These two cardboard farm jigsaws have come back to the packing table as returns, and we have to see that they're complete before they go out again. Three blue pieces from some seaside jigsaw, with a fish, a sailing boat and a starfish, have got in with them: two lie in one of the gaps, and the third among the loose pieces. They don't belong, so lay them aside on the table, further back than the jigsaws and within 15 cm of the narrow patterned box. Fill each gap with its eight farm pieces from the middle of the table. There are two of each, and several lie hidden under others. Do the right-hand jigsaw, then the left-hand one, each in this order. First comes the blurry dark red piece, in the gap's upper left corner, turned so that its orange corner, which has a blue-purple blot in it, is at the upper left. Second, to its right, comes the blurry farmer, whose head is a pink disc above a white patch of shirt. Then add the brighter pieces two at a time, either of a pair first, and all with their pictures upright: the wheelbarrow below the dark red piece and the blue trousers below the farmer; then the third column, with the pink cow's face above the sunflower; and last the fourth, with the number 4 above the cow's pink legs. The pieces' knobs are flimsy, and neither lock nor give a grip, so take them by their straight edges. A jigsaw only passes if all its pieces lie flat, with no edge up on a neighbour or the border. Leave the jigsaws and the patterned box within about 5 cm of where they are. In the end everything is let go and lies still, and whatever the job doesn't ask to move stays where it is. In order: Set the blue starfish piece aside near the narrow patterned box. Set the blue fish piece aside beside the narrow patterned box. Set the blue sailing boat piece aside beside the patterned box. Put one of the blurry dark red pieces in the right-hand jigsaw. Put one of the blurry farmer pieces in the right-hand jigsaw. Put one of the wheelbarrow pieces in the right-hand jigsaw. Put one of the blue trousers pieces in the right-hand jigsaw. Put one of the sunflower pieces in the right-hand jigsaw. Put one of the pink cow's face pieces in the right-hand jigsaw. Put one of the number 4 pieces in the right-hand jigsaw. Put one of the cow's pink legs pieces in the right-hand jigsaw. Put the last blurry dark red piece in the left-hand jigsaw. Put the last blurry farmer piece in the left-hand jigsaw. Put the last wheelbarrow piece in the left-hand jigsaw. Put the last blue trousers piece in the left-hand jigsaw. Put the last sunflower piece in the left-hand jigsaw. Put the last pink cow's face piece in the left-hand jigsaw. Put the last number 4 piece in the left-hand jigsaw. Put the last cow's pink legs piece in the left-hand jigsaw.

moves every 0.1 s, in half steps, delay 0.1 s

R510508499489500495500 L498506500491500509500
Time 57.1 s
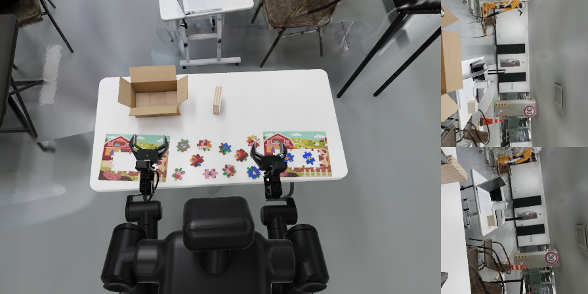C570 R552778365492499600599512508107e562765224 L437765368502487599600506499107e443766227

R522516499477500491500 L494510497482498516500
R543520497471500487500e575490496 L491512495477498522500e436488483
R553526496467500486500e596488505 L489518495473500525500e415486488
R555530496466494484500 L491524493473504527500
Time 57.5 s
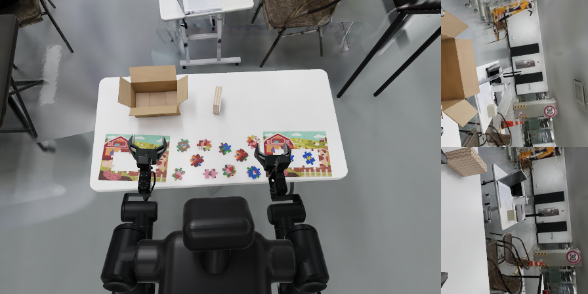C570 R558783364492518598600508506107e569764224 L435768367501502600598518499107e436765225

R561532497468496484500 L487528490473504527500
R542512503483498490500 L493518493484504516500e441486503
R540512503483498492500e556488524 L493516495484504514500e435484509
R552530500471496489500e566486536 L487534492475506521500
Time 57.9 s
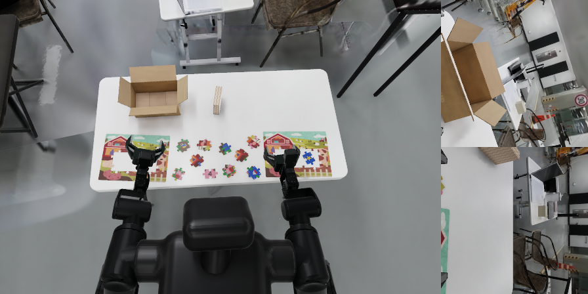C570 R567790363492539592600501508107e581762227 L432773366501519598594533493107e424762225

R546514503481498488500 L492518497484504514500
R542510505483496492500 L492516497484506514500
R550530500471494491500 L487528494475508521500
R546514505481498490500 L488514499484506516500
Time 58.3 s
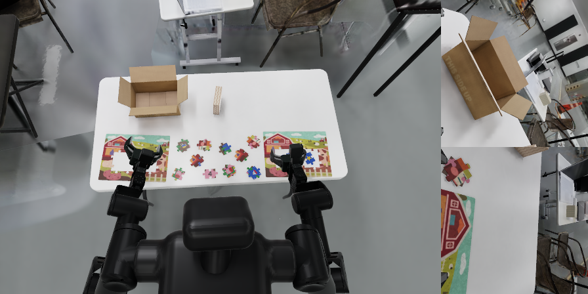C570 R576797362492556582599496512107e590760233 L430780364501535594589543483107e416760227

R543512507483496492500 L492514499486508515500
R552532500471494491500 L487530492478510520500
R546514505481498492500 L490518497484506514500
R542512507483496492500 L492516499485508512500
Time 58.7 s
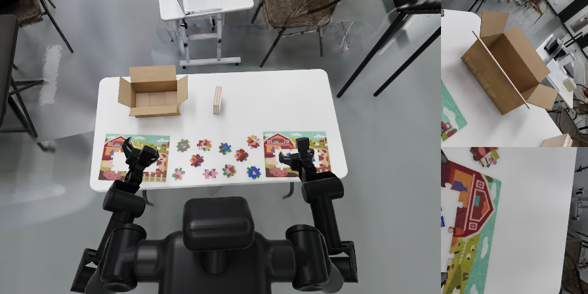C570 R585802361494570571598492516107e598757242 L427785363501547588582550472107e408757232

R551532498471492491500 L489530495476514517500
R542518505481496492500 L488516499484508514500
R538514506481496494500 L488520497484510514500
R543530497469492492500 L487534492474516517500
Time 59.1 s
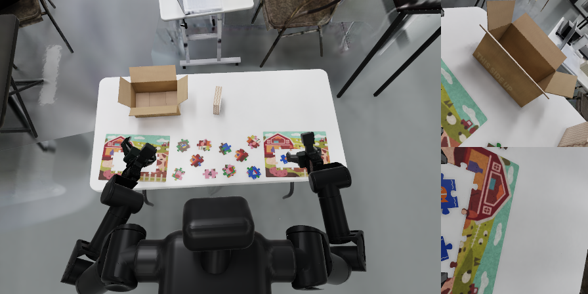C570 R594807361495581559597491521107e604753251 L424789362501559581574554460107e400754238

R554524504465490490500 L477536493471516521500
R548522505465490492500 L478534496473518521500
R544518505465490492500 L481536494472520519500
R540514505465488490500 L479534494472520519500
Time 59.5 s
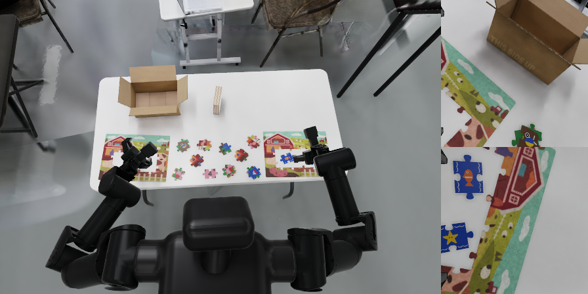C570 R602814359496594535595493530107e611745266 L421797360502574567560552440107e391746247

R533508508465488490500 L478534496472520517500
R529506507465490492500 L477536493472522517500
R523502509471490493500 L478532496472524515500
R521498508475490493500 L480530496470522513500
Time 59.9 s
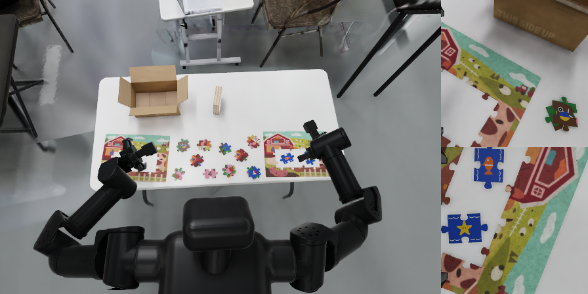C570 R608817358498600508592499539107e611735282 L417805358502587549543543421107e384738257

R509496509486494496500e489468545 L480526498472522513500
R503496508 L484522498475522511500
R506496505 L488512501485514506500
R506498501 L490510501485514504500
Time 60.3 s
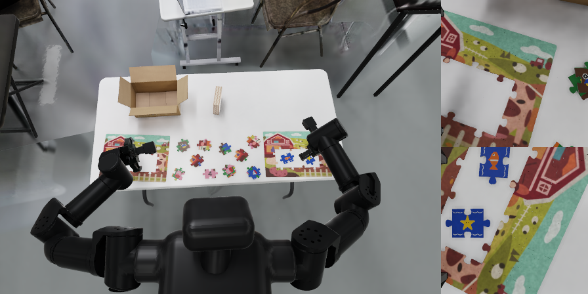C570 R609817359500600500591501542107e610730290 L414810357501595531527530408107e383733266

L492512497479518506500
L490510501483516506500
L492510501479518504500
L492512497473522505500
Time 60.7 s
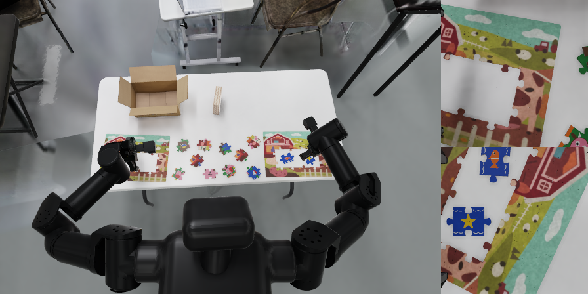C570 R610817359500600500591500542107e610730290 L412813356501598517514517403107e383732271

L492506503475522503500
L494506503478520501500
Re503490506 L494502503490510503500
Re503490506
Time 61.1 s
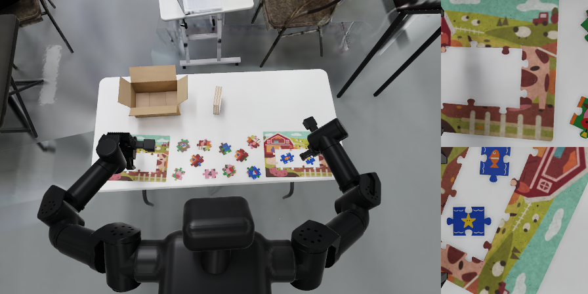C570 R610817359499600500591501542107e610729290 L411814355500600501500501400107e386732277

R506498503
hold
R494502499
R494502499
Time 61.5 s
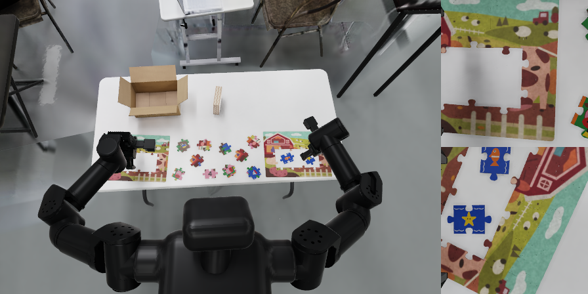C570 R611817359500600500591500542107e610728291 L411814355500600500499500400107e386732277

hold
hold
hold
hold
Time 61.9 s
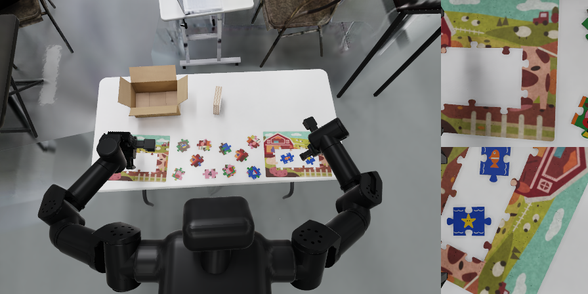C570 R610817359500600500591500542107e610728291 L411814355500600500499500400107e386732277

R500514500500500500491
R502526500500500500491
R504542498498500500476
R504554496498500500481
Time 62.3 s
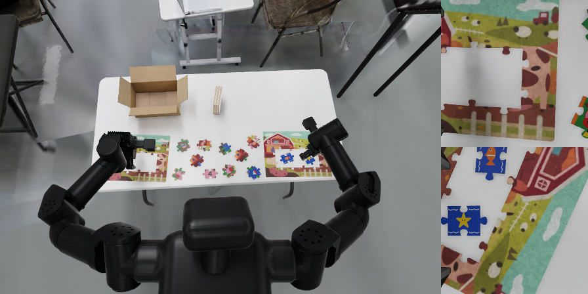C570 R610820360500600501591500542097e609729291 L411814355500600500499500400107e386732277

R501536494498500500488
R501528492498500500489
R504530498498500500491
R503528494498500500487
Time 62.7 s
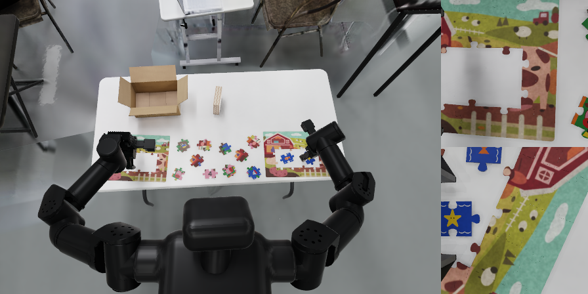C570 R611827360500600500591500542077e606732293 L411814355500600500499500400107e386732277

R500514496500500500492
R500506496500502500495
R500504496
hold
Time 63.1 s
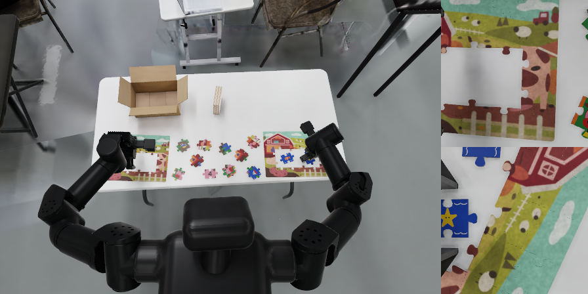C570 R611830360500600500591500542067e605733293 L411814355500600500499500400107e386732277

hold
hold
hold
R500500498500500500473
R500500500500500500473
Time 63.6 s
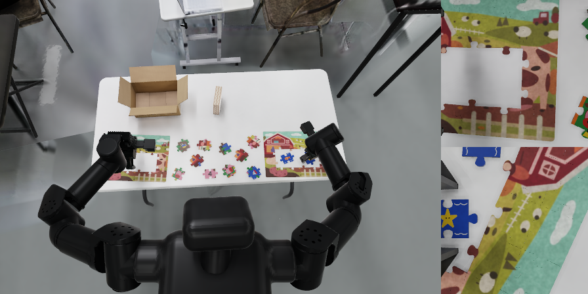C570 R611830360500600500591501542063e605733293 L411814355500600500499500400107e386732277

R500500500500500500481
R502500500500500498495
hold
hold
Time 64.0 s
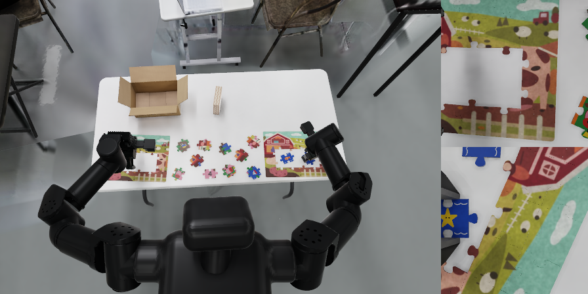C570 R611830360500600500591500542044e605733293 L411814355500600500499500400107e386732277

R500492500500498500506
R500482500
R502468500
R502456502
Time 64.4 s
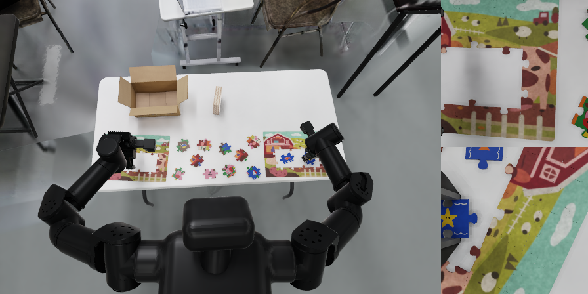C570 R611828359500600499591500542044e606733293 L411814355500600500499500400107e386732277

R501468506
R501486506
R500496502
R500496502
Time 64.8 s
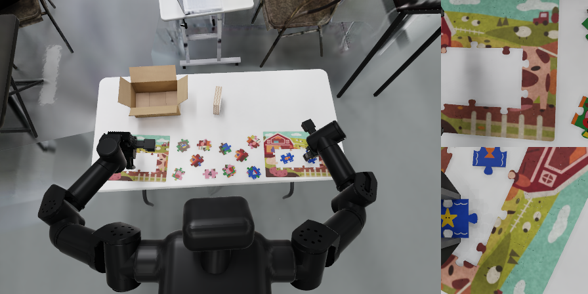C570 R611824359500600499590500543044e608731292 L411814355500600500499500400107e386732277

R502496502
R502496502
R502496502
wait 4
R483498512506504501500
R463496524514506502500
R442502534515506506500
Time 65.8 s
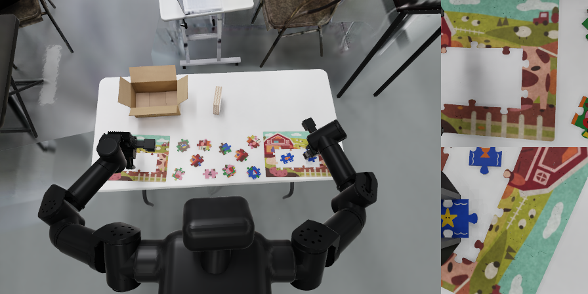C570 R609822362500600503591498541044e607731292 L411814355500600500499500400107e386732277

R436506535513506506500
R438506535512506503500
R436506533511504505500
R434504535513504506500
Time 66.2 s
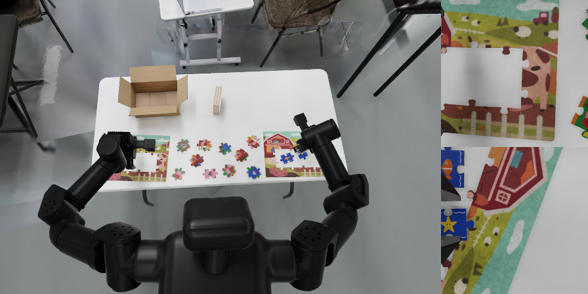C570 R598822370498599514593496536041e603736292 L411814355500600500499500400107e386732277

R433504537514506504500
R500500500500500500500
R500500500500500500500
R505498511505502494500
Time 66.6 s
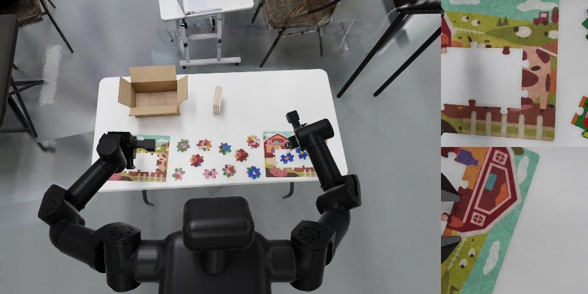C570 R591822374497598519594496534040e599739293 L411814355500600500499500400107e386732277

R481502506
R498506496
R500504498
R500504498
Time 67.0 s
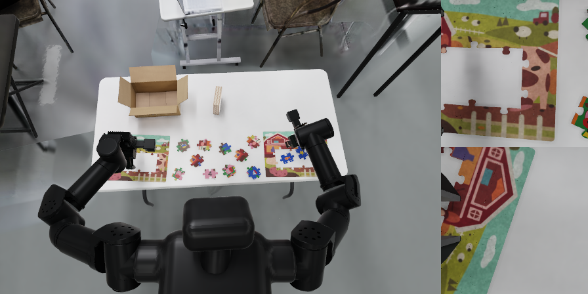C570 R590821375498598521594495534040e599739293 L411814355500600500499500400107e386732277

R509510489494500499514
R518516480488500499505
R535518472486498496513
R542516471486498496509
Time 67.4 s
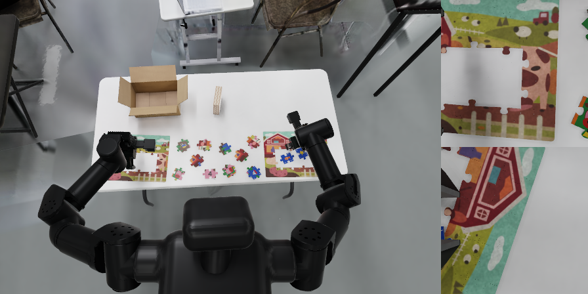C570 R592824372497599516594497535049e599738294 L411814355500600500499500400107e386732277

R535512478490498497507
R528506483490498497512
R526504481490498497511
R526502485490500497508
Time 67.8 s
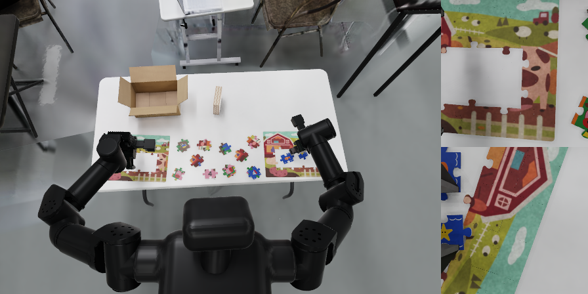C570 R598826367498600508593499536063e600736295 L411814355500600500499500400107e386732277

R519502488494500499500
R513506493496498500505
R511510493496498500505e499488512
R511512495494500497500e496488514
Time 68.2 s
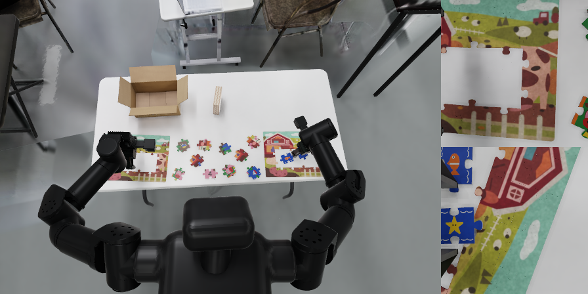C570 R601828365498600503593501537070e601735296 L411814355500600500499500400107e386732277

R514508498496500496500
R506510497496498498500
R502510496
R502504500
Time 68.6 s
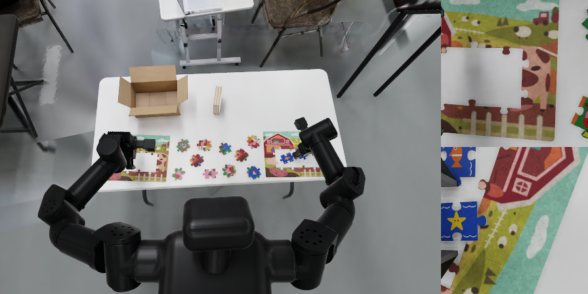C570 R603830363500600500593500537072e600733298 L411814355500600500499500400107e386732277

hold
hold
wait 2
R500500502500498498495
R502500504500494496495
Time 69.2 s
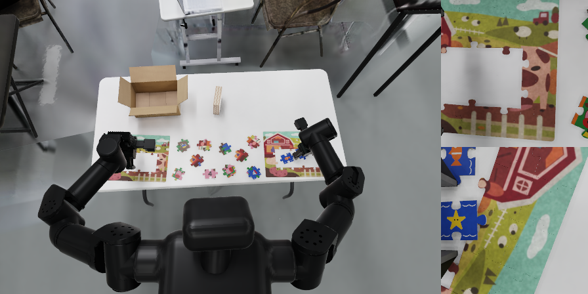C570 R603830364500600500593500537071e599733298 L411814355500600500499500400107e386732277

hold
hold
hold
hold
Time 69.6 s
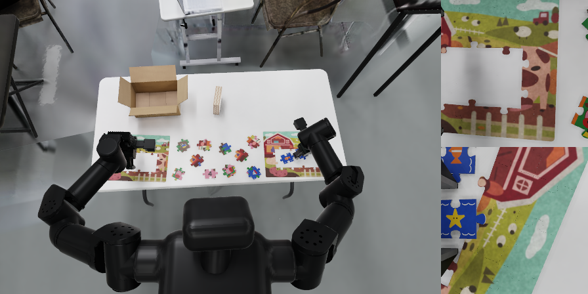C570 R604830364502600500592499539067e599733298 L411814355500600500499500400107e386732277

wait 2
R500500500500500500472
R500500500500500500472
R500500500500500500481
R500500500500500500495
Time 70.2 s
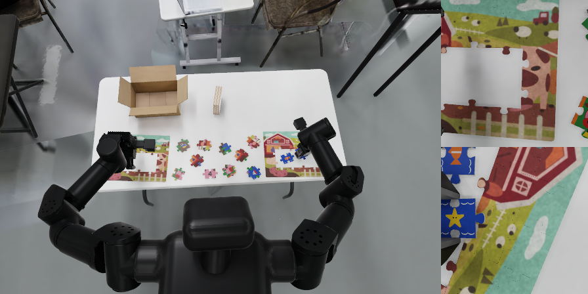C570 R603830364501600500592499539044e599733298 L411814355500600500499500400107e386732277

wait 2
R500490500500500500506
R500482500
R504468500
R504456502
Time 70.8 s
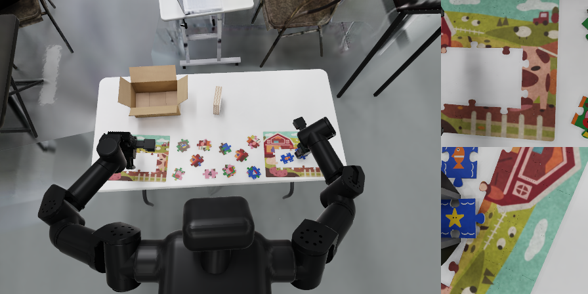C570 R603828364502600499592499540044e600733298 L411814355500600500499500400107e386732277

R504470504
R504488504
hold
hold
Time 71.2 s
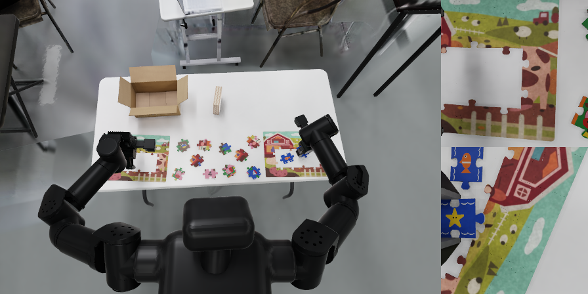C570 R603823364502600500592499540044e602731297 L411814355500600500499500400107e386732277

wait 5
R483498512506504501500
R463498524514506504500
R440504531515506506500
R434506533515506506500
R430506534513504506500
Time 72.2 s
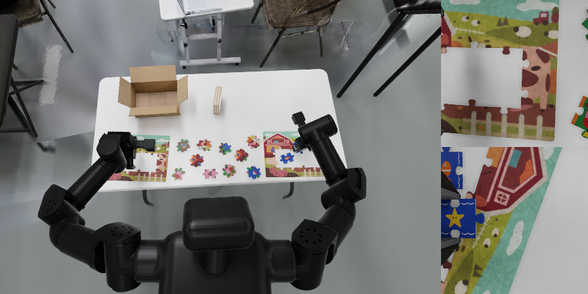C570 R597822370501600510594496535044e600734296 L411814355500600500499500400107e386732277

R434506535513504506500
R432506535513504506500
R432506535513506506500
R453504521507504505500e485506506
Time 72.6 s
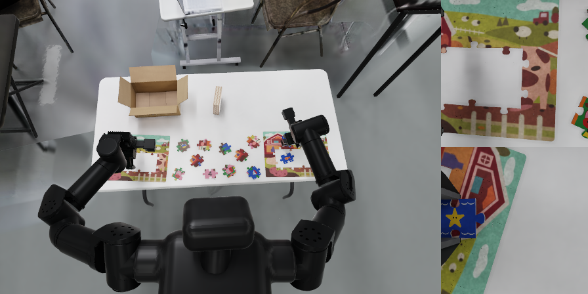C570 R584822378499598520595494531044e594739297 L411814355500600500499500400107e386732277

R455504521507502505500e487502507
R458502533512504501500
R433502539513504506500
R454506519507504505500
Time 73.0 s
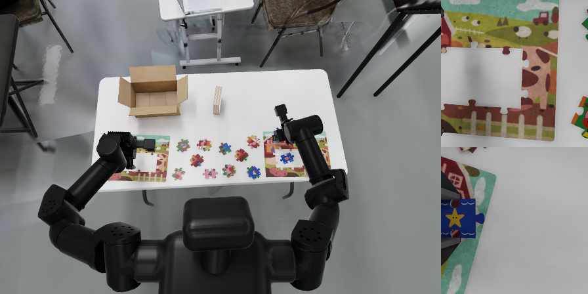C570 R574822385497596529596494528044e590740299 L411814355500600500499500400107e386732277

R458506519507504505500
R448506530511504505500
R432506535513504506500
R458506517508504503500
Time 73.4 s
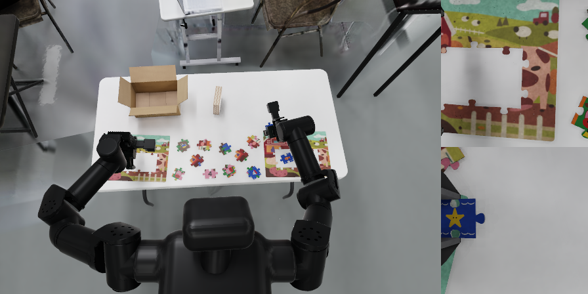C570 R564822391495593536597495525044e584743300 L411814355500600500499500400107e386732277

R458506519508502503500
R448504530512504503500
R432504535511504505500
R459504522507502505500
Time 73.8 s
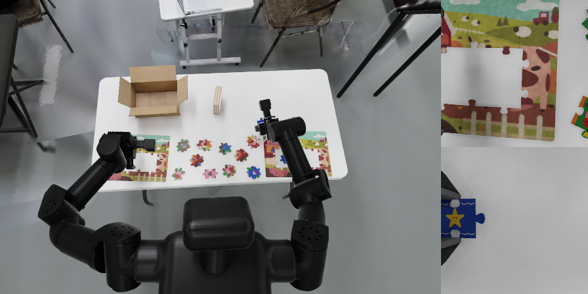C570 R555822397494590544598496522044e578745301 L411814355500600500499500400107e386732277

R459504524507502505500
R448506534512506503500
R434508535513504506500
R457506521507502505500e477492511
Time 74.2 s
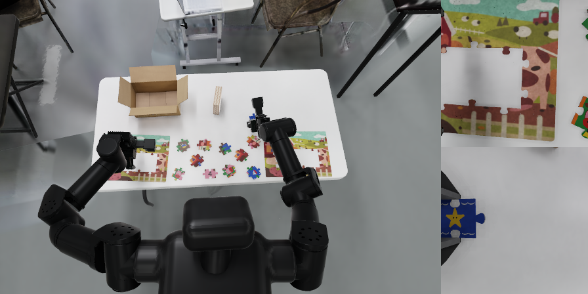C570 R545823404493586551598497518044e571745302 L411814355500600500499500400107e386732277

R470510515504502502500e480486516
R473510521506500499500
R466512516504500500500
R470510513504500500500
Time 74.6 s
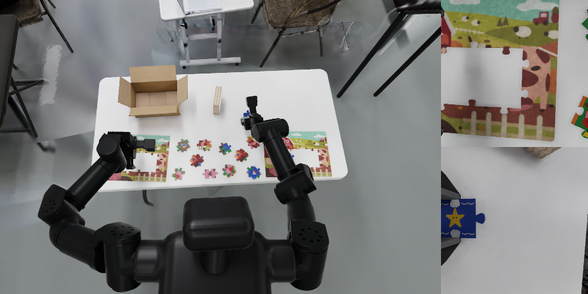C570 R539825408492583555599499516044e565743305 L411814355500600500499500400107e386732277

R477506511
R479506508
R481504508502500500500
R483504508
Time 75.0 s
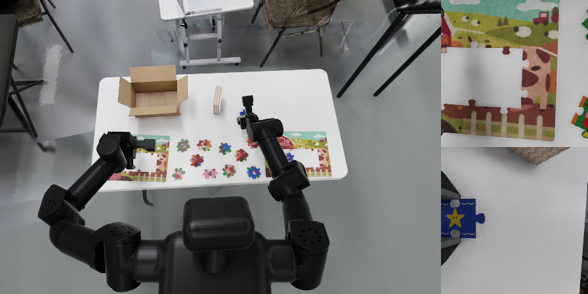C570 R535826410492582556599499516044e560741307 L411814355500600500499500400107e386732277

R485506506502500502500
R483504506e486484513
R490504503
hold
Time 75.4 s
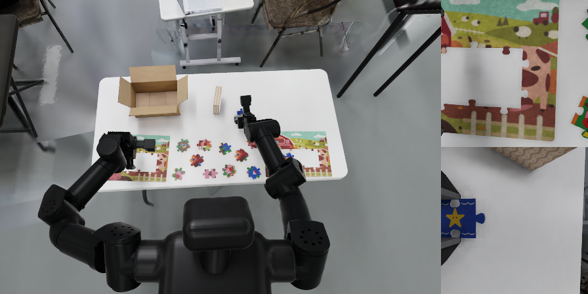C570 R532827411491581557599501515044e557739309 L411814355500600500499500400107e386732277

hold
R494500499
R494500499
hold
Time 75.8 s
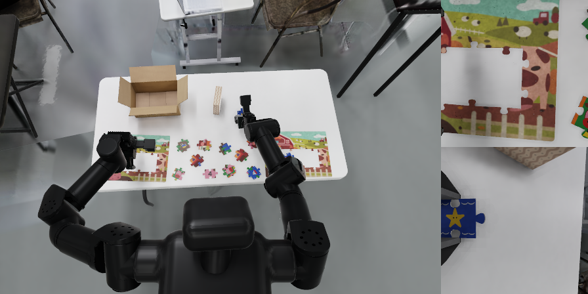C570 R532827412491581557599500515044e556738310 L411814355500600500499500400107e386732277

hold
hold
R500500500502500500514
R500500500502500500508
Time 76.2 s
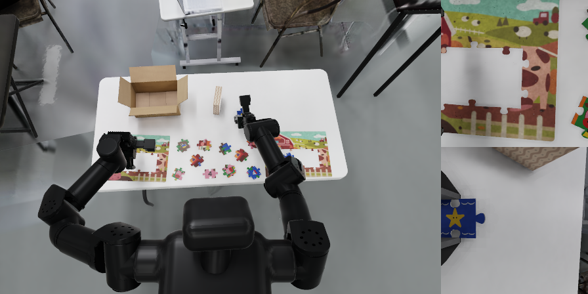C570 R532827412491581558599500516045e556738310 L411814355500600500499500400107e386732277

R504504498
R504504498
hold
hold
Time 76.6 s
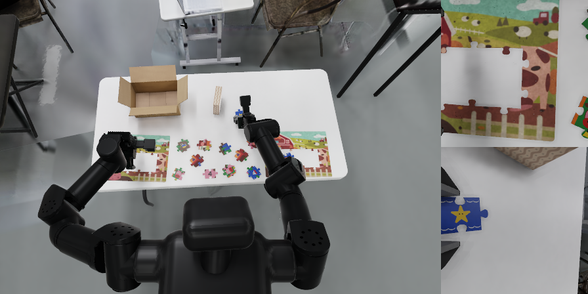C570 R532827412491581558599499515052e557739309 L411814355500600500499500400107e386732277

R505480494497490492500
R514464485494482485500
R529470479494476481500
R534488470492472481500
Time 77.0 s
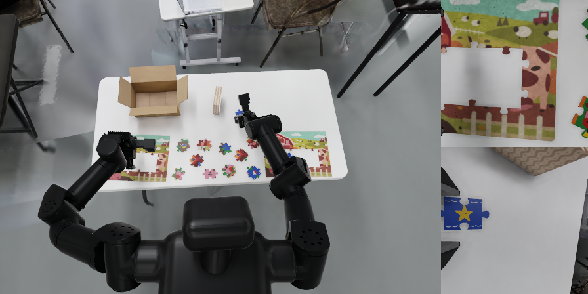C570 R534823410492583555597493524052e562739309 L411814355500600500499500400107e386732277

R543500459490468481500
R549500455490468479500
R556502454490470479505
R552502454490470481505
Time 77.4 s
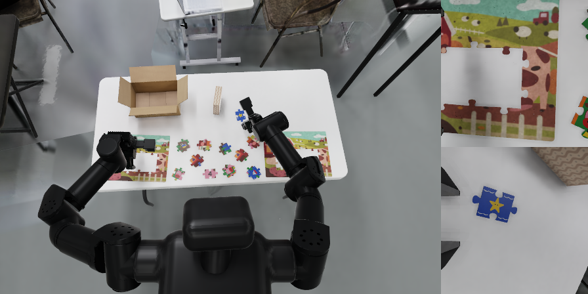C570 R542822401492588547587483546053e574739307 L411814355500600500499500400107e386732277

R553498456492468481506
R551498456492468483500
R554500454490468483500
R553498456490466483500
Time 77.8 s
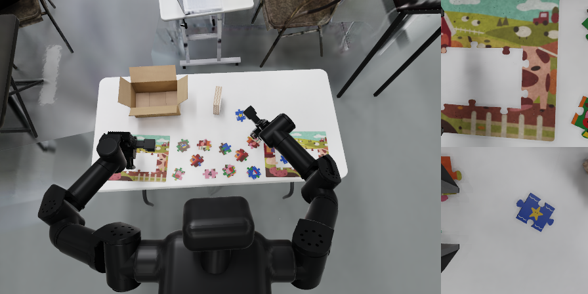C570 R552823391494592538572478566059e587736304 L411814355500600500499500400107e386732277

R553496456490466485505
R553496456490468485505
R553498456492468485505
R551498456491466487500
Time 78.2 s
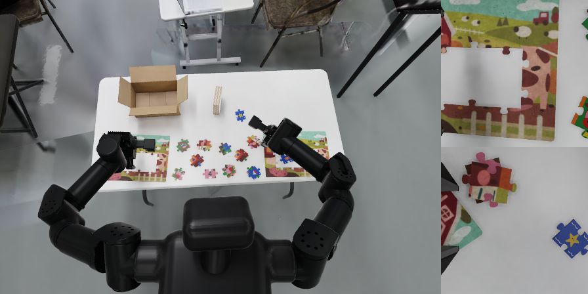C570 R562823381495595530551477583063e598730302 L411814355500600500499500400107e386732277

R554498454489466489500
R556498454489466489500
R551498457489466489500
R547498461489466489500
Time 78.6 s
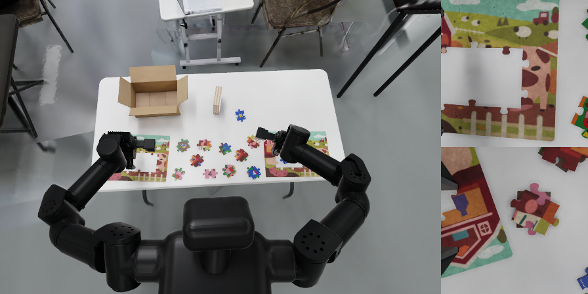C570 R572823371496598521526481595065e607723298 L411814355500600500499500400107e386732277

R540498466489466491506
R538498468489468493506
R535502474489468493505
R533506478489466493500
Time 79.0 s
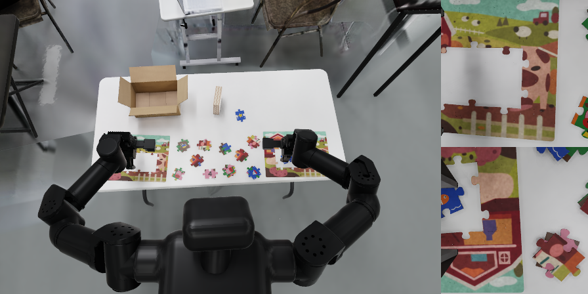C570 R579823364498599512500488599070e612718295 L411814355500600500499500400107e386732277

R521504488494482495500
R517508492494484497500
R513514493492478497500
R517516494492480497500
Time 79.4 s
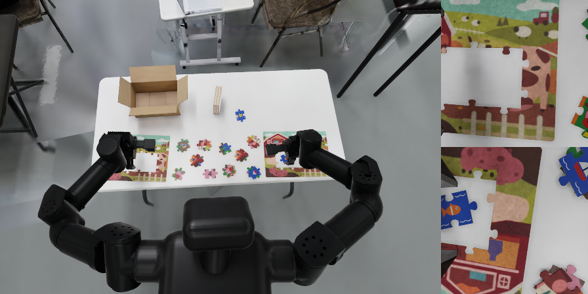C570 R583825361499600506482494598071e613717295 L411814355500600500499500400107e386732277

R508512497496486498500
R506512499496490498500
R502514498496488500500
R504514498496488500500
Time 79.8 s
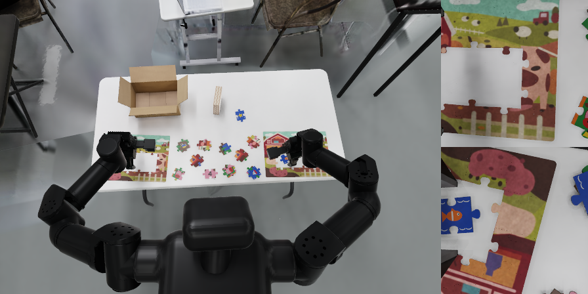C570 R585827360500600502471498596071e611718296 L411814355500600500499500400107e386732277

R506514497496490498500
R504510496
R500506496
hold
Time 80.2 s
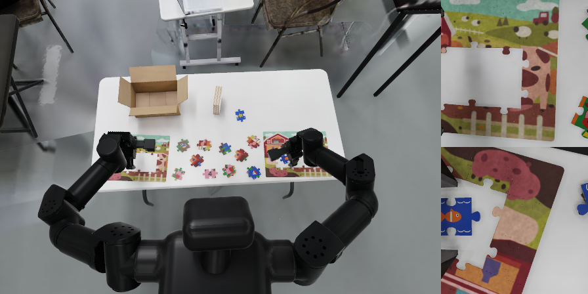C570 R585829360500600500466500594071e610718297 L411814355500600500499500400107e386732277

hold
R500506496500500500496
R498508496
R498506496498500500469
R500502500500500500471
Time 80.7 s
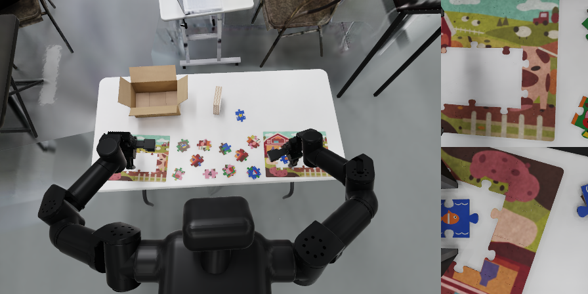C570 R585830359501600500466500594064e610719297 L411814355500600500499500400107e386732277

R500502500500500500481
hold
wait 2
R500492498500500500506
R500484498
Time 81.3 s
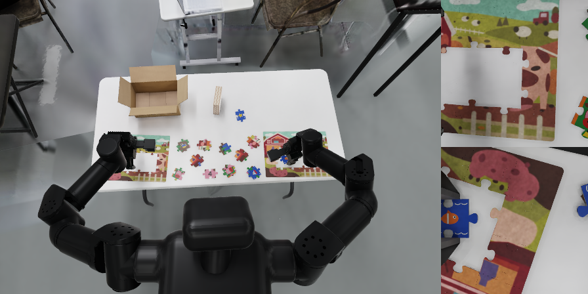C570 R585830359501600500466500594044e610718297 L411814355500600500499500400107e386732277

R502466500
R503454506
R501466508
R499484508
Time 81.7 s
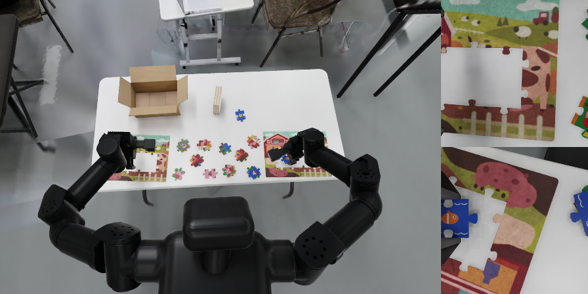C570 R585825358501600499466501594044e612716296 L411814355500600500499500400107e386732277

R499494506
R501494506
R501494506
R501494506
R502496504
R502496502
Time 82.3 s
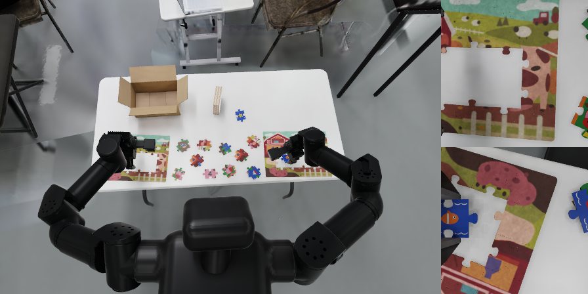C570 R585824359501600500466500594044e613715296 L411814355500600500499500400107e386732277

hold
hold
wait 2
R483498508504512502500
R468496516507524505500
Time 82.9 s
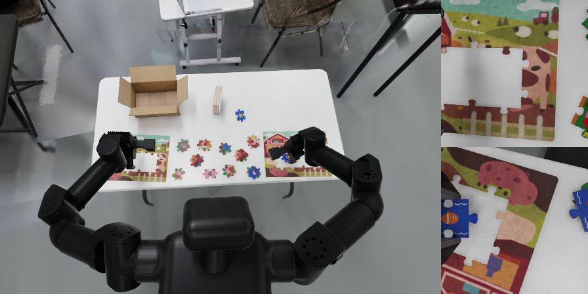C570 R585823360501600501468500595044e613716296 L411814355500600500499500400107e386732277

R445500524509526507500
R431504526509528507500
R439504519507520507500
R441504520507518507500
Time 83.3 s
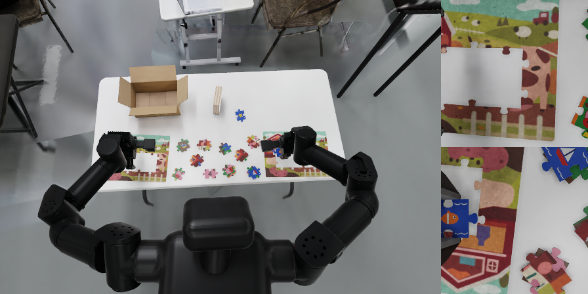C570 R576822365498600508487492599044e610718298 L411814355500600500499500400107e386732277

R439504525507524507500
R427504526507522507500
R429504526507522507500
R431506526507524509500
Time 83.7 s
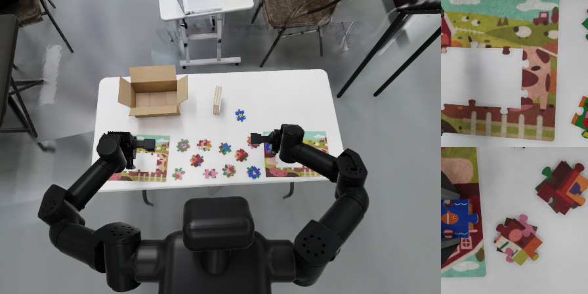C570 R564822371496599515504485599044e603722302 L411814355500600500499500400107e386732277

R433504527505522509500
R433504527505522509500
R430504530507524511500e451538508
R433506527507522511500e449540506
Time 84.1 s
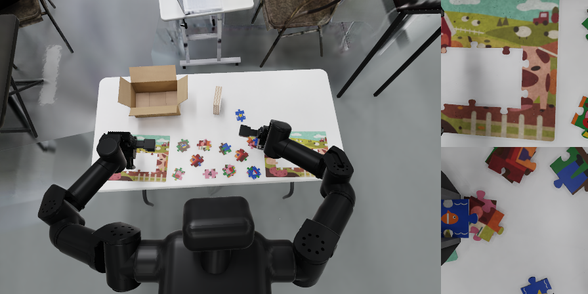C570 R551822378493597521522481596044e594727306 L411814355500600500499500400107e386732277

R433508523505524511500
R431506524505524511500
R431504526505522511500
R433506525505524513500
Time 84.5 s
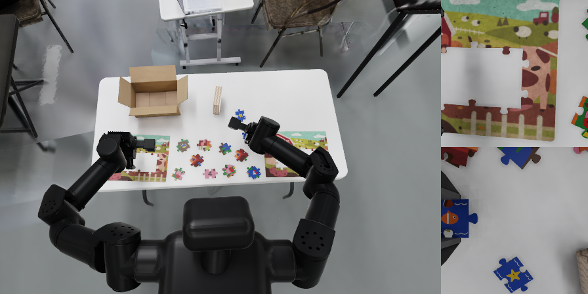C570 R538822385490596528539478589044e583733308 L411814355500600500499500400107e386732277

R433506527505524513500
R433508523505522513500
R433506523504524515500
R433506525504528517500
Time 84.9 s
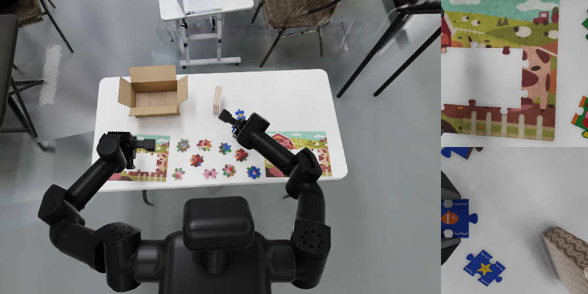C570 R525822391488593535555477580044e570737309 L411814355500600500499500400107e386732277

R444506518503522512500
R442506518502524516500
R439506523506528519500
R457506509502518514500
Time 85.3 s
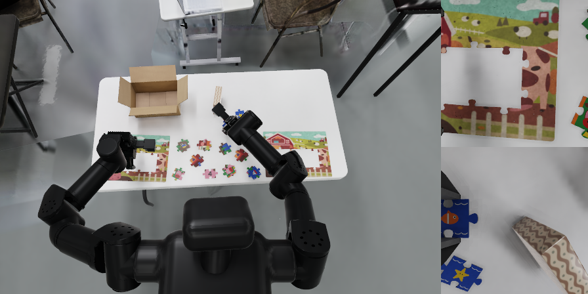C570 R514822398485590542571481567044e558738309 L411814355500600500499500400107e386732277

R461508504500520514500
R464508512504526517500
R461508506502518514500
R477508505503518512500
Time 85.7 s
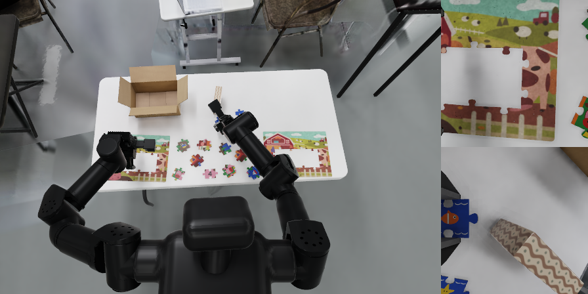C570 R505822400482587547583488555044e551738309 L411814355500600500499500400107e386732277

R483500512505520513500
R481500508503518512500
R491502505502508504500
R496506504502504502500
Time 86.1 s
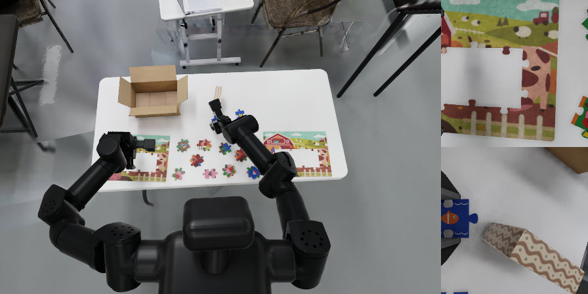C570 R502822402480584551590495543044e550737310 L411814355500600500499500400107e386732277

R494512501503508506500
R494516501503508506500
R493520495499508506500
R498518500502508502500
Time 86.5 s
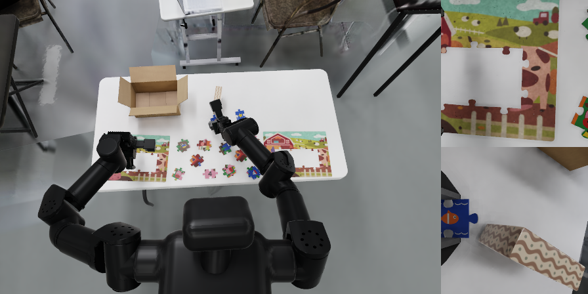C570 R500824403478582553592500538044e550736310 L411814355500600500499500400107e386732277

R500508504
R502506500
hold
hold
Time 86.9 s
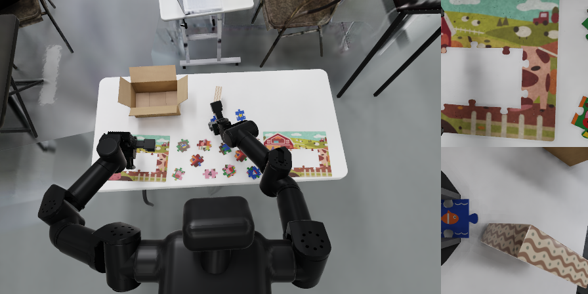C570 R500826403478581555593501536044e549735311 L411814355500600500499500400107e386732277

hold
hold
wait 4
R500500500500500500514
R500500500500500500508
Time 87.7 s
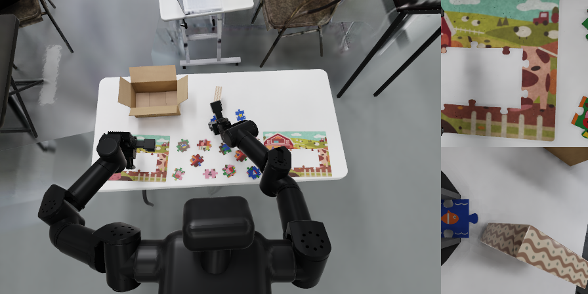C570 R500826403479581555593500536045e549735311 L411814355500600500499500400107e386732277

hold
hold
hold
hold
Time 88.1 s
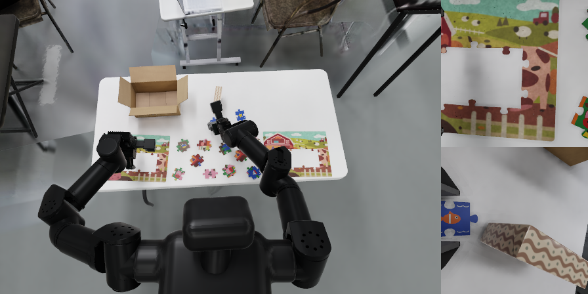C570 R500826403479581555593500536052e550735311 L411814355500600500499500400107e386732277

R507486491499490492500
R512470483498480484500
R525474477498474480500
R530488469497470477500
R539500456495468477504
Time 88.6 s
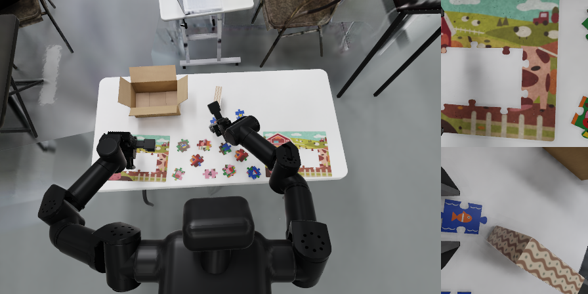C570 R503822398481584550587491549052e558733313 L411814355500600500499500400107e386732277

R542498450496468479500
R546500447496468479506
R545500445494466479500
R544498447494466479505
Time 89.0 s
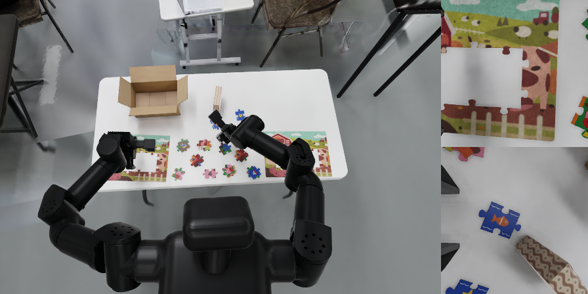C570 R511823387483589542571481568057e569730314 L411814355500600500499500400107e386732277

R546498447494466479500
R547498445494466481505
R545498445494466481500
R547498445494466481505
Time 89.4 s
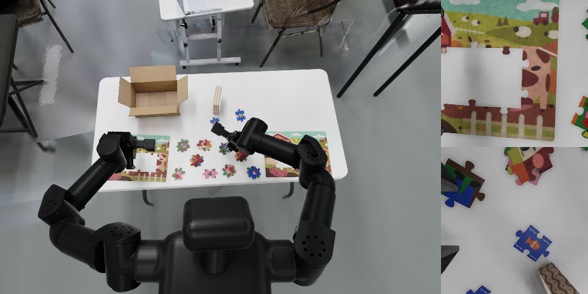C570 R519823376487593534548476584063e579724314 L411814355500600500499500400107e386732277

R545498445494464483500
R547500445492464485505
R547500445492464485500
R546498447494464485505
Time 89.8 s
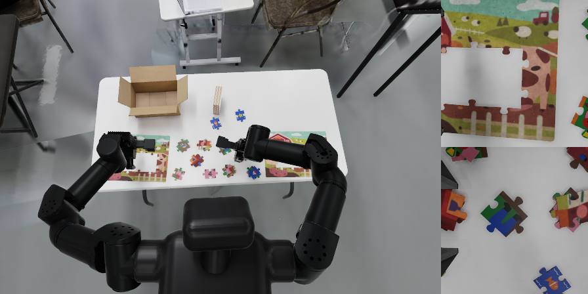C570 R528823364490596526522477595068e586718314 L411814355500600500499500400107e386732277

R547498445492464485500
R544498447491464487500
R542498452491464489500e529470493
R539498456491464489500
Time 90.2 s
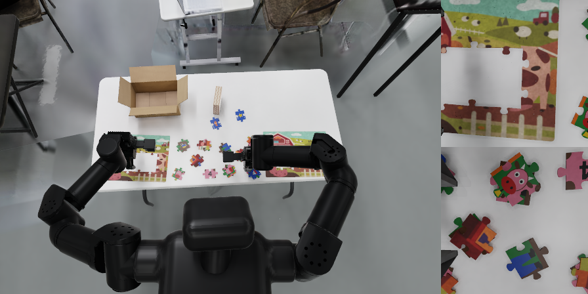C570 R536823353493598518494481598071e592711314 L411814355500600500499500400107e386732277

R533500459491466489500
R530504467489464489505
R527508471489464491505
R516506484494480495500
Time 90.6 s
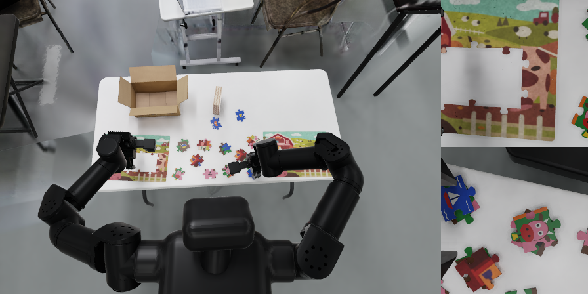C570 R542823345496599509467490594074e594706314 L411814355500600500499500400107e386732277

R513510489494482495500
R509514489494476495500
R513516489495478493500
R507508493496488496500
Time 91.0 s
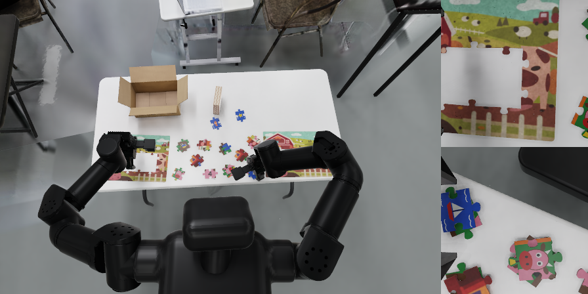C570 R545826343498600505452495588076e593704315 L411814355500600500499500400107e386732277

R504508496498492498500
R504510498496490500500
R504514496496488498500
R505516494496488498500
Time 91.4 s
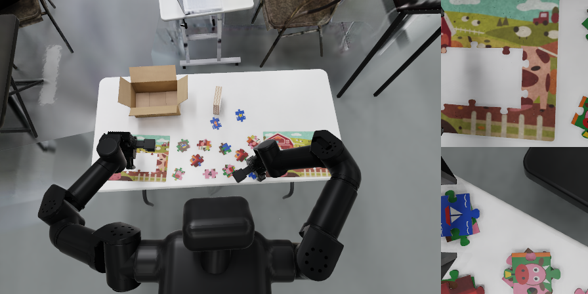C570 R545827342499600502445497584076e592704315 L411814355500600500499500400107e386732277

R503516490494488497500
R507510495496494498500
R502504496
R502504496
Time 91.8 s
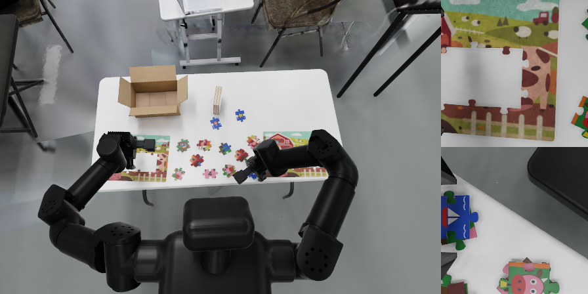C570 R546829342500600500441500580076e590704316 L411814355500600500499500400107e386732277

R502504496
R500502496
R500502496
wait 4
R498500498
R494502497
R494502497500500500469
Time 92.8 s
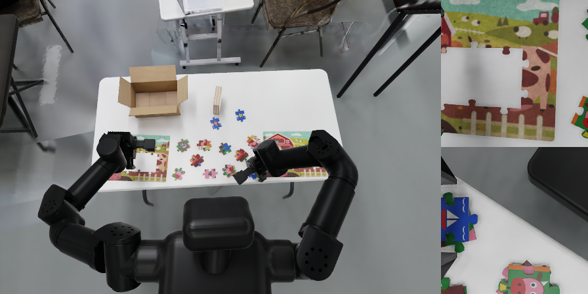C570 R546830341501600500440500580076e590705316 L411814355500600500499500400107e386732277

R496500500500500500469
R498498502502500500478
R500500498500500500494
hold
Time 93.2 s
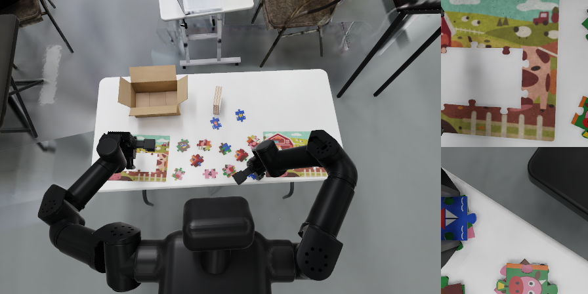C570 R545830341501600500440500580050e590705316 L411814355500600500499500400107e386732277

hold
hold
R502492500500500500506
R502482500
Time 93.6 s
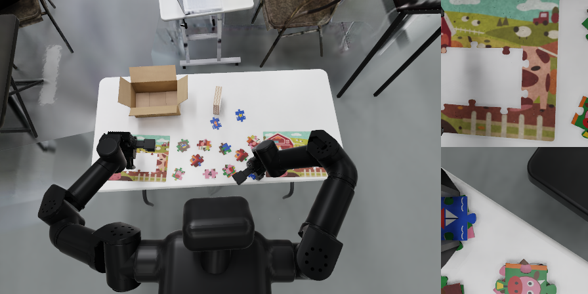C570 R545830341500600500440500580050e590704316 L411814355500600500499500400107e386732277

R502466502
R501456506
R499470506
R501486506
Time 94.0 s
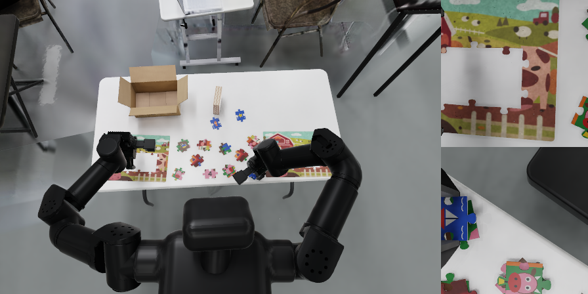C570 R545824340501600500440500580050e592701316 L411814355500600500499500400107e386732277

R502496504
R501496506
R502496504
R502496504
R500498504
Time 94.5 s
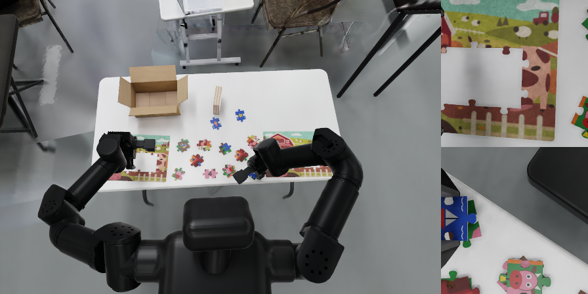C570 R545823340501600500440500580050e592700316 L411814355500600500499500400107e386732277

hold
hold
R492498519506512503500
R484496538510522503500
R474498553511526505500
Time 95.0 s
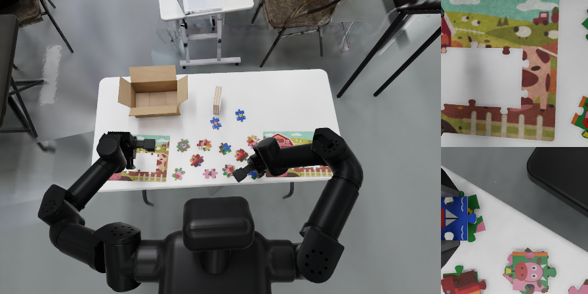C570 R545823343500600503445498584050e592701316 L411814355500600500499500400107e386732277

R467502563513524508500
R468502555511520505500
R470502555509520505500
R467502561511522507500
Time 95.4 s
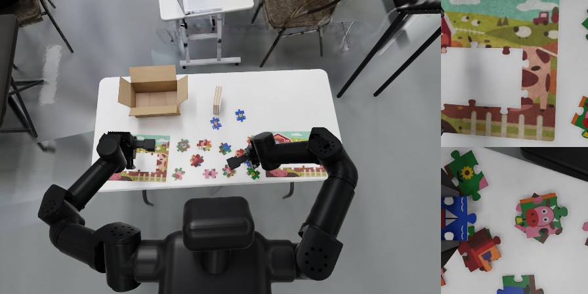C570 R540822355498599511460489591050e589705317 L411814355500600500499500400107e386732277

R469502559511522507500
R467504557509522507500
R465504562509522509500
R467502559509520509500e474538501
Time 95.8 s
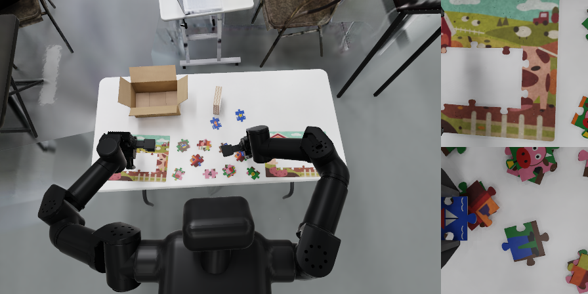C570 R534822368495598519477480595050e584710318 L411814355500600500499500400107e386732277

R469504559509522509500e472538499
R467506559509524509500
R467504557511522509500
R467502557509520509500
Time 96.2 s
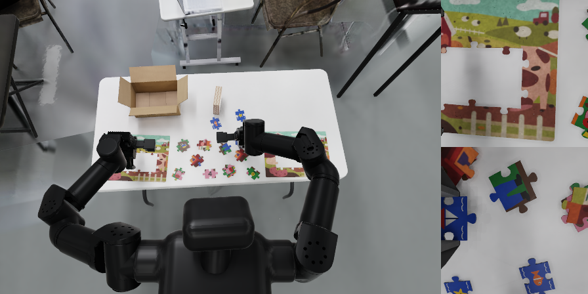C570 R528822381493596528494472596050e577716318 L411814355500600500499500400107e386732277

R469504559509522511500
R467504557509520511500
R480506530505512507500
R483510522504508504500
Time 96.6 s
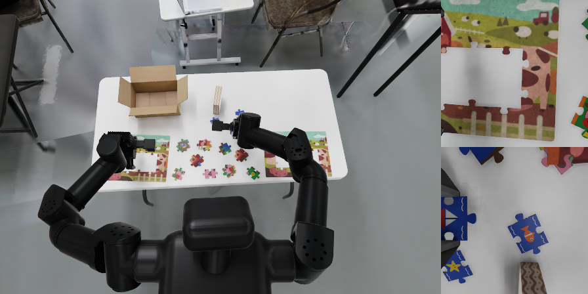C570 R523822393491593535509466594050e568721318 L411814355500600500499500400107e386732277

R485514524502508504500
R483514524502506504500
R488512519502506504500e469526490
R490510515e475524489
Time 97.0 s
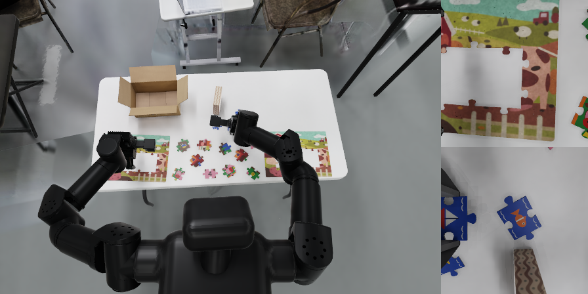C570 R521824399491592537515464592050e561724317 L411814355500600500499500400107e386732277

R489512509502504504500
R489510509
R493508509502504502500
R491508509
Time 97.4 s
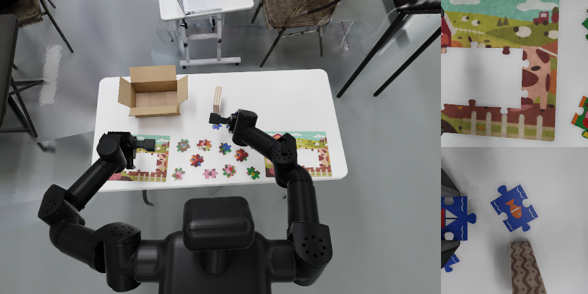C570 R519825401490592539518463591050e557727316 L411814355500600500499500400107e386732277

R491508509500504502500
R494506503
R496504498
R498502498
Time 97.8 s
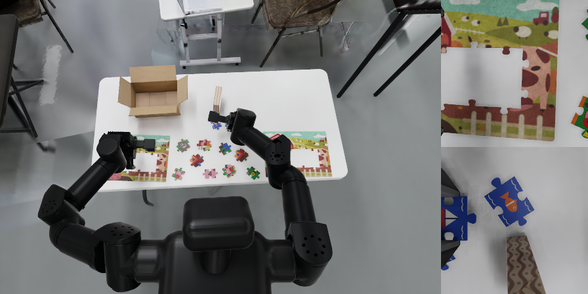C570 R518826403490591539520463591050e552728315 L411814355500600500499500400107e386732277

R498502498
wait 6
R500500500500500500514
R500500500500500500508
hold
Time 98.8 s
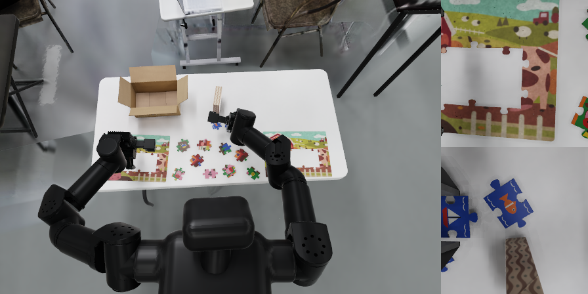C570 R518826403490592539520464591056e552729315 L411814355500600500499500400107e386732277

hold
hold
hold
R503486488499490494500
R507470477495478489500
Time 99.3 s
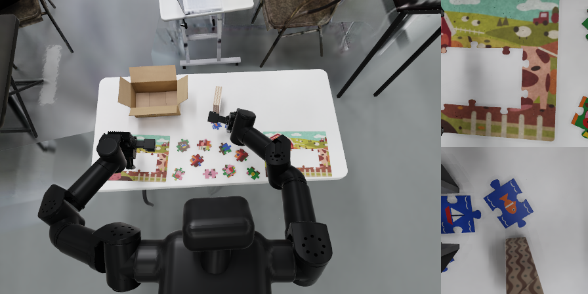C570 R518826402490592538519464591058e554728316 L411814355500600500499500400107e386732277

R514472465494470485500
R521486456492468485500
R522498446490466485505
R524496446492466485505
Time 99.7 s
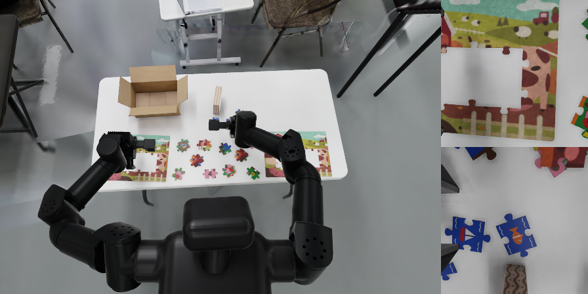C570 R520823393491595531496469595059e565722318 L411814355500600500499500400107e386732277

R522496444489466487506
R522496444489466487500e544482499
R524496446491466487500e543484497
R519500442489468491500
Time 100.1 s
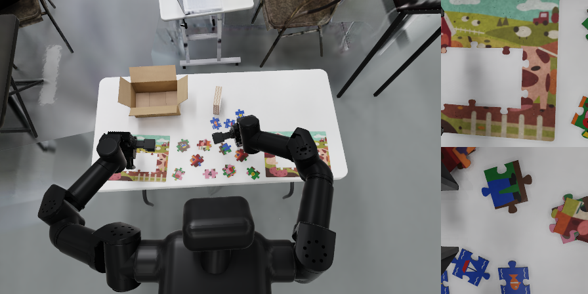C570 R525823381494597522469477592064e574718318 L411814355500600500499500400107e386732277

R520498448489466489505
R524496452489466489505
R521500458489466491505
R520504464489468493500
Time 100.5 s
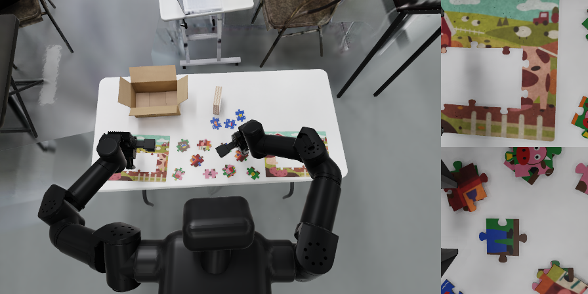C570 R528823370496599513446487583069e580714318 L411814355500600500499500400107e386732277

R514504481493482495500
R512508487494484495500
R510514487493478495500
R510514487493478495500
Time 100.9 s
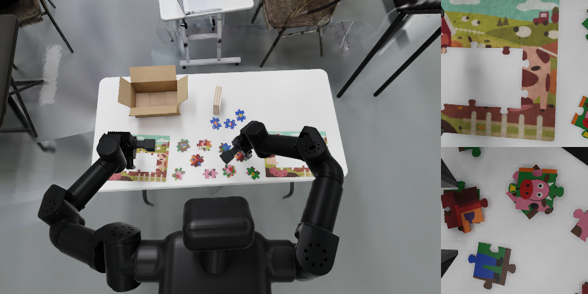C570 R530824365498600506433494574070e581712318 L411814355500600500499500400107e386732277

R507508495496488496500
R504510496498492496500
R502512496496490498500
R505516494496490498500
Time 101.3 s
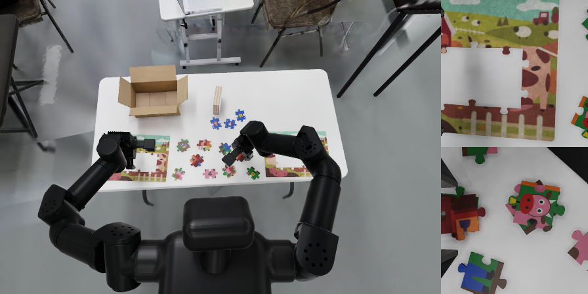C570 R531826364499600503426497567070e579713319 L411814355500600500499500400107e386732277

R505516494496490498500
R503516492494490497500
R504510496498494498500
R502504498e502510496
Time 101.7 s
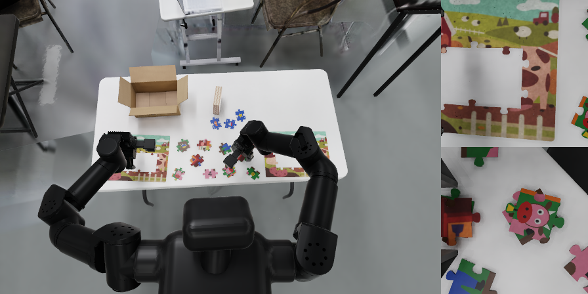C570 R531829363500600500421500562070e577714319 L411814355500600500499500400107e386732277

Re504508496
hold
hold
hold
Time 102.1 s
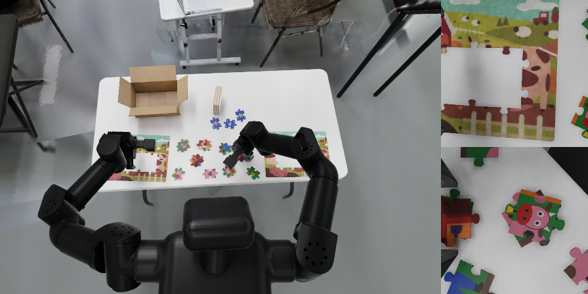C570 R531829363500600501421500561070e577715318 L411814355500600500499500400107e386732277

hold
R500502500498500500496
hold
R498502500500500500470
R496500498500498500472
R496500498500498500481
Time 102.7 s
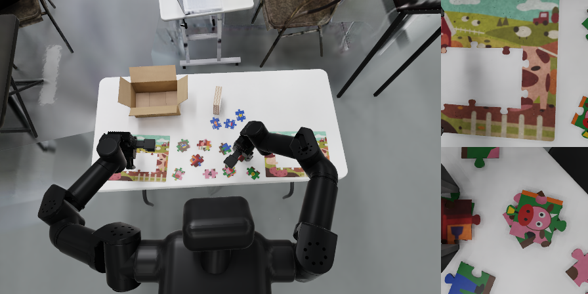C570 R531830363500600500421500561052e577716318 L411814355500600500499500400107e386732277

R498502500500500500495
hold
hold
R500492500500500500506
R500482500
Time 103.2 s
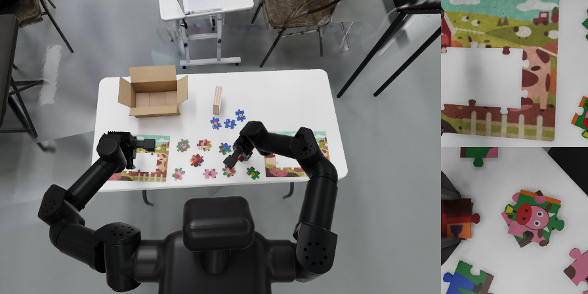C570 R531829363500600500421500561044e577715318 L411814355500600500499500400107e386732277

R502466502
R503454506
R501468508
R501486506
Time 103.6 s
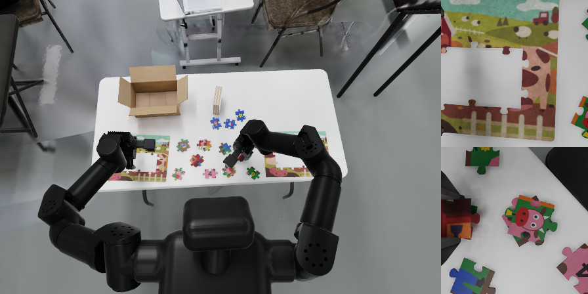C570 R531824362500600500420500561044e579712319 L411814355500600500499500400107e386732277

R502494502
R504494504
R504496504
R504496504
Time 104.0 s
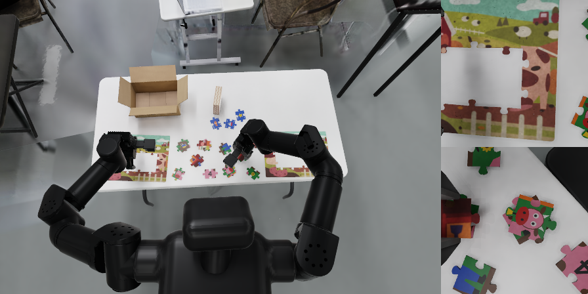C570 R531823362500600500420500561044e580711319 L411814355500600500499500400107e386732277

R502496504
R502498502
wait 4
R518498502500512500500
R536498502500524500500
R556500502500528500500
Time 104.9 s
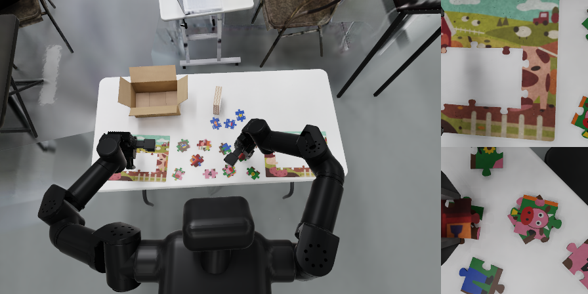C570 R534823363501600500425500566044e582711318 L411814355500600500499500400107e386732277

R564500501500530500500
R554500502500524500500
R552500502500522502500
R560500503500526502500
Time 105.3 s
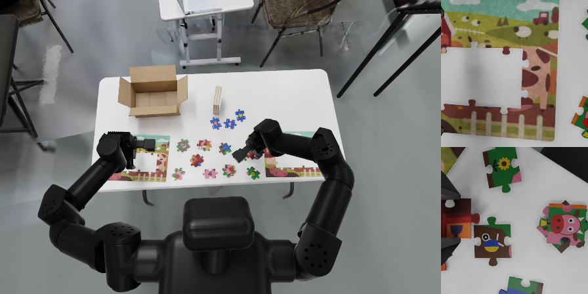C570 R545823363501600500439500579044e590710315 L411814355500600500499500400107e386732277

R558502501500524500500
R556502500500524500500
R563502499500526500500
R559504499500524500500e533510476
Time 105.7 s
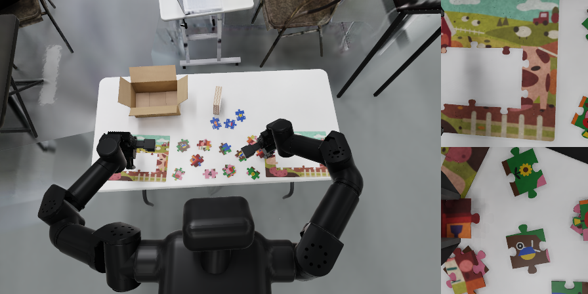C570 R558822364501600500454500589044e596710312 L411814355500600500499500400107e386732277

R555504498498526500500e531512475
R553506496498528502500
R542504499500522500500
R534512498500522500500
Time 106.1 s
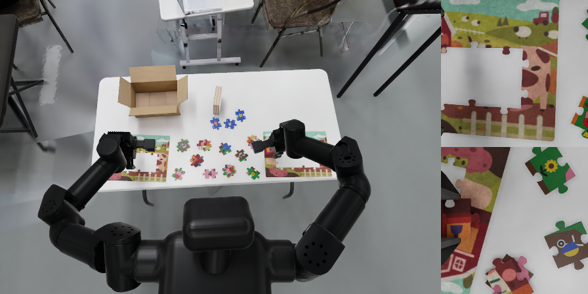C570 R569822365501600500472500596044e602711308 L411814355500600500499500400107e386732277

R526516499500522502500
R528518497500520500500
R520514498500514500500
R512516497498512500500
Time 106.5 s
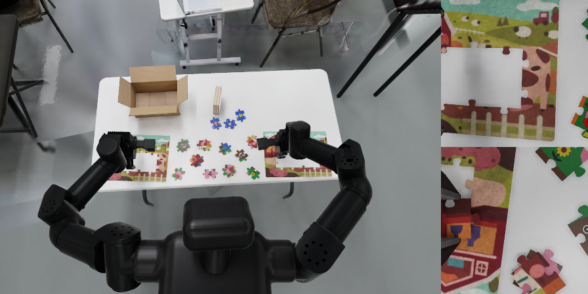C570 R575824365500600500486500599044e603713306 L411814355500600500499500400107e386732277

R510516497498512500500
R506516497500510500500
R504516496500508500500
R504518496500508500500
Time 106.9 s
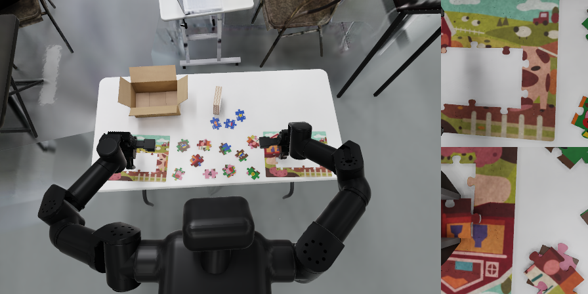C570 R577827365500600500494500600044e603714306 L411814355500600500499500400107e386732277

R504514498500508500500
R500510498
R498506498
R496504498
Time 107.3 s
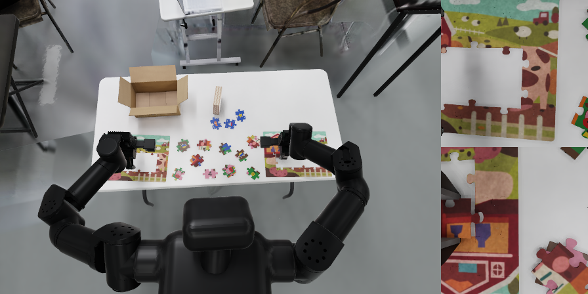C570 R578828365500600500499500600044e603716306 L411814355500600500499500400107e386732277

R496504498
R496504498
R496504498
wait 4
R500500500500500500514
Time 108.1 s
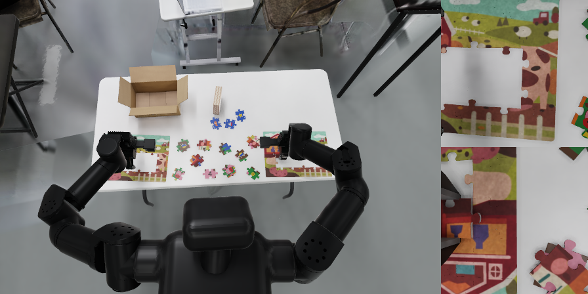C570 R578829365500600500499500600044e602716306 L411814355500600500499500400107e386732277

R500500500500500500508
hold
hold
hold
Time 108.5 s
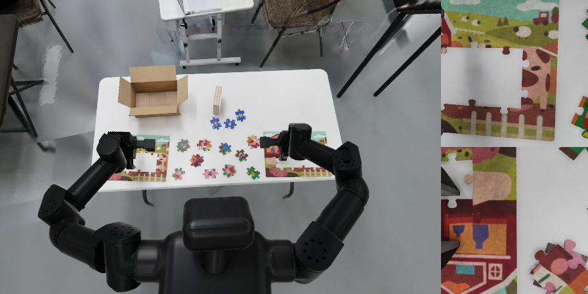C570 R578829365500600500499500600052e602715306 L411814355500600500499500400107e386732277

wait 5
R487482505500488500500
R475464511500478500500
R459460524500470500507
R450470531500466500507
R442484532502466498510
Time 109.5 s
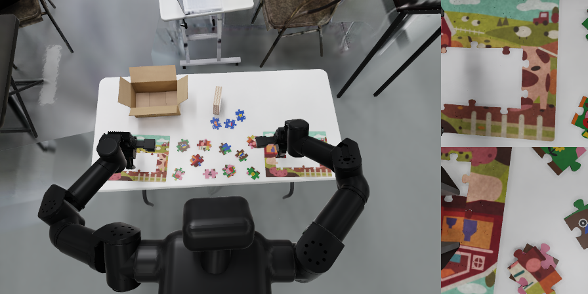C570 R571824367500600499482501598056e601713308 L411814355500600500499500400107e386732277

R444494532502466498507
R440498529500464498510
R444498532500466498507
R448504528500466498508
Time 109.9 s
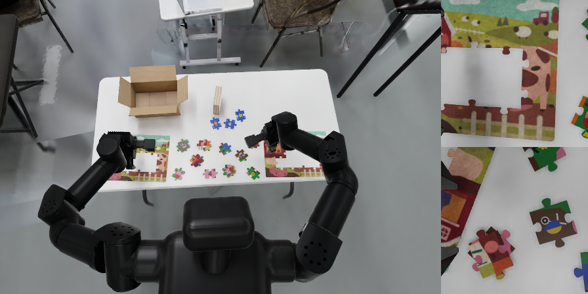C570 R558822374500600500457500591067e592714313 L411814355500600500499500400107e386732277

R459510522500470498505
R479512510498480498500
R487516507498482498500
R487518509500480498500
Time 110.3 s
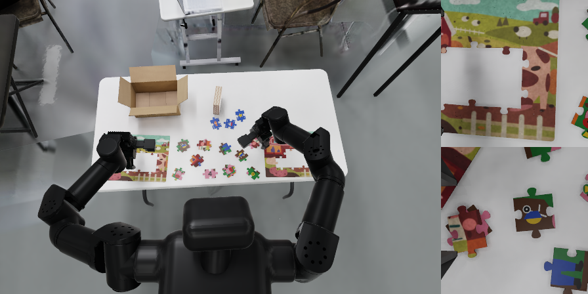C570 R550823378500600500441500581073e582716316 L411814355500600500499500400107e386732277

R485518506500480498500
R494512503500488498500
R498512502500492498505
R498514502500490498505
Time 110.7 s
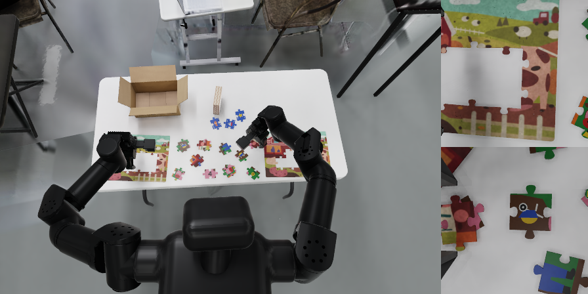C570 R547826380500600500432499573074e576719317 L411814355500600500499500400107e386732277

R498516502498490498500
R498516502498490498500
R500516502500490498500
R500512500500492498500
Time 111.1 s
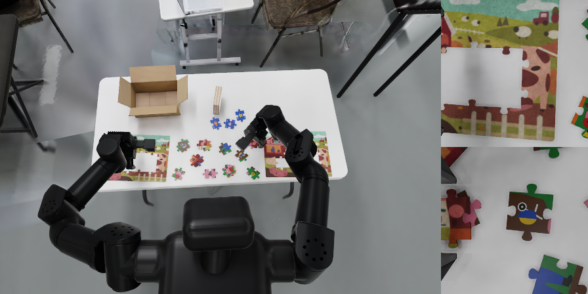C570 R546828380500600500427500568077e571723317 L411814355500600500499500400107e386732277

R504508498
R504504498
R504502498
R504502498
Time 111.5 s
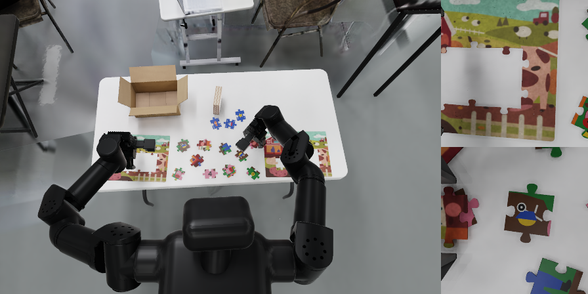C570 R546829380500600500425500567077e568724317 L411814355500600500499500400107e386732277

R504502498
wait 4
R502500502500502500495
R502502502500502500495
R500502500500502502469
R494500497500500502471
R496500500500500500481
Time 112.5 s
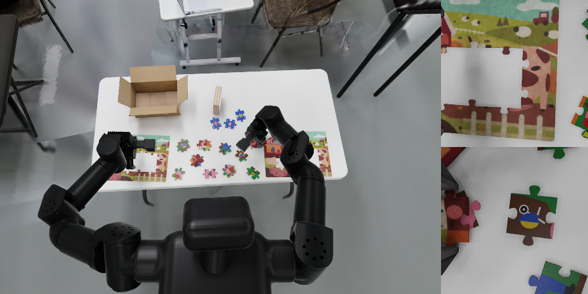C570 R546830380501600500426501567058e568725317 L411814355500600500499500400107e386732277

R500500502500500500495
hold
hold
hold
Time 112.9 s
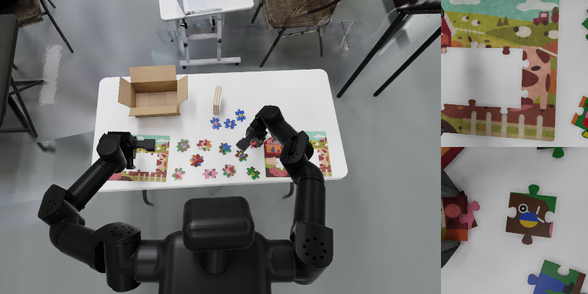C570 R546830381501600500426500567050e568724317 L411814355500600500499500400107e386732277

R500492500500500500506
R500482498
R502466502
R503452506
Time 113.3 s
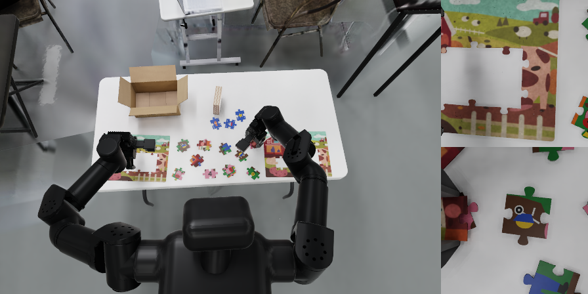C570 R546828379501600499426501567050e571723317 L411814355500600500499500400107e386732277

R503466508
R501484506
R502496502
R504496504
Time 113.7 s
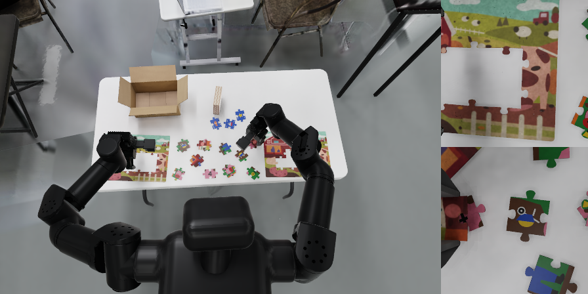C570 R546824380500600500425501567050e575718318 L411814355500600500499500400107e386732277

R504496504
R504496504
R502496504
hold
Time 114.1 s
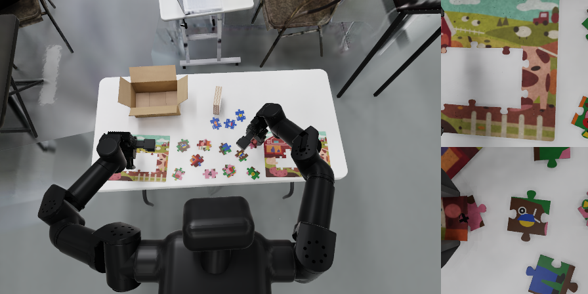C570 R546823380500600500426500567050e575718318 L411814355500600500499500400107e386732277

hold
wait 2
R504498498500512500500
R508496497500526500500
R513498493500534500500
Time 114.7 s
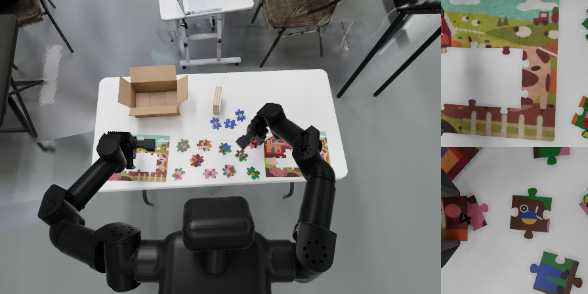C570 R547823380501600500430500572050e576718318 L411814355500600500499500400107e386732277

R515500492500536500500
R521500490500536502500
R525498489500538502500
R529500489500538500500
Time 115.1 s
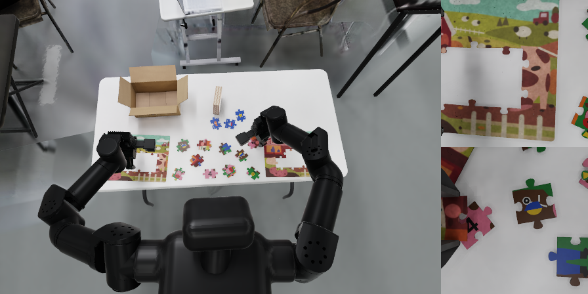C570 R551823379501600500452501588050e582716316 L411814355500600500499500400107e386732277

R527500489500538500500
R530500487500538500500
R530502485500538502500
R530504485500538502500e528512483
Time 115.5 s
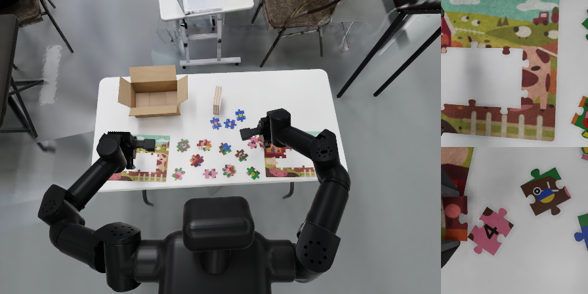C570 R557822377501600500479500598050e588716314 L411814355500600500499500400107e386732277

R532504485500538500500
R528506483500538500500
R528504483500538500500
R530504485500538502500
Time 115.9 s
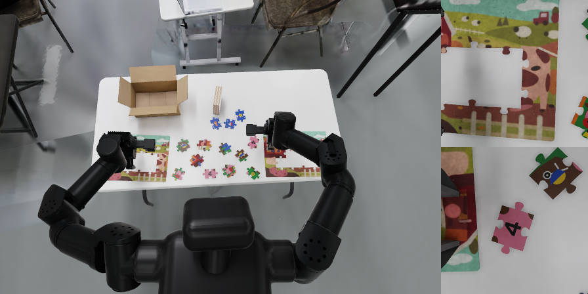C570 R564822375501600500508500600050e592717312 L411814355500600500499500400107e386732277

R532504485500538502500
R532504485500538500500
R532504485500538500500
R530504485500538500500
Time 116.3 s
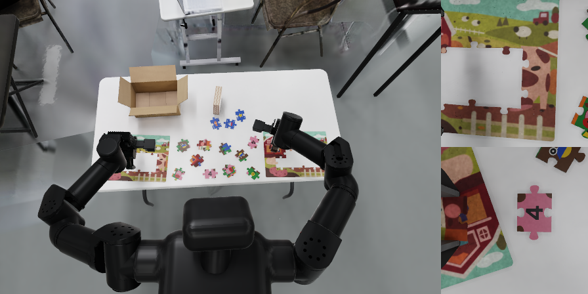C570 R571822372500600500536500593050e595718309 L411814355500600500499500400107e386732277

R532504485498540500500
R532504487498540500500
R536504488500540500500
R536504486500538500500e512522481
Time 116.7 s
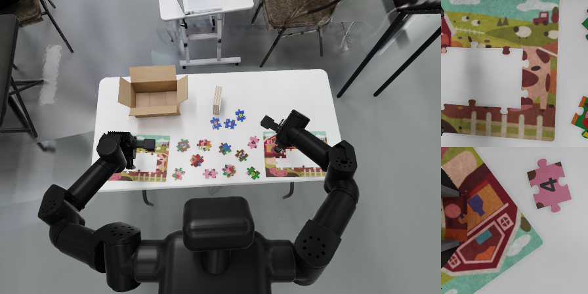C570 R577822370500600500561500579050e597721308 L411814355500600500499500400107e386732277

R536504486500538500500
R530506485500540502500
R530504485500540502500
R528504487500540500500
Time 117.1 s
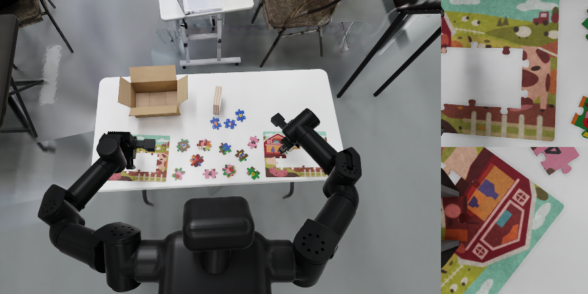C570 R583822368500600500581500559050e598724305 L411814355500600500499500400107e386732277

R525504489498540500500
R517508490498540502500
R511508491500540502500
R509518489500538502500
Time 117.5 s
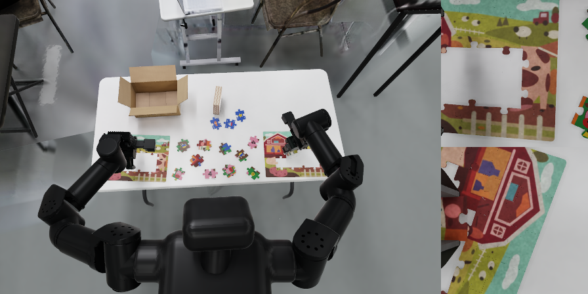C570 R588822367501600500594499533050e598727303 L411814355500600500499500400107e386732277

R507524491498534502500e490512499
R503522490498524502500e492504503
R508516497498516498500
R504514498500512498500
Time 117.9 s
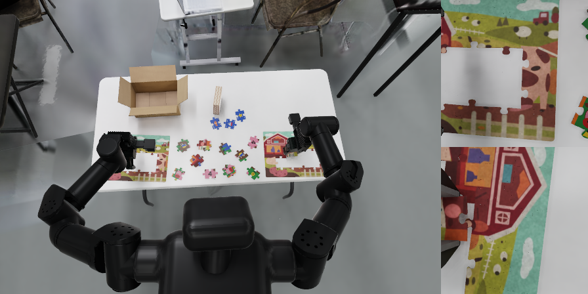C570 R590826366500600500599500513050e596730303 L411814355500600500499500400107e386732277

R500516496500512500500
R501520494498512502500
R501518494498512500500
R498510496
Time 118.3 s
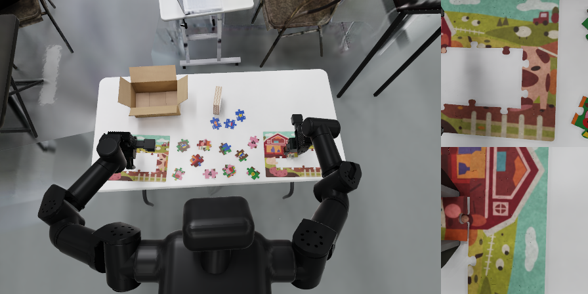C570 R591828366500600500600500504050e595731303 L411814355500600500499500400107e386732277

R498506496
R498504496
R498504498
R498504498
R498504498
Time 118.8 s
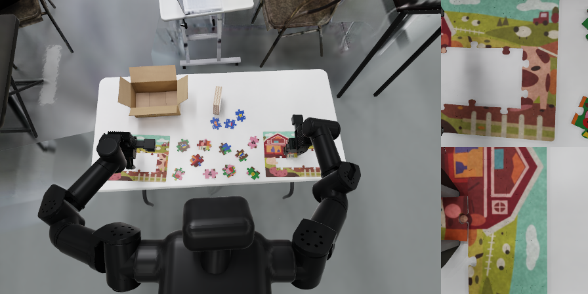C570 R590829365500600500600500502050e594732303 L411814355500600500499500400107e386732277

hold
hold
hold
hold
hold
hold
R500500498
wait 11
R500500500500498500514
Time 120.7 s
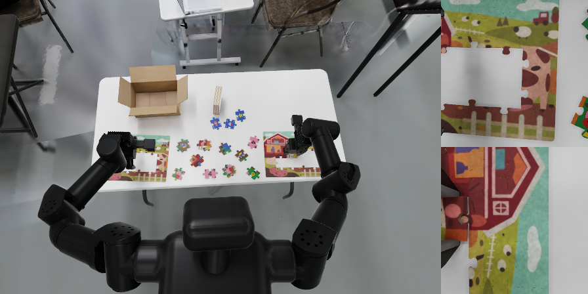C570 R590829365500600500600500502050e594732303 L411814355500600500499500400107e386732277

R500500500500498500508
hold
hold
hold
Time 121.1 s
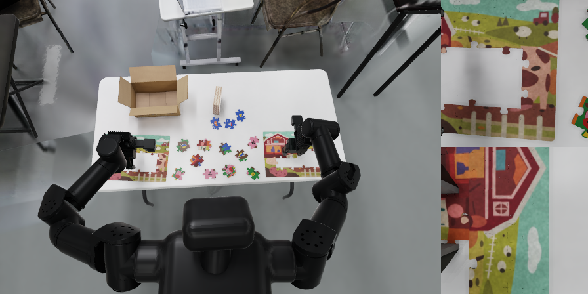C570 R590829365500600500600500502058e594732303 L411814355500600500499500400107e386732277

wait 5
R478482500500490500500
R458464497500480500500
R438468499502476502505
R432482496500476502505
R430488494500476502500
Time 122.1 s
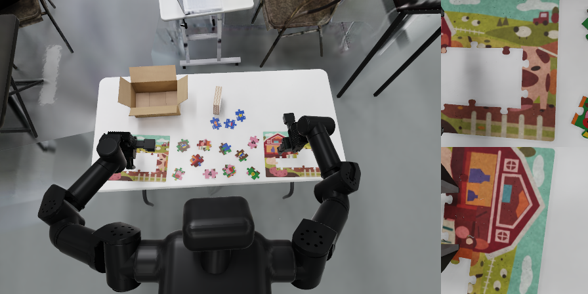C570 R582823365500600500599500516060e595732302 L411814355500600500499500400107e386732277

R426494496500476500505
R424498497500476500500e482492516
R422500497500476500500e480488520
R432502498502476498505
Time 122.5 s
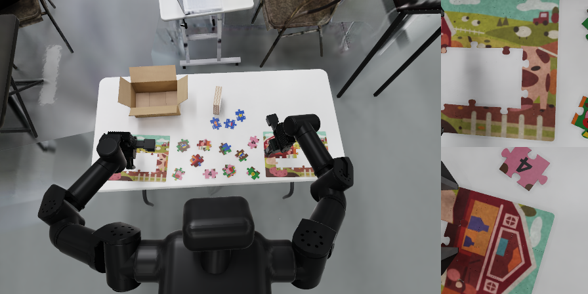C570 R567822363500600499595501532066e591732304 L411814355500600500499500400107e386732277

R426506498500476500505
R424508495500476500500
R422510499500476500505
R424514497500478502500e459490524
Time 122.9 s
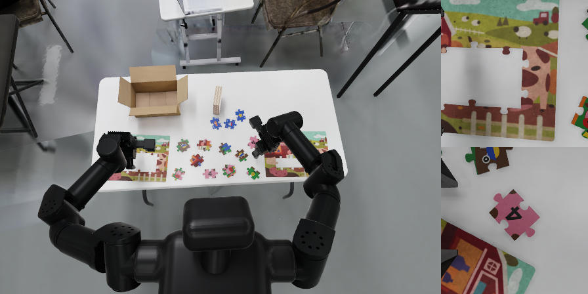C570 R553824363500600500588500548071e585731308 L411814355500600500499500400107e386732277

R428514498500478500500e459488524
R462508500500486498500
R464508500500490500505
R466512500500492500500
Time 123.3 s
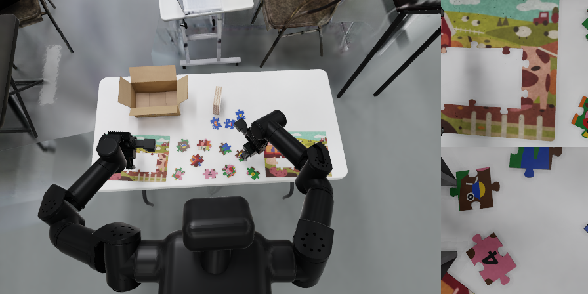C570 R542826362500600499581500558074e578730312 L411814355500600500499500400107e386732277

R462510498500492500500
R470508499500494500500
R476508499500494500500
R480506500e487488509
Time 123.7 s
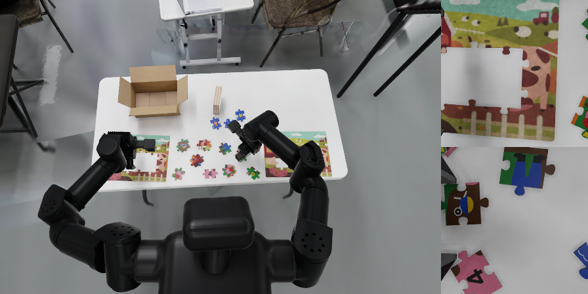C570 R536828362500600499578500562078e573730313 L411814355500600500499500400107e386732277

R482504500502496500500e491486509
R489502505
R484504500500496500500
R482504498
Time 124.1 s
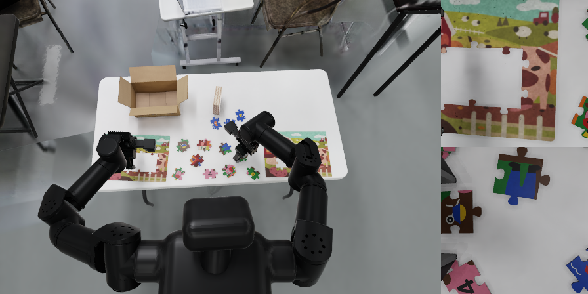C570 R533829362500600500577500564078e571729314 L411814355500600500499500400107e386732277

R488502501
R494502501
hold
hold
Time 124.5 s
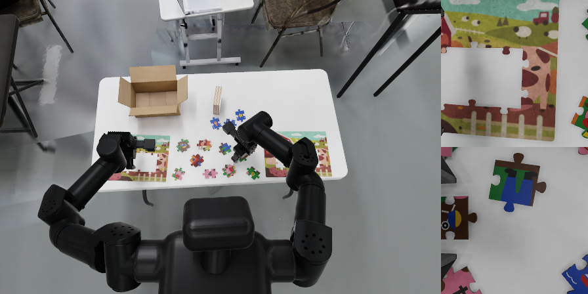C570 R531830362500600500576500565078e569729314 L411814355500600500499500400107e386732277

hold
R496502500500498500494
R498506500500498500494
R498504500500500500468
R500502500500500500472
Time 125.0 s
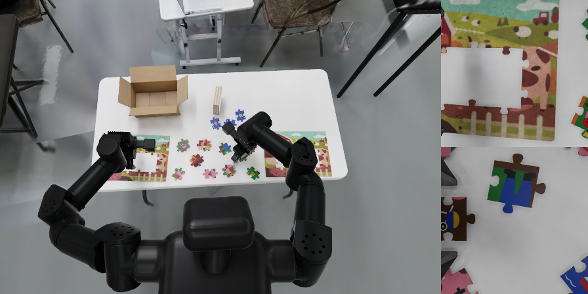C570 R531830362500600500576500566069e569729314 L411814355500600500499500400107e386732277

R498502498500500500481
R500502500500500500495
hold
hold
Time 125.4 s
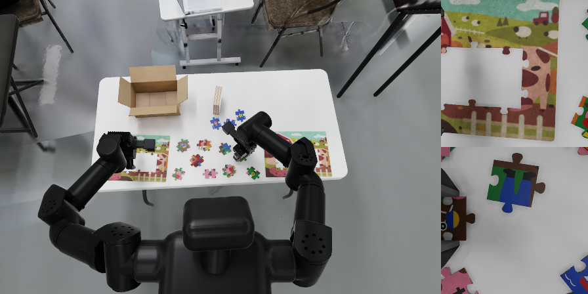C570 R531830362500600500576500565050e569729314 L411814355500600500499500400107e386732277

R500492498500500500506
R500482498
R500468500
R500456504
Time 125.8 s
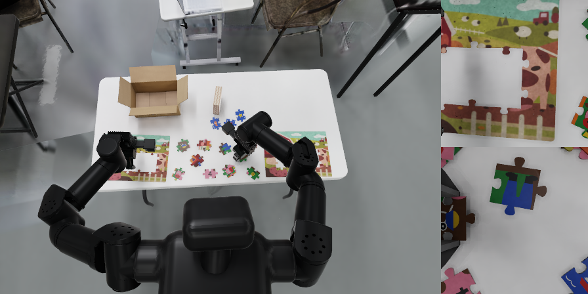C570 R531828361500600499575500566050e570729314 L411814355500600500499500400107e386732277

R499468506
R499488506
hold
Re504490504
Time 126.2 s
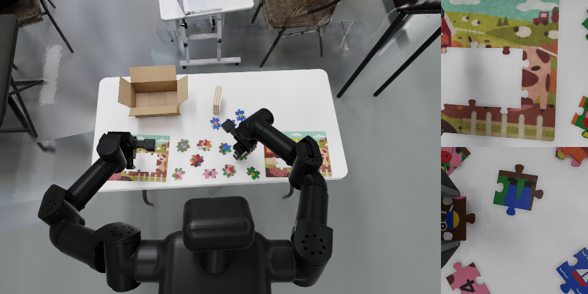C570 R530824362500600500575500566050e572727315 L411814355500600500499500400107e386732277

R523494497500510500500
R551490496500522498500e546510483
R564496489500526502500
R565502481498526504500
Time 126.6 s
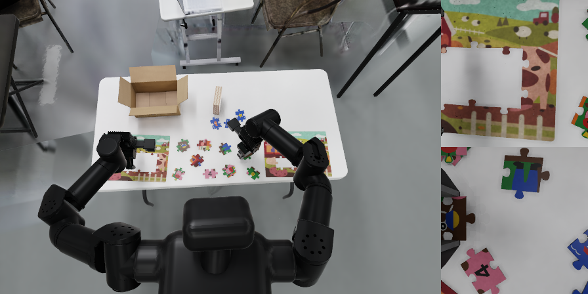C570 R537822362501600500581499558050e577728313 L411814355500600500499500400107e386732277

R566502483498524502500
R566502485500524502500
R566502483500524502500
R572504482498524502500
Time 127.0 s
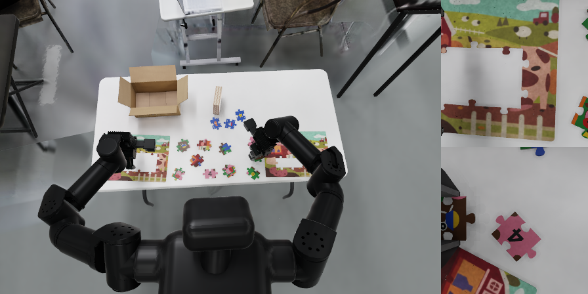C570 R551822359500600500590500543050e589729307 L411814355500600500499500400107e386732277

R542502489498514502500e536488486
R542502489500516500500e534488484
R556500488500520500500
R568504486500524500500
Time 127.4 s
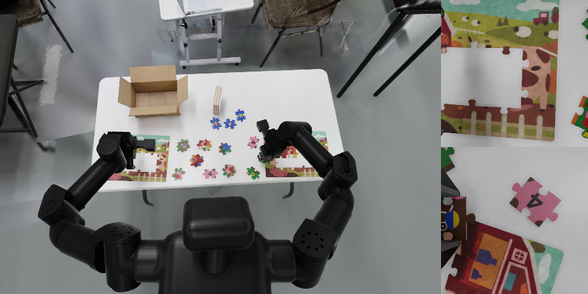C570 R561823357500600500595500531050e597728303 L411814355500600500499500400107e386732277

R550510486500522502500
R538514488498520502500
R531516489498520500500
R525512493500516500500
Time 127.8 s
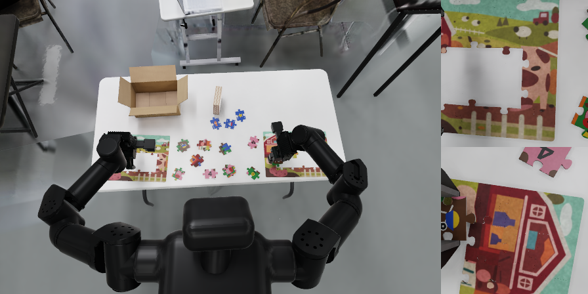C570 R572824355500600500599500517050e603728298 L411814355500600500499500400107e386732277

R515508494500508502500
R509508495500508502500
R506510497500510502500
R511512493498510502500
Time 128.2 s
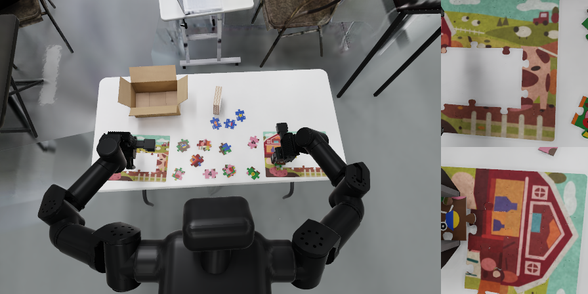C570 R575826354500600501599500510050e605729296 L411814355500600500499500400107e386732277

R511512495498510502500
R510512497500510500500
R508512497500510500500
R505508494498506502500
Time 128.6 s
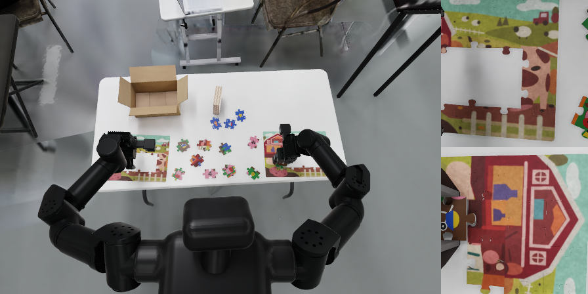C570 R577829354500600500600500504050e605730296 L411814355500600500499500400107e386732277

R502504496
hold
R496500500
R496500500
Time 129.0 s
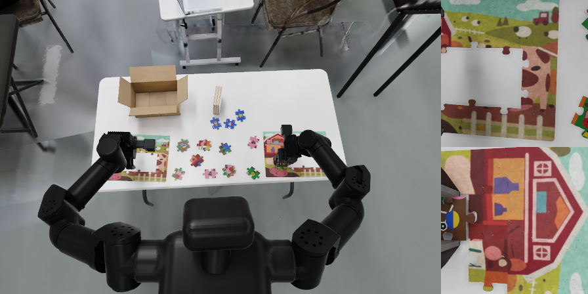C570 R578829353500600499600500502050e605730295 L411814355500600500499500400107e386732277

R496500500
R496500500
hold
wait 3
R500500500500502500514
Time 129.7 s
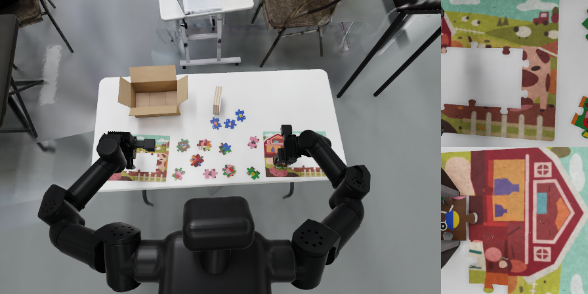C570 R578829353500600499600500502050e605730295 L411814355500600500499500400107e386732277

R500500500500502500508
hold
hold
hold
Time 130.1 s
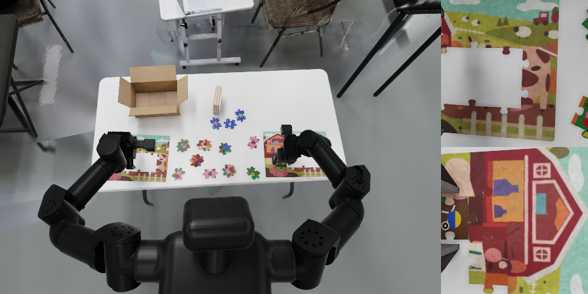C570 R577829353500600499600500501058e605730295 L411814355500600500499500400107e386732277

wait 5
R492482503500488500500
R483464504500474500500
R472458513502466500500
R466466514502462500500
R450480516502460500500
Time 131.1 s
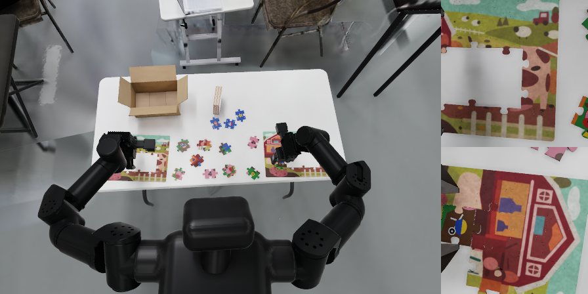C570 R574824354500600499598500519058e604728298 L411814355500600500499500400107e386732277

R442490518502460500500
R438496517500460500504
R440496517500460500500
R440496517502460500505
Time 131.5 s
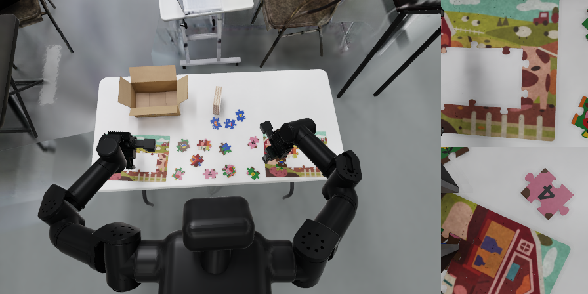C570 R563823357500600499589501546060e598726304 L411814355500600500499500400107e386732277

R442496516502460500500
R440496515500460500500
R442496518500460498500
R442496518502460498505
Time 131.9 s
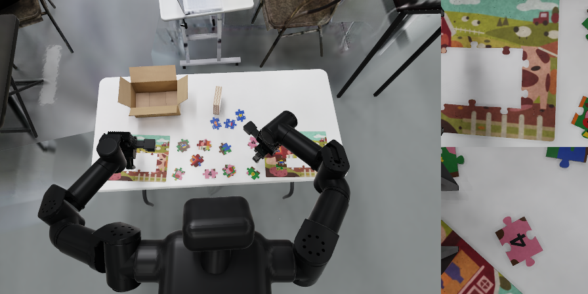C570 R552823359499600499572501569063e590723310 L411814355500600500499500400107e386732277

R442496516502460498505
R444496516500460498505e454472529
R444496516500460498500
R449494520502460498500
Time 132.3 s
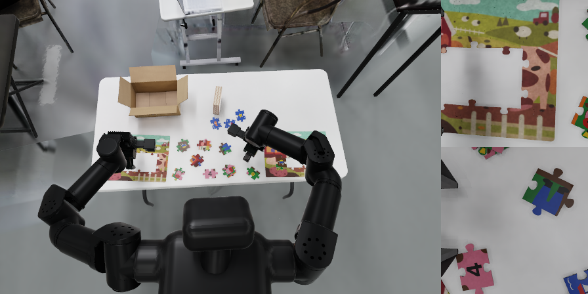C570 R539823362499600499550501587069e580719316 L411814355500600500499500400107e386732277

R450496518502460498500
R450498516502460498500
R448498516500460498500
R452496517500462496506
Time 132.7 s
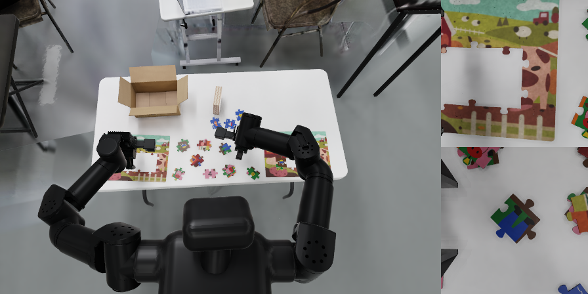C570 R528823365499600499523501597069e572716319 L411814355500600500499500400107e386732277

R456496517502462498506
R462498514502460498505e475500503
R468498513502462498500e480504502
R467506504500462500500
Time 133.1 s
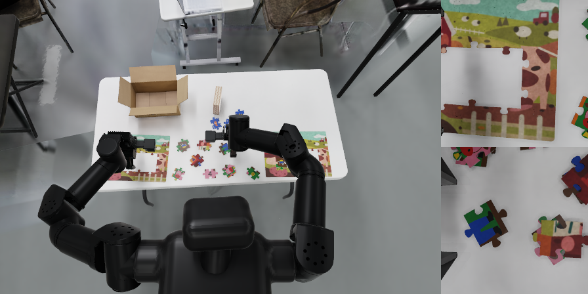C570 R519822369500600500495500600075e564715321 L411814355500600500499500400107e386732277

R473512505498462498500
R483516508500464496500
R489516509502470498500
R496518502500476498500e497524492
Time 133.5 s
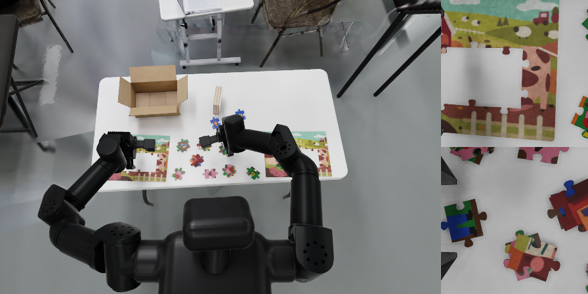C570 R513824370499600500469500595075e560716321 L411814355500600500499500400107e386732277

R498518500500484498500e499526492
R494518495498490502500
R498514500498488500500
R498514500500488498500
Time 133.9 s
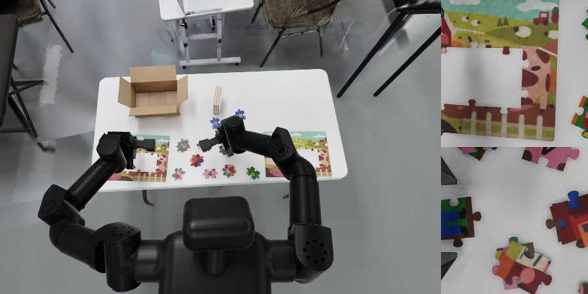C570 R512827370499600500457500590075e559720319 L411814355500600500499500400107e386732277

R500516498500488498500
R500510498500494498500e501518494
R504504498e503514494
R498502496
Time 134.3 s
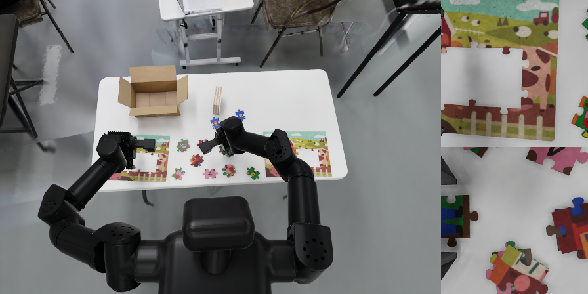C570 R511829371500600501452500588075e558722319 L411814355500600500499500400107e386732277

hold
hold
R502504498498498500500
R500508498498496500500
R500506500500496500470
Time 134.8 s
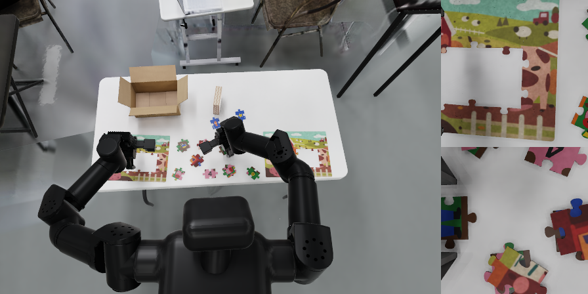C570 R512830370500600500452500588075e558723318 L411814355500600500499500400107e386732277

R500504498500498498470
R502502498500500498478
R500500498500498498494
hold
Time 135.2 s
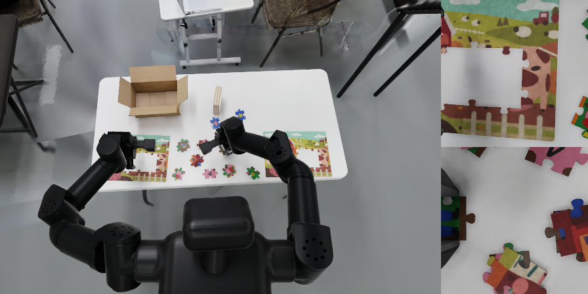C570 R511830370500600500451500587050e558723318 L411814355500600500499500400107e386732277

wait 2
R500492498500500500506
R500482500
R504466504
R503454508e532484506
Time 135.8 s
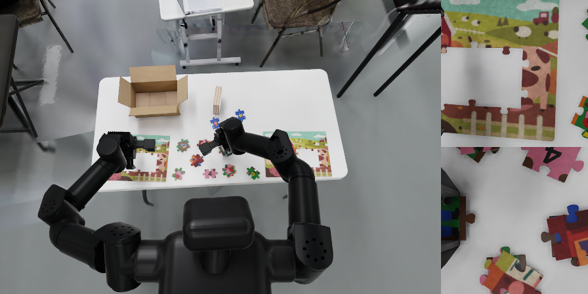C570 R511828369501600499450501587050e559722319 L411814355500600500499500400107e386732277

R499468508e524494501
R495488506
hold
hold
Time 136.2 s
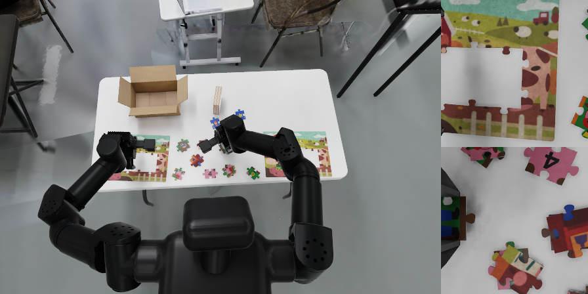C570 R511824370501600500450501587050e563720319 L411814355500600500499500400107e386732277

hold
R520496498500488500500
R541492493500476500500
R567492494502474500500
R573494492502474500500
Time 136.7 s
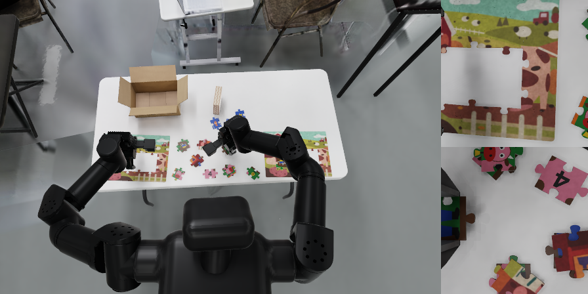C570 R516823368500600499441500580050e568718319 L411814355500600500499500400107e386732277

R571498492500476498500
R567498492500476500500e556490488
R572496490502474500500e558490486
R572498488500478500500
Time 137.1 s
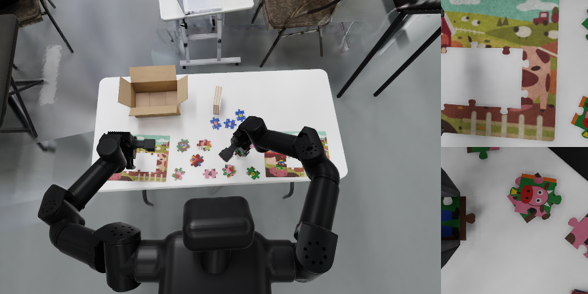C570 R530823366500600500426500567050e579715318 L411814355500600500499500400107e386732277

R570498490500476500500
R573496492502474500500
R574496490502476500500
R572498490500476500500
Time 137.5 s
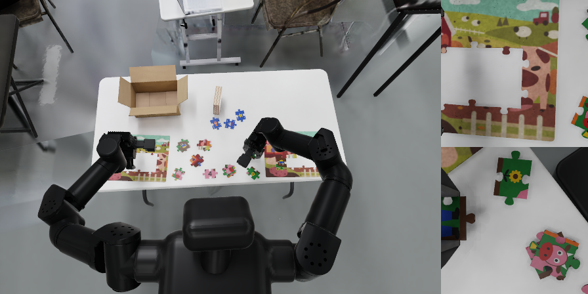C570 R544823363500600500414500552050e589712315 L411814355500600500499500400107e386732277

R574498488500476498500
R575496492502478498500
R573498492502476500500
R574500490500476500500
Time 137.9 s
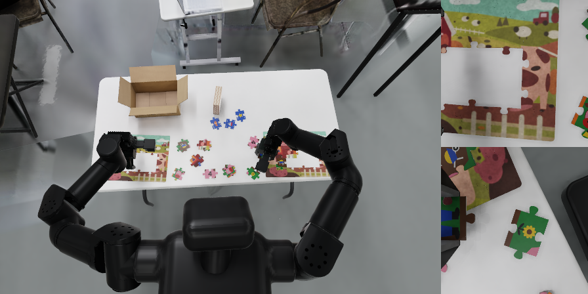C570 R558823360500600500406500535050e595709312 L411814355500600500499500400107e386732277

R574500490500478498500e526496485
R571504492502476498500e524500485
R568512490500476502500
R564516487500480500500
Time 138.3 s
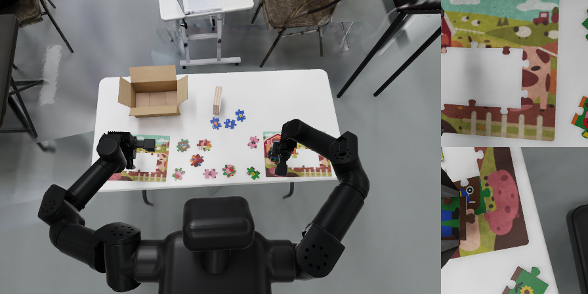C570 R573824357500600501401500516050e600708310 L411814355500600500499500400107e386732277

R545510493500488498500
R535508494498492500500
R535508496500492500500
R535510496500492500500
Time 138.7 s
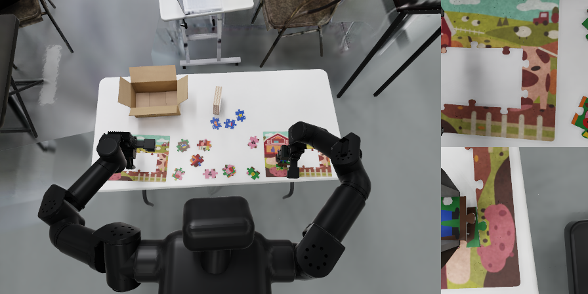C570 R582826355500600500400500506050e601708309 L411814355500600500499500400107e386732277

R527508495500494500500
R523506497500494498500
R519506494
R519506496500498500500
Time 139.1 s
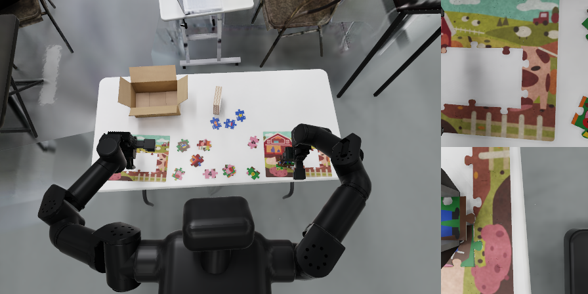C570 R586828355500600500400500501050e601708309 L411814355500600500499500400107e386732277

R517506496500496500500
R517506496
R517504496500498500500
R512502497
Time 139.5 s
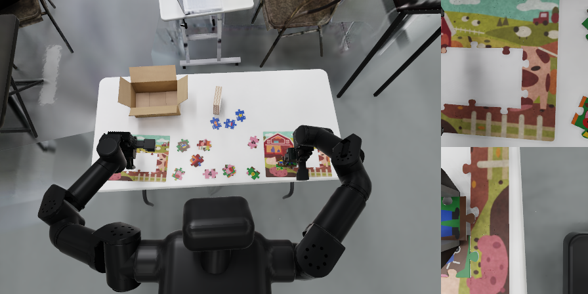C570 R589829354500600501400500498050e602708308 L411814355500600500499500400107e386732277

R506502497
hold
hold
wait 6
R500500500500500500514
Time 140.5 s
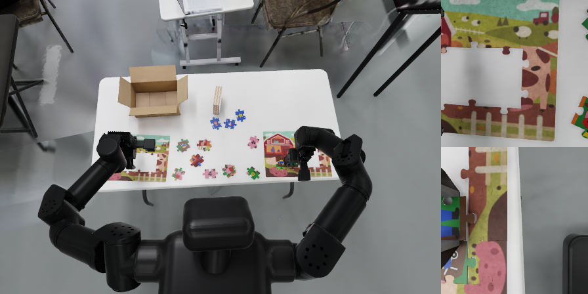C570 R591829354500600501400500498050e602708308 L411814355500600500499500400107e386732277

R500500500500500500508
hold
hold
hold
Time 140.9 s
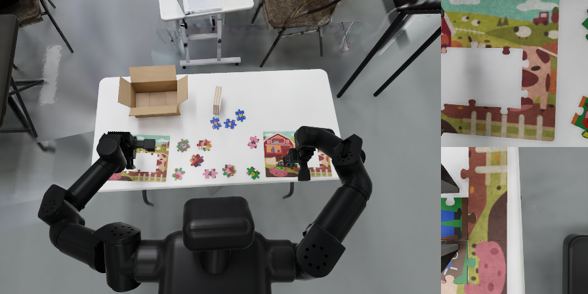C570 R591829354500600501400500498058e602708308 L411814355500600500499500400107e386732277

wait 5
R482482496500488500500
R465464490500478500500
R445460492500474502500
R435470491502472500500
R443480491502476500500
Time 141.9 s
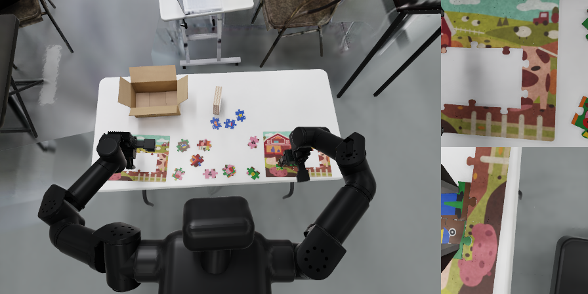C570 R583824351500600500401500483058e603704308 L411814355500600500499500400107e386732277

R437486491500478502506
R431492490500474500506
R435494491502476500505
R437494491502478500505
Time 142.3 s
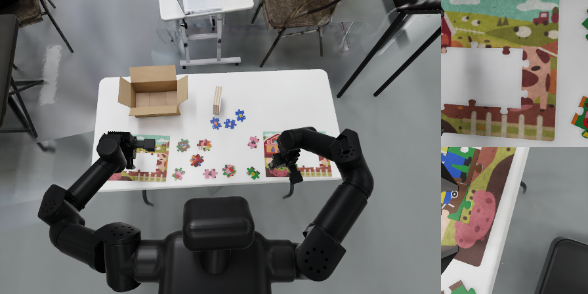C570 R571823347500600500406500466063e600703311 L411814355500600500499500400107e386732277

R431496490502474500500
R435496491502476502500
R439498489500474502500e474510513
R441502489500472500500
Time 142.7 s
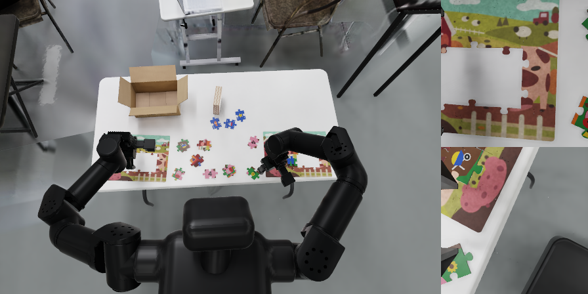C570 R559823344500600500413500451067e595703314 L411814355500600500499500400107e386732277

R445504490500480500500
R459510491500480500505
R466512494500478500505
R471512491500482500500
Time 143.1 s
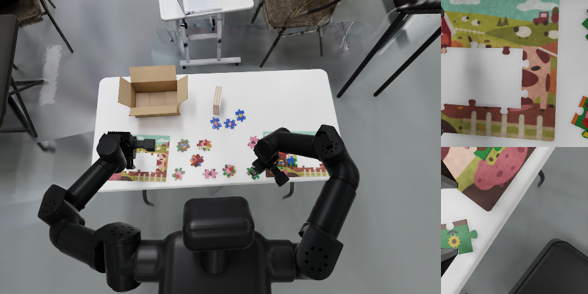C570 R550824343500600500422500437069e590704316 L411814355500600500499500400107e386732277

R481510494500486500500
R485512494500488500500
R486512496500490500500
R490512497500490500500
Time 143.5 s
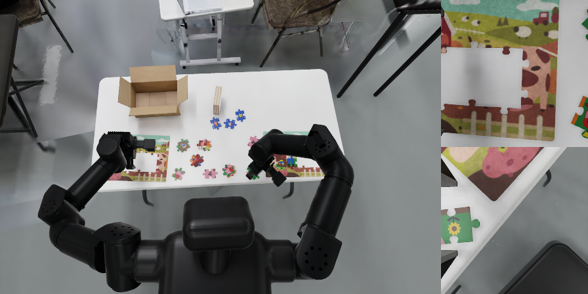C570 R546826342500600501429500430071e587706318 L411814355500600500499500400107e386732277

R492512499500490500500
R490512499500492500500
R490510499500494500500
R494506499
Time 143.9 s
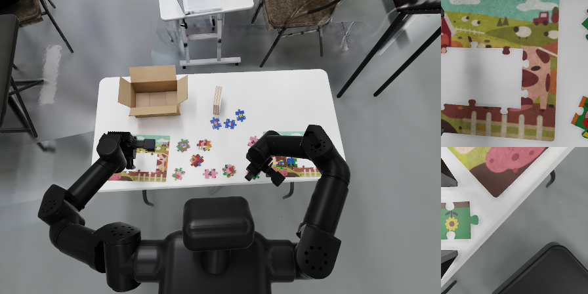C570 R544829341500600500433500426071e584707318 L411814355500600500499500400107e386732277

hold
hold
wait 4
R500504500500496500495
R500506500500494500495
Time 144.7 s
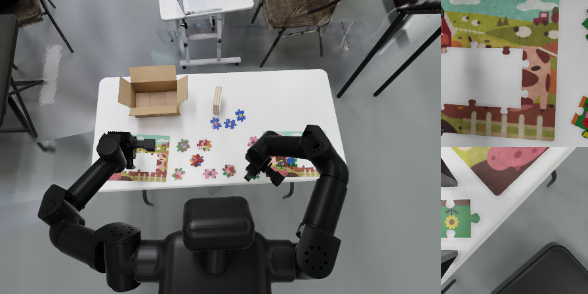C570 R544829341500600500434500425071e584707318 L411814355500600500499500400107e386732277

R500504498500498500469
R500502500500500500472
R500500500500500500481
R500500500500500500495
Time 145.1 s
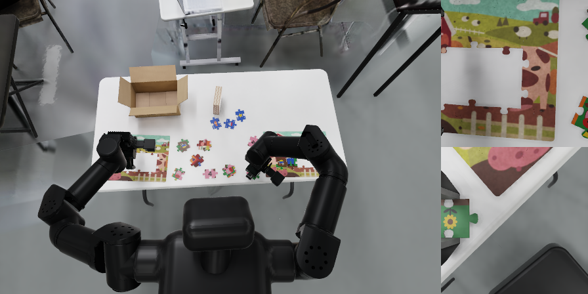C570 R544830341499600500436500423044e583708318 L411814355500600500499500400107e386732277

R500500498500500500495
R500500498500500500495
R500492498500500500506
R500482500
R502466504
R501454506
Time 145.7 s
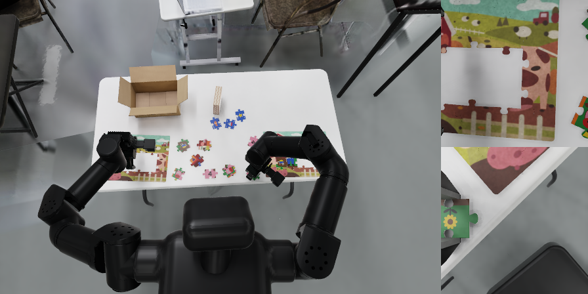C570 R544828340500600500436500423044e584707318 L411814355500600500499500400107e386732277

R497468508
R497486508
R500496504
R500496504
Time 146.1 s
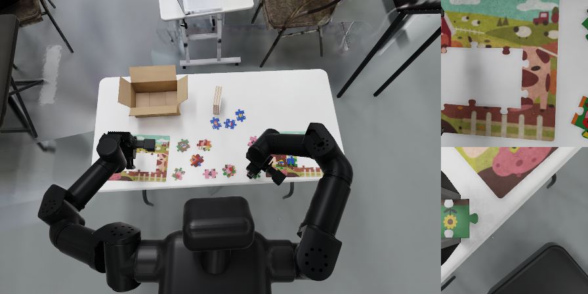C570 R544824341500600500436500423044e585703318 L411814355500600500499500400107e386732277

R500496504
R500496504
R500496504
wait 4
R506496501500512500500
R510494501500526500500
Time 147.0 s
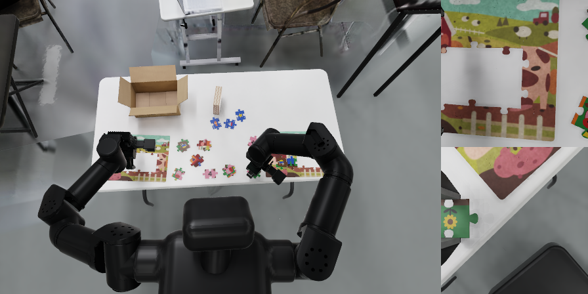C570 R544823341500600500434500425044e586703318 L411814355500600500499500400107e386732277

R517498506500534500500
R523504507500538500500
R534504506500540500500
R540504506500540500500
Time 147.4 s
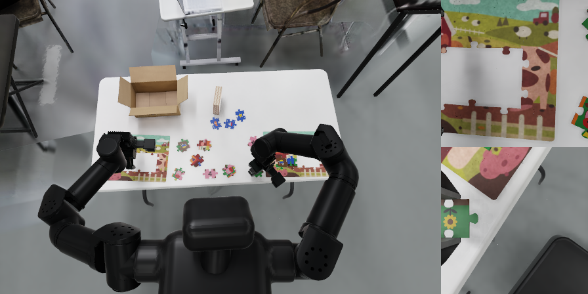C570 R548822342500600501418500443044e591704316 L411814355500600500499500400107e386732277

R543504507500540500500
R545504507498540500500
R547504507498540500500
R545504509500540500500
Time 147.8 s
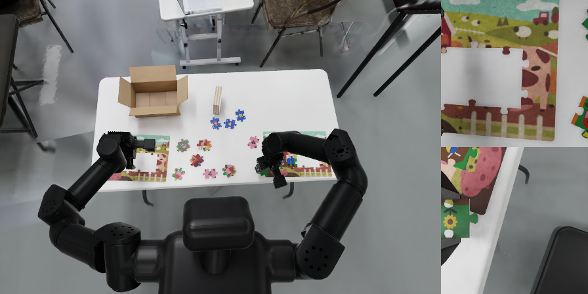C570 R556822344500600500405500469044e598705312 L411814355500600500499500400107e386732277

R545504507500540500500
R547504507500540498500
R547504509500540498500
R545506507500540500500e532516469
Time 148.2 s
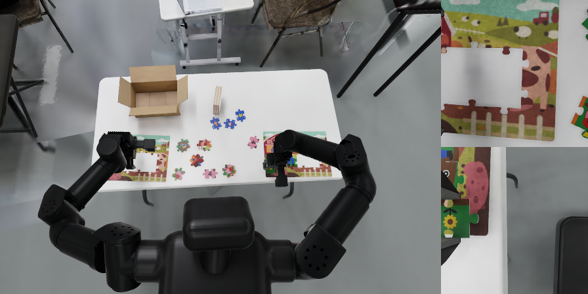C570 R565822346500600500400500498044e605706307 L411814355500600500499500400107e386732277

R545504507500540500500e532516469
R546506505498540500500
R545504507500540500500
R547504507500540500500
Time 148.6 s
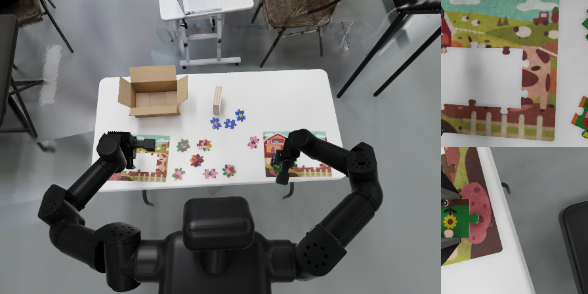C570 R574822348500600500404500527044e610708301 L411814355500600500499500400107e386732277

R546504503500540500500
R545504507500540500500
R546504505498538500500
R548506505498538498500
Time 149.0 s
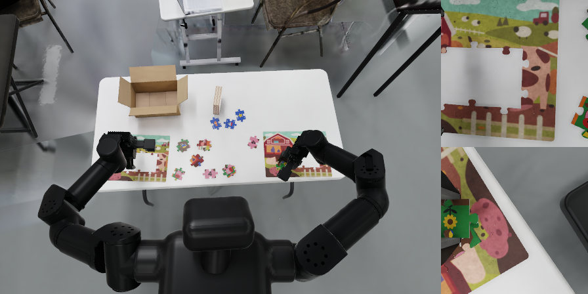C570 R583822350500600500416500554044e614709297 L411814355500600500499500400107e386732277

R548506505500540498500
R546504505500540500500
R544504505500540500500
R542504505500540500500
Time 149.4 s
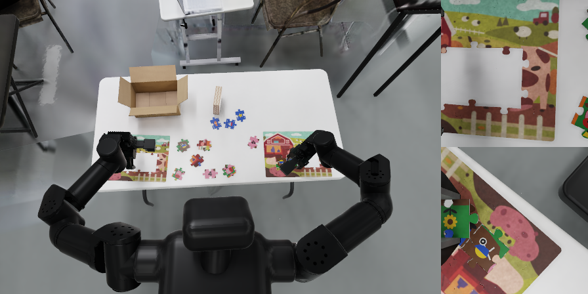C570 R592822352500600500435500576044e617709293 L411814355500600500499500400107e386732277

R536504502498540500500
R534504502498540498500e508514483
R528504503500538498500e508516483
R520508498500540502500
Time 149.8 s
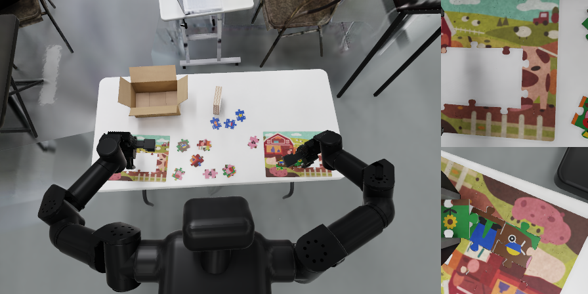C570 R599822354501600500460500592044e619711291 L411814355500600500499500400107e386732277

R514516498498538502500
R512522497498532500500
R508520499500522498500
R504518498500514500500
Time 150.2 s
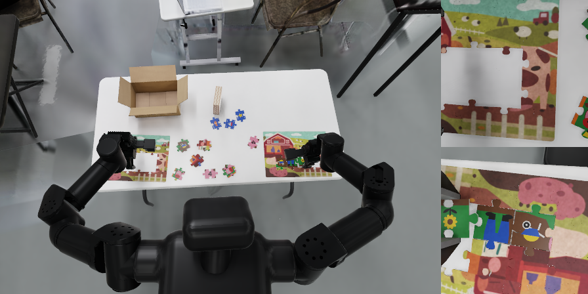C570 R603824354500600500485500599044e619713289 L411814355500600500499500400107e386732277

R500518498500512500500
R502518498500512500500
R500518498500512500500
R502518500500512498500
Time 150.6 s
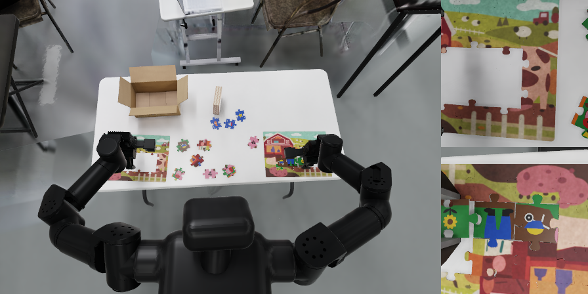C570 R603827354500600500495500600044e618714290 L411814355500600500499500400107e386732277

R498512500
R498506498
R500504498
R500504498
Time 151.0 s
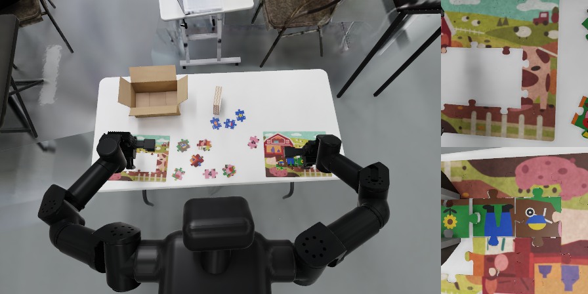C570 R603829354500600500499500600044e617715290 L411814355500600500499500400107e386732277

R500504498
R500504498
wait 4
R500500500500500500514
R500500500500500500508
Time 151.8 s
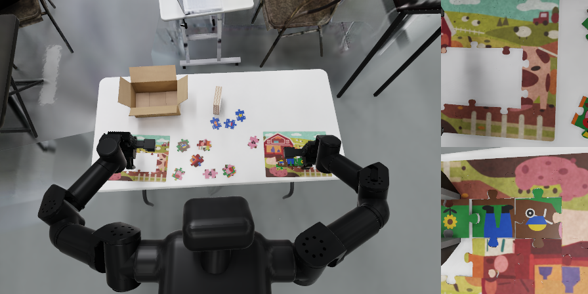C570 R603829354501600500499500600045e617716290 L411814355500600500499500400107e386732277

hold
hold
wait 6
R478482498500492500500
R454464495500486500500
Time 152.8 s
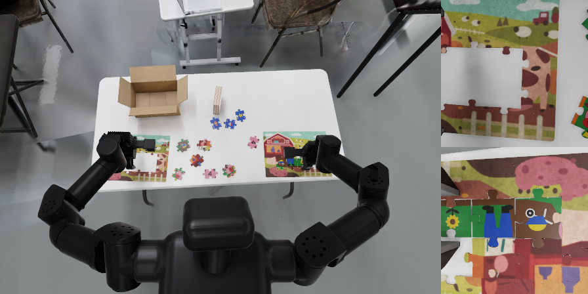C570 R603829353501600500498500600052e617715290 L411814355500600500499500400107e386732277

R438464495500484502504
R434476493500484502500
R431484490500484500500
R452490495500490500500
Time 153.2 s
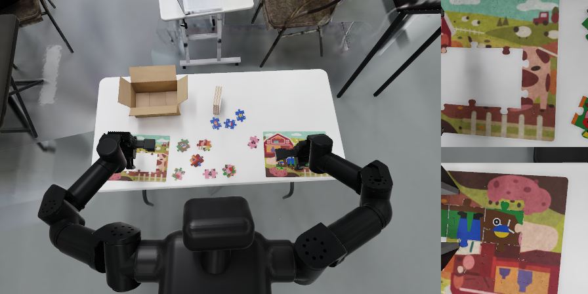C570 R591823352500600500488500599055e618713291 L411814355500600500499500400107e386732277

R450494494500490500505
R443498491498488500500
R423498489498484502500
R450498494500490500500
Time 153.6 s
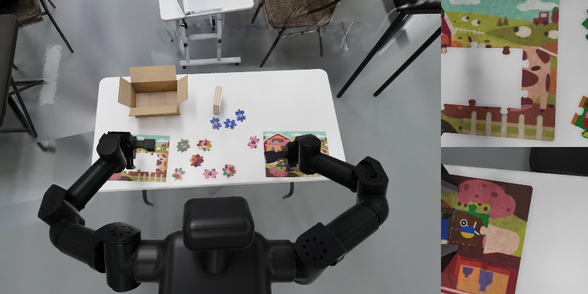C570 R579823351500600500480500598060e616714293 L411814355500600500499500400107e386732277

R451498492500490500500e489514509
R441498491500488498500e483516512
R421500487500484502500
R447500492500488502500
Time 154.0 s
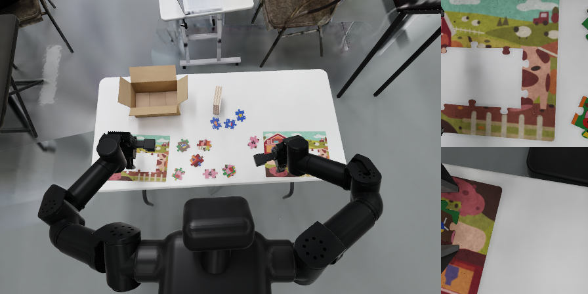C570 R568822349501600500472500596060e612716296 L411814355500600500499500400107e386732277

R451500492500490500507
R439500489498488498507
R423500485498484500505
R451500490500490500500
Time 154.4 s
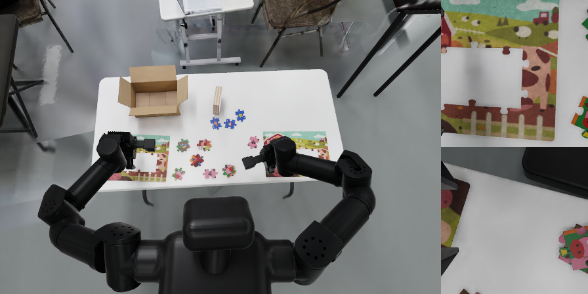C570 R556822348500600500465500594066e607718300 L411814355500600500499500400107e386732277

R453504491500490500505
R441508489500488500500
R427510486498484500500
R453506489498490500500
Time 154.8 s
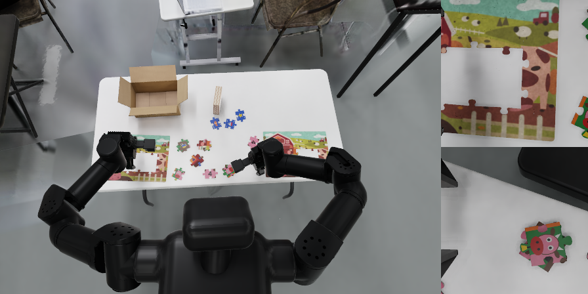C570 R544823347500600500457500590070e601720305 L411814355500600500499500400107e386732277

R455510491500490500500e473520509
R443514491500488500500
R429516486498486500500
R451510492500490500500
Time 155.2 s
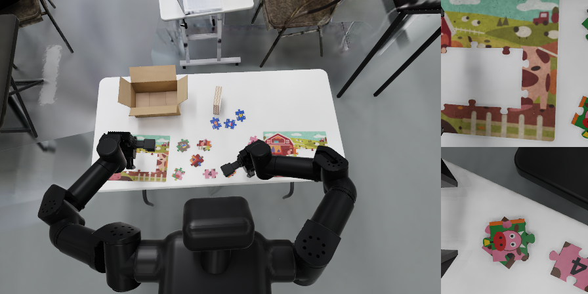C570 R532825345500600500450500587071e594724308 L411814355500600500499500400107e386732277

R460512494500492500507
R466514494498494498507
R465512492498494500505
R473510493
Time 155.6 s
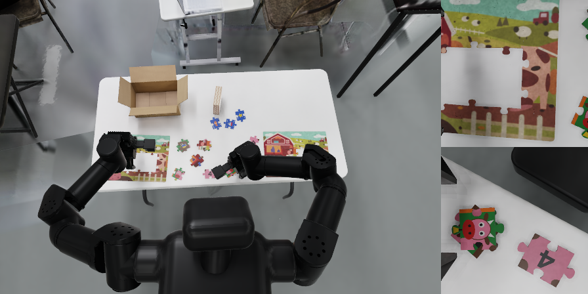C570 R523827344500600500446500584077e587726310 L411814355500600500499500400107e386732277

R481510494500496500500
R482508496
R486506496
R486506496500498498500
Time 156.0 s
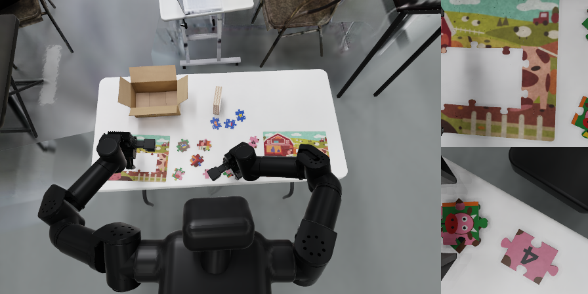C570 R519828343500600500444500583077e584728311 L411814355500600500499500400107e386732277

R488506497
R488506497500496500500
R492504497
R498502498
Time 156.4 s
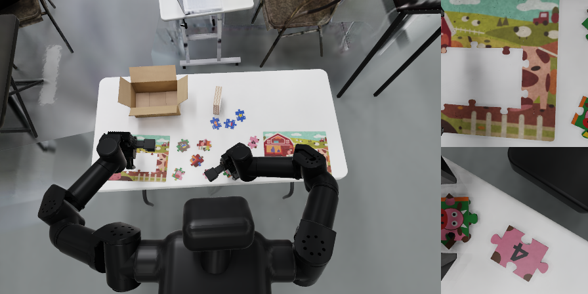C570 R516829343500600500443500582077e581728311 L411814355500600500499500400107e386732277

hold
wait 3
R502504498500500498495
R500504498500500498495
R498504498500500500469
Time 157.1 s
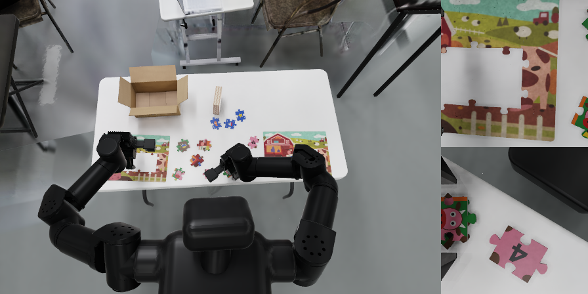C570 R516830343500600500443500582075e581729311 L411814355500600500499500400107e386732277

R500502500500500500472
R502500502500500500481
R502500502500500500494
R502502500500500500495
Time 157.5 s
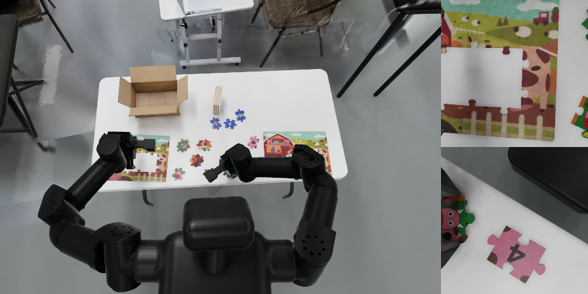C570 R516830343500600500442500582050e581729311 L411814355500600500499500400107e386732277

R502502500500500500495
R502502500500500500495
R502492500500500500505
R502484500
R502468502
R501456506
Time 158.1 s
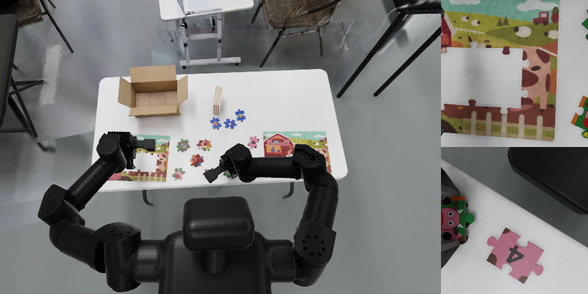C570 R516828342500600500442500581050e581728312 L411814355500600500499500400107e386732277

R501468508
R501486508
R502496502
R500496502
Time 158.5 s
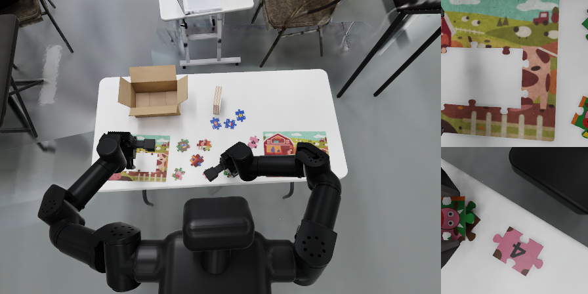C570 R516824342500600500442500581050e583726312 L411814355500600500499500400107e386732277

R500496504
R502496504
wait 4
R508498503500512500500
R516498504500524500500
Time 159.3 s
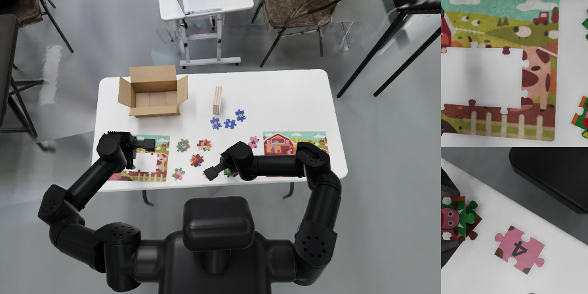C570 R517823343500600500444500583050e583726312 L411814355500600500499500400107e386732277

R528500505500532500500
R538504504498536500500
R551504510500538500500
R559504511500538500500
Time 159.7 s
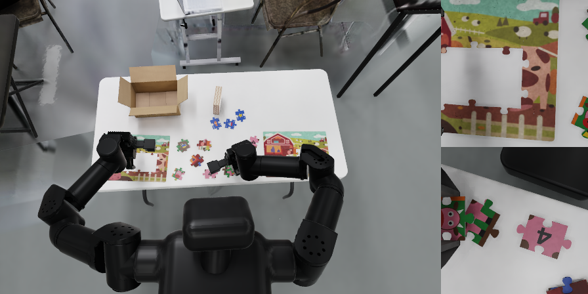C570 R523822345501600500465500594050e587727310 L411814355500600500499500400107e386732277

R565504511500538502500
R567502514500538502500
R569504514498538500500
R567504516500538500500
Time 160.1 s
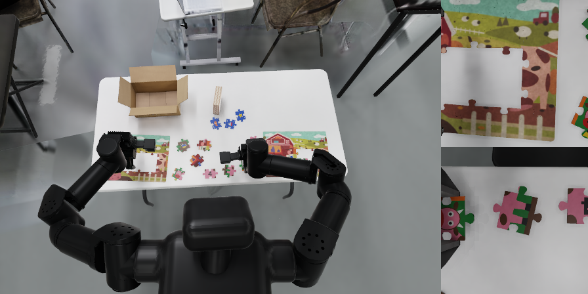C570 R537822348500600500492500600050e593729305 L411814355500600500499500400107e386732277

R569504516500538500500
R571504514500538500500
R571504516500540500500
R571504516498540500500
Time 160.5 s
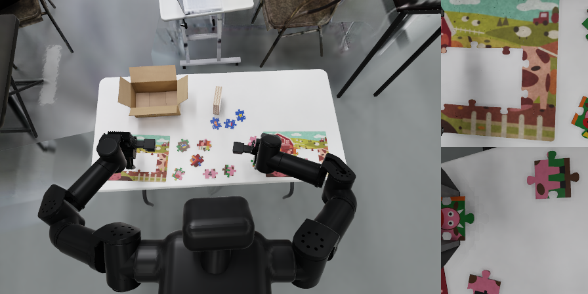C570 R550822352500600500519500598050e598730301 L411814355500600500499500400107e386732277

R571504516500538500500
R571504516500538498500
R571506512498540498500
R571506514500538500500
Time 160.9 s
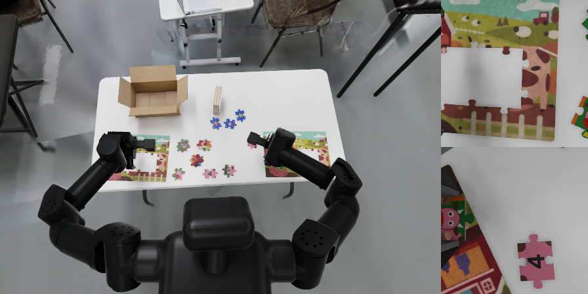C570 R564822356500600500546500589050e601732297 L411814355500600500499500400107e386732277

R573504516500538500500
R573504514500540500500
R571504516500540500500
R569506514498540500500
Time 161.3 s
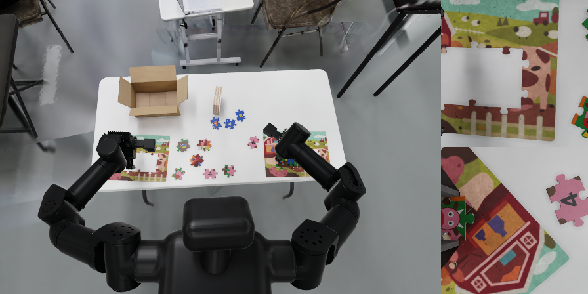C570 R579822360500600500568500573050e602733295 L411814355500600500499500400107e386732277

R563506513498538500500
R555504512500538500500
R551504510500538500500
R543504509500538500500
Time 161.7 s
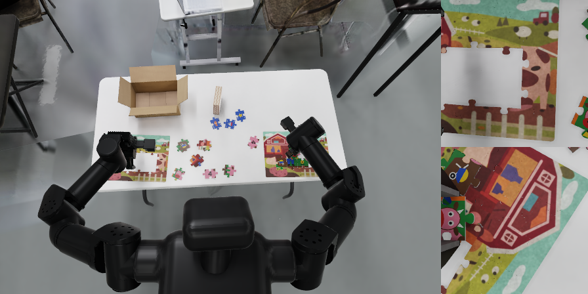C570 R592822363500600500586500551050e601735296 L411814355500600500499500400107e386732277

R538508506498538500500
R530510505498538502500
R516508502500524502500
R508510503500520502500
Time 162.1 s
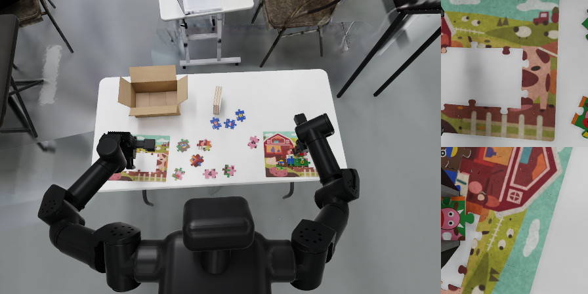C570 R600823365500600500596500528050e596736298 L411814355500600500499500400107e386732277

R510520499498524500500
R510520499498524500500
R504510500500512500500e495494509
R502508502500508500500e499492506
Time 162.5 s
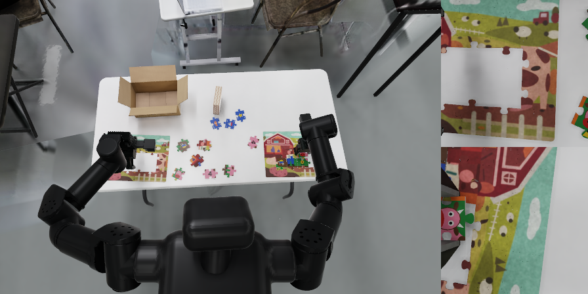C570 R601826365499600499599501513050e593737300 L411814355500600500499500400107e386732277

R512510501500510498500
R506514501500512500500
R502516500500512500500
R504516500500512500500
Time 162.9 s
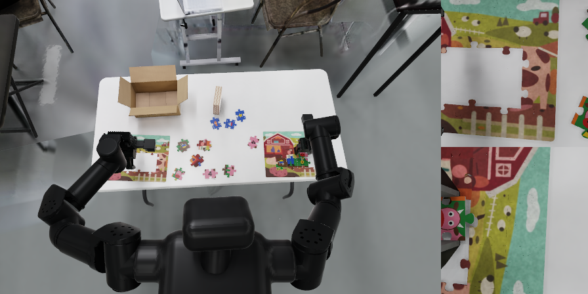C570 R603828366500600500600500506050e591736301 L411814355500600500499500400107e386732277

R500508500500506500500
hold
hold
hold
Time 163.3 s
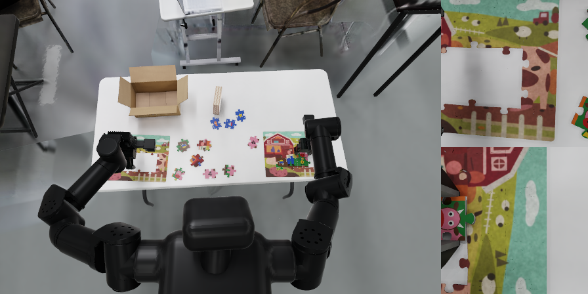C570 R603829366499600500600501502050e590736302 L411814355500600500499500400107e386732277

hold
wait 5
R500502500500500500514
R500502500500500500508
hold
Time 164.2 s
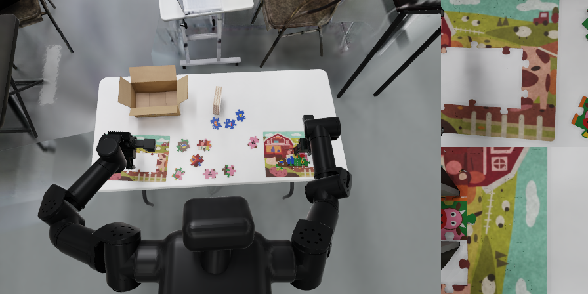C570 R603829366500600500600500502056e590736302 L411814355500600500499500400107e386732277

hold
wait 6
R479480506500506500500
R461462510502512500500
R435466519504512502500
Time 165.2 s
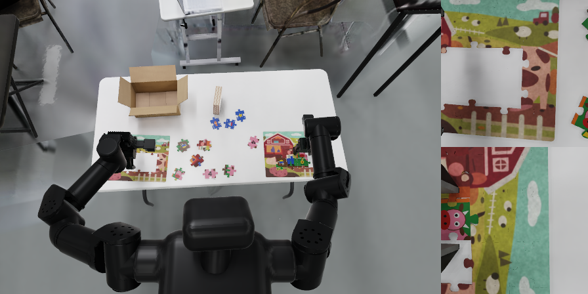C570 R601827366502600499600498499058e589736302 L411814355500600500499500400107e386732277

R428480518504514502500
R436482515502512502500
R436488515502512502506
R432498516502512502506
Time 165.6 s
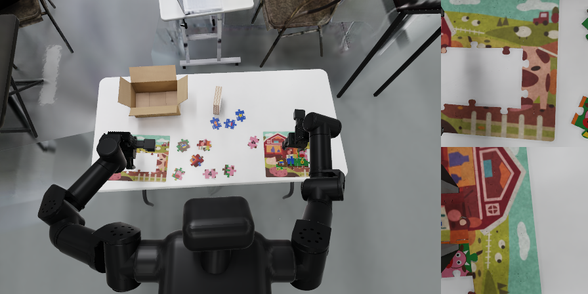C570 R588822369502600501600498491059e586738303 L411814355500600500499500400107e386732277

R424504514502512504500
R426504514502514502500
R424506514502514504500
R424508514502512504500e474510501
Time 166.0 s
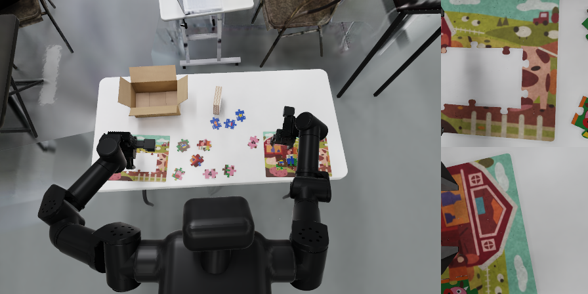C570 R574822373503600503598498482064e577741304 L411814355500600500499500400107e386732277

R428512514502512502506e480506500
R441520507500510498506
R437518509500510500500
R457512503500506502500
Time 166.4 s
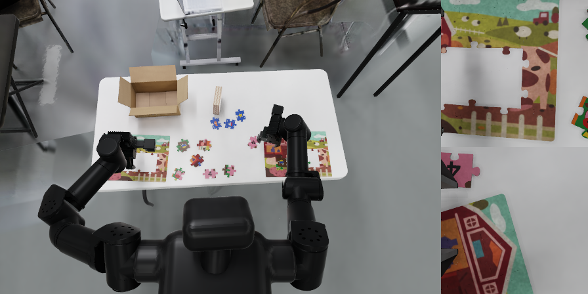C570 R560825376502600504596499473069e571743305 L411814355500600500499500400107e386732277

R467510504500504502500
R471510509500506500500
R465508508
R473504509502502500500e499492506
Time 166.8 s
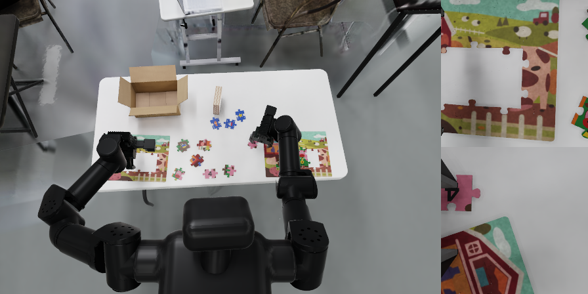C570 R552827377501600504595500469069e566743306 L411814355500600500499500400107e386732277

R479504508e504496504
R500508500499502494500
R494502503
R485502504
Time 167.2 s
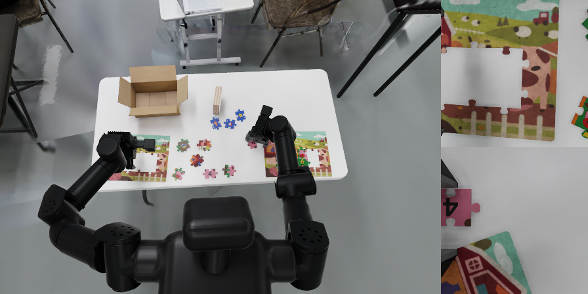C570 R548829378502600504595500468069e565741307 L411814355500600500499500400107e386732277

R485502506
R485502504502502500500
R491498505e504500500
Re508498501
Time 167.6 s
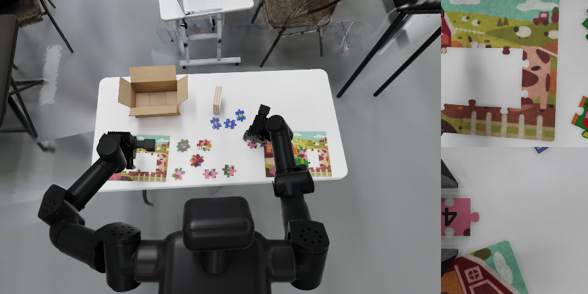C570 R545829379501600505594501467069e563741307 L411814355500600500499500400107e386732277

R512502497
R508498501
R504498502
R504500500
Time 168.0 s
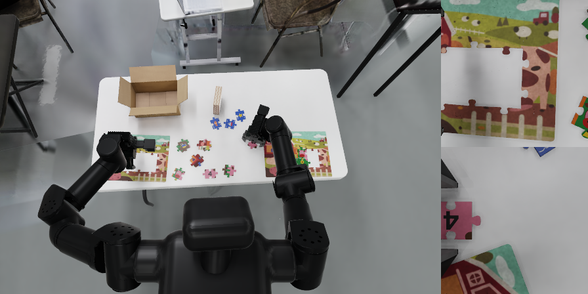C570 R545829379502600505594500467069e564741307 L411814355500600500499500400107e386732277

R504500500
hold
hold
hold
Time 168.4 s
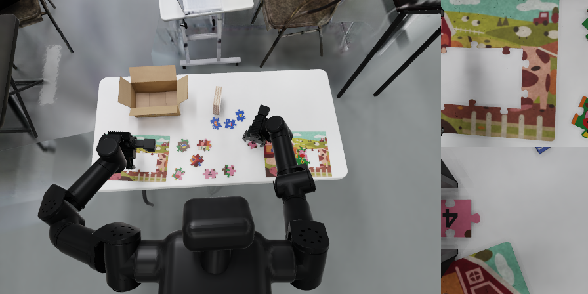C570 R545829379502600505594500466069e564741307 L411814355500600500499500400107e386732277

hold
R500502500
R500506502
R502504500500500500470
R500500500500500500470
R498500500500500500479
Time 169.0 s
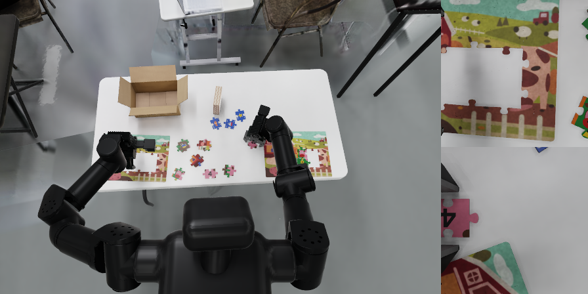C570 R545830379502600505594500466052e564740308 L411814355500600500499500400107e386732277

R500502498498500500495
hold
hold
R498502498500500500506
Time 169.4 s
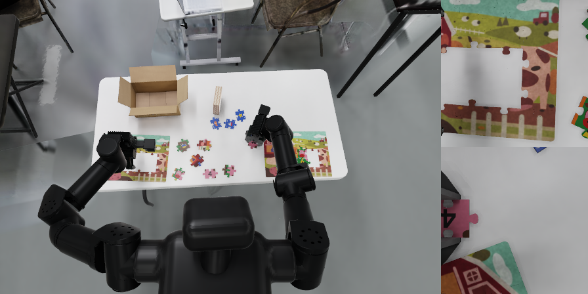C570 R546830379501600505594500466044e564740308 L411814355500600500499500400107e386732277

R498494498
R498484498
R498470500
R502460502
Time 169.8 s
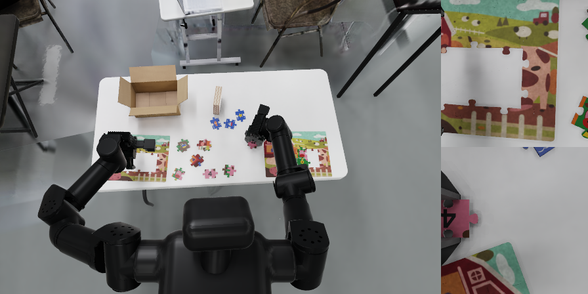C570 R545827379502600504594500467044e564741307 L411814355500600500499500400107e386732277

R504474502
R502492502e514498500
Re512496501
R512500501
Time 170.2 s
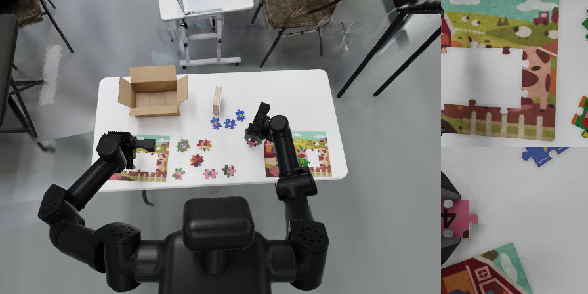C570 R544823379500600504594501466044e566743305 L411814355500600500499500400107e386732277

R506496505
R506496505
R502496504
hold
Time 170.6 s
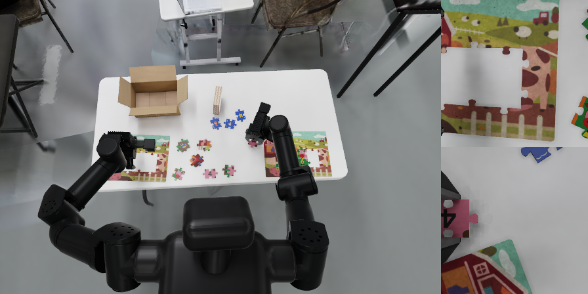C570 R545823379502600505594500466044e567742306 L411814355500600500499500400107e386732277

hold
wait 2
R508498497500488500500
R519496496498476500500
R539496496498466498500
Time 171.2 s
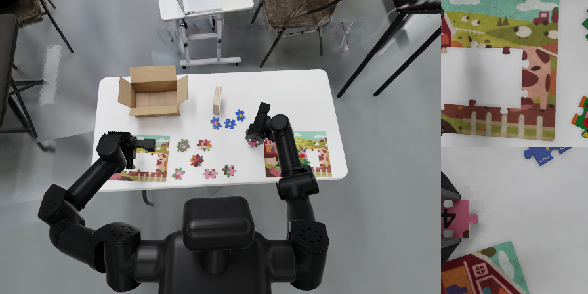C570 R546823378500600504596501472044e568741306 L411814355500600500499500400107e386732277

R547494497500462498500
R561496493500462496500
R568498490498462496500
R571496492498462496500
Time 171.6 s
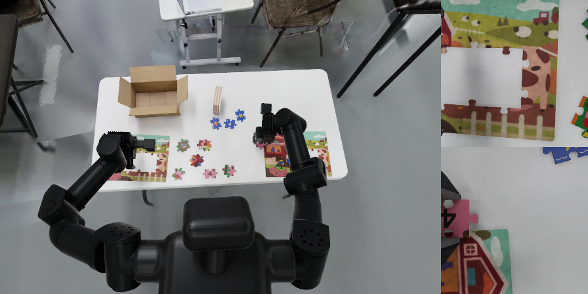C570 R555823376498600503600502499044e574735310 L411814355500600500499500400107e386732277

R571494494500460496500
R572496490500460496500
R574500486500460496500
R572500488500460496500e561466493
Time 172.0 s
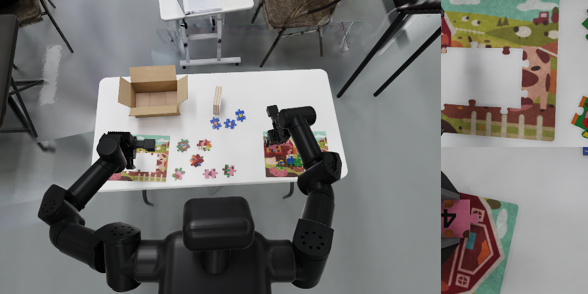C570 R568823374497600503596502527044e583730310 L411814355500600500499500400107e386732277

R572500488500460496500e559462491
R576496488501460494500
R572498486500460496500
R568500486498460498500
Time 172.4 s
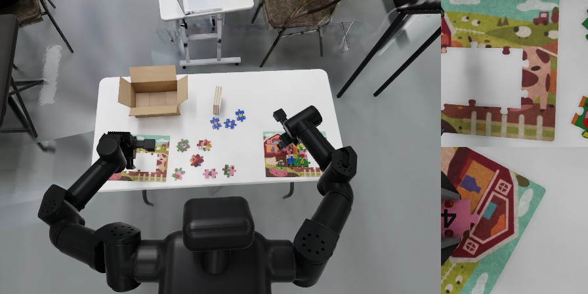C570 R582823372497600502585501553044e595724307 L411814355500600500499500400107e386732277

R570500486498460498500
R568498486500460498500
R568500484500462498500
R564500485500462498500
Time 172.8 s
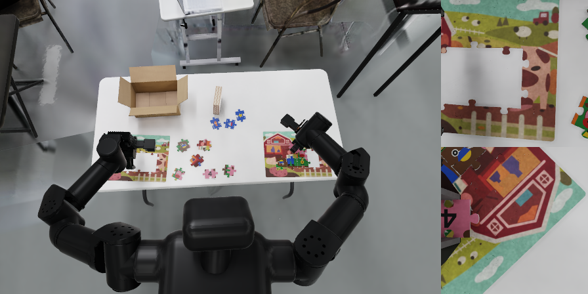C570 R596823370497600501566501575044e605719302 L411814355500600500499500400107e386732277

R560500487500462500500
R552500488500462500500
R549500490500464500500
R541500491500464500500
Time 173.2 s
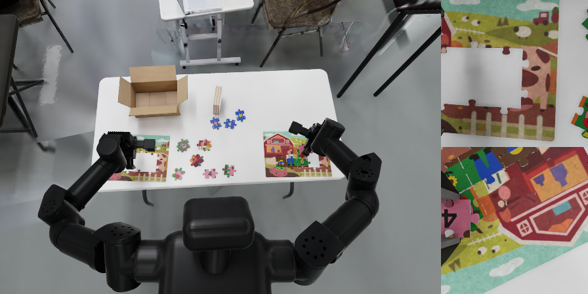C570 R607823367496600501541501591044e611716298 L411814355500600500499500400107e386732277

R541502493500464500500
R531510493500466500500
R525516495500470498500
R515520492500476500500
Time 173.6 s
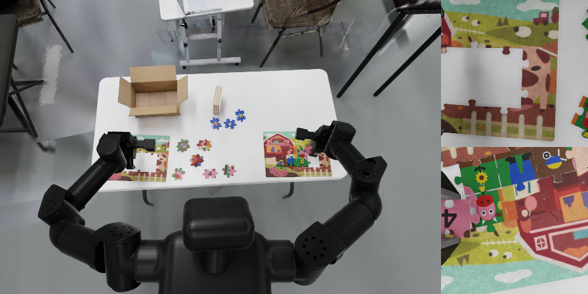C570 R614823367495600501516500599044e612716296 L411814355500600500499500400107e386732277

R507520493500484500500
R507520495498488500500
R502520496498486500500
R503520494500488500500
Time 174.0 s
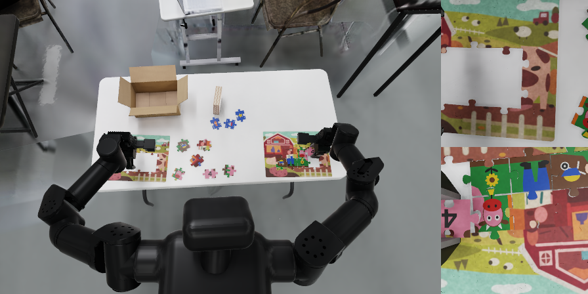C570 R616826366494600500504500600044e610719297 L411814355500600500499500400107e386732277

R503520494500488500500
R502514496498492498500
R498508498
R496504498
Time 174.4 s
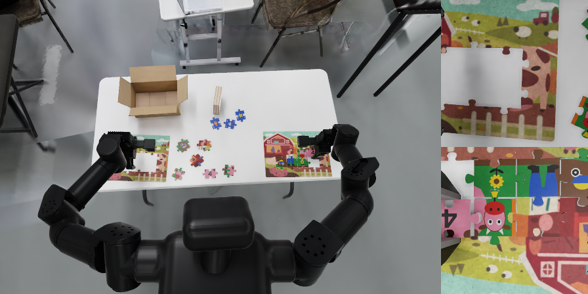C570 R616828366495600500498500600044e608721298 L411814355500600500499500400107e386732277

R496502498
R498502498
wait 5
R500502498500502500500
R500504498
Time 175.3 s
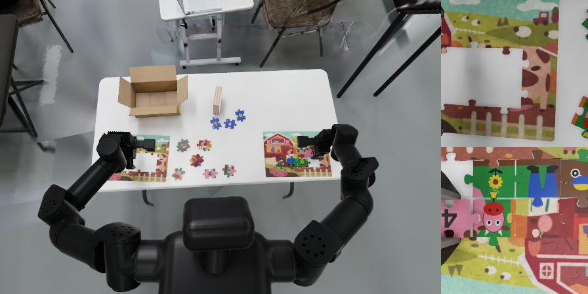C570 R616829366495600499498501600044e608721298 L411814355500600500499500400107e386732277

hold
hold
hold
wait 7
R502500500500500500514
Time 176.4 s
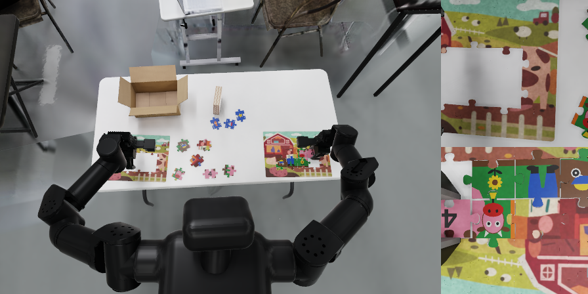C570 R616829365495600499498501600044e608721298 L411814355500600500499500400107e386732277

R502500500500500500508
hold
hold
hold
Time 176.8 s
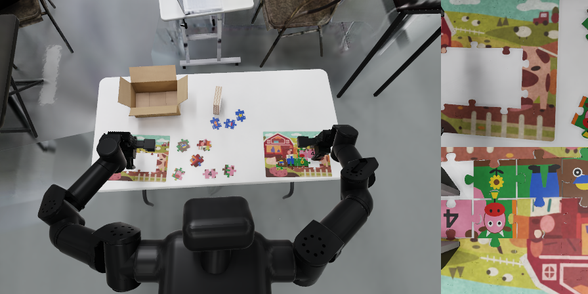C570 R617829365495600499498501600052e608721298 L411814355500600500499500400107e386732277

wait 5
R478482496500502500500
R459464491
R443460491502502500500
R437470489
R435480487
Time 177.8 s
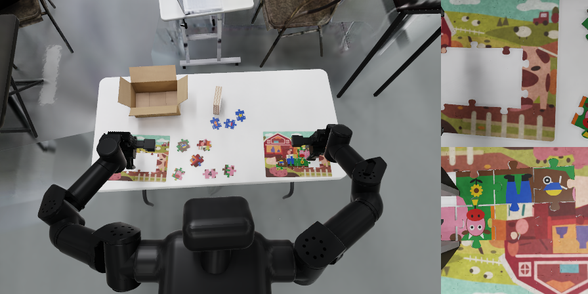C570 R607824363496600499501501600052e613716295 L411814355500600500499500400107e386732277

R435488487500500500506
R433494486500502498506
R431496486500502498505
R427496486
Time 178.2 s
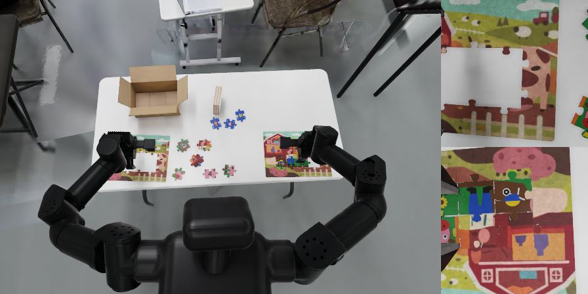C570 R594823360497600499503501600057e614714295 L411814355500600500499500400107e386732277

R425496487502502500500e491512505
R427496490e489516507
R425502485500500500506
R427502484500502500506
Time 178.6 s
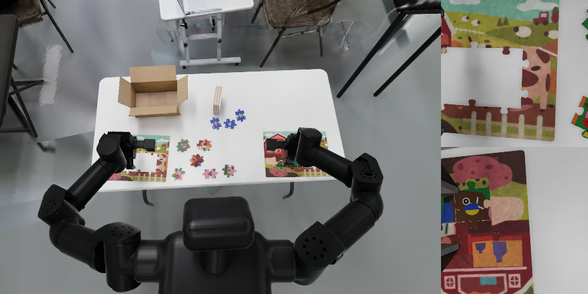C570 R580822358497600500505500600059e612715296 L411814355500600500499500400107e386732277

R427500484
R427498484500502500500
R425500483
R425500485
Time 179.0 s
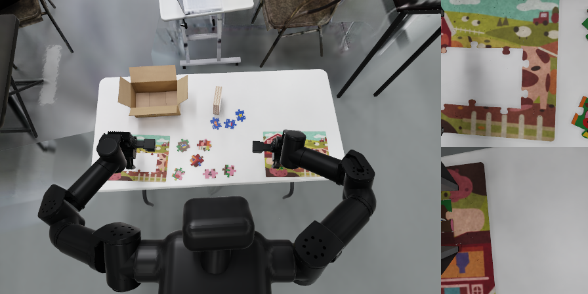C570 R566822354498600500507500600063e608718300 L411814355500600500499500400107e386732277

R429500484500502500506
R427498484500502498506
R427498484
R425504483500500500505
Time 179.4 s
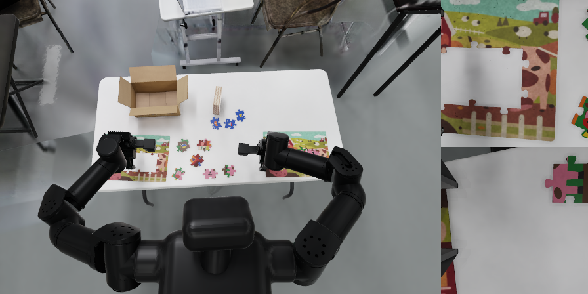C570 R552822351499600500509500600068e601722304 L411814355500600500499500400107e386732277

R427508484500502500500e454536511
R427508484e453538509
R430514482498504500500
R429516486
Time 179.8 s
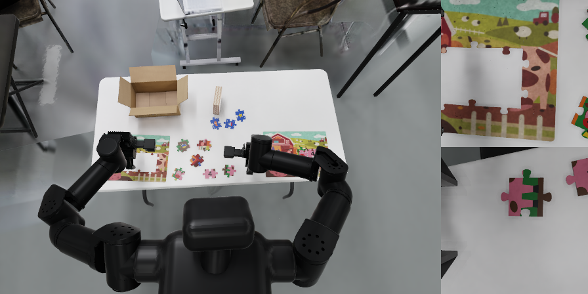C570 R537823348499600500510500600072e592728307 L411814355500600500499500400107e386732277

R433516484
R459510489
R469510492500502500506
R470512495502504498506
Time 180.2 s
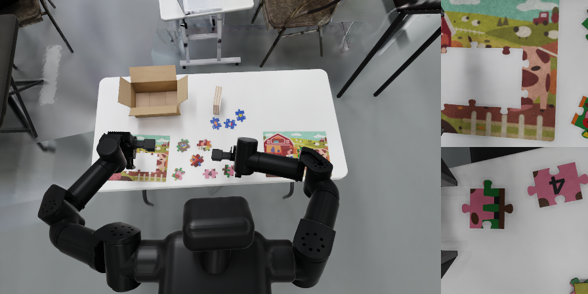C570 R526826346499600499511501599073e583733308 L411814355500600500499500400107e386732277

R467512490
R473510491
R480506496
R484506498e483496506
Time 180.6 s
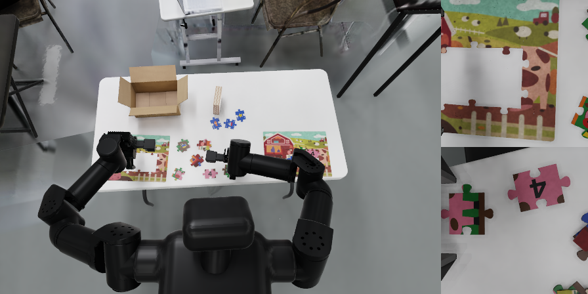C570 R520828344500600500512500599078e578735308 L411814355500600500499500400107e386732277

R488504499e485496508
R490502503
R490502501
R488504499
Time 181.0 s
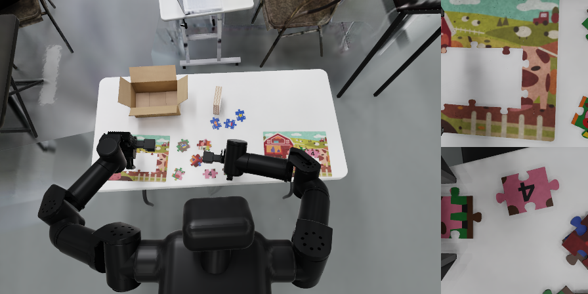C570 R517829344500600500512500599078e575736309 L411814355500600500499500400107e386732277

R494504499
hold
hold
hold
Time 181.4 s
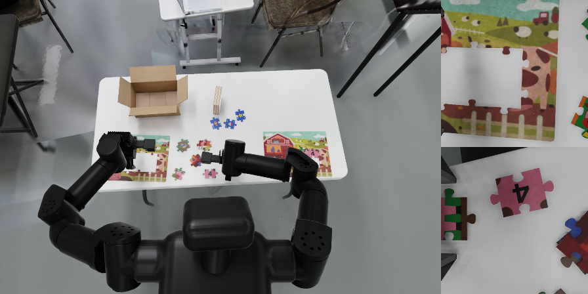C570 R516829344500600500512500599078e573736309 L411814355500600500499500400107e386732277

hold
R502504500500500500494
R502508500500500498494
R502506500500500498469
R500504498500500500472
R502502500500500500481
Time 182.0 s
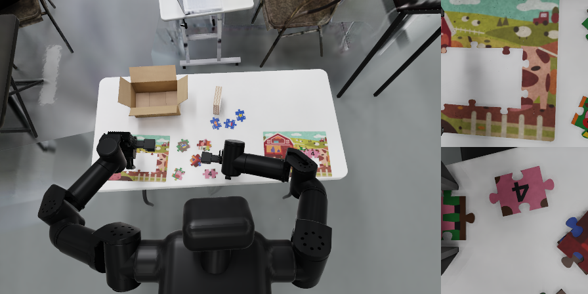C570 R516830344500600500512500599057e573736309 L411814355500600500499500400107e386732277

R502500500500500500495
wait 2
R502492500500500500506
R502484500
R500468502
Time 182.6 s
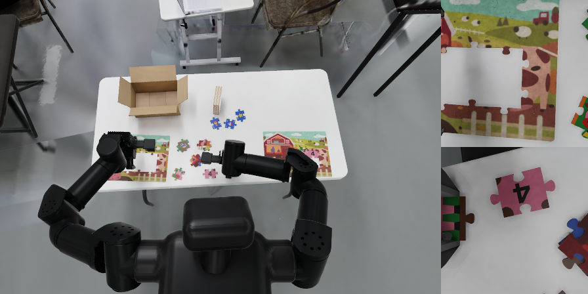C570 R516830343500600500512500599050e573736309 L411814355500600500499500400107e386732277

R500454504
R497468506
R497486506
R500496500
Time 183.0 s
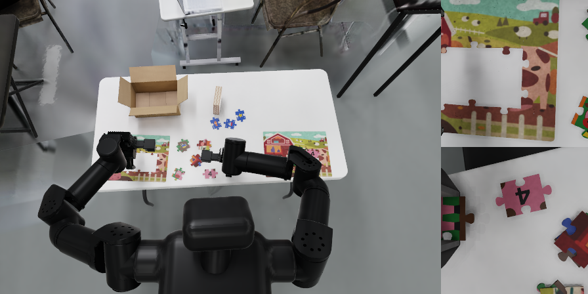C570 R516824344500600500512500599050e575734310 L411814355500600500499500400107e386732277

R500496500
R500496500e499490506
hold
R503498506
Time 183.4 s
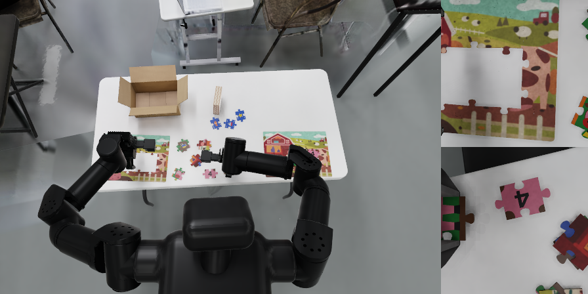C570 R516824343500600499513501599050e575733311 L411814355500600500499500400107e386732277

hold
hold
hold
hold
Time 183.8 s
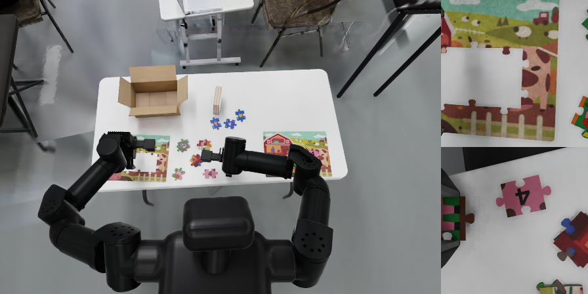C570 R516823344500600500512500599050e575733311 L411814355500600500499500400107e386732277

hold
hold
R518496502500486500500
R538494504500474500500
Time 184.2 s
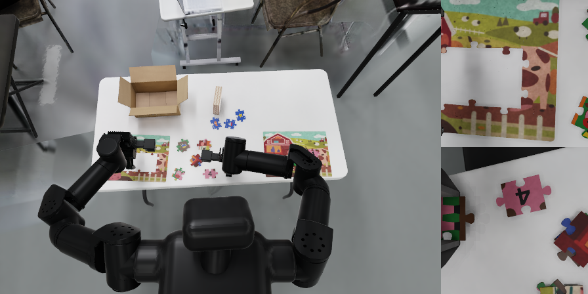C570 R516823343500600500510501599050e576732311 L411814355500600500499500400107e386732277

R563494509502470498500
R572496508500468498500
R564498507500474498500
R563496509502478498500
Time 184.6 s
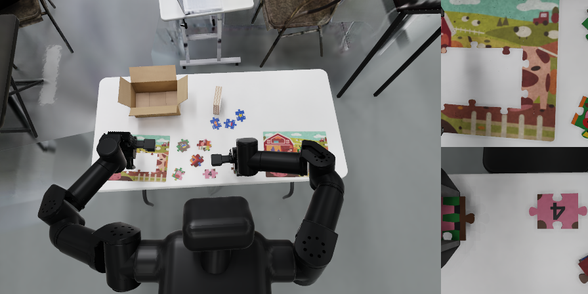C570 R528823345500600499489500599050e586723312 L411814355500600500499500400107e386732277

R568498506500476498500
R578500507500474498500
R550498504500484498500
R550498504500486498500
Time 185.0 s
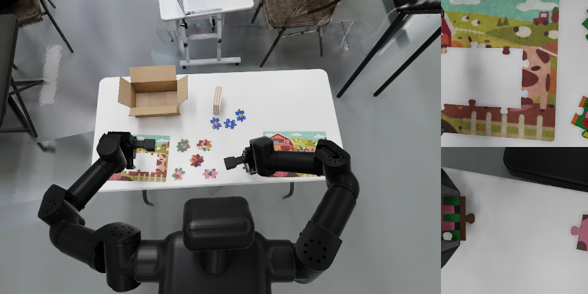C570 R541823346500600500473500596050e596716310 L411814355500600500499500400107e386732277

R556498504500476500500
R580500507500476498500
R550500506500486498500
R550498506500486498500
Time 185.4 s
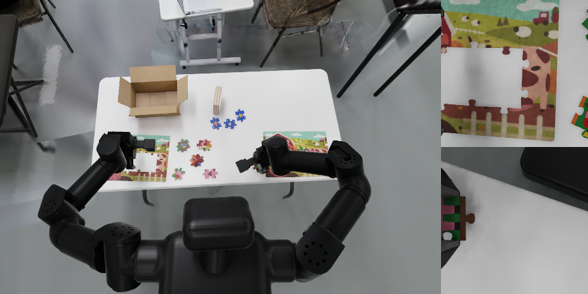C570 R552823347500600500459500591050e603711307 L411814355500600500499500400107e386732277

R560498505500476500500
R581500509498476498500
R550500506498486498500
R549498508500486500500e520498480
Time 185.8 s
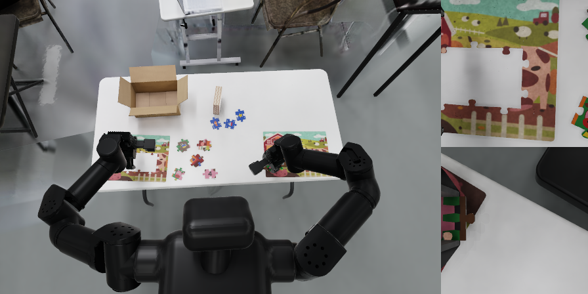C570 R563823348500600500446500584050e608708303 L411814355500600500499500400107e386732277

R560500505500476500500e525496477
R580502507500478498500
R546502503500486500500
R547498509502486500500
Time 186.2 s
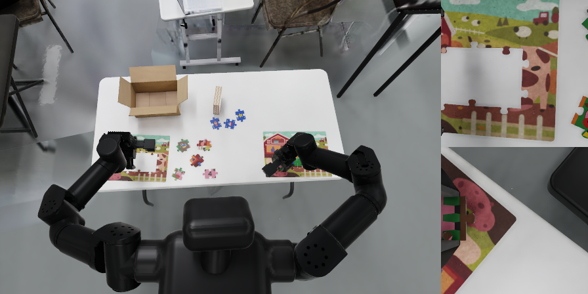C570 R575823349500600500434500575050e612707300 L411814355500600500499500400107e386732277

R560498507500478500500
R579500509500476498500
R549500508502486498500
R547500507500484498500
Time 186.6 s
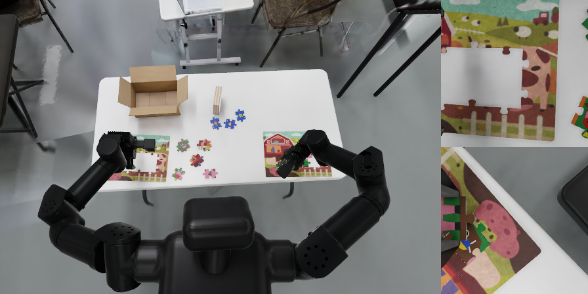C570 R586823350500600500423500564050e614706298 L411814355500600500499500400107e386732277

R560500507500474500500
R565500511500476498500
R563500509500472498500
R565498509500466498500e489508511
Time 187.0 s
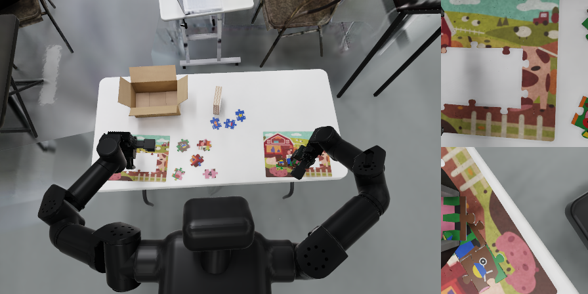C570 R598823351499600500413500550050e613706299 L411814355500600500499500400107e386732277

R545498507500478498500e493508505
R533504508500478500500
R536508504500468500500
R534506504500478498500
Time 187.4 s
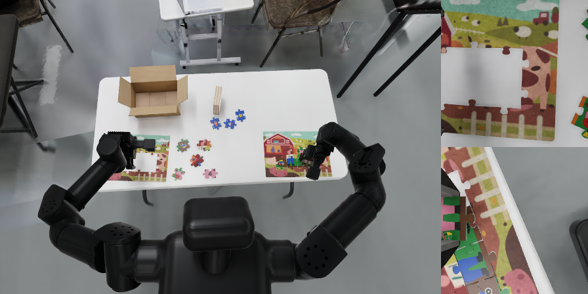C570 R608823353500600501405499531050e611707301 L411814355500600500499500400107e386732277

R524512501498480500500
R520516502500476500500
R518518498498478498500
R512514497498484498500
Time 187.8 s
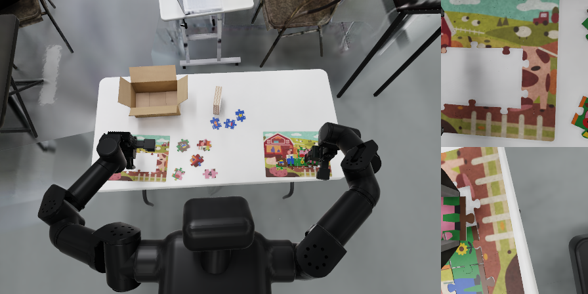C570 R614824354500600501401500515050e607708304 L411814355500600500499500400107e386732277

R506514499500488500500
R506516499500488500500
R506516497498488498500
R504516498498488500500
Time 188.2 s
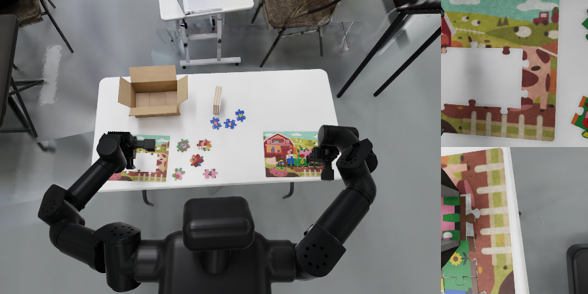C570 R616827354500600501400500506050e605709305 L411814355500600500499500400107e386732277

R504518498500488500500
R504514496500492498500
R498508496
R494504497
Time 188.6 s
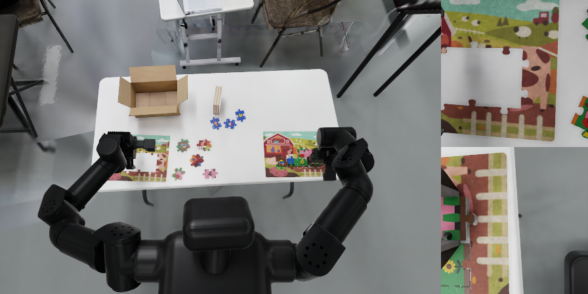C570 R617829354500600501400500500050e604711306 L411814355500600500499500400107e386732277

R494504497
R496504498
R498504498
R498504498
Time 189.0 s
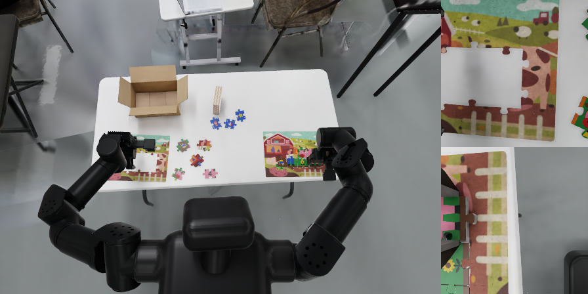C570 R617829354500600501400500499050e604711306 L411814355500600500499500400107e386732277

hold
hold
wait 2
R500500500500500500514
R500500500500500500508
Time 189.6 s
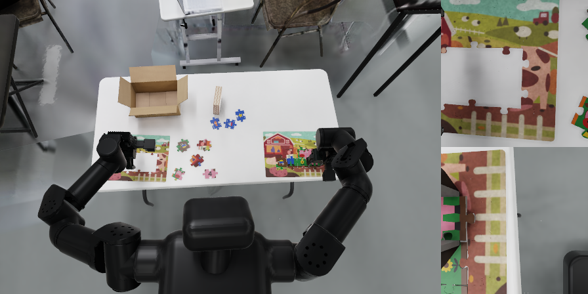C570 R617829354500600501400500499051e604711306 L411814355500600500499500400107e386732277

hold
hold
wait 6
R493474507 L520504500500490500500
R486450513 L540508501500480500500
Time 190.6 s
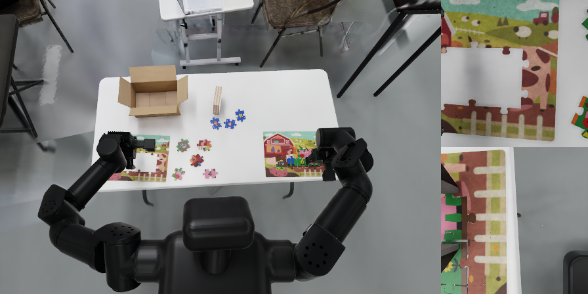C570 R616829354501600500400501499058e604710306 L411814355499600501501501400107e387732278

R485430524 L563512499498480498492
R483424528 L565514497498482498492
R480424530 L566514499500482498494
R485446522 L544508499500488500500
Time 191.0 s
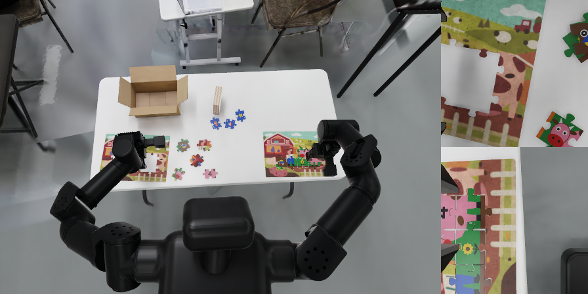C570 R614817356501600499400501499058e606703306 L422817356500600500516500401100e392738280

R490458517 L551510498498488500494
R490460513 L562512501500482500494
R488456517 L574514500500482498500
R492470513 L570512500500480498493
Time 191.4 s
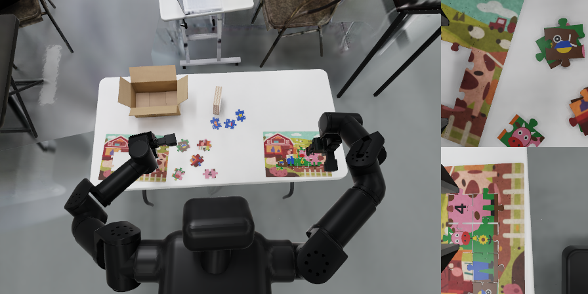C570 R611809359501600500400501499058e607698306 L433819356500600500528500404094e400744284

R497486508 L570512500500480500495
R500496502 L570512500500482500500
L570508500498480500493
R500496502 L570506502500478500494
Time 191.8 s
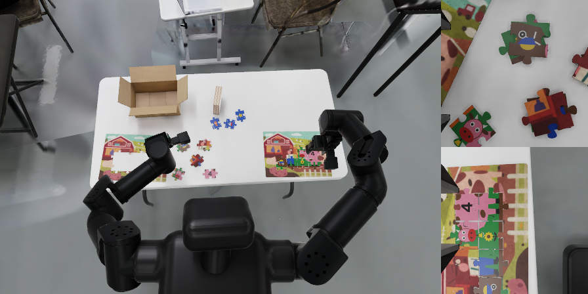C570 R611806360501600500400501499058e607696306 L448821355500600500542500409088e412749289

R500496502 L570504504500480500495
R500496502 L568510502500482500493
L568514504500480500494e584524506
L564516499500482500500e583522499
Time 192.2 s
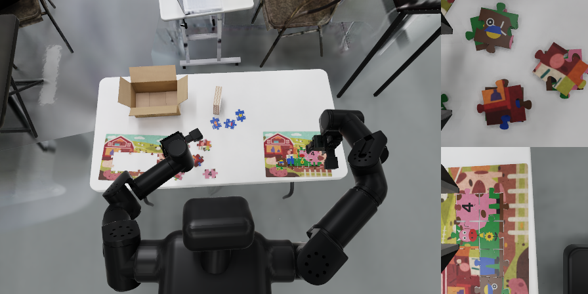C570 R611806360500600501400500499058e608696306 L462823356500600501555501417080e426752293

L541516493498488498500
L528512499500490500494
L528510501500490500494
L534510498498494500500
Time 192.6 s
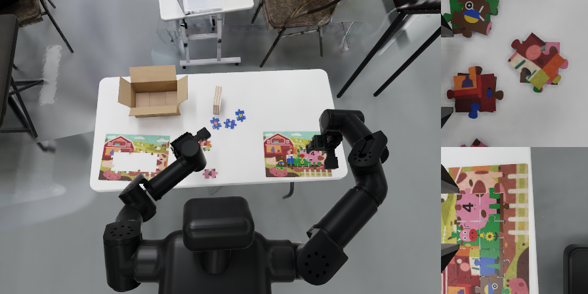C570 R611806360500600501400500499058e608696306 L471825356500600500563500422075e437755293

L522510499498494500500
L518506500500494500500
L516506502e529506491
L517508496498496500500
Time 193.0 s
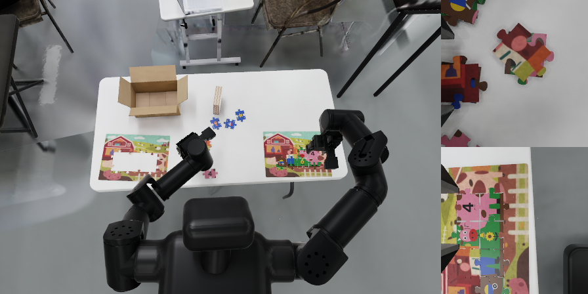C570 R611806360500600501400500499058e608696306 L476827357500600501565501424073e444756293

L515508496
L512504499500496500500
L512504499
L508504499
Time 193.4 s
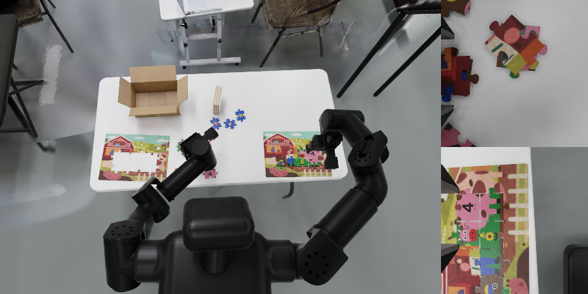C570 R611806360500600501400500499058e608696306 L479828356500600500567500426073e448756292

hold
hold
hold
L500502498500498500494
L500504498500500500494
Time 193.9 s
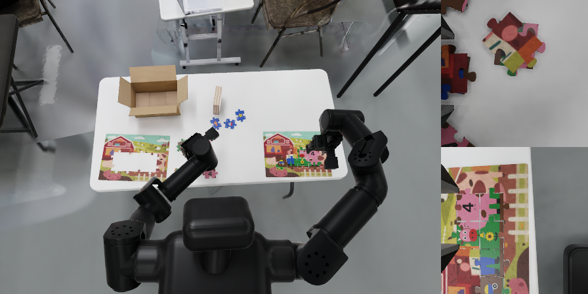C570 R611806360500600501400500499058e608696306 L479828356500600500567500426072e449756292

L500504498500500500468
L500502500500500500471
L500500500500500500481
L500500500500500500495
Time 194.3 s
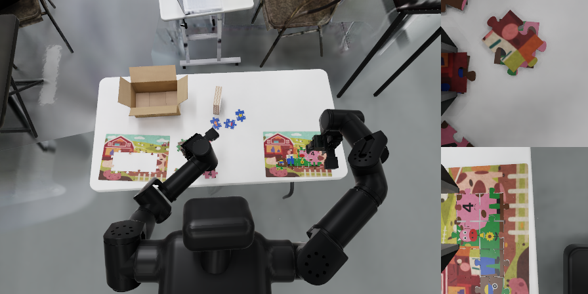C570 R611806360500600501400500499058e608696306 L479829356500600500567500426044e450756292

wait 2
L500500500500500500506
L500490500
L500482500
L500468504
L500460500
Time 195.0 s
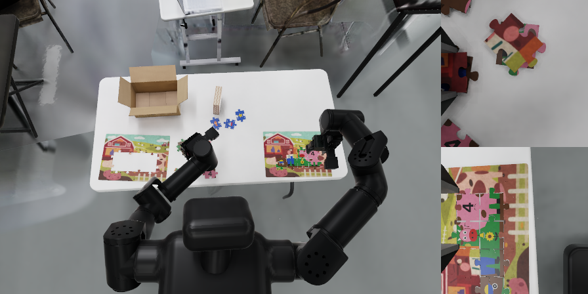C570 R611806360500600501400500499058e608696306 L479826356500600500567500426044e449756292

L502478498
L502496498
hold
hold
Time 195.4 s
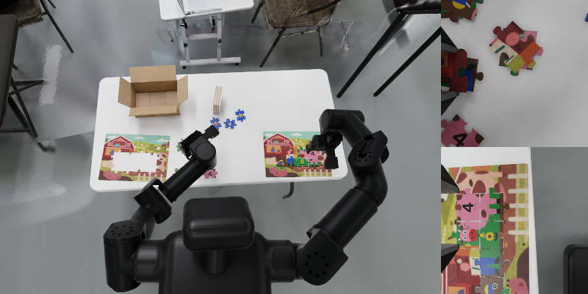C570 R611806360500600501400500499058e608696306 L479822356500600500567500426044e449756292

hold
L480500500500508500500
L460500501500516500500
L437502501500516500500
L432500500500518500500
L431500502500516500500
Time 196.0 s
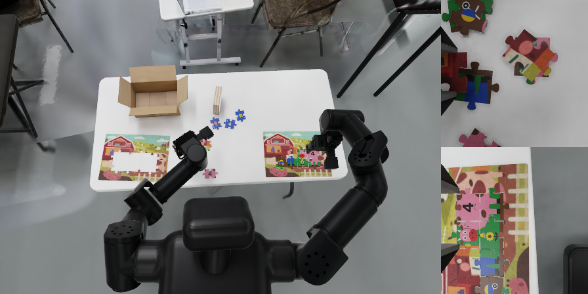C570 R611806360500600501400500499058e608696306 L470822356500600500559500419044e440757290

L433500504500514500500
L431500504500516500500
L427500504502516500500
L427498504502516500500
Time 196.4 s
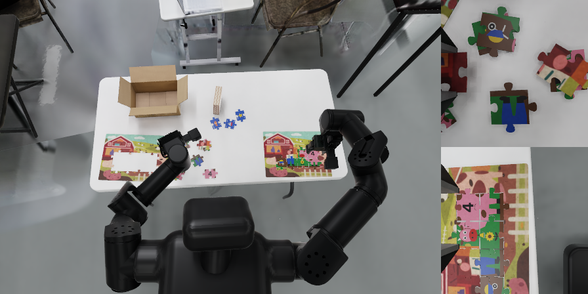C570 R611806360500600501400500499058e608696306 L456822357500600500549500413044e427757286

L427498504500516500500
L427498504500514500500
L427498504502514500500
L427500504502516500500e441476487
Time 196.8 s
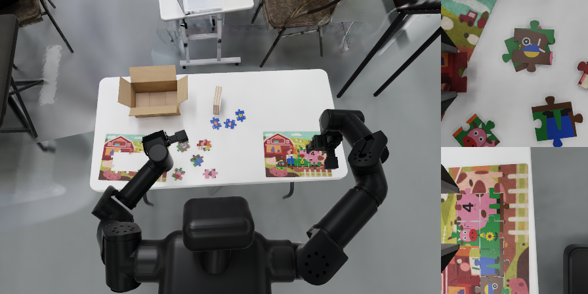C570 R611806360500600501400500499058e608696306 L442822357500600500538500408044e415755282

L427500504500516502500e445472490
L425496506500516502500
L427496508502516500500
L423498505502514502500
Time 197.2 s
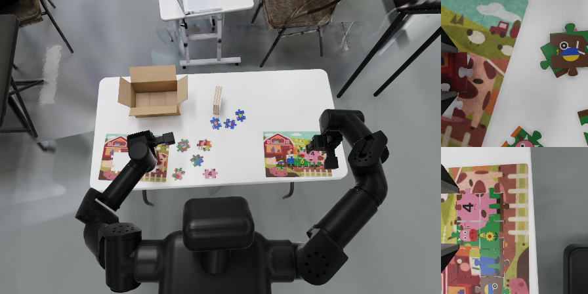C570 R611806360500600501400500499058e608696306 L428822358501600500526500403044e405750280

L425500502500514502500
L425500504500516500500
L425500506500514500500
L423506503500514502500
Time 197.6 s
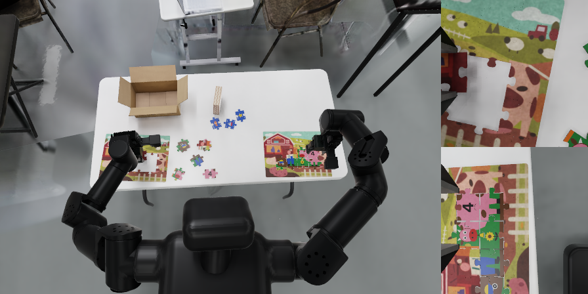C570 R611806360500600501400500499058e608696306 L413822359501600500514500401044e397745277

L425510506502516502500
L429512506502514500500
L453506505500506500500
L461506504500504502500
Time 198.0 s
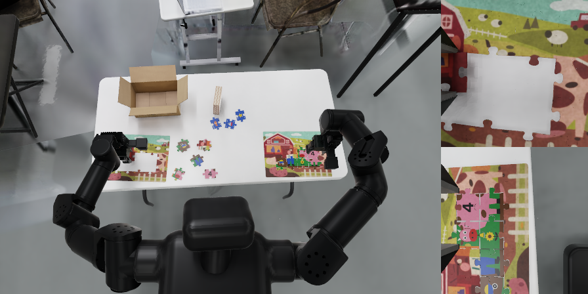C570 R611806360500600501400500499058e608696306 L399825359500600500503500400044e393741277

L467508504500506500500
L464510502500504500500
L469506505502504500500
L475504503
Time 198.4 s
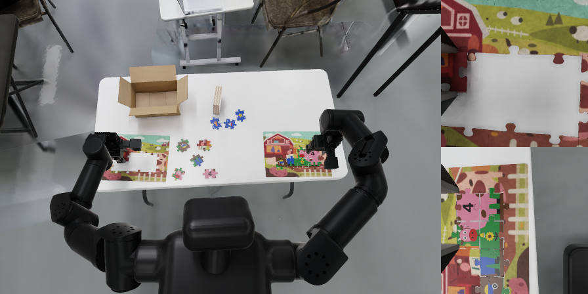C570 R611806360500600501400500499058e608696306 L393827360500600500500500400044e393740279

L482504502500502500500
L486504502
L486504502500502500500
L488504503
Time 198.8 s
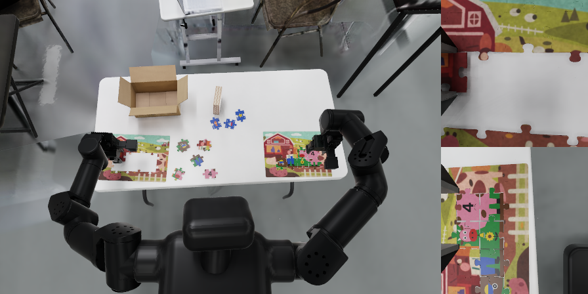C570 R611806360500600501400500499058e608696306 L389828360500600500498500400044e393739280

L486504502500504500500
L492502503
L496498504
hold
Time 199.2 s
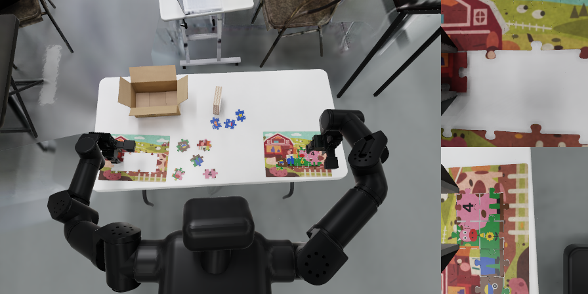C570 R611806360500600501400500499058e608696306 L387828360500600500496500400044e393739281

hold
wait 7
L500500500500500500514
L500500500500500500508
hold
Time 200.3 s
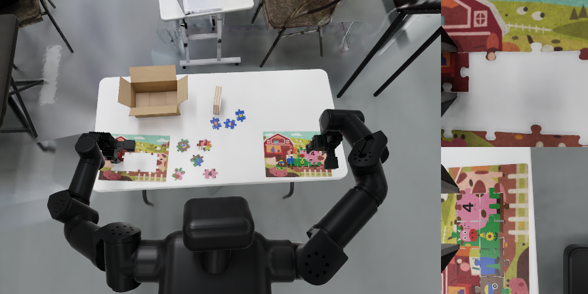C570 R611806360500600501400500499058e608696306 L387828360500600500496500400050e393738281

hold
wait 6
L522482502
L542464507
L559470509
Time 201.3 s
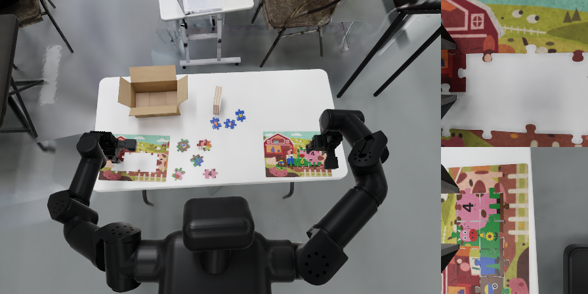C570 R611806360500600501400500499058e608696306 L390826361500600500496500400052e393739281

L565480509
L568488508
L568494508500500500505
L572500506500500500505
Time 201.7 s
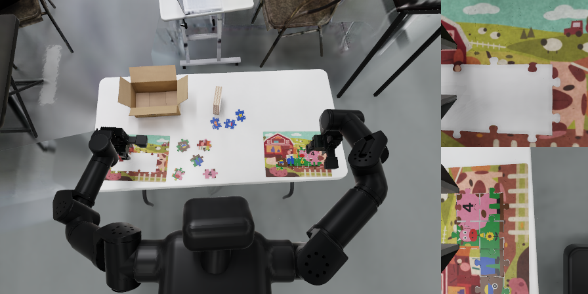C570 R611806360500600501400500499058e608696306 L402821363500600500496500400053e394740280

L572502506
L570502508
L571500510
L571498510
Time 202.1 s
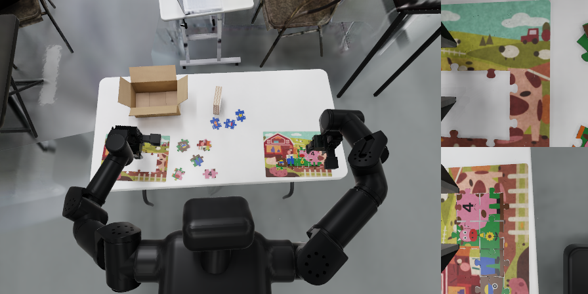C570 R611806360500600501400500499058e608696306 L417822365500600500496500400056e400744283

L570498508500500500505
L571498510500500500505
L571500510
L569500510
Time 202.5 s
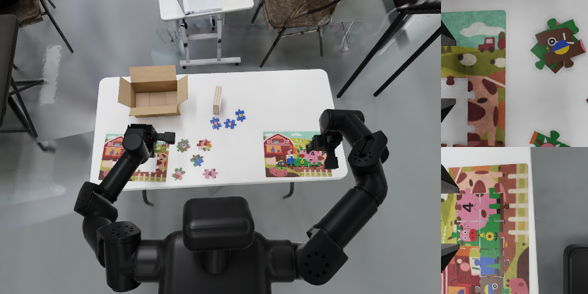C570 R611806360500600501400500499058e608696306 L431821367500600501496501400060e406747286

L568500508
L568500508
L567500510498500500505
L569500510498500500505
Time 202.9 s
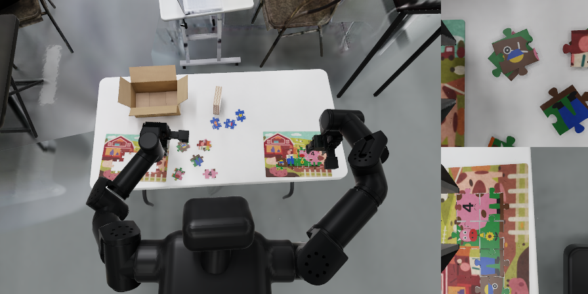C570 R611806360500600501400500499058e608696306 L445821369500600501496501400061e415749290

L567500510
L568504508
L570506508
L567506510
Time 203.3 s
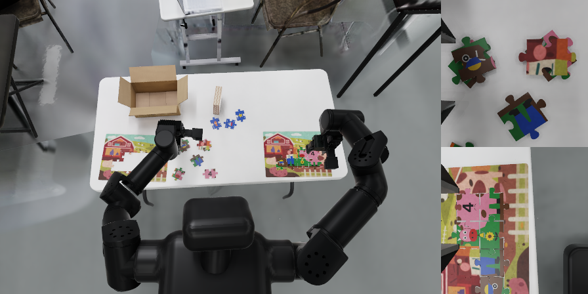C570 R611806360500600501400500499058e608696306 L460822371500600500496500400065e425750295

L565510511500498500505
L565514511500498500505
L562516507
L536510504
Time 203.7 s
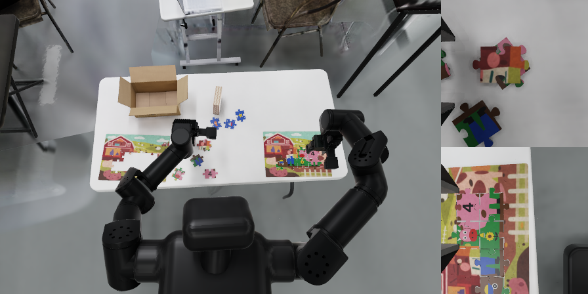C570 R611806360500600501400500499058e608696306 L474824373500600500496500400069e436750299

L528510505
L527512507e524486517
L532510504e524484519
L520506504
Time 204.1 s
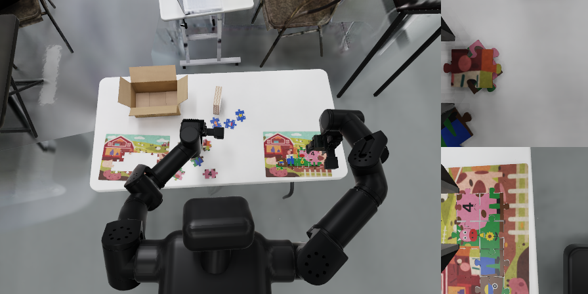C570 R611806360500600501400500499058e608696306 L481826374501600500497500400069e443748302

L518506502
L516506502
L514506502
L514506502
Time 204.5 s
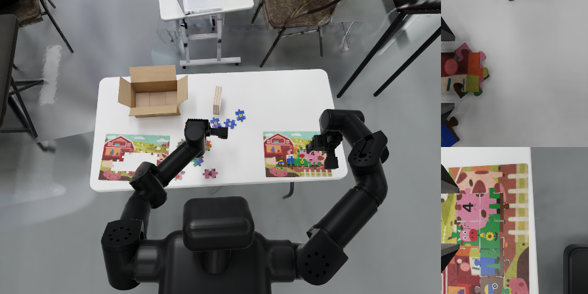C570 R611806360500600501400500499058e608696306 L485828375500600500497500400069e447747303

L512506501
L512504499e507486513
L508502499e501488510
L496498504
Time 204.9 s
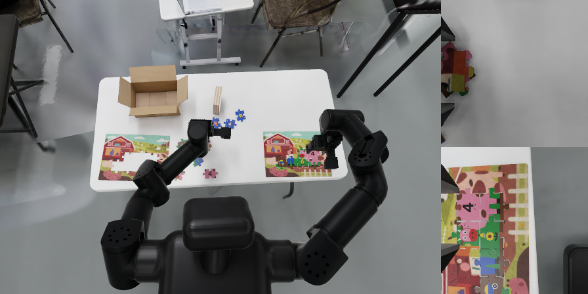C570 R611806360500600501400500499058e608696306 L488829375501600500497500400069e449745305

L496502502
hold
hold
hold
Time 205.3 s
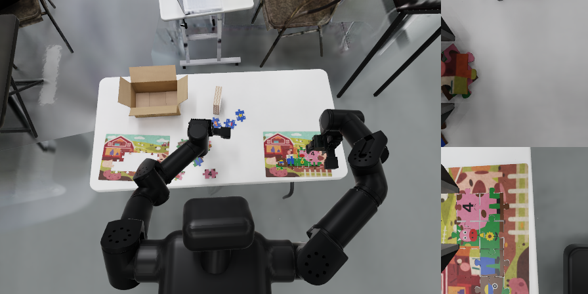C570 R611806360500600501400500499058e608696306 L487829376500600500497500400069e449745305

hold
L500500498
L500502496500502500500
L500502496500502500470
L498504496500500500470
L498502498500500500479
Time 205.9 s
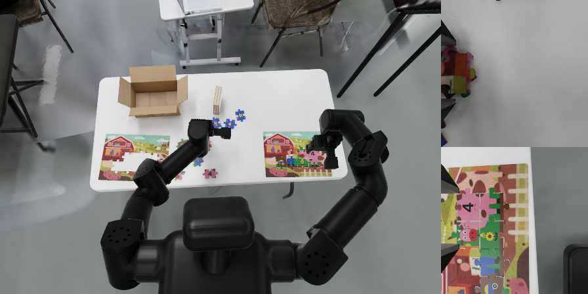C570 R611806360500600501400500499058e608696306 L488829375500600500496500400053e449745305

L498502498500500502494
L496504498
L496504498
L496504498
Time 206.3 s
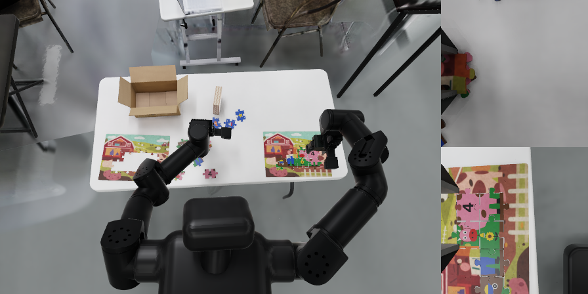C570 R611806360500600501400500499058e608696306 L488828375500600501496501400041e449745305

L496504498
L498494498
L498484498
L500468500
L504458502
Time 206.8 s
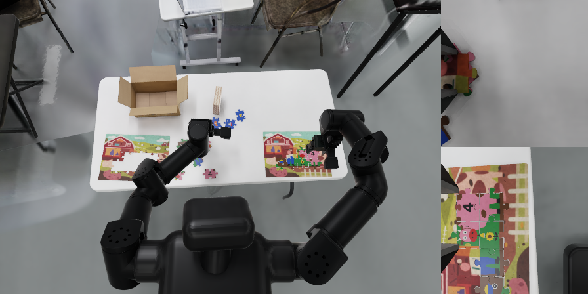C570 R611806360500600501400500499058e608696306 L487827375499600500496500400040e448745305

L504470504e481488512
L503486506e489488511
L499492508
L504496504
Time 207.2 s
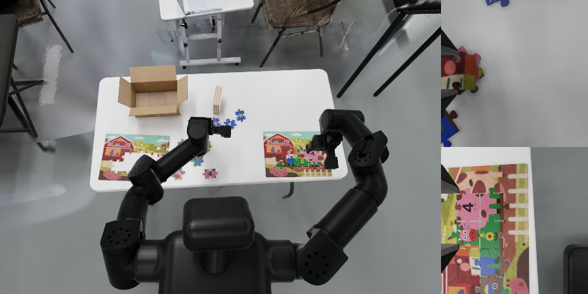C570 R611806360500600501400500499058e608696306 L487823375499600500496500400040e445744306

L504496504
L504496504
L504496502
hold
hold
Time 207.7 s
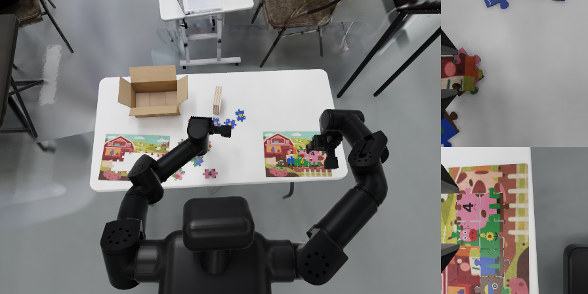C570 R611806360500600501400500499058e608696306 L488822375499600500496500400040e445743306

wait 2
L500510500500500500515
L498518498500500500515
L496520496498500500511
L498520496498500500521
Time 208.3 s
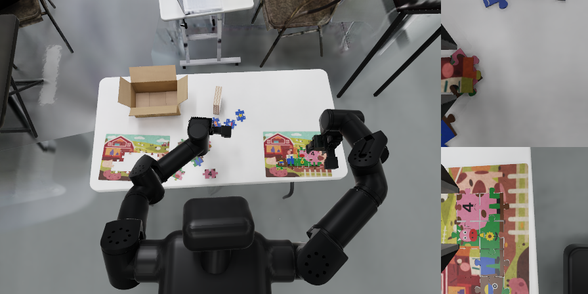C570 R611806360500600501400500499058e608696306 L488824375499600501496501400053e446744306

L500518498500500500518
L498516496500500498512
L498516496
L496516498e499492506
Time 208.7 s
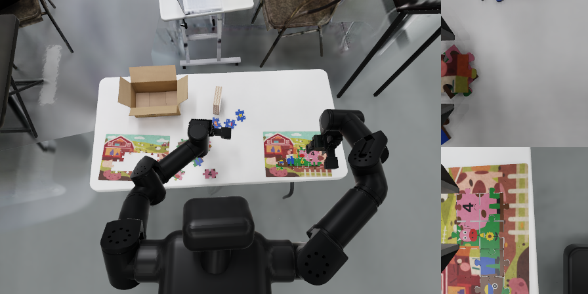C570 R611806360500600501400500499058e608696306 L488827375500600501495501400071e447744306

L498510498e499492508
L492500503
L494500501
hold
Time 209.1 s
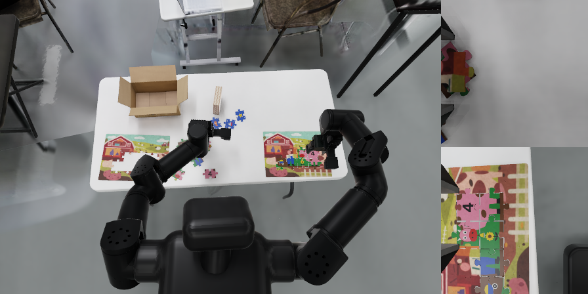C570 R611806360500600501400500499058e608696306 L488829374501600500496500400072e447743306

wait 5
L500502498500498502495
L500504498500498502495
L502502498498500500469
L500502500500500500471
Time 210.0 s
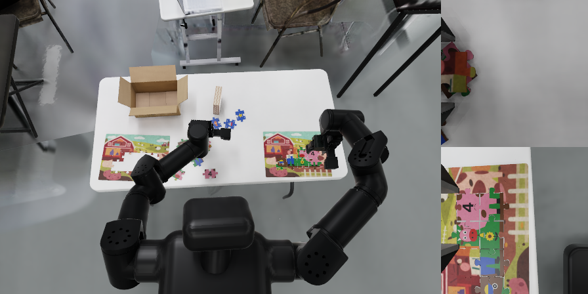C570 R611806360500600501400500499058e608696306 L487829374500600500496500400064e447743306

L500500500500500500481
L500500500500500500495
L500502500500500500495
L500502500500500500495
L500492500500500500505
L500482500
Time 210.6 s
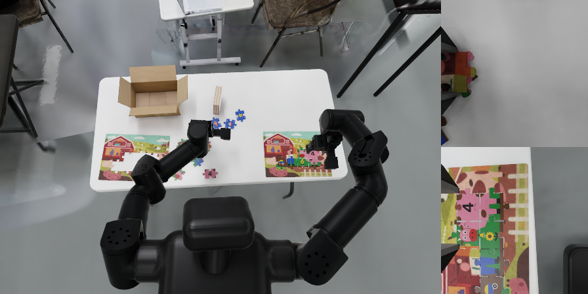C570 R611806360500600501400500499058e608696306 L487829374500600500496500400044e447743307

L500468500
L500458504
L500472504
L500488504e491490507
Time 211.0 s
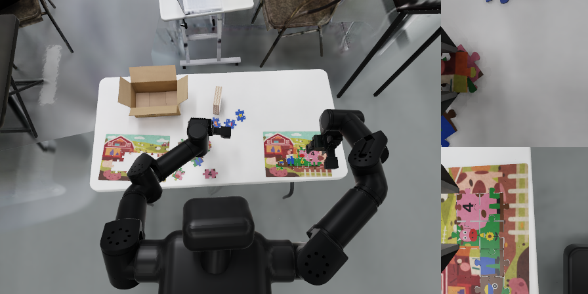C570 R611806360500600501400500499058e608696306 L487823374500600500496500400044e444743307

Le495492506
L497496506
hold
hold
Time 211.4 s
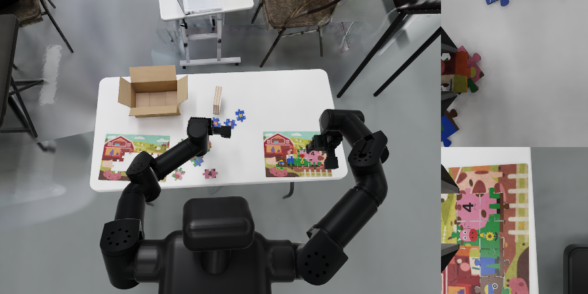C570 R611806360500600501400500499058e608696306 L487822374500600500496500400044e443742308

hold
hold
L480498498
L460498494
L441502487
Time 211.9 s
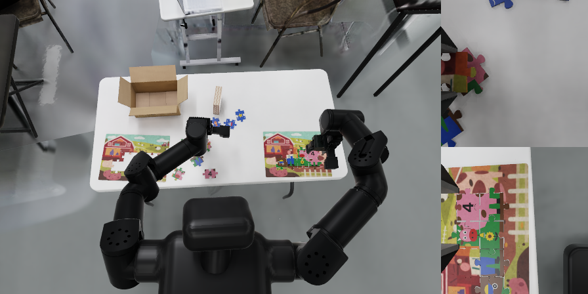C570 R611806360500600501400500499058e608696306 L485822374500600501496501400044e440742307

L435502487
L439500487
L441500485
L437500485
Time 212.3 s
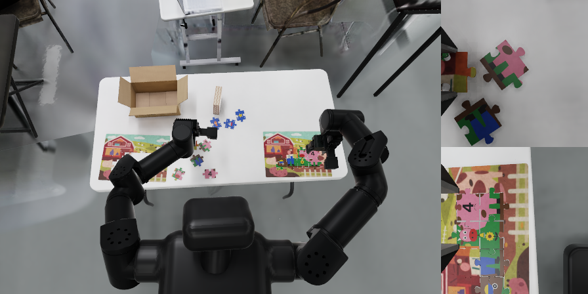C570 R611806360500600501400500499058e608696306 L471822372499600501496501400044e428742304

L437502485
L437502485
L435502485
L437500489
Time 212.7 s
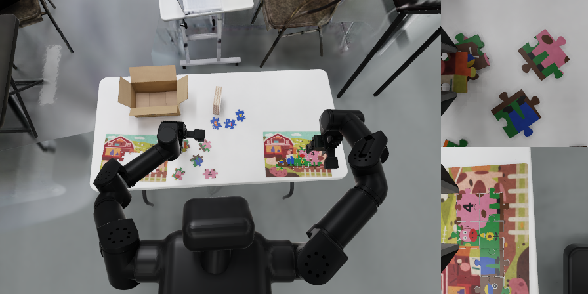C570 R611806360500600501400500499058e608696306 L458822370499600500496500400044e417742300

L437500489
L433500486
L435502487
L437502487
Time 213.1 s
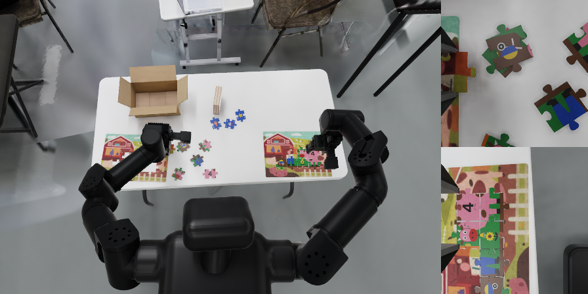C570 R611806360500600501400500499058e608696306 L444822367499600500496500400044e407740296

L435500487
L435500489
L437500489
L433502486
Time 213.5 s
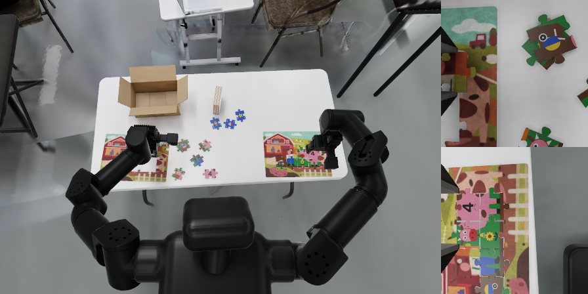C570 R611806360500600501400500499058e608696306 L431822365499600500496500400044e399737291

L433502486
L435508487
L433514488
L435516487
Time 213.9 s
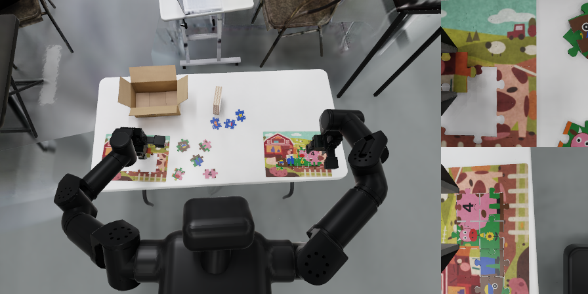C570 R611806360500600501400500499058e608696306 L417823363500600501496501400044e393734287

L461510492
L471510493
L470512495
L465512492
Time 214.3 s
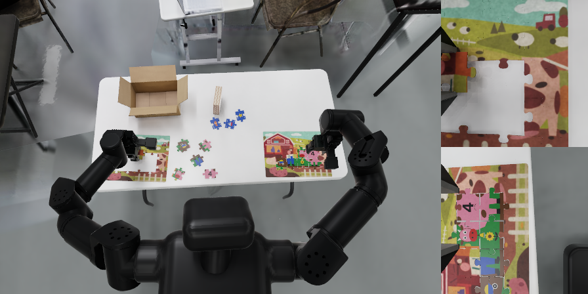C570 R611806360500600501400500499058e608696306 L409825361500600501496501400044e391733285

L475510493
L480508496
L484506496
L484506496
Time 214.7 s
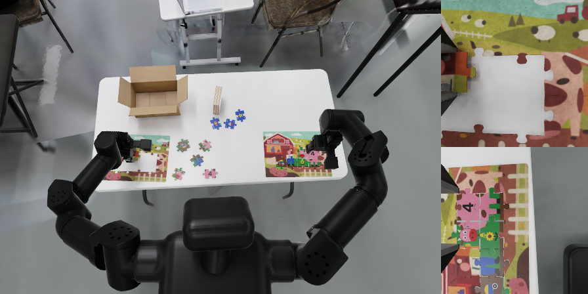C570 R611806360500600501400500499058e608696306 L404827360499600500496500400044e390733284

L484506496
L484506496
L486504496
L492504497
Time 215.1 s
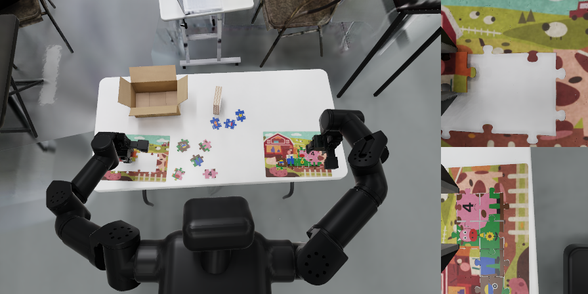C570 R611806360500600501400500499058e608696306 L401828360499600500496500400044e390732283

hold
hold
hold
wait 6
L502500500500500500514
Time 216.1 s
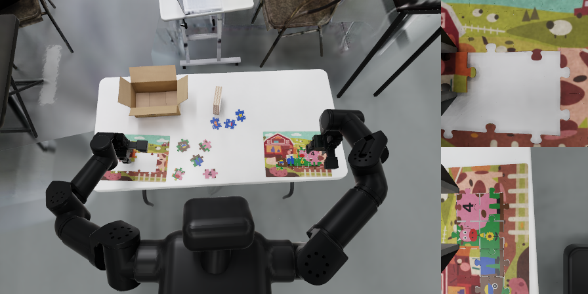C570 R611806360500600501400500499058e608696306 L400828360499600500496500400044e390732283

L502500500500500500508
hold
hold
hold
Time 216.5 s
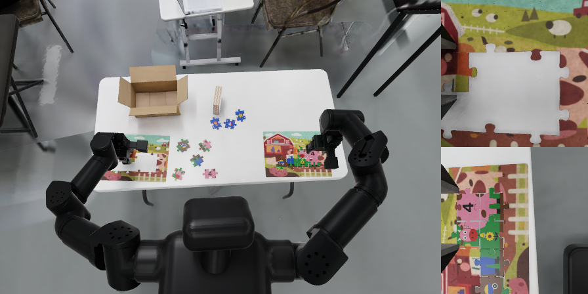C570 R611806360500600501400500499058e608696306 L400828360500600500496500400053e390732283

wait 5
L518482504500512500500
L535464508500524500500
L553464516500528500505
L562478517500530500505
L559486515500526498500
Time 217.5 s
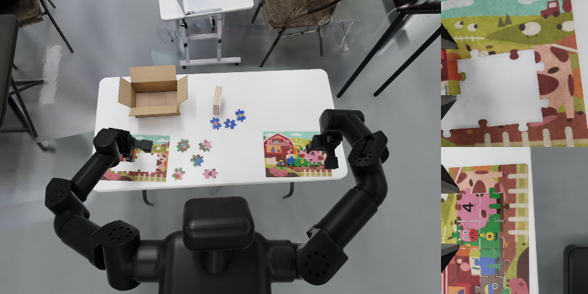C570 R611806360500600501400500499058e608696306 L408823362500600500480500402055e390731285

L557492514500524500505
L562498517500526502505
L563500515500524500500
L557498516500524500505
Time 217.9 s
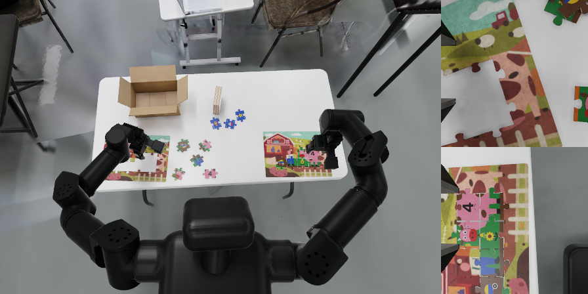C570 R611806360500600501400500499058e608696306 L422822365500600500462500407060e394732290

L560498517500528500500
L559500515500524500500
L555500516500524502505
L560500517500528502505
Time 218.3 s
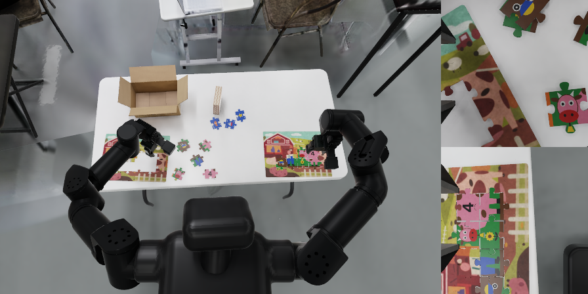C570 R611806360500600501400500499058e608696306 L434822368500600500446500416065e400734295

L557498516500524500500
L555498516500526500505
L560500517500530502500
L549498516500522502500
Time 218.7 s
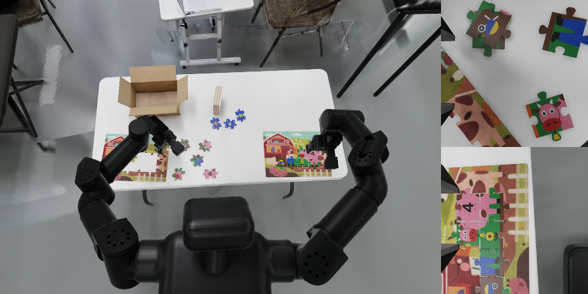C570 R611806360500600501400500499058e608696306 L447822371500600500431500428070e408734301

L541504515502524500500
L539508514502528500500e545502525
L533506510500522502500
L523508509500518500505
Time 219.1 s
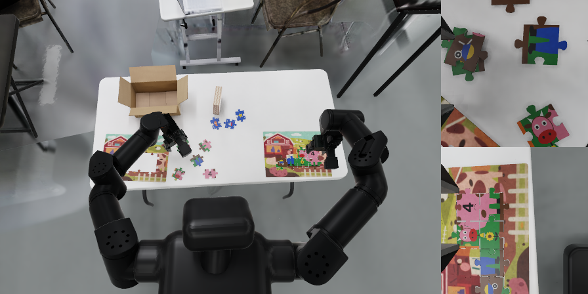C570 R611806360500600501400500499058e608696306 L456823373500600500418500442072e417734307

L519512510500522500505
L517514508500520502500
L509508507500514502500
L504508504500510502500
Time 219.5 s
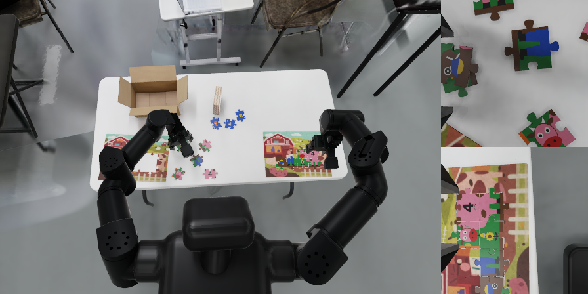C570 R611806360500600501400500499058e608696306 L461825374501600500411501454076e425733311

L502510504500510502500
L504512502500510500500
L504512504502510500500
L502512504500510502500
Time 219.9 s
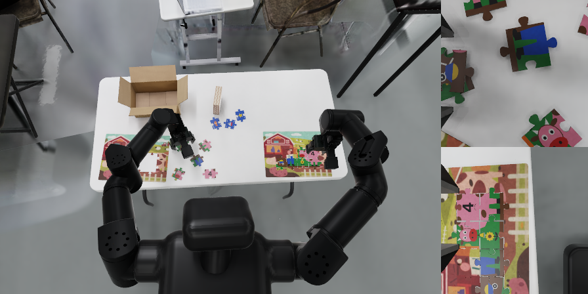C570 R611806360500600501400500499058e608696306 L463828375501600500408501461076e430732313

L502508502500508502500
L498500504
L494500501
L496500502
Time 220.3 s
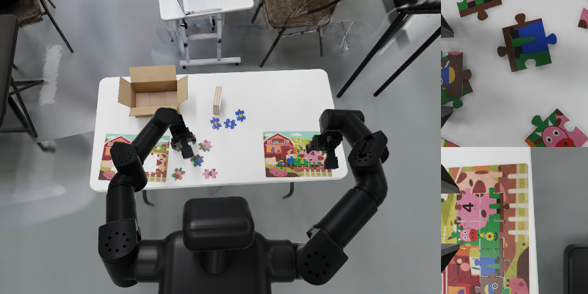C570 R611806360500600501400500499058e608696306 L464829375501600500406501465076e434731314

L496500502
hold
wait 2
L498500500500502500496
hold
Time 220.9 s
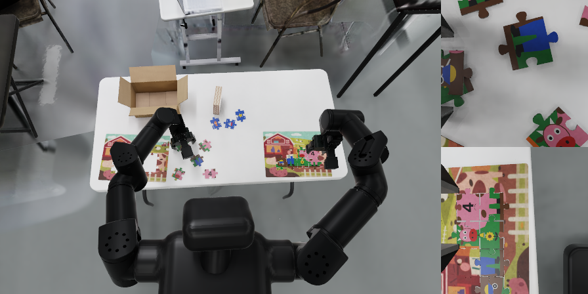C570 R611806360500600501400500499058e608696306 L463829375500600500406500466076e434731314

L500500500500500500470
L500500500500500500471
L500500500500500500481
L500500500500502500495
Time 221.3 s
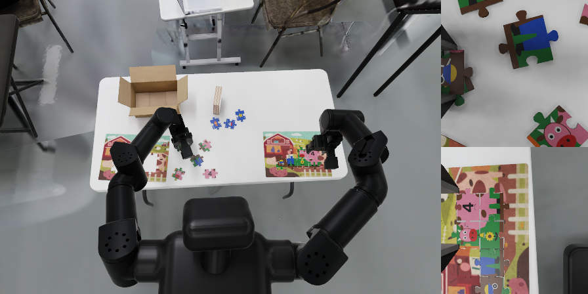C570 R611806360500600501400500499058e608696306 L463829375500600500406500466050e434731314

hold
hold
L500492500500500500506
L500482500
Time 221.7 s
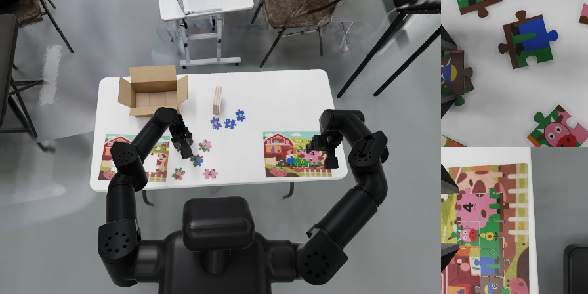C570 R611806360500600501400500499058e608696306 L463829375500600500406500467050e434731314

L500468500
L502460500
L504476500
L504492500
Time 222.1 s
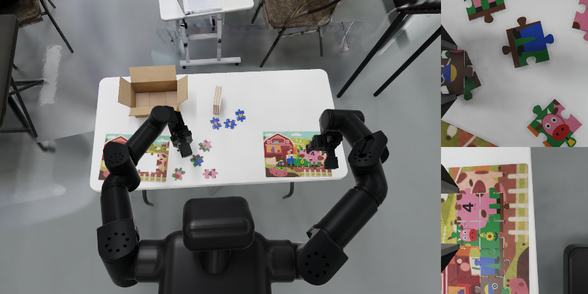C570 R611806360500600501400500499058e608696306 L463823375500600500406500466050e428730313

hold
hold
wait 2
L494500499500488500500
L490498497500476500500
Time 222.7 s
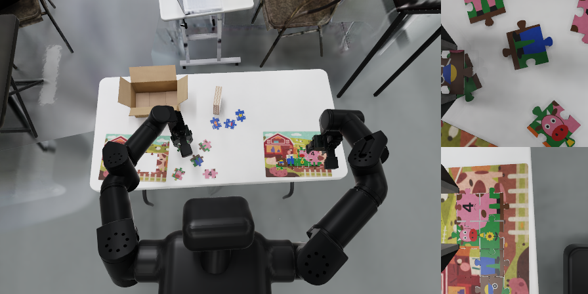C570 R611806360500600501400500499058e608696306 L463822375500600501406500465050e427730313

L485500490500468500500
L483500488500464498500
L476502485498464498500
L472502485498464498500
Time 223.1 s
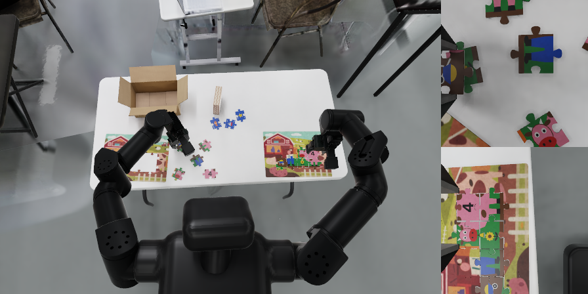C570 R611806360500600501400500499058e608696306 L459822374500600501418500443050e419734308

L466502484500462500500
L460502481500462500500
L458502479500464498500
L458500481500464498500
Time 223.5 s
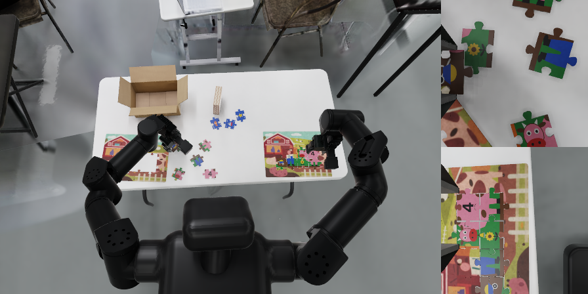C570 R611806360500600501400500499058e608696306 L451822371500600500437500422050e411737301

L458500481500464500500
L458502481500464500500
L458502481498462500500
L458502481498462500500
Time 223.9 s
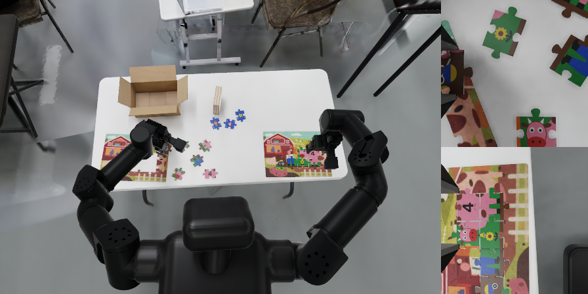C570 R611806360500600501400500499058e608696306 L441822368499600500461500408050e404738294

L458500483500464498500
L456502481500464498500
L456500483502462500500
L458500483500462500500
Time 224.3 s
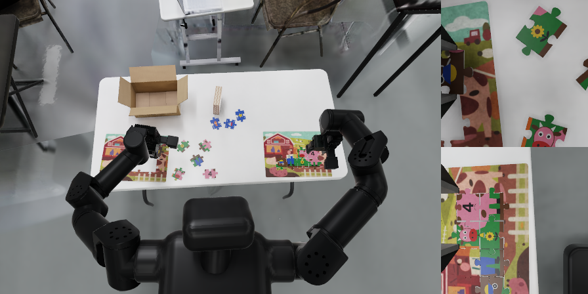C570 R611806360500600501400500499058e608696306 L432822364500600500489500401050e400740289

L458502483500464500500
L455502485502464500500e493514473
L456500483500462500500e495514475
L456502481500462498500
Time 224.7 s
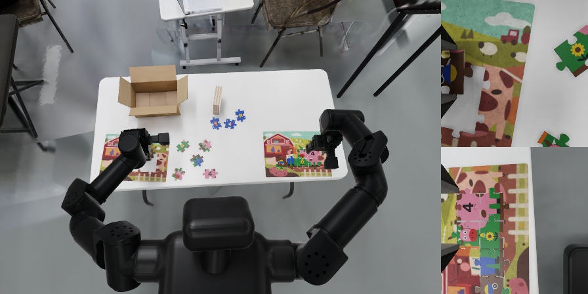C570 R611806360500600501400500499058e608696306 L422822361499600500516500401050e398741284

L458500483500462500500
L454500483500462500500
L457500485500464500500
L453502485500462500500
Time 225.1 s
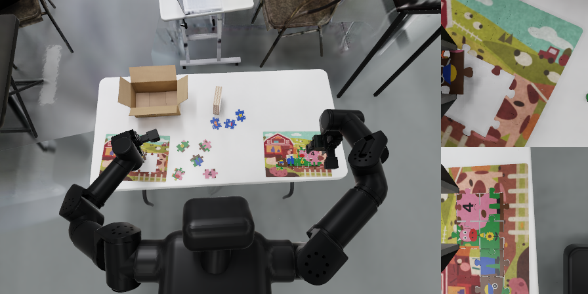C570 R611806360500600501400500499058e608696306 L413822357500600500543500410050e396743281

L455502485502462500500
L455502485500462500500
L457500485500462500500
L453500487502462500500
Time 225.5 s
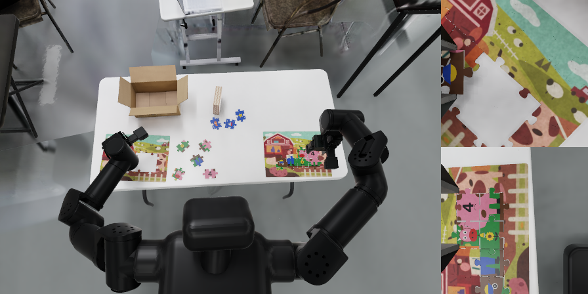C570 R611806360500600501400500499058e608696306 L403822354500600500567500426050e396744278

L457502485500462500500
L461502486500462500500
L467502490500462500500
L469502488500462500500
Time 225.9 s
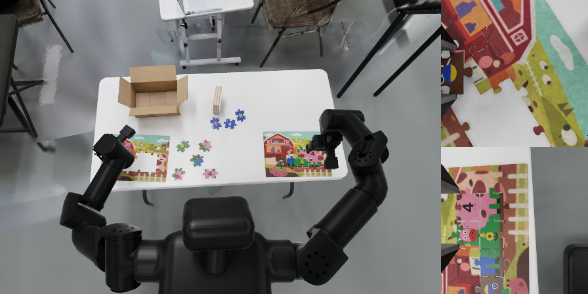C570 R611806360500600501400500499058e608696306 L395822351499600500585500447050e397745277

L473500491500462500500
L475500493500462498500
L482510496502464498500
L486516498502468500500e537522512
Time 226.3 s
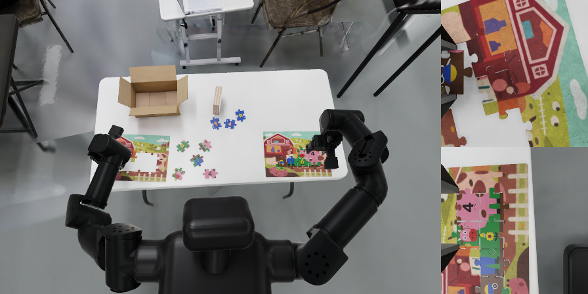C570 R611806360500600501400500499058e608696306 L389822349500600500596500472050e401748279

L492518497500476500500
L498516496498482498500
L496512500500486500500
L496512502502488500500
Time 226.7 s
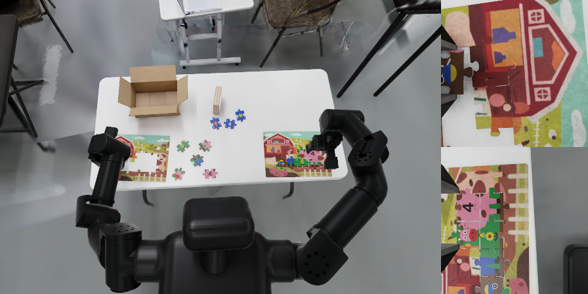C570 R611806360500600501400500499058e608696306 L388826348500600500599500488050e407751281

L496514502500488500500
L494514499500488500500
L498506502500494500500e521508506
Le514506504
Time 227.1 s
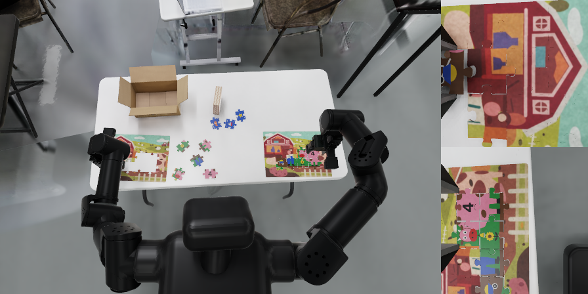C570 R611806360500600501400500499058e608696306 L386828348500600500600500496050e410752282

L506502501
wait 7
L500500502
L498500502
hold
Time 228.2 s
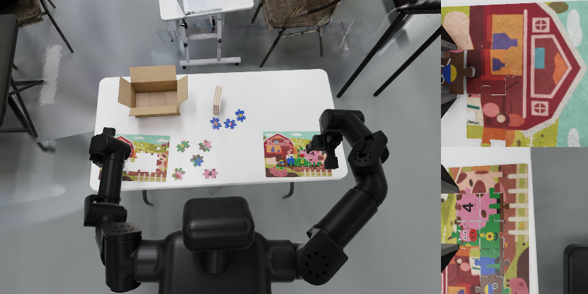C570 R611806360500600501400500499058e608696306 L387828349500600500600500496050e411753283

hold
hold
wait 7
L500500500500500500514
L500500500500500500508
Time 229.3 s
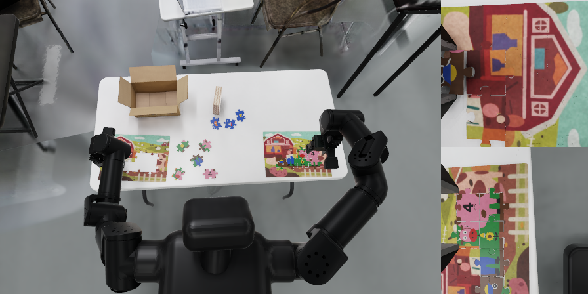C570 R611806360500600501400500499058e608696306 L387828349500600500600500496051e411752283

hold
hold
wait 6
L508482501500512500500
L516464502500524500500
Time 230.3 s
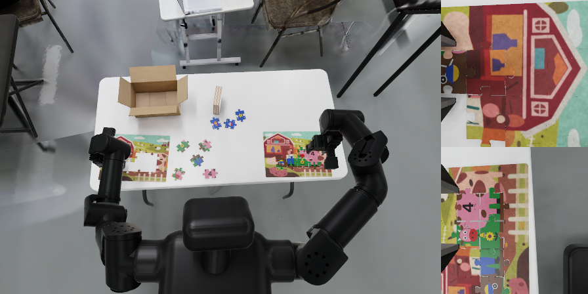C570 R611806360500600501400500499058e608696306 L387827349500600500600500495058e410752282

L524468501500534502500
L534480500500540502500
L546494499500542500500
L553500498498540500500
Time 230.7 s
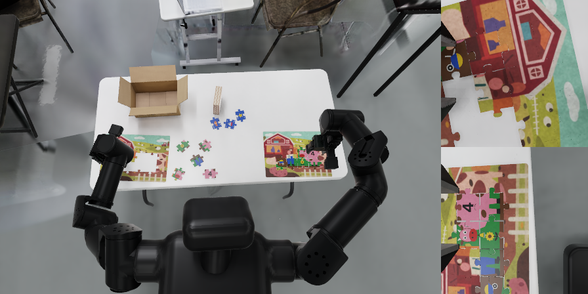C570 R611806360500600501400500499058e608696306 L392821350500600501596500471058e404750279

L561504499498540500500e506512485
L562502501500540502500e510514487
L571508498498540500505
L566504501498540500505
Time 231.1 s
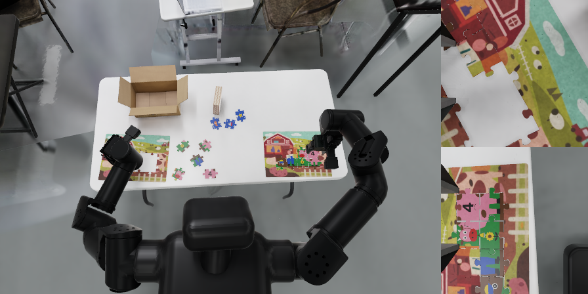C570 R611806360500600501400500499058e608696306 L404821351499600500583501445058e404751276

L564500501500540500505
L564498503500540500500
L564500503500540500500
L564500503500540500500
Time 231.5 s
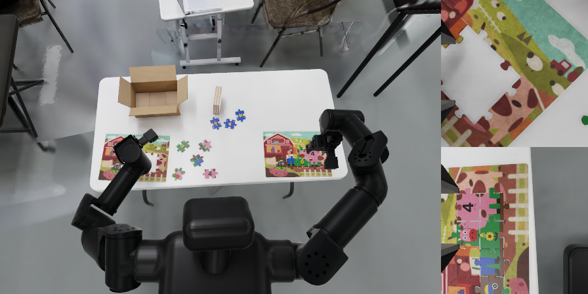C570 R611806360500600501400500499058e608696306 L417821351500600500564500423063e404751276

L564500503500540500500
L564500503500540500500
L564500503498540500505
L564500503498540500505
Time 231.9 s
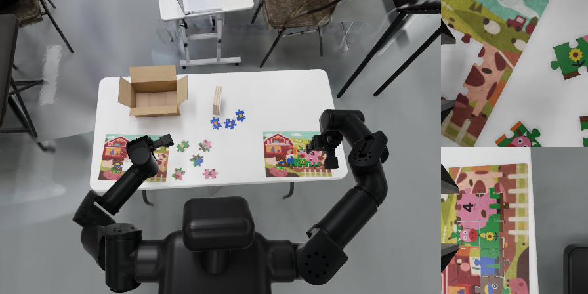C570 R611806360500600501400500499058e608696306 L430822352500600500539500408064e404751277

L566500505500538500505
L566500503500538500500
L566498503500540500500
L564498505500540500500
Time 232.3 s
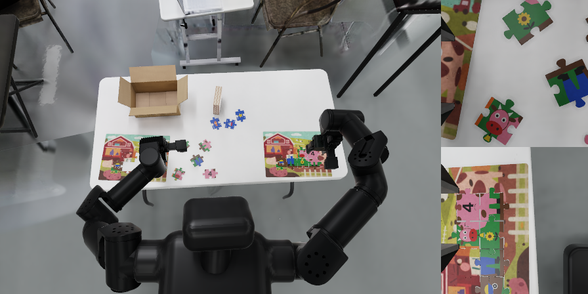C570 R611806360500600501400500499058e608696306 L444822353500600500511500401069e406750281

L564500505500540500500
L562500503500538500500
L562500503500538502505
L562500505500540502505
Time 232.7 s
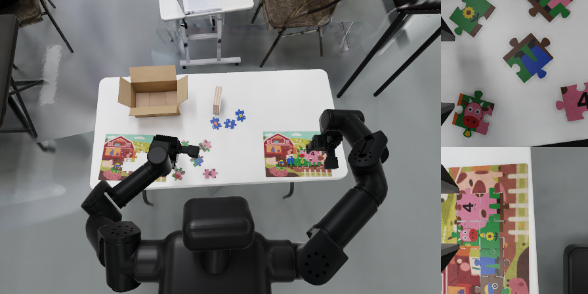C570 R611806360500600501400500499058e608696306 L457821354500600500483500402070e409750285

L560500505500540500505
L554500504500538500500
L548500503500538500500
L544500505500538500500
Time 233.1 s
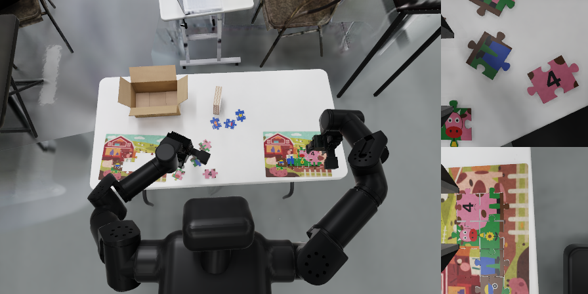C570 R611806360500600501400500499058e608696306 L469822355500600500455500411075e414749291

L536506504500538500500
L532510504500540500500
L524516503500536502500
L518516504500530502500
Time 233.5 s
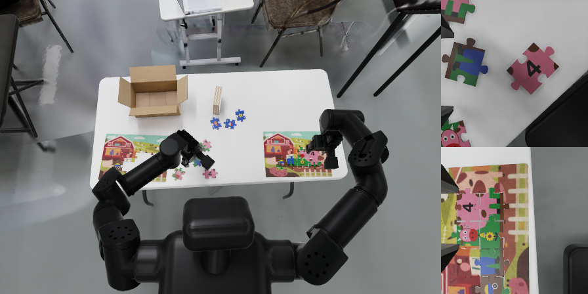C570 R611806360500600501400500499058e608696306 L476823356501600500431500427075e417747295

L512516501500524502500
L508514501500516500500
L506514501500512500500
L504514500500512500500
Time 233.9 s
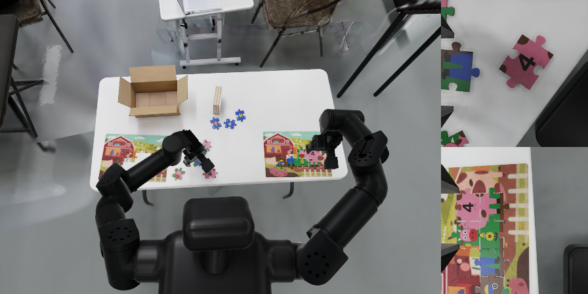C570 R611806360500600501400500499058e608696306 L478826356500600500421500439075e419745298

L504514500500512500500
L504514500502512502500
L502508500502508502500
L502504498
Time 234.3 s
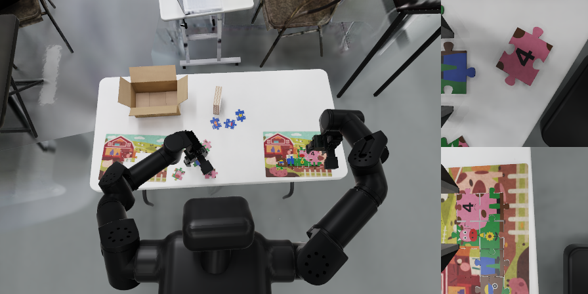C570 R611806360500600501400500499058e608696306 L479829356500600500416500446075e421745300

hold
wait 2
L500504498500498500500
L500506498
L500506498498498500470
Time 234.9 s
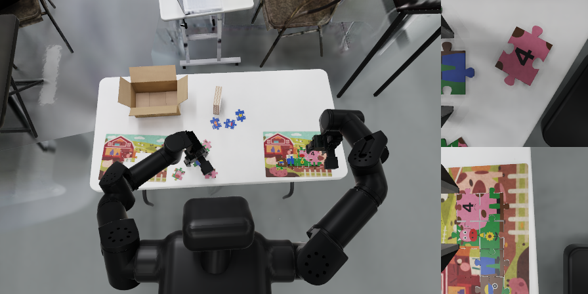C570 R611806360500600501400500499058e608696306 L479829356500600501416500446075e421745300

L500502498500498500470
L500500498500500500479
L500500498500500500494
hold
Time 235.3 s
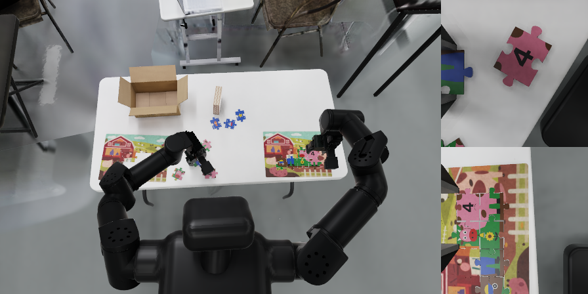C570 R611806360500600501400500499058e608696306 L479829356500600501416500445050e421745300

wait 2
L500492500500500500506
L500484500
L500468502
L502456502
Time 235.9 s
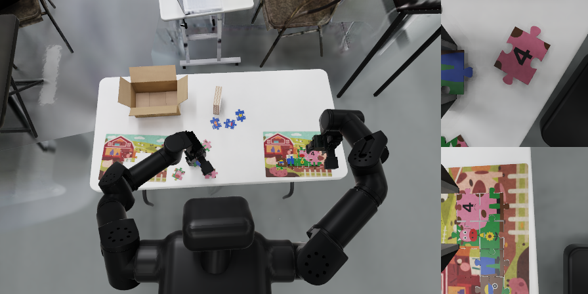C570 R611806360500600501400500499058e608696306 L479828355500600500416500445050e420745299

L504470504
L504488504
hold
hold
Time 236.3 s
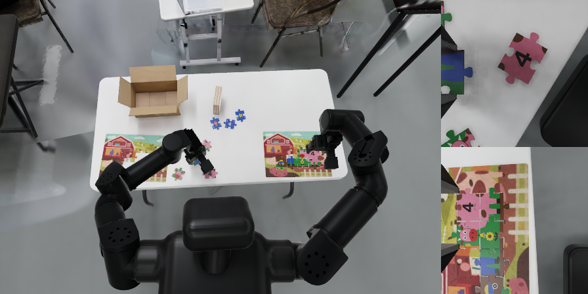C570 R611806360500600501400500499058e608696306 L479823356500600500416500445050e419744299

L494494501500488500500
L488492501500476500500
L480496496500468500500
L475500493500462500500
L465502492500462498500
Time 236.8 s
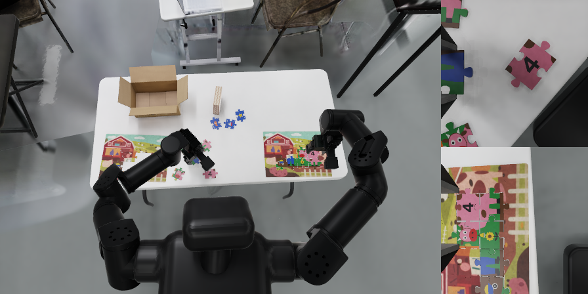C570 R611806360500600501400500499058e608696306 L476822356499600501428500430050e416745296

L459502491498462498500
L451502492498462500500
L451500492500462500500
L449500492500462500500
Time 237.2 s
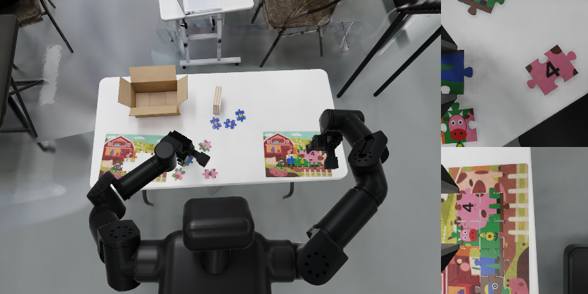C570 R611806360500600501400500499058e608696306 L466822355500600500451500413050e412748291

L449502492500462500500
L446502494500462500500
L447502492500462500500
L449500492500462500500
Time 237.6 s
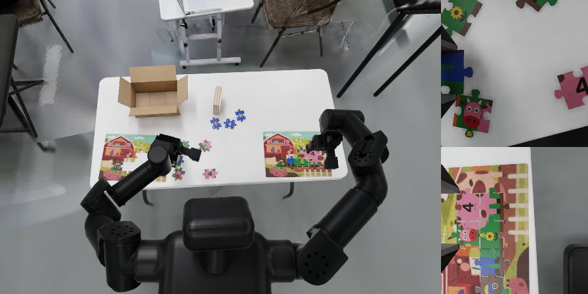C570 R611806360500600501400500499058e608696306 L455822354500600500478500402050e408749285

L449500492500462500500
L446500494500462500500
L446502494500462500500
L446502494500460498500
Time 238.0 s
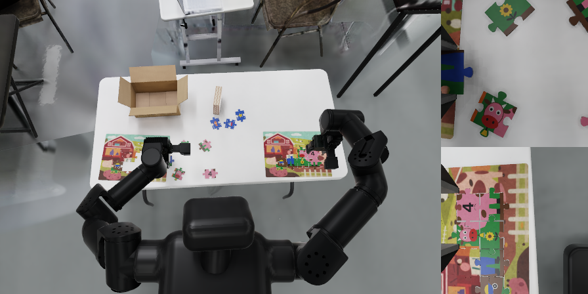C570 R611806360500600501400500499058e608696306 L444822353499600500506500400050e406750281

L448502494500460498500
L446500494500462500500
L446500494500462500500
L444502496500462500500
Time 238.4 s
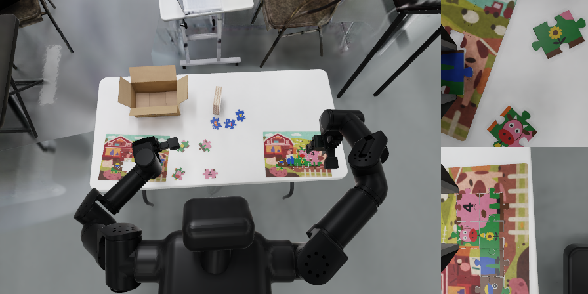C570 R611806360500600501400500499058e608696306 L433822352500600500535500406050e404751278

L444502496500460500500
L446502494500460500500
L448502494500462500500
L446502494500462500500
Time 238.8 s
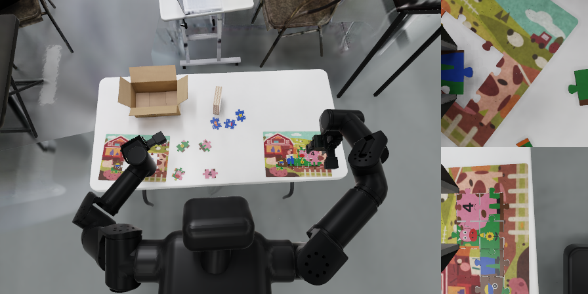C570 R611806360500600501400500499058e608696306 L422822351500600500560500420050e404751276

L446502496500460500500
L450502496500460500500
L454502495500460500500
L460502495500462500500
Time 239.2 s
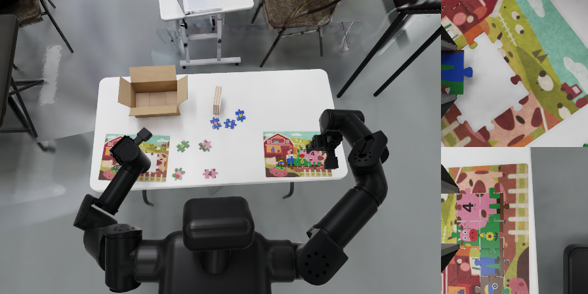C570 R611806360500600501400500499058e608696306 L411822350500600500580500440050e405752276

L464502496500462500500e528516505
L468500498500460500500e533516510
L474504495500460498500
L478510500500464500500
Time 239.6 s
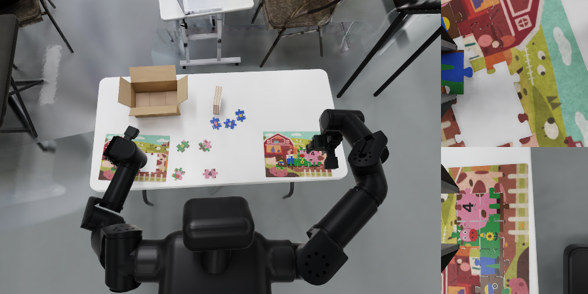C570 R611806360500600501400500499058e608696306 L404822349500600500594500465050e411755277

L484514502500468500500
L494518497498474498500
L494514499500482498500
L498514500500486498500
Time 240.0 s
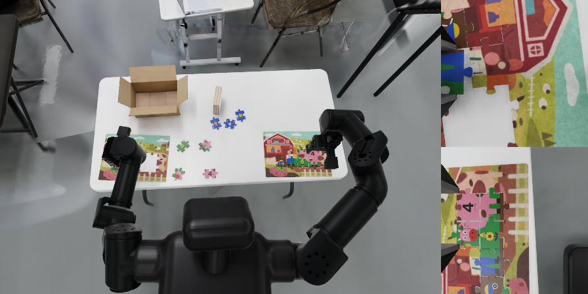C570 R611806360500600501400500499058e608696306 L400825349499600500599501485050e419757280

L496514500500486500500
L496514500500488500500e537508510
L498514500500488500500e537506510
L504510498500492498500
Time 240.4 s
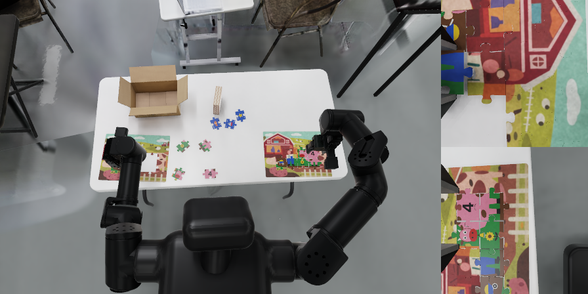C570 R611806360500600501400500499058e608696306 L399827349499600500600501494050e424759282

hold
hold
hold
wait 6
L500500502500500500514
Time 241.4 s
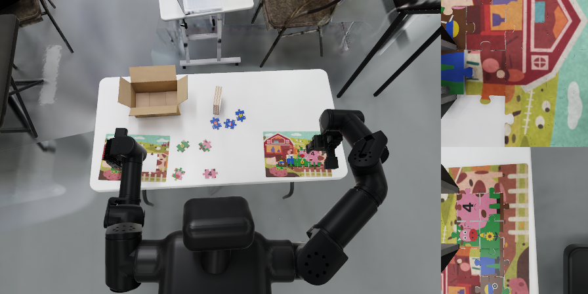C570 R611806360500600501400500499058e608696306 L400828348499600500600501497050e426759283

L500500502500500500508
hold
hold
hold
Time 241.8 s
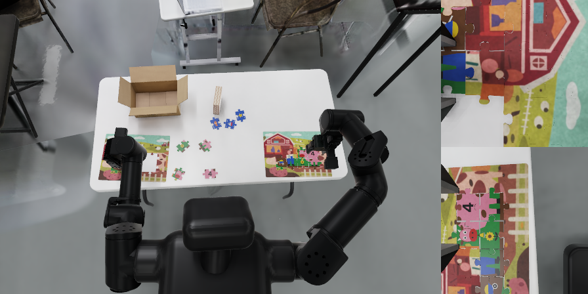C570 R611806360500600501400500499058e608696306 L400828349499600500600501497058e426759283

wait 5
L517482506500510500500
L537464514500520500500
L552470522500526502500
L562480525500526502500
L560484525500522500500
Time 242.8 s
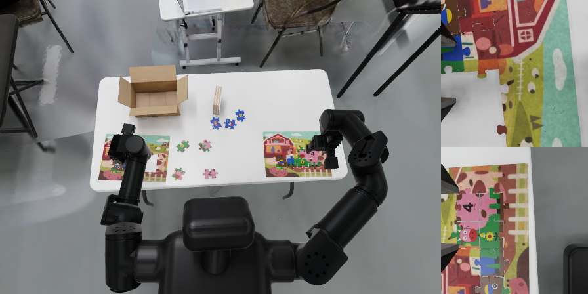C570 R611806360500600501400500499058e608696306 L408823352500600500599500484058e425758283

L560492525500522500505e533504512
L565498528500522500505e543506511
L568502522500520498500
L560498525500520500500
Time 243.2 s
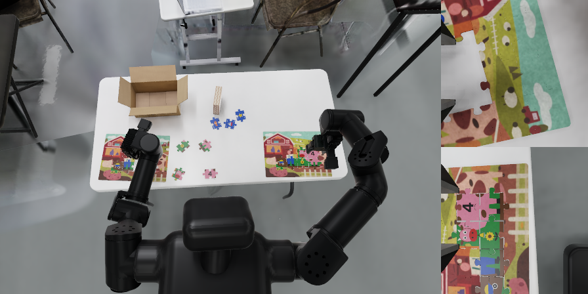C570 R611806360500600501400500499058e608696306 L421822357500600500595500468062e430758286

L566500526500522500500
L564498525500522500500
L564502525500522500505
L563506527500522502505
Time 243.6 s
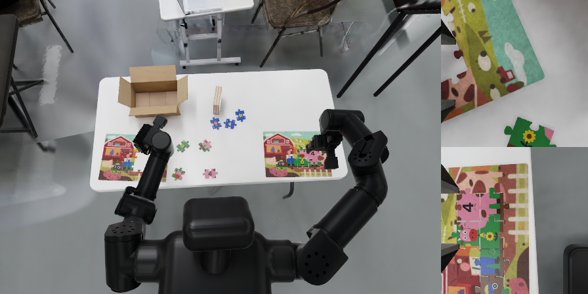C570 R611806360500600501400500499058e608696306 L433822362500600500589500454063e436758289

L564506525500522500500
L564510523500522500500
L562514523500520500500
L560514521500520500500e523482525
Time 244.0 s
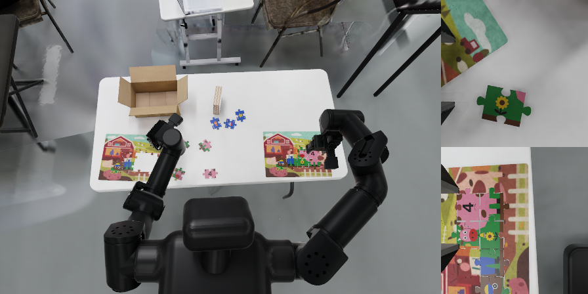C570 R611806360500600501400500499058e608696306 L446824368500600500581500441067e443756293

L535508514500512500500e506486519
L523506513500508504506
L525510513500508502506
L533510512500508500500
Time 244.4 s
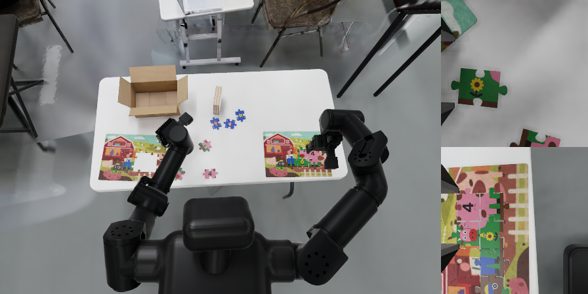C570 R611806360500600501400500499058e608696306 L454826371500600500575500434070e447753296

L523508509500506500500
L519506506e500488514
L511504505500504500500e494488513
L505500507
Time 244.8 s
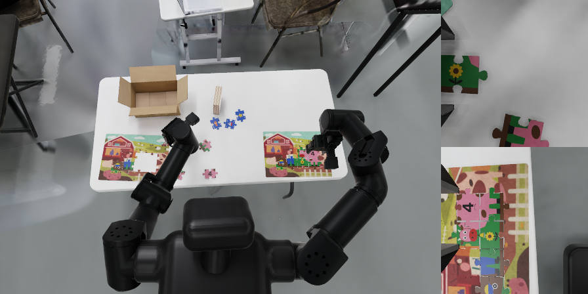C570 R611806360500600501400500499058e608696306 L460828372501600500572499431072e450751298

L509504505500504502500
L513506506
L511504505500504500500
L506500503
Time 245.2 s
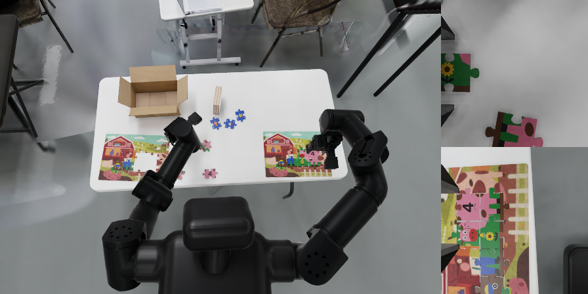C570 R611806360500600501400500499058e608696306 L462829374500600500571500429072e451750300

hold
hold
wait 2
L500504500500500502494
L500506502500498502494
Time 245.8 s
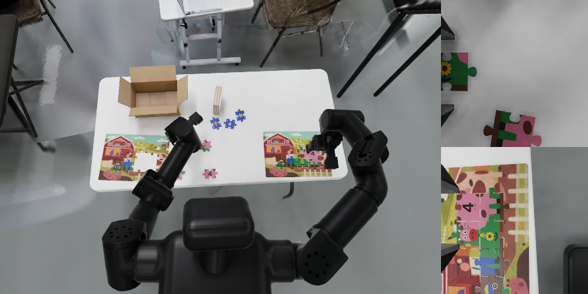C570 R611806360500600501400500499058e608696306 L463829374500600500570500429071e451749301

hold
hold
hold
hold
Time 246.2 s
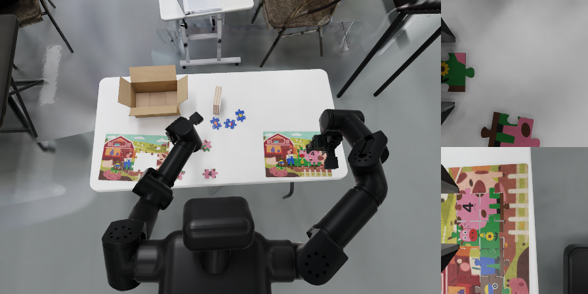C570 R611806360500600501400500499058e608696306 L463829374500600500571500429067e451748301

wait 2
L498500498500500500473
L500500498500500500473
L500502500500500500481
L500502500500500500495
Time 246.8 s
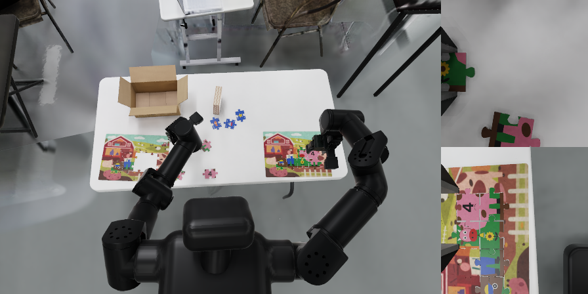C570 R611806360500600501400500499058e608696306 L462829374499600500571501429044e451748301

hold
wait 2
L500492498500500500506
L500482498
L500468502
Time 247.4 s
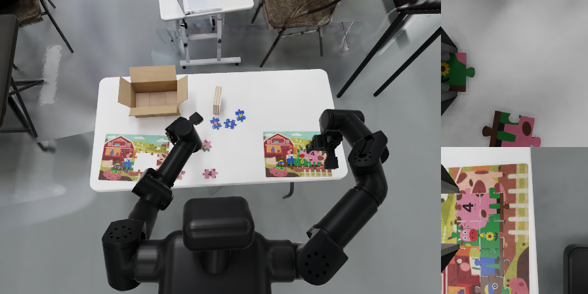C570 R611806360500600501400500499058e608696306 L462828374500600500571500429044e450749301

L500458504
L499470506
L501486506e487494507
L500496502e491494505
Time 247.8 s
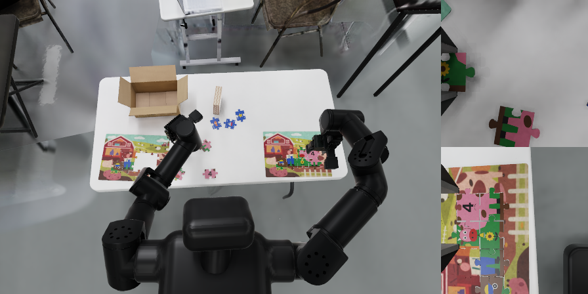C570 R611806360500600501400500499058e608696306 L463823373500600499571500429044e448749301

L497494508
L499494506
L502494504
L502496502
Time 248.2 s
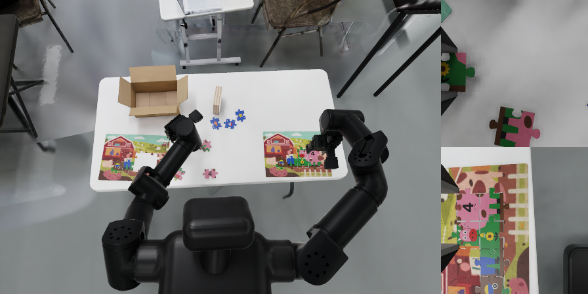C570 R611806360500600501400500499058e608696306 L462823374499600500571501429044e447748302

hold
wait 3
L483498490500514500500
L464496482500526500500
L443502469500530502500
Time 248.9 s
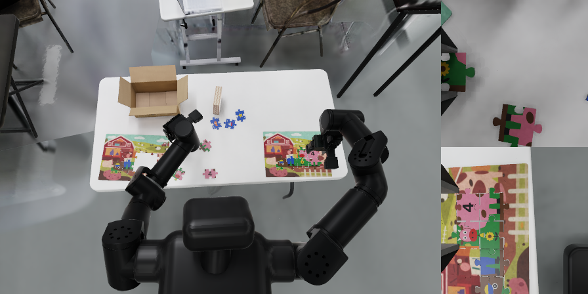C570 R611806360500600501400500499058e608696306 L460822373500600500566500425044e442749300

L440504465500532500500
L447504470500526500500
L447504468500526500500
L444502465500528500500
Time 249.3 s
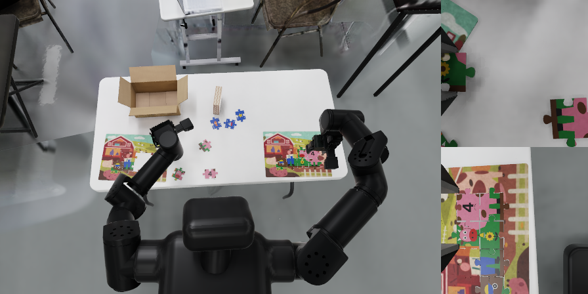C570 R611806360500600501400500499058e608696306 L449822367500600500549500413044e425752293

L442504465500526500500
L443502467500526500500
L437500467500528500500
L439500469500524500500
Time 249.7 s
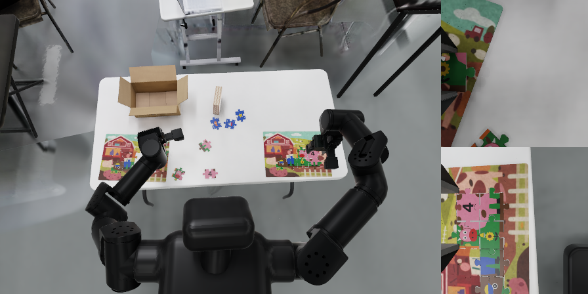C570 R611806360500600501400500499058e608696306 L437822360500600500530500405044e411751284

L441508469500524500500
L441516469500526500500
L441516469500524502500
L464510482500514502500
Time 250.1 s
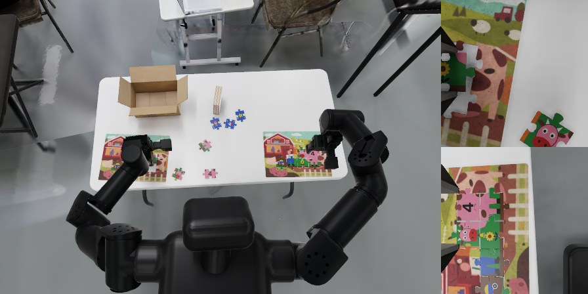C570 R611806360500600501400500499058e608696306 L425824354500600500511500401044e400748276

L473510487500510500500
L473510487502510498500
L466512484500508500500
L475510487500506500500
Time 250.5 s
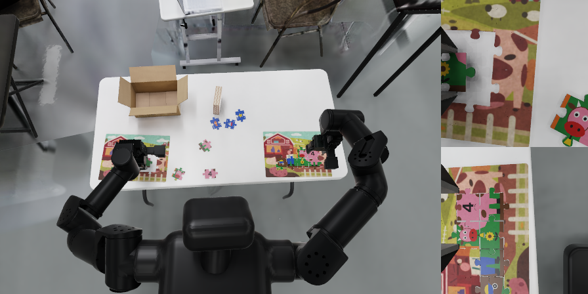C570 R611806360500600501400500499058e608696306 L419826351500600500503500400044e395745273

L481508490500504502500
L485506492500504500500
L487506492500504500500
L483506492500504500500
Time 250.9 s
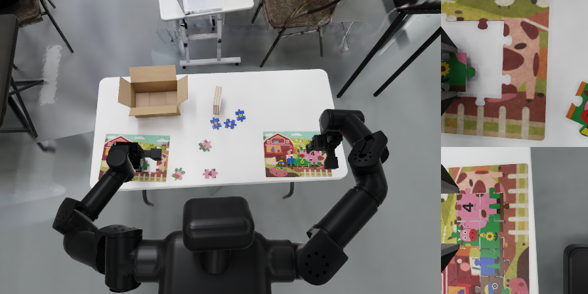C570 R611806360500600501400500499058e608696306 L415827349500600500499500400044e392744271

L485506494
L485506494500504500500
L492504497
L496502500
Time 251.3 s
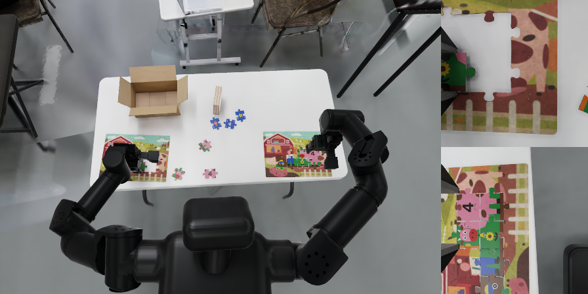C570 R611806360500600501400500499058e608696306 L413828348500600500496500400044e391742270

hold
hold
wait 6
L500500500500500500514
L500500500500500500508
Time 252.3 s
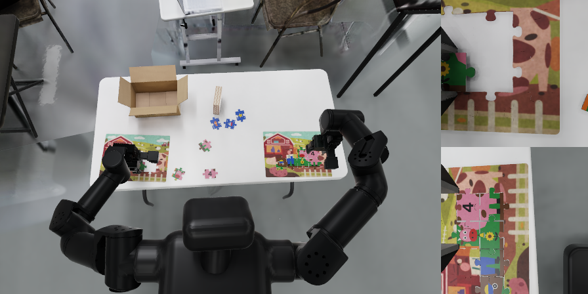C570 R611806360500600501400500499058e608696306 L413828348500600500496500400045e391742270

hold
hold
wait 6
L521482496500506500500
L539464492500512500500
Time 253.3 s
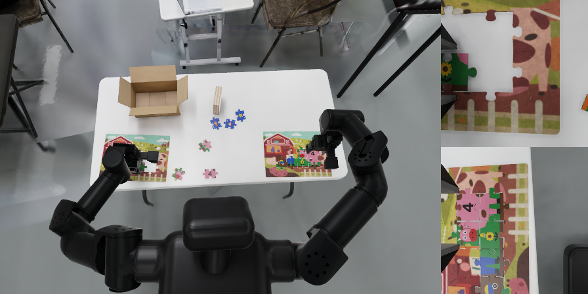C570 R611806360500600501400500499058e608696306 L413827348500600500495500400052e391742270

L558468488502516500506
L566482485500518502506
L566490483498516500500
L568496490500514500506
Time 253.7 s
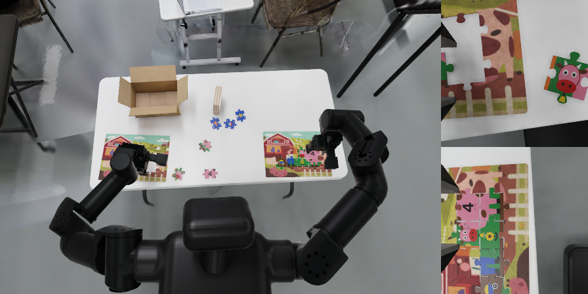C570 R611806360500600501400500499058e608696306 L424822345500600500484500401057e391743270

L568502488500516500506
L570506486500516498500
L566510487500514500506
L568514486500514500505
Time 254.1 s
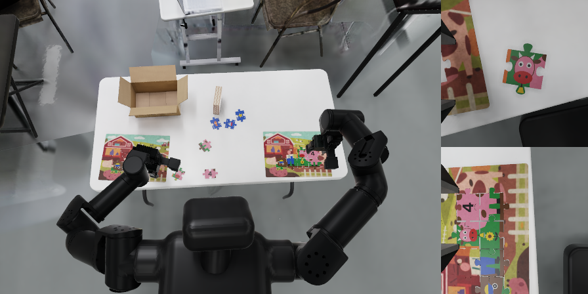C570 R611806360500600501400500499058e608696306 L438823343500600501474501403063e395746271

L566514487500514500500
L539508492498510500500
L531508493498506500506
L529510495500504502506
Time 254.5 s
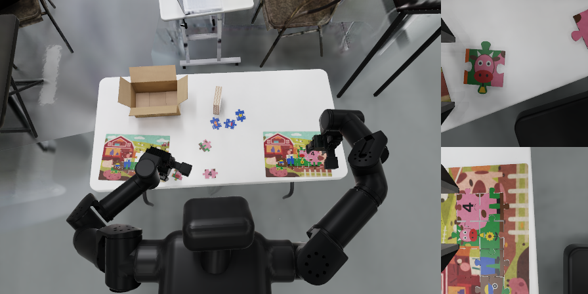C570 R611806360500600501400500499058e608696306 L449825341500600500466500406067e400749273

L533512492500506500500
L525508495
L519506496500504500500
L516504498
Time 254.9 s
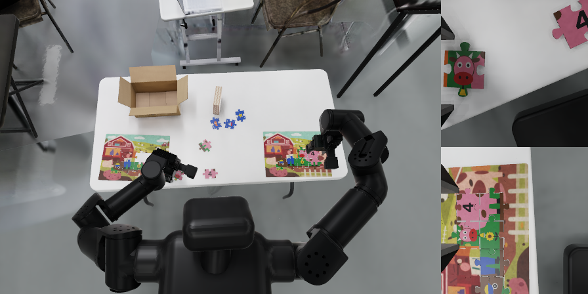C570 R611806360500600501400500499058e608696306 L454827340500600500464500407072e403751274

L512504497
L512504497500502502500
L512506497
L514504498500504500500
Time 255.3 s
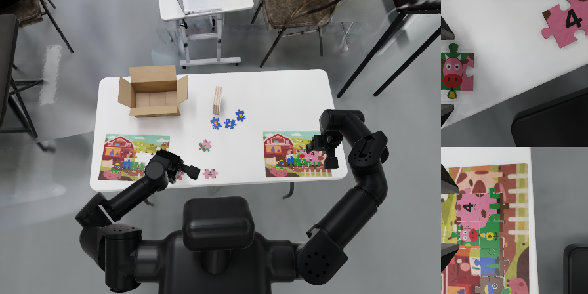C570 R611806360500600501400500499058e608696306 L457828340500600500462500407072e404752275

L506502499
hold
hold
hold
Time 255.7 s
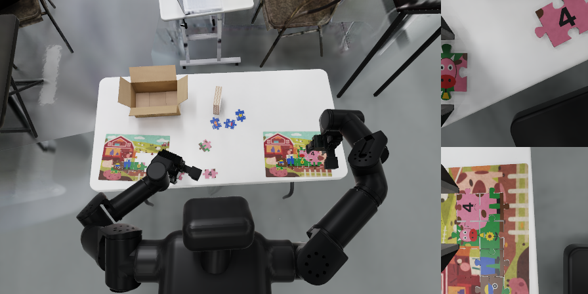C570 R611806360500600501400500499058e608696306 L458829339500600500461500408072e405753275

L500502500500500500494
L500506500500500500494
L500504500500500500469
L500502500500500500472
L502500500500500500481
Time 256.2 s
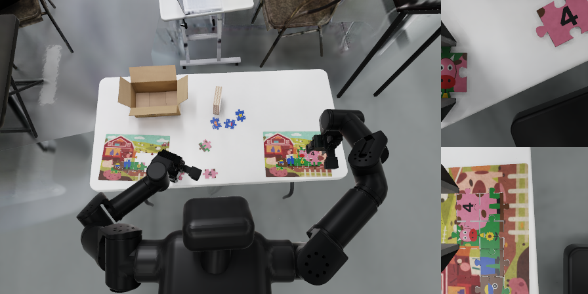C570 R611806360500600501400500499058e608696306 L458829339500600501461500408051e405753275

L502500500500500500495
L500500500500500500495
L500500500500500500495
L500492500500500500505
L500482500
L500468500
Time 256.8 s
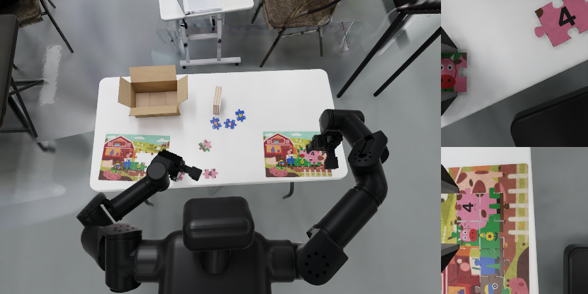C570 R611806360500600501400500499058e608696306 L458828339500600500461500408044e405753275

L500458502
L500470504
L497488506
hold
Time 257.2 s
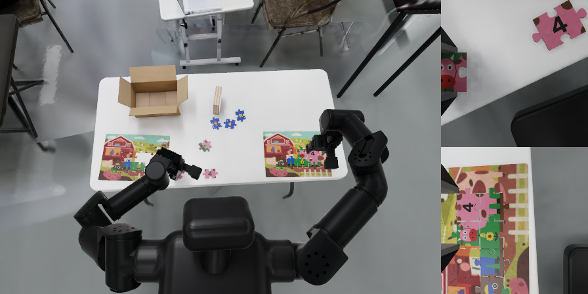C570 R611806360500600501400500499058e608696306 L459823339500600500461500408044e403751275

hold
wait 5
L481498508500494500500
L462496516500486500500
L443498526500482500500
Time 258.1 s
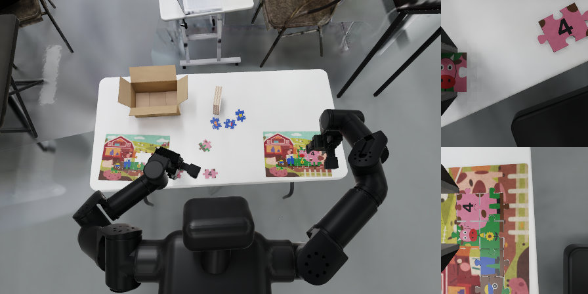C570 R611806360500600501400500499058e608696306 L456822340500600500463500407044e402751275

L437502527500484500500
L435502527500486502500
L437500527500486500500
L434500531500484500500
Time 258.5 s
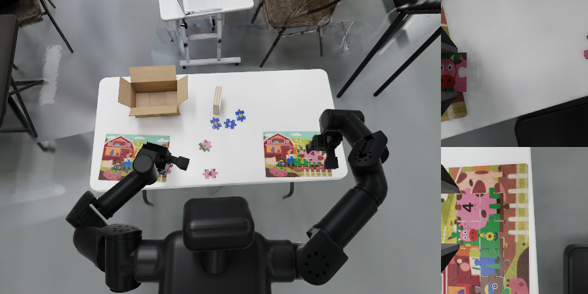C570 R611806360500600501400500499058e608696306 L444822346500600500474500403044e399748275

L430500532502484502500
L434506531502484500500
L434512529500484500500
L437514527500486500500
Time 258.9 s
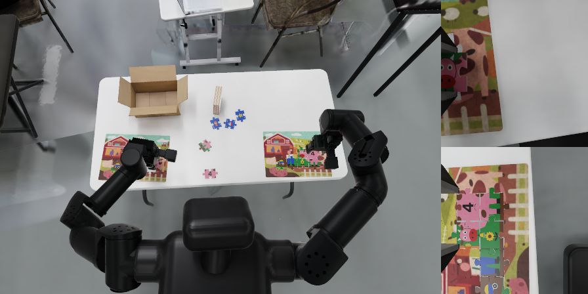C570 R611806360500600501400500499058e608696306 L430823352500600500485500401044e397746275

L458510519500492500500
L466510516500494502500
L470510517502494500500
L470510515502494500500
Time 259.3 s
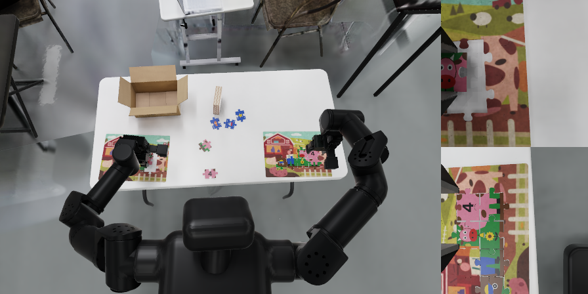C570 R611806360500600501400500499058e608696306 L421825356500600500491500400044e396745277

L475508511
L481508510500496500500
L485506508
L487504507
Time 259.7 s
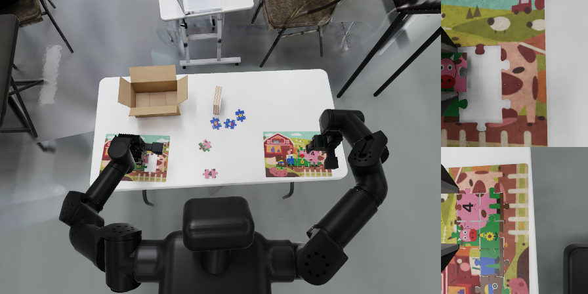C570 R611806360500600501400500499058e608696306 L416827358499600500494500400044e396744278

L489504507500496500500
L487506509
L489506509
L493504505
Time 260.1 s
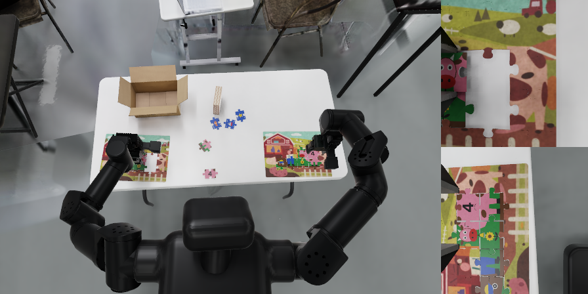C570 R611806360500600501400500499058e608696306 L413828359499600500496500400044e397744279

hold
hold
hold
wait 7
L500500500500500500514
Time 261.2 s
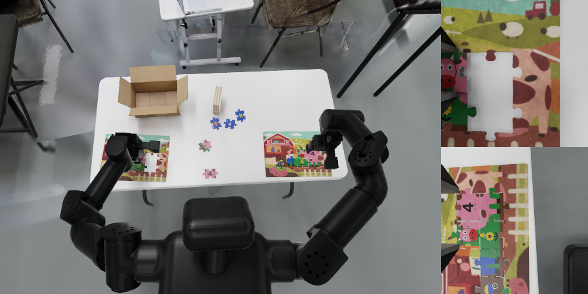C570 R611806360500600501400500499058e608696306 L413828359499600500496500400044e397744279

L500500500500500500508
hold
hold
hold
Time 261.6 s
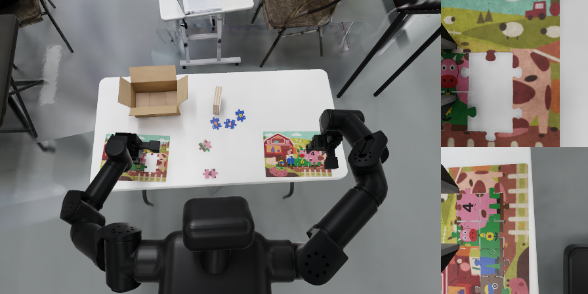C570 R611806360500600501400500499058e608696306 L413828359499600500496500400053e397744279

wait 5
L521482494500498500500
L542464489
L560468485500498500500
L566482483
L572490482500498498500
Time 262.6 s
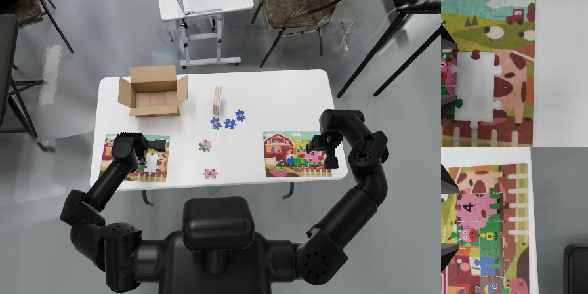C570 R611806360500600501400500499058e608696306 L422822358499600500498500400053e397745278

L571496480500498498506
L571500480500498500506
L575502478498498500500
L546502485
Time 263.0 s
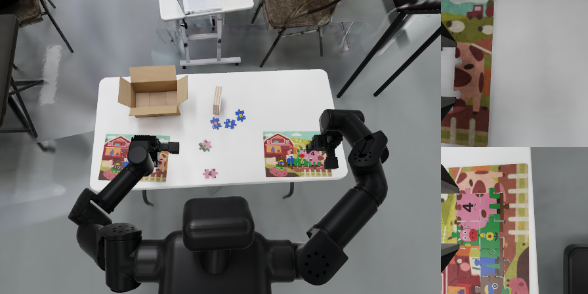C570 R611806360500600501400500499058e608696306 L436821354499600501500501400057e402749278

L544500487
L556500486500496500500
L577500481
L546500489
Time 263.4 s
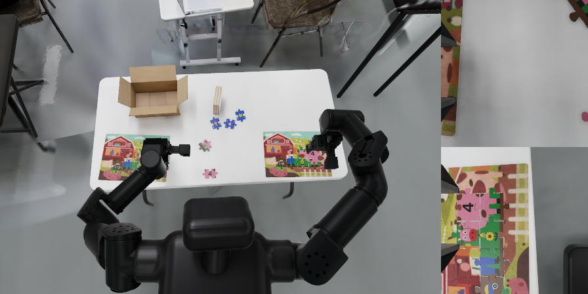C570 R611806360500600501400500499058e608696306 L447822351500600500502500400058e407752279

L544498489500498500506
L556498486500496502506
L577500481
L546500489
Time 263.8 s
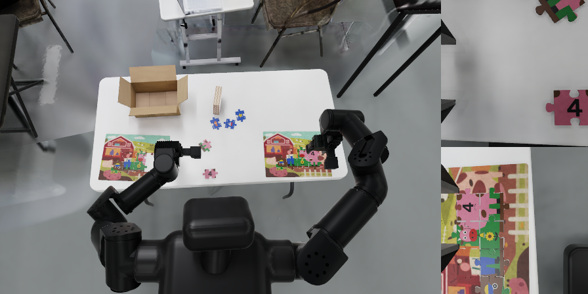C570 R611806360500600501400500499058e608696306 L458822349499600500503500400062e413755281

L542502489500498498500
L556504486e530502520
L575508480498498500500e539504525
L541502493
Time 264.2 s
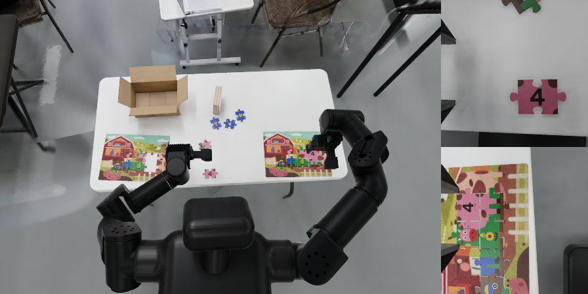C570 R611806360500600501400500499058e608696306 L470822346500600500505500400063e420757283

L541508491500498500506
L554514488500496500506
L569516482500498500505
L542510489
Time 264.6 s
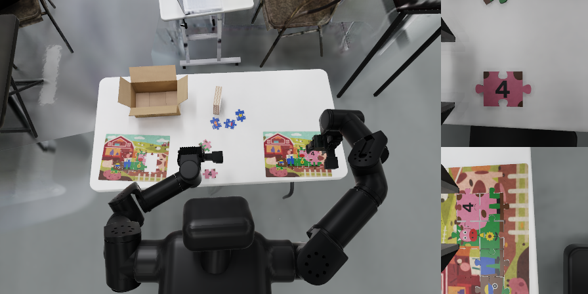C570 R611806360500600501400500499058e608696306 L481824344500600500506500400068e427758285

L533510492e522496515
L531512493e522496515
L533508494
L525508493
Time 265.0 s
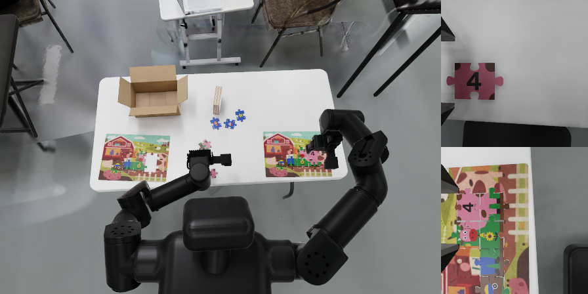C570 R611806360500600501400500499058e608696306 L488826342500600500507500400069e433758287

L519506496500498500500
L515506496
L515506496
L513506495
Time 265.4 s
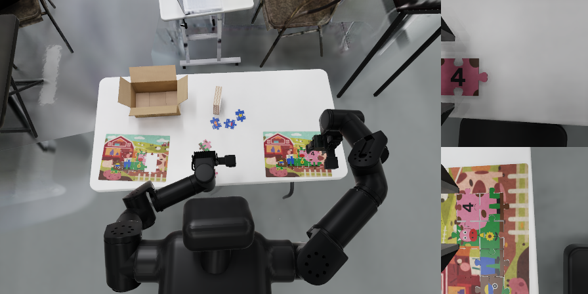C570 R611806360500600501400500499058e608696306 L493828341500600500507500400069e437759287

L513506495
L513506495
L509504495
L500502496
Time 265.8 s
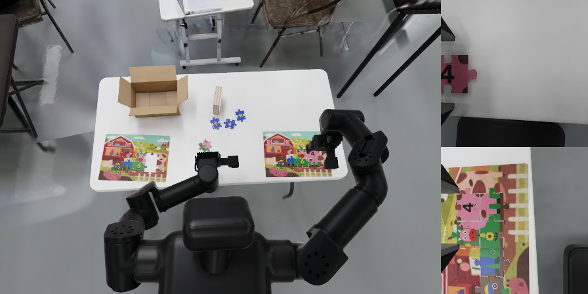C570 R611806360500600501400500499058e608696306 L495828340500600500507500400069e440759287

hold
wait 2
L498506498
L498508498
L498506498500500500470
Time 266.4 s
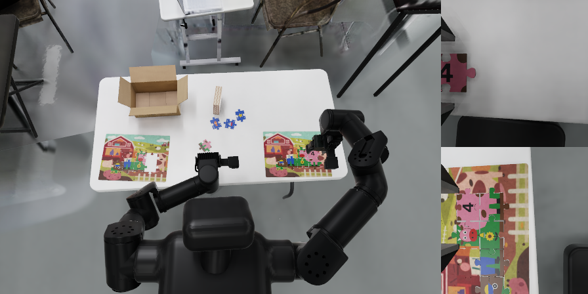C570 R611806360500600501400500499058e608696306 L495829340500600501508501400069e440759287

L500502500500500500470
L502500500500500500479
L500500502500500500494
hold
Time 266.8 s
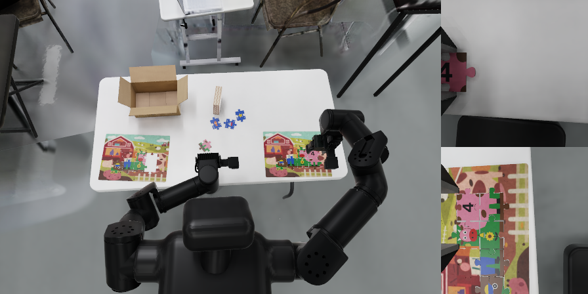C570 R611806360500600501400500499058e608696306 L495829340500600500507500400044e440759287

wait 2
L500492500500500500506
L500482500
L500466502
L502458502
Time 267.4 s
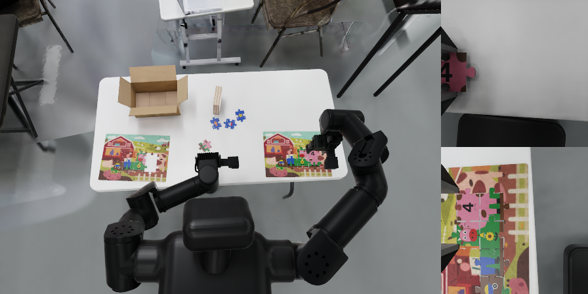C570 R611806360500600501400500499058e608696306 L495827340500600500508500400044e439759287

L502472504
L502490502
hold
hold
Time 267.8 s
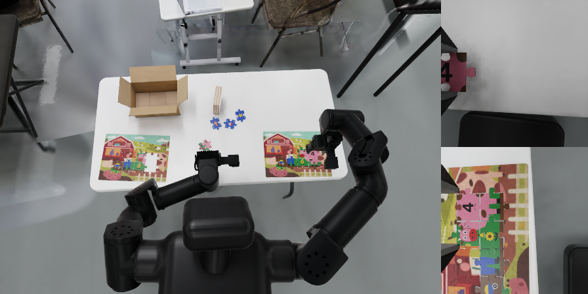C570 R611806360500600501400500499058e608696306 L495823340500600500507501400044e437758289

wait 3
L479496506
L458494511500502500500
L442496518
L435498519500504500500
L435500519
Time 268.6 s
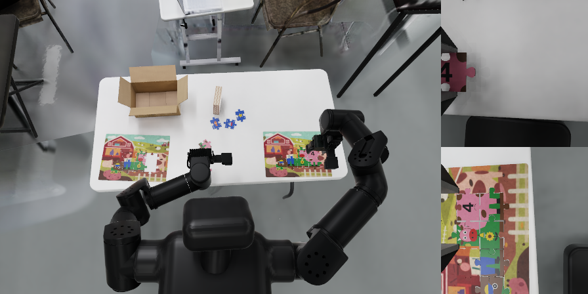C570 R611806360500600501400500499058e608696306 L486822342499600500506500400044e431757289

L435500519500502500500
L433500519e444482498
L430500518500502498500e442478497
L429496524
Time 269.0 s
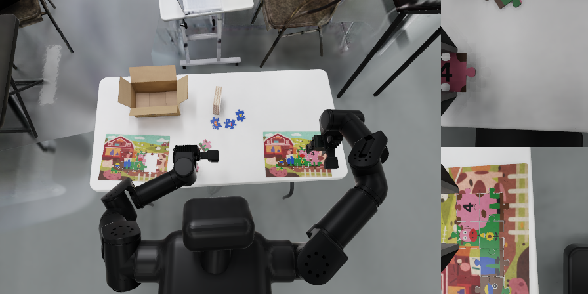C570 R611806360500600501400500499058e608696306 L472823346500600500504500400044e420754287

L431496522500504500500
L431500520
L431500520
L427500520502502500500
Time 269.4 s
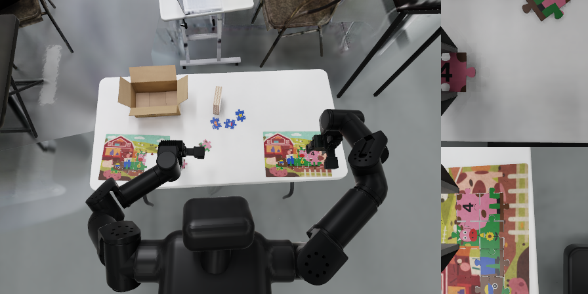C570 R611806360500600501400500499058e608696306 L458822350500600500501500400044e410750286

L429500520
L430508518500502500500
L430514518
L432516516500502500500
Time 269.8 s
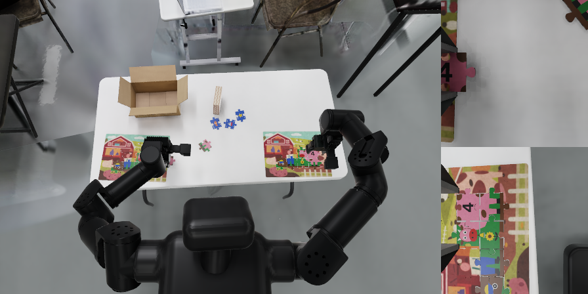C570 R611806360500600501400500499058e608696306 L444823354500600500498500400044e403746284

L456510513
L465510510
L467510510
L465510510
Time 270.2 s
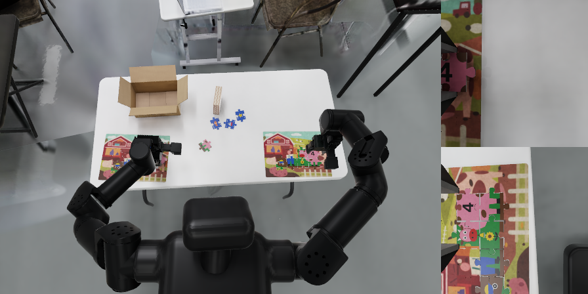C570 R611806360500600501400500499058e608696306 L435825356500600500497500400044e400744283

L473508509
L479506508
L481504508500500500500
L485504506
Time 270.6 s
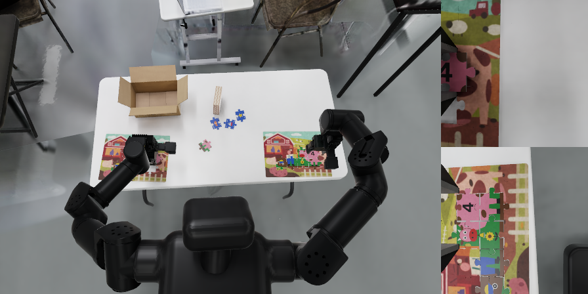C570 R611806360500600501400500499058e608696306 L430827357500600500497500400044e399744283

L485502506
L485502506
L485502508
L491502505
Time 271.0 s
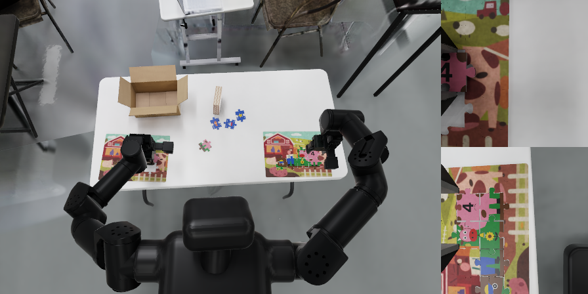C570 R611806360500600501400500499058e608696306 L427828358499600500497500400044e398743283

L498500504
hold
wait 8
L500500500500502500500
L500500502
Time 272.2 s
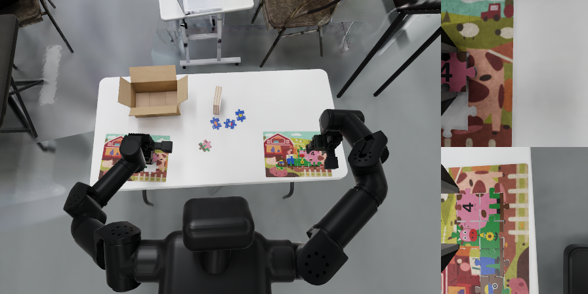C570 R611806360500600501400500499058e608696306 L426828359500600500497500400044e398743283

hold
hold
hold
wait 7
L500500500500500500514
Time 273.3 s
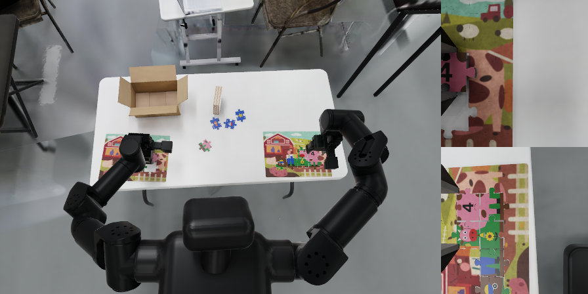C570 R611806360500600501400500499058e608696306 L426828359500600500496500400044e398743283

L500500500500500500508
hold
hold
hold
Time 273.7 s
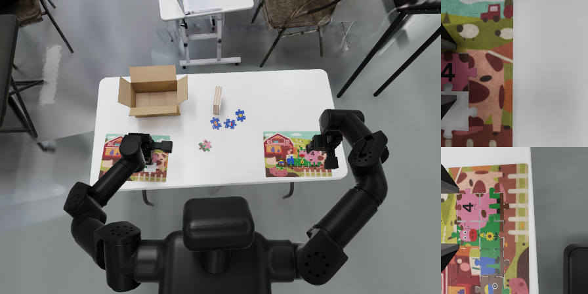C570 R611806360500600501400500499058e608696306 L426828359500600500496500400052e399743283

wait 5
L518482504500512500500
L537464508500524500500
L555466516502530500500
L562478519502530500500
L559488515500524500500
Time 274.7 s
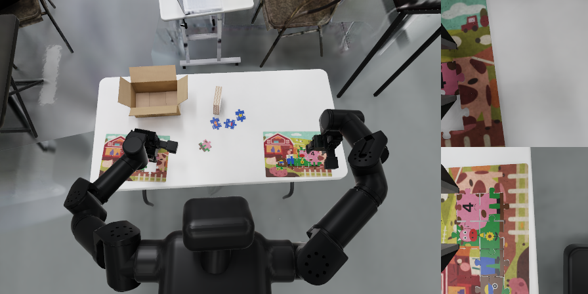C570 R611806360500600501400500499058e608696306 L434823361500600501480500402052e400742286

L557494514500524500507
L563498515500526500507
L561500515500524500505
L558500517500524502505
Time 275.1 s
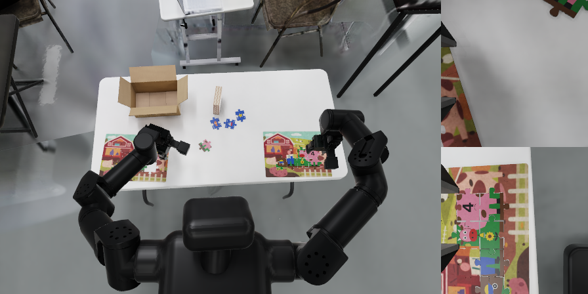C570 R611806360500600501400500499058e608696306 L447822364500600501462501408058e405742292

L560500517500526502500
L559498515500524500500
L557502516500524500500
L562506519500526502500
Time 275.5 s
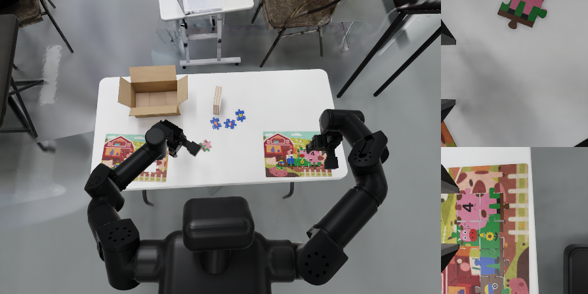C570 R611806360500600501400500499058e608696306 L460822367500600500445501416062e413742298

L558504517500524502500
L557508516500524500507
L558514519500524500507
L557516516500522500505
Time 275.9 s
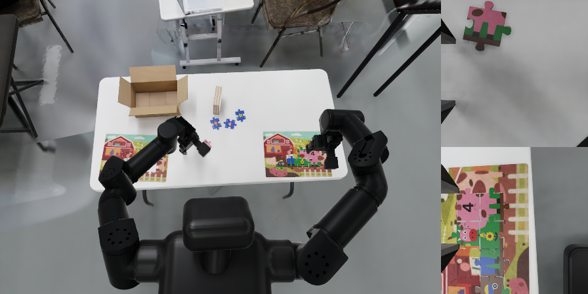C570 R611806360500600501400500499058e608696306 L473824370500600500431500428065e424741304

L531510512500512502500
L519508508500508502500
L525510509502508500500
L527510509502508500500
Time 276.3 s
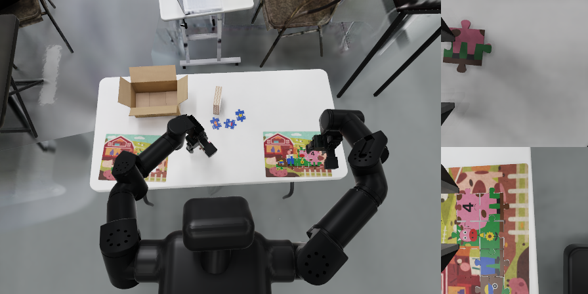C570 R611806360500600501400500499058e608696306 L481826372500600500424500435068e433739309

L519508506500508502500
L515506506
L513506506500504500500
L511506505
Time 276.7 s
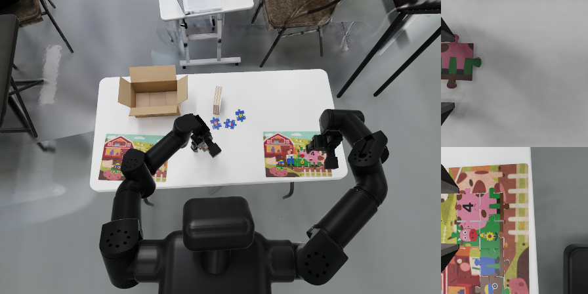C570 R611806360500600501400500499058e608696306 L486828374500600500421500439068e440738310

L509504505500504500500
L512504503
L510504503500504502500
L504502502
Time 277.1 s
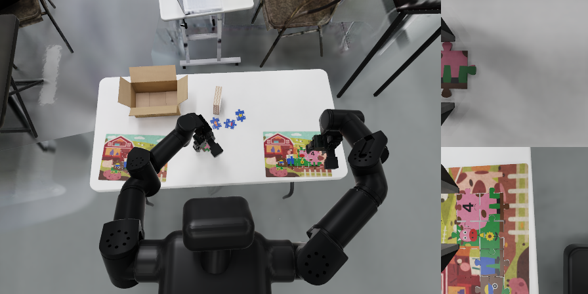C570 R611806360500600501400500499058e608696306 L488829374500600500419500442068e444737311

hold
hold
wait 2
L498504502
L498508502
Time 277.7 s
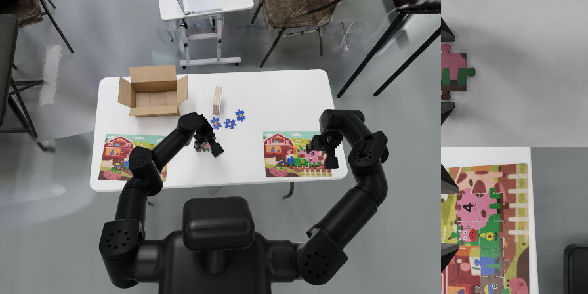C570 R611806360500600501400500499058e608696306 L488829374500600500418500442068e446736312

L500504502500498500471
L502500500500498500471
L502500500500500500480
L500500498500500500495
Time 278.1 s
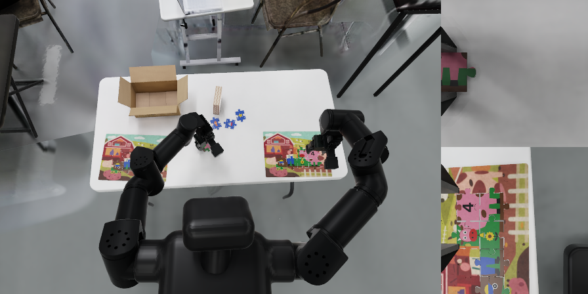C570 R611806360500600501400500499058e608696306 L488829375500600500419500442045e447736312

L500500498500500500495
L500502498500500500495
L500502500500500500506
L500492500
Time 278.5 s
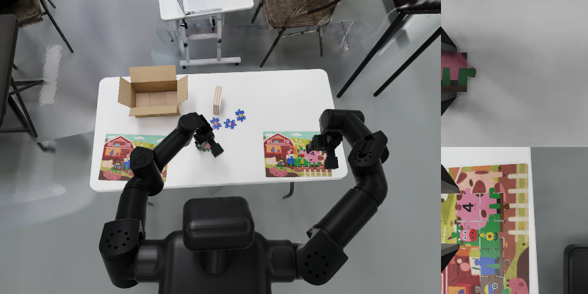C570 R611806360500600501400500499058e608696306 L488829375500600500419500442044e446736312

L500482500
L500468500
L504460500
L504474500
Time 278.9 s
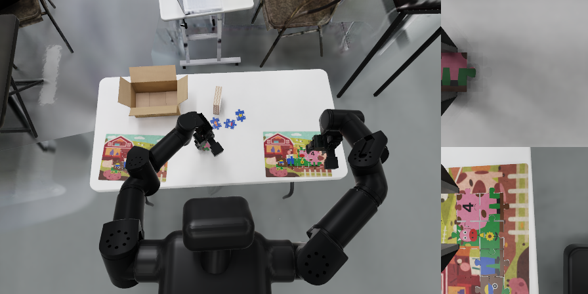C570 R611806360500600501400500499058e608696306 L488825375499600500419499442044e443736312

L504490500
hold
hold
hold
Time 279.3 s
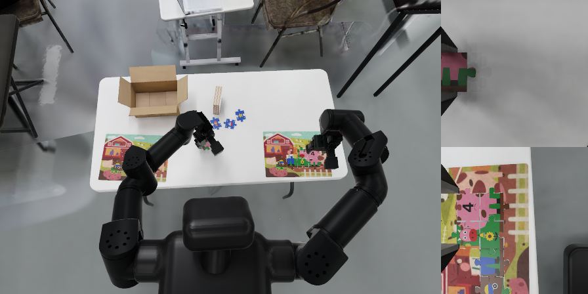C570 R611806360500600501400500499058e608696306 L488823375500600500418500442044e440737311

L481496492500486498500
L464494484500476500500
L447498474500474500500
L445498470500474498500
L445502472500476498500
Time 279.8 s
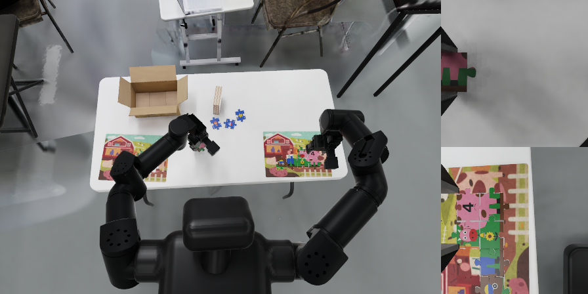C570 R611806360500600501400500499058e608696306 L479822372499600501430500429044e430740307

L447502472500478498500
L441500469500476500500
L439500471500476500500
L441500471500476498500
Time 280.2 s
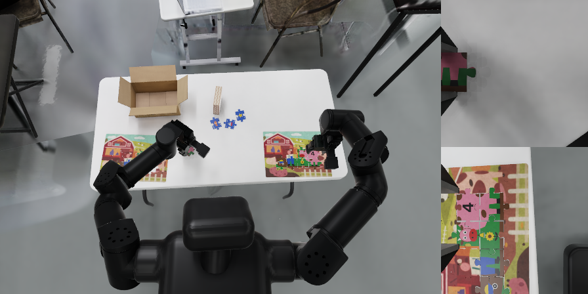C570 R611806360500600501400500499058e608696306 L467822366499600501444500417044e417743299

L437500471500474498500
L439500471500476500500
L441500469500476500500
L441500469498474500500
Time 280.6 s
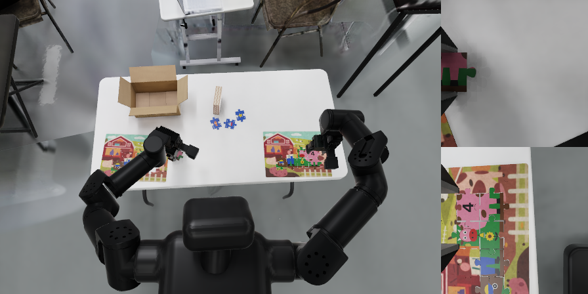C570 R611806360500600501400500499058e608696306 L454822360500600501460500408044e407744291

L441500471500476500500
L441506473500476498500
L439514471500476498500
L441516473500476500500
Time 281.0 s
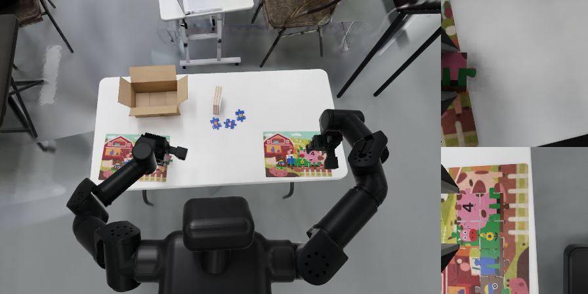C570 R611806360500600501400500499058e608696306 L441823355500600500478500403044e399743284

L466510482500486500500
L473508487500490500500
L473510489500490500500
L469510488500492500500
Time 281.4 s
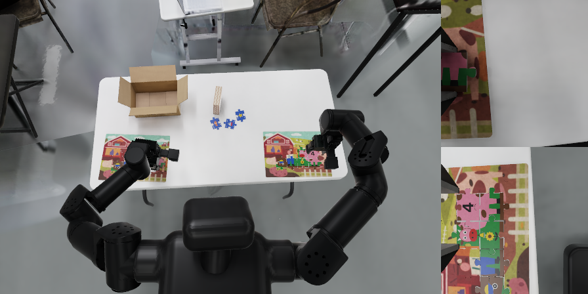C570 R611806360500600501400500499058e608696306 L433825351500600500488500401044e396743279

L477508489500494500500
L481506492502494500500
L487506494
L487504494500496500500
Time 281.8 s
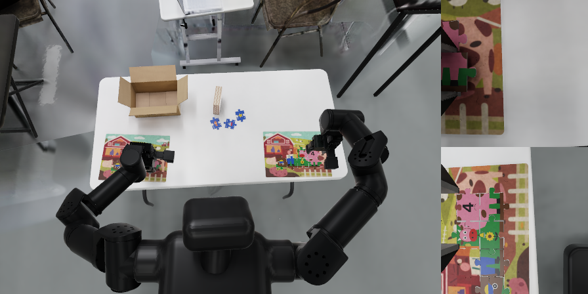C570 R611806360500600501400500499058e608696306 L428827349500600500493500400044e394742276

L489504495
L486504496500496500500
L486504496
L492502499
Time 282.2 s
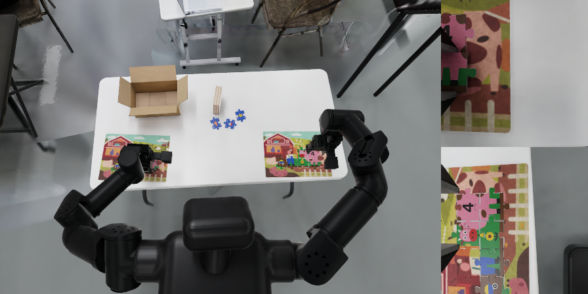C570 R611806360500600501400500499058e608696306 L426828348500600500495500400044e393742275

L496502500
hold
hold
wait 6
L500500500500498500514
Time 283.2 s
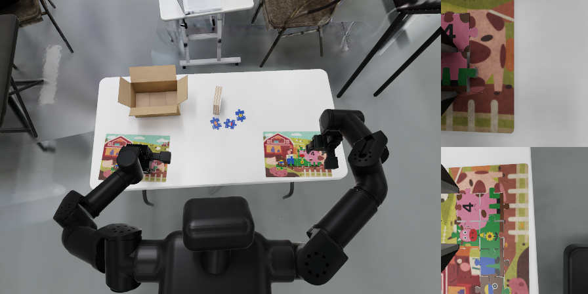C570 R611806360500600501400500499058e608696306 L425828348500600500496500400044e392742275

L500500500500498500508
hold
hold
hold
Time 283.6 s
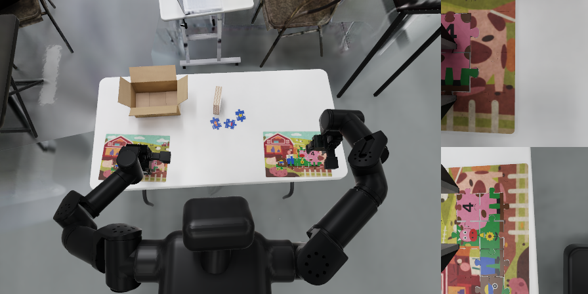C570 R611806360500600501400500499058e608696306 L425828348500600500496500400053e392741275

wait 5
L490476501
L479452504
L461420510
L454400513
L458410515
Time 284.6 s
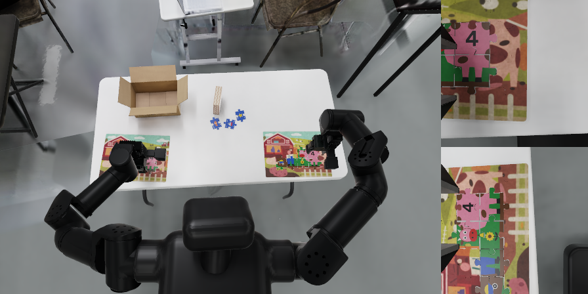C570 R611806360500600501400500499058e608696306 L420817348500600499497499400053e388737273

L470432513
L487466505
L496488504
hold
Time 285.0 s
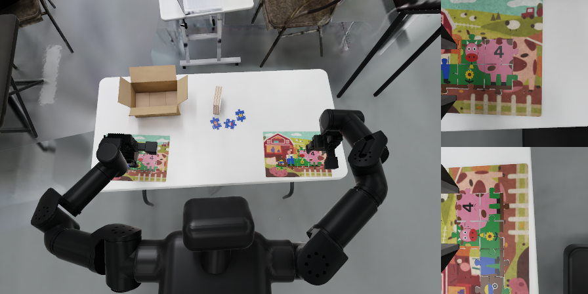C570 R611806360500600501400500499058e608696306 L415806350500600500497500400053e383730273

hold
hold
hold
hold
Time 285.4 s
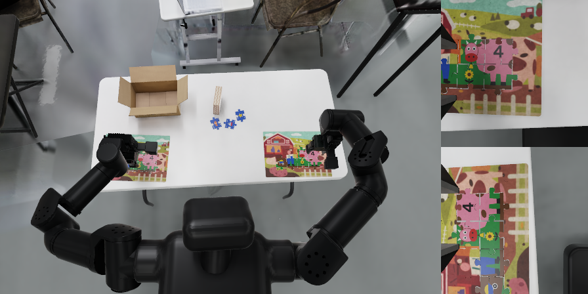C570 R611806360500600501400500499058e608696306 L415806350500600500497500400053e383730273

hold
hold
hold
hold
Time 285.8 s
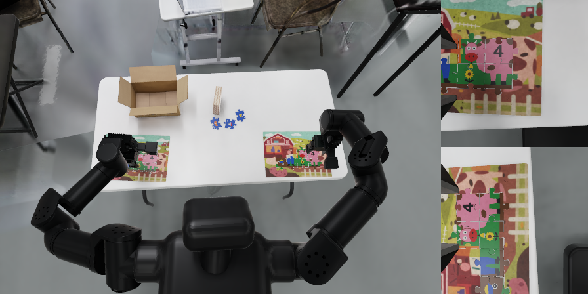C570 R611806360500600501400500499058e608696306 L415806349500600500497500400053e383730273

hold
hold
hold
hold
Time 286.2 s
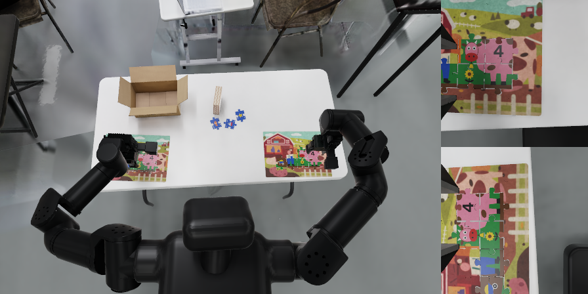C570 R611806360500600501400500499058e608696306 L415806349500600500497500400053e383730273

done
